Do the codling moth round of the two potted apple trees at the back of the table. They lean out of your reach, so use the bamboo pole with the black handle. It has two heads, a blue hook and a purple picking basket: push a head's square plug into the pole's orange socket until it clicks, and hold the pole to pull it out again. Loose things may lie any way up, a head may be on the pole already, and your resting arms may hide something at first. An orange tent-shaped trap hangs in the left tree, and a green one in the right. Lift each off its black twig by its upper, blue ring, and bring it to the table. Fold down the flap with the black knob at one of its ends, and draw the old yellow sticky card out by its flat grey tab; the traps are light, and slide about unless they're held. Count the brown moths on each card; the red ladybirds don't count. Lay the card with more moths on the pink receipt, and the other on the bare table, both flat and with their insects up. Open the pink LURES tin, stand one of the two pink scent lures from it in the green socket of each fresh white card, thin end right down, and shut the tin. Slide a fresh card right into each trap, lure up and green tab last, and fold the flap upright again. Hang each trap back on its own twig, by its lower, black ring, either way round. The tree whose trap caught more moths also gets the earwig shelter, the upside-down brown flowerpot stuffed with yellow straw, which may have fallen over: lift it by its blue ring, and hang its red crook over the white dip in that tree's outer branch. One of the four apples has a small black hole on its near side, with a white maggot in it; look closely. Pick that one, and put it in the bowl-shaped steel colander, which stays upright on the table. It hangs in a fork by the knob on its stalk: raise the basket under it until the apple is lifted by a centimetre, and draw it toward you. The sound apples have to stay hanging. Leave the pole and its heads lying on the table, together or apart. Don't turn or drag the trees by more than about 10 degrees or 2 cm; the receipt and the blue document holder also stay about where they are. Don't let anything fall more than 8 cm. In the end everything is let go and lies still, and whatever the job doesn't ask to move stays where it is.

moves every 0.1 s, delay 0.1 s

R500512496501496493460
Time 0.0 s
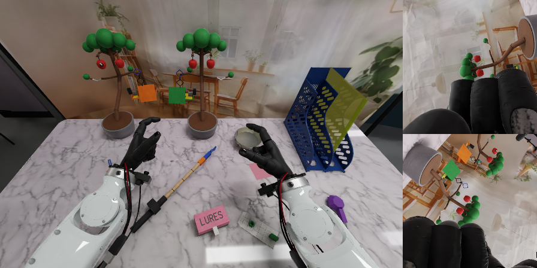C547 R531599329412473538462493408092e579592203 L472595337583460539472531591094e418595211

R500523493502493486460
R500538489502489479467
R499546486502486474484
R500546485502486473493
R499540483503486474500
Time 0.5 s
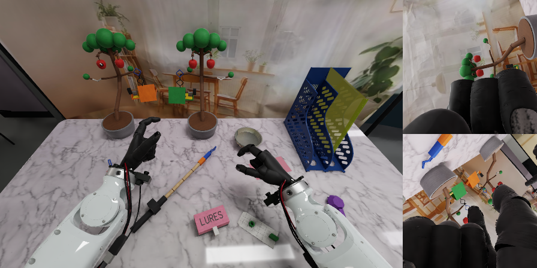C547 R531615324402503521479507402033e587589206 L472595337583460539472531591094e418595211

R496527476503485473500
R494516470502485472500
R491504465503485473500
R489499461503485473500
R489497460504484473500
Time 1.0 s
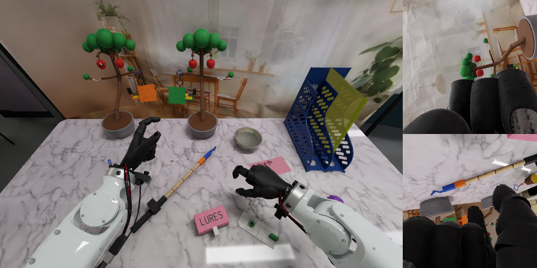C547 R529626310414551497512514402033e598581206 L472595337583460539472531591094e418595211

R488496460504484474500
R488497460503485474500
R487496460503485474500
R487496460503484474500
R487496461503484474500
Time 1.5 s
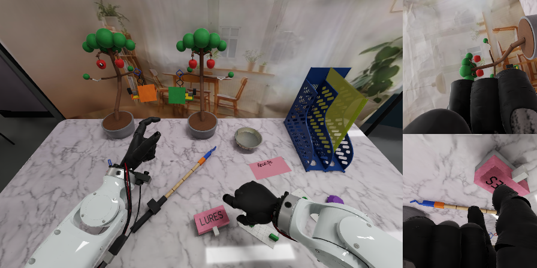C547 R525626290453587483543505410033e607572205 L472595337583460539472531591094e418595211

R487500463504484474500
R486503464503484474500
R486518472502485475500
R487530480503485477500
R491541485502487479500
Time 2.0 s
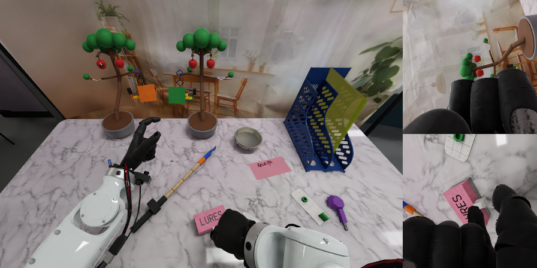C547 R521631275505598483563484424033e603577210 L472595337583460539472531591094e418595211

R492545489501488480500
R494538492500491484500
R495528494500493488500
R498514497501497494500
R499504498
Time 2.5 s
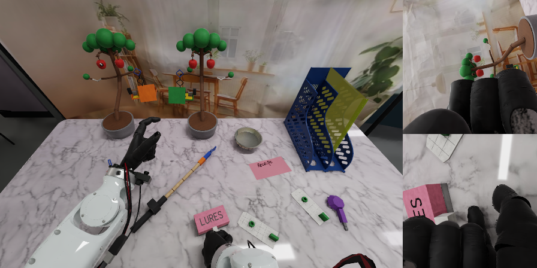C547 R519649270535593489568466434033e592585215 L472595337583460539472531591094e418595211

hold
hold
hold
R497501508
R494501516
R492500521500499500500
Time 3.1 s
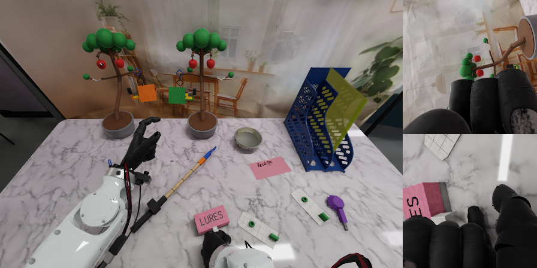C547 R518649272536593489567466434033e591586216 L472595337583460539472531591094e418595211

R493499522
R495494515
R497489509
R498484506
R497480507
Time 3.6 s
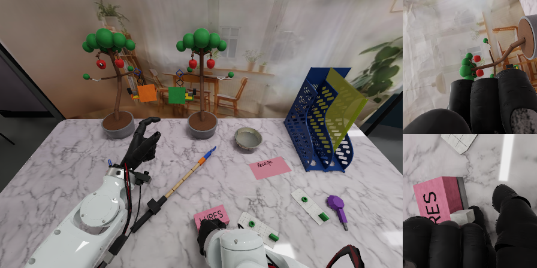C547 R516647278537592489568465435033e587588220 L472595337583460539472531591094e418595211

R496479510
R495479511
R494480513
R494482515
R494484517
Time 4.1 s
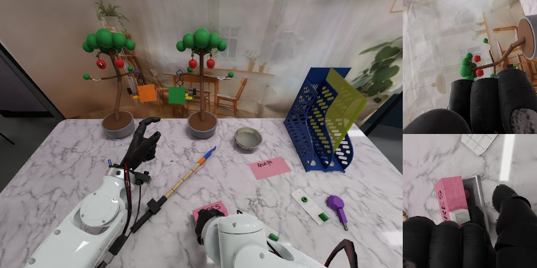C547 R514638282537592489568465435033e585588223 L472595337583460539472531591094e418595211

R494486518
R494489519
R494491520
R494494520
R495496519
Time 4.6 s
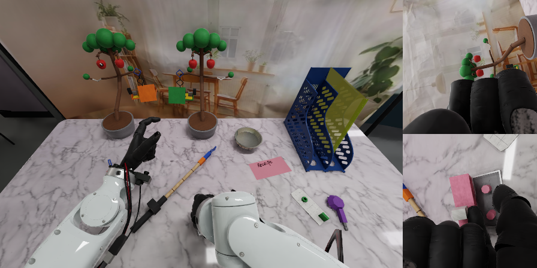C547 R511633291536593489568466435033e580589229 L472595337583460539472531591094e418595211

R497498513
R497499511
R496500509
R496500509
R498500507e501496510
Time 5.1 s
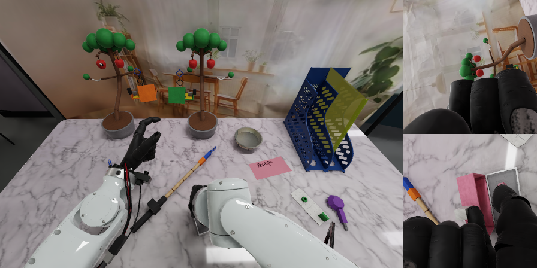C547 R509633296536593489568466435033e577589233 L472595337583460539472531591094e418595211

R498500507e501496510
R499500507
R498501507
R497501505
R498500502
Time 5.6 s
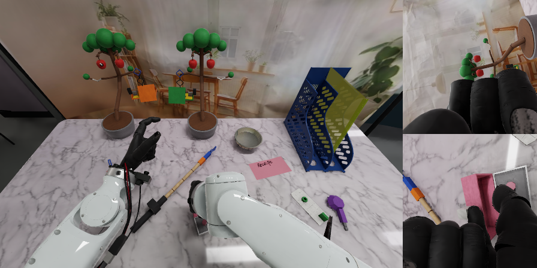C547 R508633300536593489568466435033e577588236 L472595337583460539472531591094e418595211

hold
hold
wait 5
R501493496 L501507490501503507460
R503485491 L503513480502506514460
R506474492 L504522468502509521466
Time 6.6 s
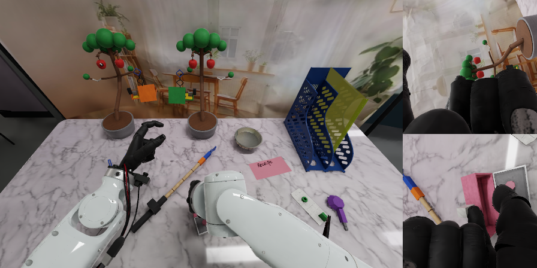C547 R508631299536592489568466435033e577588237 L472596334586465536472528592060e416594210

R510468494 L505526461502511526481
R519460501 L505528458502511528494
R527455507e528478517 L505527458503512527500
R532451511e535469522 L506528458503512527500
R534448513 L505528458502511527500
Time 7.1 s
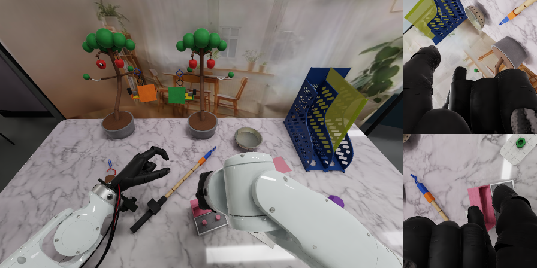C547 R517614297536592487569465436033e584583240 L475609316598508518481511598032e401586203

R520468509 L508527458502512527500
R507487506e515482510 L509527459502512527500
Re513482510 L518527466502512526500
R502498501 L527527473502511525500
L537525481503511523500
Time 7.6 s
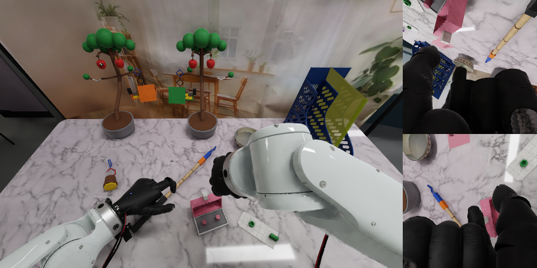C547 R523603299536593489568466435033e593573246 L480625297583555501498502600032e393579202

Re508488505 L544524486503511522500
Re510484508 L544522490503510521500
R502500501 L542519492503510519500
L533514494502507514500
L525510495501505510500
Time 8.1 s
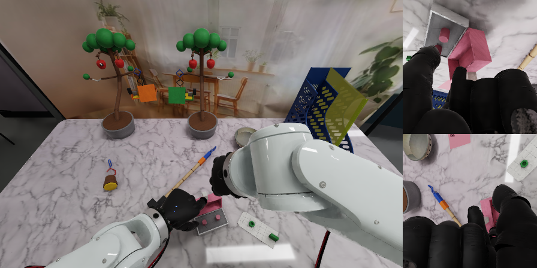C547 R523603299536593490568466435033e595569248 L499638290554584492515500599032e402587211

Re507488506 L513505498501503505500
Re506488505 L506501500
R501499501
hold
hold
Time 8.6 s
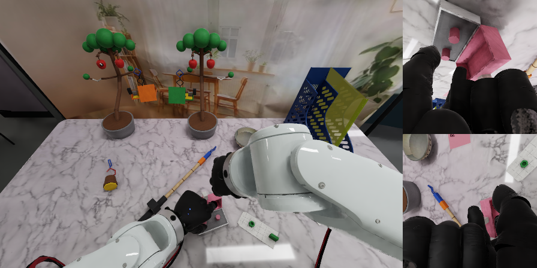C547 R523603299536593490568466435033e596567249 L503640290548587490519500598032e406589215

L501508500
L502515499
L501514498
L501511498
L501510499
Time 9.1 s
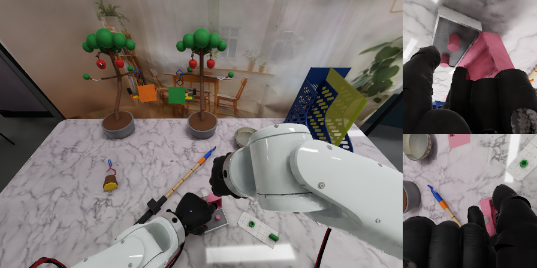C547 R523603299536593490568466435033e597567249 L504644290548587491518500598032e408590215

L501510498500501499500
L501508498
L499508499
L500508499
L500508498
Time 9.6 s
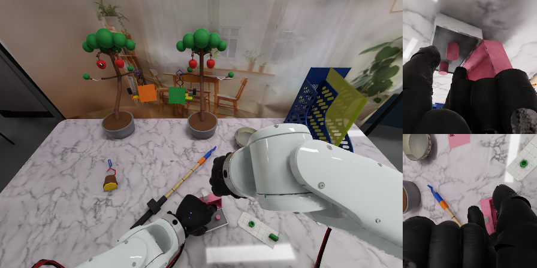C547 R523603299536593490568466435033e597567249 L504648290549587491519499598032e408590215

L500507498
L500504498
L500502499
hold
hold
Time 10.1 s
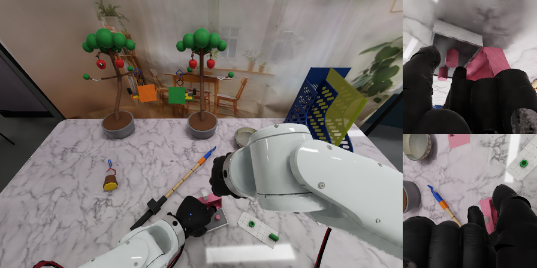C547 R523603299536593489568466435033e597567249 L504650290549587491519499598032e409590214

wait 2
L501500499500500500468
L500500499500500500468
L500500500500500500493
L500500500500500500493
L500500500500500501493
hold
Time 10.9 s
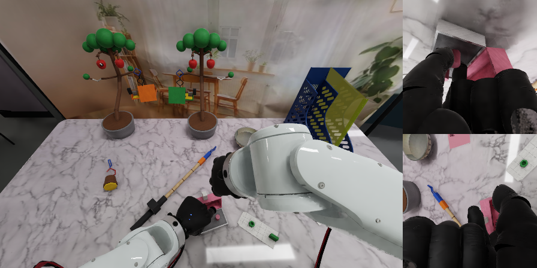C547 R523603299536593489568466435033e597567249 L504650289549587491519500598012e409590214

hold
hold
hold
L500489500
L501478500
L514476502501502499493
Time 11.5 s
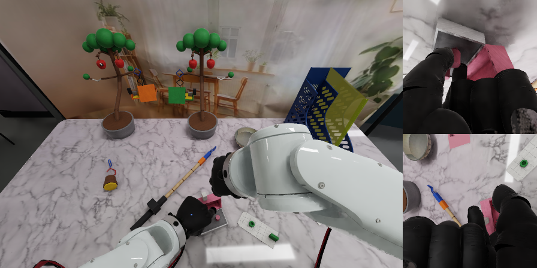C547 R523603299536593489568466435033e597567249 L504648289548587490520501598012e409590215

L525481503501504499493
L534487501500506499493
L538491501500506499493
L536494502500506500493
L537495501500506500493
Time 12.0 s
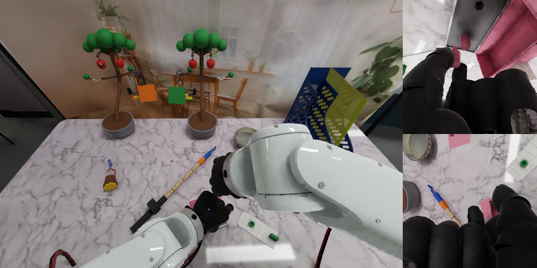C547 R523603299536593489568466435033e597567249 L517641289548587486527501596012e416593220

L537496502501506499493
L536497501500506499493
L532499501500505500493
L528499502500505500493
L523500501500504500493
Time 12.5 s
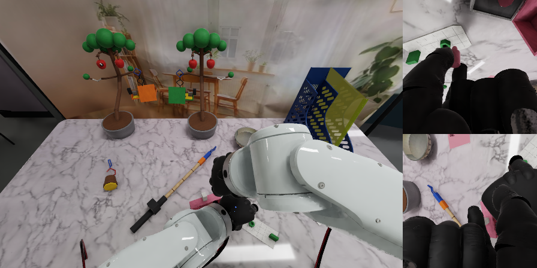C547 R523603299536593489568466435033e597567249 L534640289546587481537501593012e428595228

L518500502500503500493
L513500500
L508504501
L504507501
L502508501
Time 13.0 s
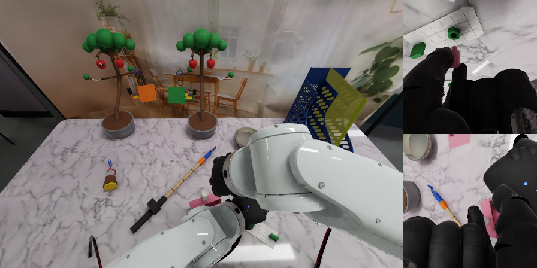C547 R523603299536593489568466435033e597567249 L541641289545587479540501591011e434595231

L502507500
L502507500500501500493
L502507500
L501505500
L501502500
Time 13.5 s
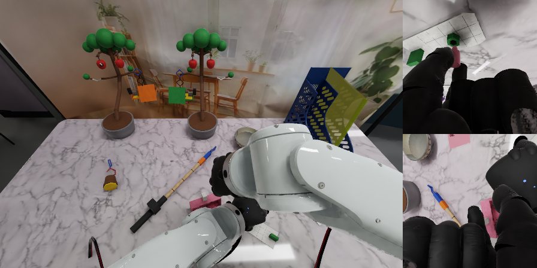C547 R523603299536593489568466435033e597567249 L542645289545587479541501591011e435595231

hold
hold
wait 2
L503503500503500497493
L506506500506500495493
L503508497503500498493
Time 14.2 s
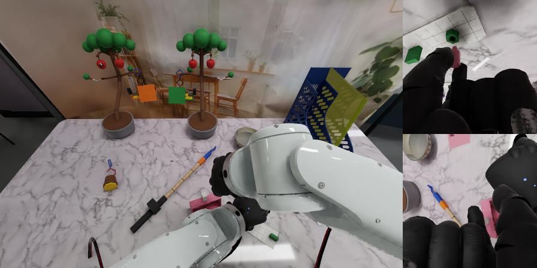C547 R523603299536593489568466435033e597567249 L544645290548586482541496591011e435595230

L500507497
L500505500501499499493
L500506500
L499508498
L500507499
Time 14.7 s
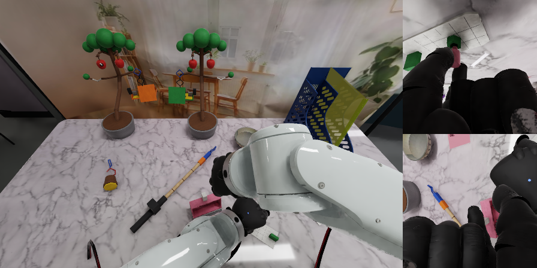C547 R523603299536593489568466435033e597567249 L544648290550585485540493591011e435596229

L499508499
L498508498
L496507498
L496507498
L496507498
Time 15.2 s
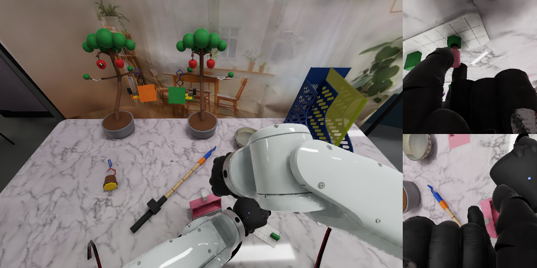C547 R523603299536593489568466435033e597567249 L545648290551585485540491591011e436596229

L496507498
L496507498
L496507498
L496507498
L496507498
L496507498
L496507498
L496507498
L496507498
L497503499
L498499499499500501493
L501496500
L502495501500500501493
L501499501
L502502501
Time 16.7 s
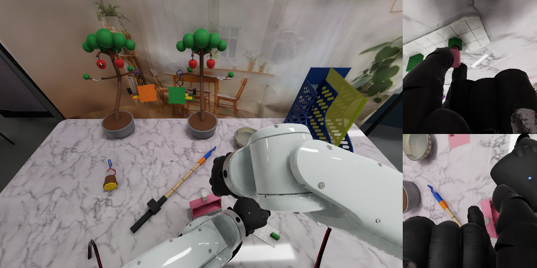C547 R523603299536593489568466435033e597567249 L545648290549586484541494591011e436596229

L500505501
L499506501
L500505500
L500505500
L500503500
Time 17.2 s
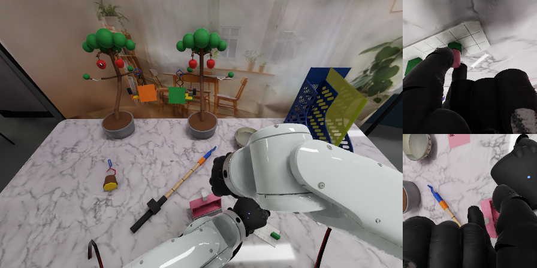C547 R523603299536593489568466435033e597567249 L545650290549586485540493591011e437596229

L499503500
L499503499
L499503499
L498502499
L498502499
L499502499
L499502500
L499502500
L499502500
L499502500
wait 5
L499502500500500500525
L499501500500500500525
L499501500499500500514
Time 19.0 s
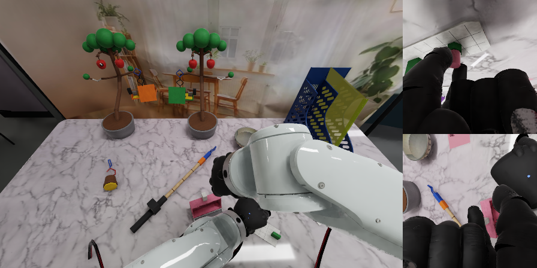C547 R523603299536593489568466435033e597567249 L545651290549586485541493591020e437596229

L502496501
L502496501
L502496501
L502497501
hold
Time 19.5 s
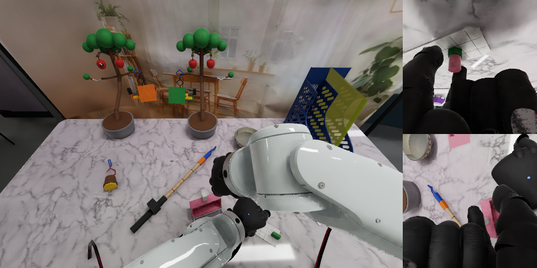C547 R523603299536593489568466435033e597567249 L545651290549586484541494591028e437596229

hold
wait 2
R500500500500500500495 L500488499
R500500500500500500495 L501476498
L494472499
Re505490504 L486476499500501500500
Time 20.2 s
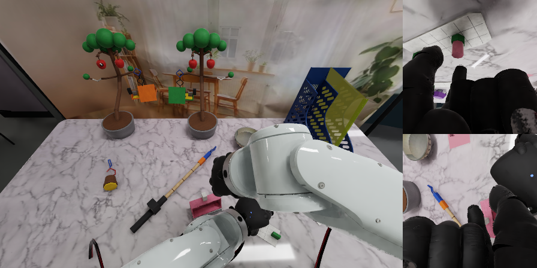C547 R523603299536593489568466435028e597566249 L545645289549585484541494591028e435595229

Re506488505 L465485498499503500500
L451490497499505500500
R499506499500506506500 L440495499499504501500
R497512498500511512500 L440495498499504500500
R497518496501517518500 L440494498498505500500
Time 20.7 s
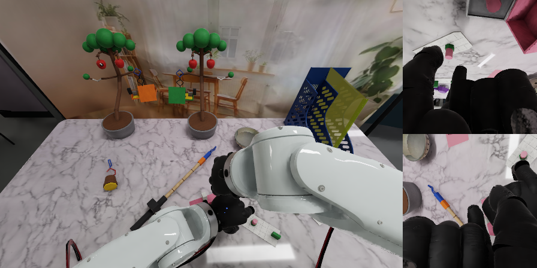C547 R523604299530595488566470431028e599565247 L526638287549584478547496588028e417591227

R496522495501521522500 L440493498498505500500
R496524494500522523500 L440493499499504500500
R496523494501522523500 L439495498499504501500
R496523494501522523500 L439495498498505501500
R496524493501522522500 L439495498498505501500
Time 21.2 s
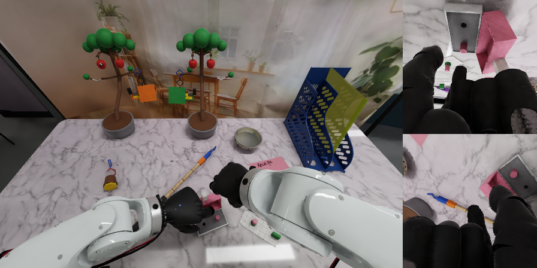C547 R520615298485598488542495409028e605569231 L497633285548582470556498583028e395579222

R496525495501522522500 L439495498499504501500
R497526494501522523500 L439495497498504501500
R498526494501523522500 L462499498499502502500
R496526494501523522500 L484502501
R495525495501523523500 L499501499
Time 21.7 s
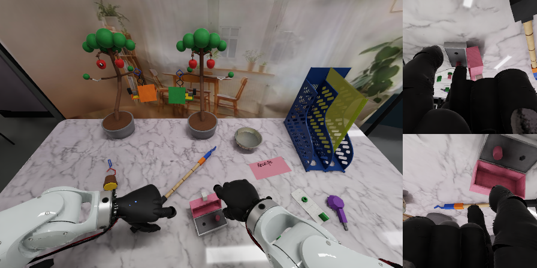C547 R517626296444582505501508400028e604575214 L474630285546582465561500579028e382565218

R497526495501523522500
R498525495501521521500
R497524495500520519500
R498518497500515514500
R498512498501511510500
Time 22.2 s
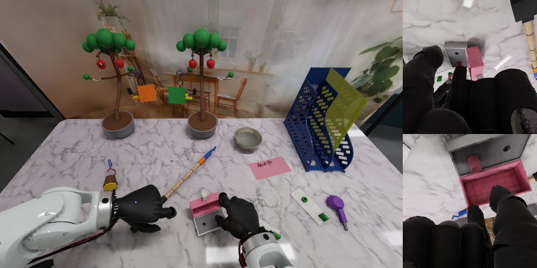C547 R514637294423555532462501407028e593584197 L474630284546582465561500579028e382565218

R500505501501506504500
R499502501
R499498503
R499498503
R499498503
R499498503
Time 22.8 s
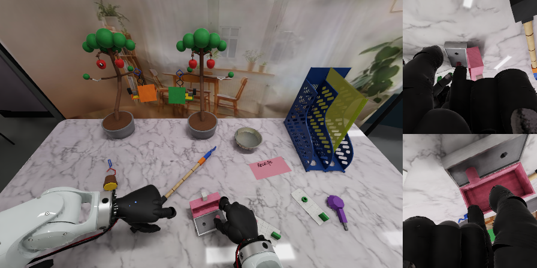C547 R514640293422550538456498410028e588586192 L474630284546582465561500579028e382565218

R499498501
R500499501
hold
hold
hold
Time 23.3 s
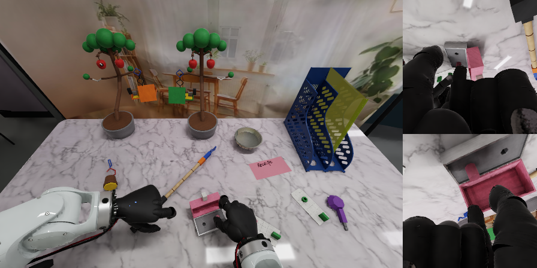C547 R514639294423550538455499410028e588586193 L473631284546582465561500579028e382565218

hold
R498508501500499500500
R496514502500498500500
R496513501
R497510501
R497510501500499500500
R498510500
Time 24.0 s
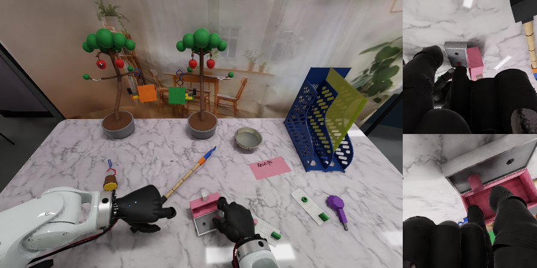C547 R513644294422551537457500410028e587587194 L473631284546582465561500579028e382565218

R498507500
R498506500
R498506500
R499507500
R498507500
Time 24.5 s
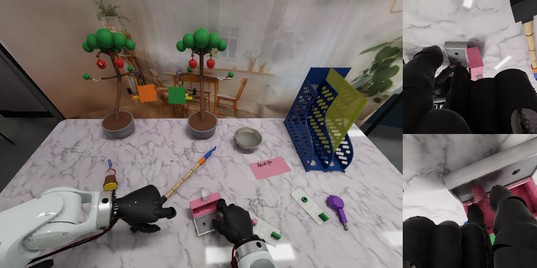C547 R513648295422551536457500409028e585588195 L473631284546582465561500579028e382565218

R498504500
hold
hold
hold
hold
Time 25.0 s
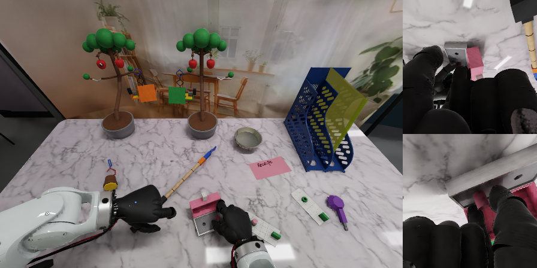C547 R513649295422551536458499409028e584589195 L473631284546582465561500579028e382565218

hold
R500500500500499500474
R500500500500499500474
R501500500499500499493
R501500500499500499493
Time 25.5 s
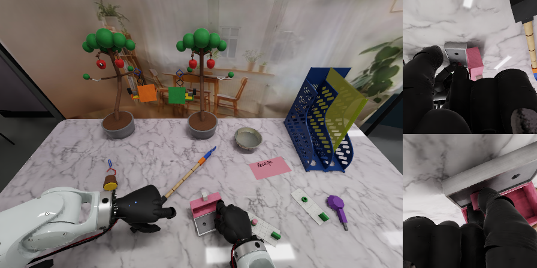C547 R512649295422551536458499409012e584589195 L473631284546582465561500579028e382565218

R501500500500500500493
hold
hold
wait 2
R501489500
R502478500
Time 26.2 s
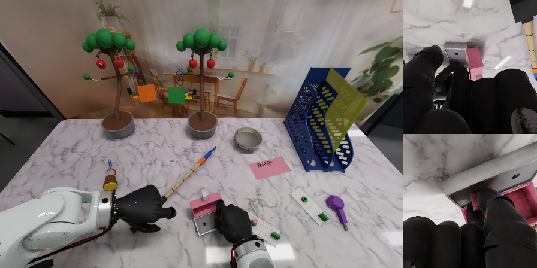C547 R513649294422551535458499409012e585588195 L473631284546582465561500579028e382565218

R514477504501504500493
R525483507501507500493
R533492507500509500493
R536495508501509500493
R536498507501509500493
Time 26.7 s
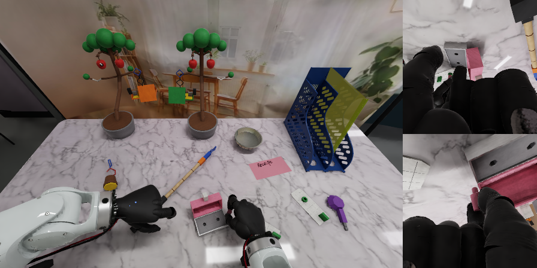C547 R523642297425551543450499413012e589585192 L473631284546582465561500579028e382565218

R536498508501509500493
R536497508500509500493
R535497508500509500493
R536497508501509500493
R536497507501509500493
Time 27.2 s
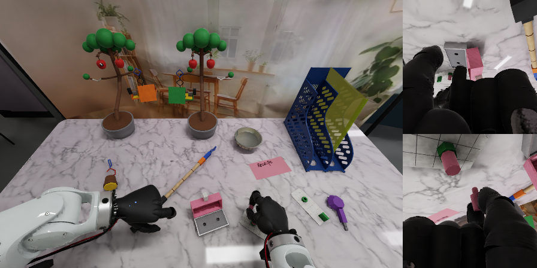C547 R541641300433551554437499422012e591583189 L473631284546582465561500579028e382565218

R536498507501509499493
R536499507500509499493
R538499507500510500493
R537498507501510500493
R537499507500510499493
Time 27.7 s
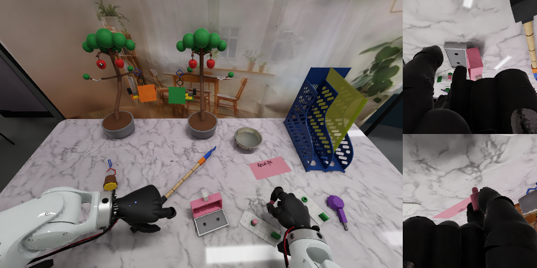C547 R559640304442550564425500433012e592581186 L473631284546582465561500579028e382565218

R536499507500509500493
R536499508500509500493
R536499507500509500493
R537499507501510500493
R537498508501510500493
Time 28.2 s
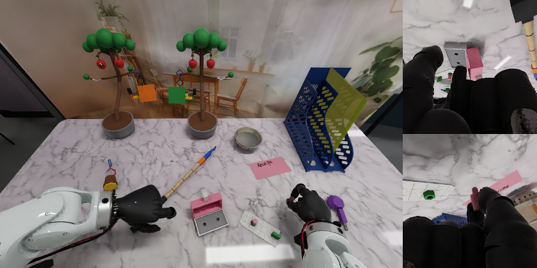C547 R576640307453551572416500446011e591581186 L473631284546582465561500579028e382565218

R533499507500509500493
R528499507500507500493
R523500505501506500493
R519500504501505500493
R513500503500504500493
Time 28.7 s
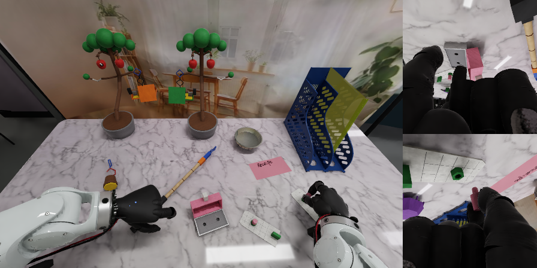C547 R591640310463550578410500457011e590583187 L473631284546582465561500579028e382565218

R508503503
R504506502
R502508501
R501507501
R501508500
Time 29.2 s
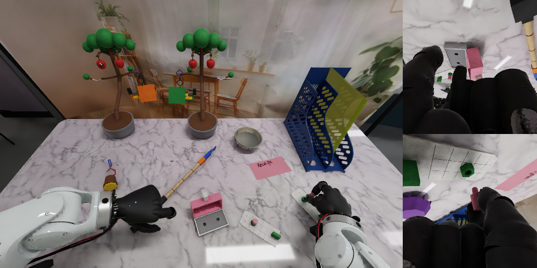C547 R594642311465550579409500460011e590584189 L473631284546582465561500579028e382565218

R501507501
R500506501
R499502501
hold
hold
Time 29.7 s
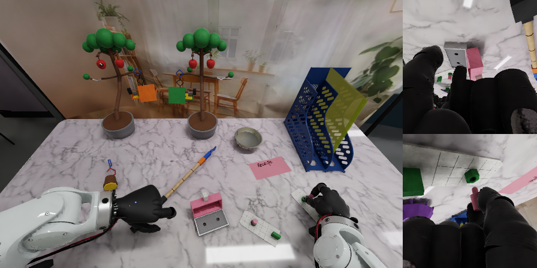C547 R595645311465551579408500460011e589585190 L473631284546582465561500579028e382565218

hold
R499504503500501495493
R498507505500500490493
R498507503499500494493
R499506501499500497493
R500506501500500497493
R500508501
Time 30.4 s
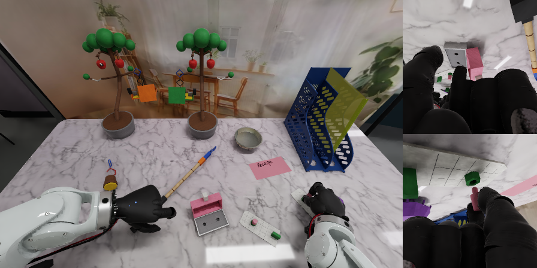C547 R594647313470554579409509460011e587586192 L473631284546582465561500579028e382565218

R500508500
R500506500
R499506500
R499504500
R499502500
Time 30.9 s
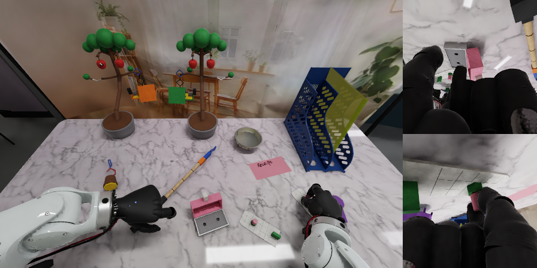C547 R595650313471554579409510460011e586587193 L473631284546582465561500579028e382565218

hold
hold
R500501500500500500520
R500501500500500500520
R500500500500500500511
hold
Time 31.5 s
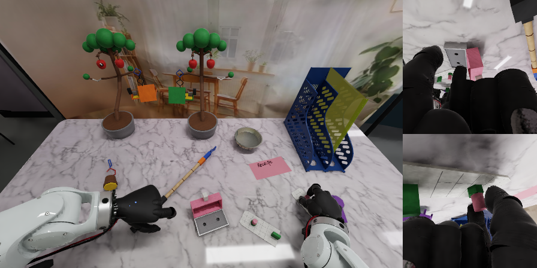C547 R594650313471554579409510460023e586587193 L473631284546582465561500579028e382566218

hold
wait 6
R498490501 L510500510494496497500
R496481503 L519500521488492495500
R497475504 L525499528487490494500
R498475503 L525498529487490494500
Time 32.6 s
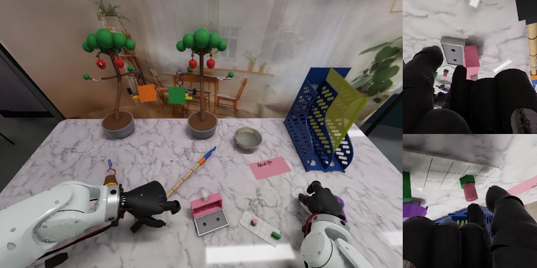C547 R593646314471554579409510460024e587587193 L478631289552576460555507583028e386570221

R499485502 L525498528487490493500
R500495500 L525498529487490493500
L515499518493494496500
R502500499 L514498516494495497500
L515499517491494497500
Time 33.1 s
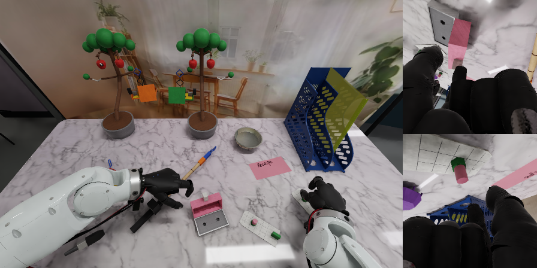C547 R592640314471554579409510459024e588586192 L487631301565561455543520588028e396578230

L516498517492494496500
L510498510496497497500
L508499508496498498500
L508498509496497498500
L508498510496497498500
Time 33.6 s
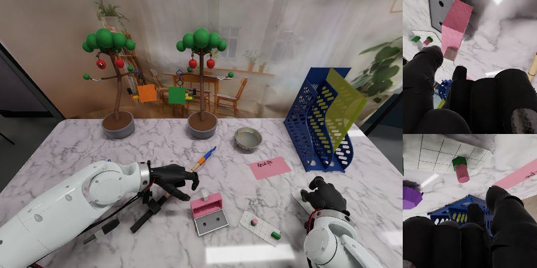C547 R593640314471554579409510460024e588585192 L492631306571553453537529588028e402581234

L507498508497497498500
L506498508497497498500
L506498506497498498500
L506498507497498499500
L506498507498498499500
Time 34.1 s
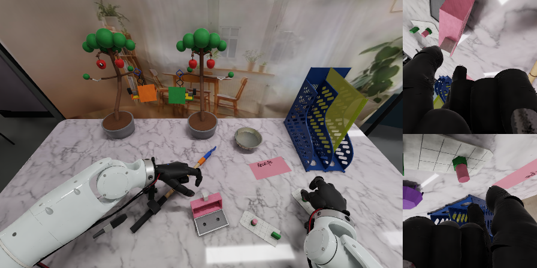C547 R593640314471554579409510460024e588585192 L495632310574549453534533588028e405582236

L504498505
L502498502
L501498501
L501498501
L501498501
L501498501
L501498501
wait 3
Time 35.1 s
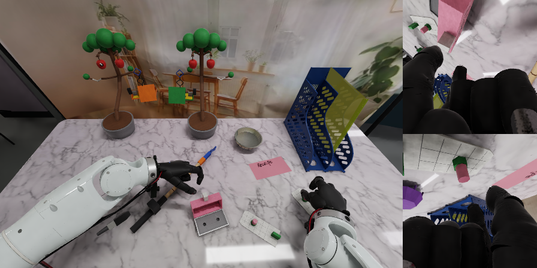C547 R593640314471554579409510460024e588585192 L496631311575547454533534588028e407583237

hold
L502506496
L505512491500501500500
L507517486
L507519485500502500500
L506514485
L505509485
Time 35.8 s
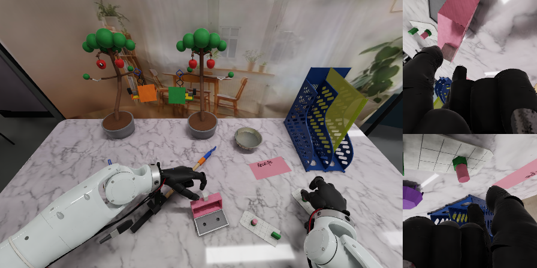C547 R593640314471554579409510460024e588585192 L499636307575547453534533588028e408584235

L505499484
L504494483
L504492481
L504493480
L505497480
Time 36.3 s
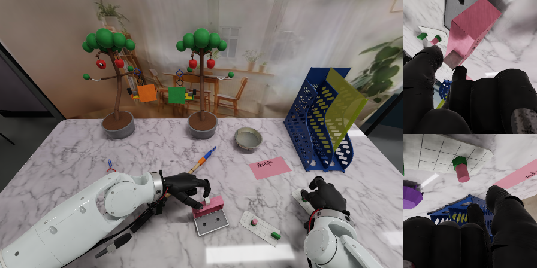C547 R593640314471554579409510460024e588585192 L502634300575547453534533588028e405585231

L505500480
L505504479
L505508478
L505512479
L504513482
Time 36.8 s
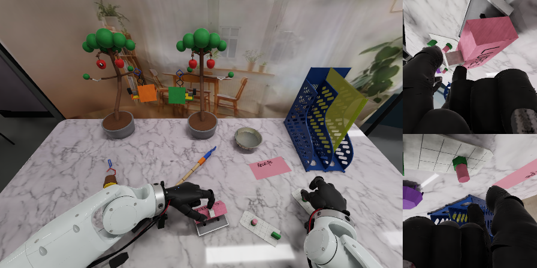C547 R593640314471554579409510460024e588585192 L505634291575547453534532588028e404585226

L502510487
L501510490
L501510492
L501511492
L501509493
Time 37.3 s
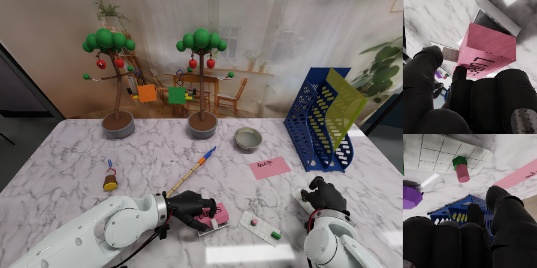C547 R593640314471554579409510460024e588585192 L506638286575547453534533588028e404586223

L501509495
L500509497
L500510497
L499509498
L499506497
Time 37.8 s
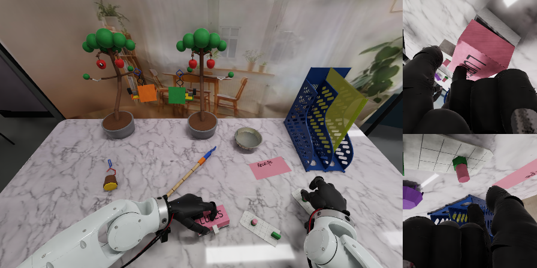C547 R593640314471554579409510460024e588585192 L507641285575547453535533588028e405587223

L499503498
L500502498
L500502498
L500502498
L500502498
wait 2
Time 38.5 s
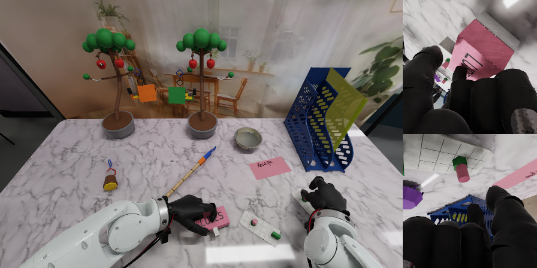C547 R593640314471554579409510460024e588585192 L507642285574547453535533588028e405587223

hold
hold
L500492500500501500513
L500483500500501500513
L497475503501501500507
L494472505503501501500
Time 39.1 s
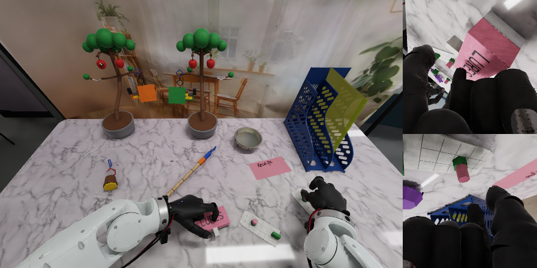C547 R593640314471554579409510460024e588585192 L507639284574547451536534587040e403586223

L482482509507504504500
L473493512511507506500
L465501516513507509500
L464501516514507509500
L475500512510505506500
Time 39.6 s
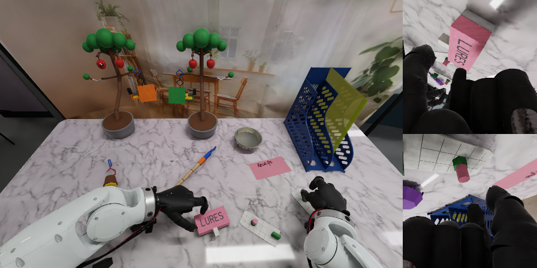C547 R593640314471554579409510460024e588585192 L496634288563562453542524588040e397580225

L475501512509506506500
L470502513512508507500
L474502512509505506500
L474502511509505506500
L470502513512507507500
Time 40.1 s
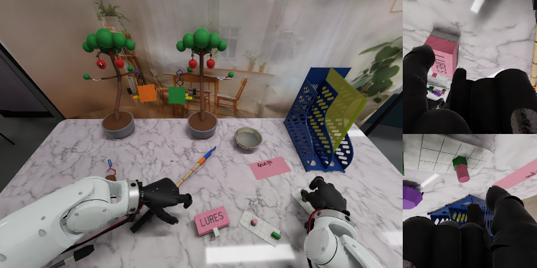C547 R593640314471554579409510460024e588585192 L483636293550576459550514586040e391575226

L474502511509505506500
L475501511508505506500
L475501511510506506500
L474502512509505506500
L485500507505503503500
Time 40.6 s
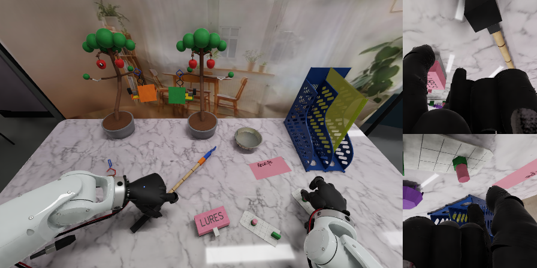C547 R593640314471554579409510460024e588585192 L470637298537587468558505581040e387570225

L488499506504502502500
L487500506505503503500
L486500506505502503500
L489499505504502502500
L491499504503502502500
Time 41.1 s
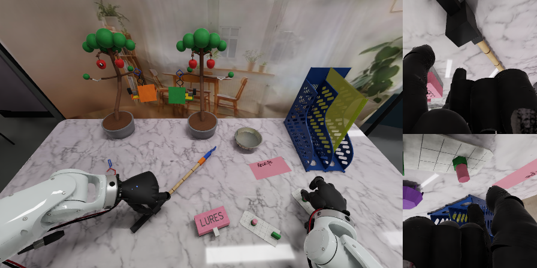C547 R593640314471554579409510460024e588585192 L464638300531592474562502579040e385568225

L492500504503501502500
L492499505503501502500
L492499504503502502500
L493499504502502501500
L496499503
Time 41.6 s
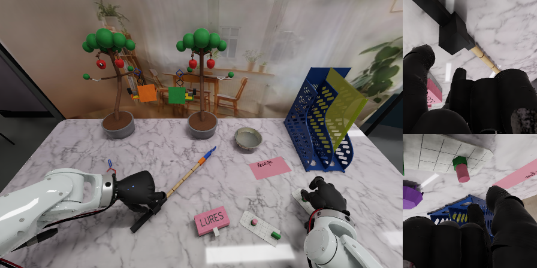C547 R593640314471554579409510460024e588585192 L460638301527594477564500577040e384567225

L498499502
hold
hold
L500507502
L500514502
L502513500
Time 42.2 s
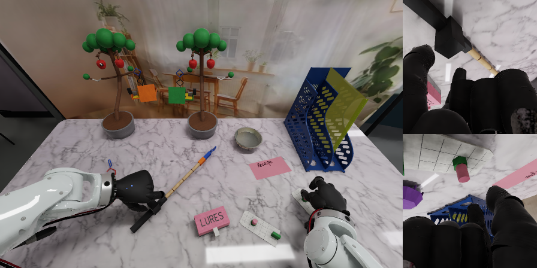C547 R593640314471554579409510460024e588585192 L459640302526594478565500576040e385567225

L502511500
L501511500
L500510500
L500507500
L500507500
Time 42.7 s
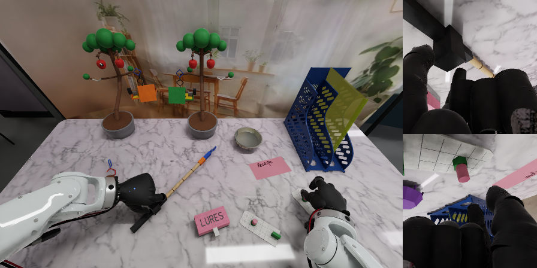C547 R593640314471554579409510460024e588585192 L459645303526594478565500576040e387569226

L501508500
L501508500
L500506500
L500503500
hold
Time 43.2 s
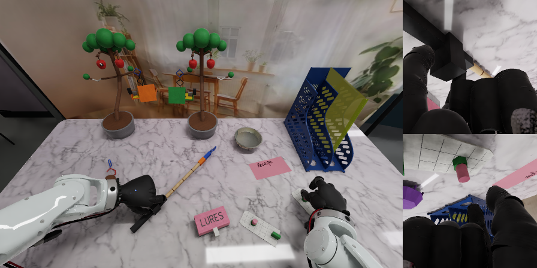C547 R593640314471554579409510460024e588585192 L459648303526594478565500576040e388571226

hold
hold
hold
L501500500500500500460
L500500500500500500460
L500500500500500500481
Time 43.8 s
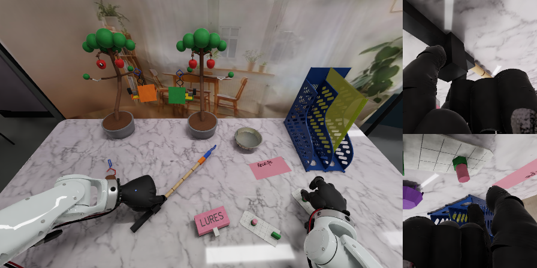C547 R593640314471554579409510460024e588585192 L459649303526594478565500576023e388571227

L500500500500500500481
L500500500500499500481
hold
hold
hold
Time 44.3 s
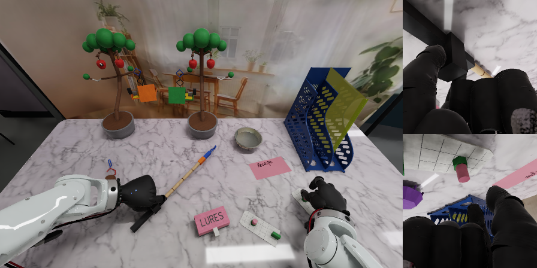C547 R593640314471554579409510460024e588585192 L459649303526594478564500577023e388571226

hold
L501487500
L501475499
L509464498500496498490
L516460495500493497490
L524457493500490496490
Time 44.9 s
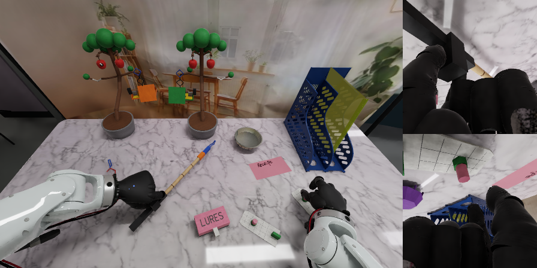C547 R593640314471554579409510460024e588585192 L462638302529593478560500580023e385568225

L527455493499488496490
L525459504500487497490
L521464517502485499490
L515473527503486500490
L512478532503488500490
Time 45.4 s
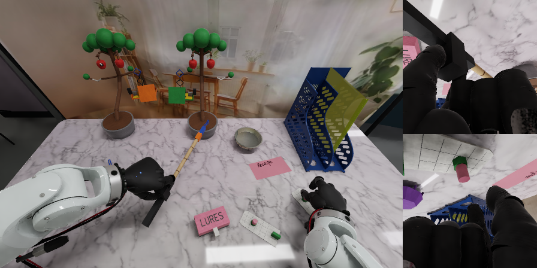C547 R593640314471554579409510460024e588585192 L472620305537592486538499592023e385568224

L508482533503488500490
L508482534504487500490
L508483534504487501490
L508483532503488501490
L509483532503489501490
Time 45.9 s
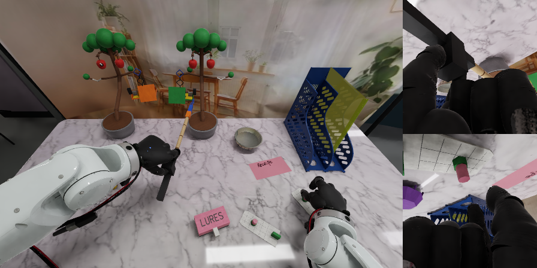C547 R593640314471554579409510460024e588585192 L475612321536593499516495599023e393574232

L508483534504488501490
L508484532503489500490
L507488529502492500490
L505490527502494500490
L503492524502496500490
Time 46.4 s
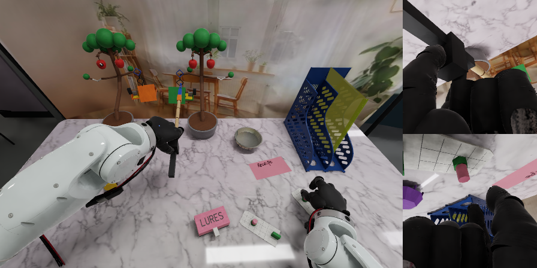C547 R593640314471554579409510460024e588585192 L477606336534594509497491600023e403577242

L502494517501497500490
L501496514
L501497513
L500498512
L500498510
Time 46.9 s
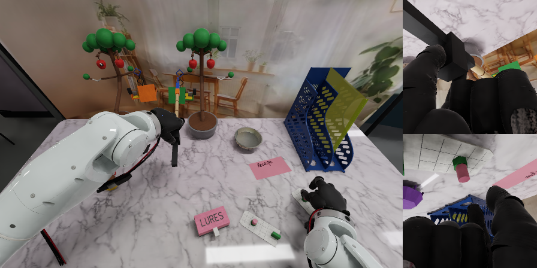C547 R593640314471554579409510460024e588585192 L478605344533594511494490599023e407577247

L500498509
L500498508
L501497508
L501497508
L501497505
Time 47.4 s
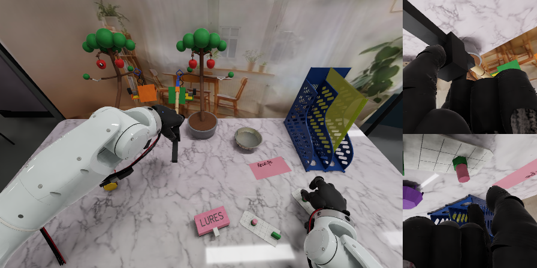C547 R593640314471554579409510460024e588585192 L477605348533594511494490599023e409577249

L500498502
L501498501
L501498501
L501498501
L500498501
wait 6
L502502505
L504503510
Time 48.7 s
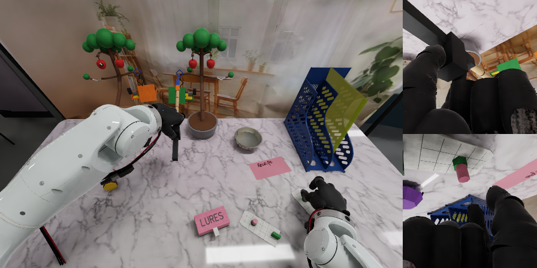C547 R593640314471554579409510460024e588585192 L477604349534593512494490599023e410576250

L506504512
L506504512
L504502513
L501501514
L500500514
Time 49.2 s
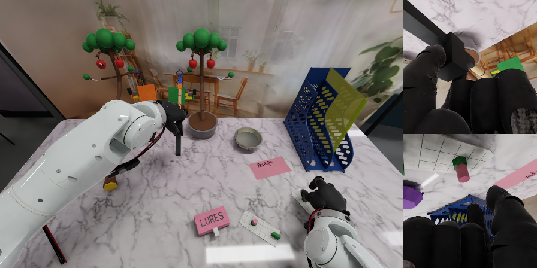C547 R593640314471554579409510460024e588585192 L479605355534593512494490599023e414575253

L500500513
L501496510
L501493506
L501490502
L501488500
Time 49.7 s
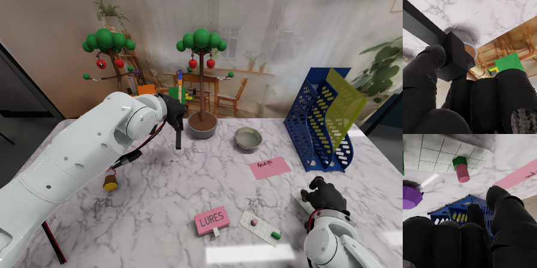C547 R593640314471554579409510460024e588585192 L479604360534593512494490599023e416574257

L501486500
L500486501
L499486501
L500485500
L500490500
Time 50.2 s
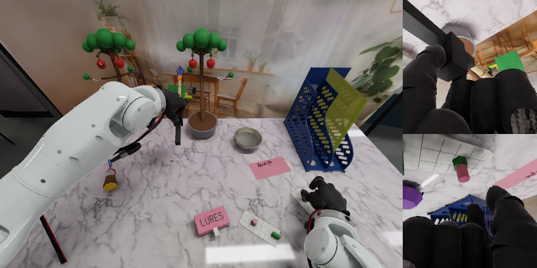C547 R593640314471554579409510460024e588585192 L479598360534593511494490599023e416572258

L500496500
hold
hold
hold
hold
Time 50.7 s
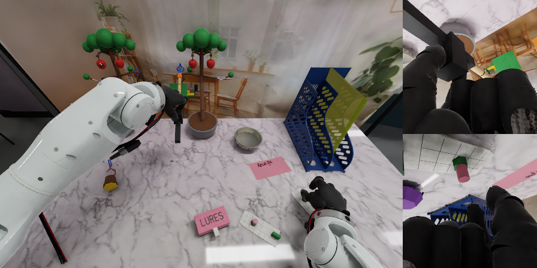C547 R593640314471554579409510460024e588585192 L479596360534593512494490599023e415571259

hold
hold
hold
hold
hold
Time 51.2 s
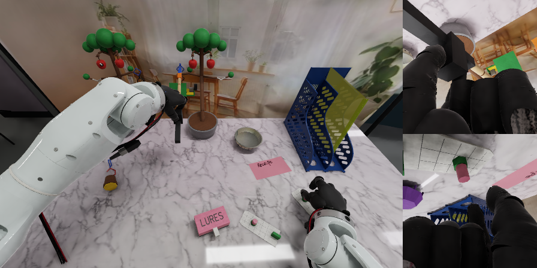C547 R593640314471554579409510460024e588585192 L479596360534593512494490599023e415571258

hold
hold
hold
L500500492
L500500484
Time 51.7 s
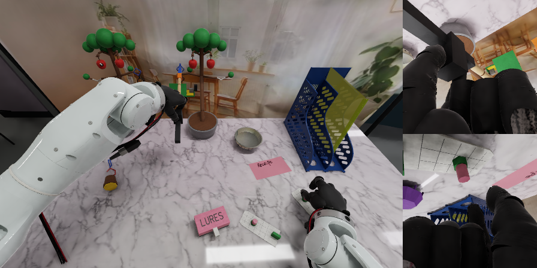C547 R593640314471554579409510460024e588585192 L479596360534593512494490599023e415572258

L501500479
L500500478
L500500476499499500490
L500501474499497500490
L501501471499494500490
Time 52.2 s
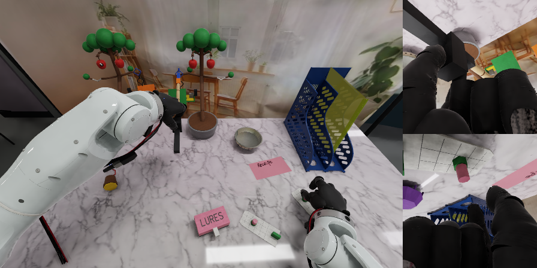C547 R593640314471554579409510460024e588585192 L479596349534594511492491599023e411574253

L502502468498492499490
L504503465497491499490
L503504463497489499490
L503503475498494499490
L504502475498494500490
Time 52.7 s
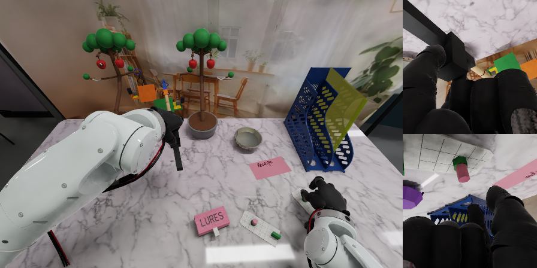C547 R593640314471554579409510460024e588585192 L480597333533594513475495597023e409578247

L501502469497489500490
L505502475498494499490
L505502475498494499490
L502502469497490499490
L506502475498495499490
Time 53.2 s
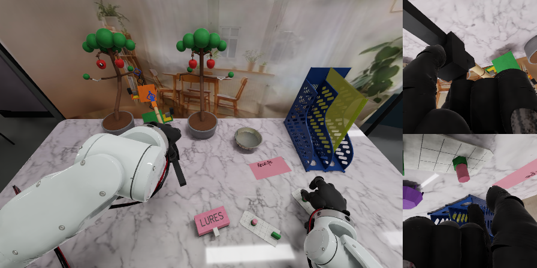C547 R593640314471554579409510460024e588585192 L479597320531594515459499591023e409579245

L505503481499496499490
L501506480498493500490e515518485
L504512482498496500490e518523478
L506518488498498498490
L501519495
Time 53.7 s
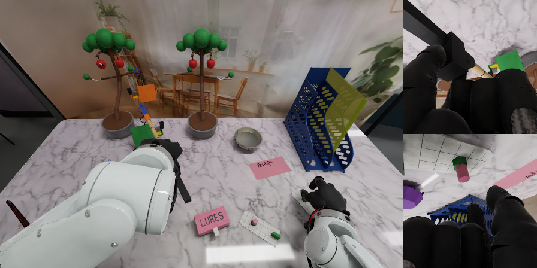C547 R593640314471554579409510460024e588585192 L481601310530594515451502587023e414585240

L499518498e510515478
L496514497e511516475
L496512494
L495508496
L495506497
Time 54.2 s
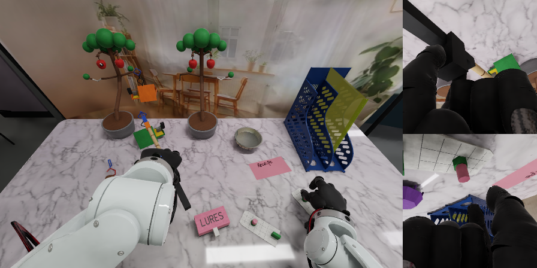C547 R593640314471554579409510460024e588585192 L480607309531594515451502587023e416590231

L496504498e507507485
L498505499e510509484
L501508498
L500509500
L499507500
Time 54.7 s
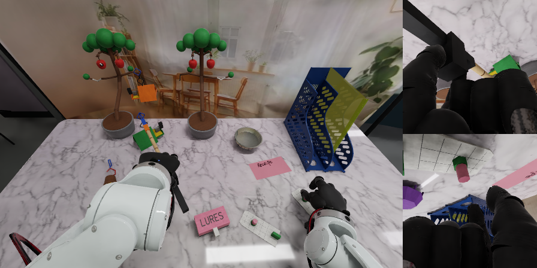C547 R593640314471554579409510460024e588585192 L478610308531594515451502587023e418592226

L499504500e505503493
Le505503495
hold
hold
hold
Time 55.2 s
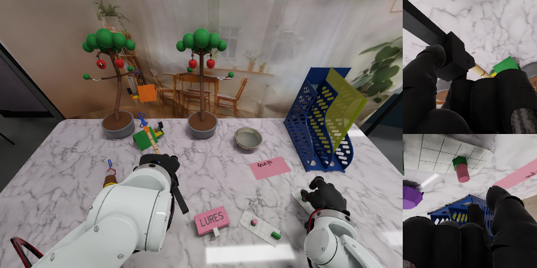C547 R593640314471554579409510460024e588585192 L478612308531594515451503587023e419593224

L504501499
L507502496
L511502489
L513501484
L516500479e517508482
L518501477e521510477
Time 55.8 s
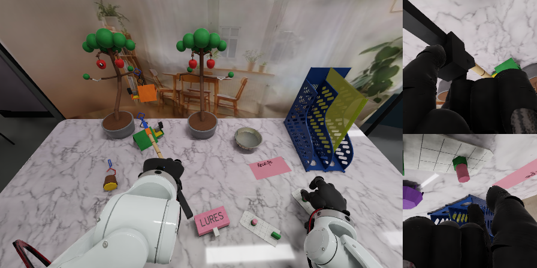C547 R593640314471554579409510460024e588585192 L482612304530594516450501587023e421594222

L508508478
L497513482
L481519489
L473522495e479494474
L467521499e479493475
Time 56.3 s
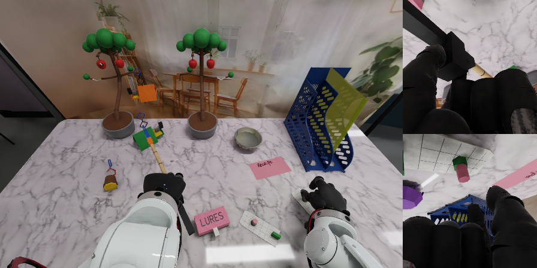C547 R593640314471554579409510460024e588585192 L481617297531594515451502587023e420595212

L468521497
L467522498
L468521498
L467522498
L467522498
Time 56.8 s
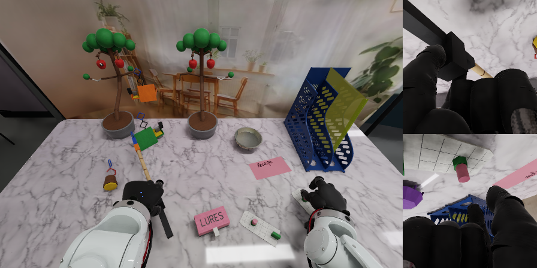C547 R593640314471554579409510460024e588585192 L466627296532594515451502587023e409590202

L467522499
L468522499
L470521498
L474518498
L482513498
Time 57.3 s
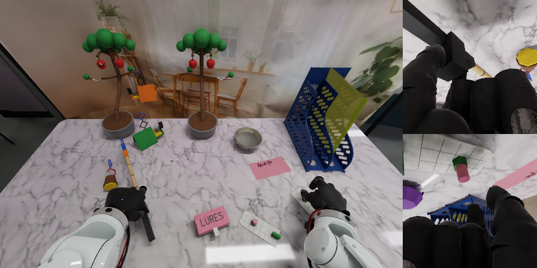C547 R593640314471554579409510460024e588585192 L452637296531594515451502587023e402585195

L489513499
L494514499
L496514499
L497511499
L498509499
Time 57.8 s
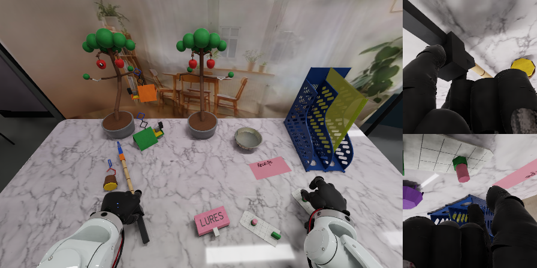C547 R593640314471554579409510460024e588585192 L447643296530594515451502587023e401584193

L499505499
L500505500
L500507500
L500508499
L501506499
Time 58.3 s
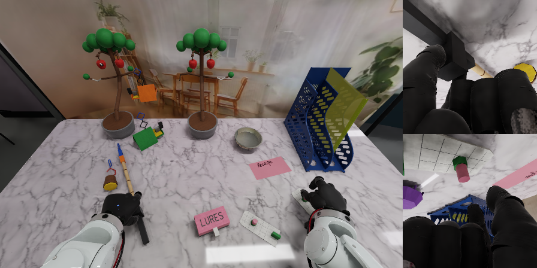C547 R593640314471554579409510460024e588585192 L446646296530594515450502587023e402584193

L502504499
L502502499
hold
hold
hold
L501500500499500499525
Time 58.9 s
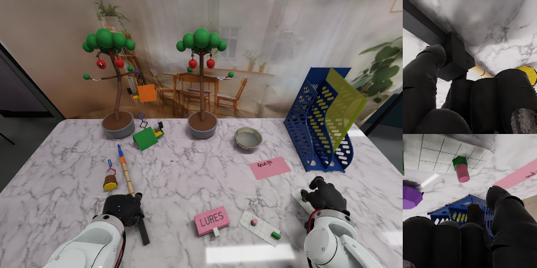C547 R593640314471554579409510460024e588585192 L446647296530594515450502587023e402584193

L500500500499500500525
L499499501500500500516
hold
hold
hold
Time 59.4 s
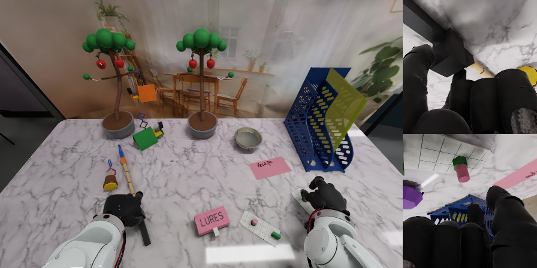C547 R593640314471554579409510460024e588585192 L447647296531594514451503587040e402584193

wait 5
L502489501500500500494
L504477503500500500494
L499471509503499500500
L494471514504499499500
L483479518505497498500
L476483522508495497500
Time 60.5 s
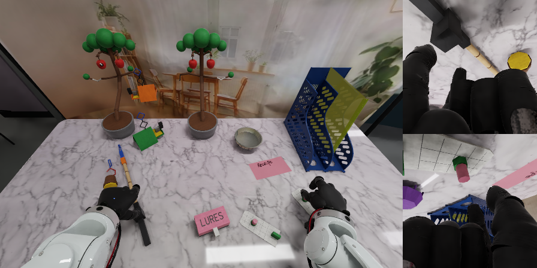C547 R593640314471554579409510460024e588585192 L446637299532593517449502586038e400583194

L473488521508495497500
L472490520506495497500
L471489521507494497500
L471487523508494497500
L482494513504497498500
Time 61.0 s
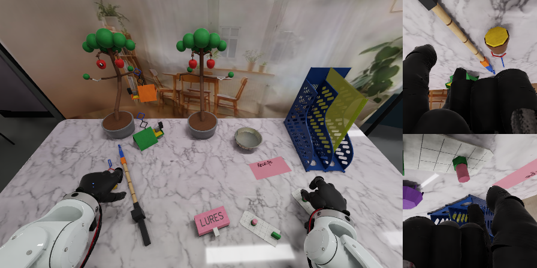C547 R593640314471554579409510460024e588585192 L433630310536588532442494581038e399582193

L482493513504497498500
L478490518506495496500
L471487522507494496500
L482492514505496498500
L482492516505496498500
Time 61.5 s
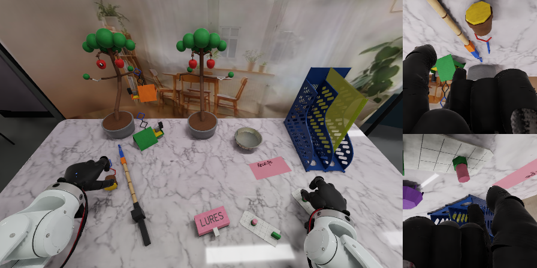C547 R593640314471554579409510460024e588585192 L422625318538582542436490576038e400583194

L480490521506496496500
L474487524508495496500
L483489528508495495500
L492491533508495493500
L498492529506496494500
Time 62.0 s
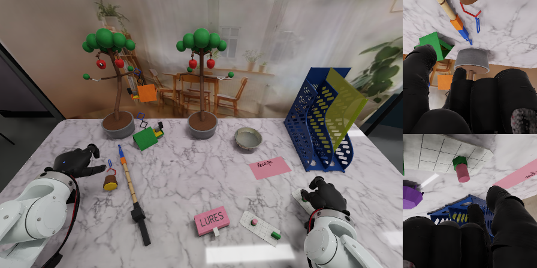C547 R593640314471554579409510460024e588585192 L413620329540573555430486570038e403586198

L506494529505497494500
L513496532506498493500
L516496535507498491500
L516496535506498491500e516507530
L517496535506498492500e516505531
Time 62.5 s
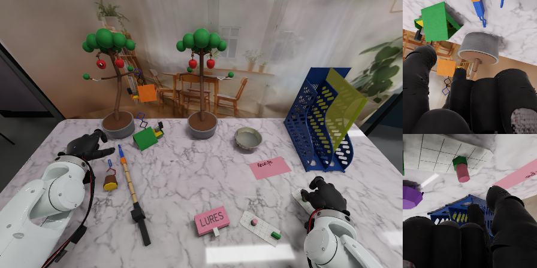C547 R593640314471554579409510460025e588585192 L417618345546562564425488565038e411591210

L517495536506498493500
L512497522503499495500
L512496522503499495500
L513497529505498493500
L518496535506498492500
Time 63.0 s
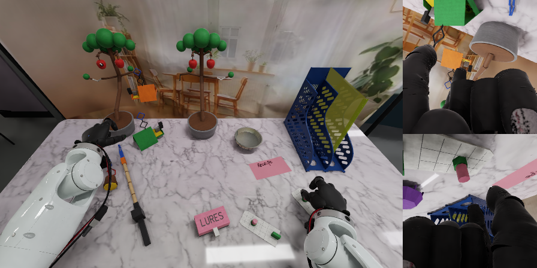C547 R593640314471554579409510460025e588585192 L423616359550551570422491562038e418593222

L512497522504499495500
L512497522504499495500
L513498528505498493500
L516496532505498492500
L512496523503499495500
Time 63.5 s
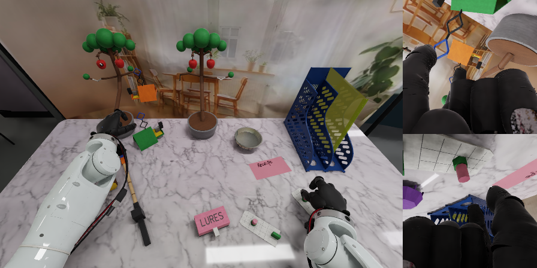C547 R593640314471554579409510460025e588585192 L429615372553539575419495559038e426592234

L509496518503499496500
L508497517503499496500
L509498517502499496500
L507497514502499497500
L506497512502499497500
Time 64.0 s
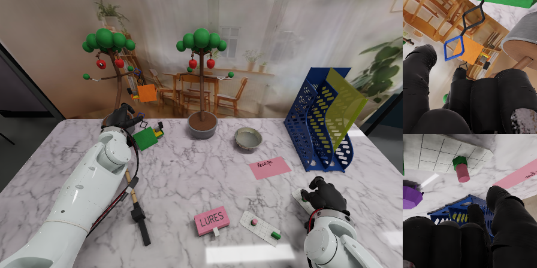C547 R593640314471554579409510460025e588585192 L433614381554531578418498558038e432589243

L505498509
L504499508501499498500
L504499508
L504499508501500498500
L504497508502500498500
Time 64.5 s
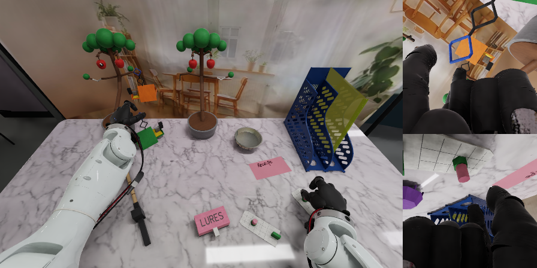C547 R593640314471554579409510460025e588585192 L435614385554528579418500557038e434587248

L502498505
L502499502
hold
hold
L502508500500500500488
L502515499501500500488
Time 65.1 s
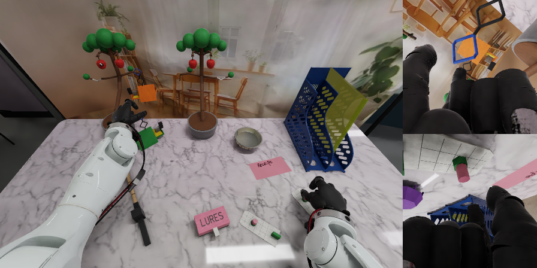C547 R593640314471554579409510460025e588585192 L436614386554526580417500556034e435585250

L502515499
L502512500
L502509501
L502509500
L502507500
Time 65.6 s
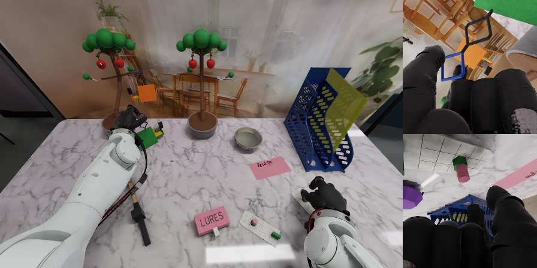C547 R593640314471554579409510460025e588585192 L436620386554525580417500556025e436584252

L502506500
L502506500
L502507501
L502506501
L502503501
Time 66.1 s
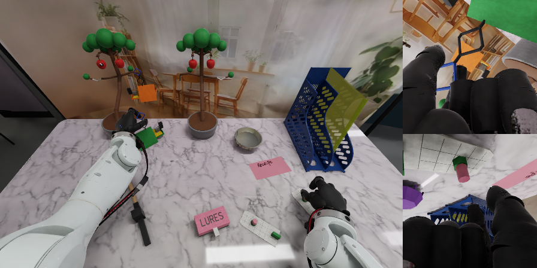C547 R593640314471554579409510460025e588585192 L436624386554525580417500556025e437583254

hold
hold
hold
hold
hold
hold
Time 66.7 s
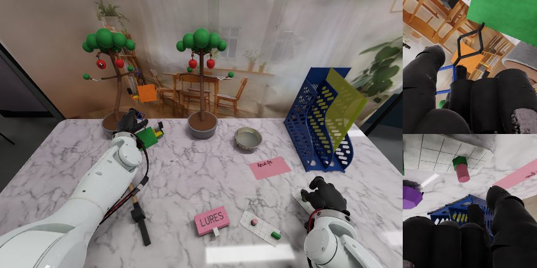C547 R593640314471554579409510460025e588585192 L436624386554525580417500556025e437582255

L500500500500501500476
L500500500500501499476
hold
hold
hold
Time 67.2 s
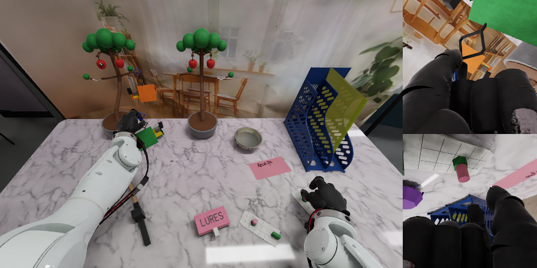C547 R593640314471554579409510460025e588585192 L437624386555525580418500557000e436583254

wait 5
L504493495500502500500
L508485491500505500500
L515488482501510501500
L521495474501514501500
L519501476500512500500
L519501477500512500500
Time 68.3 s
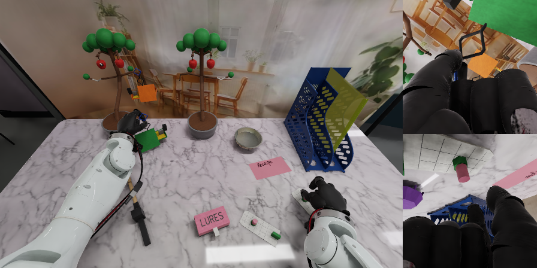C547 R593640314471554579409510460025e588585192 L443620379567525570427500569000e433589244

L523499475500514501500
L519500478500511501500
L520500477500512500500
L524500474500514500500
L519500478500512501500
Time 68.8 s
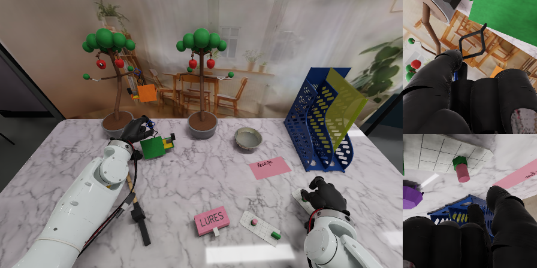C547 R593640314471554579409510460025e588585192 L453620368581525554445501583000e428592236

L519500478500512500500
L523499475501514500500
L519500479500512501500
L518501480500511501500
L518498480501511500500
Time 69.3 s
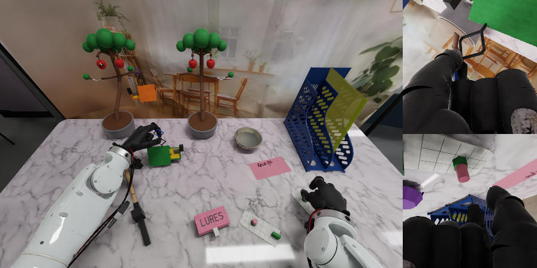C547 R593640314471554579409510460025e588585192 L463620356590526535464500593000e424593230

L517500481500510500500
L513500486500508500500
L511501489500506500500
L510503491500505500500
L508504492500504500500
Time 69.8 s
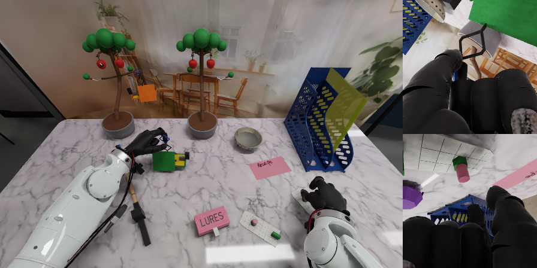C547 R593640314471554579409510460025e588585192 L469620349594526521478500598000e421593229

L506504494
L504505497500502500500
L503506498
L502507500
L502506500
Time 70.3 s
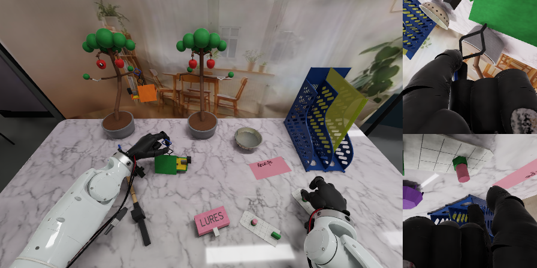C547 R593640314471554579409510460025e588585192 L471623347595526518481501598000e421593229

L503503500
L503502500
L503501499
L503501499
L503501499
L503501499
L502501499
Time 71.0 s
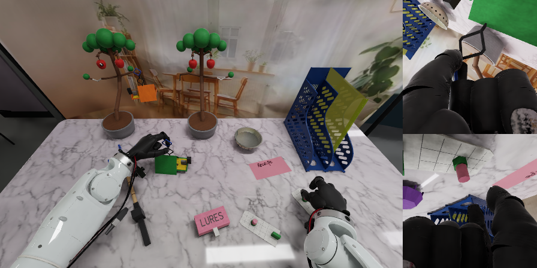C547 R593640314471554579409510460025e589585192 L471624348595525518481500598000e422593230

L501501499
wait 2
R485500504498496499500
R471499509496493497500
R463496512496491496500
R463496512497490496500
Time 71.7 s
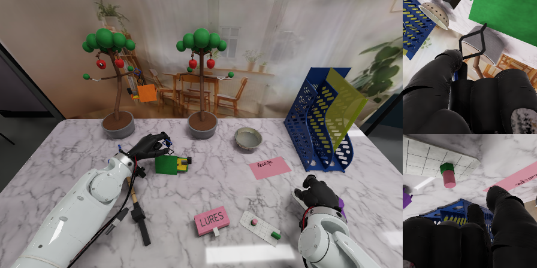C547 R586641316468558575412511454025e589586194 L471624347595525518482500598000e422593230

R464496512497490496500
R464497512496490496500
R463496512496490496500
R463496512496490496500
R464496512497490496500e495505517
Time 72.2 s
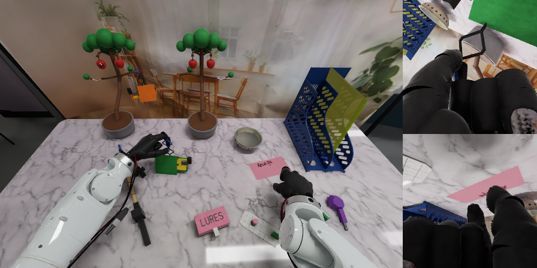C547 R568640321461566564422513438025e591586203 L471624347595525518482500598000e422593230

R464495512497490496500e492506517
R462497511496491497500
R463497512496491496500
R463497512496491496500
R464497512496490496500
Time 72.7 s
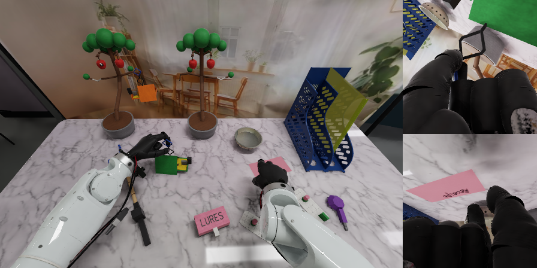C547 R550638327456574552435514425025e589588213 L471624347595525518482500598000e422593230

R464496512497490496500e486505519
R464497512497490496500e483507518
R463498511496491497500
R465497512496491496500
R463497512496491496500
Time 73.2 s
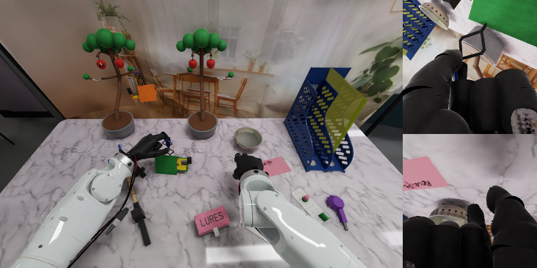C547 R532637332455580538449512415025e583589225 L471624347595525518482500598000e422593230

R463497512496490496500
R464496512496490496500
R465496512497491496500e479500522
R464497512497490496500e477499522
R464498511496490496500
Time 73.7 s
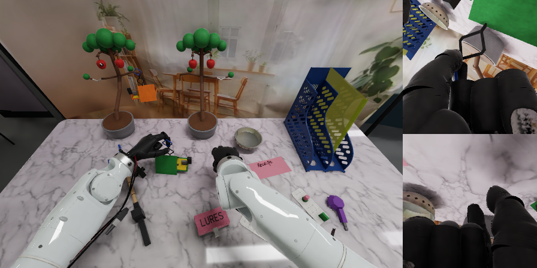C547 R514636337455586525466509407025e575588237 L471624347595525518482500598000e422593230

R466497512496491495500
R464496512496491496500
R467497511497491496500
R479498508498495497500
R484499506498496498500
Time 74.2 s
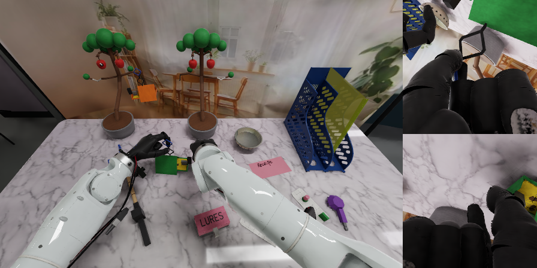C547 R498635342459590512481504402025e564585249 L471624347595525518482500598000e422593230

R483500505498495498500
R483499505498495498500
R486499504498496498500
R489499504499497498500
R491499503
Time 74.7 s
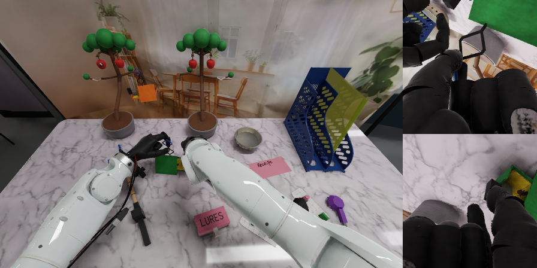C547 R490634345461592506488502401025e558583253 L471624347595525518482500598000e422593230

R492500502499498499500
R492500502
R492500502499498499500
R492500501
R495500501
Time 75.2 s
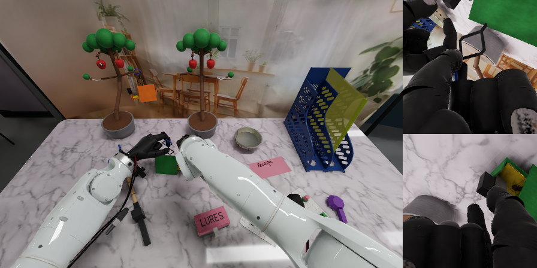C547 R487634346462593504491501400025e555581256 L471624347595525518482500598000e422593230

R497500500
hold
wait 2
R498506499
R498511499
R498513498
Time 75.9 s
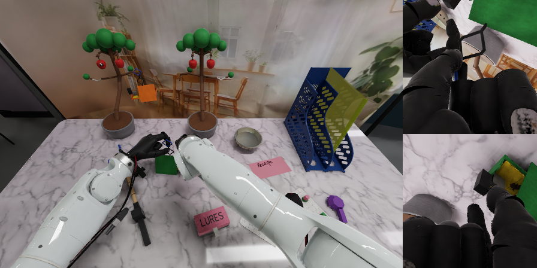C547 R486635346463593504491501400025e554581256 L471624347595525518482500598000e422593230

R499511498
R499509498
R500509499
R500509499
R501509499
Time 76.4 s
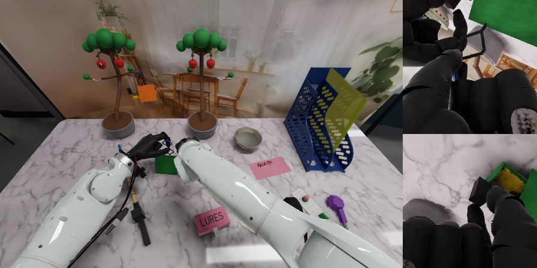C547 R485640346463593504491501400025e552582255 L471624347595525518482500598000e422593230

R501508498
R500505498
R500502499
hold
hold
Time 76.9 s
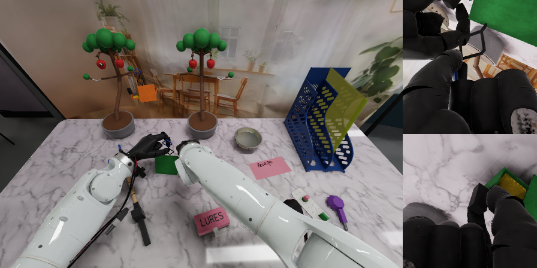C547 R486642346463593504491501400025e552582255 L471624347595525518482500598000e422593230

R499500499500500500495
R499500499500500500495
R500500500500500500493
R500501500500500500493
R499500500500500500493
R500500500500500500495
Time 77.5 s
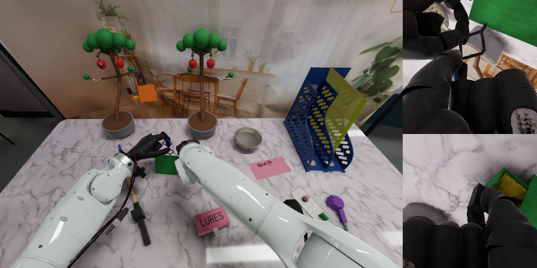C547 R486642346463593504491501400015e552582255 L471624347595525518482500598000e422593230

R500500500500500500495
R500500500500500500495
R500500500500500500495
R500500500501500500495
R500500500501500500495
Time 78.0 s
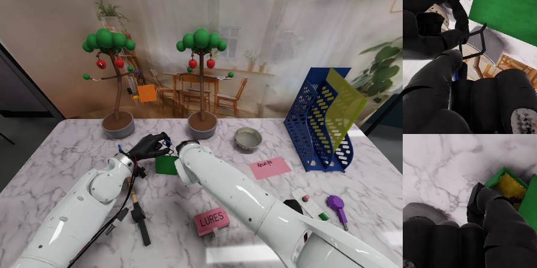C547 R486642346463593504491501400011e552582255 L471624347595525518482500598000e422593230

R500500500500500500507
hold
hold
hold
R506502499501500507500
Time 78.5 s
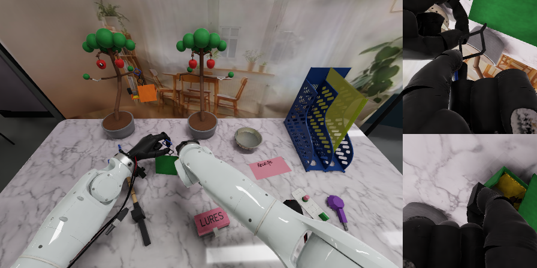C547 R486642346463593504491501400011e552582254 L471624347595525518482500598000e422593230

R512503499501500515500
R515506498501500518500
R517509498501501517500
R517513498501501517500
R517516498500501517500
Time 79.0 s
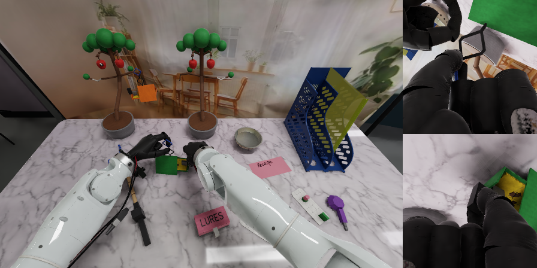C547 R489642346438578506493502400011e560587248 L471624347595525518482500598000e422593230

R516519498499502515500
R514520498499502512500
R511518497499501509500
R507513497499501505500
R504511497499501505500
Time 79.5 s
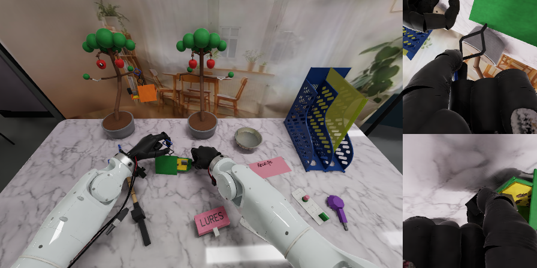C547 R493647346421561508492502400010e562589243 L472624347595525518482500598000e422593230

R503511498499500507500
R503513498500500508500
R502512498500500508500
R502509498499500504500
R501506498
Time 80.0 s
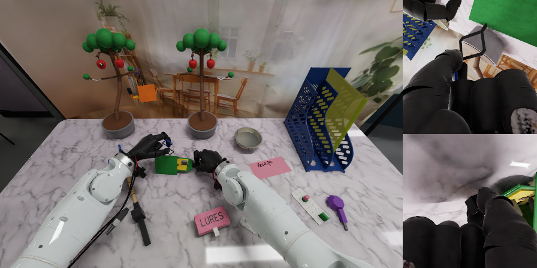C547 R494651346414550508492502400010e561589243 L472624347595525518482500598000e422593230

R501503499
R501503499
R501503499
R501503499
R501503499
R501502499
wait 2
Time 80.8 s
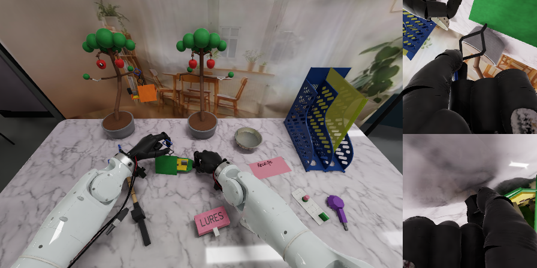C547 R494652345414550508492501400010e560589243 L472624347595525518482500598000e422593230

hold
R500501500500500500522
R500500500500500500522
R500499500500500501511
R499496502
R499497502
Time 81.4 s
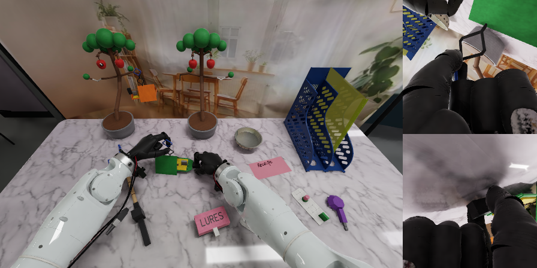C547 R494653345414551507492500400024e560589243 L472624347595525518482500598000e422593230

R499498502
R500498501
hold
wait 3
R503489500
R505478499
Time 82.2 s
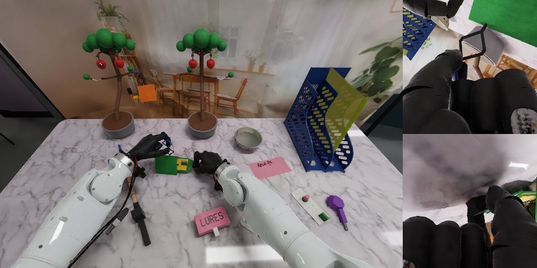C547 R494652345414550507492500400024e561589242 L471624347595525518482500598000e422593230

R499473500
R490474500501502500500
R474473500
R461473499501502501500
R470482499
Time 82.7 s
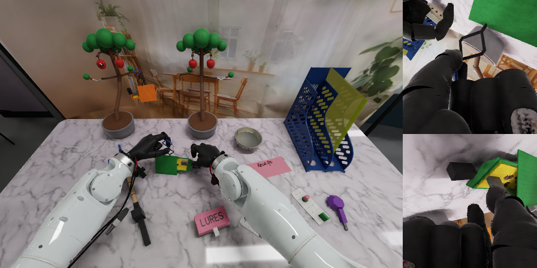C547 R489639345414550510489501401024e563590240 L471624347595525518482500598000e422593230

R488493499
R502502500
R502502500
R502502500
hold
hold
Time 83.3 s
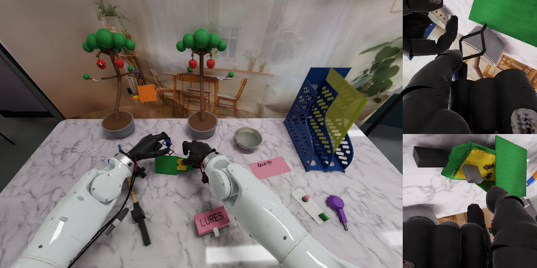C547 R484636345413549510489502401024e560591240 L471624347595525518482500598000e422593230

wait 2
R499508501
R497515502
R495513500
R495510500
R495508501
R495508500499499499500
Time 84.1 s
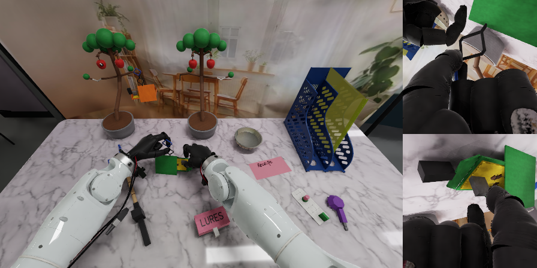C547 R484642346414549511488502401024e558590241 L471624347595525518482500598000e422593230

R495506500
R496505500
R495505499
R495506499
R495505500
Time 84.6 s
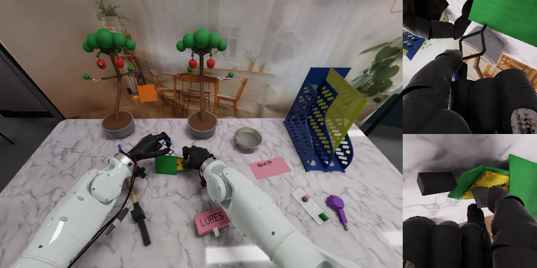C547 R483645346414551510489501401024e556590243 L471624347595525518482500598000e422593230

R497502500
R497500500
R497499499
R497499499
R497498499
R497498499
R497499500
R498499500
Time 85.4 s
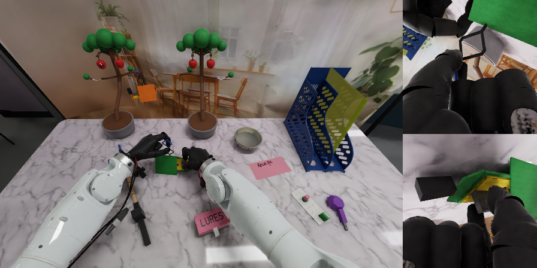C547 R482646346414550510489501401024e555590243 L471624347595525518482500598000e422593230

hold
hold
hold
R500500500500501500474
R500500500500501500474
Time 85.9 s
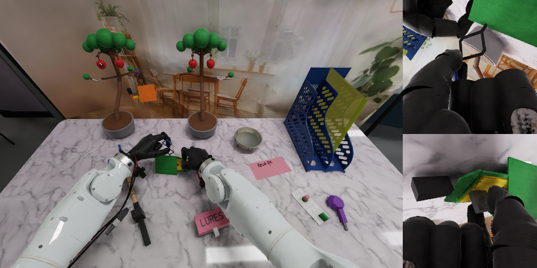C547 R482646346414550510489501401015e555590243 L471624347595526518482500598000e422593230

hold
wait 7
R507500499
R513500499
R521500498
R524500498
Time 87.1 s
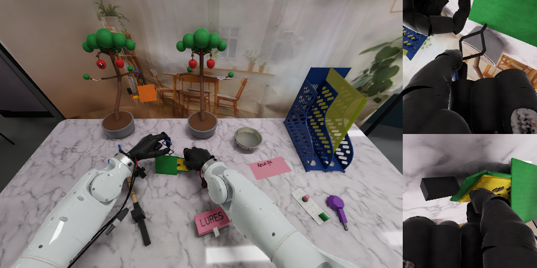C547 R484646345414550510488501401005e557590242 L471624347595526518482500598000e422593230

R528500498
R531500497
R533500497
R531500497
R520500498
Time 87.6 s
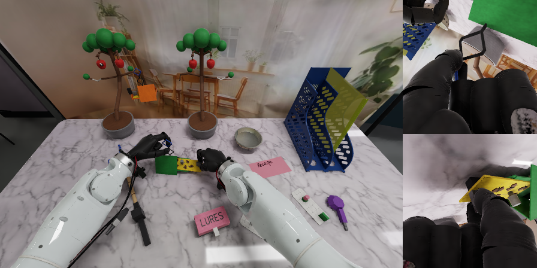C547 R499646344414550510488501401005e566591238 L471624347595526518482500598000e422593230

R517499499
R517497498
R519497499
R511498499
R511490499
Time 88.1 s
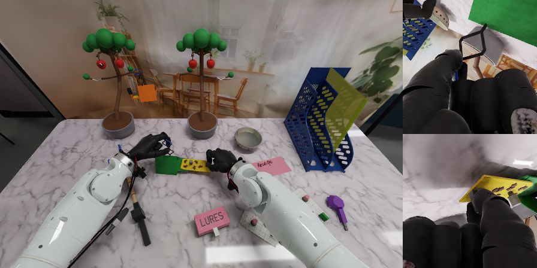C547 R507645343414550511488501401005e572590236 L471624347595526518482500598000e422593230

R514481499
R512485501
R505494501
hold
hold
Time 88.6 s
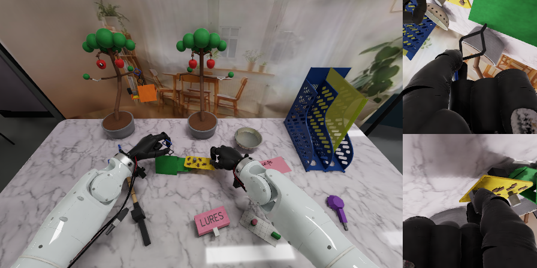C547 R511641343414550510488501401005e576589234 L471624347595526518482500598000e422593230

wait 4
R515500500
R530500500500501500500
R531501500
R528500499500502500500
R531499499500502501500
R536500500500503500500
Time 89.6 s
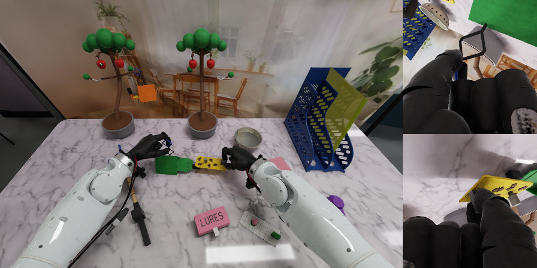C547 R523641342414550512487500401005e582588232 L471624347595526518482500598000e422593230

R536500500
R537500500500502500500
R538500501500503500500
R538502500500503500500
R537502499500503500500
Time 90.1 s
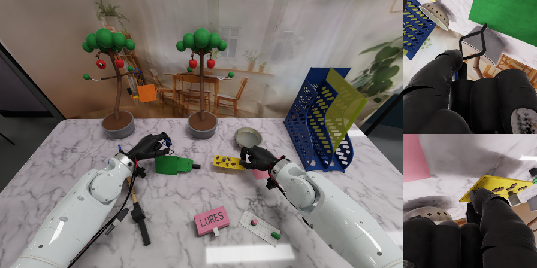C547 R541640343415550515483501402005e589585229 L471624347595526518482500598000e422593230

R535502499
R535501500500502500500
R537501500500503500500
R537501500499503499500
R536502500
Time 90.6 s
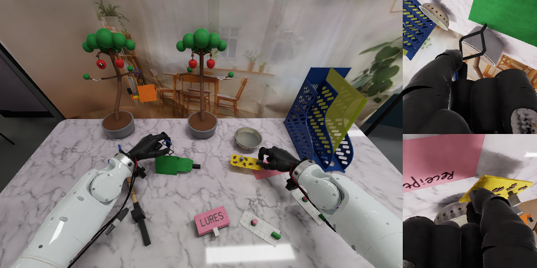C547 R559641342415550519479500402005e594582228 L471624347595526518482500598000e422593230

R537503500500502500500
R539502501500504500500
R525502500
R523504501
R523506501
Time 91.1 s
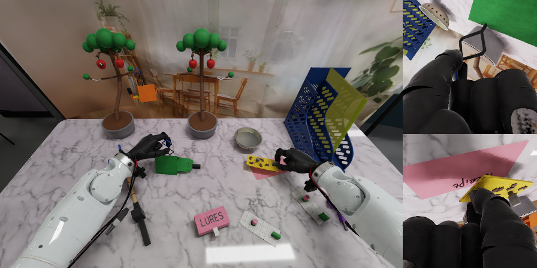C547 R575642342416550521475500403005e597579228 L471624347595526518482500598000e422593230

R525508501500502499500
R516506500
R509509499
R506511500
R505512500
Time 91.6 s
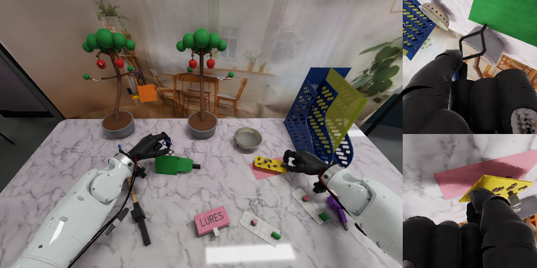C547 R584645342417551523474500403005e596578232 L471624347595526518482500598000e422593230

R504509500499501501500
R503508500
R500507500
R499508500
R498508500
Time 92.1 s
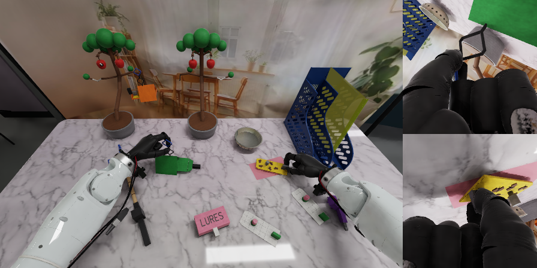C547 R586649342417550523473500404005e594579235 L471624347595526518482500598000e422593230

R499506500
R499503500
R499502500
R498502499
R498502499
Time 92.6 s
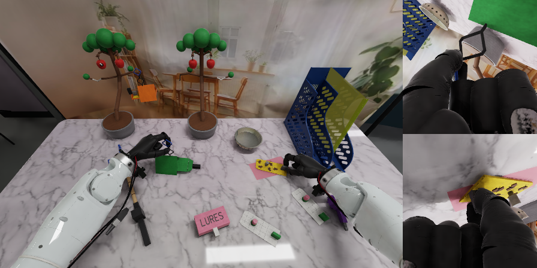C547 R586651343417550523473500404005e593579237 L471624347595526518482500598000e422593230

R498502500
R498501500
R499501499
hold
hold
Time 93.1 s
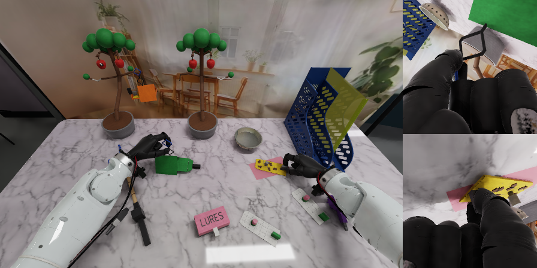C547 R585651343417550523473500404005e592579237 L471624347595526518482500598000e422593230

hold
R500501499500500500526
R500501499500500500526
R500501500500500500513
R500498502
R500498501
hold
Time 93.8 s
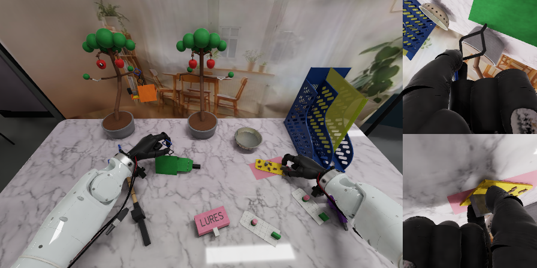C547 R585651342417550523473499404023e593579236 L471624347595526518482500598000e422593230

hold
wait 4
R499489501
R497479501
R498475497501502499500
R499478492501503499500
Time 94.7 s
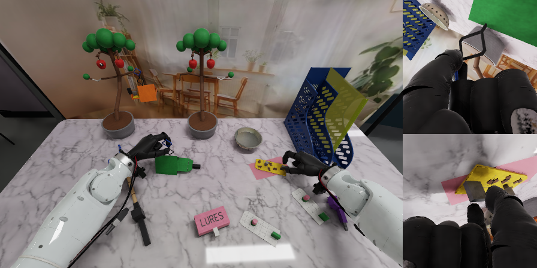C547 R585646343417550524472499404023e596579232 L471624347595526518482500598000e422593230

R505488479500508500500
R510496469500513500500
R506503475499508500500
R504502476500507500500
R511499473501512500500
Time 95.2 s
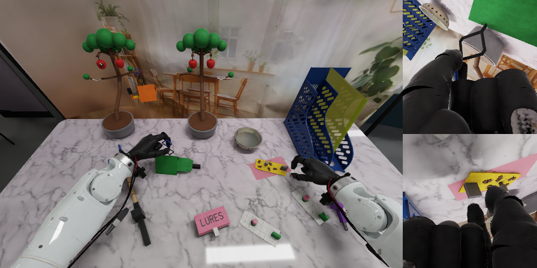C547 R588641333422550537458500409023e602577215 L471624347595526518482500598000e422593230

R509503472499510500500
R508502472499510500500
R512499470500513500500
R509502473500510500500
R508502472500511500500
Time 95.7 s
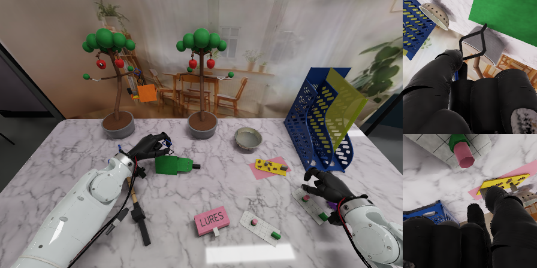C547 R594641320431550552440501420023e604575199 L471624347595526518482500598000e422593230

R512500469500514501500
R507503473499510501500
R508502474500510500500
R510500474500512500500
R509503473499511501500
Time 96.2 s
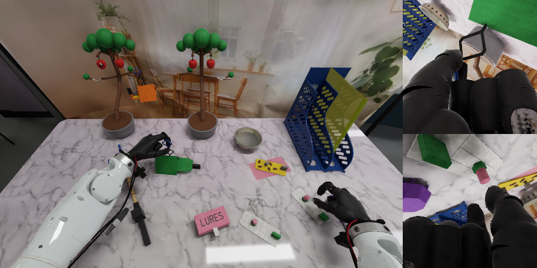C547 R599641307444550566424501434023e602573187 L471624347595526518482500598000e422593230

R505500485500506501500
R504500488500505500500
R505500488500506500500
R504502487500506500500
R504501489500504500500
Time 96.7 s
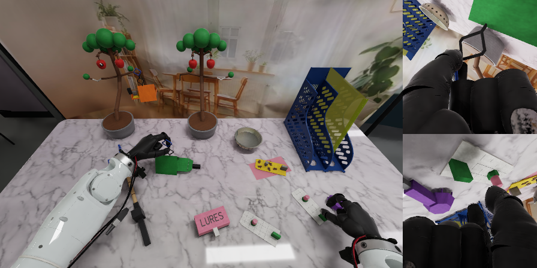C547 R602642299452550572417501444023e599572180 L471624347595526518482500598000e422593230

R503500491500503500500
R504500493500504500500
R503501493500504501500
R503501493500503500500
R503500493500503500500
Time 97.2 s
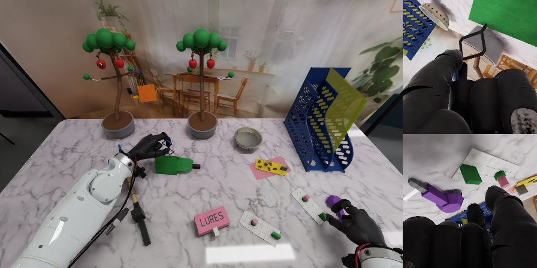C547 R604642295456549575414500449023e597571176 L471624347595526518482500598000e422593230

R501500496
hold
hold
hold
R500508502
R499514504500502500500
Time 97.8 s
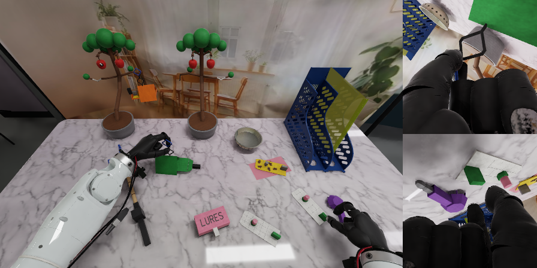C547 R604642294458549576413500451023e596572175 L471624347595526518482500598000e422593230

R498513503
R498511502
R499511502
R498510502
R499507502500501500500
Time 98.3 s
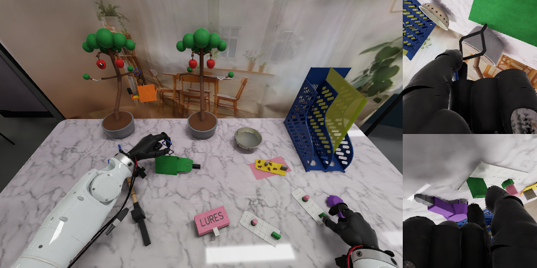C547 R604647295459549577412500453023e594575178 L471624347595526518482500598000e422593230

R499507502
R498508502
R498509501
R498507501
R499505501
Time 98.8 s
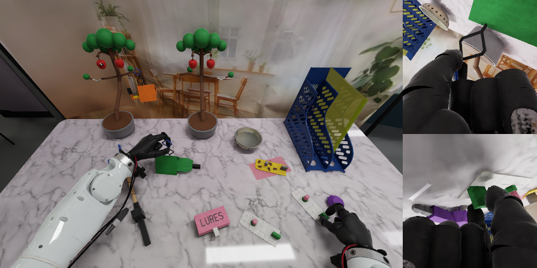C547 R604650296460549577411501454023e592578180 L471624347595526518482500598000e422593230

R499502501
hold
hold
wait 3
R500501500500499500475
R500500500500499500475
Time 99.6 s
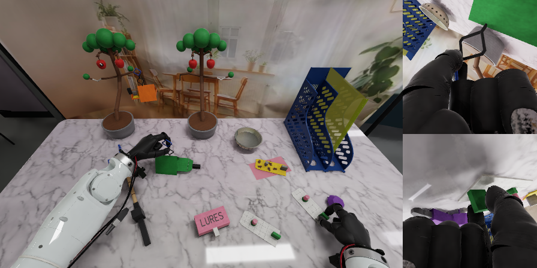C547 R603651296460549577411501454015e592578180 L471624347595526518482500598000e422593230

hold
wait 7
R499489500
R499477500
R487477508501496499499
R476484513501493499499
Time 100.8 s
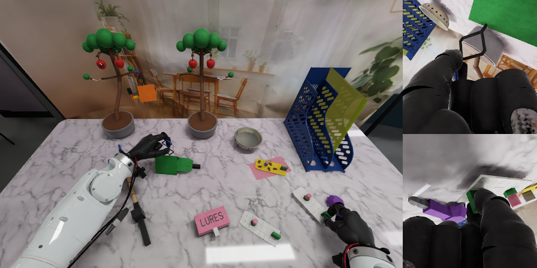C547 R602646296459550576412501452005e594576179 L471624347595526518482500598000e422593230

R468492516500491500499
R467495518500490501499
R467496518500490500499
R466496518501490500499
R466496518501491500499
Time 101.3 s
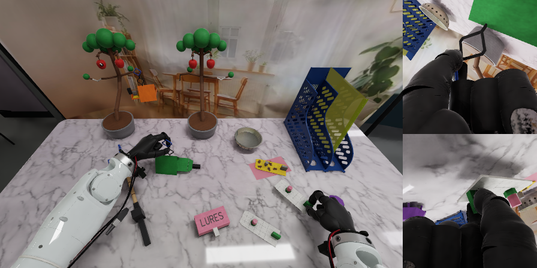C547 R587643304447550569421501439005e596577183 L471624347595526518482500598000e422593230

R466497518500491500499
R467497518500490500499
R468497519500490500499
R468497518500491500499
R467497518501490500499
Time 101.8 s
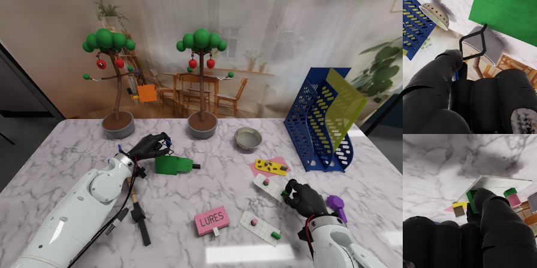C547 R571642312437551558433501426005e596580191 L471624347595526518482500598000e422593230

R466497518501490501499
R467498518500491501499
R467497518500491500499
R466497518500490500499
R466497518500490501499
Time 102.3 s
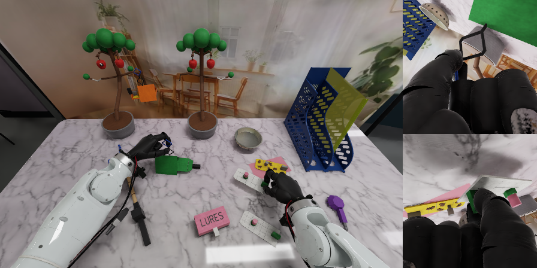C547 R554641321428551546446501416005e594584201 L471624347595526518482500598000e422593230

R467497519501491500499
R467496519501491500499
R466497518500490501499
R467497518500490500499
R467497518500491500499
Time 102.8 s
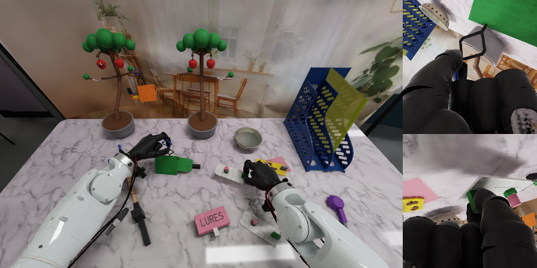C547 R538640329421551533462501407005e590587213 L471624347595526518482500598000e422593230

R466496518500491500499
R466496518501490500499
R466496519501490500499
R467497518500491500499
R470498517500492500499
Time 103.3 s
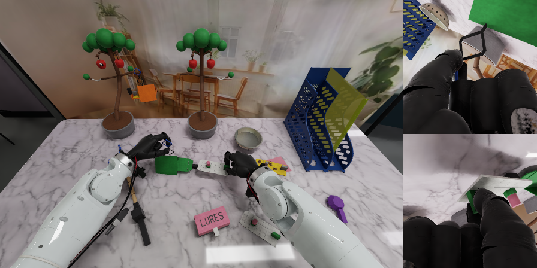C547 R521639337416552519478501402005e583589225 L471624347595526518482500598000e422593230

R475499514500493500499
R480500511500494500499
R483500509500495500499
R489500506
R493504503
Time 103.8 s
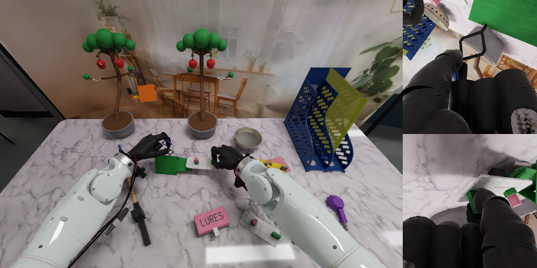C547 R511639343415552510489500401005e577589235 L471624347595526518482500598000e422593230

R494507502
R494507501
R494506501
R494506501
R494506501
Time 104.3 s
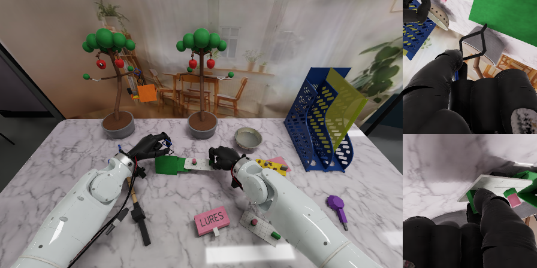C547 R509643343415552509489500401005e575589236 L471624347595526518482500598000e422593230

R495505502500499501499
R496502501
R498500501
R498499501
R498499501
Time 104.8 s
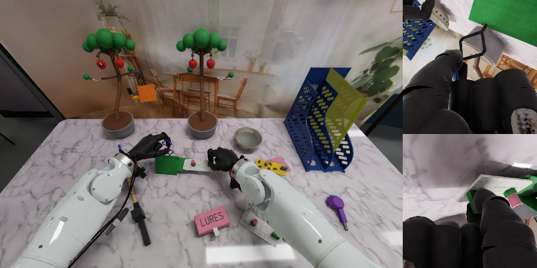C547 R508645344415552509490500401005e573589237 L471624347595526518482500598000e422593230

R497498500
R497498500
R498499500
hold
hold
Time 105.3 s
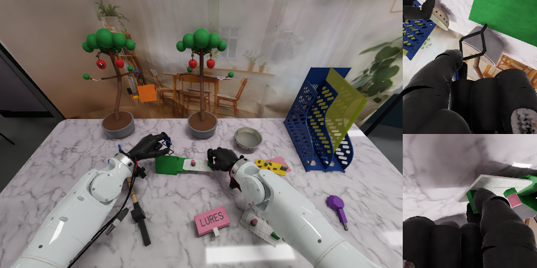C547 R508645344415551509490500401005e573589237 L471624347595526518482500598000e422593230

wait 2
R495500501
R491501502
R489502502
R490503502
R488502502
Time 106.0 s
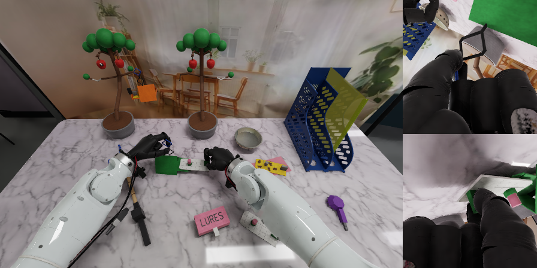C547 R503645344414551508490500400005e571589238 L471624347595526518482500598000e422593230

R487502502
R486502502
R485502502
R482501502
R482501502
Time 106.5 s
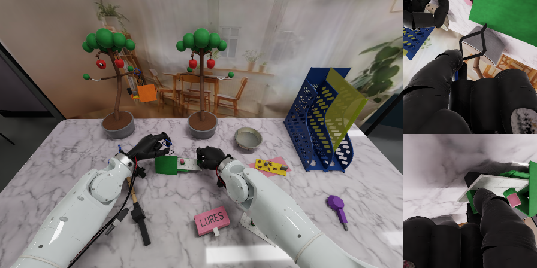C547 R496645345414551509490500400005e565589241 L471624347595526518482500598000e422593230

R481502502501500500500
R481502502
R483502501
R486502502
R492502501
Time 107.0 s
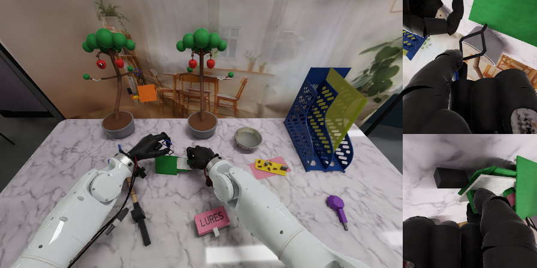C547 R486645346414550509490501400005e559589243 L471624347595526518482500598000e422593230

R494502501
R494502501
R493501501
R496501501
R496502500
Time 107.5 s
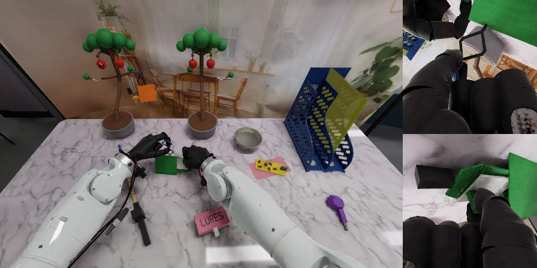C547 R482645346414550509490501400005e556589244 L471624347595526518482500598000e422593230

R495502500500500501500
R494502501
R497502501
hold
hold
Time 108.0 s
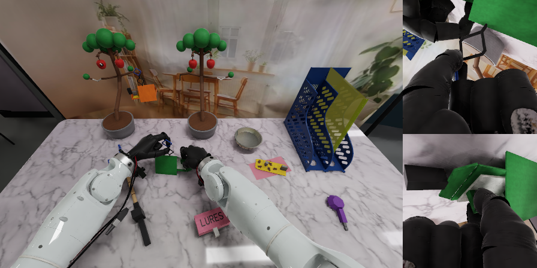C547 R480645347414550509490501400005e554589245 L471624347595526518482500598000e422593230

hold
hold
R500500499500500500526
R500500499500500500526
R500500500500500500515
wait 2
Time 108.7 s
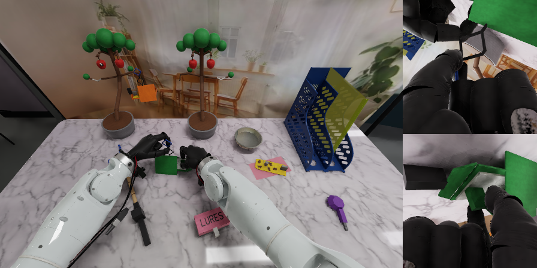C547 R480645347414549509490501400023e554589245 L471624347595526518482500598000e422593230

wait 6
R503492499
R505483499
R509479500
R512479500
R519491499
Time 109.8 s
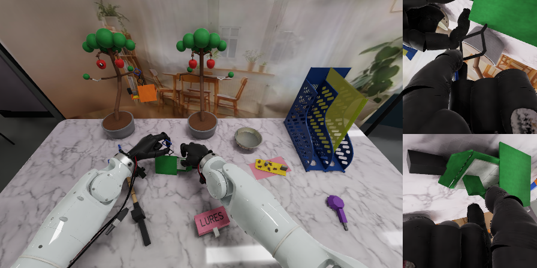C547 R482640346414550508491501400023e558589243 L471624347595526518482500598000e422593230

R523501498
R517505498
R513505499
R512504499
R515507499
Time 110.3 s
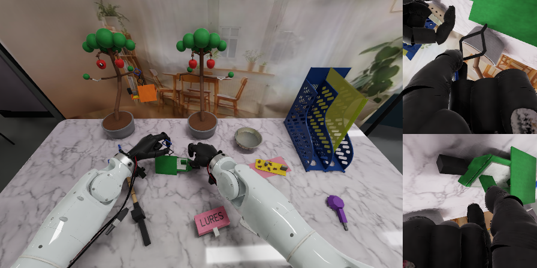C547 R490640345414550509491501400023e564590241 L471624347595526518482500598000e422593230

R512506499500501499500
R509505500
R509504500
R509503500
R509504500
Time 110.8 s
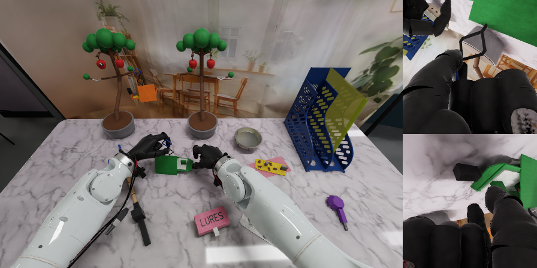C547 R494642345414550509490501400023e566590240 L471624347595526518482500598000e422593230

R508504500
R506503500
R504502500
R502500500
R502500500
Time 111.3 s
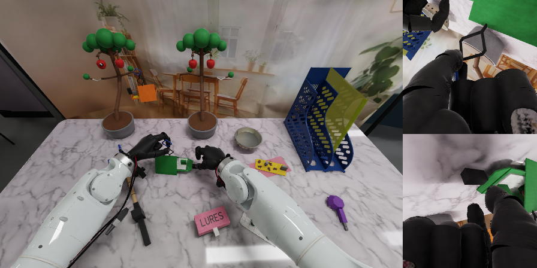C547 R496643344414550509490501400023e567590239 L471624347595526518482500598000e422593230

hold
hold
hold
R500507501
R499512501
R498514501
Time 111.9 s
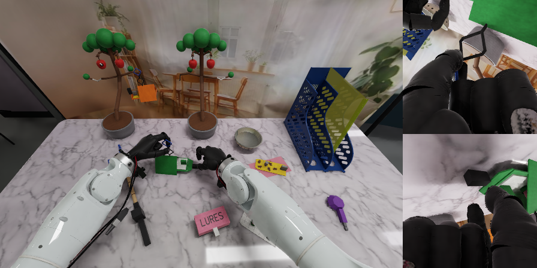C547 R497645345414550510490501401023e566590240 L471624347595526518482500598000e422593230

R496510500
R497509500
R497508500
R496508500
R496507500
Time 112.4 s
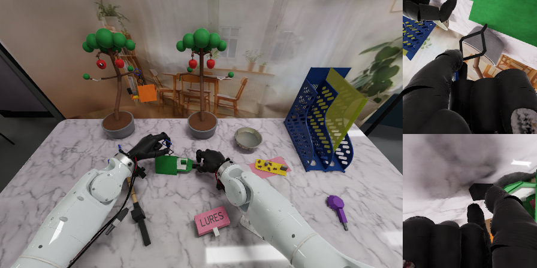C547 R496650345414550510489501401023e564590241 L471624347595526518482500598000e422593230

R496507500
R497504500
R498502499
R498500500
R498500500
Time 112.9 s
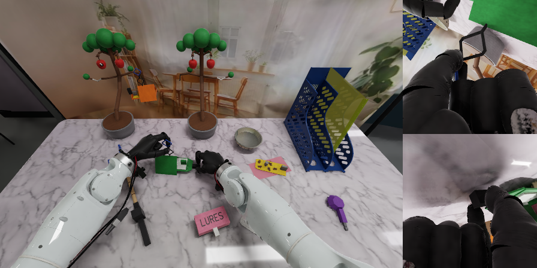C547 R496652345414550510489501401023e562590242 L471624347595526518482500598000e422593230

R498501500
R498501499
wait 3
R499500500500499500495
R499500500500499500495
R500500500500500500495
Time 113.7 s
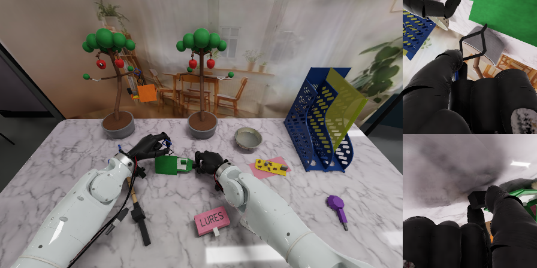C547 R495652345414550509490501400023e562589242 L471624347595526518482500598000e422593230

R500500500500500500495
R500500500500500500495
R501500500500500500495
R500500500500500500495
R500500500500500500495
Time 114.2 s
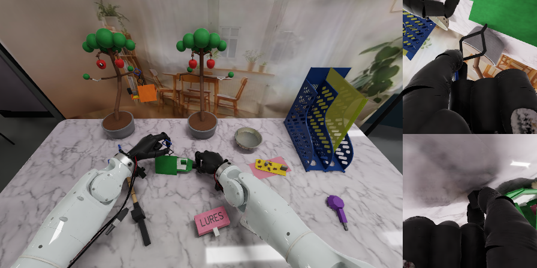C547 R495652345414550509490501400012e562589242 L471624347595526518482500598000e422593230

R501500500500500500495
R501500500500500500495
R501500500500500500495
R501500500500500500508
hold
hold
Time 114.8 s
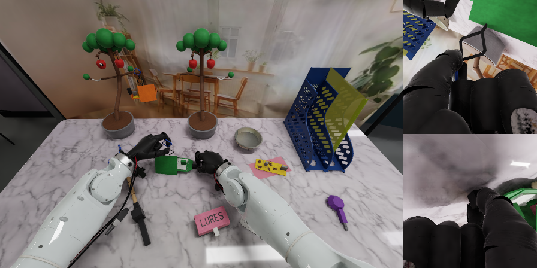C547 R495652345414550509490501400010e562589242 L471624347595526518482500598000e422593230

hold
R499493500
R498487500
R494483501
R491482502
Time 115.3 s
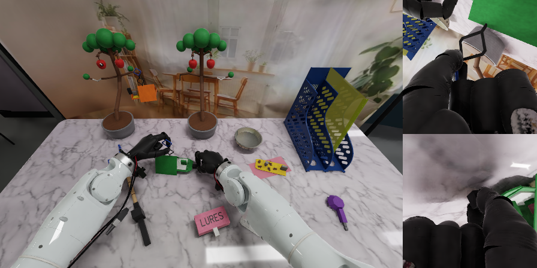C547 R495650344415551508491500400010e563590241 L472624347595525518482500598000e422593230

R488482503500500499500
R486484503500500497500
R486486503501500491500
R486489502500499486500
R486490501499499484500
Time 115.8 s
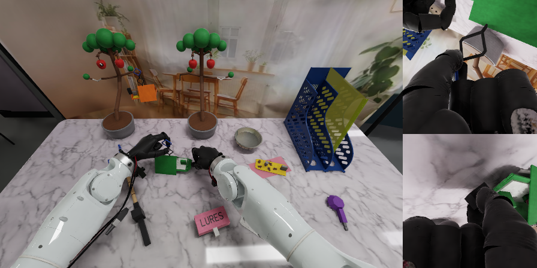C547 R493645345421561509489500401010e563589242 L471624347595526518481500598000e422593230

R487491501499499485500
R487492500500499485500
R487494500499499485500
R487495500499498484500
R487496500499498483500
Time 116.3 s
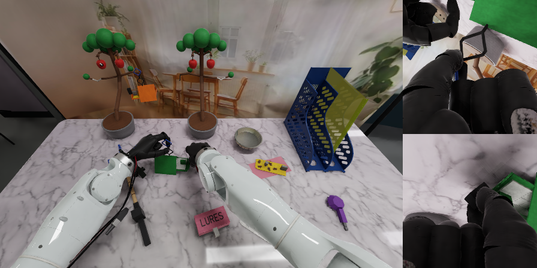C547 R490643346443582507489501401010e560586248 L471624347595526518481500598000e422593230

R486497500499499489500
R486498500499499495500
R488499500500499496500
R489499500
R492499499
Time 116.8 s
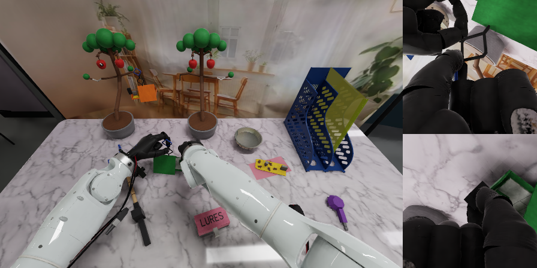C547 R486643346457590506490501401010e554583254 L471624347595525518482500598000e422593230

R494499499
R495499499
R495499499
R495499499
R495499499
R496499499
R497499499
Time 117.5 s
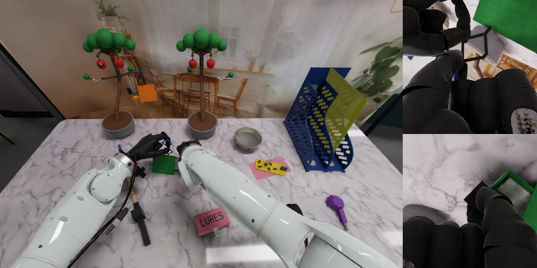C547 R485643346457590506490501400010e553583254 L471624347595525518482500598000e422593230

R498499500
hold
hold
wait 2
R497498500
R495497501
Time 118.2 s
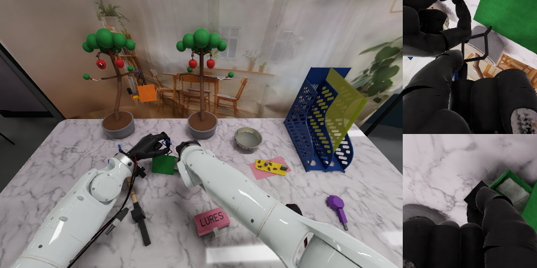C547 R484643346457590505490501400010e552583254 L471624347595525518482500598000e422593230

R493497501
R494497502
R498499502 L500496501
R500499502 L500497501
R502499502 L500498501
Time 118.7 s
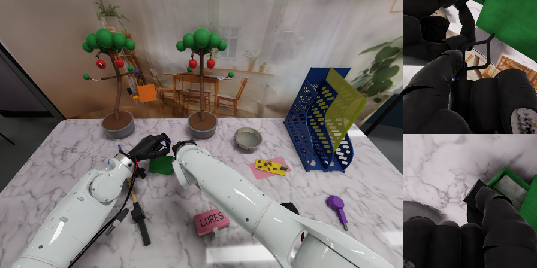C547 R481642346457590505491501400010e550582255 L471624347595526518482501598000e422593229

R503499502
R503499502
R503500501
R502500501
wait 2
R498500500
R495499500
R495499500
R497499500
R498499500
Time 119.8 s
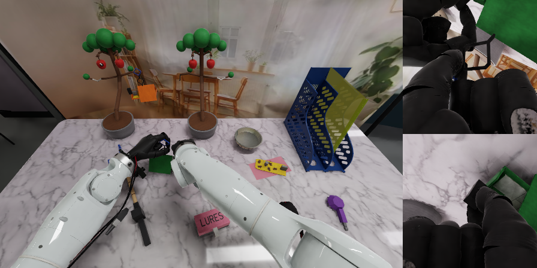C547 R480642346457590505490501400010e549582255 L471624347595526518482500598000e422593230

R498500500
R498500500
R498499500
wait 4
R499500500500500500523
R499500500500500500523
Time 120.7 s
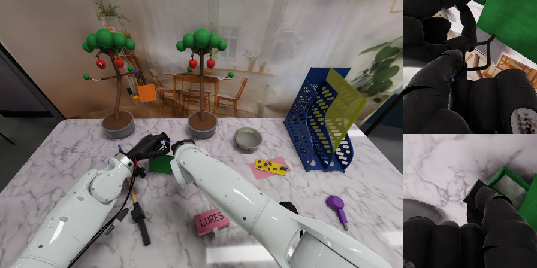C547 R480641346457590505490501400012e549582255 L471624347595526518482500598000e422593230

R500501500499500500510
R502503499
R502502499
R502502499
hold
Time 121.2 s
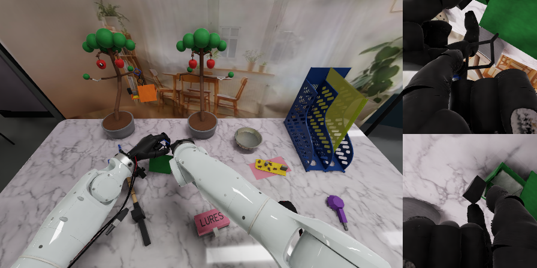C547 R480641346457590505491501400024e549581255 L471624347595526518482500598000e422593229

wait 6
L500500500500500500537
L500500500500500500537
L500499500500500500522
R498500499 L501498501
L501498501
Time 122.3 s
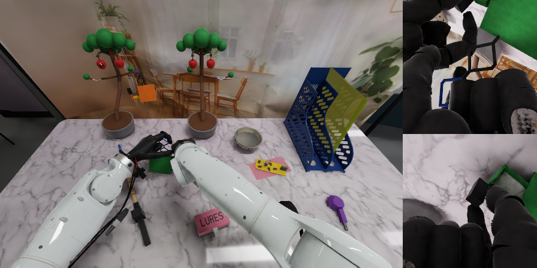C547 R480641347457590505490501400024e549581255 L471625347595526518481501598032e422593229

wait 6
R501491499 L496490499
R504483499 L492481499
R506478500 L488476499
R509479501 L485477499
R508487503 L488488499
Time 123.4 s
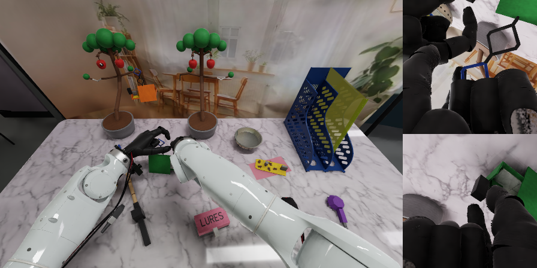C547 R481635345457590504491500400024e552581256 L470617347595525517482500598033e420592228

R505493504 L493500499
R505498503 L497504498
R505499503 L497504499
R505499504 L497504499
R505499504 L496504499
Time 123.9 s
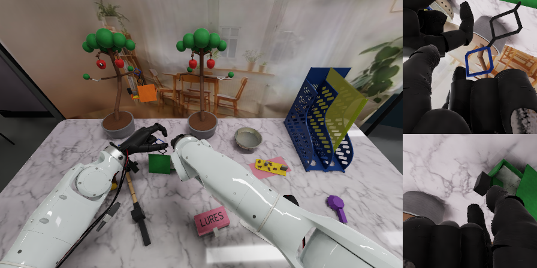C547 R481633345456590504492500400024e553581256 L468614347595525517482500598033e418592227

R504499503 L497503499
R503499502 L498502500
hold
hold
hold
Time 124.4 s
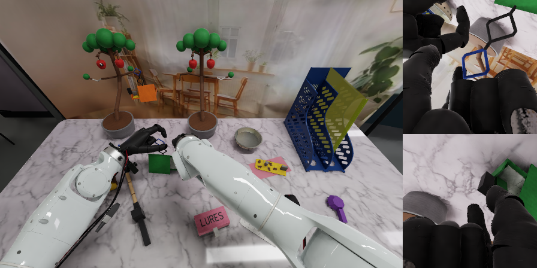C547 R482633346457590505491501400024e554581256 L467615346595526518482500598033e417592226

hold
L487481497499496503509
L474462493498492506509
L468449491499490508505
L470451490499490508500
L474460487500492507500
L477470484500493506500
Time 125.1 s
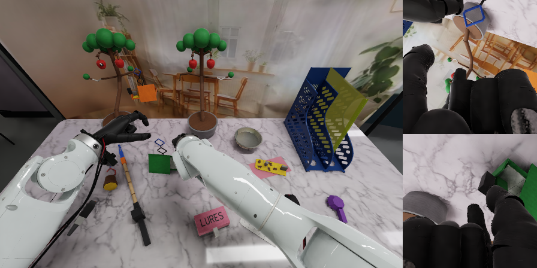C547 R482633346457590505491501400024e554581256 L454597343588537530467502594041e410591218

L484494478499495505500
L490512472499496504500
L495517478498497502500
L497520479
L497523478500499502500
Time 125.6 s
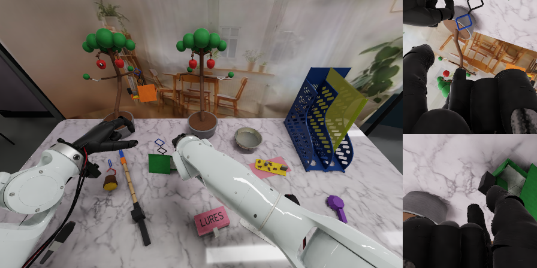C547 R482633346457590505491501400025e554581256 L448596333583543537459501591041e406589206

L498530474499498502500
L500520482
L500520482
L499522479500499501500
L499529474499498502500
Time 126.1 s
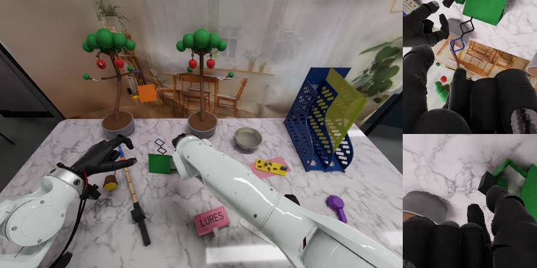C547 R482633346457590505491501400025e554581256 L446607324581545539457500590041e407588195

L500519482
L500520482499499500500
L499523479499499501500
L499531473498498501500e500492479
L500520482
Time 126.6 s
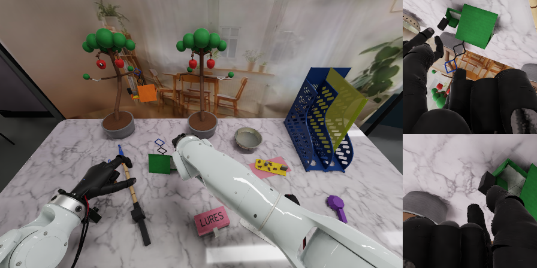C547 R482633346457590505491501400025e554581256 L445618314579547541454499589041e408586185

L501521481
L499523479500499501500
L499529475498498502500
L501521481
L501516485
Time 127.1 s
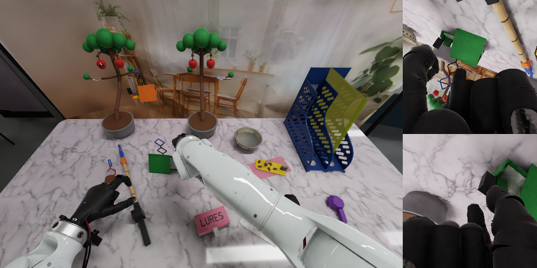C547 R482633346457590505491501400025e554581256 L444629304577549542452499588041e409583178

L501514487
L501515486499499500500
L501512489
L501510491
L501508493
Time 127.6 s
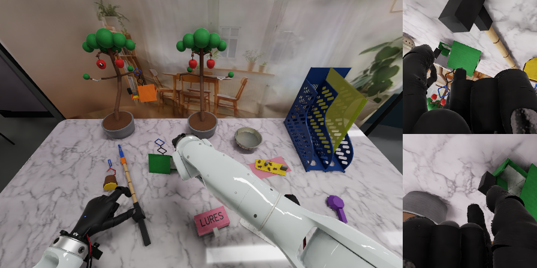C547 R482633346457590505491501400025e554581256 L444635298576549543451500587041e410582175

L502507493500500501500
L502506494
L501506494
L501506494
L502505495
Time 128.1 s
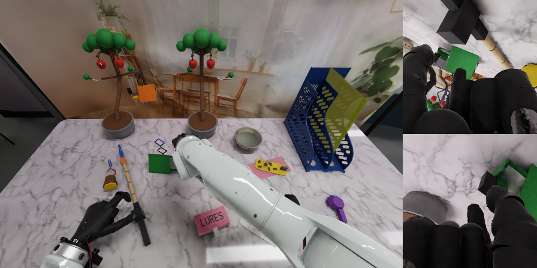C547 R482633346457590505491501400025e554581256 L444638296575550543451499587041e411582174

L502502498
hold
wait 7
L503508500
L505514500499499500500
L504512500
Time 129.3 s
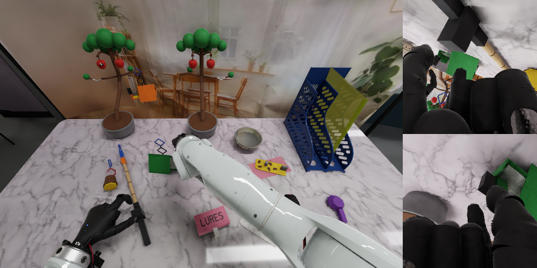C547 R482633346457590505491501400025e554581256 L445641295575550543451499587041e412582174

L503509501
L502509502
L503509501
L502506501
L501506501
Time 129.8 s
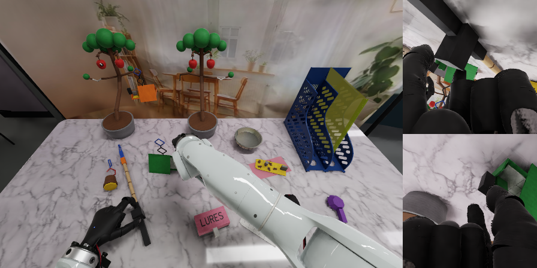C547 R482633346457590505491501400025e554581256 L447646295575550543450500587041e414584176

L501507502
L502507502
L501505501
L500503501
hold
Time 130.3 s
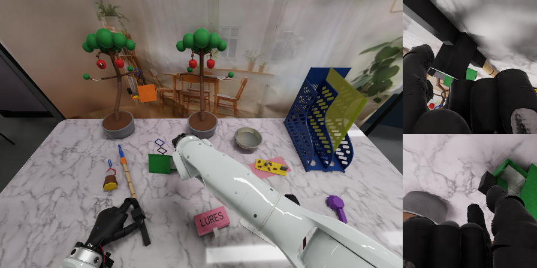C547 R482633346457590505491501400025e554581256 L447649295575550543450500587041e415585177

hold
hold
hold
L500500500500500500460
L500500500500500500460
L500500500500500500481
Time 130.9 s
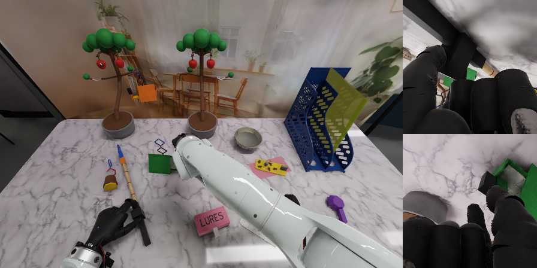C547 R482633346457590505491501400025e554581256 L447649295575550543450500587023e415585177

L500500500500500500481
L500500500500500500481
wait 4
L500488500
L500475499500501501490
L499463497499504503490
L498458495497507505490
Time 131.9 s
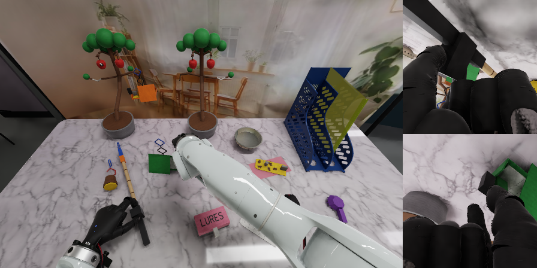C547 R482633346457590505491501400025e554581256 L448643295575551541452501588023e412583175

L498450492496511507490
L498445490496514509490
L498443490496515510490
L498443490495515510490
L499442490495515511490
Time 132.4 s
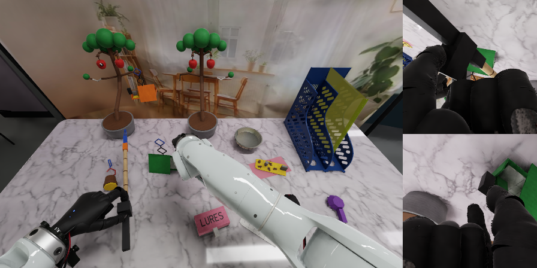C547 R482633346457590505491501400025e554581256 L447619290574564519471505596023e398571173

L499443490496515511490
L499443490496516510490
L498443491496516510490
L498444492497515511490
L498444492497514510490
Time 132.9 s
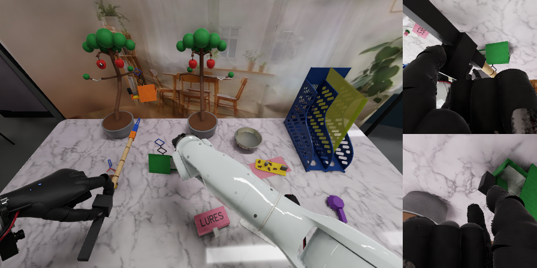C547 R482633346457590505491501400025e554581256 L447592283564576491496514599023e385560180

L496460485498512505490
L494475479499509500490
L493496473498504493490
L493510471498501490490
L493515470497500489490
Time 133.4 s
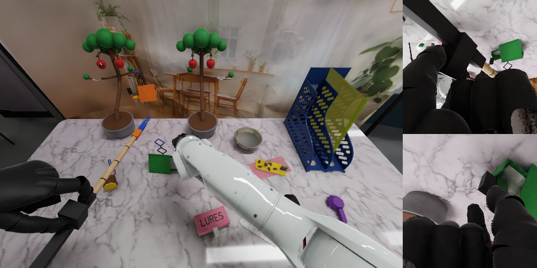C547 R482633346457590505491501400025e554581256 L445579273561576477514518597023e386559179

L493515470497500489490
L492517469497499488490
L492518468497499488490
L492518469497499488490
L493517472497499489490
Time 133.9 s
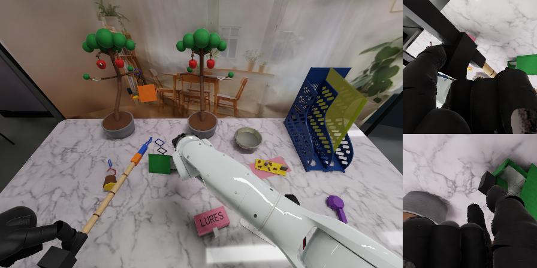C547 R482633346457590505491501400025e554581256 L442587257574562473520519596023e402562160

L494515476497499491490
L497509485498499494490
L499508495498499494490
L501509502499500494490
L501506508499501496490
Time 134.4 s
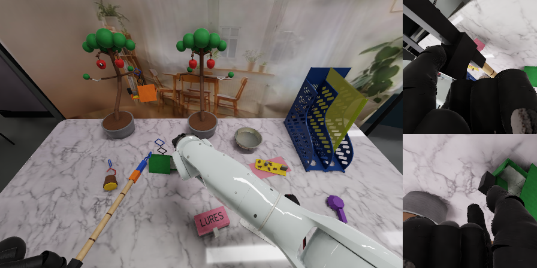C547 R482633346457590505491501400025e554581256 L440594249581551472521519596023e409560154

L502502511
L502499510
L502500509
L502500508e500509506
L502500508e500509506
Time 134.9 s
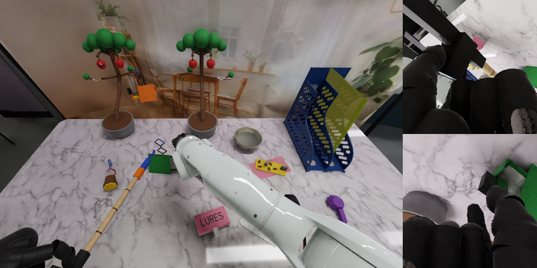C547 R482633346457590505491501400025e554581256 L440595253582549471522520595023e406563158

L502499509
L501499507
L501499503
hold
hold
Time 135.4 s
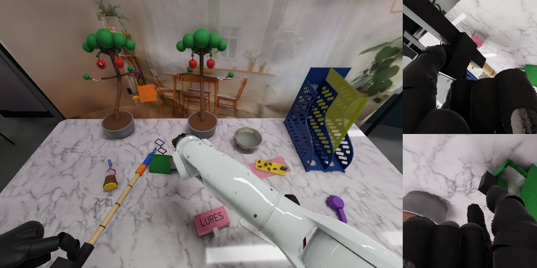C547 R482633346457590505491501400025e554581256 L441595256582549471522520595023e405566161

hold
L503500505
L505501510
L506501512
L506501513
L505501513
L504501514
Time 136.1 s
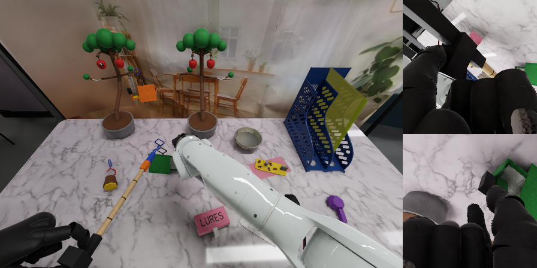C547 R482633346457590505491501400025e554581256 L443596261582548471522520596023e403568165

L503501514
L502500514
L501496509
L501493505
L501489502
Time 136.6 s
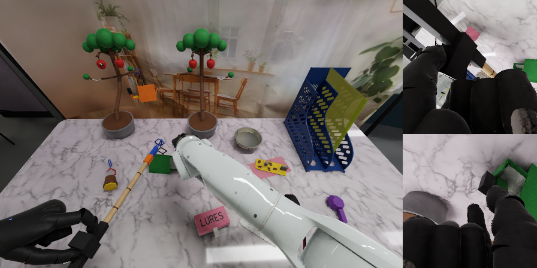C547 R482633346457590505491501400025e554581256 L444596266583548471522520596023e400571170

L500487501
L499487500
L500487500
L500487500
L500486500
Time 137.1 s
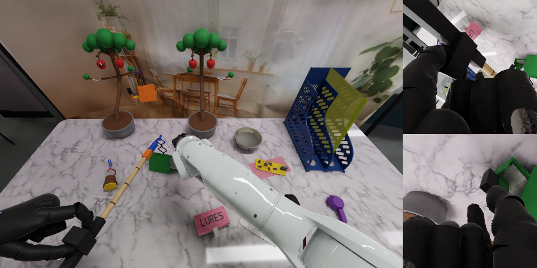C547 R482633346457590505491501400025e554581256 L444590267583548471522519596023e399569170

L499491499
L500497499
L500499500
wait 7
L500491502
L500482503
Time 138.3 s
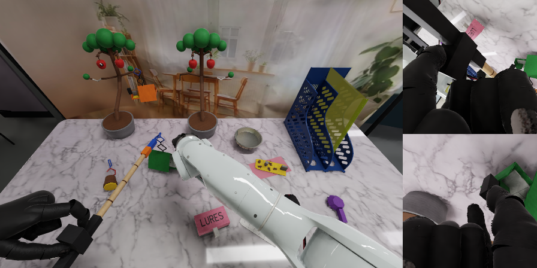C547 R482633346457590505491501400025e555581256 L444586267583548471522520595023e397569171

R512500492500495501500 L501482515503497500490
R525499484500490503500 L502486526504495500490
R528500483499490503500 L502489525504496500490
R525498482499489503500 L502490527504496500490
R526497481499488503500 L502490532505494500490
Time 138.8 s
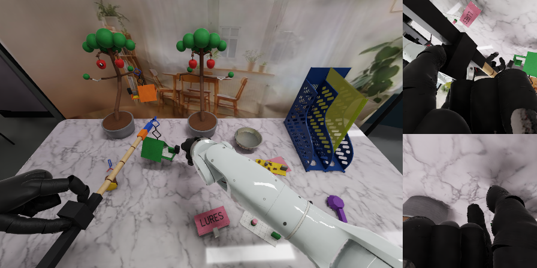C547 R491633341454589498503500400025e567582252 L445579276584549478516515597023e394569177

R528499483499490503500 L503490530505495500490
R526498482500489503500 L506493529504496499490
R527498480499488503500 L508495532504496499490
R526500483499490503500 L508496528503497500490
R526499484500490503500 L512500527502497500490
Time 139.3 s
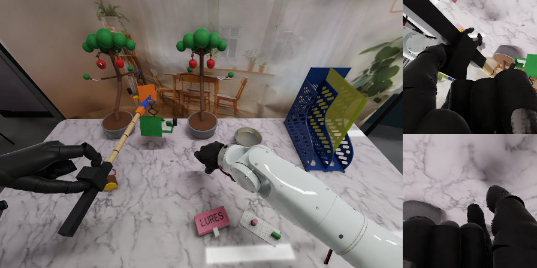C547 R505632331451586487524499403025e585580244 L447575292586549489508508599023e390572188

R528499481499488503500 L517503530502497500490
R528499483499490502500 L517504526502499500490
R527498484499490502500 L518505526502499500490
R527498482499488503500 L520508528
R527499484499490503500 L520507525502500500490
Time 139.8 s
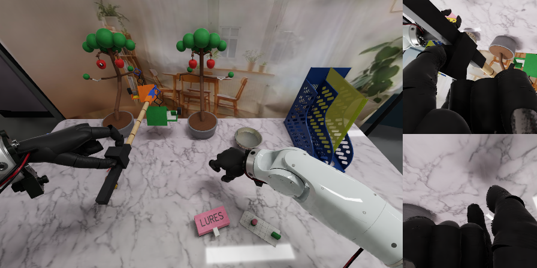C547 R518631322450583476544500410025e597574238 L455578305587550495503505600023e389574200

R516501492499496501500 L520507526502499500490
R505502498 L522508528
L521507525501499499490
L521505526
L522507528502499499490
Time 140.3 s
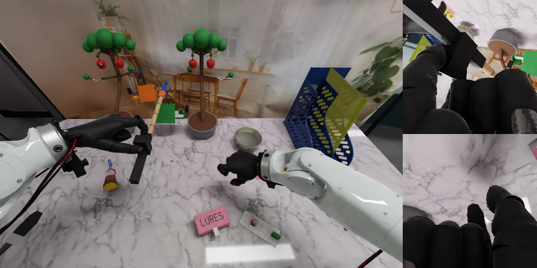C547 R523630320450582472549500413025e602571236 L464582318586550497501504600023e393579214

L520506525
L518505526501499499490
L517505530
L512503521
L508501519
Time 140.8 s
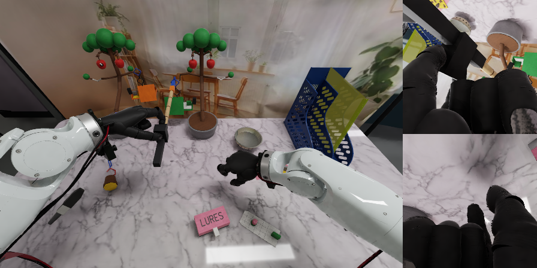C547 R523630319450582472549500413025e602571236 L473585331587550500499502600023e401583226

L506501524501499500490
L505501517
L503499515e502496513
L501500517e502494515
L499500516
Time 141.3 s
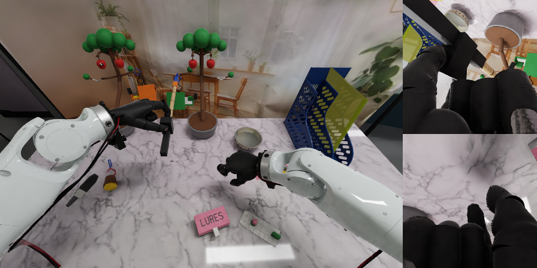C547 R523630319450582472549500413025e602571236 L475586340587549501498502600023e404583233

L500499513
L501500511
L502500510
L501500507
L501500506
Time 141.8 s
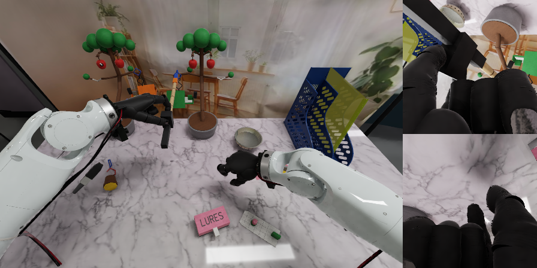C547 R523630319450582472549500413025e602571236 L474586346587549501498501600023e406582238

L501500507
L501501508
L501500507
L501500503
L502500501
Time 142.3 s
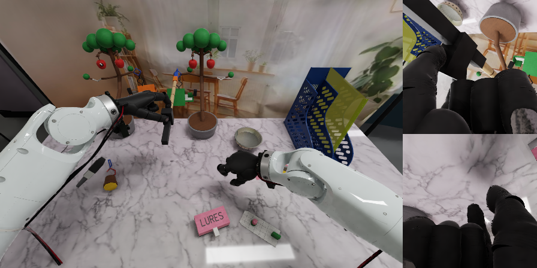C547 R523630319450582472549500413025e602571236 L474586349587549501498501600023e407581241

L502501500
hold
hold
hold
hold
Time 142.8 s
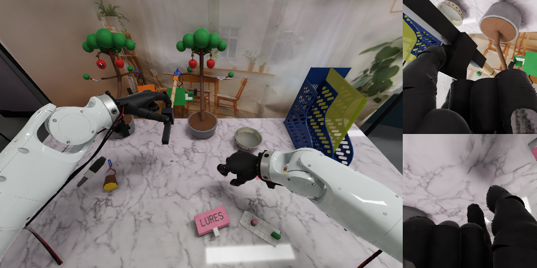C547 R523630319450582472549500413025e602571236 L474586349587549501498501600023e407581241

hold
hold
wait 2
L500500505
L499501509
L499500512
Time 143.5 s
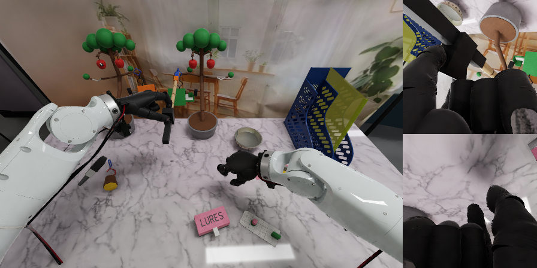C547 R523630319450582472549500413025e602571236 L474586351587550501498501600023e408581242

L500500512
L500499512
L500499512
L500499512
L500499512
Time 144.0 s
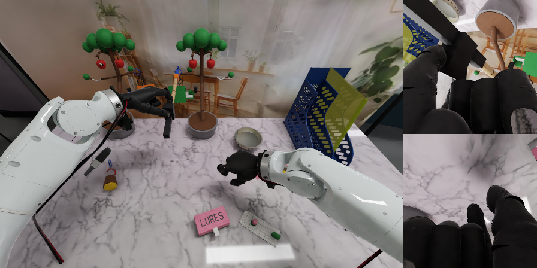C547 R523630319450582472549500413025e602571236 L474586356587550501498501600023e410579247

L500503509
L500506505
L500511502
L500512501
L500513500
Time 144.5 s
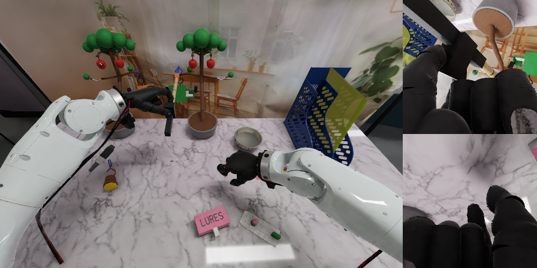C547 R523630319450582472549500413025e602571236 L474589360587549501498501600023e412578249

L500512499
L500510499
L500509499
L500509499
L500509499
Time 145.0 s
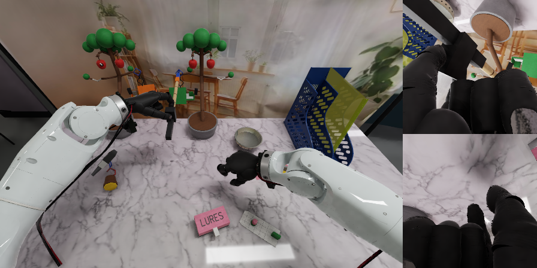C547 R523630319450582472549500413025e602571236 L474593360587549501498501600023e413579248

L500508499
L500505499
L500503500
hold
hold
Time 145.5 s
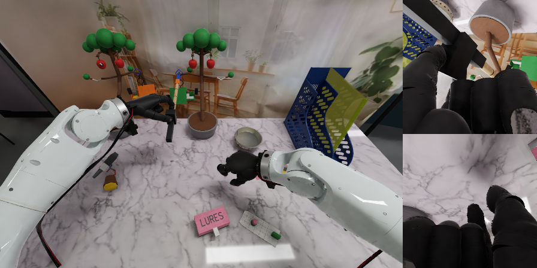C547 R523630319450582472549500413025e602571236 L474595360587549501498501600023e413579248

hold
hold
hold
hold
hold
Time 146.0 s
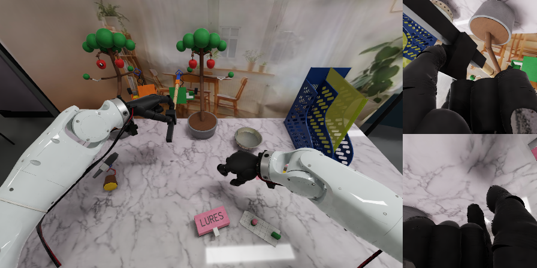C547 R523630319450582472549500413025e602571236 L474596360587549501498501600023e413580248

hold
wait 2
L500500491
L500500483
L499501476
L499501474
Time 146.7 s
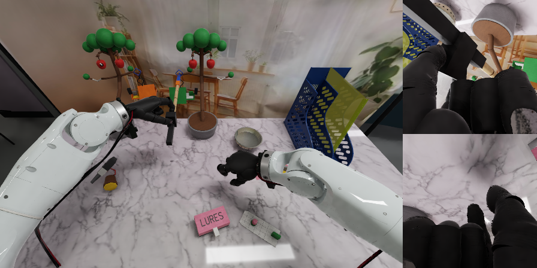C547 R523630319450582472549500413025e602571236 L475595355587549501498501600023e411581244

L493501472
L486500471
L472501482500498500490
L464501492
L460500497500497501490
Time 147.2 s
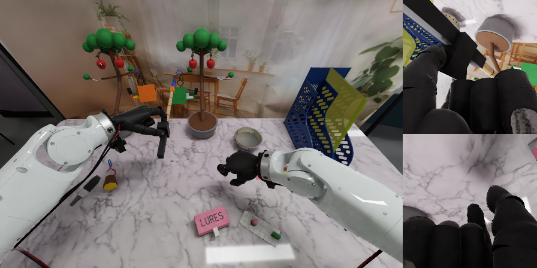C547 R523630319450582472549500413025e602571236 L468596344587549501498501600023e404582233

L474500499
L476501498
L470499497500498499490
L459500499499496500490
L472501499
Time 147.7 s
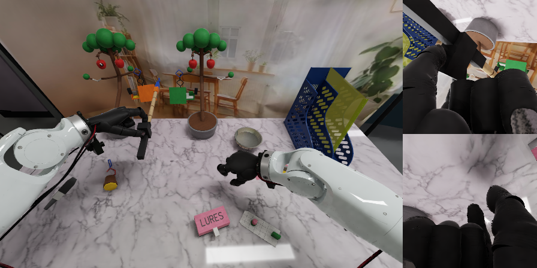C547 R523630319450582472549500413025e602571236 L453595343587549505494501600023e398580229

L473500499
L468499498500498500490
L460500500500497501490
L475500500
L481500506
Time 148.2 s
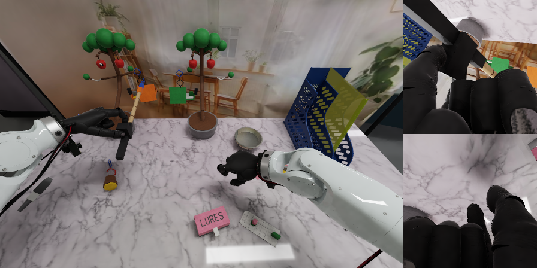C547 R523630319450582472549500413025e602571236 L438595342587549507492501600023e393577226

L483499510500499500490
L482498512
L490498507
L496499508
L499499510
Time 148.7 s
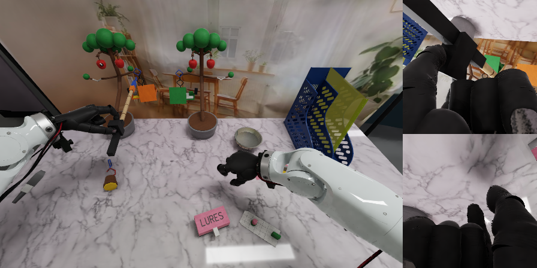C547 R523630319450582472549500413025e602571236 L431595346586550508490501600023e393575229

L499499511
L499498509
L499499508
L499499508
L499499508
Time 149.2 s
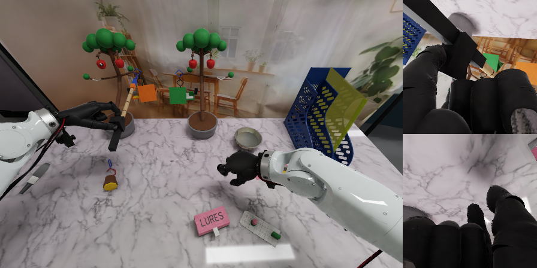C547 R523630319450582472549500413025e602571236 L431595350586550508490501600023e394575234

L500499507
L500499504
hold
hold
hold
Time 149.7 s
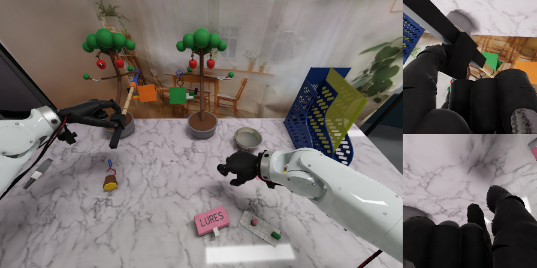C547 R523630319450582472549500413025e602571236 L430595353586550508490501600023e396574236

L498500505
L496500510
L496500513
L496499514
L497499514
L498499514
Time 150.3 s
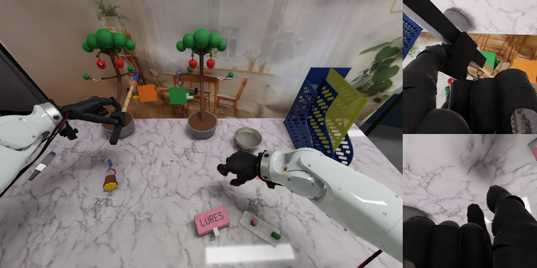C547 R523630319450582472549500413025e602571236 L429596358586550508490501600023e398573242

L499499514
L499498514
L499494510
L500491506
L500489503
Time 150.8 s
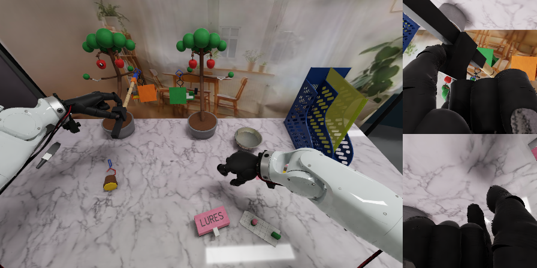C547 R523630319450582472549500413025e602571236 L428595363586550508490501600023e400570248

L500487501
L500486500
L499485500
L499485501
L499484501
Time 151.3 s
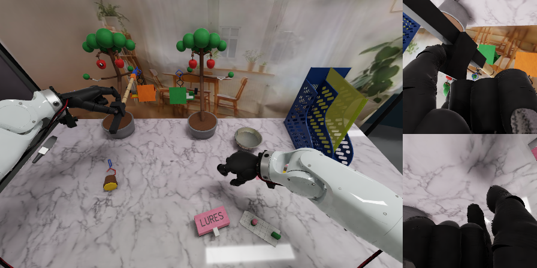C547 R523630319450582472549500413025e602571236 L428589363586550507491502600023e399569248

L498488501
L498494501
L499498500
L499498500
L499498500
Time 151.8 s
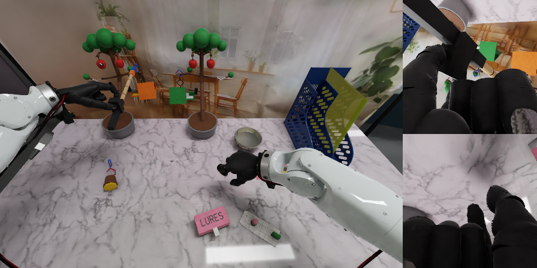C547 R523630319450582472549500413025e602571236 L428586364586550507491501600023e399569248

L499498500
hold
hold
hold
hold
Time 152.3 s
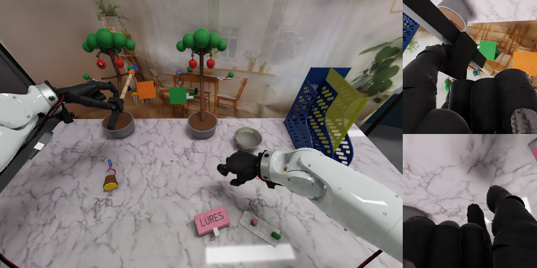C547 R523630319450582472549500413025e602571236 L428586364586550508490501600023e399569248

hold
hold
hold
hold
hold
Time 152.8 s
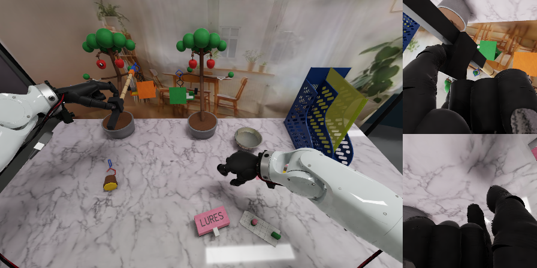C547 R523630319450582472549500413025e602571236 L428586364586550508490501600023e399569248

hold
hold
hold
hold
hold
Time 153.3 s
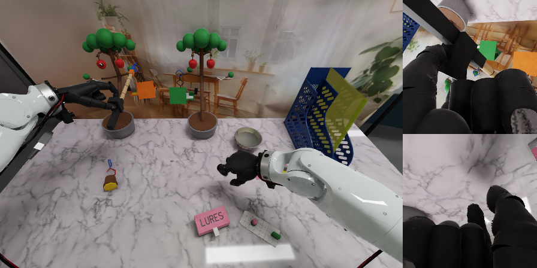C547 R523630319450582472549500413025e602571235 L428586364586550508490501600023e399569248

hold
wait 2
R511490500500502500500 L500500493
R522479500500505500500 L501500485
R521479501501505500500 L501502486
R519479500501504500500 L501503484
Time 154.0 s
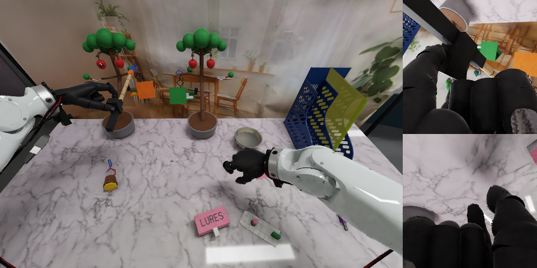C547 R529626320449582474545500411025e605568233 L428585360587550508490501600023e397570244

R522477498500505500500 L502501481
R520480501501505499500 L501501484
R508491500 L503499482500502500490
R501498499 L504494477499503500490
L505488472498506501490
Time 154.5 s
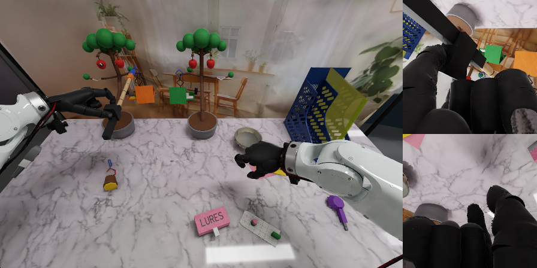C547 R536618320447582478539500408025e610563230 L430585352587549506492501600023e393571237

L507484470498508502490
L505484476499507501490
L505484476499507501490
L507483473499509501490
L507481473499509502490
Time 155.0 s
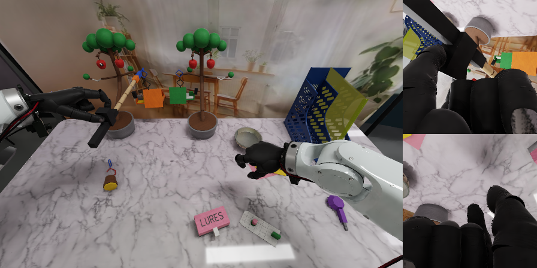C547 R536618320448582478539500408025e610563230 L433577338586550493505505600023e387568230

L506481473498508502490
L507481472498509501490
L507482473499509501490
L507483473499508502490
L507482471498509502490
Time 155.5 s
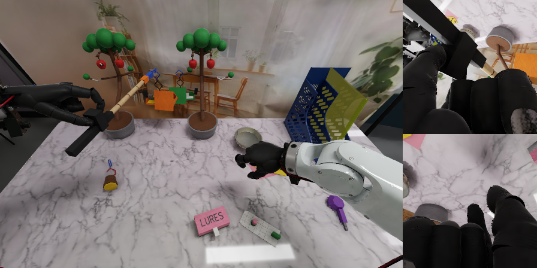C547 R536618320448582478539500408025e610563230 L438567324583551478521508597023e383563226

L507483473498509501490
L507491472499509501490
L508498468498510501490
L507502474498508501490
L506509476498508501490
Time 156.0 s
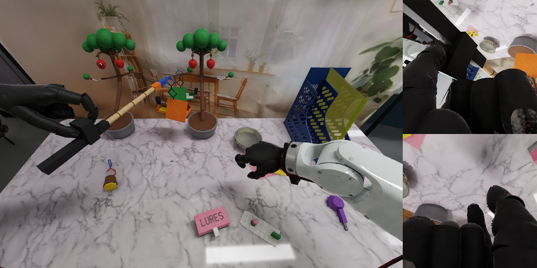C547 R536618320448582478539500408025e610563230 L442561309578551462537512592023e379559222

L508516472498509501490e495495487
L508518472498508501490e495495486
L507519471498508501490
L508520470497509501490
L508520471497509501490
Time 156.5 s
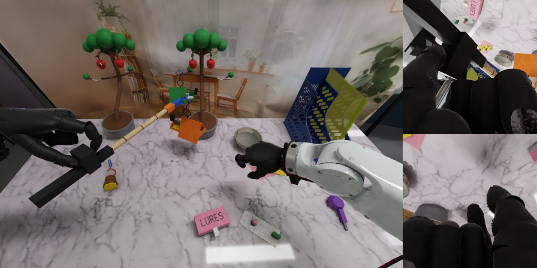C547 R536618320448582478539500408025e610563230 L446568295570550450551514585023e377557216

L508519471498509501490
L508520470497510501490
L508519471497509501490
L509520472497509501490
L509522471498509501490
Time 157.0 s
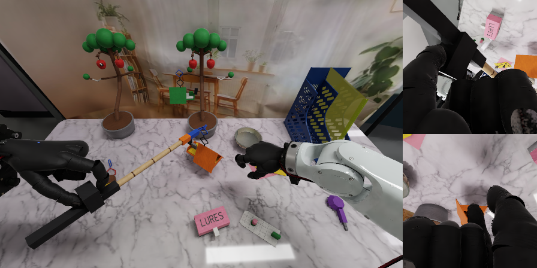C547 R536618320448582478539500408025e610563230 L450577280560549437564519575023e377558211

L506516479498506500490
L504517486498504500490
L503521490499503500490e509517495
L503523493e511520495
L502519498
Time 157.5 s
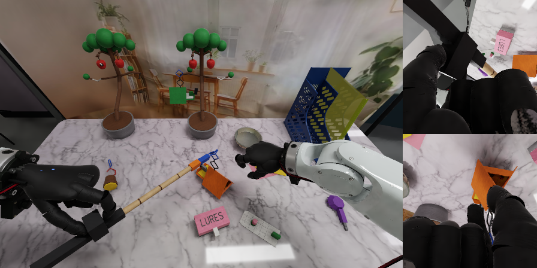C547 R536618320448582478539500408025e610563230 L452587272553549431570521568023e379561209

L500511500
L503508498
L505508496
L506508494e509513494
L505507494e509513494
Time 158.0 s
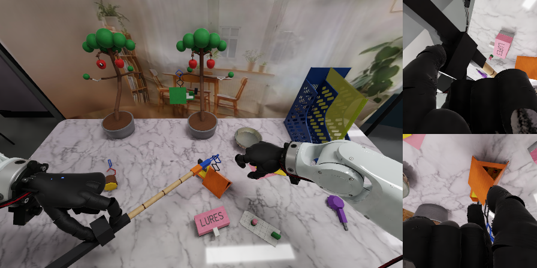C547 R536618320448582478539500408025e610563230 L453592270553549430570521568023e382566207

L504504497
L502505499
L501507500
L500509500
L500508499
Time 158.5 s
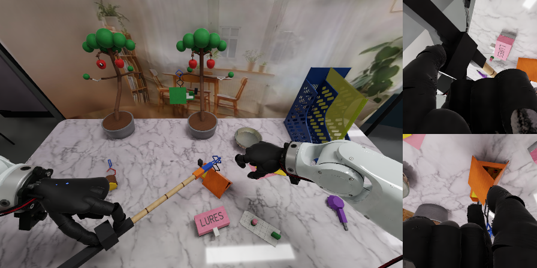C547 R536618320448582478539500408025e610563230 L455595269553549431570521568023e384569206

L500505499
L501503500
L500502500
hold
hold
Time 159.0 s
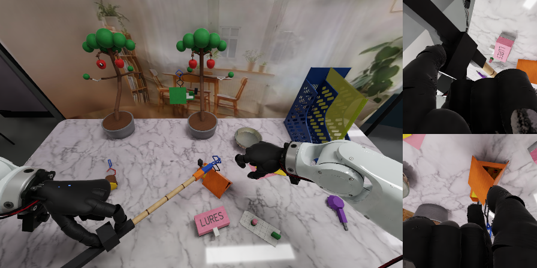C547 R536618320448582478539500408025e610563230 L455596269553548430570521568023e384570205

hold
R498500500505494499495 L499498500
R496500501511488498495 L498494499
R495503501516483497500 L492494494
R494504501519480497500 L488497488
R493504501520479496500 L484499483
R492504502521479496500 L482498480
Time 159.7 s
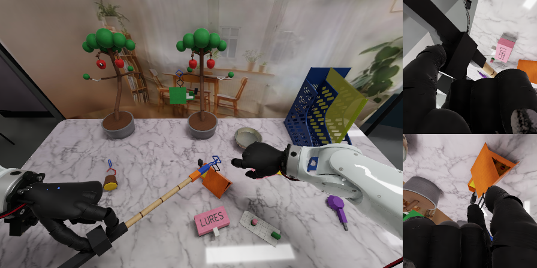C547 R533618320456589488563521425024e610563230 L451594266553548431570520568023e383567202

R491503502520478497500 L484497487500497501490
R492504502520478496500 L487497493500494500490e504501481
R493503503521479496500 L499495513500488499490e512515489
R492503503521479496500 L510494531500483499490
R492503503521479496500 L516491540502481498490
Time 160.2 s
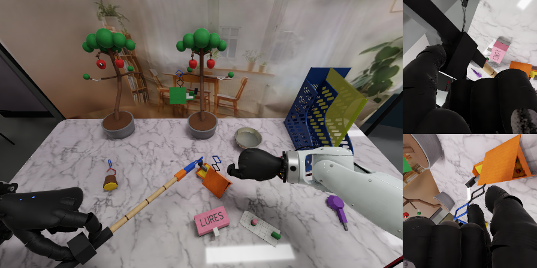C547 R529619321464593509588537469024e608563234 L446593266562548438561521577023e384567194

R492502504521479496500 L516490540502481498490
R492503504521478496500 L516492539502481498490
R492502504521478496500 L516493539503482498490
R492502504521479496500 L514504531503483498490
R492502504521479496500 L511514524503483499490
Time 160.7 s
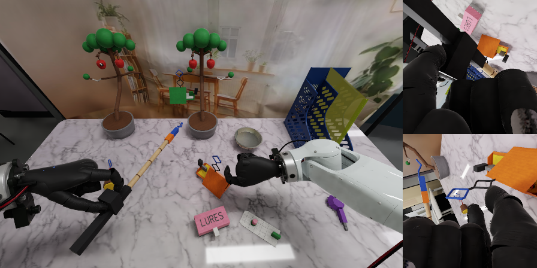C547 R525620322462587531592533521024e604563242 L453591287580549464531518593023e393577195

R492503504521478496500 L505532512503484498490
R492502505521478496500 L502544503504486498490
R493502505520480496500 L499554497503486498490
R493501504519482496500 L499556497504485498490
R494501503514486497500 L498558496504485498490
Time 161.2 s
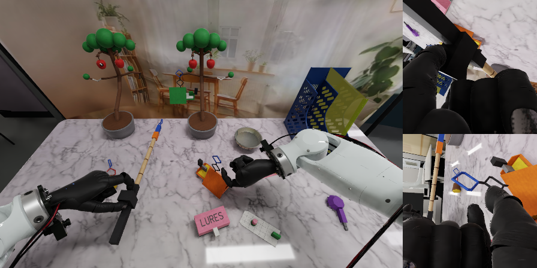C547 R521620323452575546577510563024e598563251 L453610293586551493504508600023e409586184

R495501502510490498500 L499557496503485498490
R498501502505495499500 L499556497503485498490
Re500492507 L499556498504485498490e531505492
Re501490506 L500548498502490498490e517504500
R502502500 L501541497500495499490
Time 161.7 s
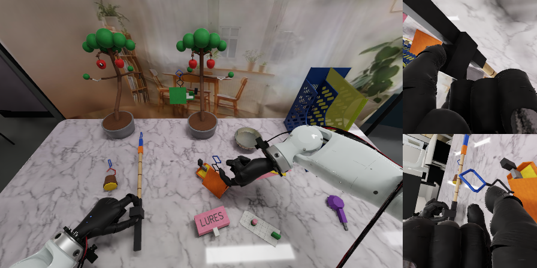C547 R519620324448570548568501573024e595562254 L451638292584550519478500598023e428590176

R502502500 L501527500
L502518500
L501508501
L501502501
hold
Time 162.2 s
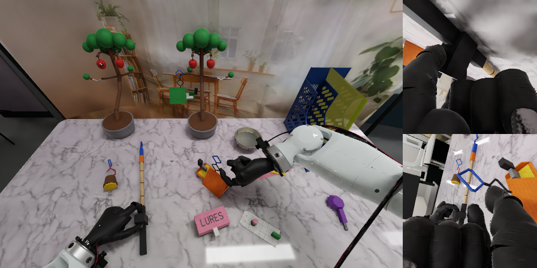C547 R519621324448571548568500573024e596561255 L451649292584549522475500597023e430591179

hold
hold
L501501500500500500525
L501501500500500500525
L501501500500500500519
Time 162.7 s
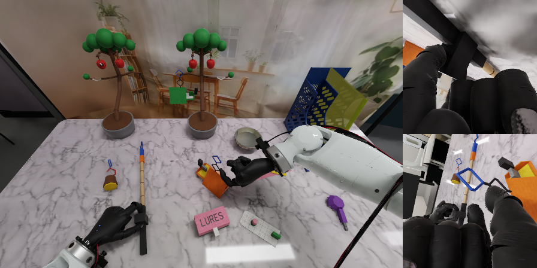C547 R519621324448571548568500573024e596560255 L451649292584549522475500597030e430591179

hold
hold
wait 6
R495504505
R491507509500499500500
R490506507
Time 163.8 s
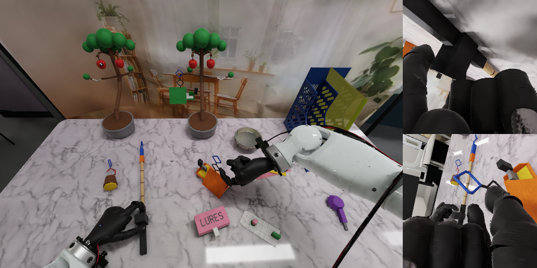C547 R519622325448570548568500573024e594561256 L451649292584549522475500597041e430591179

R493506506
R494506506e490496511
R493505505500499499500e491494511
R496504503
R495504503
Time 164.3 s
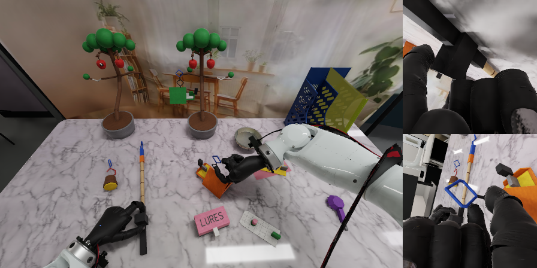C547 R515624329448571548568500574024e589560261 L451649292584549522475500597041e430591179

R494504503
R494504503
R495503503
R497502501e495496506
R498501500e498495504
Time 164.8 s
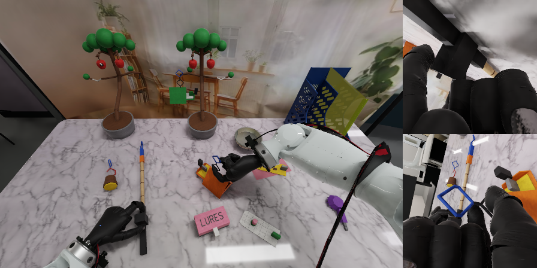C547 R513626330448571548568500574024e586561262 L452649292584549522475500597041e430591179

hold
hold
hold
hold
R499500500500499500478
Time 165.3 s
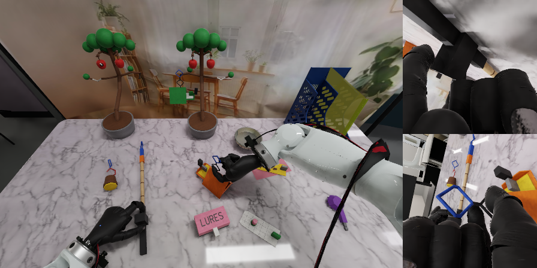C547 R513626330448571548568500574024e586560263 L452649292584549522475500597041e430591179

R499500500500499500478
hold
hold
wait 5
R500493500500502500500 L497490499
R500486500500503500500 L494480498
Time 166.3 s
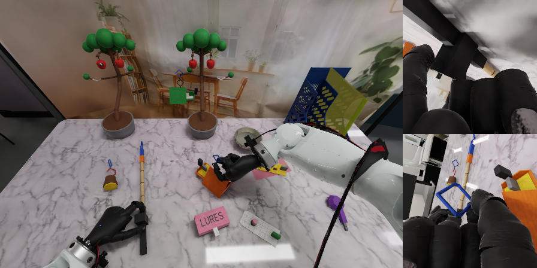C547 R513626330448571548567500574001e586560263 L452648292584549522475500597041e430591179

R502486500500510500500 L492475498
R502489500500517501500 L491476498
R502494496500518501500 L494486498
R500495495500517500500 L497495499
R500495496500516500500
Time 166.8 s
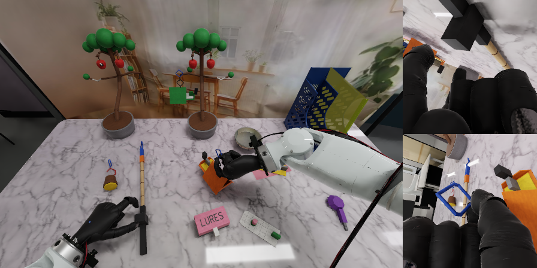C547 R514621332462571559584500555001e597557256 L449639291584549522475499597041e429589175

R500495496500516500500
R501495496500517500500
R501494497500517501500
R500495497499516501500
R501496497499517500500 Le495499500
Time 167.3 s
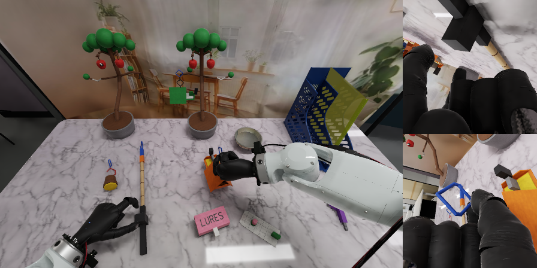C547 R515618332482570569597500525001e604557248 L449639291584549522475499597041e428589175

R501495497500517500500 Le495499500
R500495496500516500500
R500495497500517500500
R500495498500517500500
R499495498500517501500
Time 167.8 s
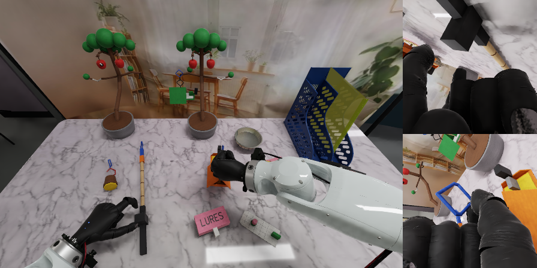C547 R517616332506570571600499493001e605560244 L449639291584550522475500597041e427589175

R499494497500517501500
R499495497499517501500
R498495498500516501500
R498494499500516500500
R499495498499517500500
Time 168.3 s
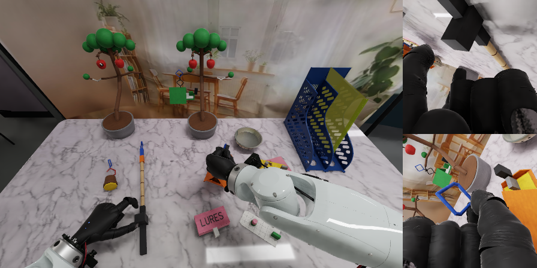C547 R518614332528570565592500461001e601567243 L449639291584549522475499597041e427589175

R499494499500517501500
R500495499500517501500
R500496499500518500500
R500496500500518500500
R501497501499519500500
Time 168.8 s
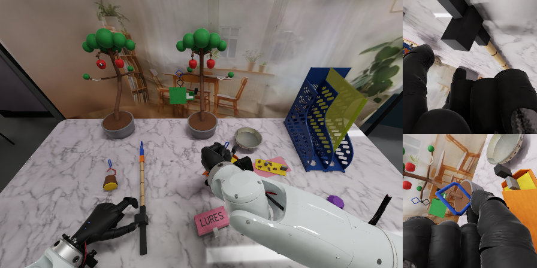C547 R518611332547570553575500434001e589576245 L449639291584549522475499597041e427589175

R503498502500520500500
R502499502500519500500
R502502502499519501500
R503503503500518501500
R503505504500517500500
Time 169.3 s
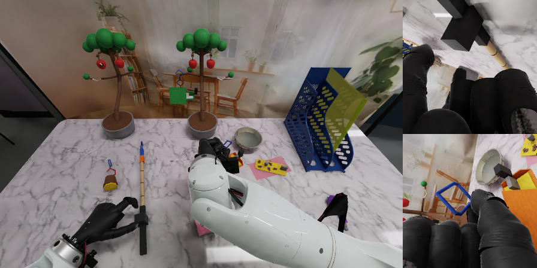C547 R519610333562571534548500412001e572584247 L449639291584549522475499597041e427589175

R504507504499517500500
R504507505500517500500
R505508506500517499500
R505510507500516499500e466502501
R505512508500517500500e464500501
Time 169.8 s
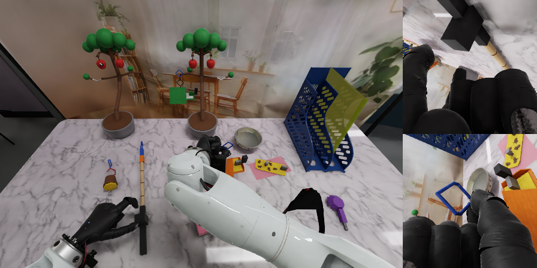C547 R520614335569571514520500402001e556585250 L449639291584549522475499597041e427589175

R506516505499519501500
R507515506499519500500
R506512508499518499500
R505507505499511499500
R504506504500508499500
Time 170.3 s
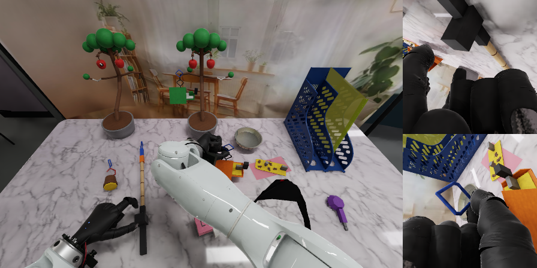C547 R522620338570571493490500401001e539581254 L449639291584549522475499597041e427589175

R504508503500508499500e481492503
R503507503500507499500e480491503
R503508501499506500500
R503507501500504500500
R502506501
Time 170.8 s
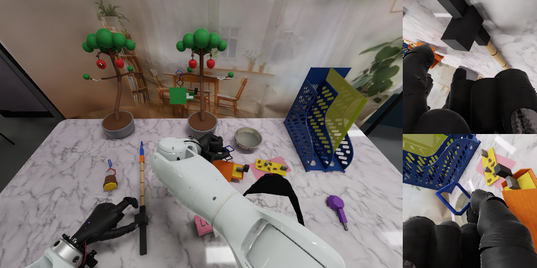C547 R523624339569571485478500402001e531577256 L449639291584549522475499597041e427589175

R501507500
R501506500
R501502500
hold
hold
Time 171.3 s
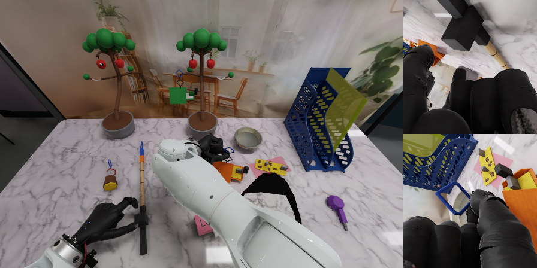C547 R523626340569571484478500403000e529576257 L449639291584549522475500597041e427589175

hold
R501500500499500500522
R501500500499500500522
R500500500500500500512
hold
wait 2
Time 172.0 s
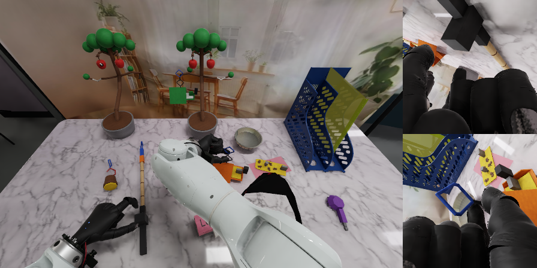C547 R524626340569571484478500403018e529575257 L449639291584549522475499597041e428589175

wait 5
R494496501500500500507 L512497509500501498486
R488492503500500500507 L524494517500502496486
R483489504 L530492522501503495500
R490492503 L520494515501502496500
R495490501500500501500 L520494516501502496500
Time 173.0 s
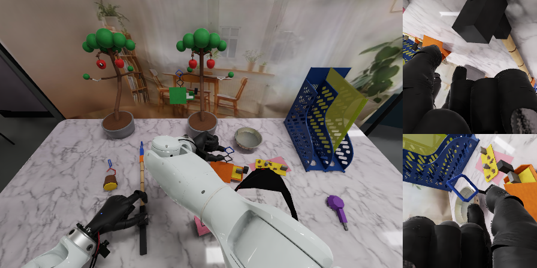C547 R519623341569571485478500402024e526572258 L457637297587545520478500597030e429591180

R497487500499500503500 L525495519501502496500
R496484501499500504500 L530492523501503495500
R498490501 L520494515500502497500
R506484499500501505500 L520494516501502497500
R514474496499501509500 L525494519501502496500
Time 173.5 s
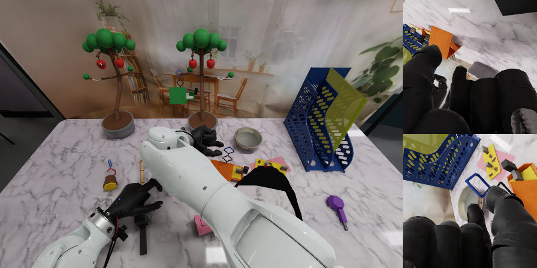C547 R517617341565574484478498403024e527573258 L468634305590539517481501598030e433595188

R517468497499501512500 L531491523501503495500
R510480498500501508500 L520494515500502497500
R510483498501501508500 L520494516501502496500
R513481496499501510500 L525494519501502496500
R516476497500502511500 L532491522501503495500
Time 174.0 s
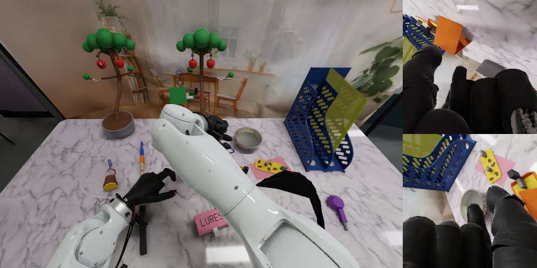C547 R523606339552583481477493403024e536578256 L479632313593533514485501599030e437597197

R510484499500501507500e496506491 L521493515501502497500e503502518
R508492498500501508500e492508488 L520494516500502497500e503502519
R505498496500501512500 L524495519500503496500
R509495497501502513500 L531491522501503495500
R507496498500501508500 L521493515501502496500
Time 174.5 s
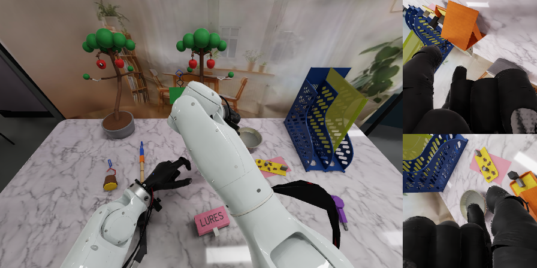C547 R528599338537591481477489403024e537582253 L491629322596526510489501599030e440599207

R507498499501501508500e494505491 L521493515501502497500
R506500499502501511500e493506489 L525494519500502496500
R507502497502502513500 L532490523501503495500
R505501498501501508500 L521493516501502497500
R505500499501501508500 L521493515501502497500
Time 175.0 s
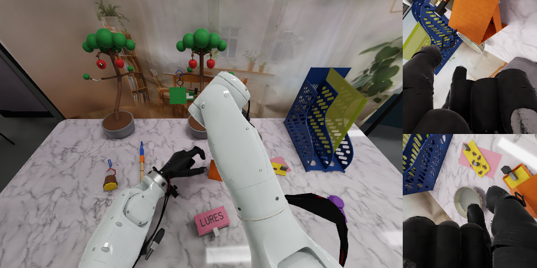C547 R531598337520596483477487404024e536584249 L503625331598519507493501600030e446598219

R506500499503501510500 L526494518501503496500
R509500499504502511500 L532491522501503495500
R507501499502502507500e496504492 L521493516501502497500
R508500499503502510500e496505490 L509496506
R507501499506501516500
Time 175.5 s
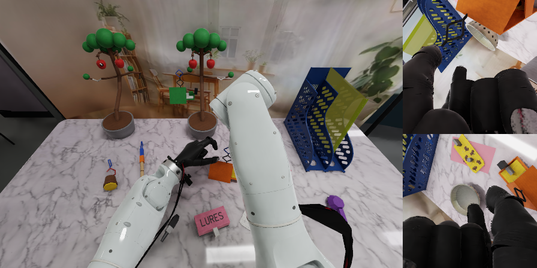C547 R533598337503599487477488403024e537587245 L514623339599513504496500600030e450595229

R512505498507502517500
R514511498507502515500
R511524497506502511500
R509534497504502508500
R506533496502501506500
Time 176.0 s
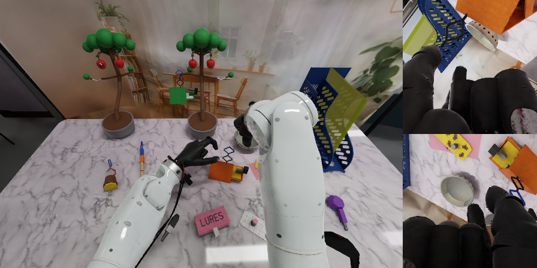C547 R537604338478598500478495403024e539591236 L514623339599514504496500600030e450595229

R505533496502500505500e516509480
R504537497503500505500e517509479
R505539496502500504500
R502528496
R503523497500501502500
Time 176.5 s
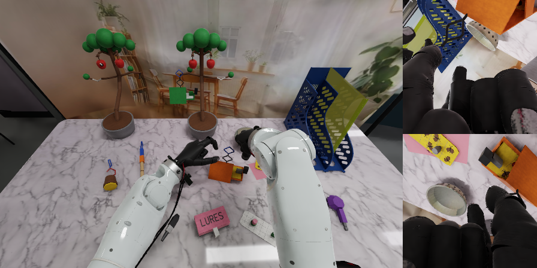C547 R538620337469595505478498402024e545596227 L514623339599514504496500600030e450595230

R503520499501500503500
R504521497500500502500
R503517497501500501500
R502514498501500501500
R503513498
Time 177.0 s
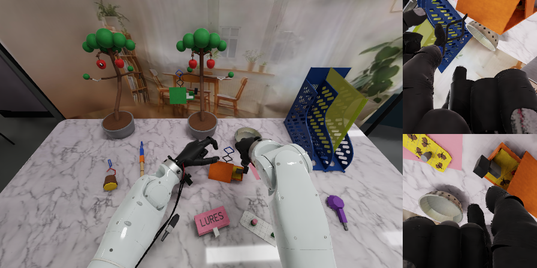C547 R539628337465593508478500402024e547597223 L514623339599514504496500600030e450595230

R502510499500501501500
R502509499
R502510498500500501500
R502510498
R502507498
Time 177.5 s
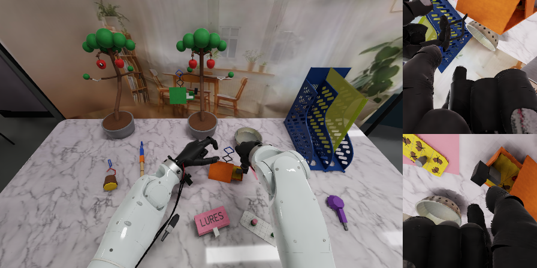C547 R539632336463593509478500402024e547597221 L514623339599514504496500600030e450595230

R502503499
R502502500
R501502500
hold
hold
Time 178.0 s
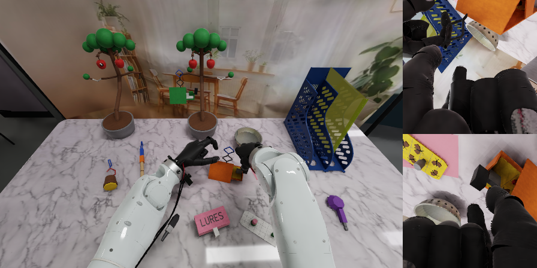C547 R539634336463593508478500402024e548597221 L514623339599514504496500600030e451595230

hold
L510506500
L517510500499500499500
L516508499
L513506500
L512506501
L512506500
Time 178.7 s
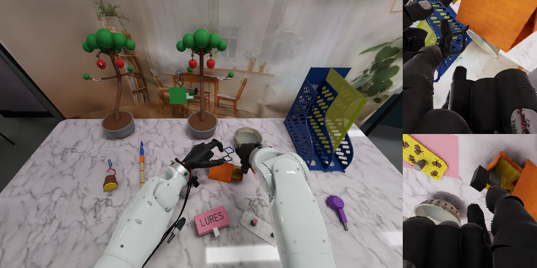C547 R539634336463593508478500402024e548597221 L520627339599513504496501600030e453594232

L508504500
L506503500
L506503500
L507503500
L507503500
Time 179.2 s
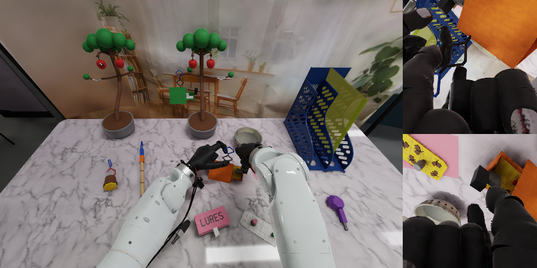C547 R540634336463593508478500402024e548597221 L524629339599513504496501600030e455593234

L507503501
L504501501e497499505
Le495500503
hold
hold
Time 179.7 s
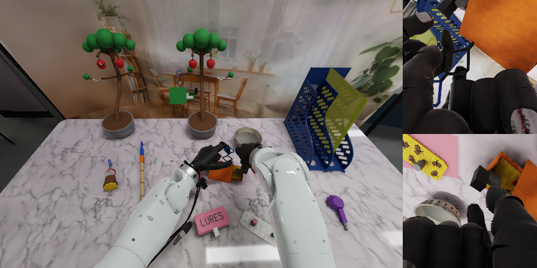C547 R540634336463593508478500402024e548597221 L526630339599513503497501600030e455592236

hold
L499500501500500500471
L499500500500500500471
hold
hold
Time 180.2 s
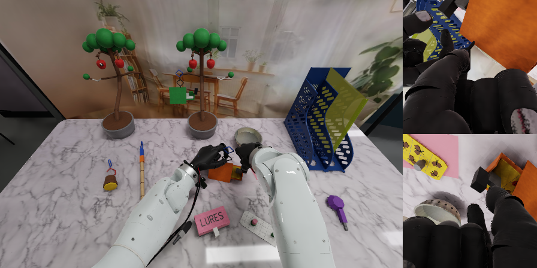C547 R540634336463593508478500402024e548597221 L526629339599513503496500600000e454592237

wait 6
L500503500
L500506500
L500506501
L501502501
hold
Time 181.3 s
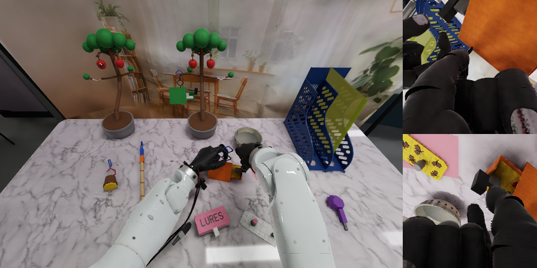C547 R540634336463593508478500402024e548597221 L526631339599512504496501600000e454592237

hold
hold
R501506501
R501512503
R502513502499499499500
R502510502
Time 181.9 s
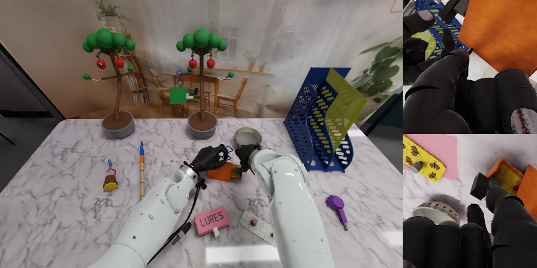C547 R540637337463593508478500402024e548597221 L526631339599513504496501600000e454591238

R501507502
R500507500
R501507500
R501508500
R501508499
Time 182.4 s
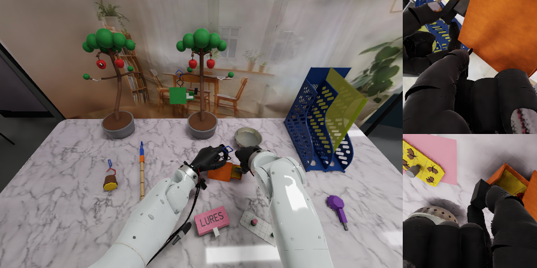C547 R541641337464593508479500402024e549597222 L526631339599513503496501600000e454591238

R500504499
hold
hold
hold
R500500500500499500495
R500500500500499500495
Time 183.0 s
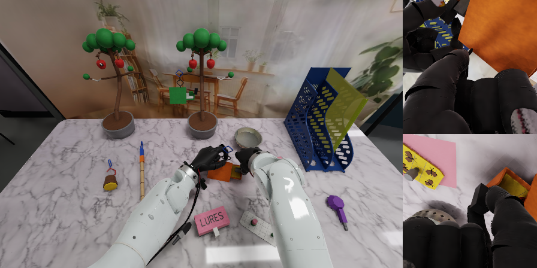C547 R541642337464593508479500402024e549597222 L526631339599513503496501600000e454591238

R499500500500499500493
R499500500500500500493
R499500500500500500493
R499500500500500500495
R500500500500500500495
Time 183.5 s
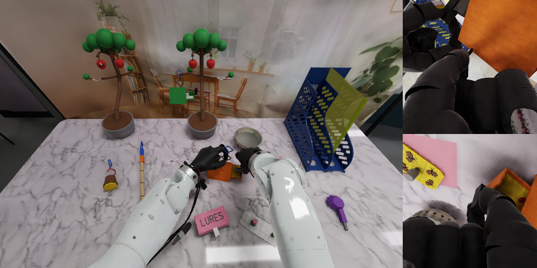C547 R541642337464593507479500402013e550597222 L526631339599513503496501600000e454591238

R500500500500500500495
R500500500500500500495
R500500500500500500495
R500500500500500500495
R500500500500500500507
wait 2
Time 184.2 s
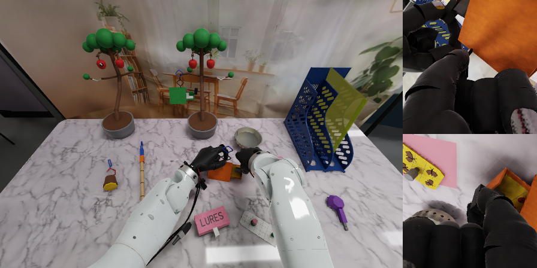C547 R541642337464593507479500402011e550597222 L526631339599513503496501600000e454591238

hold
R505502499502500508500
R511503498503500515500
R518506496503501517500
R518508496503501516500
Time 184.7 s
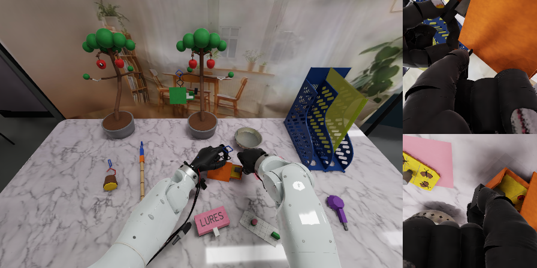C547 R542642337450586510480500402011e551597220 L526631339599513503496501600000e454591238

R517512496503501516500
R517515495503501516500
R515517495502502515500
R512517495500501512500
R508515496500500510500
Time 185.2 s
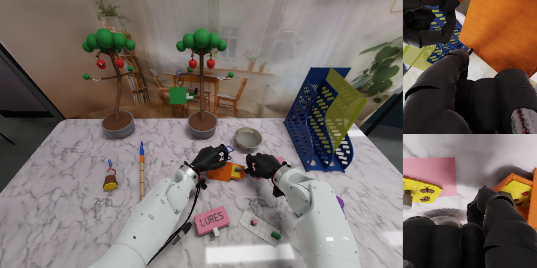C547 R547646336427567516480502402011e555597219 L526631339599513503497501600000e454591238

R505510497500501505500
R504509497500501505500
R503509498501500508500
R503511498500500509500
R502511498500500508500
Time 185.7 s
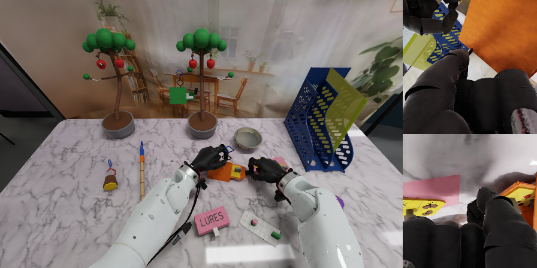C547 R549649336418555518479501402010e558597221 L526631339599513503497501600000e454591238

R502508498500500504500
R502505498
R501503498
R501503498
R501503498
R501503498
R501502499
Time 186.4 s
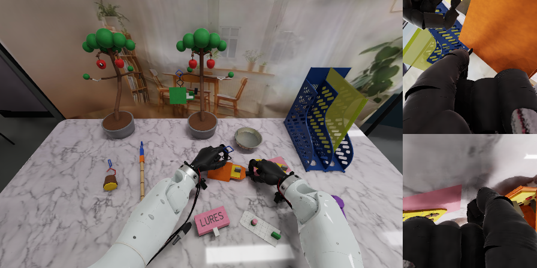C547 R549651336415550518479500402010e559597223 L526631339599513503497501600000e454591238

R501502499
hold
hold
hold
R501500500500500500522
R501500500500500500522
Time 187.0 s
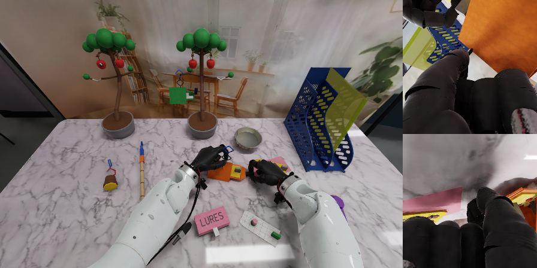C547 R549652335416551518480500402013e559597223 L526631339599513503497501600000e454591238

R500499501500500500509
R499496502
R499496502
R499497502
R499498502
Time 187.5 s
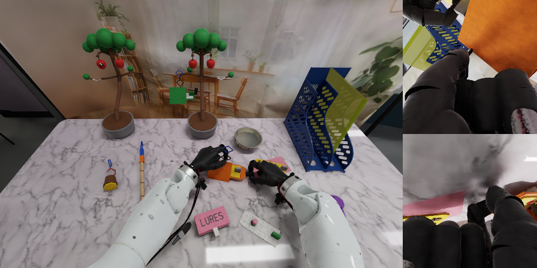C547 R549653335416551517480499402024e559597222 L526631339599513503496501600000e454591238

R499499501
hold
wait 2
R502489500
R505478499
R500472501
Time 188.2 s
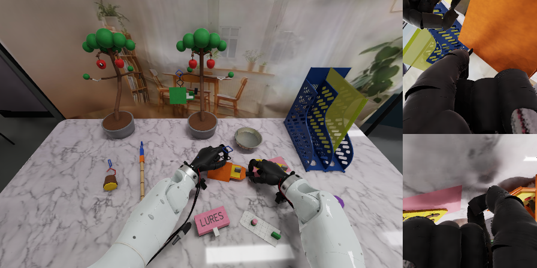C547 R549650335416551517480499402024e558597222 L526631339599513503496501600000e454591238

R492474501501501500500
R474473504
R462473506502502501500
R472483504e490501494
R490495500e502500497
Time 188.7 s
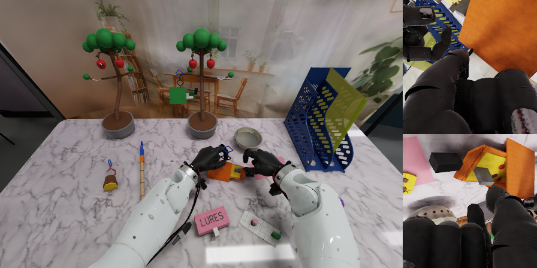C547 R540636337415549520477501403024e551597219 L526631339599513503496501600000e454591238

R502502499
hold
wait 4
R497508501500499499500
R495514502
R495513500
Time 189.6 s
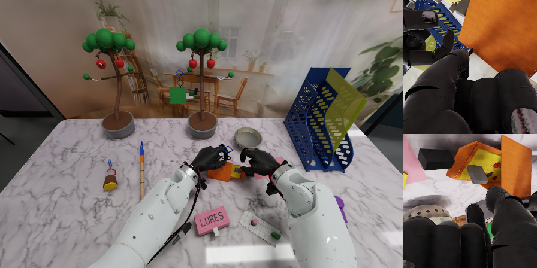C547 R538638337416550520477501403024e552597218 L526631339599513503496501600000e454591238

R495510500
R496509501
R496509501
R498507500
R498507500
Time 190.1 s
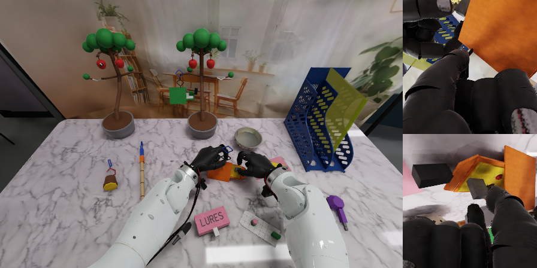C547 R536643338416550520478501403024e552597220 L526631339599513503496501600000e454591238

R498507500
R497508500
R498507500
R499504500
hold
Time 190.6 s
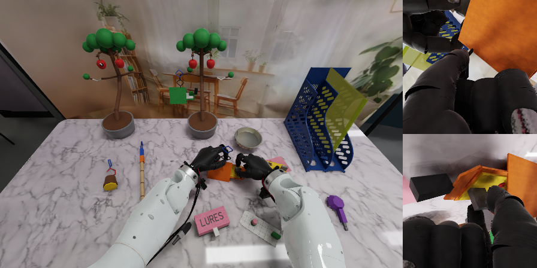C547 R536646338416550520478501403024e552597220 L526631339599513503496501600000e454591238

hold
hold
hold
R499500500500500499474
R500500500500500499474
hold
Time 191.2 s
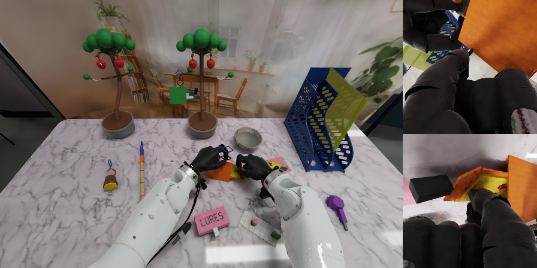C547 R536646338416551519478501402006e552597220 L526631339599513503496501600000e454591238

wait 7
R506500498
R513500497
R520500496
R523499495
R527500494
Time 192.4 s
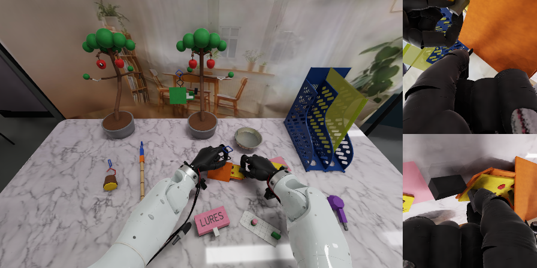C547 R541646337416551519478501402006e555597220 L526631339599513503496501600000e454591238

R531500493
R533501493
R531502493
R520502495
R516500496e514498497
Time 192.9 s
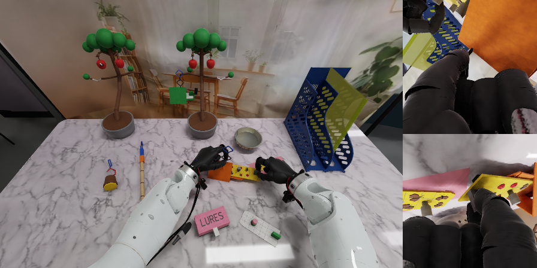C547 R555645334416551520478502402006e561597219 L526631339599513503497501600000e454591238

R516498495e516498497
R518499495
R509500497
R510491497
R513483496
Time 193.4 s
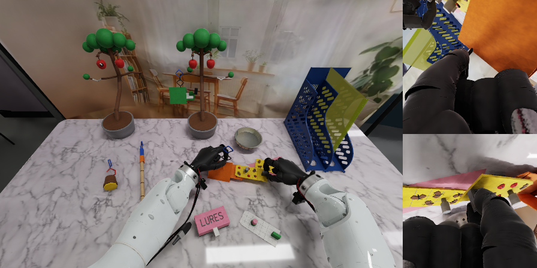C547 R561644332416551519478501402005e566596218 L526631339599513503497501600000e454591238

R511486499
R505494500e507499498
Re506499498
hold
hold
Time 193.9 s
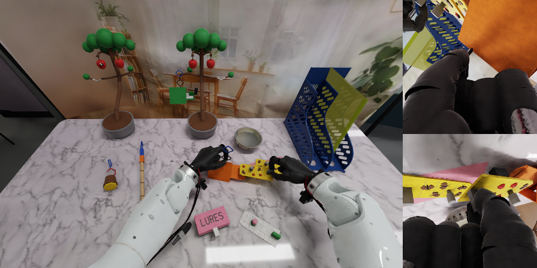C547 R564640332416551519478501402005e568596216 L526631339599513503497501600000e454591238

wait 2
R506501487500504501499
R513503473500509501499
R516506465500511500499
R509504478500507500499
R510503478499507500499
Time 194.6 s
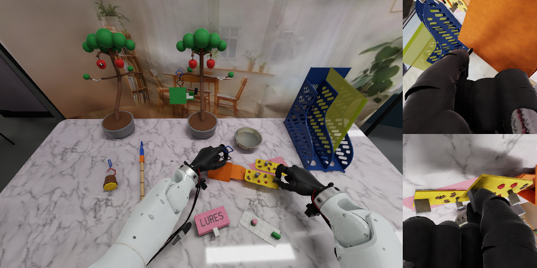C547 R569641323418550528468501405005e565597205 L526631339599513503496501600000e454591238

R513502473500509500499
R516505465499511500499
R510504478499507500499
R510503478499507500499
R513502473500509500499
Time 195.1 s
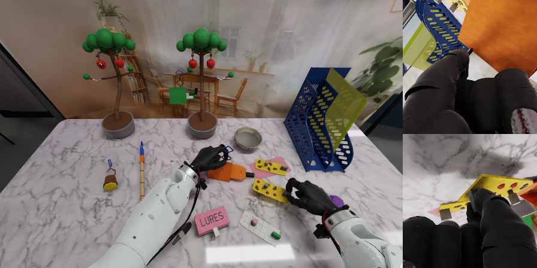C547 R574642311423550539455501411005e560595193 L526631339599513503496501600000e454591238

R516506464499511500499e489491467
R510504478499507500499e495493479
R509503478499507500499
R512502475500509501499
R513505470499509501499
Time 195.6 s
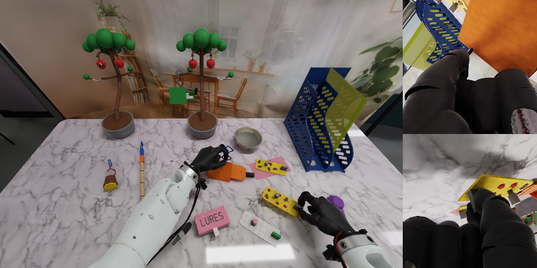C547 R580643299430550550442501418005e556592182 L526631339599513503496501600000e454591238

R511503477499507500499
R508506484500505500499
R506509488500504500499
R504511489499504500499
R503510490499503500499
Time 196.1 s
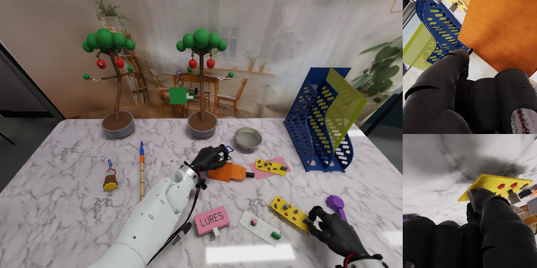C547 R585645290435550557434501425005e551590176 L526631339599513503496501600000e454591238

R503508492
R502508495
R500509498
R500509499
R500508500
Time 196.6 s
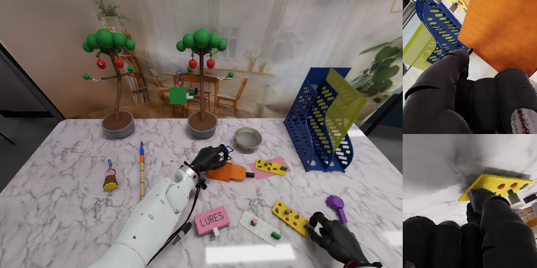C547 R586649287437551559432500427005e550589175 L526631339599513503496501600000e454591238

R499505500
R498502500
hold
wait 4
R500501500500500500526
R500501500500501500526
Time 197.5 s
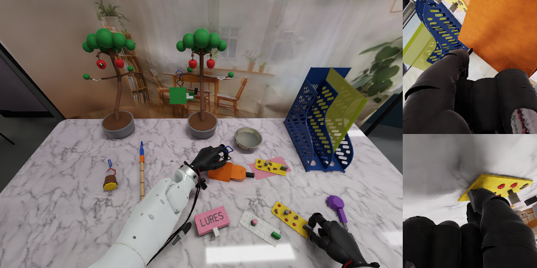C547 R586650287437551558432500426008e551590176 L526631339599513503496501600000e454591238

R500500500500501500513
hold
hold
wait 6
R502489498
R505477496
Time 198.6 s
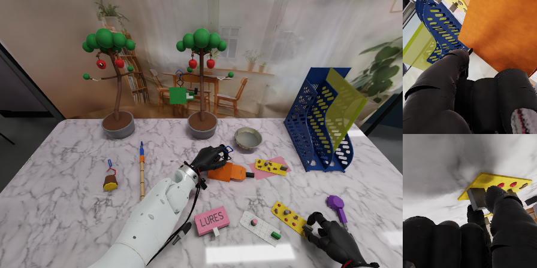C547 R585650287437551559432500427023e550589175 L526631339599513503496501600000e454591238

R499475494500498500500
R491479492500497500500
R477489492500496500500
R468496493500494500500
R464500493500493500500
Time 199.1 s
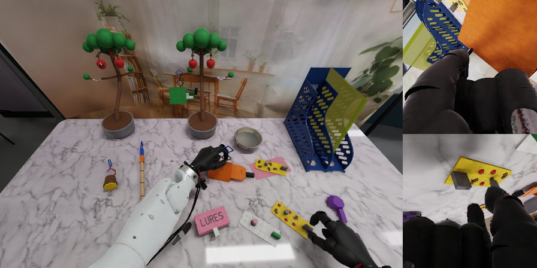C547 R580641284434551556435500424023e548586170 L526631339599513503496501600000e454591238

R477500495500496500500
R480500496500497500500
R481499497500496500500
R481500497500496501500e502495493
R485500497500497500500e503495493
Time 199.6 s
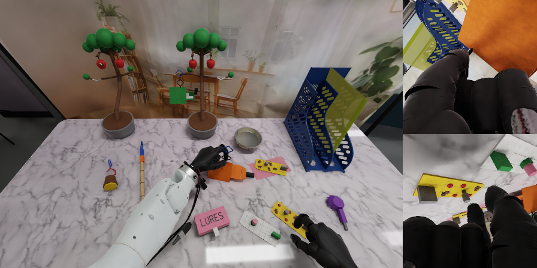C547 R569641282430551551441500419023e544584167 L526631339599513503496501600000e454591238

R488501497
R490500498500498500500
R492500498
R492500498500498500500
R491500498
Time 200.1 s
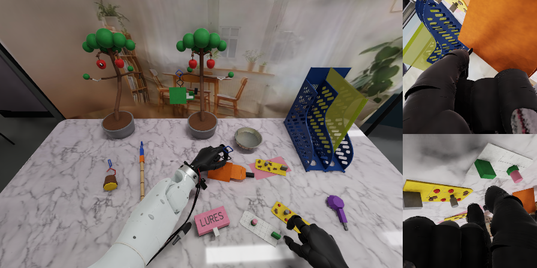C547 R564641281429551549443500418023e544582165 L526631339599513503496501600000e454591238

R491500498
R494500499
R498500499e506499498
Re507499498
hold
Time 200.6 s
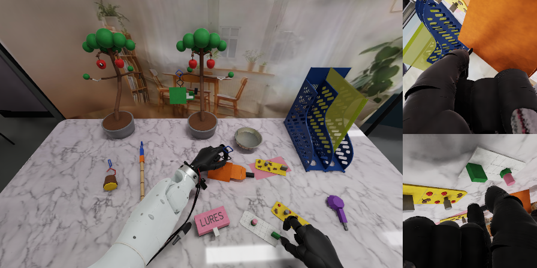C547 R561641280429551548444500417023e544581164 L526631339599513503496501600000e454591238

hold
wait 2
R497507502501499500500
R495514503
R495514501
R496511501
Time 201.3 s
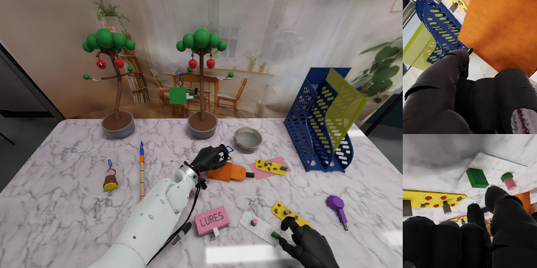C547 R560644281428551548445501417023e545582165 L526631339599513503496501600000e454591238

R497510502501499501500
R497510501
R498508500
R497507501
R497508501
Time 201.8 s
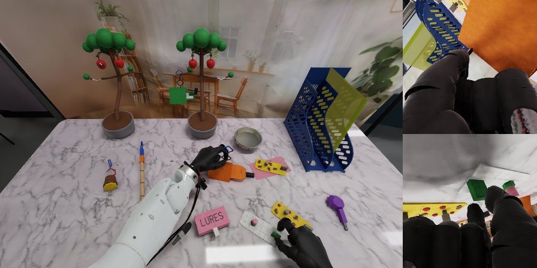C547 R559648282428550548445501416023e546583167 L526631339599513503496501600000e454591238

R498509501
R498508501
R498504501
hold
hold
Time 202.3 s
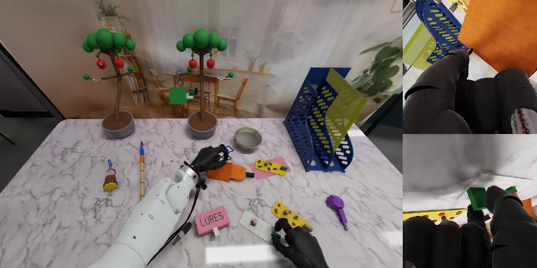C547 R558651282428549548445501416023e546584168 L526631339599513503496501600000e454591238

hold
R500501500500500500475
R500501500500500500475
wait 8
R500489500
R500477501
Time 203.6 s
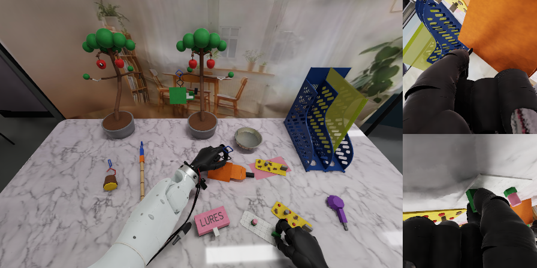C547 R558650282427550548445501416005e546585168 L526631339599513503496501600000e454591238

R502475516501498500500
R505481529501495499500
R506486538501493499500
R506489540501493499500
R505493539501493499500
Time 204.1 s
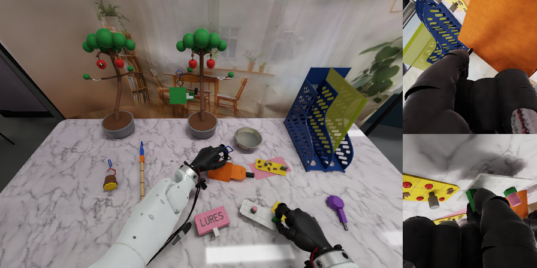C547 R559643293424551541453500412005e551588174 L526631339599513503496501600000e454591238

R505493538501493499500
R504493538501493500500
R503492539501493500500
R503493539501493500500e525507538
R503493539501493500500e525505539
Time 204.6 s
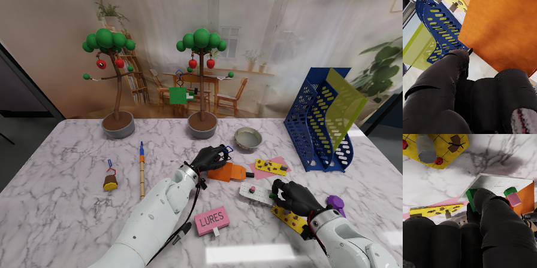C547 R561640311420551531464501407005e561595191 L526631339599513503496501600000e454591238

R503494537500492499500
R501495524501495500500
R501496521501496500500
R500500521500496500500
R501497524501496500500
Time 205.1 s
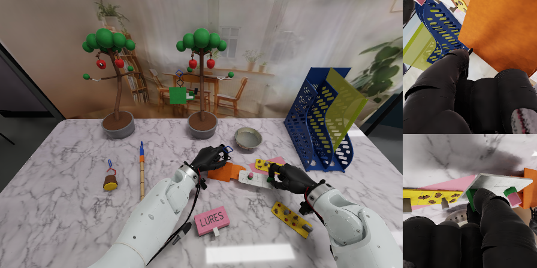C547 R562639325418552523474501403005e569596206 L526631339599513503496501600000e454591238

R500497519500497500500
R500498512
R498502506501499501500
R497506503
R497508502
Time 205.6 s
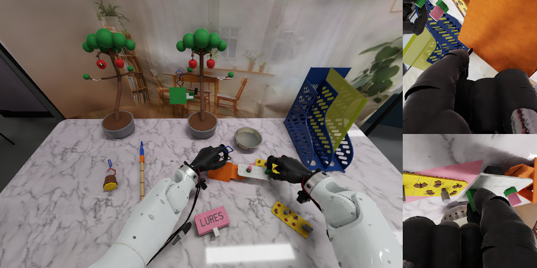C547 R562640332417552520478502403005e571595215 L526631339599513503496501600000e454591238

R497506503
R497505502
R496505502
R496505502
R496502502
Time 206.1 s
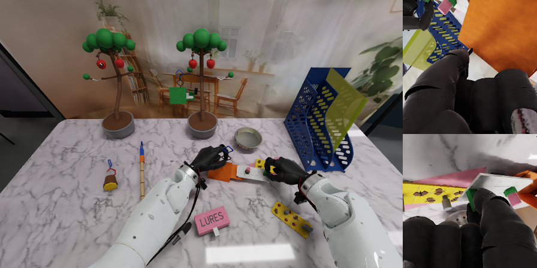C547 R561643332417552520478502402005e571595216 L526631339599513503496501600000e454591238

R497499501
R498498501
R498499501
R498499500
R498499500
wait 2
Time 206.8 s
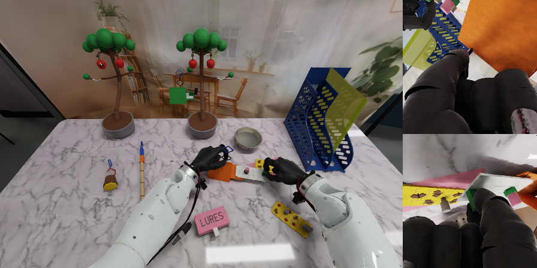C547 R561644333417552520478502402005e570595216 L526631339599513503496501600000e454591238

hold
R496501501499500500500
R492504501498501500500
R489504502
R488502503499501500500
R488500504
R487499504
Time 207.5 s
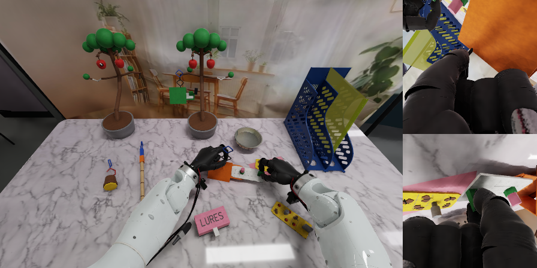C547 R556645333417552520477499403005e568596217 L526631339599513503496501600000e454591238

R485500504
R483500504
R482500505
R481500505501500501500
R480500505
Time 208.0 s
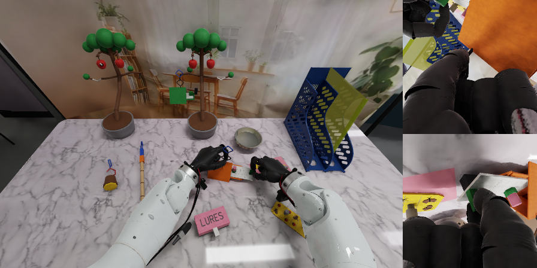C547 R548645335417552520477500403005e564597217 L526631339599513503496501600000e454591238

R481501505
R483501504
R486501504
R492501502
R493500502
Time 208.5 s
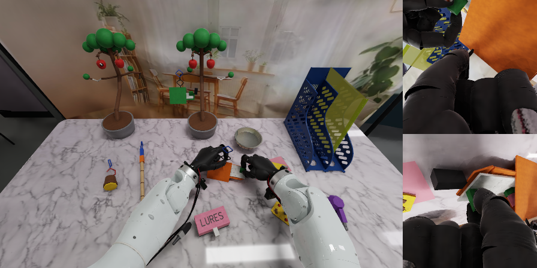C547 R539645337416551520477500403005e560597218 L526631339599513503496501600000e454591238

R494501502
R492501502
R496500502
R495501502500501501500
R495501502
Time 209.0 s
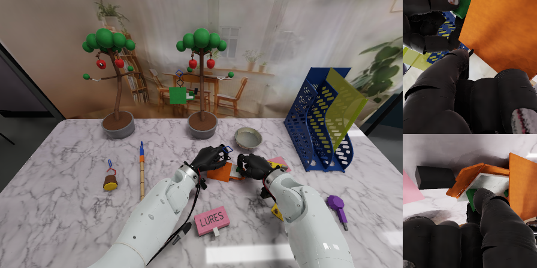C547 R536645338416551520477500403005e559597219 L526631339599513503496501600000e454591238

R493502502
R496501501
hold
hold
hold
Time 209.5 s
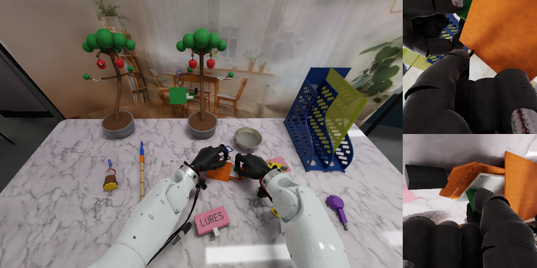C547 R534645338416550521476500403005e557597219 L526631339599513503496501600000e454591238

hold
hold
hold
R500501500500500500526
R500501500500500500526
R500501500500500500514
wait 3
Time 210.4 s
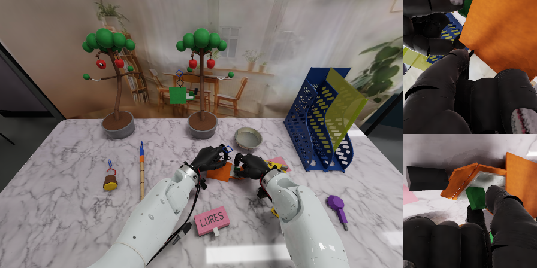C547 R534646338416550521476500403023e558597219 L526631339599513503496501600000e454591238

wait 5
R503491499
R505482499
R510478499
R513480498
R520493496
R523503494501500501500
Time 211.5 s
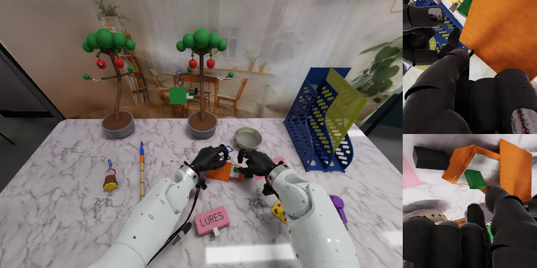C547 R537638337416550520477500403023e559597217 L526631339599513503496501600000e454591238

R518507495
R515509496
R513507496
R514508496
R511506497501500500500
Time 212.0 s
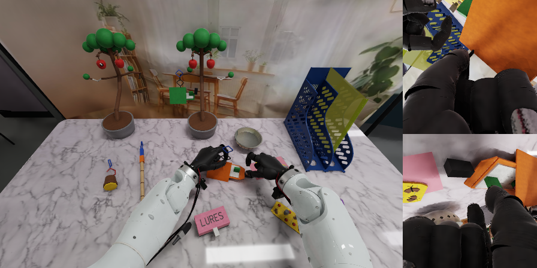C547 R545641336415549520477501403023e562597216 L526631339599513503496501600000e454591238

R509505497
R509505497
R508505497
R508505497
R508504498500500501500
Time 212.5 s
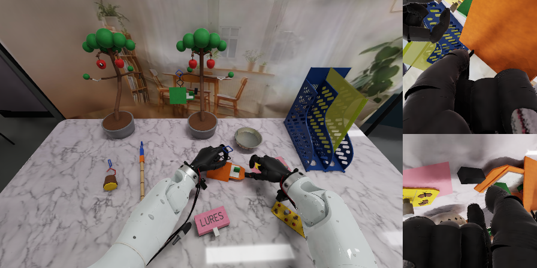C547 R548643335415549521477502403023e564597216 L526631339599513503496501600000e454591238

R506503498
R504501499
R502499500
R502499500
hold
hold
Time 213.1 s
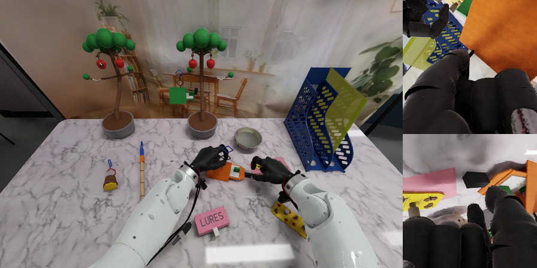C547 R550644334415548521477501403023e565596216 L526631339599513503496501600000e454591238

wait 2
R500507501
R499512501
R498514500
R498510500
R498508501
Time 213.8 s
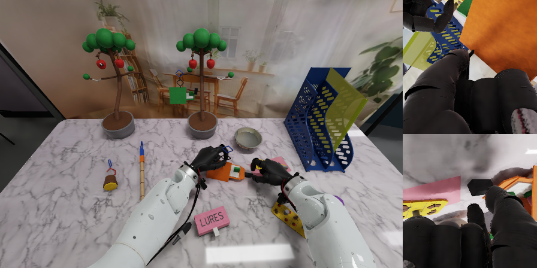C547 R550648334415548521477501403023e565596218 L526631339599513503496501600000e454591238

R497508501
R496508500
R496508500
R497507500
R497504500
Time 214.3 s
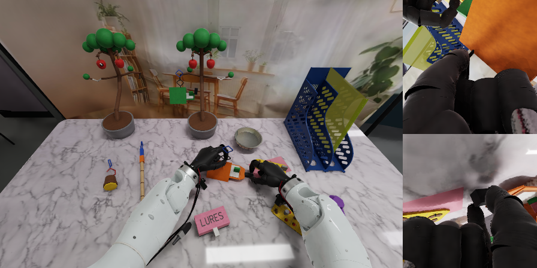C547 R550651335415548521477501403023e565596219 L526631339599513503496501600000e454591238

R498502500
R498501500
R498501500
R498501500
R498501500
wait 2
R499500500500499499495
R499500500500499499495
R500499500500500500495
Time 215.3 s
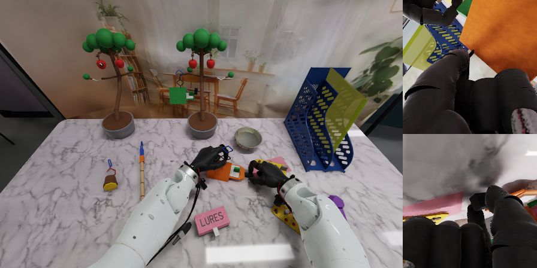C547 R549652335415549520477501403023e565596220 L526631339599513503496501600000e454591238

R501500500500500500495
R501500500500500500495
R500500500500500500495
R501500500500500500495
R501500500500500500495
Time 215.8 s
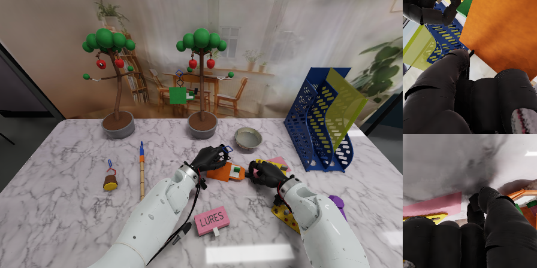C547 R549652334415549520478501403012e565596220 L526631339599513503496501600000e454591238

R500500500500500500495
R500500500500500500495
R500500500500500500495
R500500500500500500508
hold
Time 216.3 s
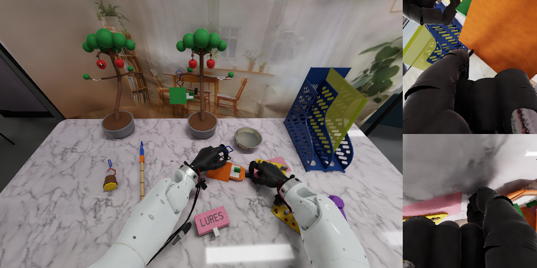C547 R549652334415549520478501403010e565596220 L526631339599513503496501600000e454591238

hold
hold
hold
R499493500
R499486500
R496481502
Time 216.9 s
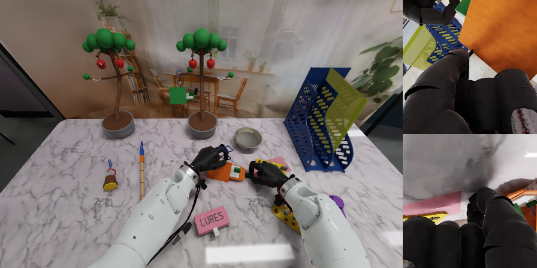C547 R549652334415550519478500402010e565596219 L526631339599513503496501600000e454591238

R491479504
R488482504501500499500
R488485504500500497500
R488489503498500490500
R489491503498499485500
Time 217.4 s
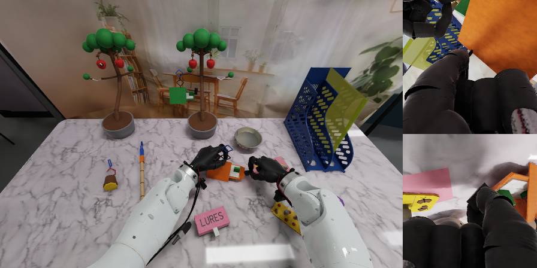C547 R547645335419555519477500403010e563597217 L526631340599513504496500600000e454591238

R488491503498499483500
R489493502497499483500
R488494502497499483500
R489494502497500483500
R487495502497500484500
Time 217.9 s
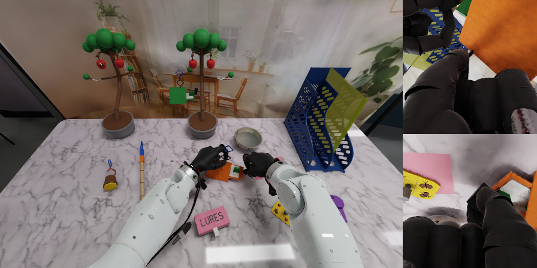C547 R544643336440579515477501403010e561597217 L526631339599513503496501600000e454591238

R486496503497499484500
R489497503498499491500
R489498502
R490499502
R488499502500500499500
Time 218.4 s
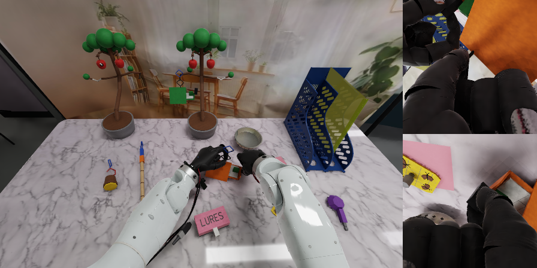C547 R541643336456589511477501403010e559597220 L526631339599513504496501600000e454591238

R488499503
R487499503e500499504
R491499501e502499503
R495500500
R496500500
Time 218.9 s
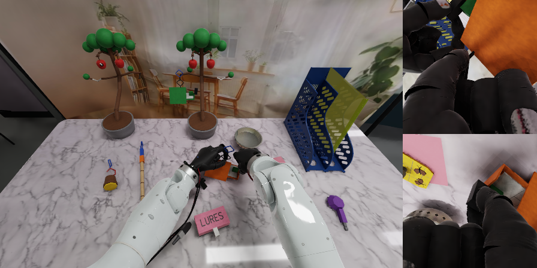C547 R538642337457589512477501403010e559597221 L526631339599513504496500600000e454591238

R496500499
R496500499
R496500499
R496500500
R497500500
R497500499
R497500499
R497500500
R497500500
R497500499
R497500499
R497500500
R497500500
R497500499500499500522
R497500499500499500522
R498500500500499500511
R503500501
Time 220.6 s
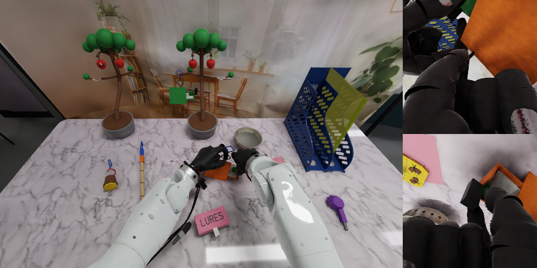C547 R536643337456589511478501402023e559597221 L526631339599513504496500600000e454591238

R503500500
R502500500
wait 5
L500500500500500500537
L500500500500500500537
L499499501500500499521
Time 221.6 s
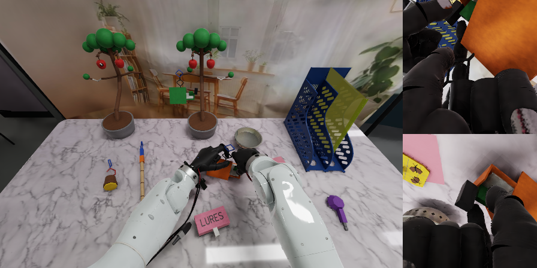C547 R537642337457589511478501402024e559597221 L526632339599513503497501600021e454591238

L499496502
L499496503
L499496502
L499497502
hold
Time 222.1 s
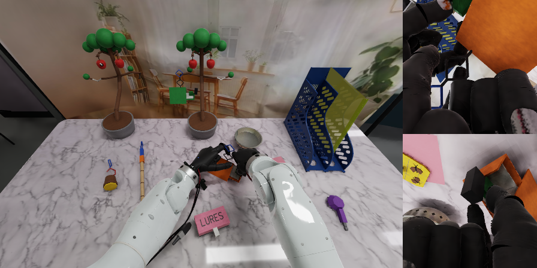C547 R537642337457589511478501403024e559597221 L526632339599513503497501600033e454592238

hold
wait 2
R504492499 L491495499
R508485498 L482490499
R511480499 L476488500
R511480499 L476489499
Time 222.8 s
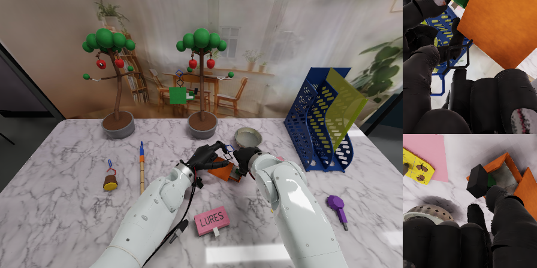C547 R538639337457589511478501402024e560597221 L522628339599512503497501600033e452593235

R507487499 L482491499
R503495500 L488495500
L492497500
L493497500
L493497499
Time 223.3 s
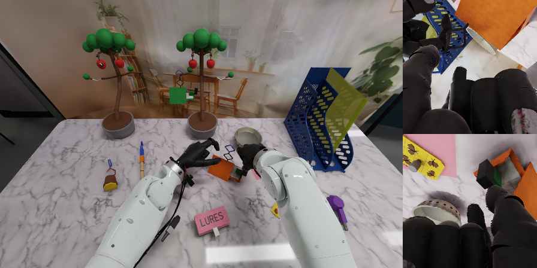C547 R540635336457589511478501402024e561597220 L515625339599512503497501600033e449595232

L493497499
L494498500
L497500500
hold
hold
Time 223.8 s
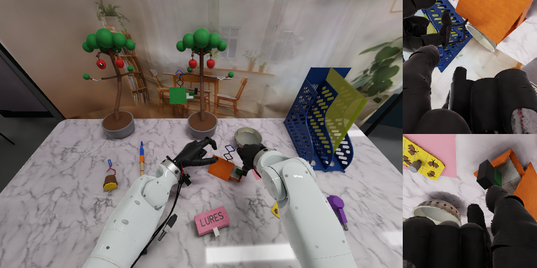C547 R540635336457589511478501402024e561597220 L513623339599512503497501600033e447595230

hold
L485503498499498505525
L470505496498497510525
L461505495497497511512
L476503496498498506500
L477502497499498506500
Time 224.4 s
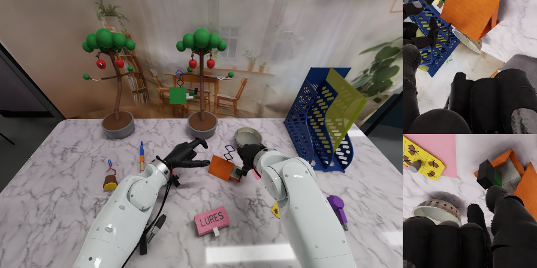C547 R540635336457589511478501402024e561597220 L502625338597524506493504600057e443597225

L471504495498498509500
L462505496498497511500
L476503497499498507500
L477503497499498507500
L471504495498498510500
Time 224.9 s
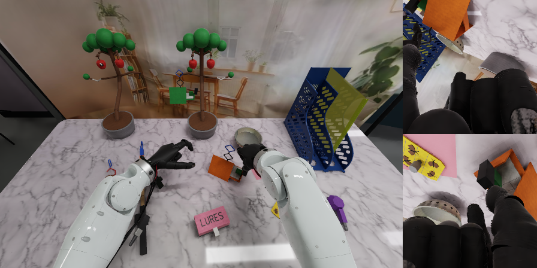C547 R540635336457589511478501402024e561597220 L489627336593536508489506599057e437598220

L462505495497497511500
L476503497499498507500
L477503497499498507500
L471504496498497509500
L462505496497497511500e477496493
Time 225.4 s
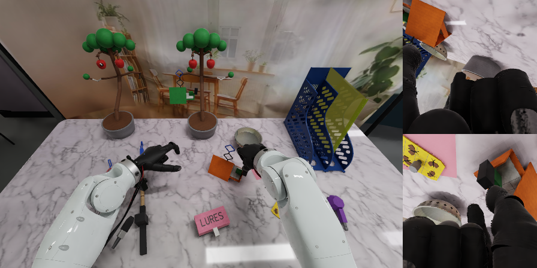C547 R540635336457589511478501402024e561597220 L475629334586550510484508598057e430597217

L477503497498498507500e482497496
L478503497499499508500
L473504495498499510500
L463505495497497511500
L476503497499498507500
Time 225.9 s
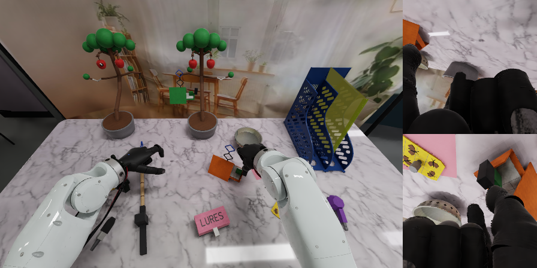C547 R540635336457589511478501402024e561597220 L460631332576564511479509597057e422596214

L477503497499498507500
L470504496498497509500
L463505496497497511500
L477503497498498507500
L477502497499498507500
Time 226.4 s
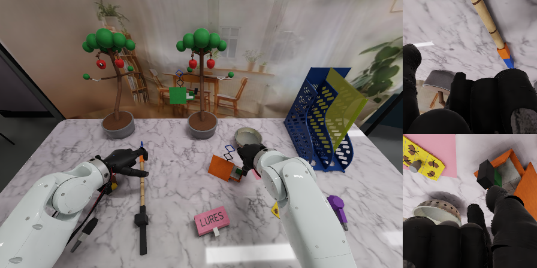C547 R540635336457589511478501402024e561597220 L446633330565575512473509596057e416594212

L471504496498498509500
L463505495497497511500
L477503497498498507500
L477503497498498507500
L470504496498498510500
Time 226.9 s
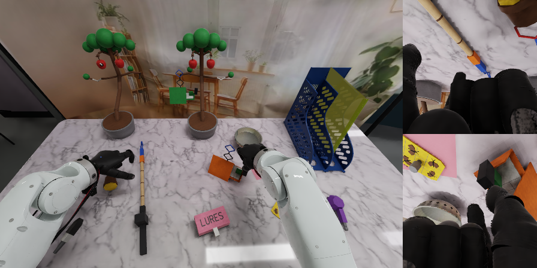C547 R540635336457589511478501402024e561597220 L433635329554584511468508594057e411592211

L466504496498497511500
L477503497498498507500
L482503497498499505500e488494500
L481503498499499505500e488494500
L482503498499499506500
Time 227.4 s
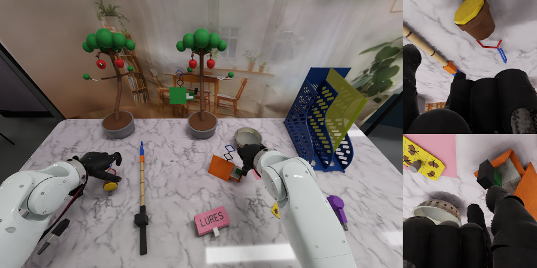C547 R540635336457589511478501402024e561597220 L420636327542590510464507593057e407590210

L487503498499499505500
L490502498499499503500
L492503498499499503500
L492503498499499503500
L492502498
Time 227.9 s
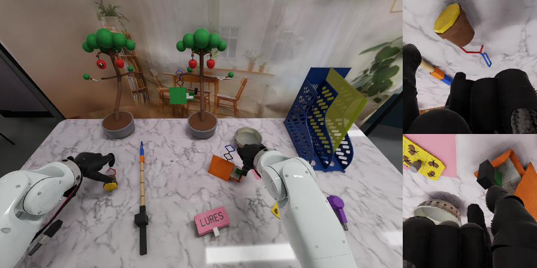C547 R540635336457589511478501402024e561597220 L414637326535593509462505592057e404588210

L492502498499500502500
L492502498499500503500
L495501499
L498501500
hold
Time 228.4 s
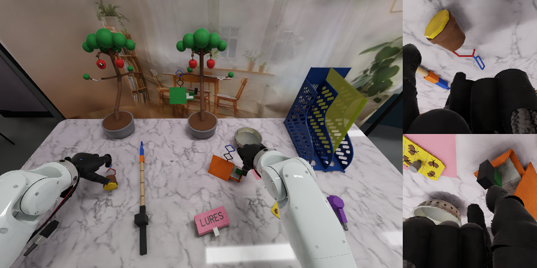C547 R540635336457589511478501402024e561597220 L411638326533594509461505592057e403587210

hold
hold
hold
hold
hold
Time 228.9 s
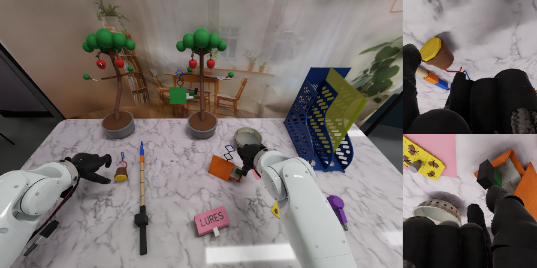C547 R540635336457589511478501402024e561597220 L411638326532594508461505592057e403587210

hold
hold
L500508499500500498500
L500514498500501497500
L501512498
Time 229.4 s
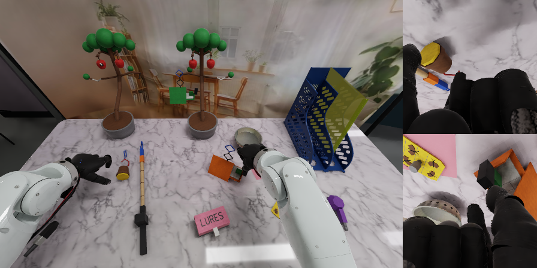C547 R540635336457589511478501402024e561597220 L411639326533594508462505592057e403587210

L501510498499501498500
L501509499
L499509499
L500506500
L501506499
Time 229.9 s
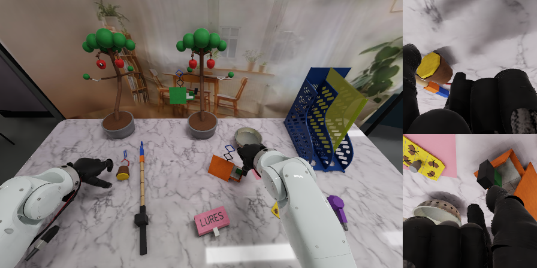C547 R540635336457589511478501402024e561597220 L410644325535593507463507593057e404588210

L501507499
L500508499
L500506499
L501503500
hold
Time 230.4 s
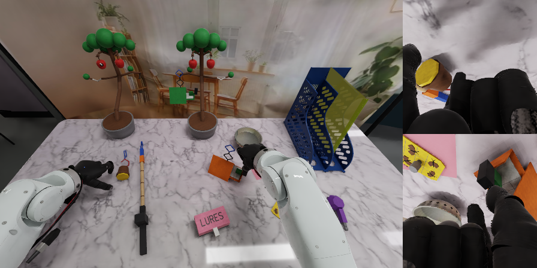C547 R540635336457589511478501402024e561597220 L410647325535593507463507593057e404588210

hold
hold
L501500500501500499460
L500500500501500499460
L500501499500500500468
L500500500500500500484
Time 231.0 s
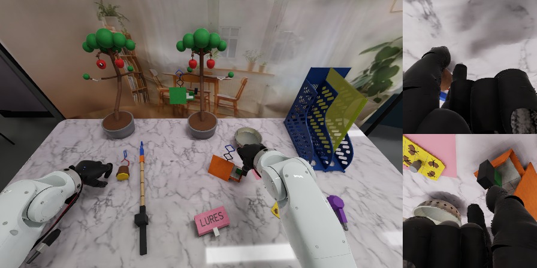C547 R540635336457589511478501402024e561597220 L410647325536593508463507593009e404588210

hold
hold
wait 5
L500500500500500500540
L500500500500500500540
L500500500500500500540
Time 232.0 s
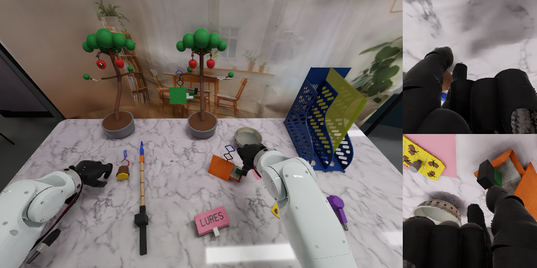C547 R540635336457589511478501402024e561597220 L410647325536593508463507593023e404588210

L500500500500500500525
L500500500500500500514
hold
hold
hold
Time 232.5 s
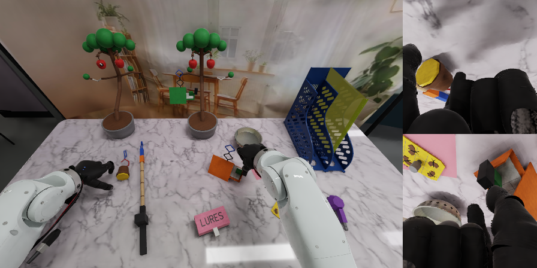C547 R540635336457589511478501402024e561597220 L410647325536593508463507593057e404588210

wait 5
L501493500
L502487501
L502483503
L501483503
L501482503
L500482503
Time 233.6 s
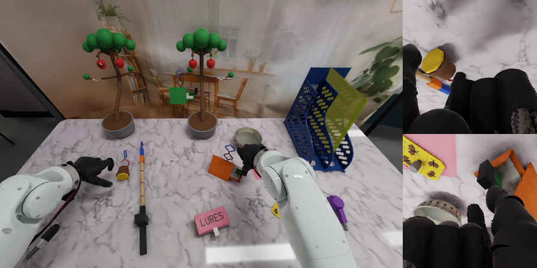C547 R540635336457589511478501402024e561597220 L412641325536593507463507593057e404588210

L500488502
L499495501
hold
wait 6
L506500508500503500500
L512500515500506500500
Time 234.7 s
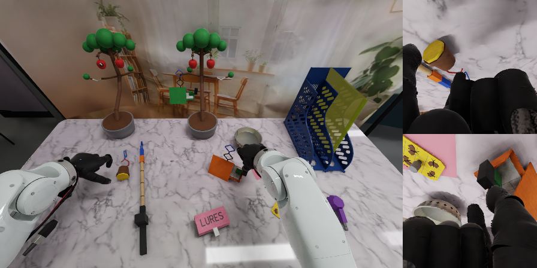C547 R540635336457589511478501402024e561597220 L412638326536593507464507593057e403587211

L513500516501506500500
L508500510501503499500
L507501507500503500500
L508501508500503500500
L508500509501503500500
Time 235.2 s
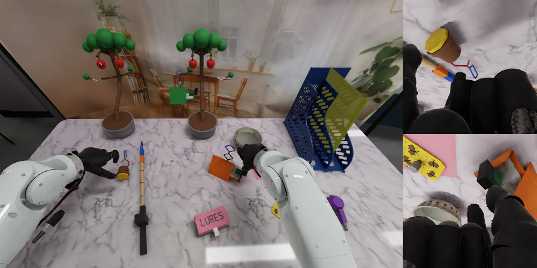C547 R540635336457589511478501402024e561597220 L416638331537593505471506595057e404587216

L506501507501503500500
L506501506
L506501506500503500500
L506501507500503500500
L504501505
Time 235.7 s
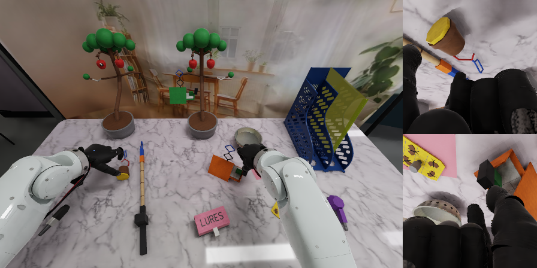C547 R540635336457589511478501402024e561597220 L419638335537593504475506597057e404587220

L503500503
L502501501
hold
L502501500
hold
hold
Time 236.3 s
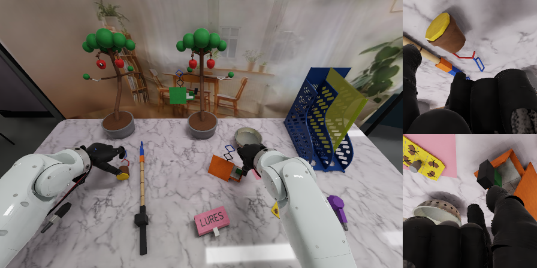C547 R540635336457589511478501402024e561597220 L420638336537593504476506597057e405587221

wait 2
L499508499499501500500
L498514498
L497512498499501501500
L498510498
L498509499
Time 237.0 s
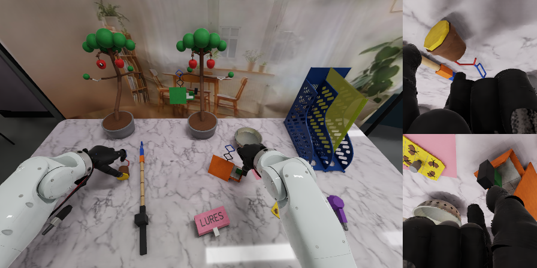C547 R540635336457589511478501402024e561597220 L419642335536593503477506597057e405587222

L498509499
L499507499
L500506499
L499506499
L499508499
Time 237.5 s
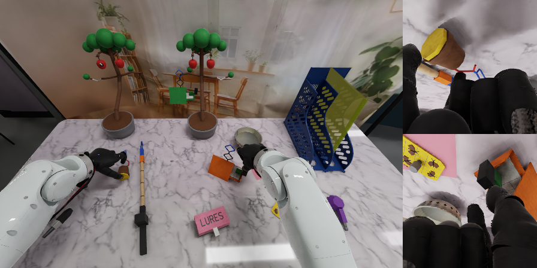C547 R540635336457589511478501402024e561597220 L419645335536593503477506597057e405587222

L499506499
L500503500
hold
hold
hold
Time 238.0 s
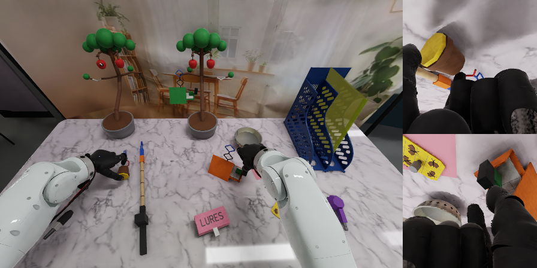C547 R540635336457589511478501402024e561597220 L418647335536593502477506597057e406587222

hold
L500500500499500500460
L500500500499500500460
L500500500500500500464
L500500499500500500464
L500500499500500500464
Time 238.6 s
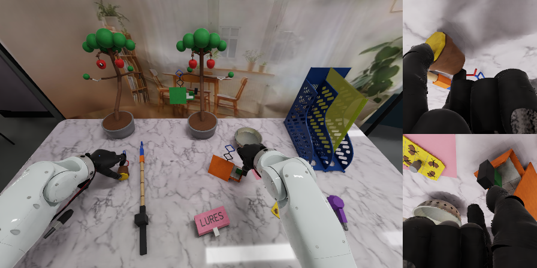C547 R540635336457589511478501402024e561597220 L418647335536593502477507597041e405587222

hold
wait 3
R500493496505504505532 L500488500
R500486492510508509532 L501476499
R499481485515512514516 L508476494505504497490
R498477482519515517500 L515484488509507495490
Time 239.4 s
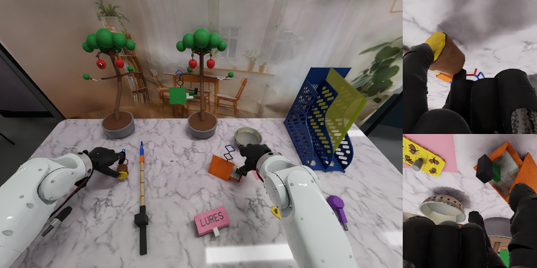C547 R540630335450583524470510405054e559597213 L420641334537593503479506598041e405587220

R500477478519516518500 L522495478510509493490
R500477478519516518500 L527496475512510491490
R501477479519516518500 L528498472512511491490
R500478480519515518500 L528499472512511492490
R497479480518514517500 L527499473512511492490
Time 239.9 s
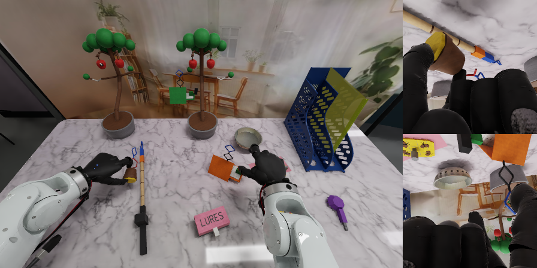C547 R540616326440548565440527425055e547595191 L433636325552584515496486599041e403587207

R494480479518512518500 L528499473512511492490
R482486478513503516500e494490478 L528499473512511492490
R473494477509494513500e508493480 L530499473511511491490
R461498475507484511500 L529500474511511491490
R454502475505479510500 L529499475512511491490
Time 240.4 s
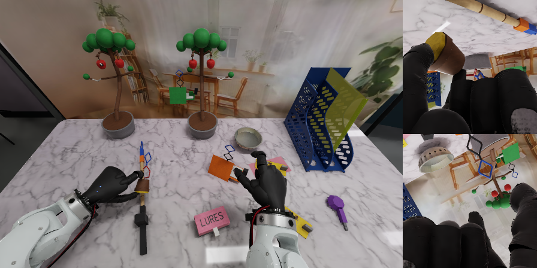C547 R532607316436511576428525435055e541590179 L448633313568570522511461592041e403586199

R452504474504477509500 L530499474512512491490
R451503474504477509500 L531499474512512491490
R452503474504477508500 L530499476512511491490
R451503474505477509500 L530498478512511491490
R458506480501478508500 L518500487507506495490
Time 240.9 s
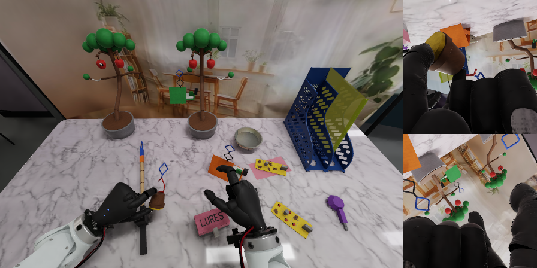C547 R508607302410492543456522413055e550590177 L463631300582553521520438576041e404587199

R464510486497478505500 L506501497
R474515496491477501500e523510525
R481520503485476498500
R488521508483476496500
R490523511482477495500
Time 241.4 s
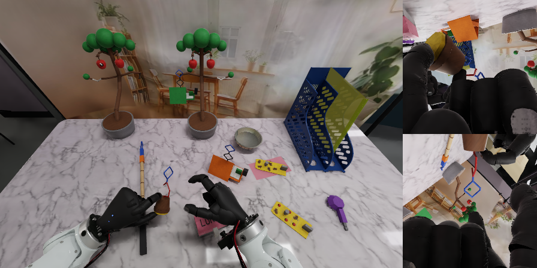C547 R493615298401490505495504400055e560594189 L466631298585550520521435573041e405588200

R492524513482478494500
R492523513481477494500
R492524513481477494500
R492524515481478495500
R491525514481477495500
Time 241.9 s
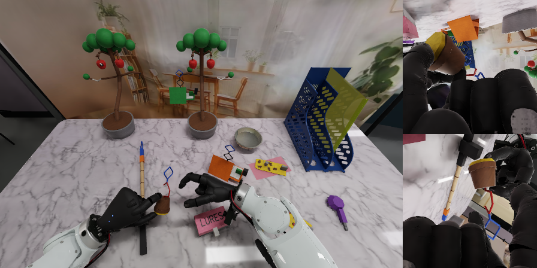C547 R488627302406493465535468412055e566596216 L466631298584550520521435573041e405588200

R490525515481477494500
R487518509486483495500
R485510503490489497500
R485504495495495499500
R487500493
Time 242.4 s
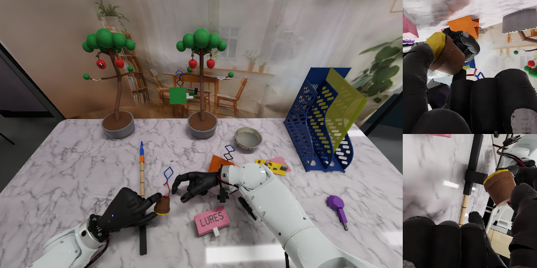C547 R482636305420487441555445437055e558589243 L466631298584550520521435573041e405588200

R492500494
R496500496
hold
hold
hold
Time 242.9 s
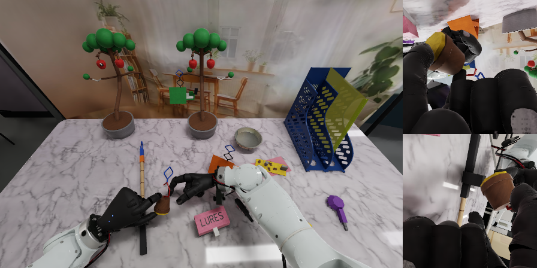C547 R480636303420487441555445437055e557590243 L466631298584550520521435573041e405588200

hold
R492499496
R487497493501499500500
R488497493
R490498494
R491498495501499500500
R491498494
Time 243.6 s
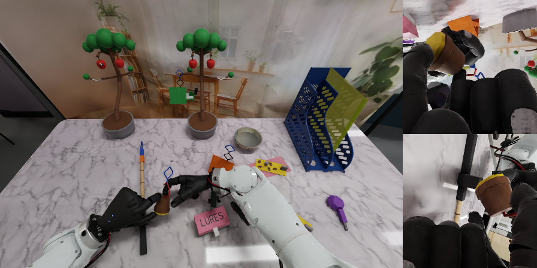C547 R476635301421488440556445437055e556591241 L466631298584550520521435573041e405588200

R494498496
R494499496
R494499496
R493498495
R494499496
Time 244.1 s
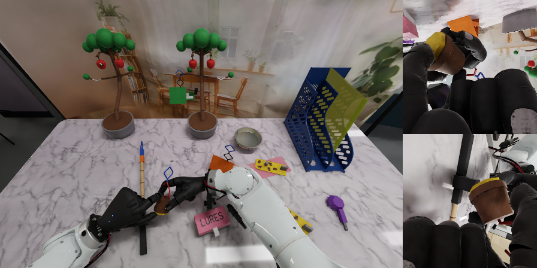C547 R473634299421488440556446437055e556591239 L466631298584550520521435573041e405588200

R496499498
hold
hold
hold
R500500499500500500460
R500500500500500500460
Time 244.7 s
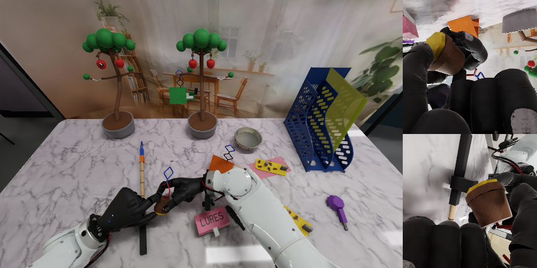C547 R471634298421488440556446437047e555592239 L466631298584550520521435573041e405588200

R500500500500500500466
R500500500500500500466
R500500500500500500466
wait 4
L500500500500500500525
L500500500500500500525
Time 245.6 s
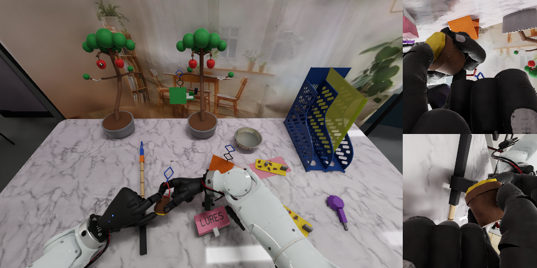C547 R471634298421488440556446437038e555592239 L466631298584550520521435573041e405588200

L500500500500500500520
hold
hold
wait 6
L497491496
L494482492
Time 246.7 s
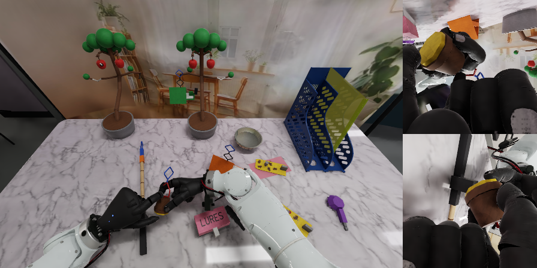C547 R471634298421488440556446437038e555592239 L466630298585549520521435573057e405588199

L492479489
L493480488
L496489492
L499498496
hold
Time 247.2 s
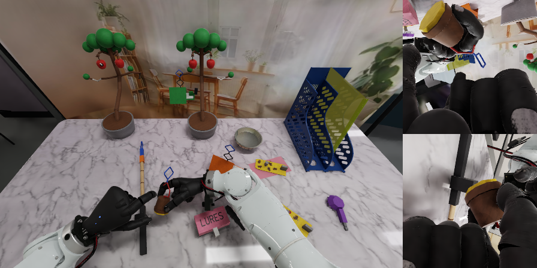C547 R471634298421488440556446437038e555592239 L464622294585549520521435573057e401584194

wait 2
R502503512504504497490
R503506525509509493490
R505507538514515490490
R506509546517518488490
R506510548517518487490
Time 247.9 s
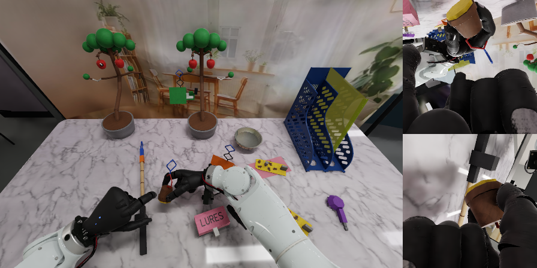C547 R472637311412506453538451421038e556592238 L464622294585549520521435573057e401584194

R505509547517518487490
R504509548517518487490
R502508547517518488490
R503510548517518487490
R504512547517518487490
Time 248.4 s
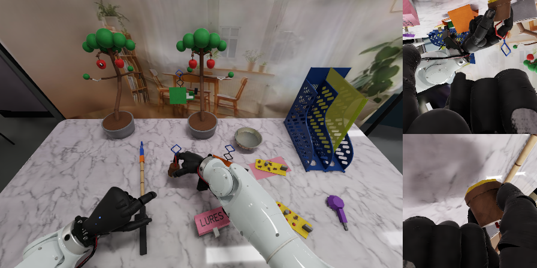C547 R476643336408538493498476403038e551591240 L464622294585550520521435573058e401584194

R503513543515517488490
R503516539513515489490
R501517522507508494490
R502517506501502498490
R503514500
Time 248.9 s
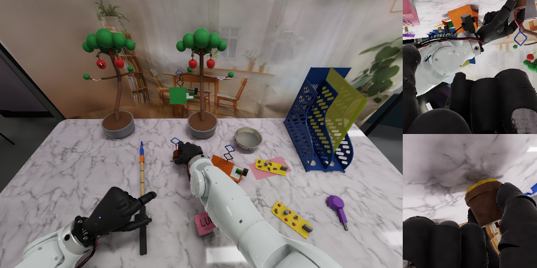C547 R476649354417550523473501404038e539586248 L464622294585550520521435573058e401584194

R502508500
R502504500
R502504499
R502504499
R502504499
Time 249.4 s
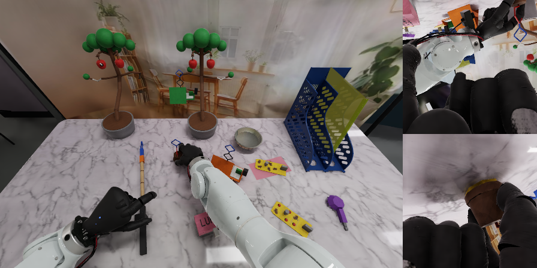C547 R476651355417550523474501404038e538584250 L464622294585550520521435573058e401584194

R503504499
R502503499
R502503498
R502503498
R502503499
R502503499
R502503499
R502502499
R502502499
R502502499
R501503499
R501502499
R501502499
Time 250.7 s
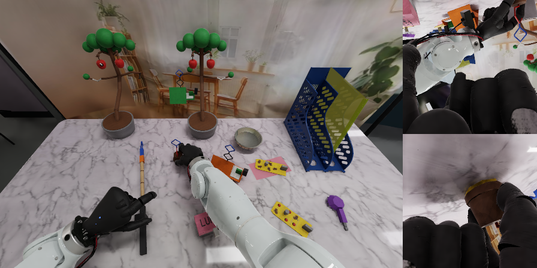C547 R476651355417550523473501404038e538584250 L464622294585550520521435573058e401584194

R501502499
R502502499500500499524
R502502499500500499524
R502502499500500499518
R498496503
R497494503
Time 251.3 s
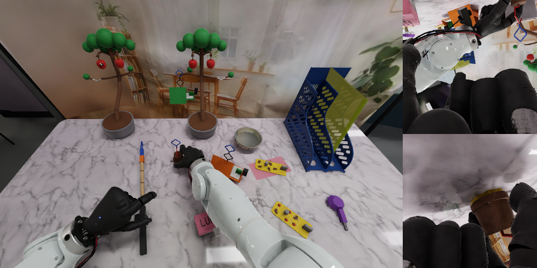C547 R478653353418552523473500404054e538584249 L464622294585550520521435573058e401584194

R497495502
R497497501
hold
hold
hold
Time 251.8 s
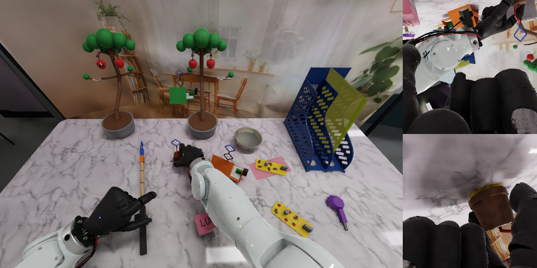C547 R477652354417551523473500404054e538584249 L464622294585550520521435573058e401584193

hold
R506492498 L494505499493496498484
R512485496 L489511498486492497484
R517481496 L487514497484490496493
R516481496 L488513496485490496500
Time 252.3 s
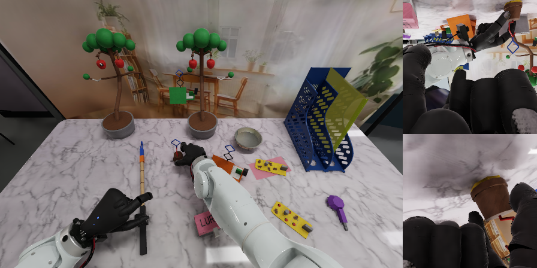C547 R480648353417551523474500404054e542587246 L461625294584550520514445582044e402583190

R510488498 L487513496484489496500
R505496499 L487512496484489496500
R502500499 L487512496485490496500
R503501500 L487513497485490496500
R503501501 L492508498491494497500
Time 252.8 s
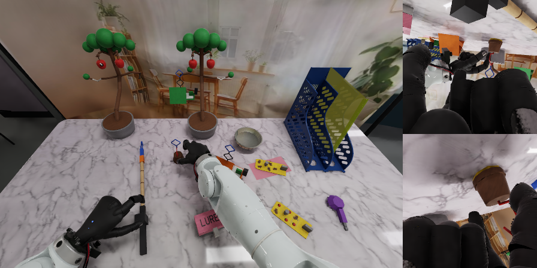C547 R482644352417551523474501403054e546590242 L454633292584550521494470595044e404582182

R503501501 L494506498492494498500
R503500501 L492507499490493497500
R502500500 L493507499491494497500
L495504500495496499500
L496502500496497499500
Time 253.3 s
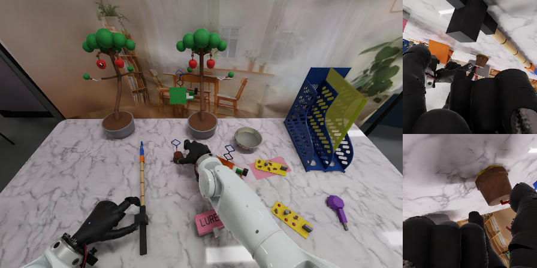C547 R483644352417551523473501404054e547590242 L451637291584550521483487598044e405581179

L495503499495496498500
L494505500494495498500
L495505500494496498500
L495504500494496499500
L496502500496497499500
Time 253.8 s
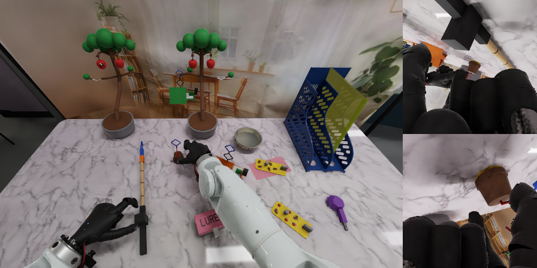C547 R483644352417551523473501404054e547590242 L448639291584550521477497597044e406581178

hold
hold
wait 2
L503507501
L505514502
L505512502
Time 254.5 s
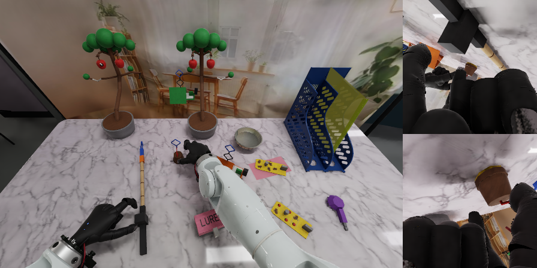C547 R483644352417551523473501404054e547590242 L448641291584550522475500597044e407581177

L504509502
L504509502
L504509501
L503506501
L503506501
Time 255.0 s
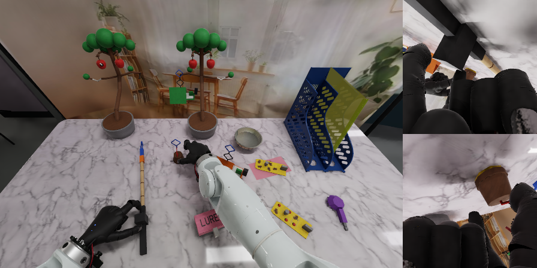C547 R483644352417551523473501404054e547590242 L450646291584550522475500597044e409584180

L503507501
L503507501
L502506501
L501503501
hold
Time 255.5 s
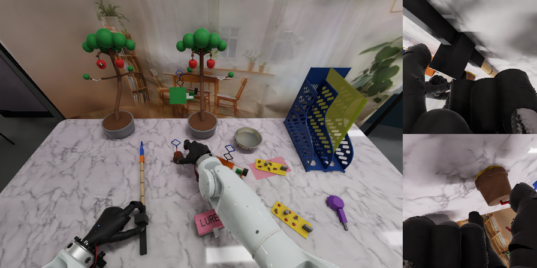C547 R483644352417551523473501404054e547590242 L450649292584550522475500597044e410585181

hold
hold
L501500500499500500460
L501500500499500500460
L501500500500500500482
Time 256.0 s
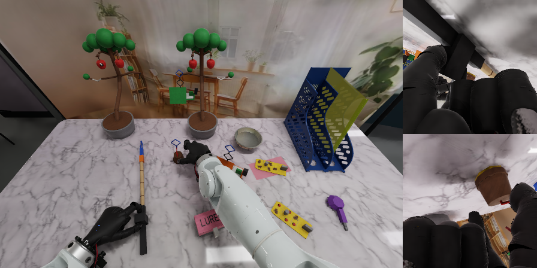C547 R483644352417551523473501404054e547590242 L451649292584550522475500597022e410585181

L500500500500500500482
L500500500500500500482
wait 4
R506496488500498498500 L500492500
R513491475500495496500 L500484499
R515489468500494496500 L499478499
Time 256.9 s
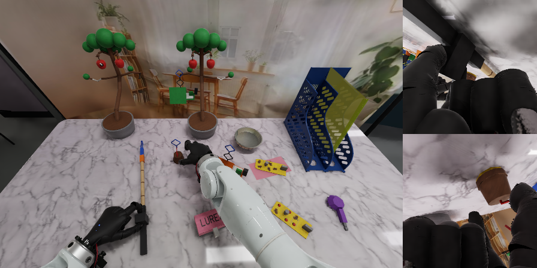C547 R485643349418553522475501403054e550591240 L451647291584550521475501597022e409584180

R508491478500495498500 L498485499
R508490479501495497500 L496485492500502500490
R511488473501494496500 L493481485500505500490
R514489468500494495500 L492477482501506501490
R508492478500496497500 L494486488500504501490
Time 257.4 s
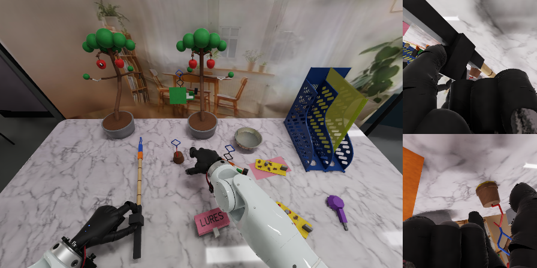C547 R493638336420559514484502401054e563594229 L450638288585550518479500598022e405579176

R511492483501495497500 L494485484500505500490
R518492480500493496500 L491478478500507500490
R523492478500493495500 L489475474500508501490
R514493486501496497500 L493484482500506501490
R519495491500495497500 L496485481500506500490
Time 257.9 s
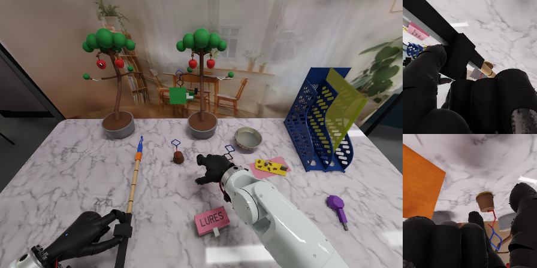C547 R501635327424564507494503400054e575593222 L446629278586550509490500599022e398569171

R528496492500493495500 L498480477500508500490
R537496494501493494500 L497478474500510500490
R521497496500495497500 L498486483500506500490
R522498497500495497500 L506492486500506501490
R528497496500493496500 L516490482500510500490
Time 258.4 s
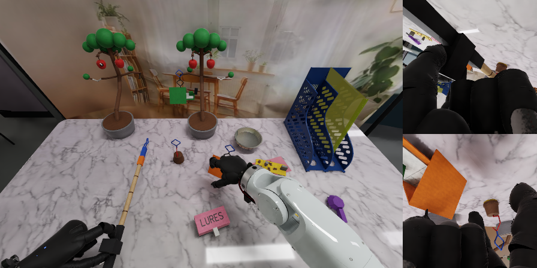C547 R514633323428570499504503400054e586589220 L446621268587550497503500600022e394560167

R538497498500494494500 L519488479500512500490e488485504
R524497498500496496500 L512492486501508500490e489488504
R523497497501495496500e518487501 L516494486501509500490
R529498495500493495500e522483501 L524494482500511500490
R537498496500492494500 L529492479500513499490
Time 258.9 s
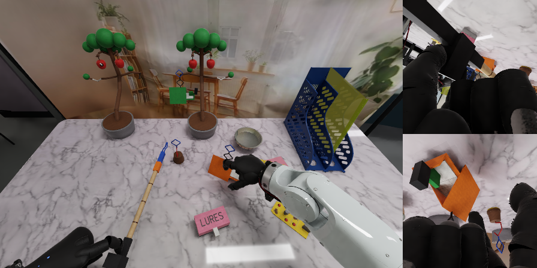C547 R528632321435575492515502401054e595583220 L454617260585550483519500598022e390556169

R524498499500495496500 L520494486500509499490
R525498499500496496500 L518494488500509500490e489494512
R530498496500493495500 L523493485500511500490e487494515
R538498498500494494500 L527492482500512499490
R526498499500496496500 L519494487500508499490
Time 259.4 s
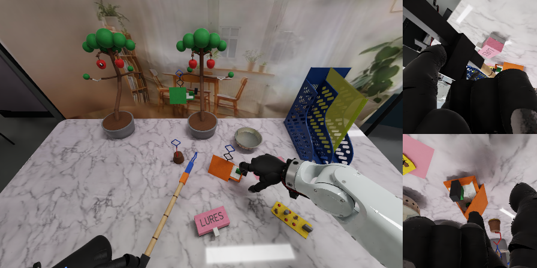C547 R543631319443581484527500404054e603575220 L466614252580550467537501593022e386554173

R511499501 L518495497501507500490
L520496502501507500490
L519494504501506499490e493507520
L513496507501503499490e495506517
L508497509
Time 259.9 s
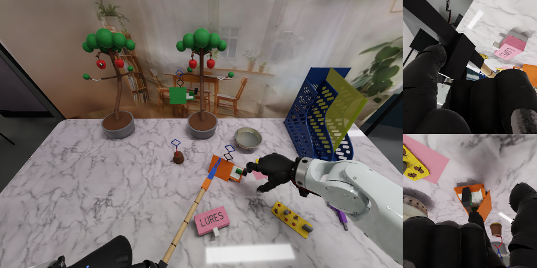C547 R548631319446582483529500404054e606573220 L475613250577549459547500588022e384557180

L506498510
L504499509
L504499508
L504499508
L504499507
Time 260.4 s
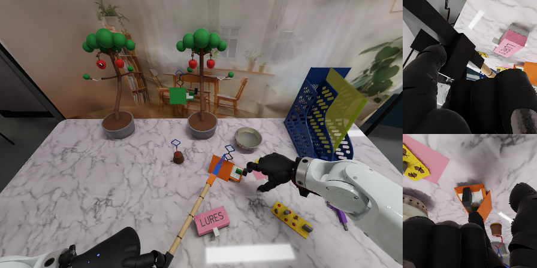C547 R548631319445582483529500404054e606573220 L477613254576550458548500588022e383561184

L504499507
L502498504
L501498502
hold
hold
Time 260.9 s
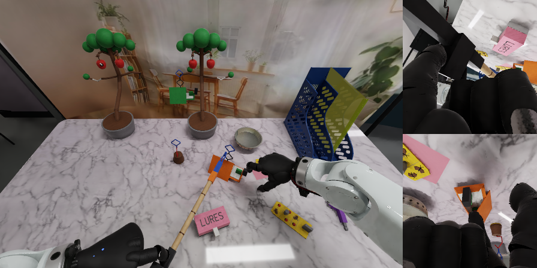C547 R548631319445582483529500404054e606573220 L478613256576550458548500588022e384563186

L504501504
L507503508
L509504510
L509503511
L508501512
L508499513
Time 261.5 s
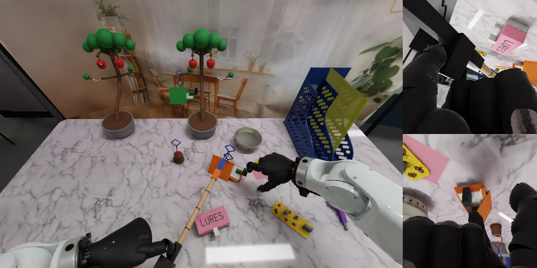C547 R548631319445582483529500404054e606573220 L482614260576550458548500588022e386568188

L507499513
L507499513
L505495509
L503491506
L502488502
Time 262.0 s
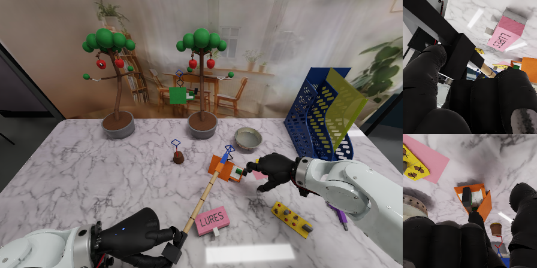C547 R548631319445582483529500404054e606573220 L485614265576549458548500588022e388572192

L500487501
L500486500
L499487500
L500486500
L500486500
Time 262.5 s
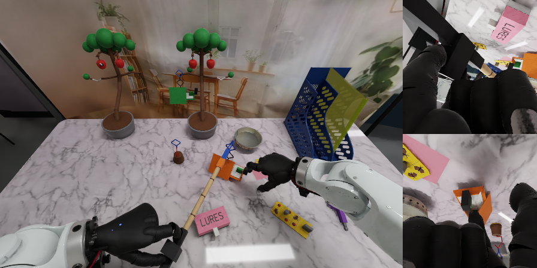C547 R548631319445582483529500404054e606573220 L485607265577549459548500588022e387570193

L500491500
L499497500
hold
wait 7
L500489501
L499479503
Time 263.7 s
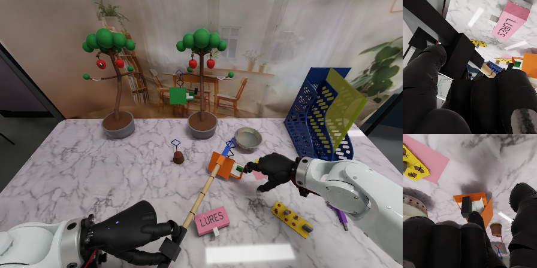C547 R548631319445582483529500404055e606572220 L485604265577549459548500588022e385568193

R500487500 L494472514501498501490
R500475500 L490469524500495501490
R501467502 L487466532501494501490
R501467502 L486465534501494501490
R501479502 L487468532501494501490
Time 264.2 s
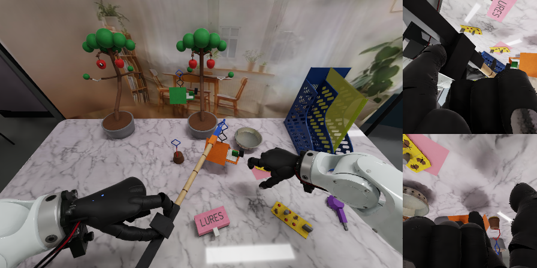C547 R548622319445582482529499404055e608570220 L481589275580548463542501591022e381564198

R501491502 L488472528502495501490
L490476523501496501490
L486481526501495501490
L483484529501494501490
L485488524501495501490
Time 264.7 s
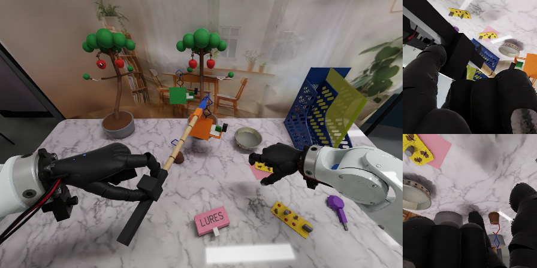C547 R548618319445582483529500404055e609569220 L475577288582549470533501594022e379561204

L483494524500495501490
L478500527500493500490
L479503525500493500490
L480505524500494500490
L477506526500493500490
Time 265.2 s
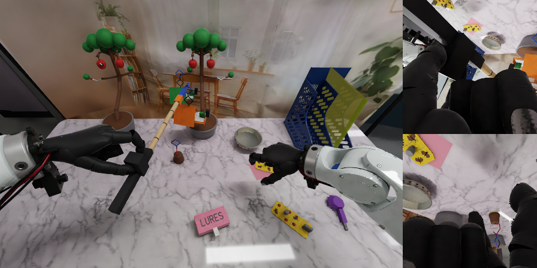C547 R548618319445582483529500404055e609569220 L465575300585549479524501597022e379561207

L477507526499493500490
L477508525499493501490
L477508527500493501490
L478508525500494500490
L478507526500494500490
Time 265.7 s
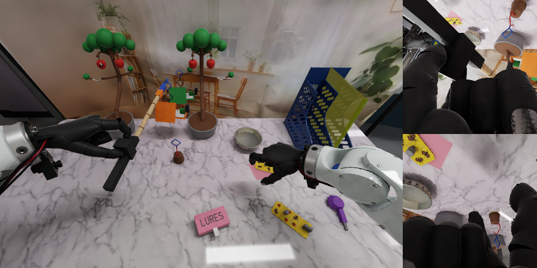C547 R548618319445582483529500404055e609569220 L454579313586549488512502599022e380562210

L476507527500493500490
L477507525500493500490
L478507525499493500490
L477508527499493500490
L478507525500494500490
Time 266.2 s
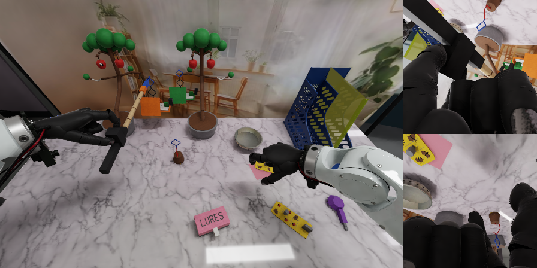C547 R548618319445582483529500404055e609569220 L442582325587549498500503600022e381565215

L480506526500494500490
L480506529500494500490
L487504521500496500490
L491502521500497500490
L492502525
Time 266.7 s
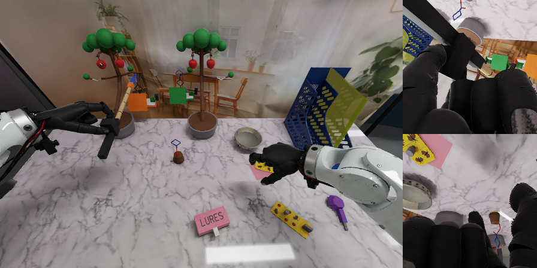C547 R548618319445582483529500404055e609569220 L433585337587549506491503600022e384568221

L495501518
L498498517
L498500518
L499499517
L499499514
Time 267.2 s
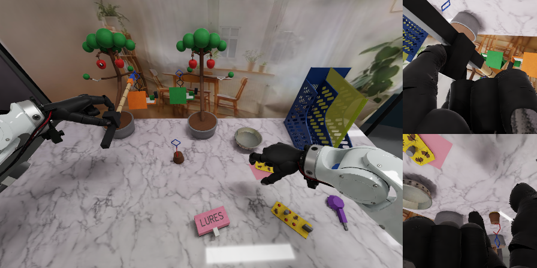C547 R548618319445582483529500404055e609569220 L431586346587549507490503599022e388569230

L500500512
L500500511
L500500508
L500500507
L500501507
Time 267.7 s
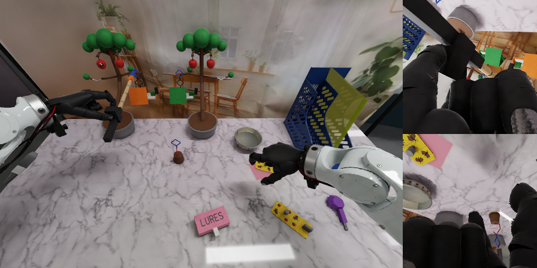C547 R548618319445582483529500404055e609569220 L430586351587549507490503599022e390569235

L500501508
L500500507
L500500504
hold
hold
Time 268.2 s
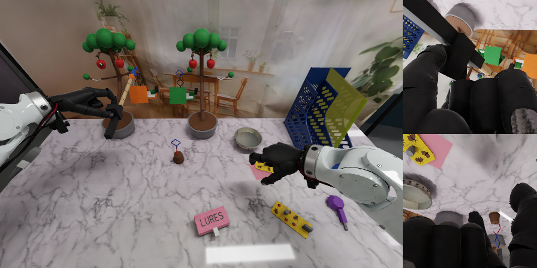C547 R548618319445582483529500404055e609569220 L430585354587549507490503599022e391569237

hold
hold
hold
hold
hold
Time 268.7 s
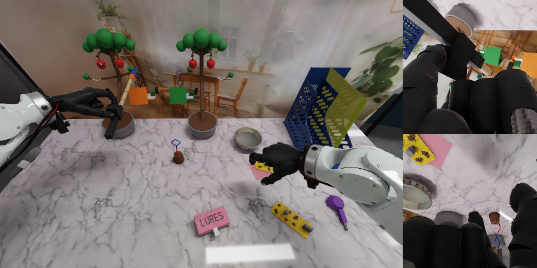C547 R548618319445582483529500404055e609569220 L430586354587549507490503599022e391569238

hold
hold
hold
L499501505
L498502509
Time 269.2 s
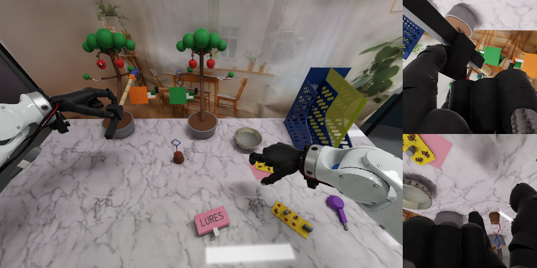C547 R548618319445582483529500404055e609569220 L430586354587549507490503599022e392569238

L498501511
L498500512
L499499512
L499498512
L499499512
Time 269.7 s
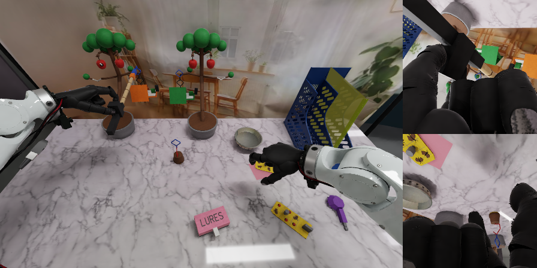C547 R548618319445582483529500404055e609569220 L429587359587549507491503599022e394568243

L499499512
L500503508
L500506505
L500510502
L500511501
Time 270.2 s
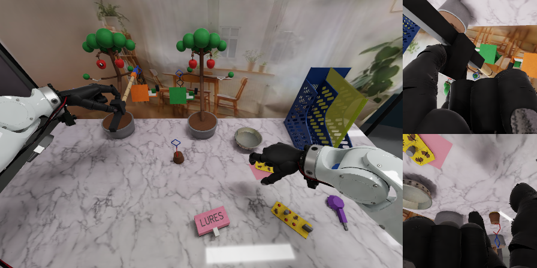C547 R548618319445582483529500404055e609569220 L429589363587550507491503600022e397567248

L500511500
L500511499
L500509499
L500509500
L500509500
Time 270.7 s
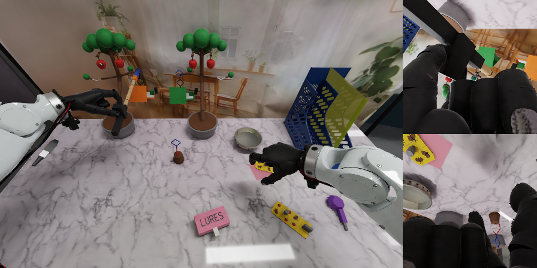C547 R548618319445582483529500404055e609569220 L429593363587549507491503600022e398568248

L501509500
L500507500
L500505499
L500502499
hold
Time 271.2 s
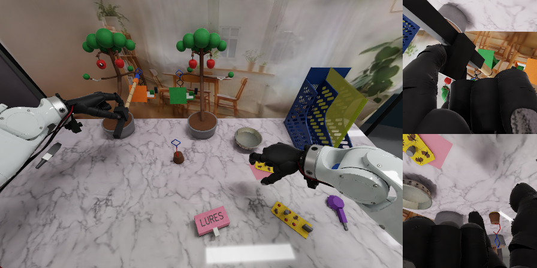C547 R548618319445582483529500404055e609569220 L429596363587549507491503600022e399569248

hold
hold
hold
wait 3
L499498497
L498496494
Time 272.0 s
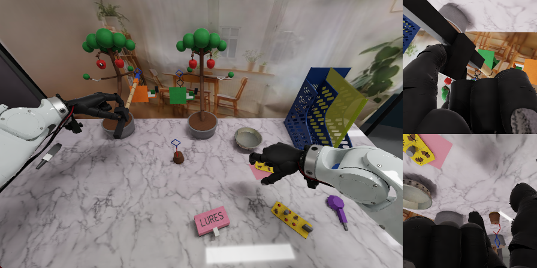C547 R548618319445582483529500404055e609569220 L429596363587549507491503600022e399569247

L499496486
L501499480
L502502473
L503502468
L505502465
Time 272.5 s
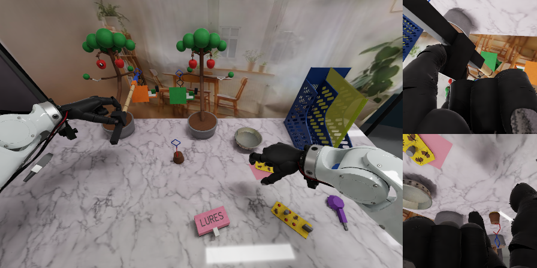C547 R548618319445582483529500404055e609569220 L430594354587549507490503599022e394571238

L507504463499501501490
L507504467498502500490
L507504467498503500490
L508503466
L510504464499502501490
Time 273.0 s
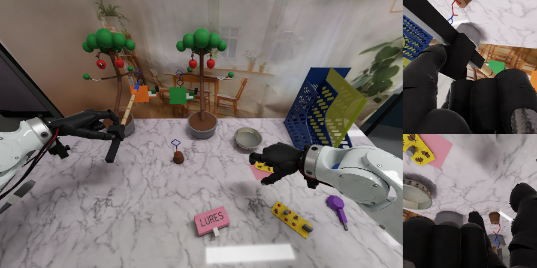C547 R548618319445582483529500404055e609569220 L434595338587549504493504600022e387571223

L507504474
L506504475499502500490
L508502470499502500490
L510504463498503500490
L506503474
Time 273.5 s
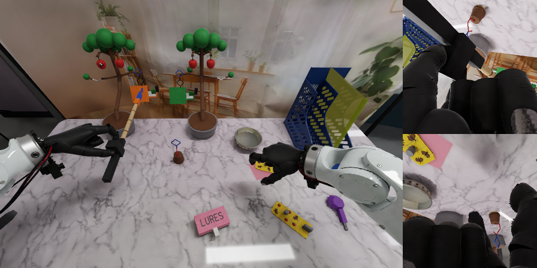C547 R548618319445582483529500404055e609569220 L438596323587549501496505600022e382567211

L506504475499502500490e491485483
L508502470499502500490
L510505462498503501490
L507504474
L507505474498502501490
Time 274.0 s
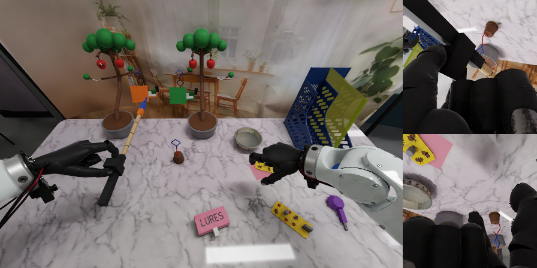C547 R548618319445582483529500404055e609569220 L442597309587549497500507600022e379560200

L508504470
L510506464499503500490
L507506474
L506506475498501500490
L508506470499502500490
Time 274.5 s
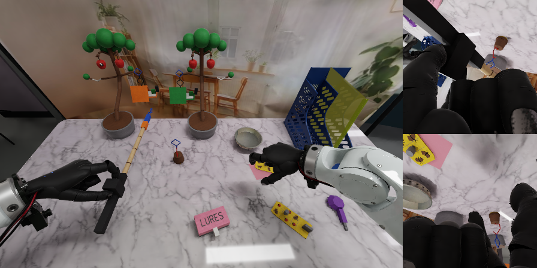C547 R548618319445582483529500404055e609569220 L446599295587550493503508600022e379556190

L510508464
L506506476498501499490
L507506476498501499490
L508507471499502500490
L510508464499502500490
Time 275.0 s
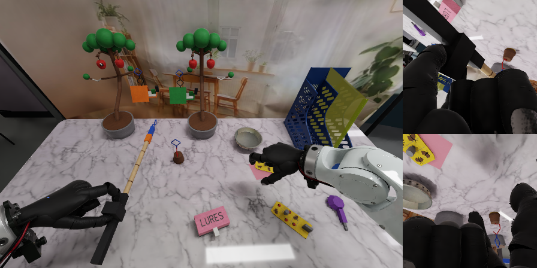C547 R548618319445582483529500404055e609569220 L451602281586550489507509599022e383555180

L506505476
L507506476498501499490
L508507471499502500490
L510509465499502500490
L506505476
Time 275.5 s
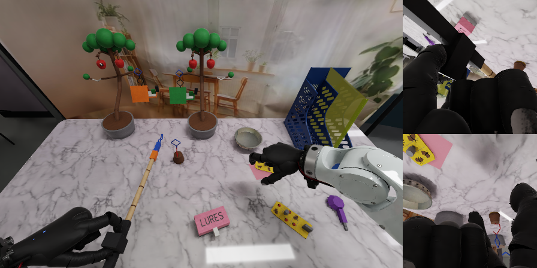C547 R548618319445582483529500404055e609569220 L455605267585550486510510599022e388553169

L507505476498501499490
L508507473499502500490
L508507471498502500490
L506505479e517498483
L507505488e514505489
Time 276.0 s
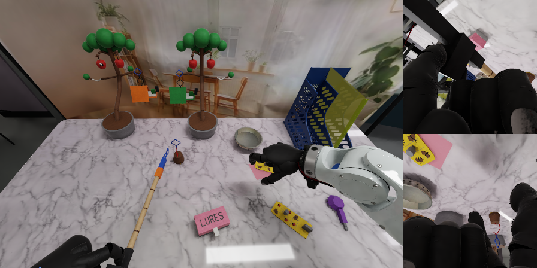C547 R548618319445582483529500404055e609569220 L459608254585550482514512598022e393549160

L508506495499501499490
L506503504
L502502510
L501501511e499511506
L501501508e501509504
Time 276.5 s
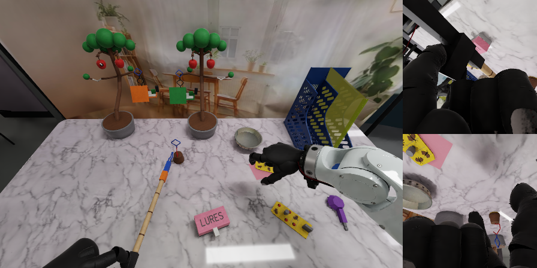C547 R548618319445582483529500404055e609569220 L461610254585549480515513598022e395552160

L501500508
L500501508
L500501508
L500501507
L501500503
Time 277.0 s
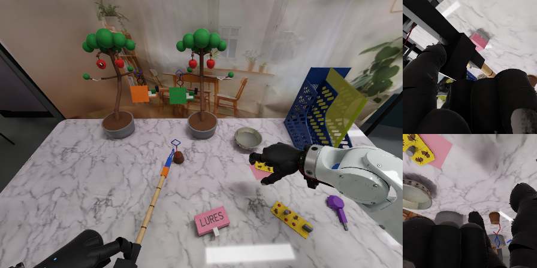C547 R548618319445582483529500404055e609569220 L461610258585549481515513598022e394555163

hold
hold
hold
L502500505
L503500511
L503500514
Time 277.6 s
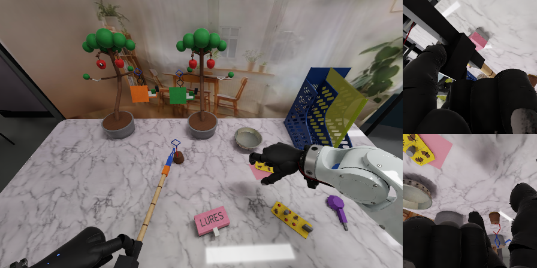C547 R548618319445582483529500404055e609569220 L462610260585549480515513598022e394557165

L503500514
L502500515
L501500515
L500501515
L501501514
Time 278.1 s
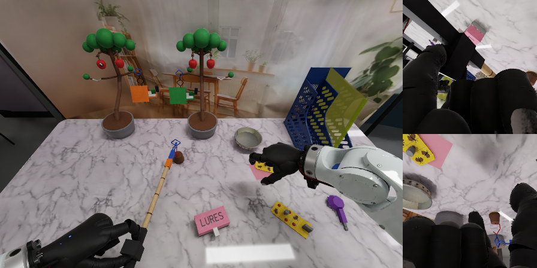C547 R548618319445582483529500404055e609569220 L463610267585549480515513598022e391561171

L501497510
L500493506
L500490503
L499488502
L500487500
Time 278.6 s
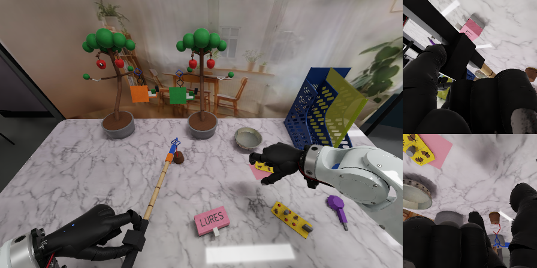C547 R548618319445582483529500404055e609569220 L463608270585549480515513598022e390562174

L499487500
L499486500
L499486500
L500492500
L500498500
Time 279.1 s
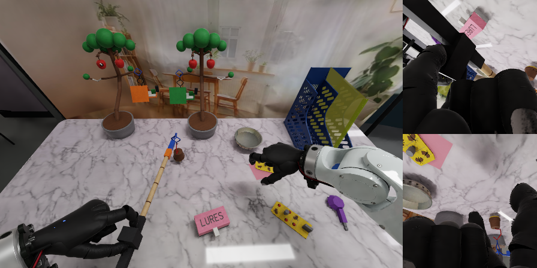C547 R548618319445582483529500404055e609569220 L463601270585549480515513598022e389560173

hold
hold
L501490502
L503481503
L512478512502501500490
L519481520502502500490
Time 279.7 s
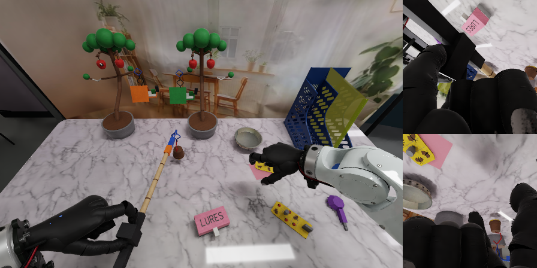C547 R548618319445582483529500404055e609569220 L464597271585549481515514598022e388560175

L519484519502503500490
L520484520503503500490
L523484523503502499490
L523484524503502499490
L523484524502503500490
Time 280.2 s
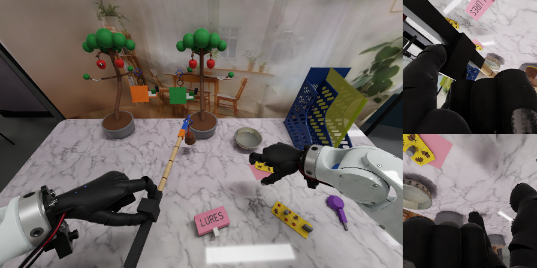C547 R548618319445582483529500404055e609569220 L475589282585549479517511598022e384565191

L524483525502503500490
L524481525503502499490
L524481525503502499490
L524482526503502499490
L524482526503502499490
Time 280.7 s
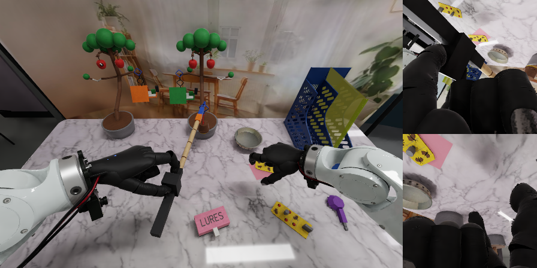C547 R548618319445582483529500404055e609569220 L486583293584549477521510597022e388574210

L525485525503501499490
L527487526
L525489524502500499490
L526494525502498499490
L527500525501496499490
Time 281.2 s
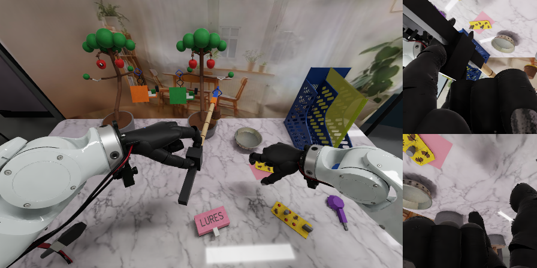C547 R548618319445582483529500404055e609569220 L498578305584550478521506598022e399581226

L526501521501496499490
L526502521501495499490
L527505523501495499490
L528506522501495499490
L528506523501494500490
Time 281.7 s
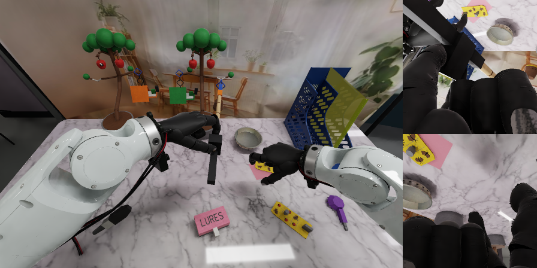C547 R548618319445582483529500404055e609569220 L510580317586550487512505599022e411586236

L528506523500494500490
L527506521500495499490
L526506523501495499490
L526506526501495499490e524497518
L519503519500497500490e516496515
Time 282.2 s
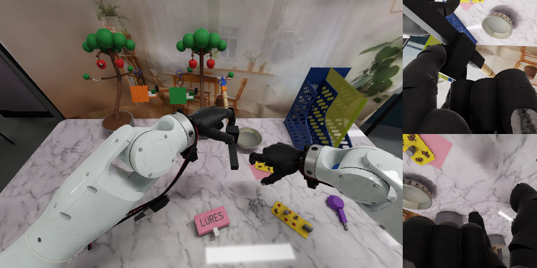C547 R548618319445582483529500404055e609569220 L522584329587549497501504600022e424587243

L513502520500498500490
L510501526
L507501518
L503498516
L501498518
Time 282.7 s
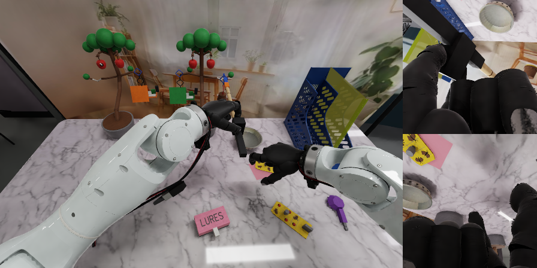C547 R548618319445582483529500404055e609569220 L527586339587549499498504600022e431585250

L500497518
L500497515
L500498513
L500498512
L500497509
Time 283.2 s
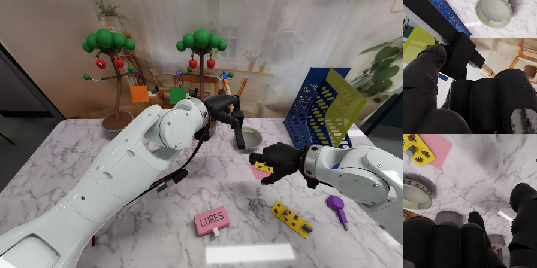C547 R548618319445582483529500404055e609569220 L527586346587549499498504600022e433582254

L501497507
L501497508
L501498508
L500497508
L500498505
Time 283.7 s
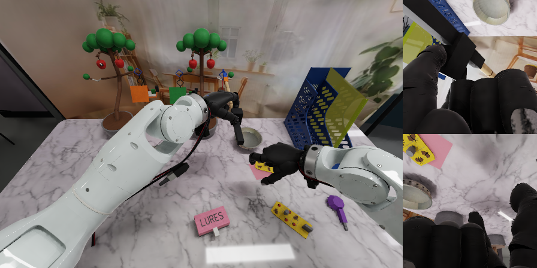C547 R548618319445582483529500404055e609569220 L527586350587549499498504600022e434581256

L500498503
L501498501
L501497501
L501497501
L501498501
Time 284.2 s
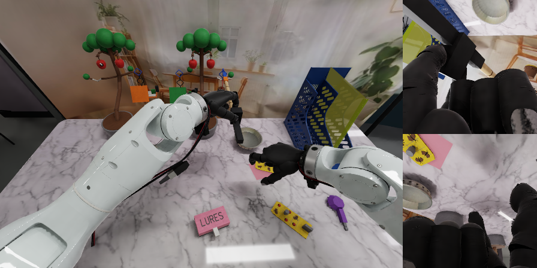C547 R548618319445582483529500404055e609569220 L527586351587549499498504600022e435580256

hold
hold
hold
hold
hold
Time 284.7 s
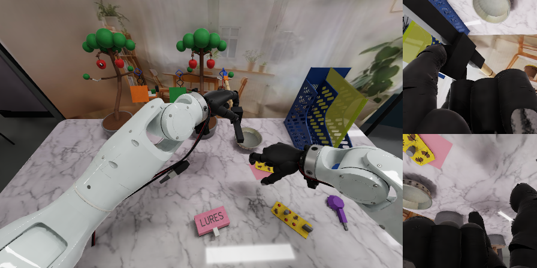C547 R548618319445582483529500404055e609569220 L527585351587549500498504600022e435580256

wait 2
L499498504
L499496508
L499496511
L499497511
L499499511
L499500511
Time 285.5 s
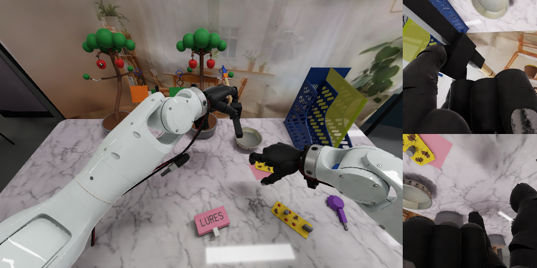C547 R548618319445582483529500404055e609569220 L527584355587549499498504600022e436578259

L500500511
L500500511
L500501510
L499503508
L499507504
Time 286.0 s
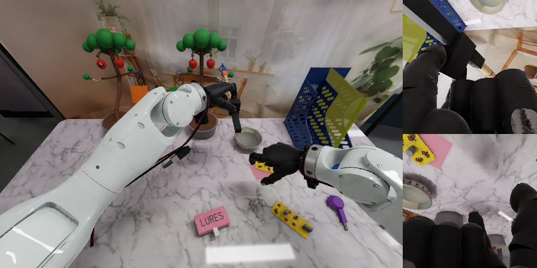C547 R548618319445582483529500404055e609569220 L527585360587549499498504600022e438576261

L500510502
L500513500
L500515499
L500515498
L501513498
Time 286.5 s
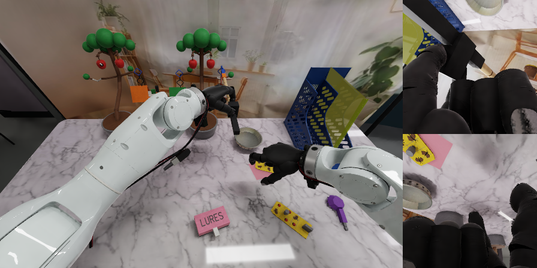C547 R548618319445582483529500404055e609569220 L526589361587549500498504600022e439576261

L501511499
L501510499
L500510499
L500510499
L500509499
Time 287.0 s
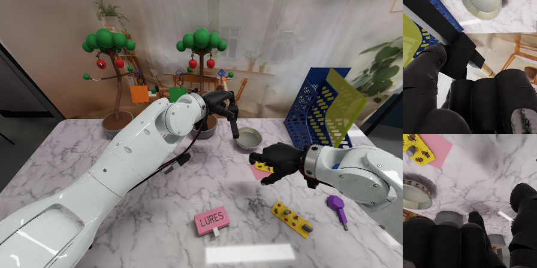C547 R548618319445582483529500404055e609569220 L527593361587549500498504600022e440577261

L500506499
L501504498
L501503499
L501503499
L500502499
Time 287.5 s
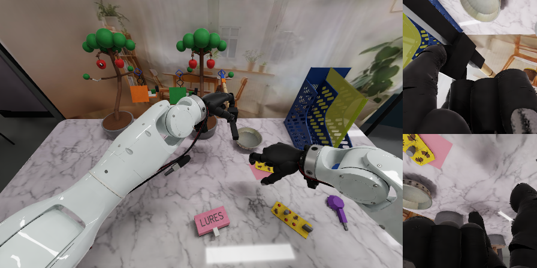C547 R548618319445582483529500404055e609569220 L527594361587549500498504600022e440577260

L500502499
hold
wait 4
R503497497508502500476 L499501495
R505494495516503499476 L499502490
R507492489523504497490 L499502482
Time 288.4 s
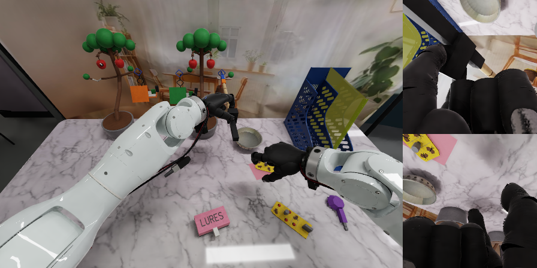C547 R549617320445583492527508404038e610567216 L527595360587549500498504600022e439578259

R508489488528504497500 L500501478
R508490484529504497500 L500501472501500501490
R509492484529505497500 L500502468
R509492485529505498500 L496506467504504504490
R509492486529505498500 L491511470507507508490
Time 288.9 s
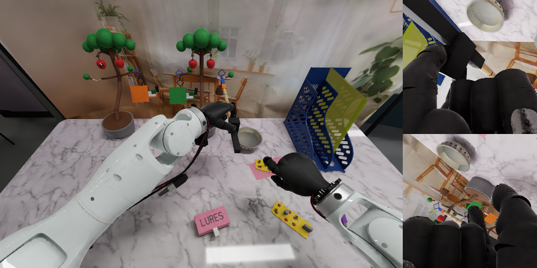C547 R554609315451577541521556420032e613563200 L526595347586551500499502600022e433583252

R512493488530506497500 L486514472510508511490
R512493489529506497500 L486515472511509512490
R511494489529506498500 L486516472511509512490
R511493491530506498500 L485516473511509512490
R507499500522505498500 L486515472511510512490
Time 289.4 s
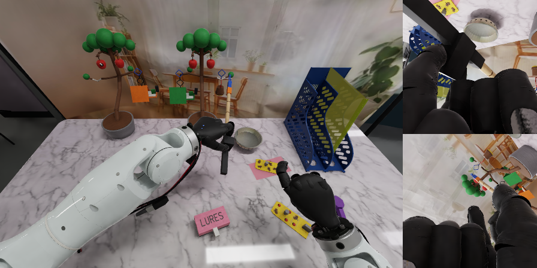C547 R559602310460542581519591463032e603573191 L520602333574567499515485598022e420584246

R503502508514504498500 L486515473512510512490
R499502512507502499500 L485515473512510512490
R496504514 L485516472511509512490
R497503509 L485515472511509512490
R498502503 L486515471511510512490
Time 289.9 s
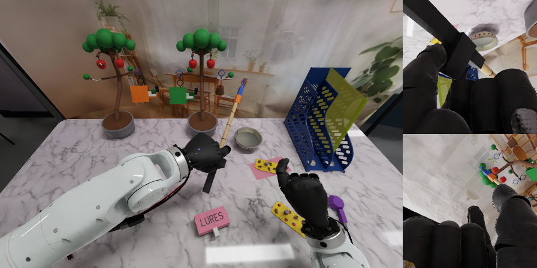C547 R559602314464527589520596479032e595582195 L513610320558582504536470588022e408581240

R499502500 L486515472511510512490
L486516472511509512490
L486515472511509512490
L486515471510510512490
L486515471510510512490
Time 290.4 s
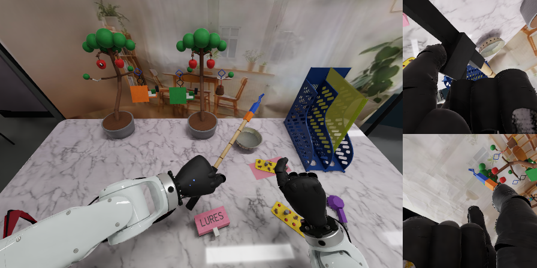C547 R559603314464527589520596479032e595582196 L506617306540591514558463573022e398577235

L486516471511509512490
L486516471511509512490
L486515471510510512490
L486515471510510512490
L486515471511510512490
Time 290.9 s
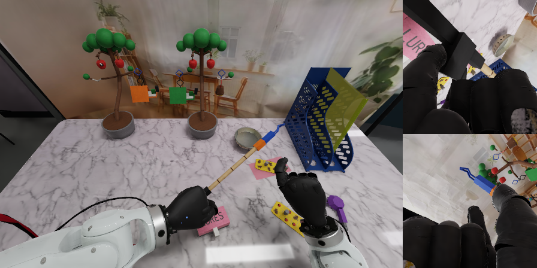C547 R559603314464527589520596479032e594582196 L499625292522593528577466553022e390572230

L492510481506505507490
L497504493
hold
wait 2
R495502507
R492504513
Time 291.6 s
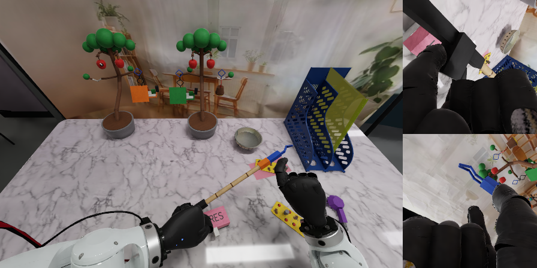C547 R559603314464527589520596479032e594583196 L496628286516593534583469546022e388570228

R493503512
R495503510
R496503509
R496503509
R497502507
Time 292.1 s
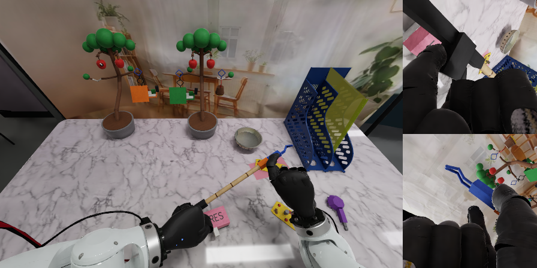C547 R555605319464527589520596479032e591586201 L496628286516593534583469546022e388570228

R498502506
R498502506
R498502507
R498502507
R499501504
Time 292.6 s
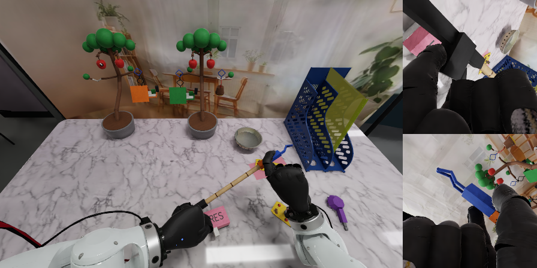C547 R554606323464527589520596479032e590587203 L496628286516593534583469546022e388570228

hold
hold
hold
R501500500501500500468
R501500500501500500468
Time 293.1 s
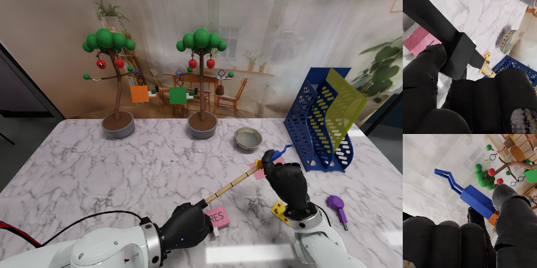C547 R554606323464527589520596479022e589587204 L496628286516593534583469546022e388570228

R501500500500500500494
R501500500500500500494
R501500500500500500494
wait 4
R504498502
R509496505
R513494507
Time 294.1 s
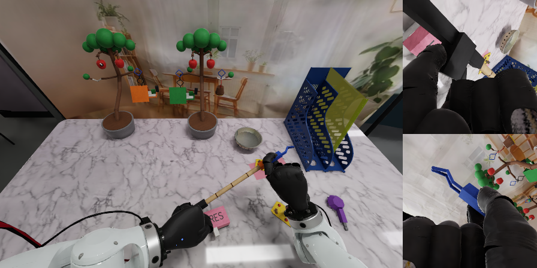C547 R554606324463527589520596479011e590587205 L496628286516593534583469546022e388570228

R514494507
R510496505
R508497505
R507497504
R507496504
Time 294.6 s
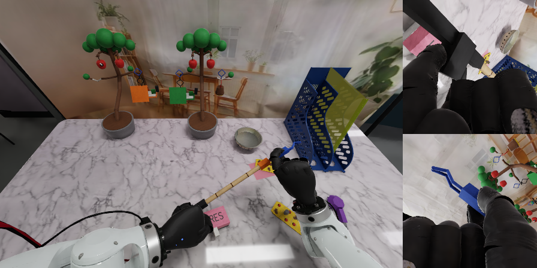C547 R559604326464527589520596479011e591586206 L496628286516593534583469546022e388570228

R507497504
R507497504
R507497504
R505498502
R502499501
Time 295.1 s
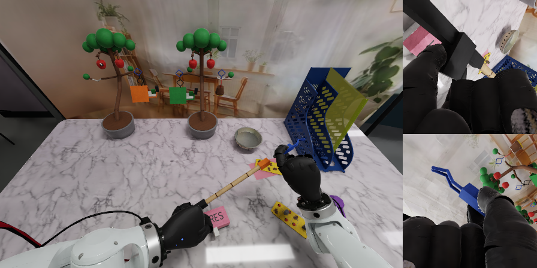C547 R563602328464527589520596479011e593585207 L496628286516593534583469546022e388570228

hold
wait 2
R504508499493504500494
R508517498486508501494
R509525493478511502494
R510530492473514502494
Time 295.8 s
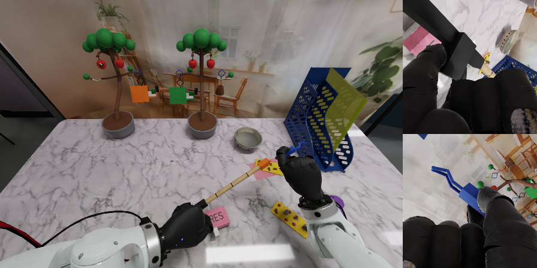C547 R566608328472540587516592463011e595584204 L496628286516593534583469546022e388570228

R509531491472514502494
R509531491473514503494
R509531492473514503494
R509531493472514502494
R510529495473514502494
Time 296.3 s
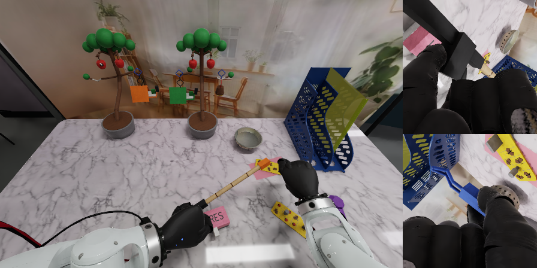C547 R574626324491580560496560420011e599580200 L496628286516593534583469546022e388570228

R510528497474515503494
R511529497473515503494
R511530498473515503494
R511529500476513502494
R508530501479511502494
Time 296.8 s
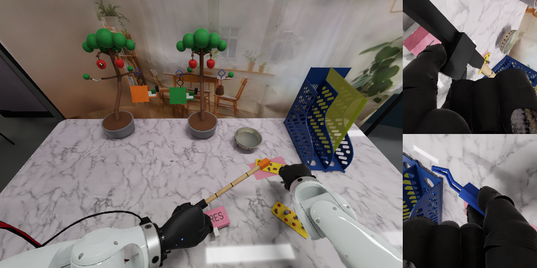C547 R582643321498599514469513406011e596583210 L496628286516593534583469546022e388570228

R505525501489507501494
R501519502497502500494
R499514499
R498508500
R498503501
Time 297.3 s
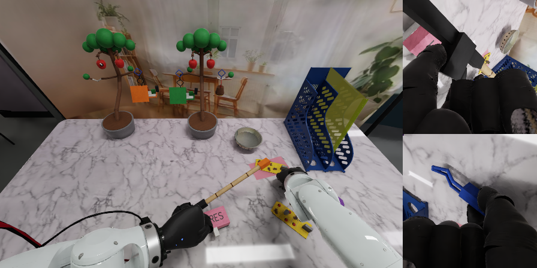C547 R584653321498600499462499407011e591586218 L496628286516593534583469546022e388570228

R498501500
hold
hold
R499500500501500500520
R499500500501500500520
R499501500500500500512
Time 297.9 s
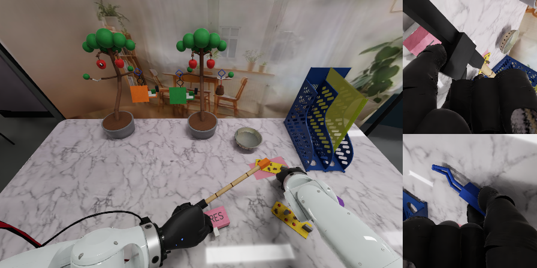C547 R584654321498600500462499408017e591586218 L496628286516593534583469546022e388570228

hold
hold
hold
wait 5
R500494500500500500507
R500487500500500500507
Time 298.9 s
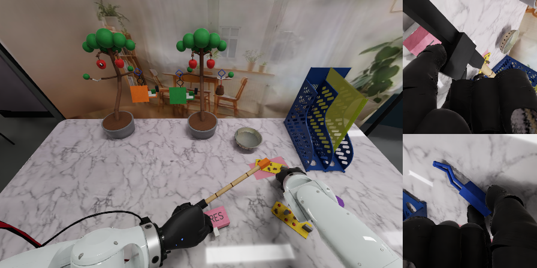C547 R583654321498600500462499408025e591586218 L496628286516593534583469546022e388570228

R501478499501501501505
R503473499502502501500
R509480494507507503500
R515488490511512506500
R521497482514517508500
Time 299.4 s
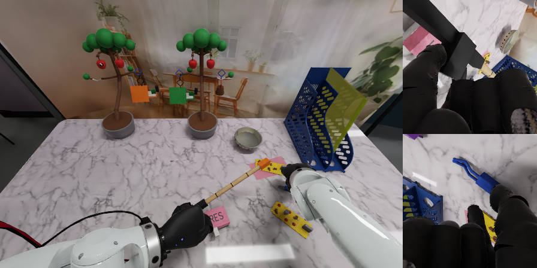C547 R585644320495600507455504411029e593585213 L496628286516593534583469546022e388570228

R525498480517521509500
R526501477517522510500
R526501477518521510500
R527501477518522510500
R527502477517522510500
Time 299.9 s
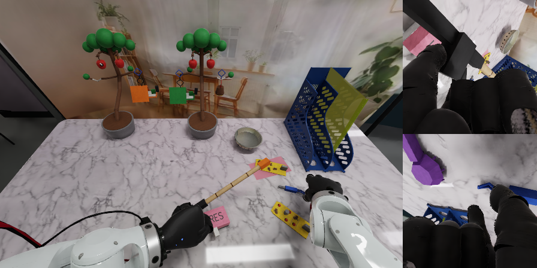C547 R597643311487590542424518437029e586588196 L496628286516593534583469546022e388570228

R527500478517522509500
R528500477518523509500
R528502477518523510500
R529502477517522510500
R527501479516521509500
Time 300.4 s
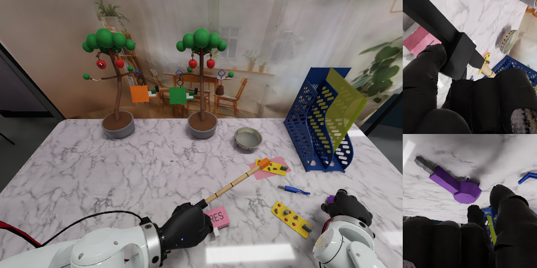C547 R610643301495568573404517478029e568592186 L496628286516593534583469546022e388570228

R526500481516520508500
R519500486512515507500
R515500490509511505500
R508499495505505502500
R503500498
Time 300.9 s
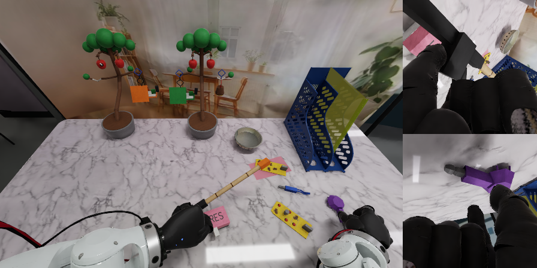C547 R619643294509551585400506507029e554594187 L496628286516593534583469546022e388570228

hold
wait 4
R501507502
R501513504
R501511504
R501509503
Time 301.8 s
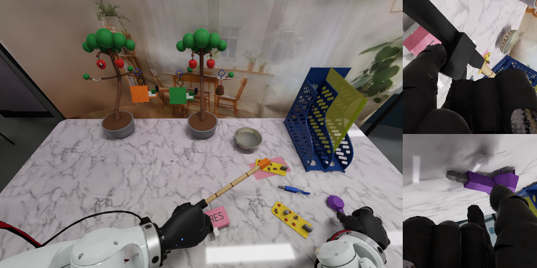C547 R620646295510551586400506508030e553595188 L496628286516593534583469546022e388570228

R501509503
R501509502
R500506502
R501505502
R501506502
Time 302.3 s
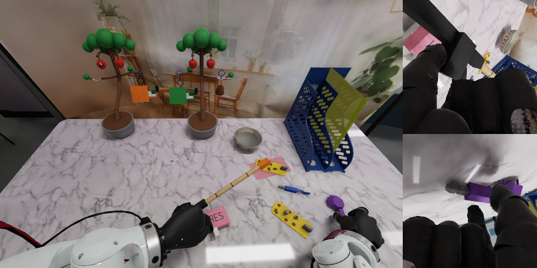C547 R620650296510551586400506508030e553596191 L496628286516593534583469546022e388570228

R501507502
R501506502
R501503501
hold
hold
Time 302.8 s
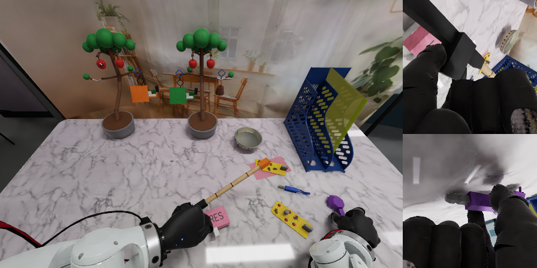C547 R620653297510551586400506508030e553596192 L496628286516593534583469546022e388570228

hold
R500499501500500500469
R500499500500500500469
R500500500500500500494
R500500500500500500494
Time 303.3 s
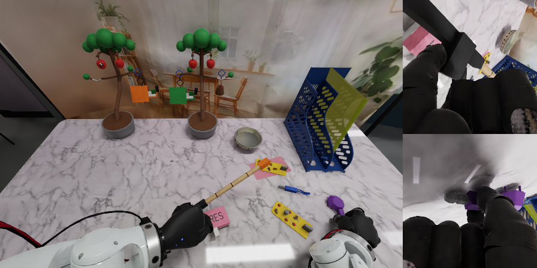C547 R620653297510551586400506508011e554596192 L496628286516593534583469546022e388570228

R500500500500500500494
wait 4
R500493500
R500486500
R498473501502497503494
R495465501504494506494
R492453500509488513494
R489447500512482520494
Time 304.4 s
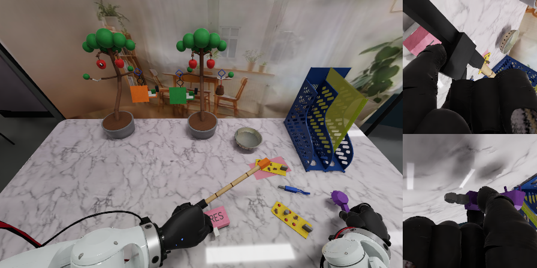C547 R618642297499547588400496501011e556594186 L496628286516593534583469546022e388570228

R491442498513481520494
R492442498513482520494
R491444498513482521494
R492444499513481520494
R493446499513481520494 L511491498497505494490
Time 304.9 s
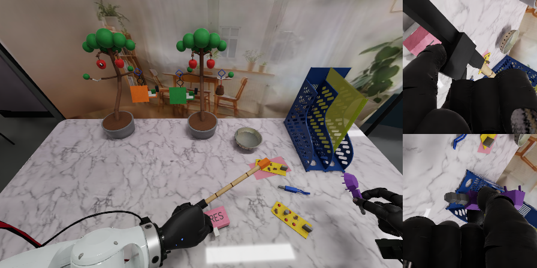C547 R610614298453515587416460462011e566588176 L496628286516593534583469546022e388570228

R493446499513482521494 L521483496495509488490
R493448500512483521494 L524478499495510486490
R492449501513482521494 L524478499495510486490
R492449502513482522494 L524478499495510485490
R492449502513482522494e522500522 L525479499495510485490
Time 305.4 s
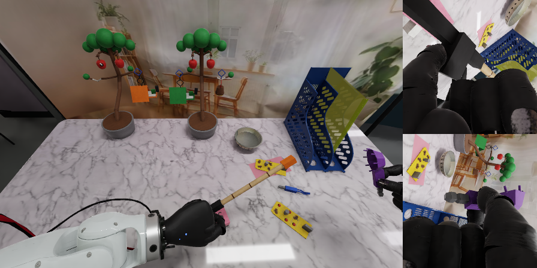C547 R603586298428471563457447427011e577587181 L507619283541589520581454536022e389570231

R490449503513482522494e520500524 L525479499495510486490
R489451503512482522494 L525478498495510486490
R488451503512481523494 L526478498495510486490
R487450503512481523494 L526479498494510486490
R487450504513481523494 L526479498494510485490
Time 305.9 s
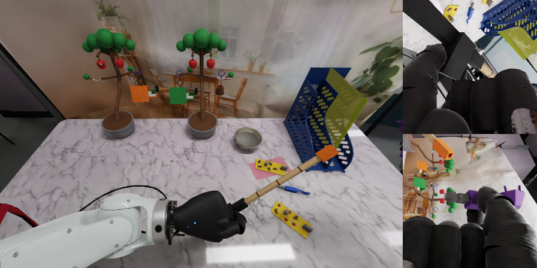C547 R597558298434430527507459409011e585588195 L520608281565576501573437527022e396574237

R486449504513480523494 L526479499495510485490
R485449504513480523494 L526479498495511486490
R484448504513480523494 L527478497494511486490
R485452504512482521494 L527479497494510486490
R486455503512483520494 L528480496494510485490
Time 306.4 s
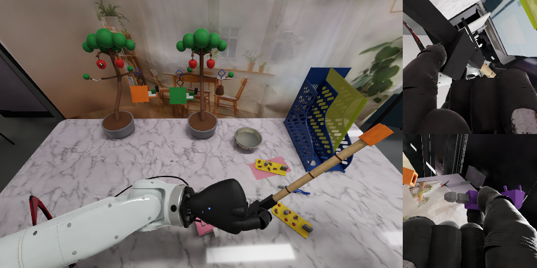C547 R590532299466406489550492414011e582591213 L532597279581555480559422521022e408579244

R489465503509487516494 L528480496494511485490
R490475503506490511494 L528480496494511486490
R494487501503495505494 L518487498497506492490
R497496500 L507496500
hold
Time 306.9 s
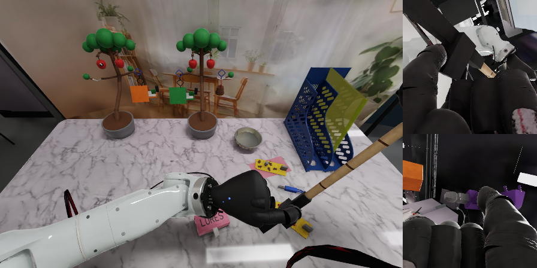C547 R586518300489404475564513424011e576592225 L543589278586536464545413520022e422582251

hold
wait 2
R492501495501499499494
R486501490501498498494
R487505492
R491508496
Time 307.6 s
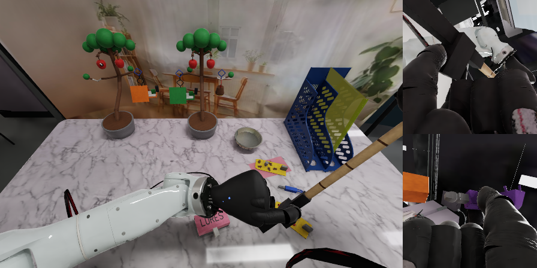C547 R583519297488404473565513425011e575593223 L543589278586536464545413520022e423582251

R494509498
R495509498
R495509499
R495510499
R496509499
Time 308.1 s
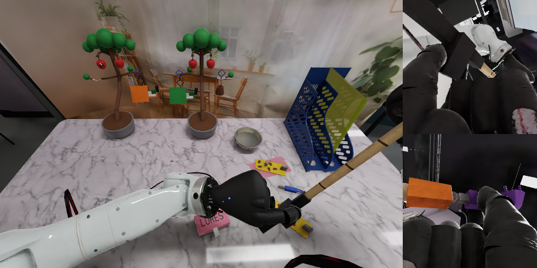C547 R580523296488404473565513425011e573594221 L543589278586536464545413520022e423582251

R496509499
R497507499
R497507500
R496508500
R496509500
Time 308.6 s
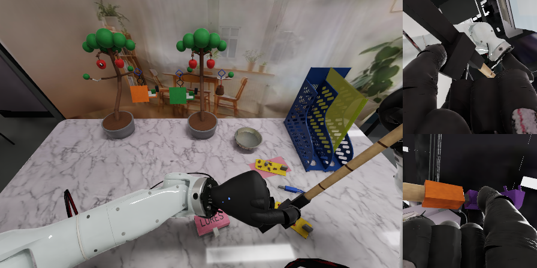C547 R579525295488404473565513425011e572594219 L543590278586536464545413520022e422582251

R496507501 L501497500
R497505501 L501496500
R497504501 L501496500
R497504501 L501496500
R497504501 L501497500
R497504502 L501497500
R497504502 L500498500
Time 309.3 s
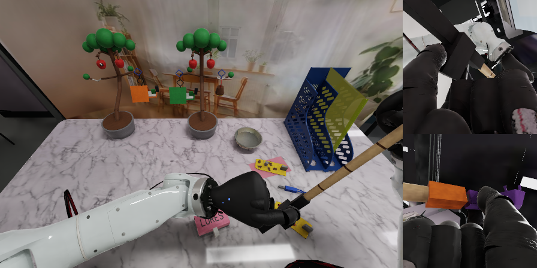C547 R579526295489404473565514425011e572595218 L543590277586537464545413520022e422582251

R498504501
R498503501
R498503502
R498504502
R498503501
R499503501
R499502501
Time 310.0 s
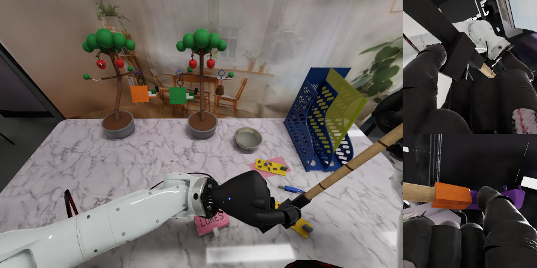C547 R578527295488404473565513425011e572595218 L543589278586536464545413520022e423582251

R499502501
R499502501
R499502501
R499502501
R499502501
R499502501
R499502501
R499502501
R499502501499500500526
R499502501499500500526
R500501500500500500515
L500504500
L500504500
L500503499
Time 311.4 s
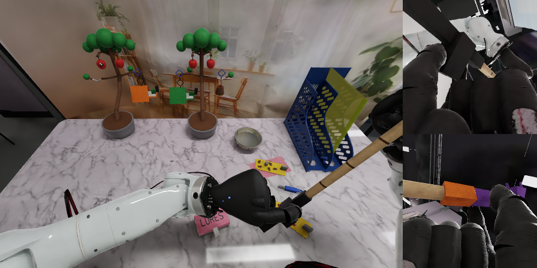C547 R578528295488404474565512425029e571595218 L543588278586535464544412520022e423582251

L500502499
hold
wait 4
R504505505
R508509509
R508510510
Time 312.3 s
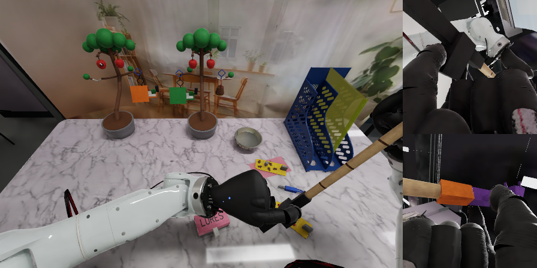C547 R579528296488404473565513425029e572595219 L543589278586536464544413520022e423582251

R504506506
R502505505
R503505505
R503506506
R503505505e509497500
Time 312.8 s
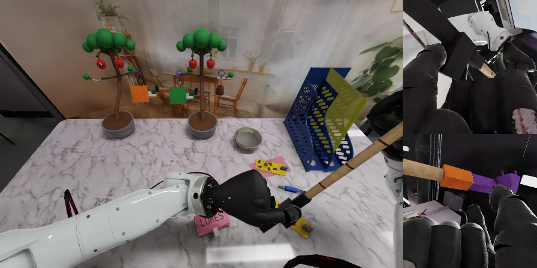C547 R582531299488404473565513425029e574593221 L543589278586536464544413520022e423582251

R503505505e510497499
R503506505
R502505504
R500502502
R499501501
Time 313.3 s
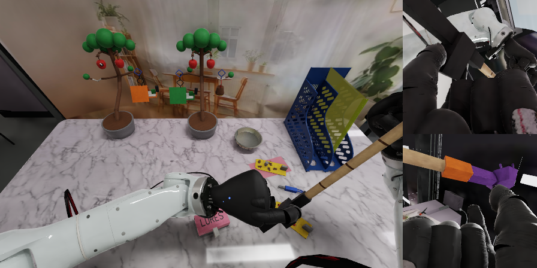C547 R584533301488404473565513425029e577592222 L543589278586536464544413520022e422582250

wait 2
L489499511497496502490
L479497521494491504490
L474495526494490504490
L474495525494490504490
L473494526493489504490
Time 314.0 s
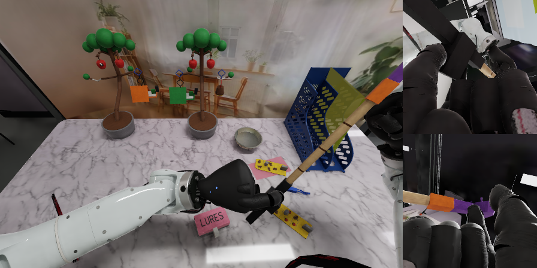C547 R583533301488404474565513425029e577592222 L536588285588538470546417531022e415581248

L474495524494490504490
L474495524494490504490
L473494525494490504490
L474494525494490504490
L474495525494490505490
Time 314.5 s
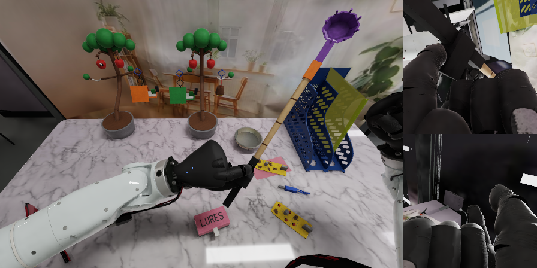C547 R583533301488404474565513425029e577592222 L523586298589542481546426549022e404577243

L474494525494490505490
L474494525494490504490
L474494525494490504490
L473495525494490504490
L473494524494490504490
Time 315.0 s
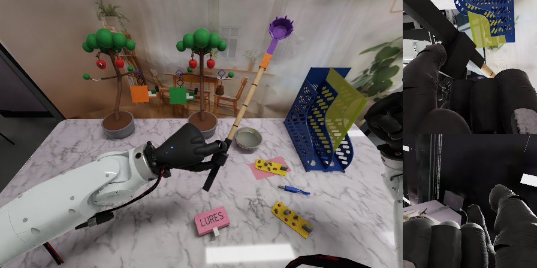C547 R583533301488404474565513425029e577592222 L510584310587548491541437566022e396573240

L471496521494491502490
L468498518494491501490
L468501517494491502490
L467502514494493501490
L465502512494493499490
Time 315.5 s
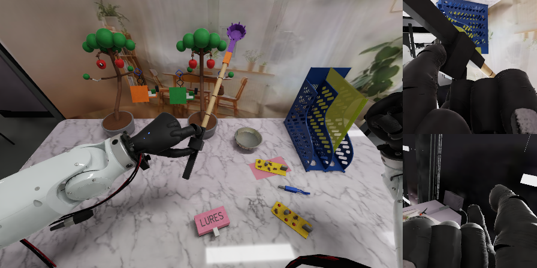C547 R583533301488404474565513425029e577592222 L496583319586551499533447578022e390568236

L463504512493493499490
L477503508496496499490
L477503508496495500490
L471503509494494499490
L463504512494493499490
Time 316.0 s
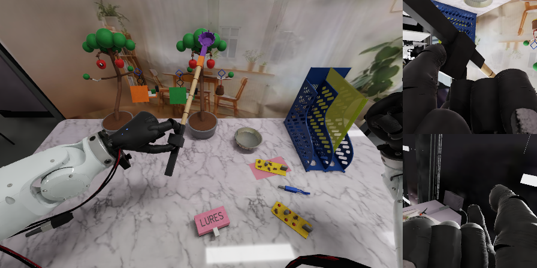C547 R583533301488404474565513425029e577592222 L482585323587549502524455586022e385564232

L476503508496496499490
L476503507496495499490
L470502509494494499490
L462504512493493500490
L476502508496496500490
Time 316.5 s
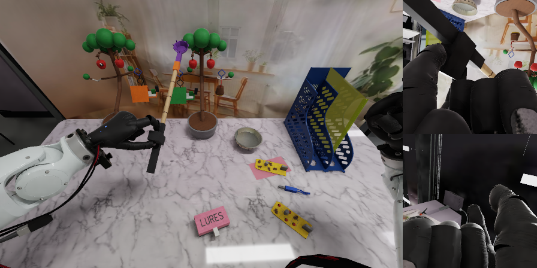C547 R583533301488404474565513425029e577592222 L467587327588548505515463592022e381559228

L477503508496496499490
L471503509495494498490
L461504512494492500490
L476502507496496500490
L476502508496496499490
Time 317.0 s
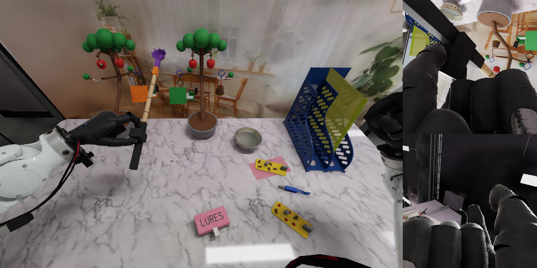C547 R583533301488404474565513425029e577592222 L453588331588547508506472596022e378555225

L470503510494494499490
L462504512494492500490
L477501507497495499490
L477502507496496499490
L470503509494495499490
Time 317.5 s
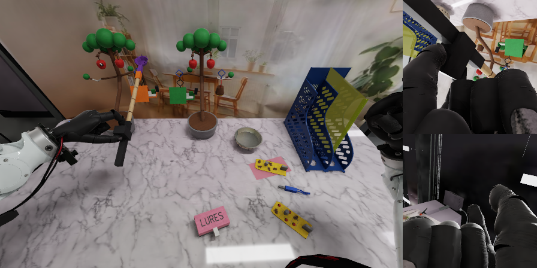C547 R583533301488404474565513425029e577592222 L441590335588546511498480598022e377552224

L461502513494493499490
L476499509497495499490
L477500508496495500490
L471502510494494499490
L462501513494493499490
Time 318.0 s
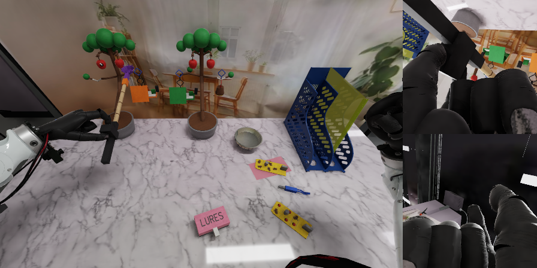C547 R583533301488404474565513425029e577592222 L428592338588546514489491599022e376551224

L476499508497496499490
L476499509497495499490
L470501511495494499490
L471501511496494499490
L478499514497496499490
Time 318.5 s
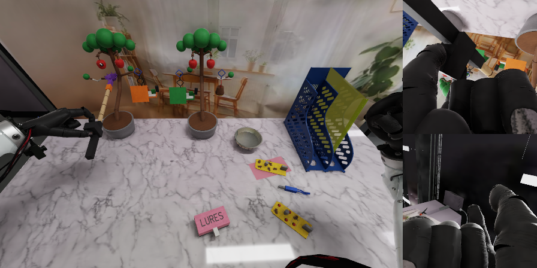C547 R583533301488404474565513425029e577592222 L413594343587547518480500598022e376551225

L481500517497497499490
L484497524499496499490
L488496527500497499490
L494496519
L497496517
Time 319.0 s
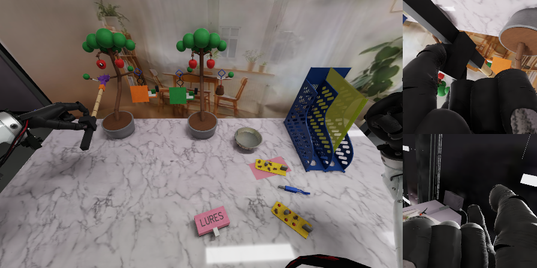C547 R583533301488404474565513425029e577592222 L405595351586547520476505597022e380554232

L498498517
L499497517
L499497511
L499498509
L499499508
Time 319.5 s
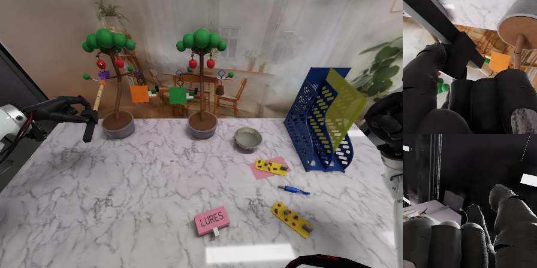C547 R583533301488404474565513425029e577592222 L404594358586547520475504597022e384556239

L500499509
L500499509
L500499509
L499499508
L499498505
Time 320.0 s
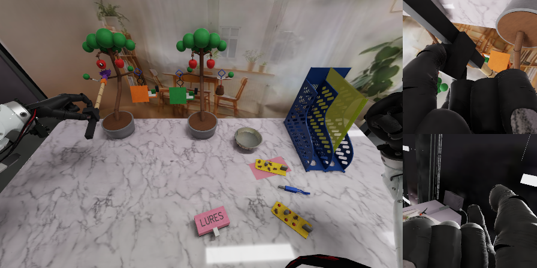C547 R583533301488404474565513425029e577592222 L404594361586547520475504597022e386557243

L500499503
hold
hold
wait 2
L499495500
L497490499
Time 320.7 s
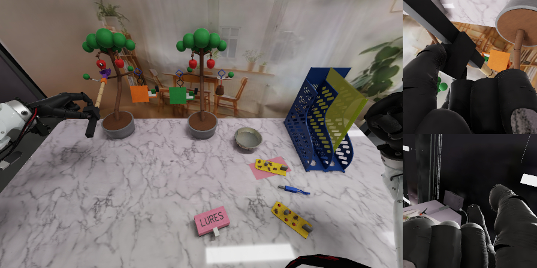C547 R583533301488404474565513425029e577592222 L404594362586547520475504597022e387556244

L497486499
L497485500
L499485500
L499485501
L499486501
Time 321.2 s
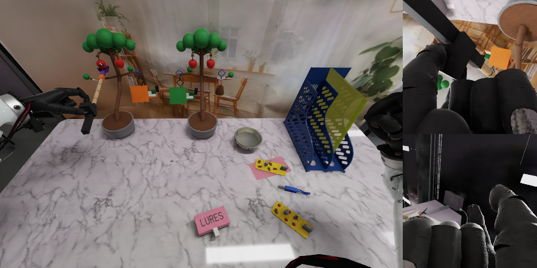C547 R583533301488404474565513425029e577592222 L403589362586547520475505597022e385555243

L499487501
L499489499
L499490498
L500494494
L500498491
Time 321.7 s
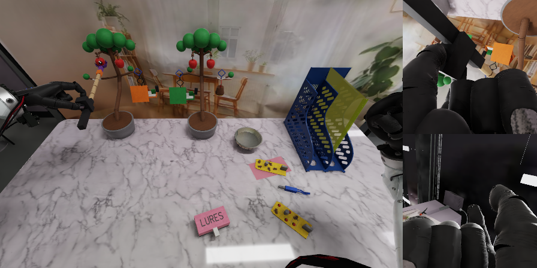C547 R583533301488404474565513425029e577592222 L403584361586547520475504597022e384553241

L500500488
L500500487
L500500486
L500500487
L500500489
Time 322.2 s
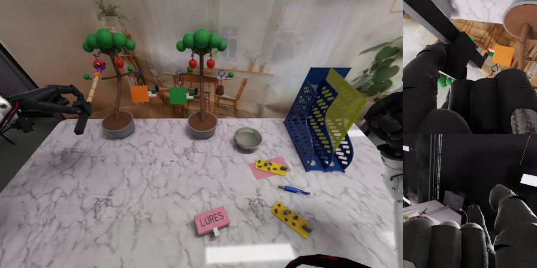C547 R583533301488404474565513425029e577592222 L404584356586546520475504597022e380552235

L500499491
L500499492
L499499493
L499500493
L500499493
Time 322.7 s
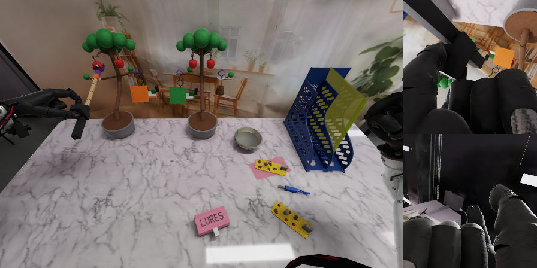C547 R583533301488404474565513425029e577592222 L404584351586547520475504597022e378550231

L500499495
L499499497
hold
hold
L499498501
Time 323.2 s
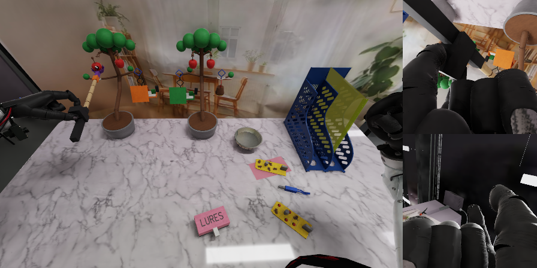C547 R583533301488404474565513425029e577592222 L404584349586547520475504597022e377549229

L499498501
hold
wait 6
R495508506500501492490 L502500488
R490515512500503484490 L504501476
R487522519500505477500 L514508469499504501490
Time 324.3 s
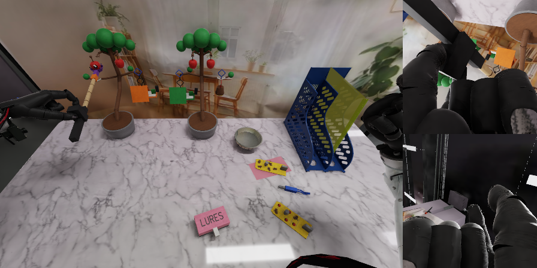C547 R582536303480406474565507424025e580591223 L405583347587545521475503597022e376548227

R483527522500505472500 L525514469498507502490
R482528524500505470500e534478508 L537519469498511501490
R482528524501505470500e532477506 L542522469498513501490
R481530524500505469500 L545523469498513501490
R480529523500505470500 L545521469498512501490
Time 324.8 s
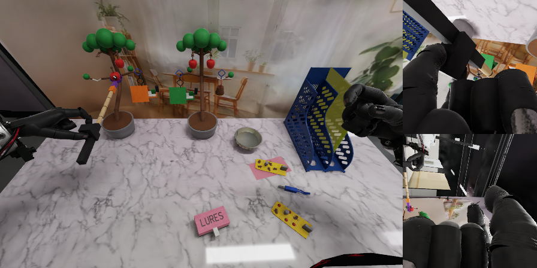C547 R573550314433429477552477418023e594582227 L420589333588547507490504599022e373544220

R480527523501505470500 L545521468498512501490
R479527522502504470500 L545522468498513501490
R479526522502504470500 L546521469498513501490
R479526522501505470500e514483505 L546520469498513500490
R478525521501505470500e513484506 L546520469498513500490
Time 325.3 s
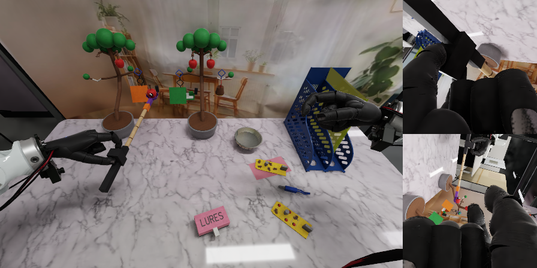C547 R563566327404477486523456413023e601574231 L442599318586549487511507599022e374548220

R477527520501504469500 L546521468498513501490
R476527521501504470500 L547520468498513500490
R476526522501504470500 L547520469498513500490
R476526521501504470500 L546520469498513500490
R475525521501503470500 L547519468499513500490
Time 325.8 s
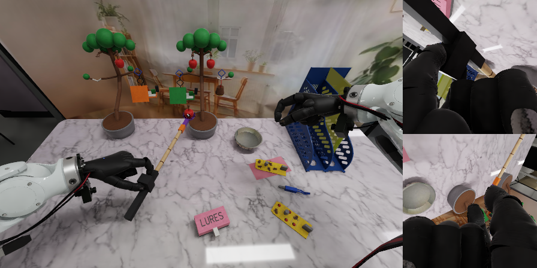C547 R554582339406533497487454412023e604567237 L464609303580550467532510594022e378556223

R473525522501503471500 L547518469499513500490
R472526522501504471500 L547518469498512500490
R472527522501504471500 L547518469498512500490
R472528522500503470500 L547518468499513500490
R474529522500504470500 L529510481499508500490
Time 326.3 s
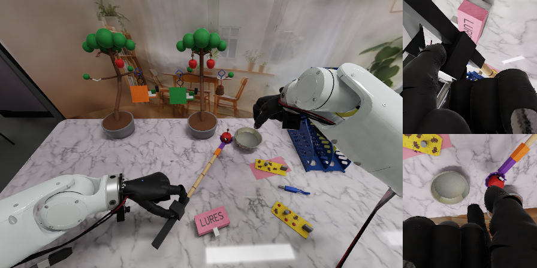C547 R544597351438578506457472414023e594563253 L487619288570550450552512585022e385567227

R475528522500504470500 L511502493
R483528516500503477500
R489527510500502485500
R499523503500502493500
R499517498
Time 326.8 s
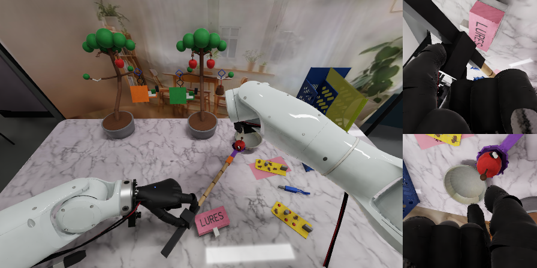C547 R536610359473596509444492417023e577560268 L492621285568550446555513582022e388570228

R501509498
R500504498
R500501500
hold
R500508499499500502500
R501514498498499503500
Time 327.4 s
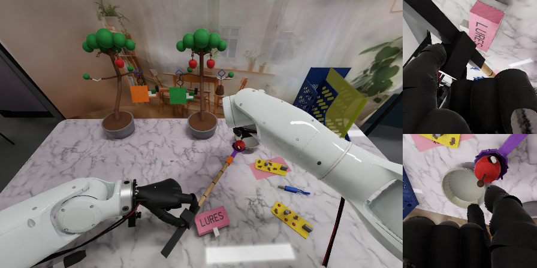C547 R536614359474596509444492417023e576562267 L492621285568550446555513582022e388570228

R501512497498499502500
R501509498
R501508499499500501500
R501509498
R500506499
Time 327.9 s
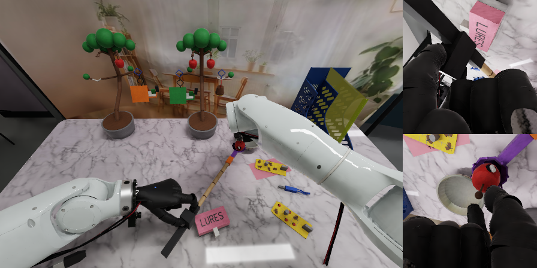C547 R537619358472596507445489417023e576564266 L492621285568550446555513582022e388570228

R499506498
R499507498
R499508498
R499506499
R499503499
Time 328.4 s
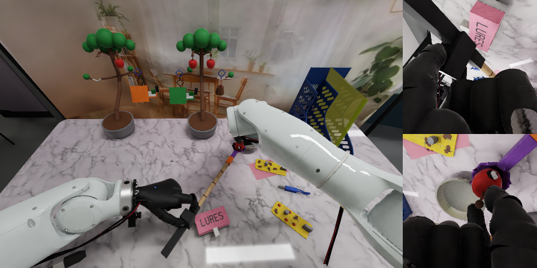C547 R538622357472596507445489417023e576565265 L492621285568550446556513582022e388570228

R498501499
R498500500
R498500500
R498500500
R498500500
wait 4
R499500500500500501479
R500500500500500501479
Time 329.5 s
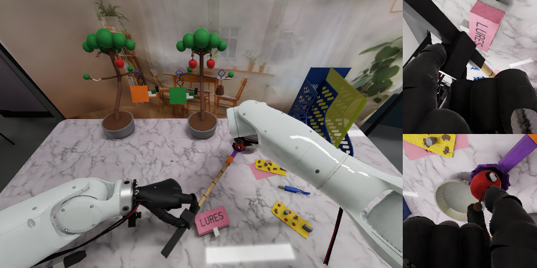C547 R537623357471596506445489417013e576565265 L492621285568550446556513582022e388570228

hold
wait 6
R500489500
R500479500
R502477506502498499500
R505482510504496497500
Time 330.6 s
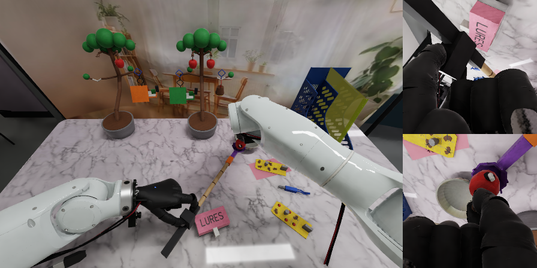C547 R537618357470595506446488417004e578564265 L492621285568550446556513582022e388570228

R513496518508493495500 L500500500500493500490
R518506525512490493500 L500500500500485500490
R522515525512489493500 L499501497500483500490
R522517524511490493500 L499502495500484500490
R516512515507494495500 L499501496500490500490
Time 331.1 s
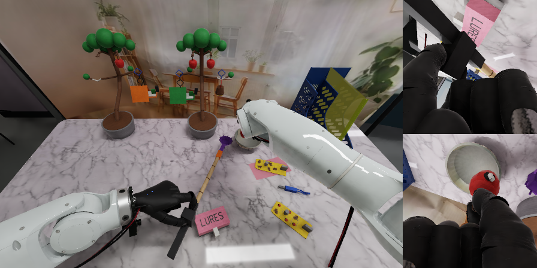C547 R544617368477595520460509409004e580565263 L492621286577550462538512592022e385569223

R514511512505495495500 L499501496
R513509515507494495500
R513511513506494496500
R510510510504495496500
R507510506502498497500
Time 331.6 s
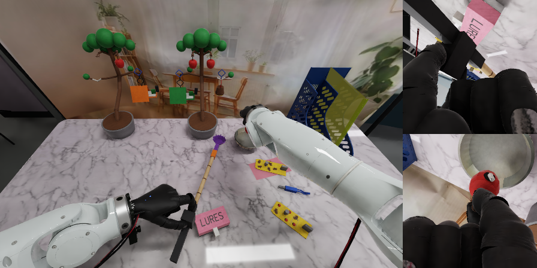C547 R550621376481594529472523407004e580566262 L492621285579550466533512594022e384568220

R503510503
R500510501501499499500
R501509501
R501510500
R500509501500499499500
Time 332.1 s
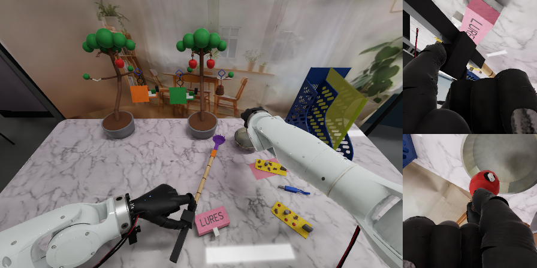C547 R552625378482593531474526407004e579567262 L492621285579550466532512594022e384568220

R500508501
R501505500
R500502500
hold
hold
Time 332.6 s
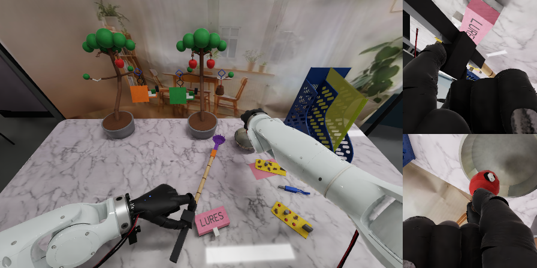C547 R552628378483594531475526407004e577568262 L492621285579550466532512594022e384568220

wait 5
R500508500
R500516500
R501520499
R501519499
R501513499
R501510499
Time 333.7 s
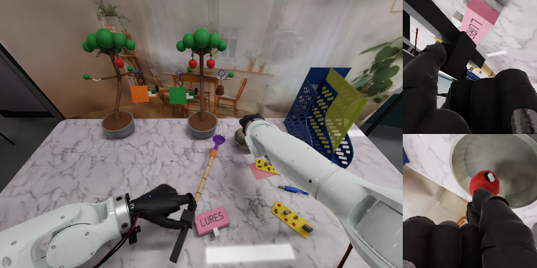C547 R552634378483594531475526407004e573570263 L492621285579550466532512594022e384568220

R501509499
R500510499
R500509499
R501506499
R501506499
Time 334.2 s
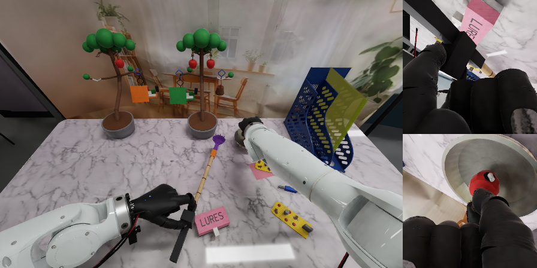C547 R552638378483594531475526407004e571570263 L492621285579550466532512594022e384568220

R500507500
R500507499
R501504499
R501502500
hold
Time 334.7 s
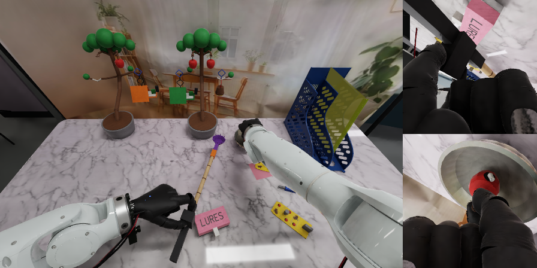C547 R552641378483594531475526407004e569571263 L492621285579550466532512594022e384568220

hold
hold
hold
R500500500501500501522
R500500500501500500522
R501500499500500500511
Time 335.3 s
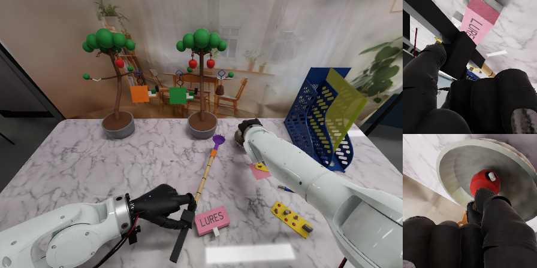C547 R552641378483593531475527407012e569571263 L492621285579550466532512594022e384568220

hold
hold
hold
hold
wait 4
R497492499500500500531 L487504495500496499490
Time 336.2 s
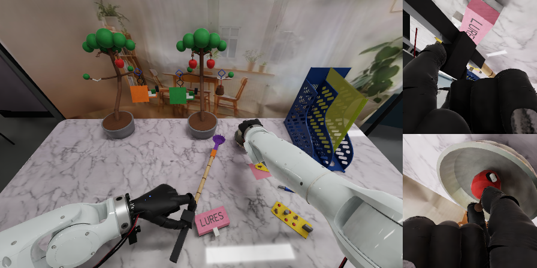C547 R552641378483593531475526407018e570571263 L492621285579550466532512594022e384568219

R495484498500500500531 L473508489501492499490
R493479499500500500516 L466513484500491500490
R495479492499498501500 L470517489500489500490
R498477486499497503500 L472521496501486500490
R506484476498495505500 L486522506501487500490
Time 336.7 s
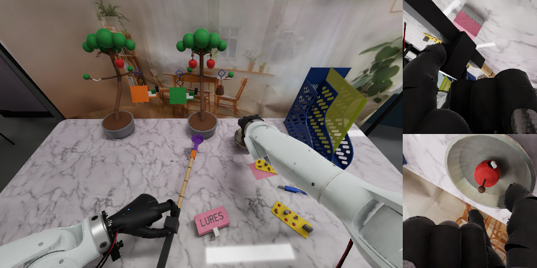C547 R550633375481594530476525406048e577570260 L479625282585549481517509598022e379562213

R509490469497494506500 L498522514500488500490
R513493466497494506500 L506518519501489498490
R506494478498496504500 L505513511501493498490
R507494478498496504500 L506514513501493499490
R508493472497494506500 L507517519501491499490
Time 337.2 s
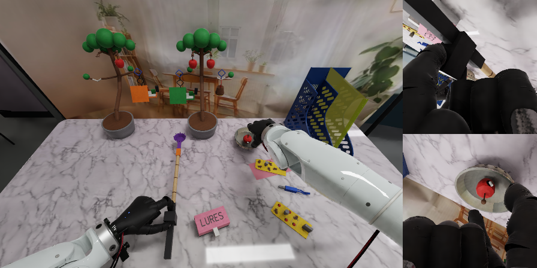C547 R555628362471593523482519403048e594568250 L478634289587549499498506600022e384569211

R515493467496494506500 L510519522501489498490
R509495477497496504500 L508512515501493499490
R508494478498495504500 L506512506500497499490
R509493471497494506500 L503515505500498500490
R516492467497494506500 L503519505500497500490
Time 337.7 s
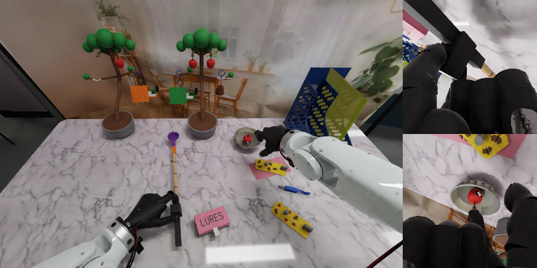C547 R561625348460591515489512401048e606563239 L480641297587548511485505599022e391577211

R508495478498496504500 L503513503
R509495478497496503500 L502509500
R509494471497494505500 L501508500
R515493470497495505500 L501509500
R510496477497496504500 L502506500
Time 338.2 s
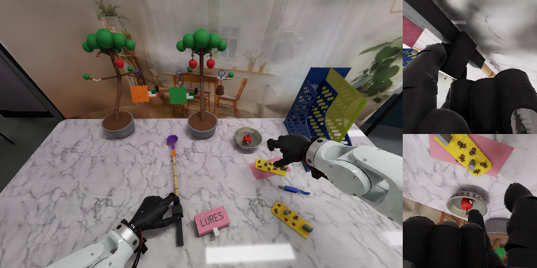C547 R567622334451587506498506400048e615555228 L480647298587547513483504598022e394581211

R507496482498497503500 L502502500
R507496483498497503500
R507497484498497503500
R506497487499497502500
R504498489499498502500
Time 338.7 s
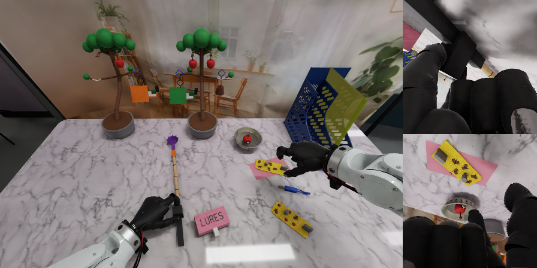C547 R571620325446584500503502400048e620547222 L481648298587547513483505598022e395581212

R503498491
R502499492499499501500
R502498493499498502500
R503498494
R504499494499499501500
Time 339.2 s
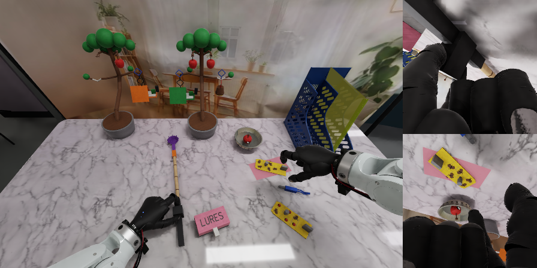C547 R572619321444583498506501400048e621543220 L481648298587547513483505598022e395581212

R502499495
hold
hold
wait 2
L500500500500500500527
L500500500500500500527
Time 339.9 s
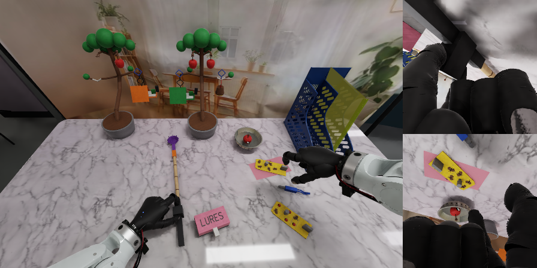C547 R573618320443582497506500400048e621542219 L481648298587547513483505598022e395581212

L500500500500500500518
hold
hold
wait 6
L500488500
L500476499
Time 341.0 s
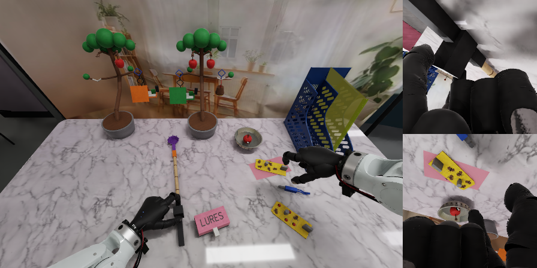C547 R573618320443582496506500400048e621542219 L481647298587547513483505598040e394580211

L497469495
L494468489
L489467476
L485465466
L482465460
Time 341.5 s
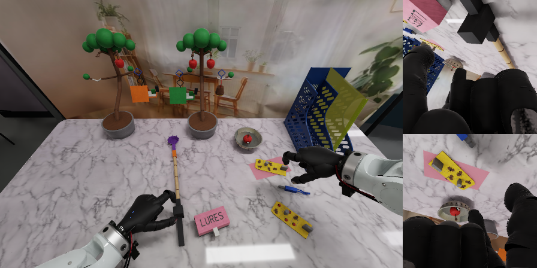C547 R573618320443582496506500400048e621542219 L478631292587547513483504598040e386572208

L482464458
L489479474
L497495489
hold
hold
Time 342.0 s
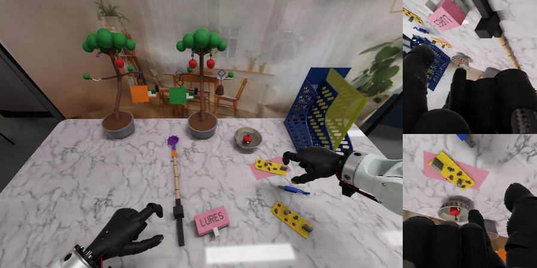C547 R573618320443582496506500400048e621542219 L473621279587547513483504599040e377557204

hold
hold
hold
hold
hold
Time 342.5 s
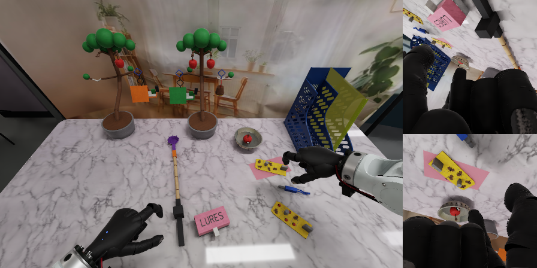C547 R573618320443582496506500400048e621542219 L473621279587547513483504598041e377557204

hold
hold
hold
hold
hold
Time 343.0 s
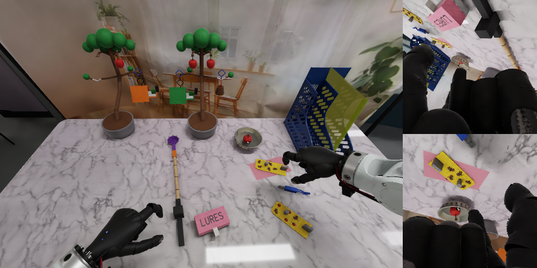C547 R573618320443582496506500400048e621542219 L473621279587547513483504598041e377557204

hold
hold
hold
hold
hold
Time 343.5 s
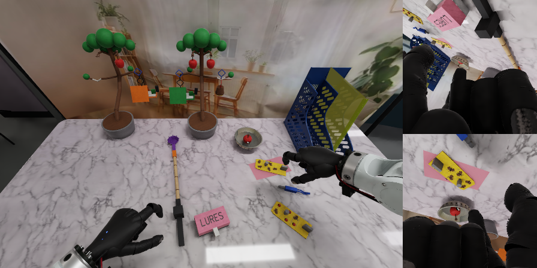C547 R573618320443582496506500400048e621542219 L473621279587547513483504598041e377557204

done
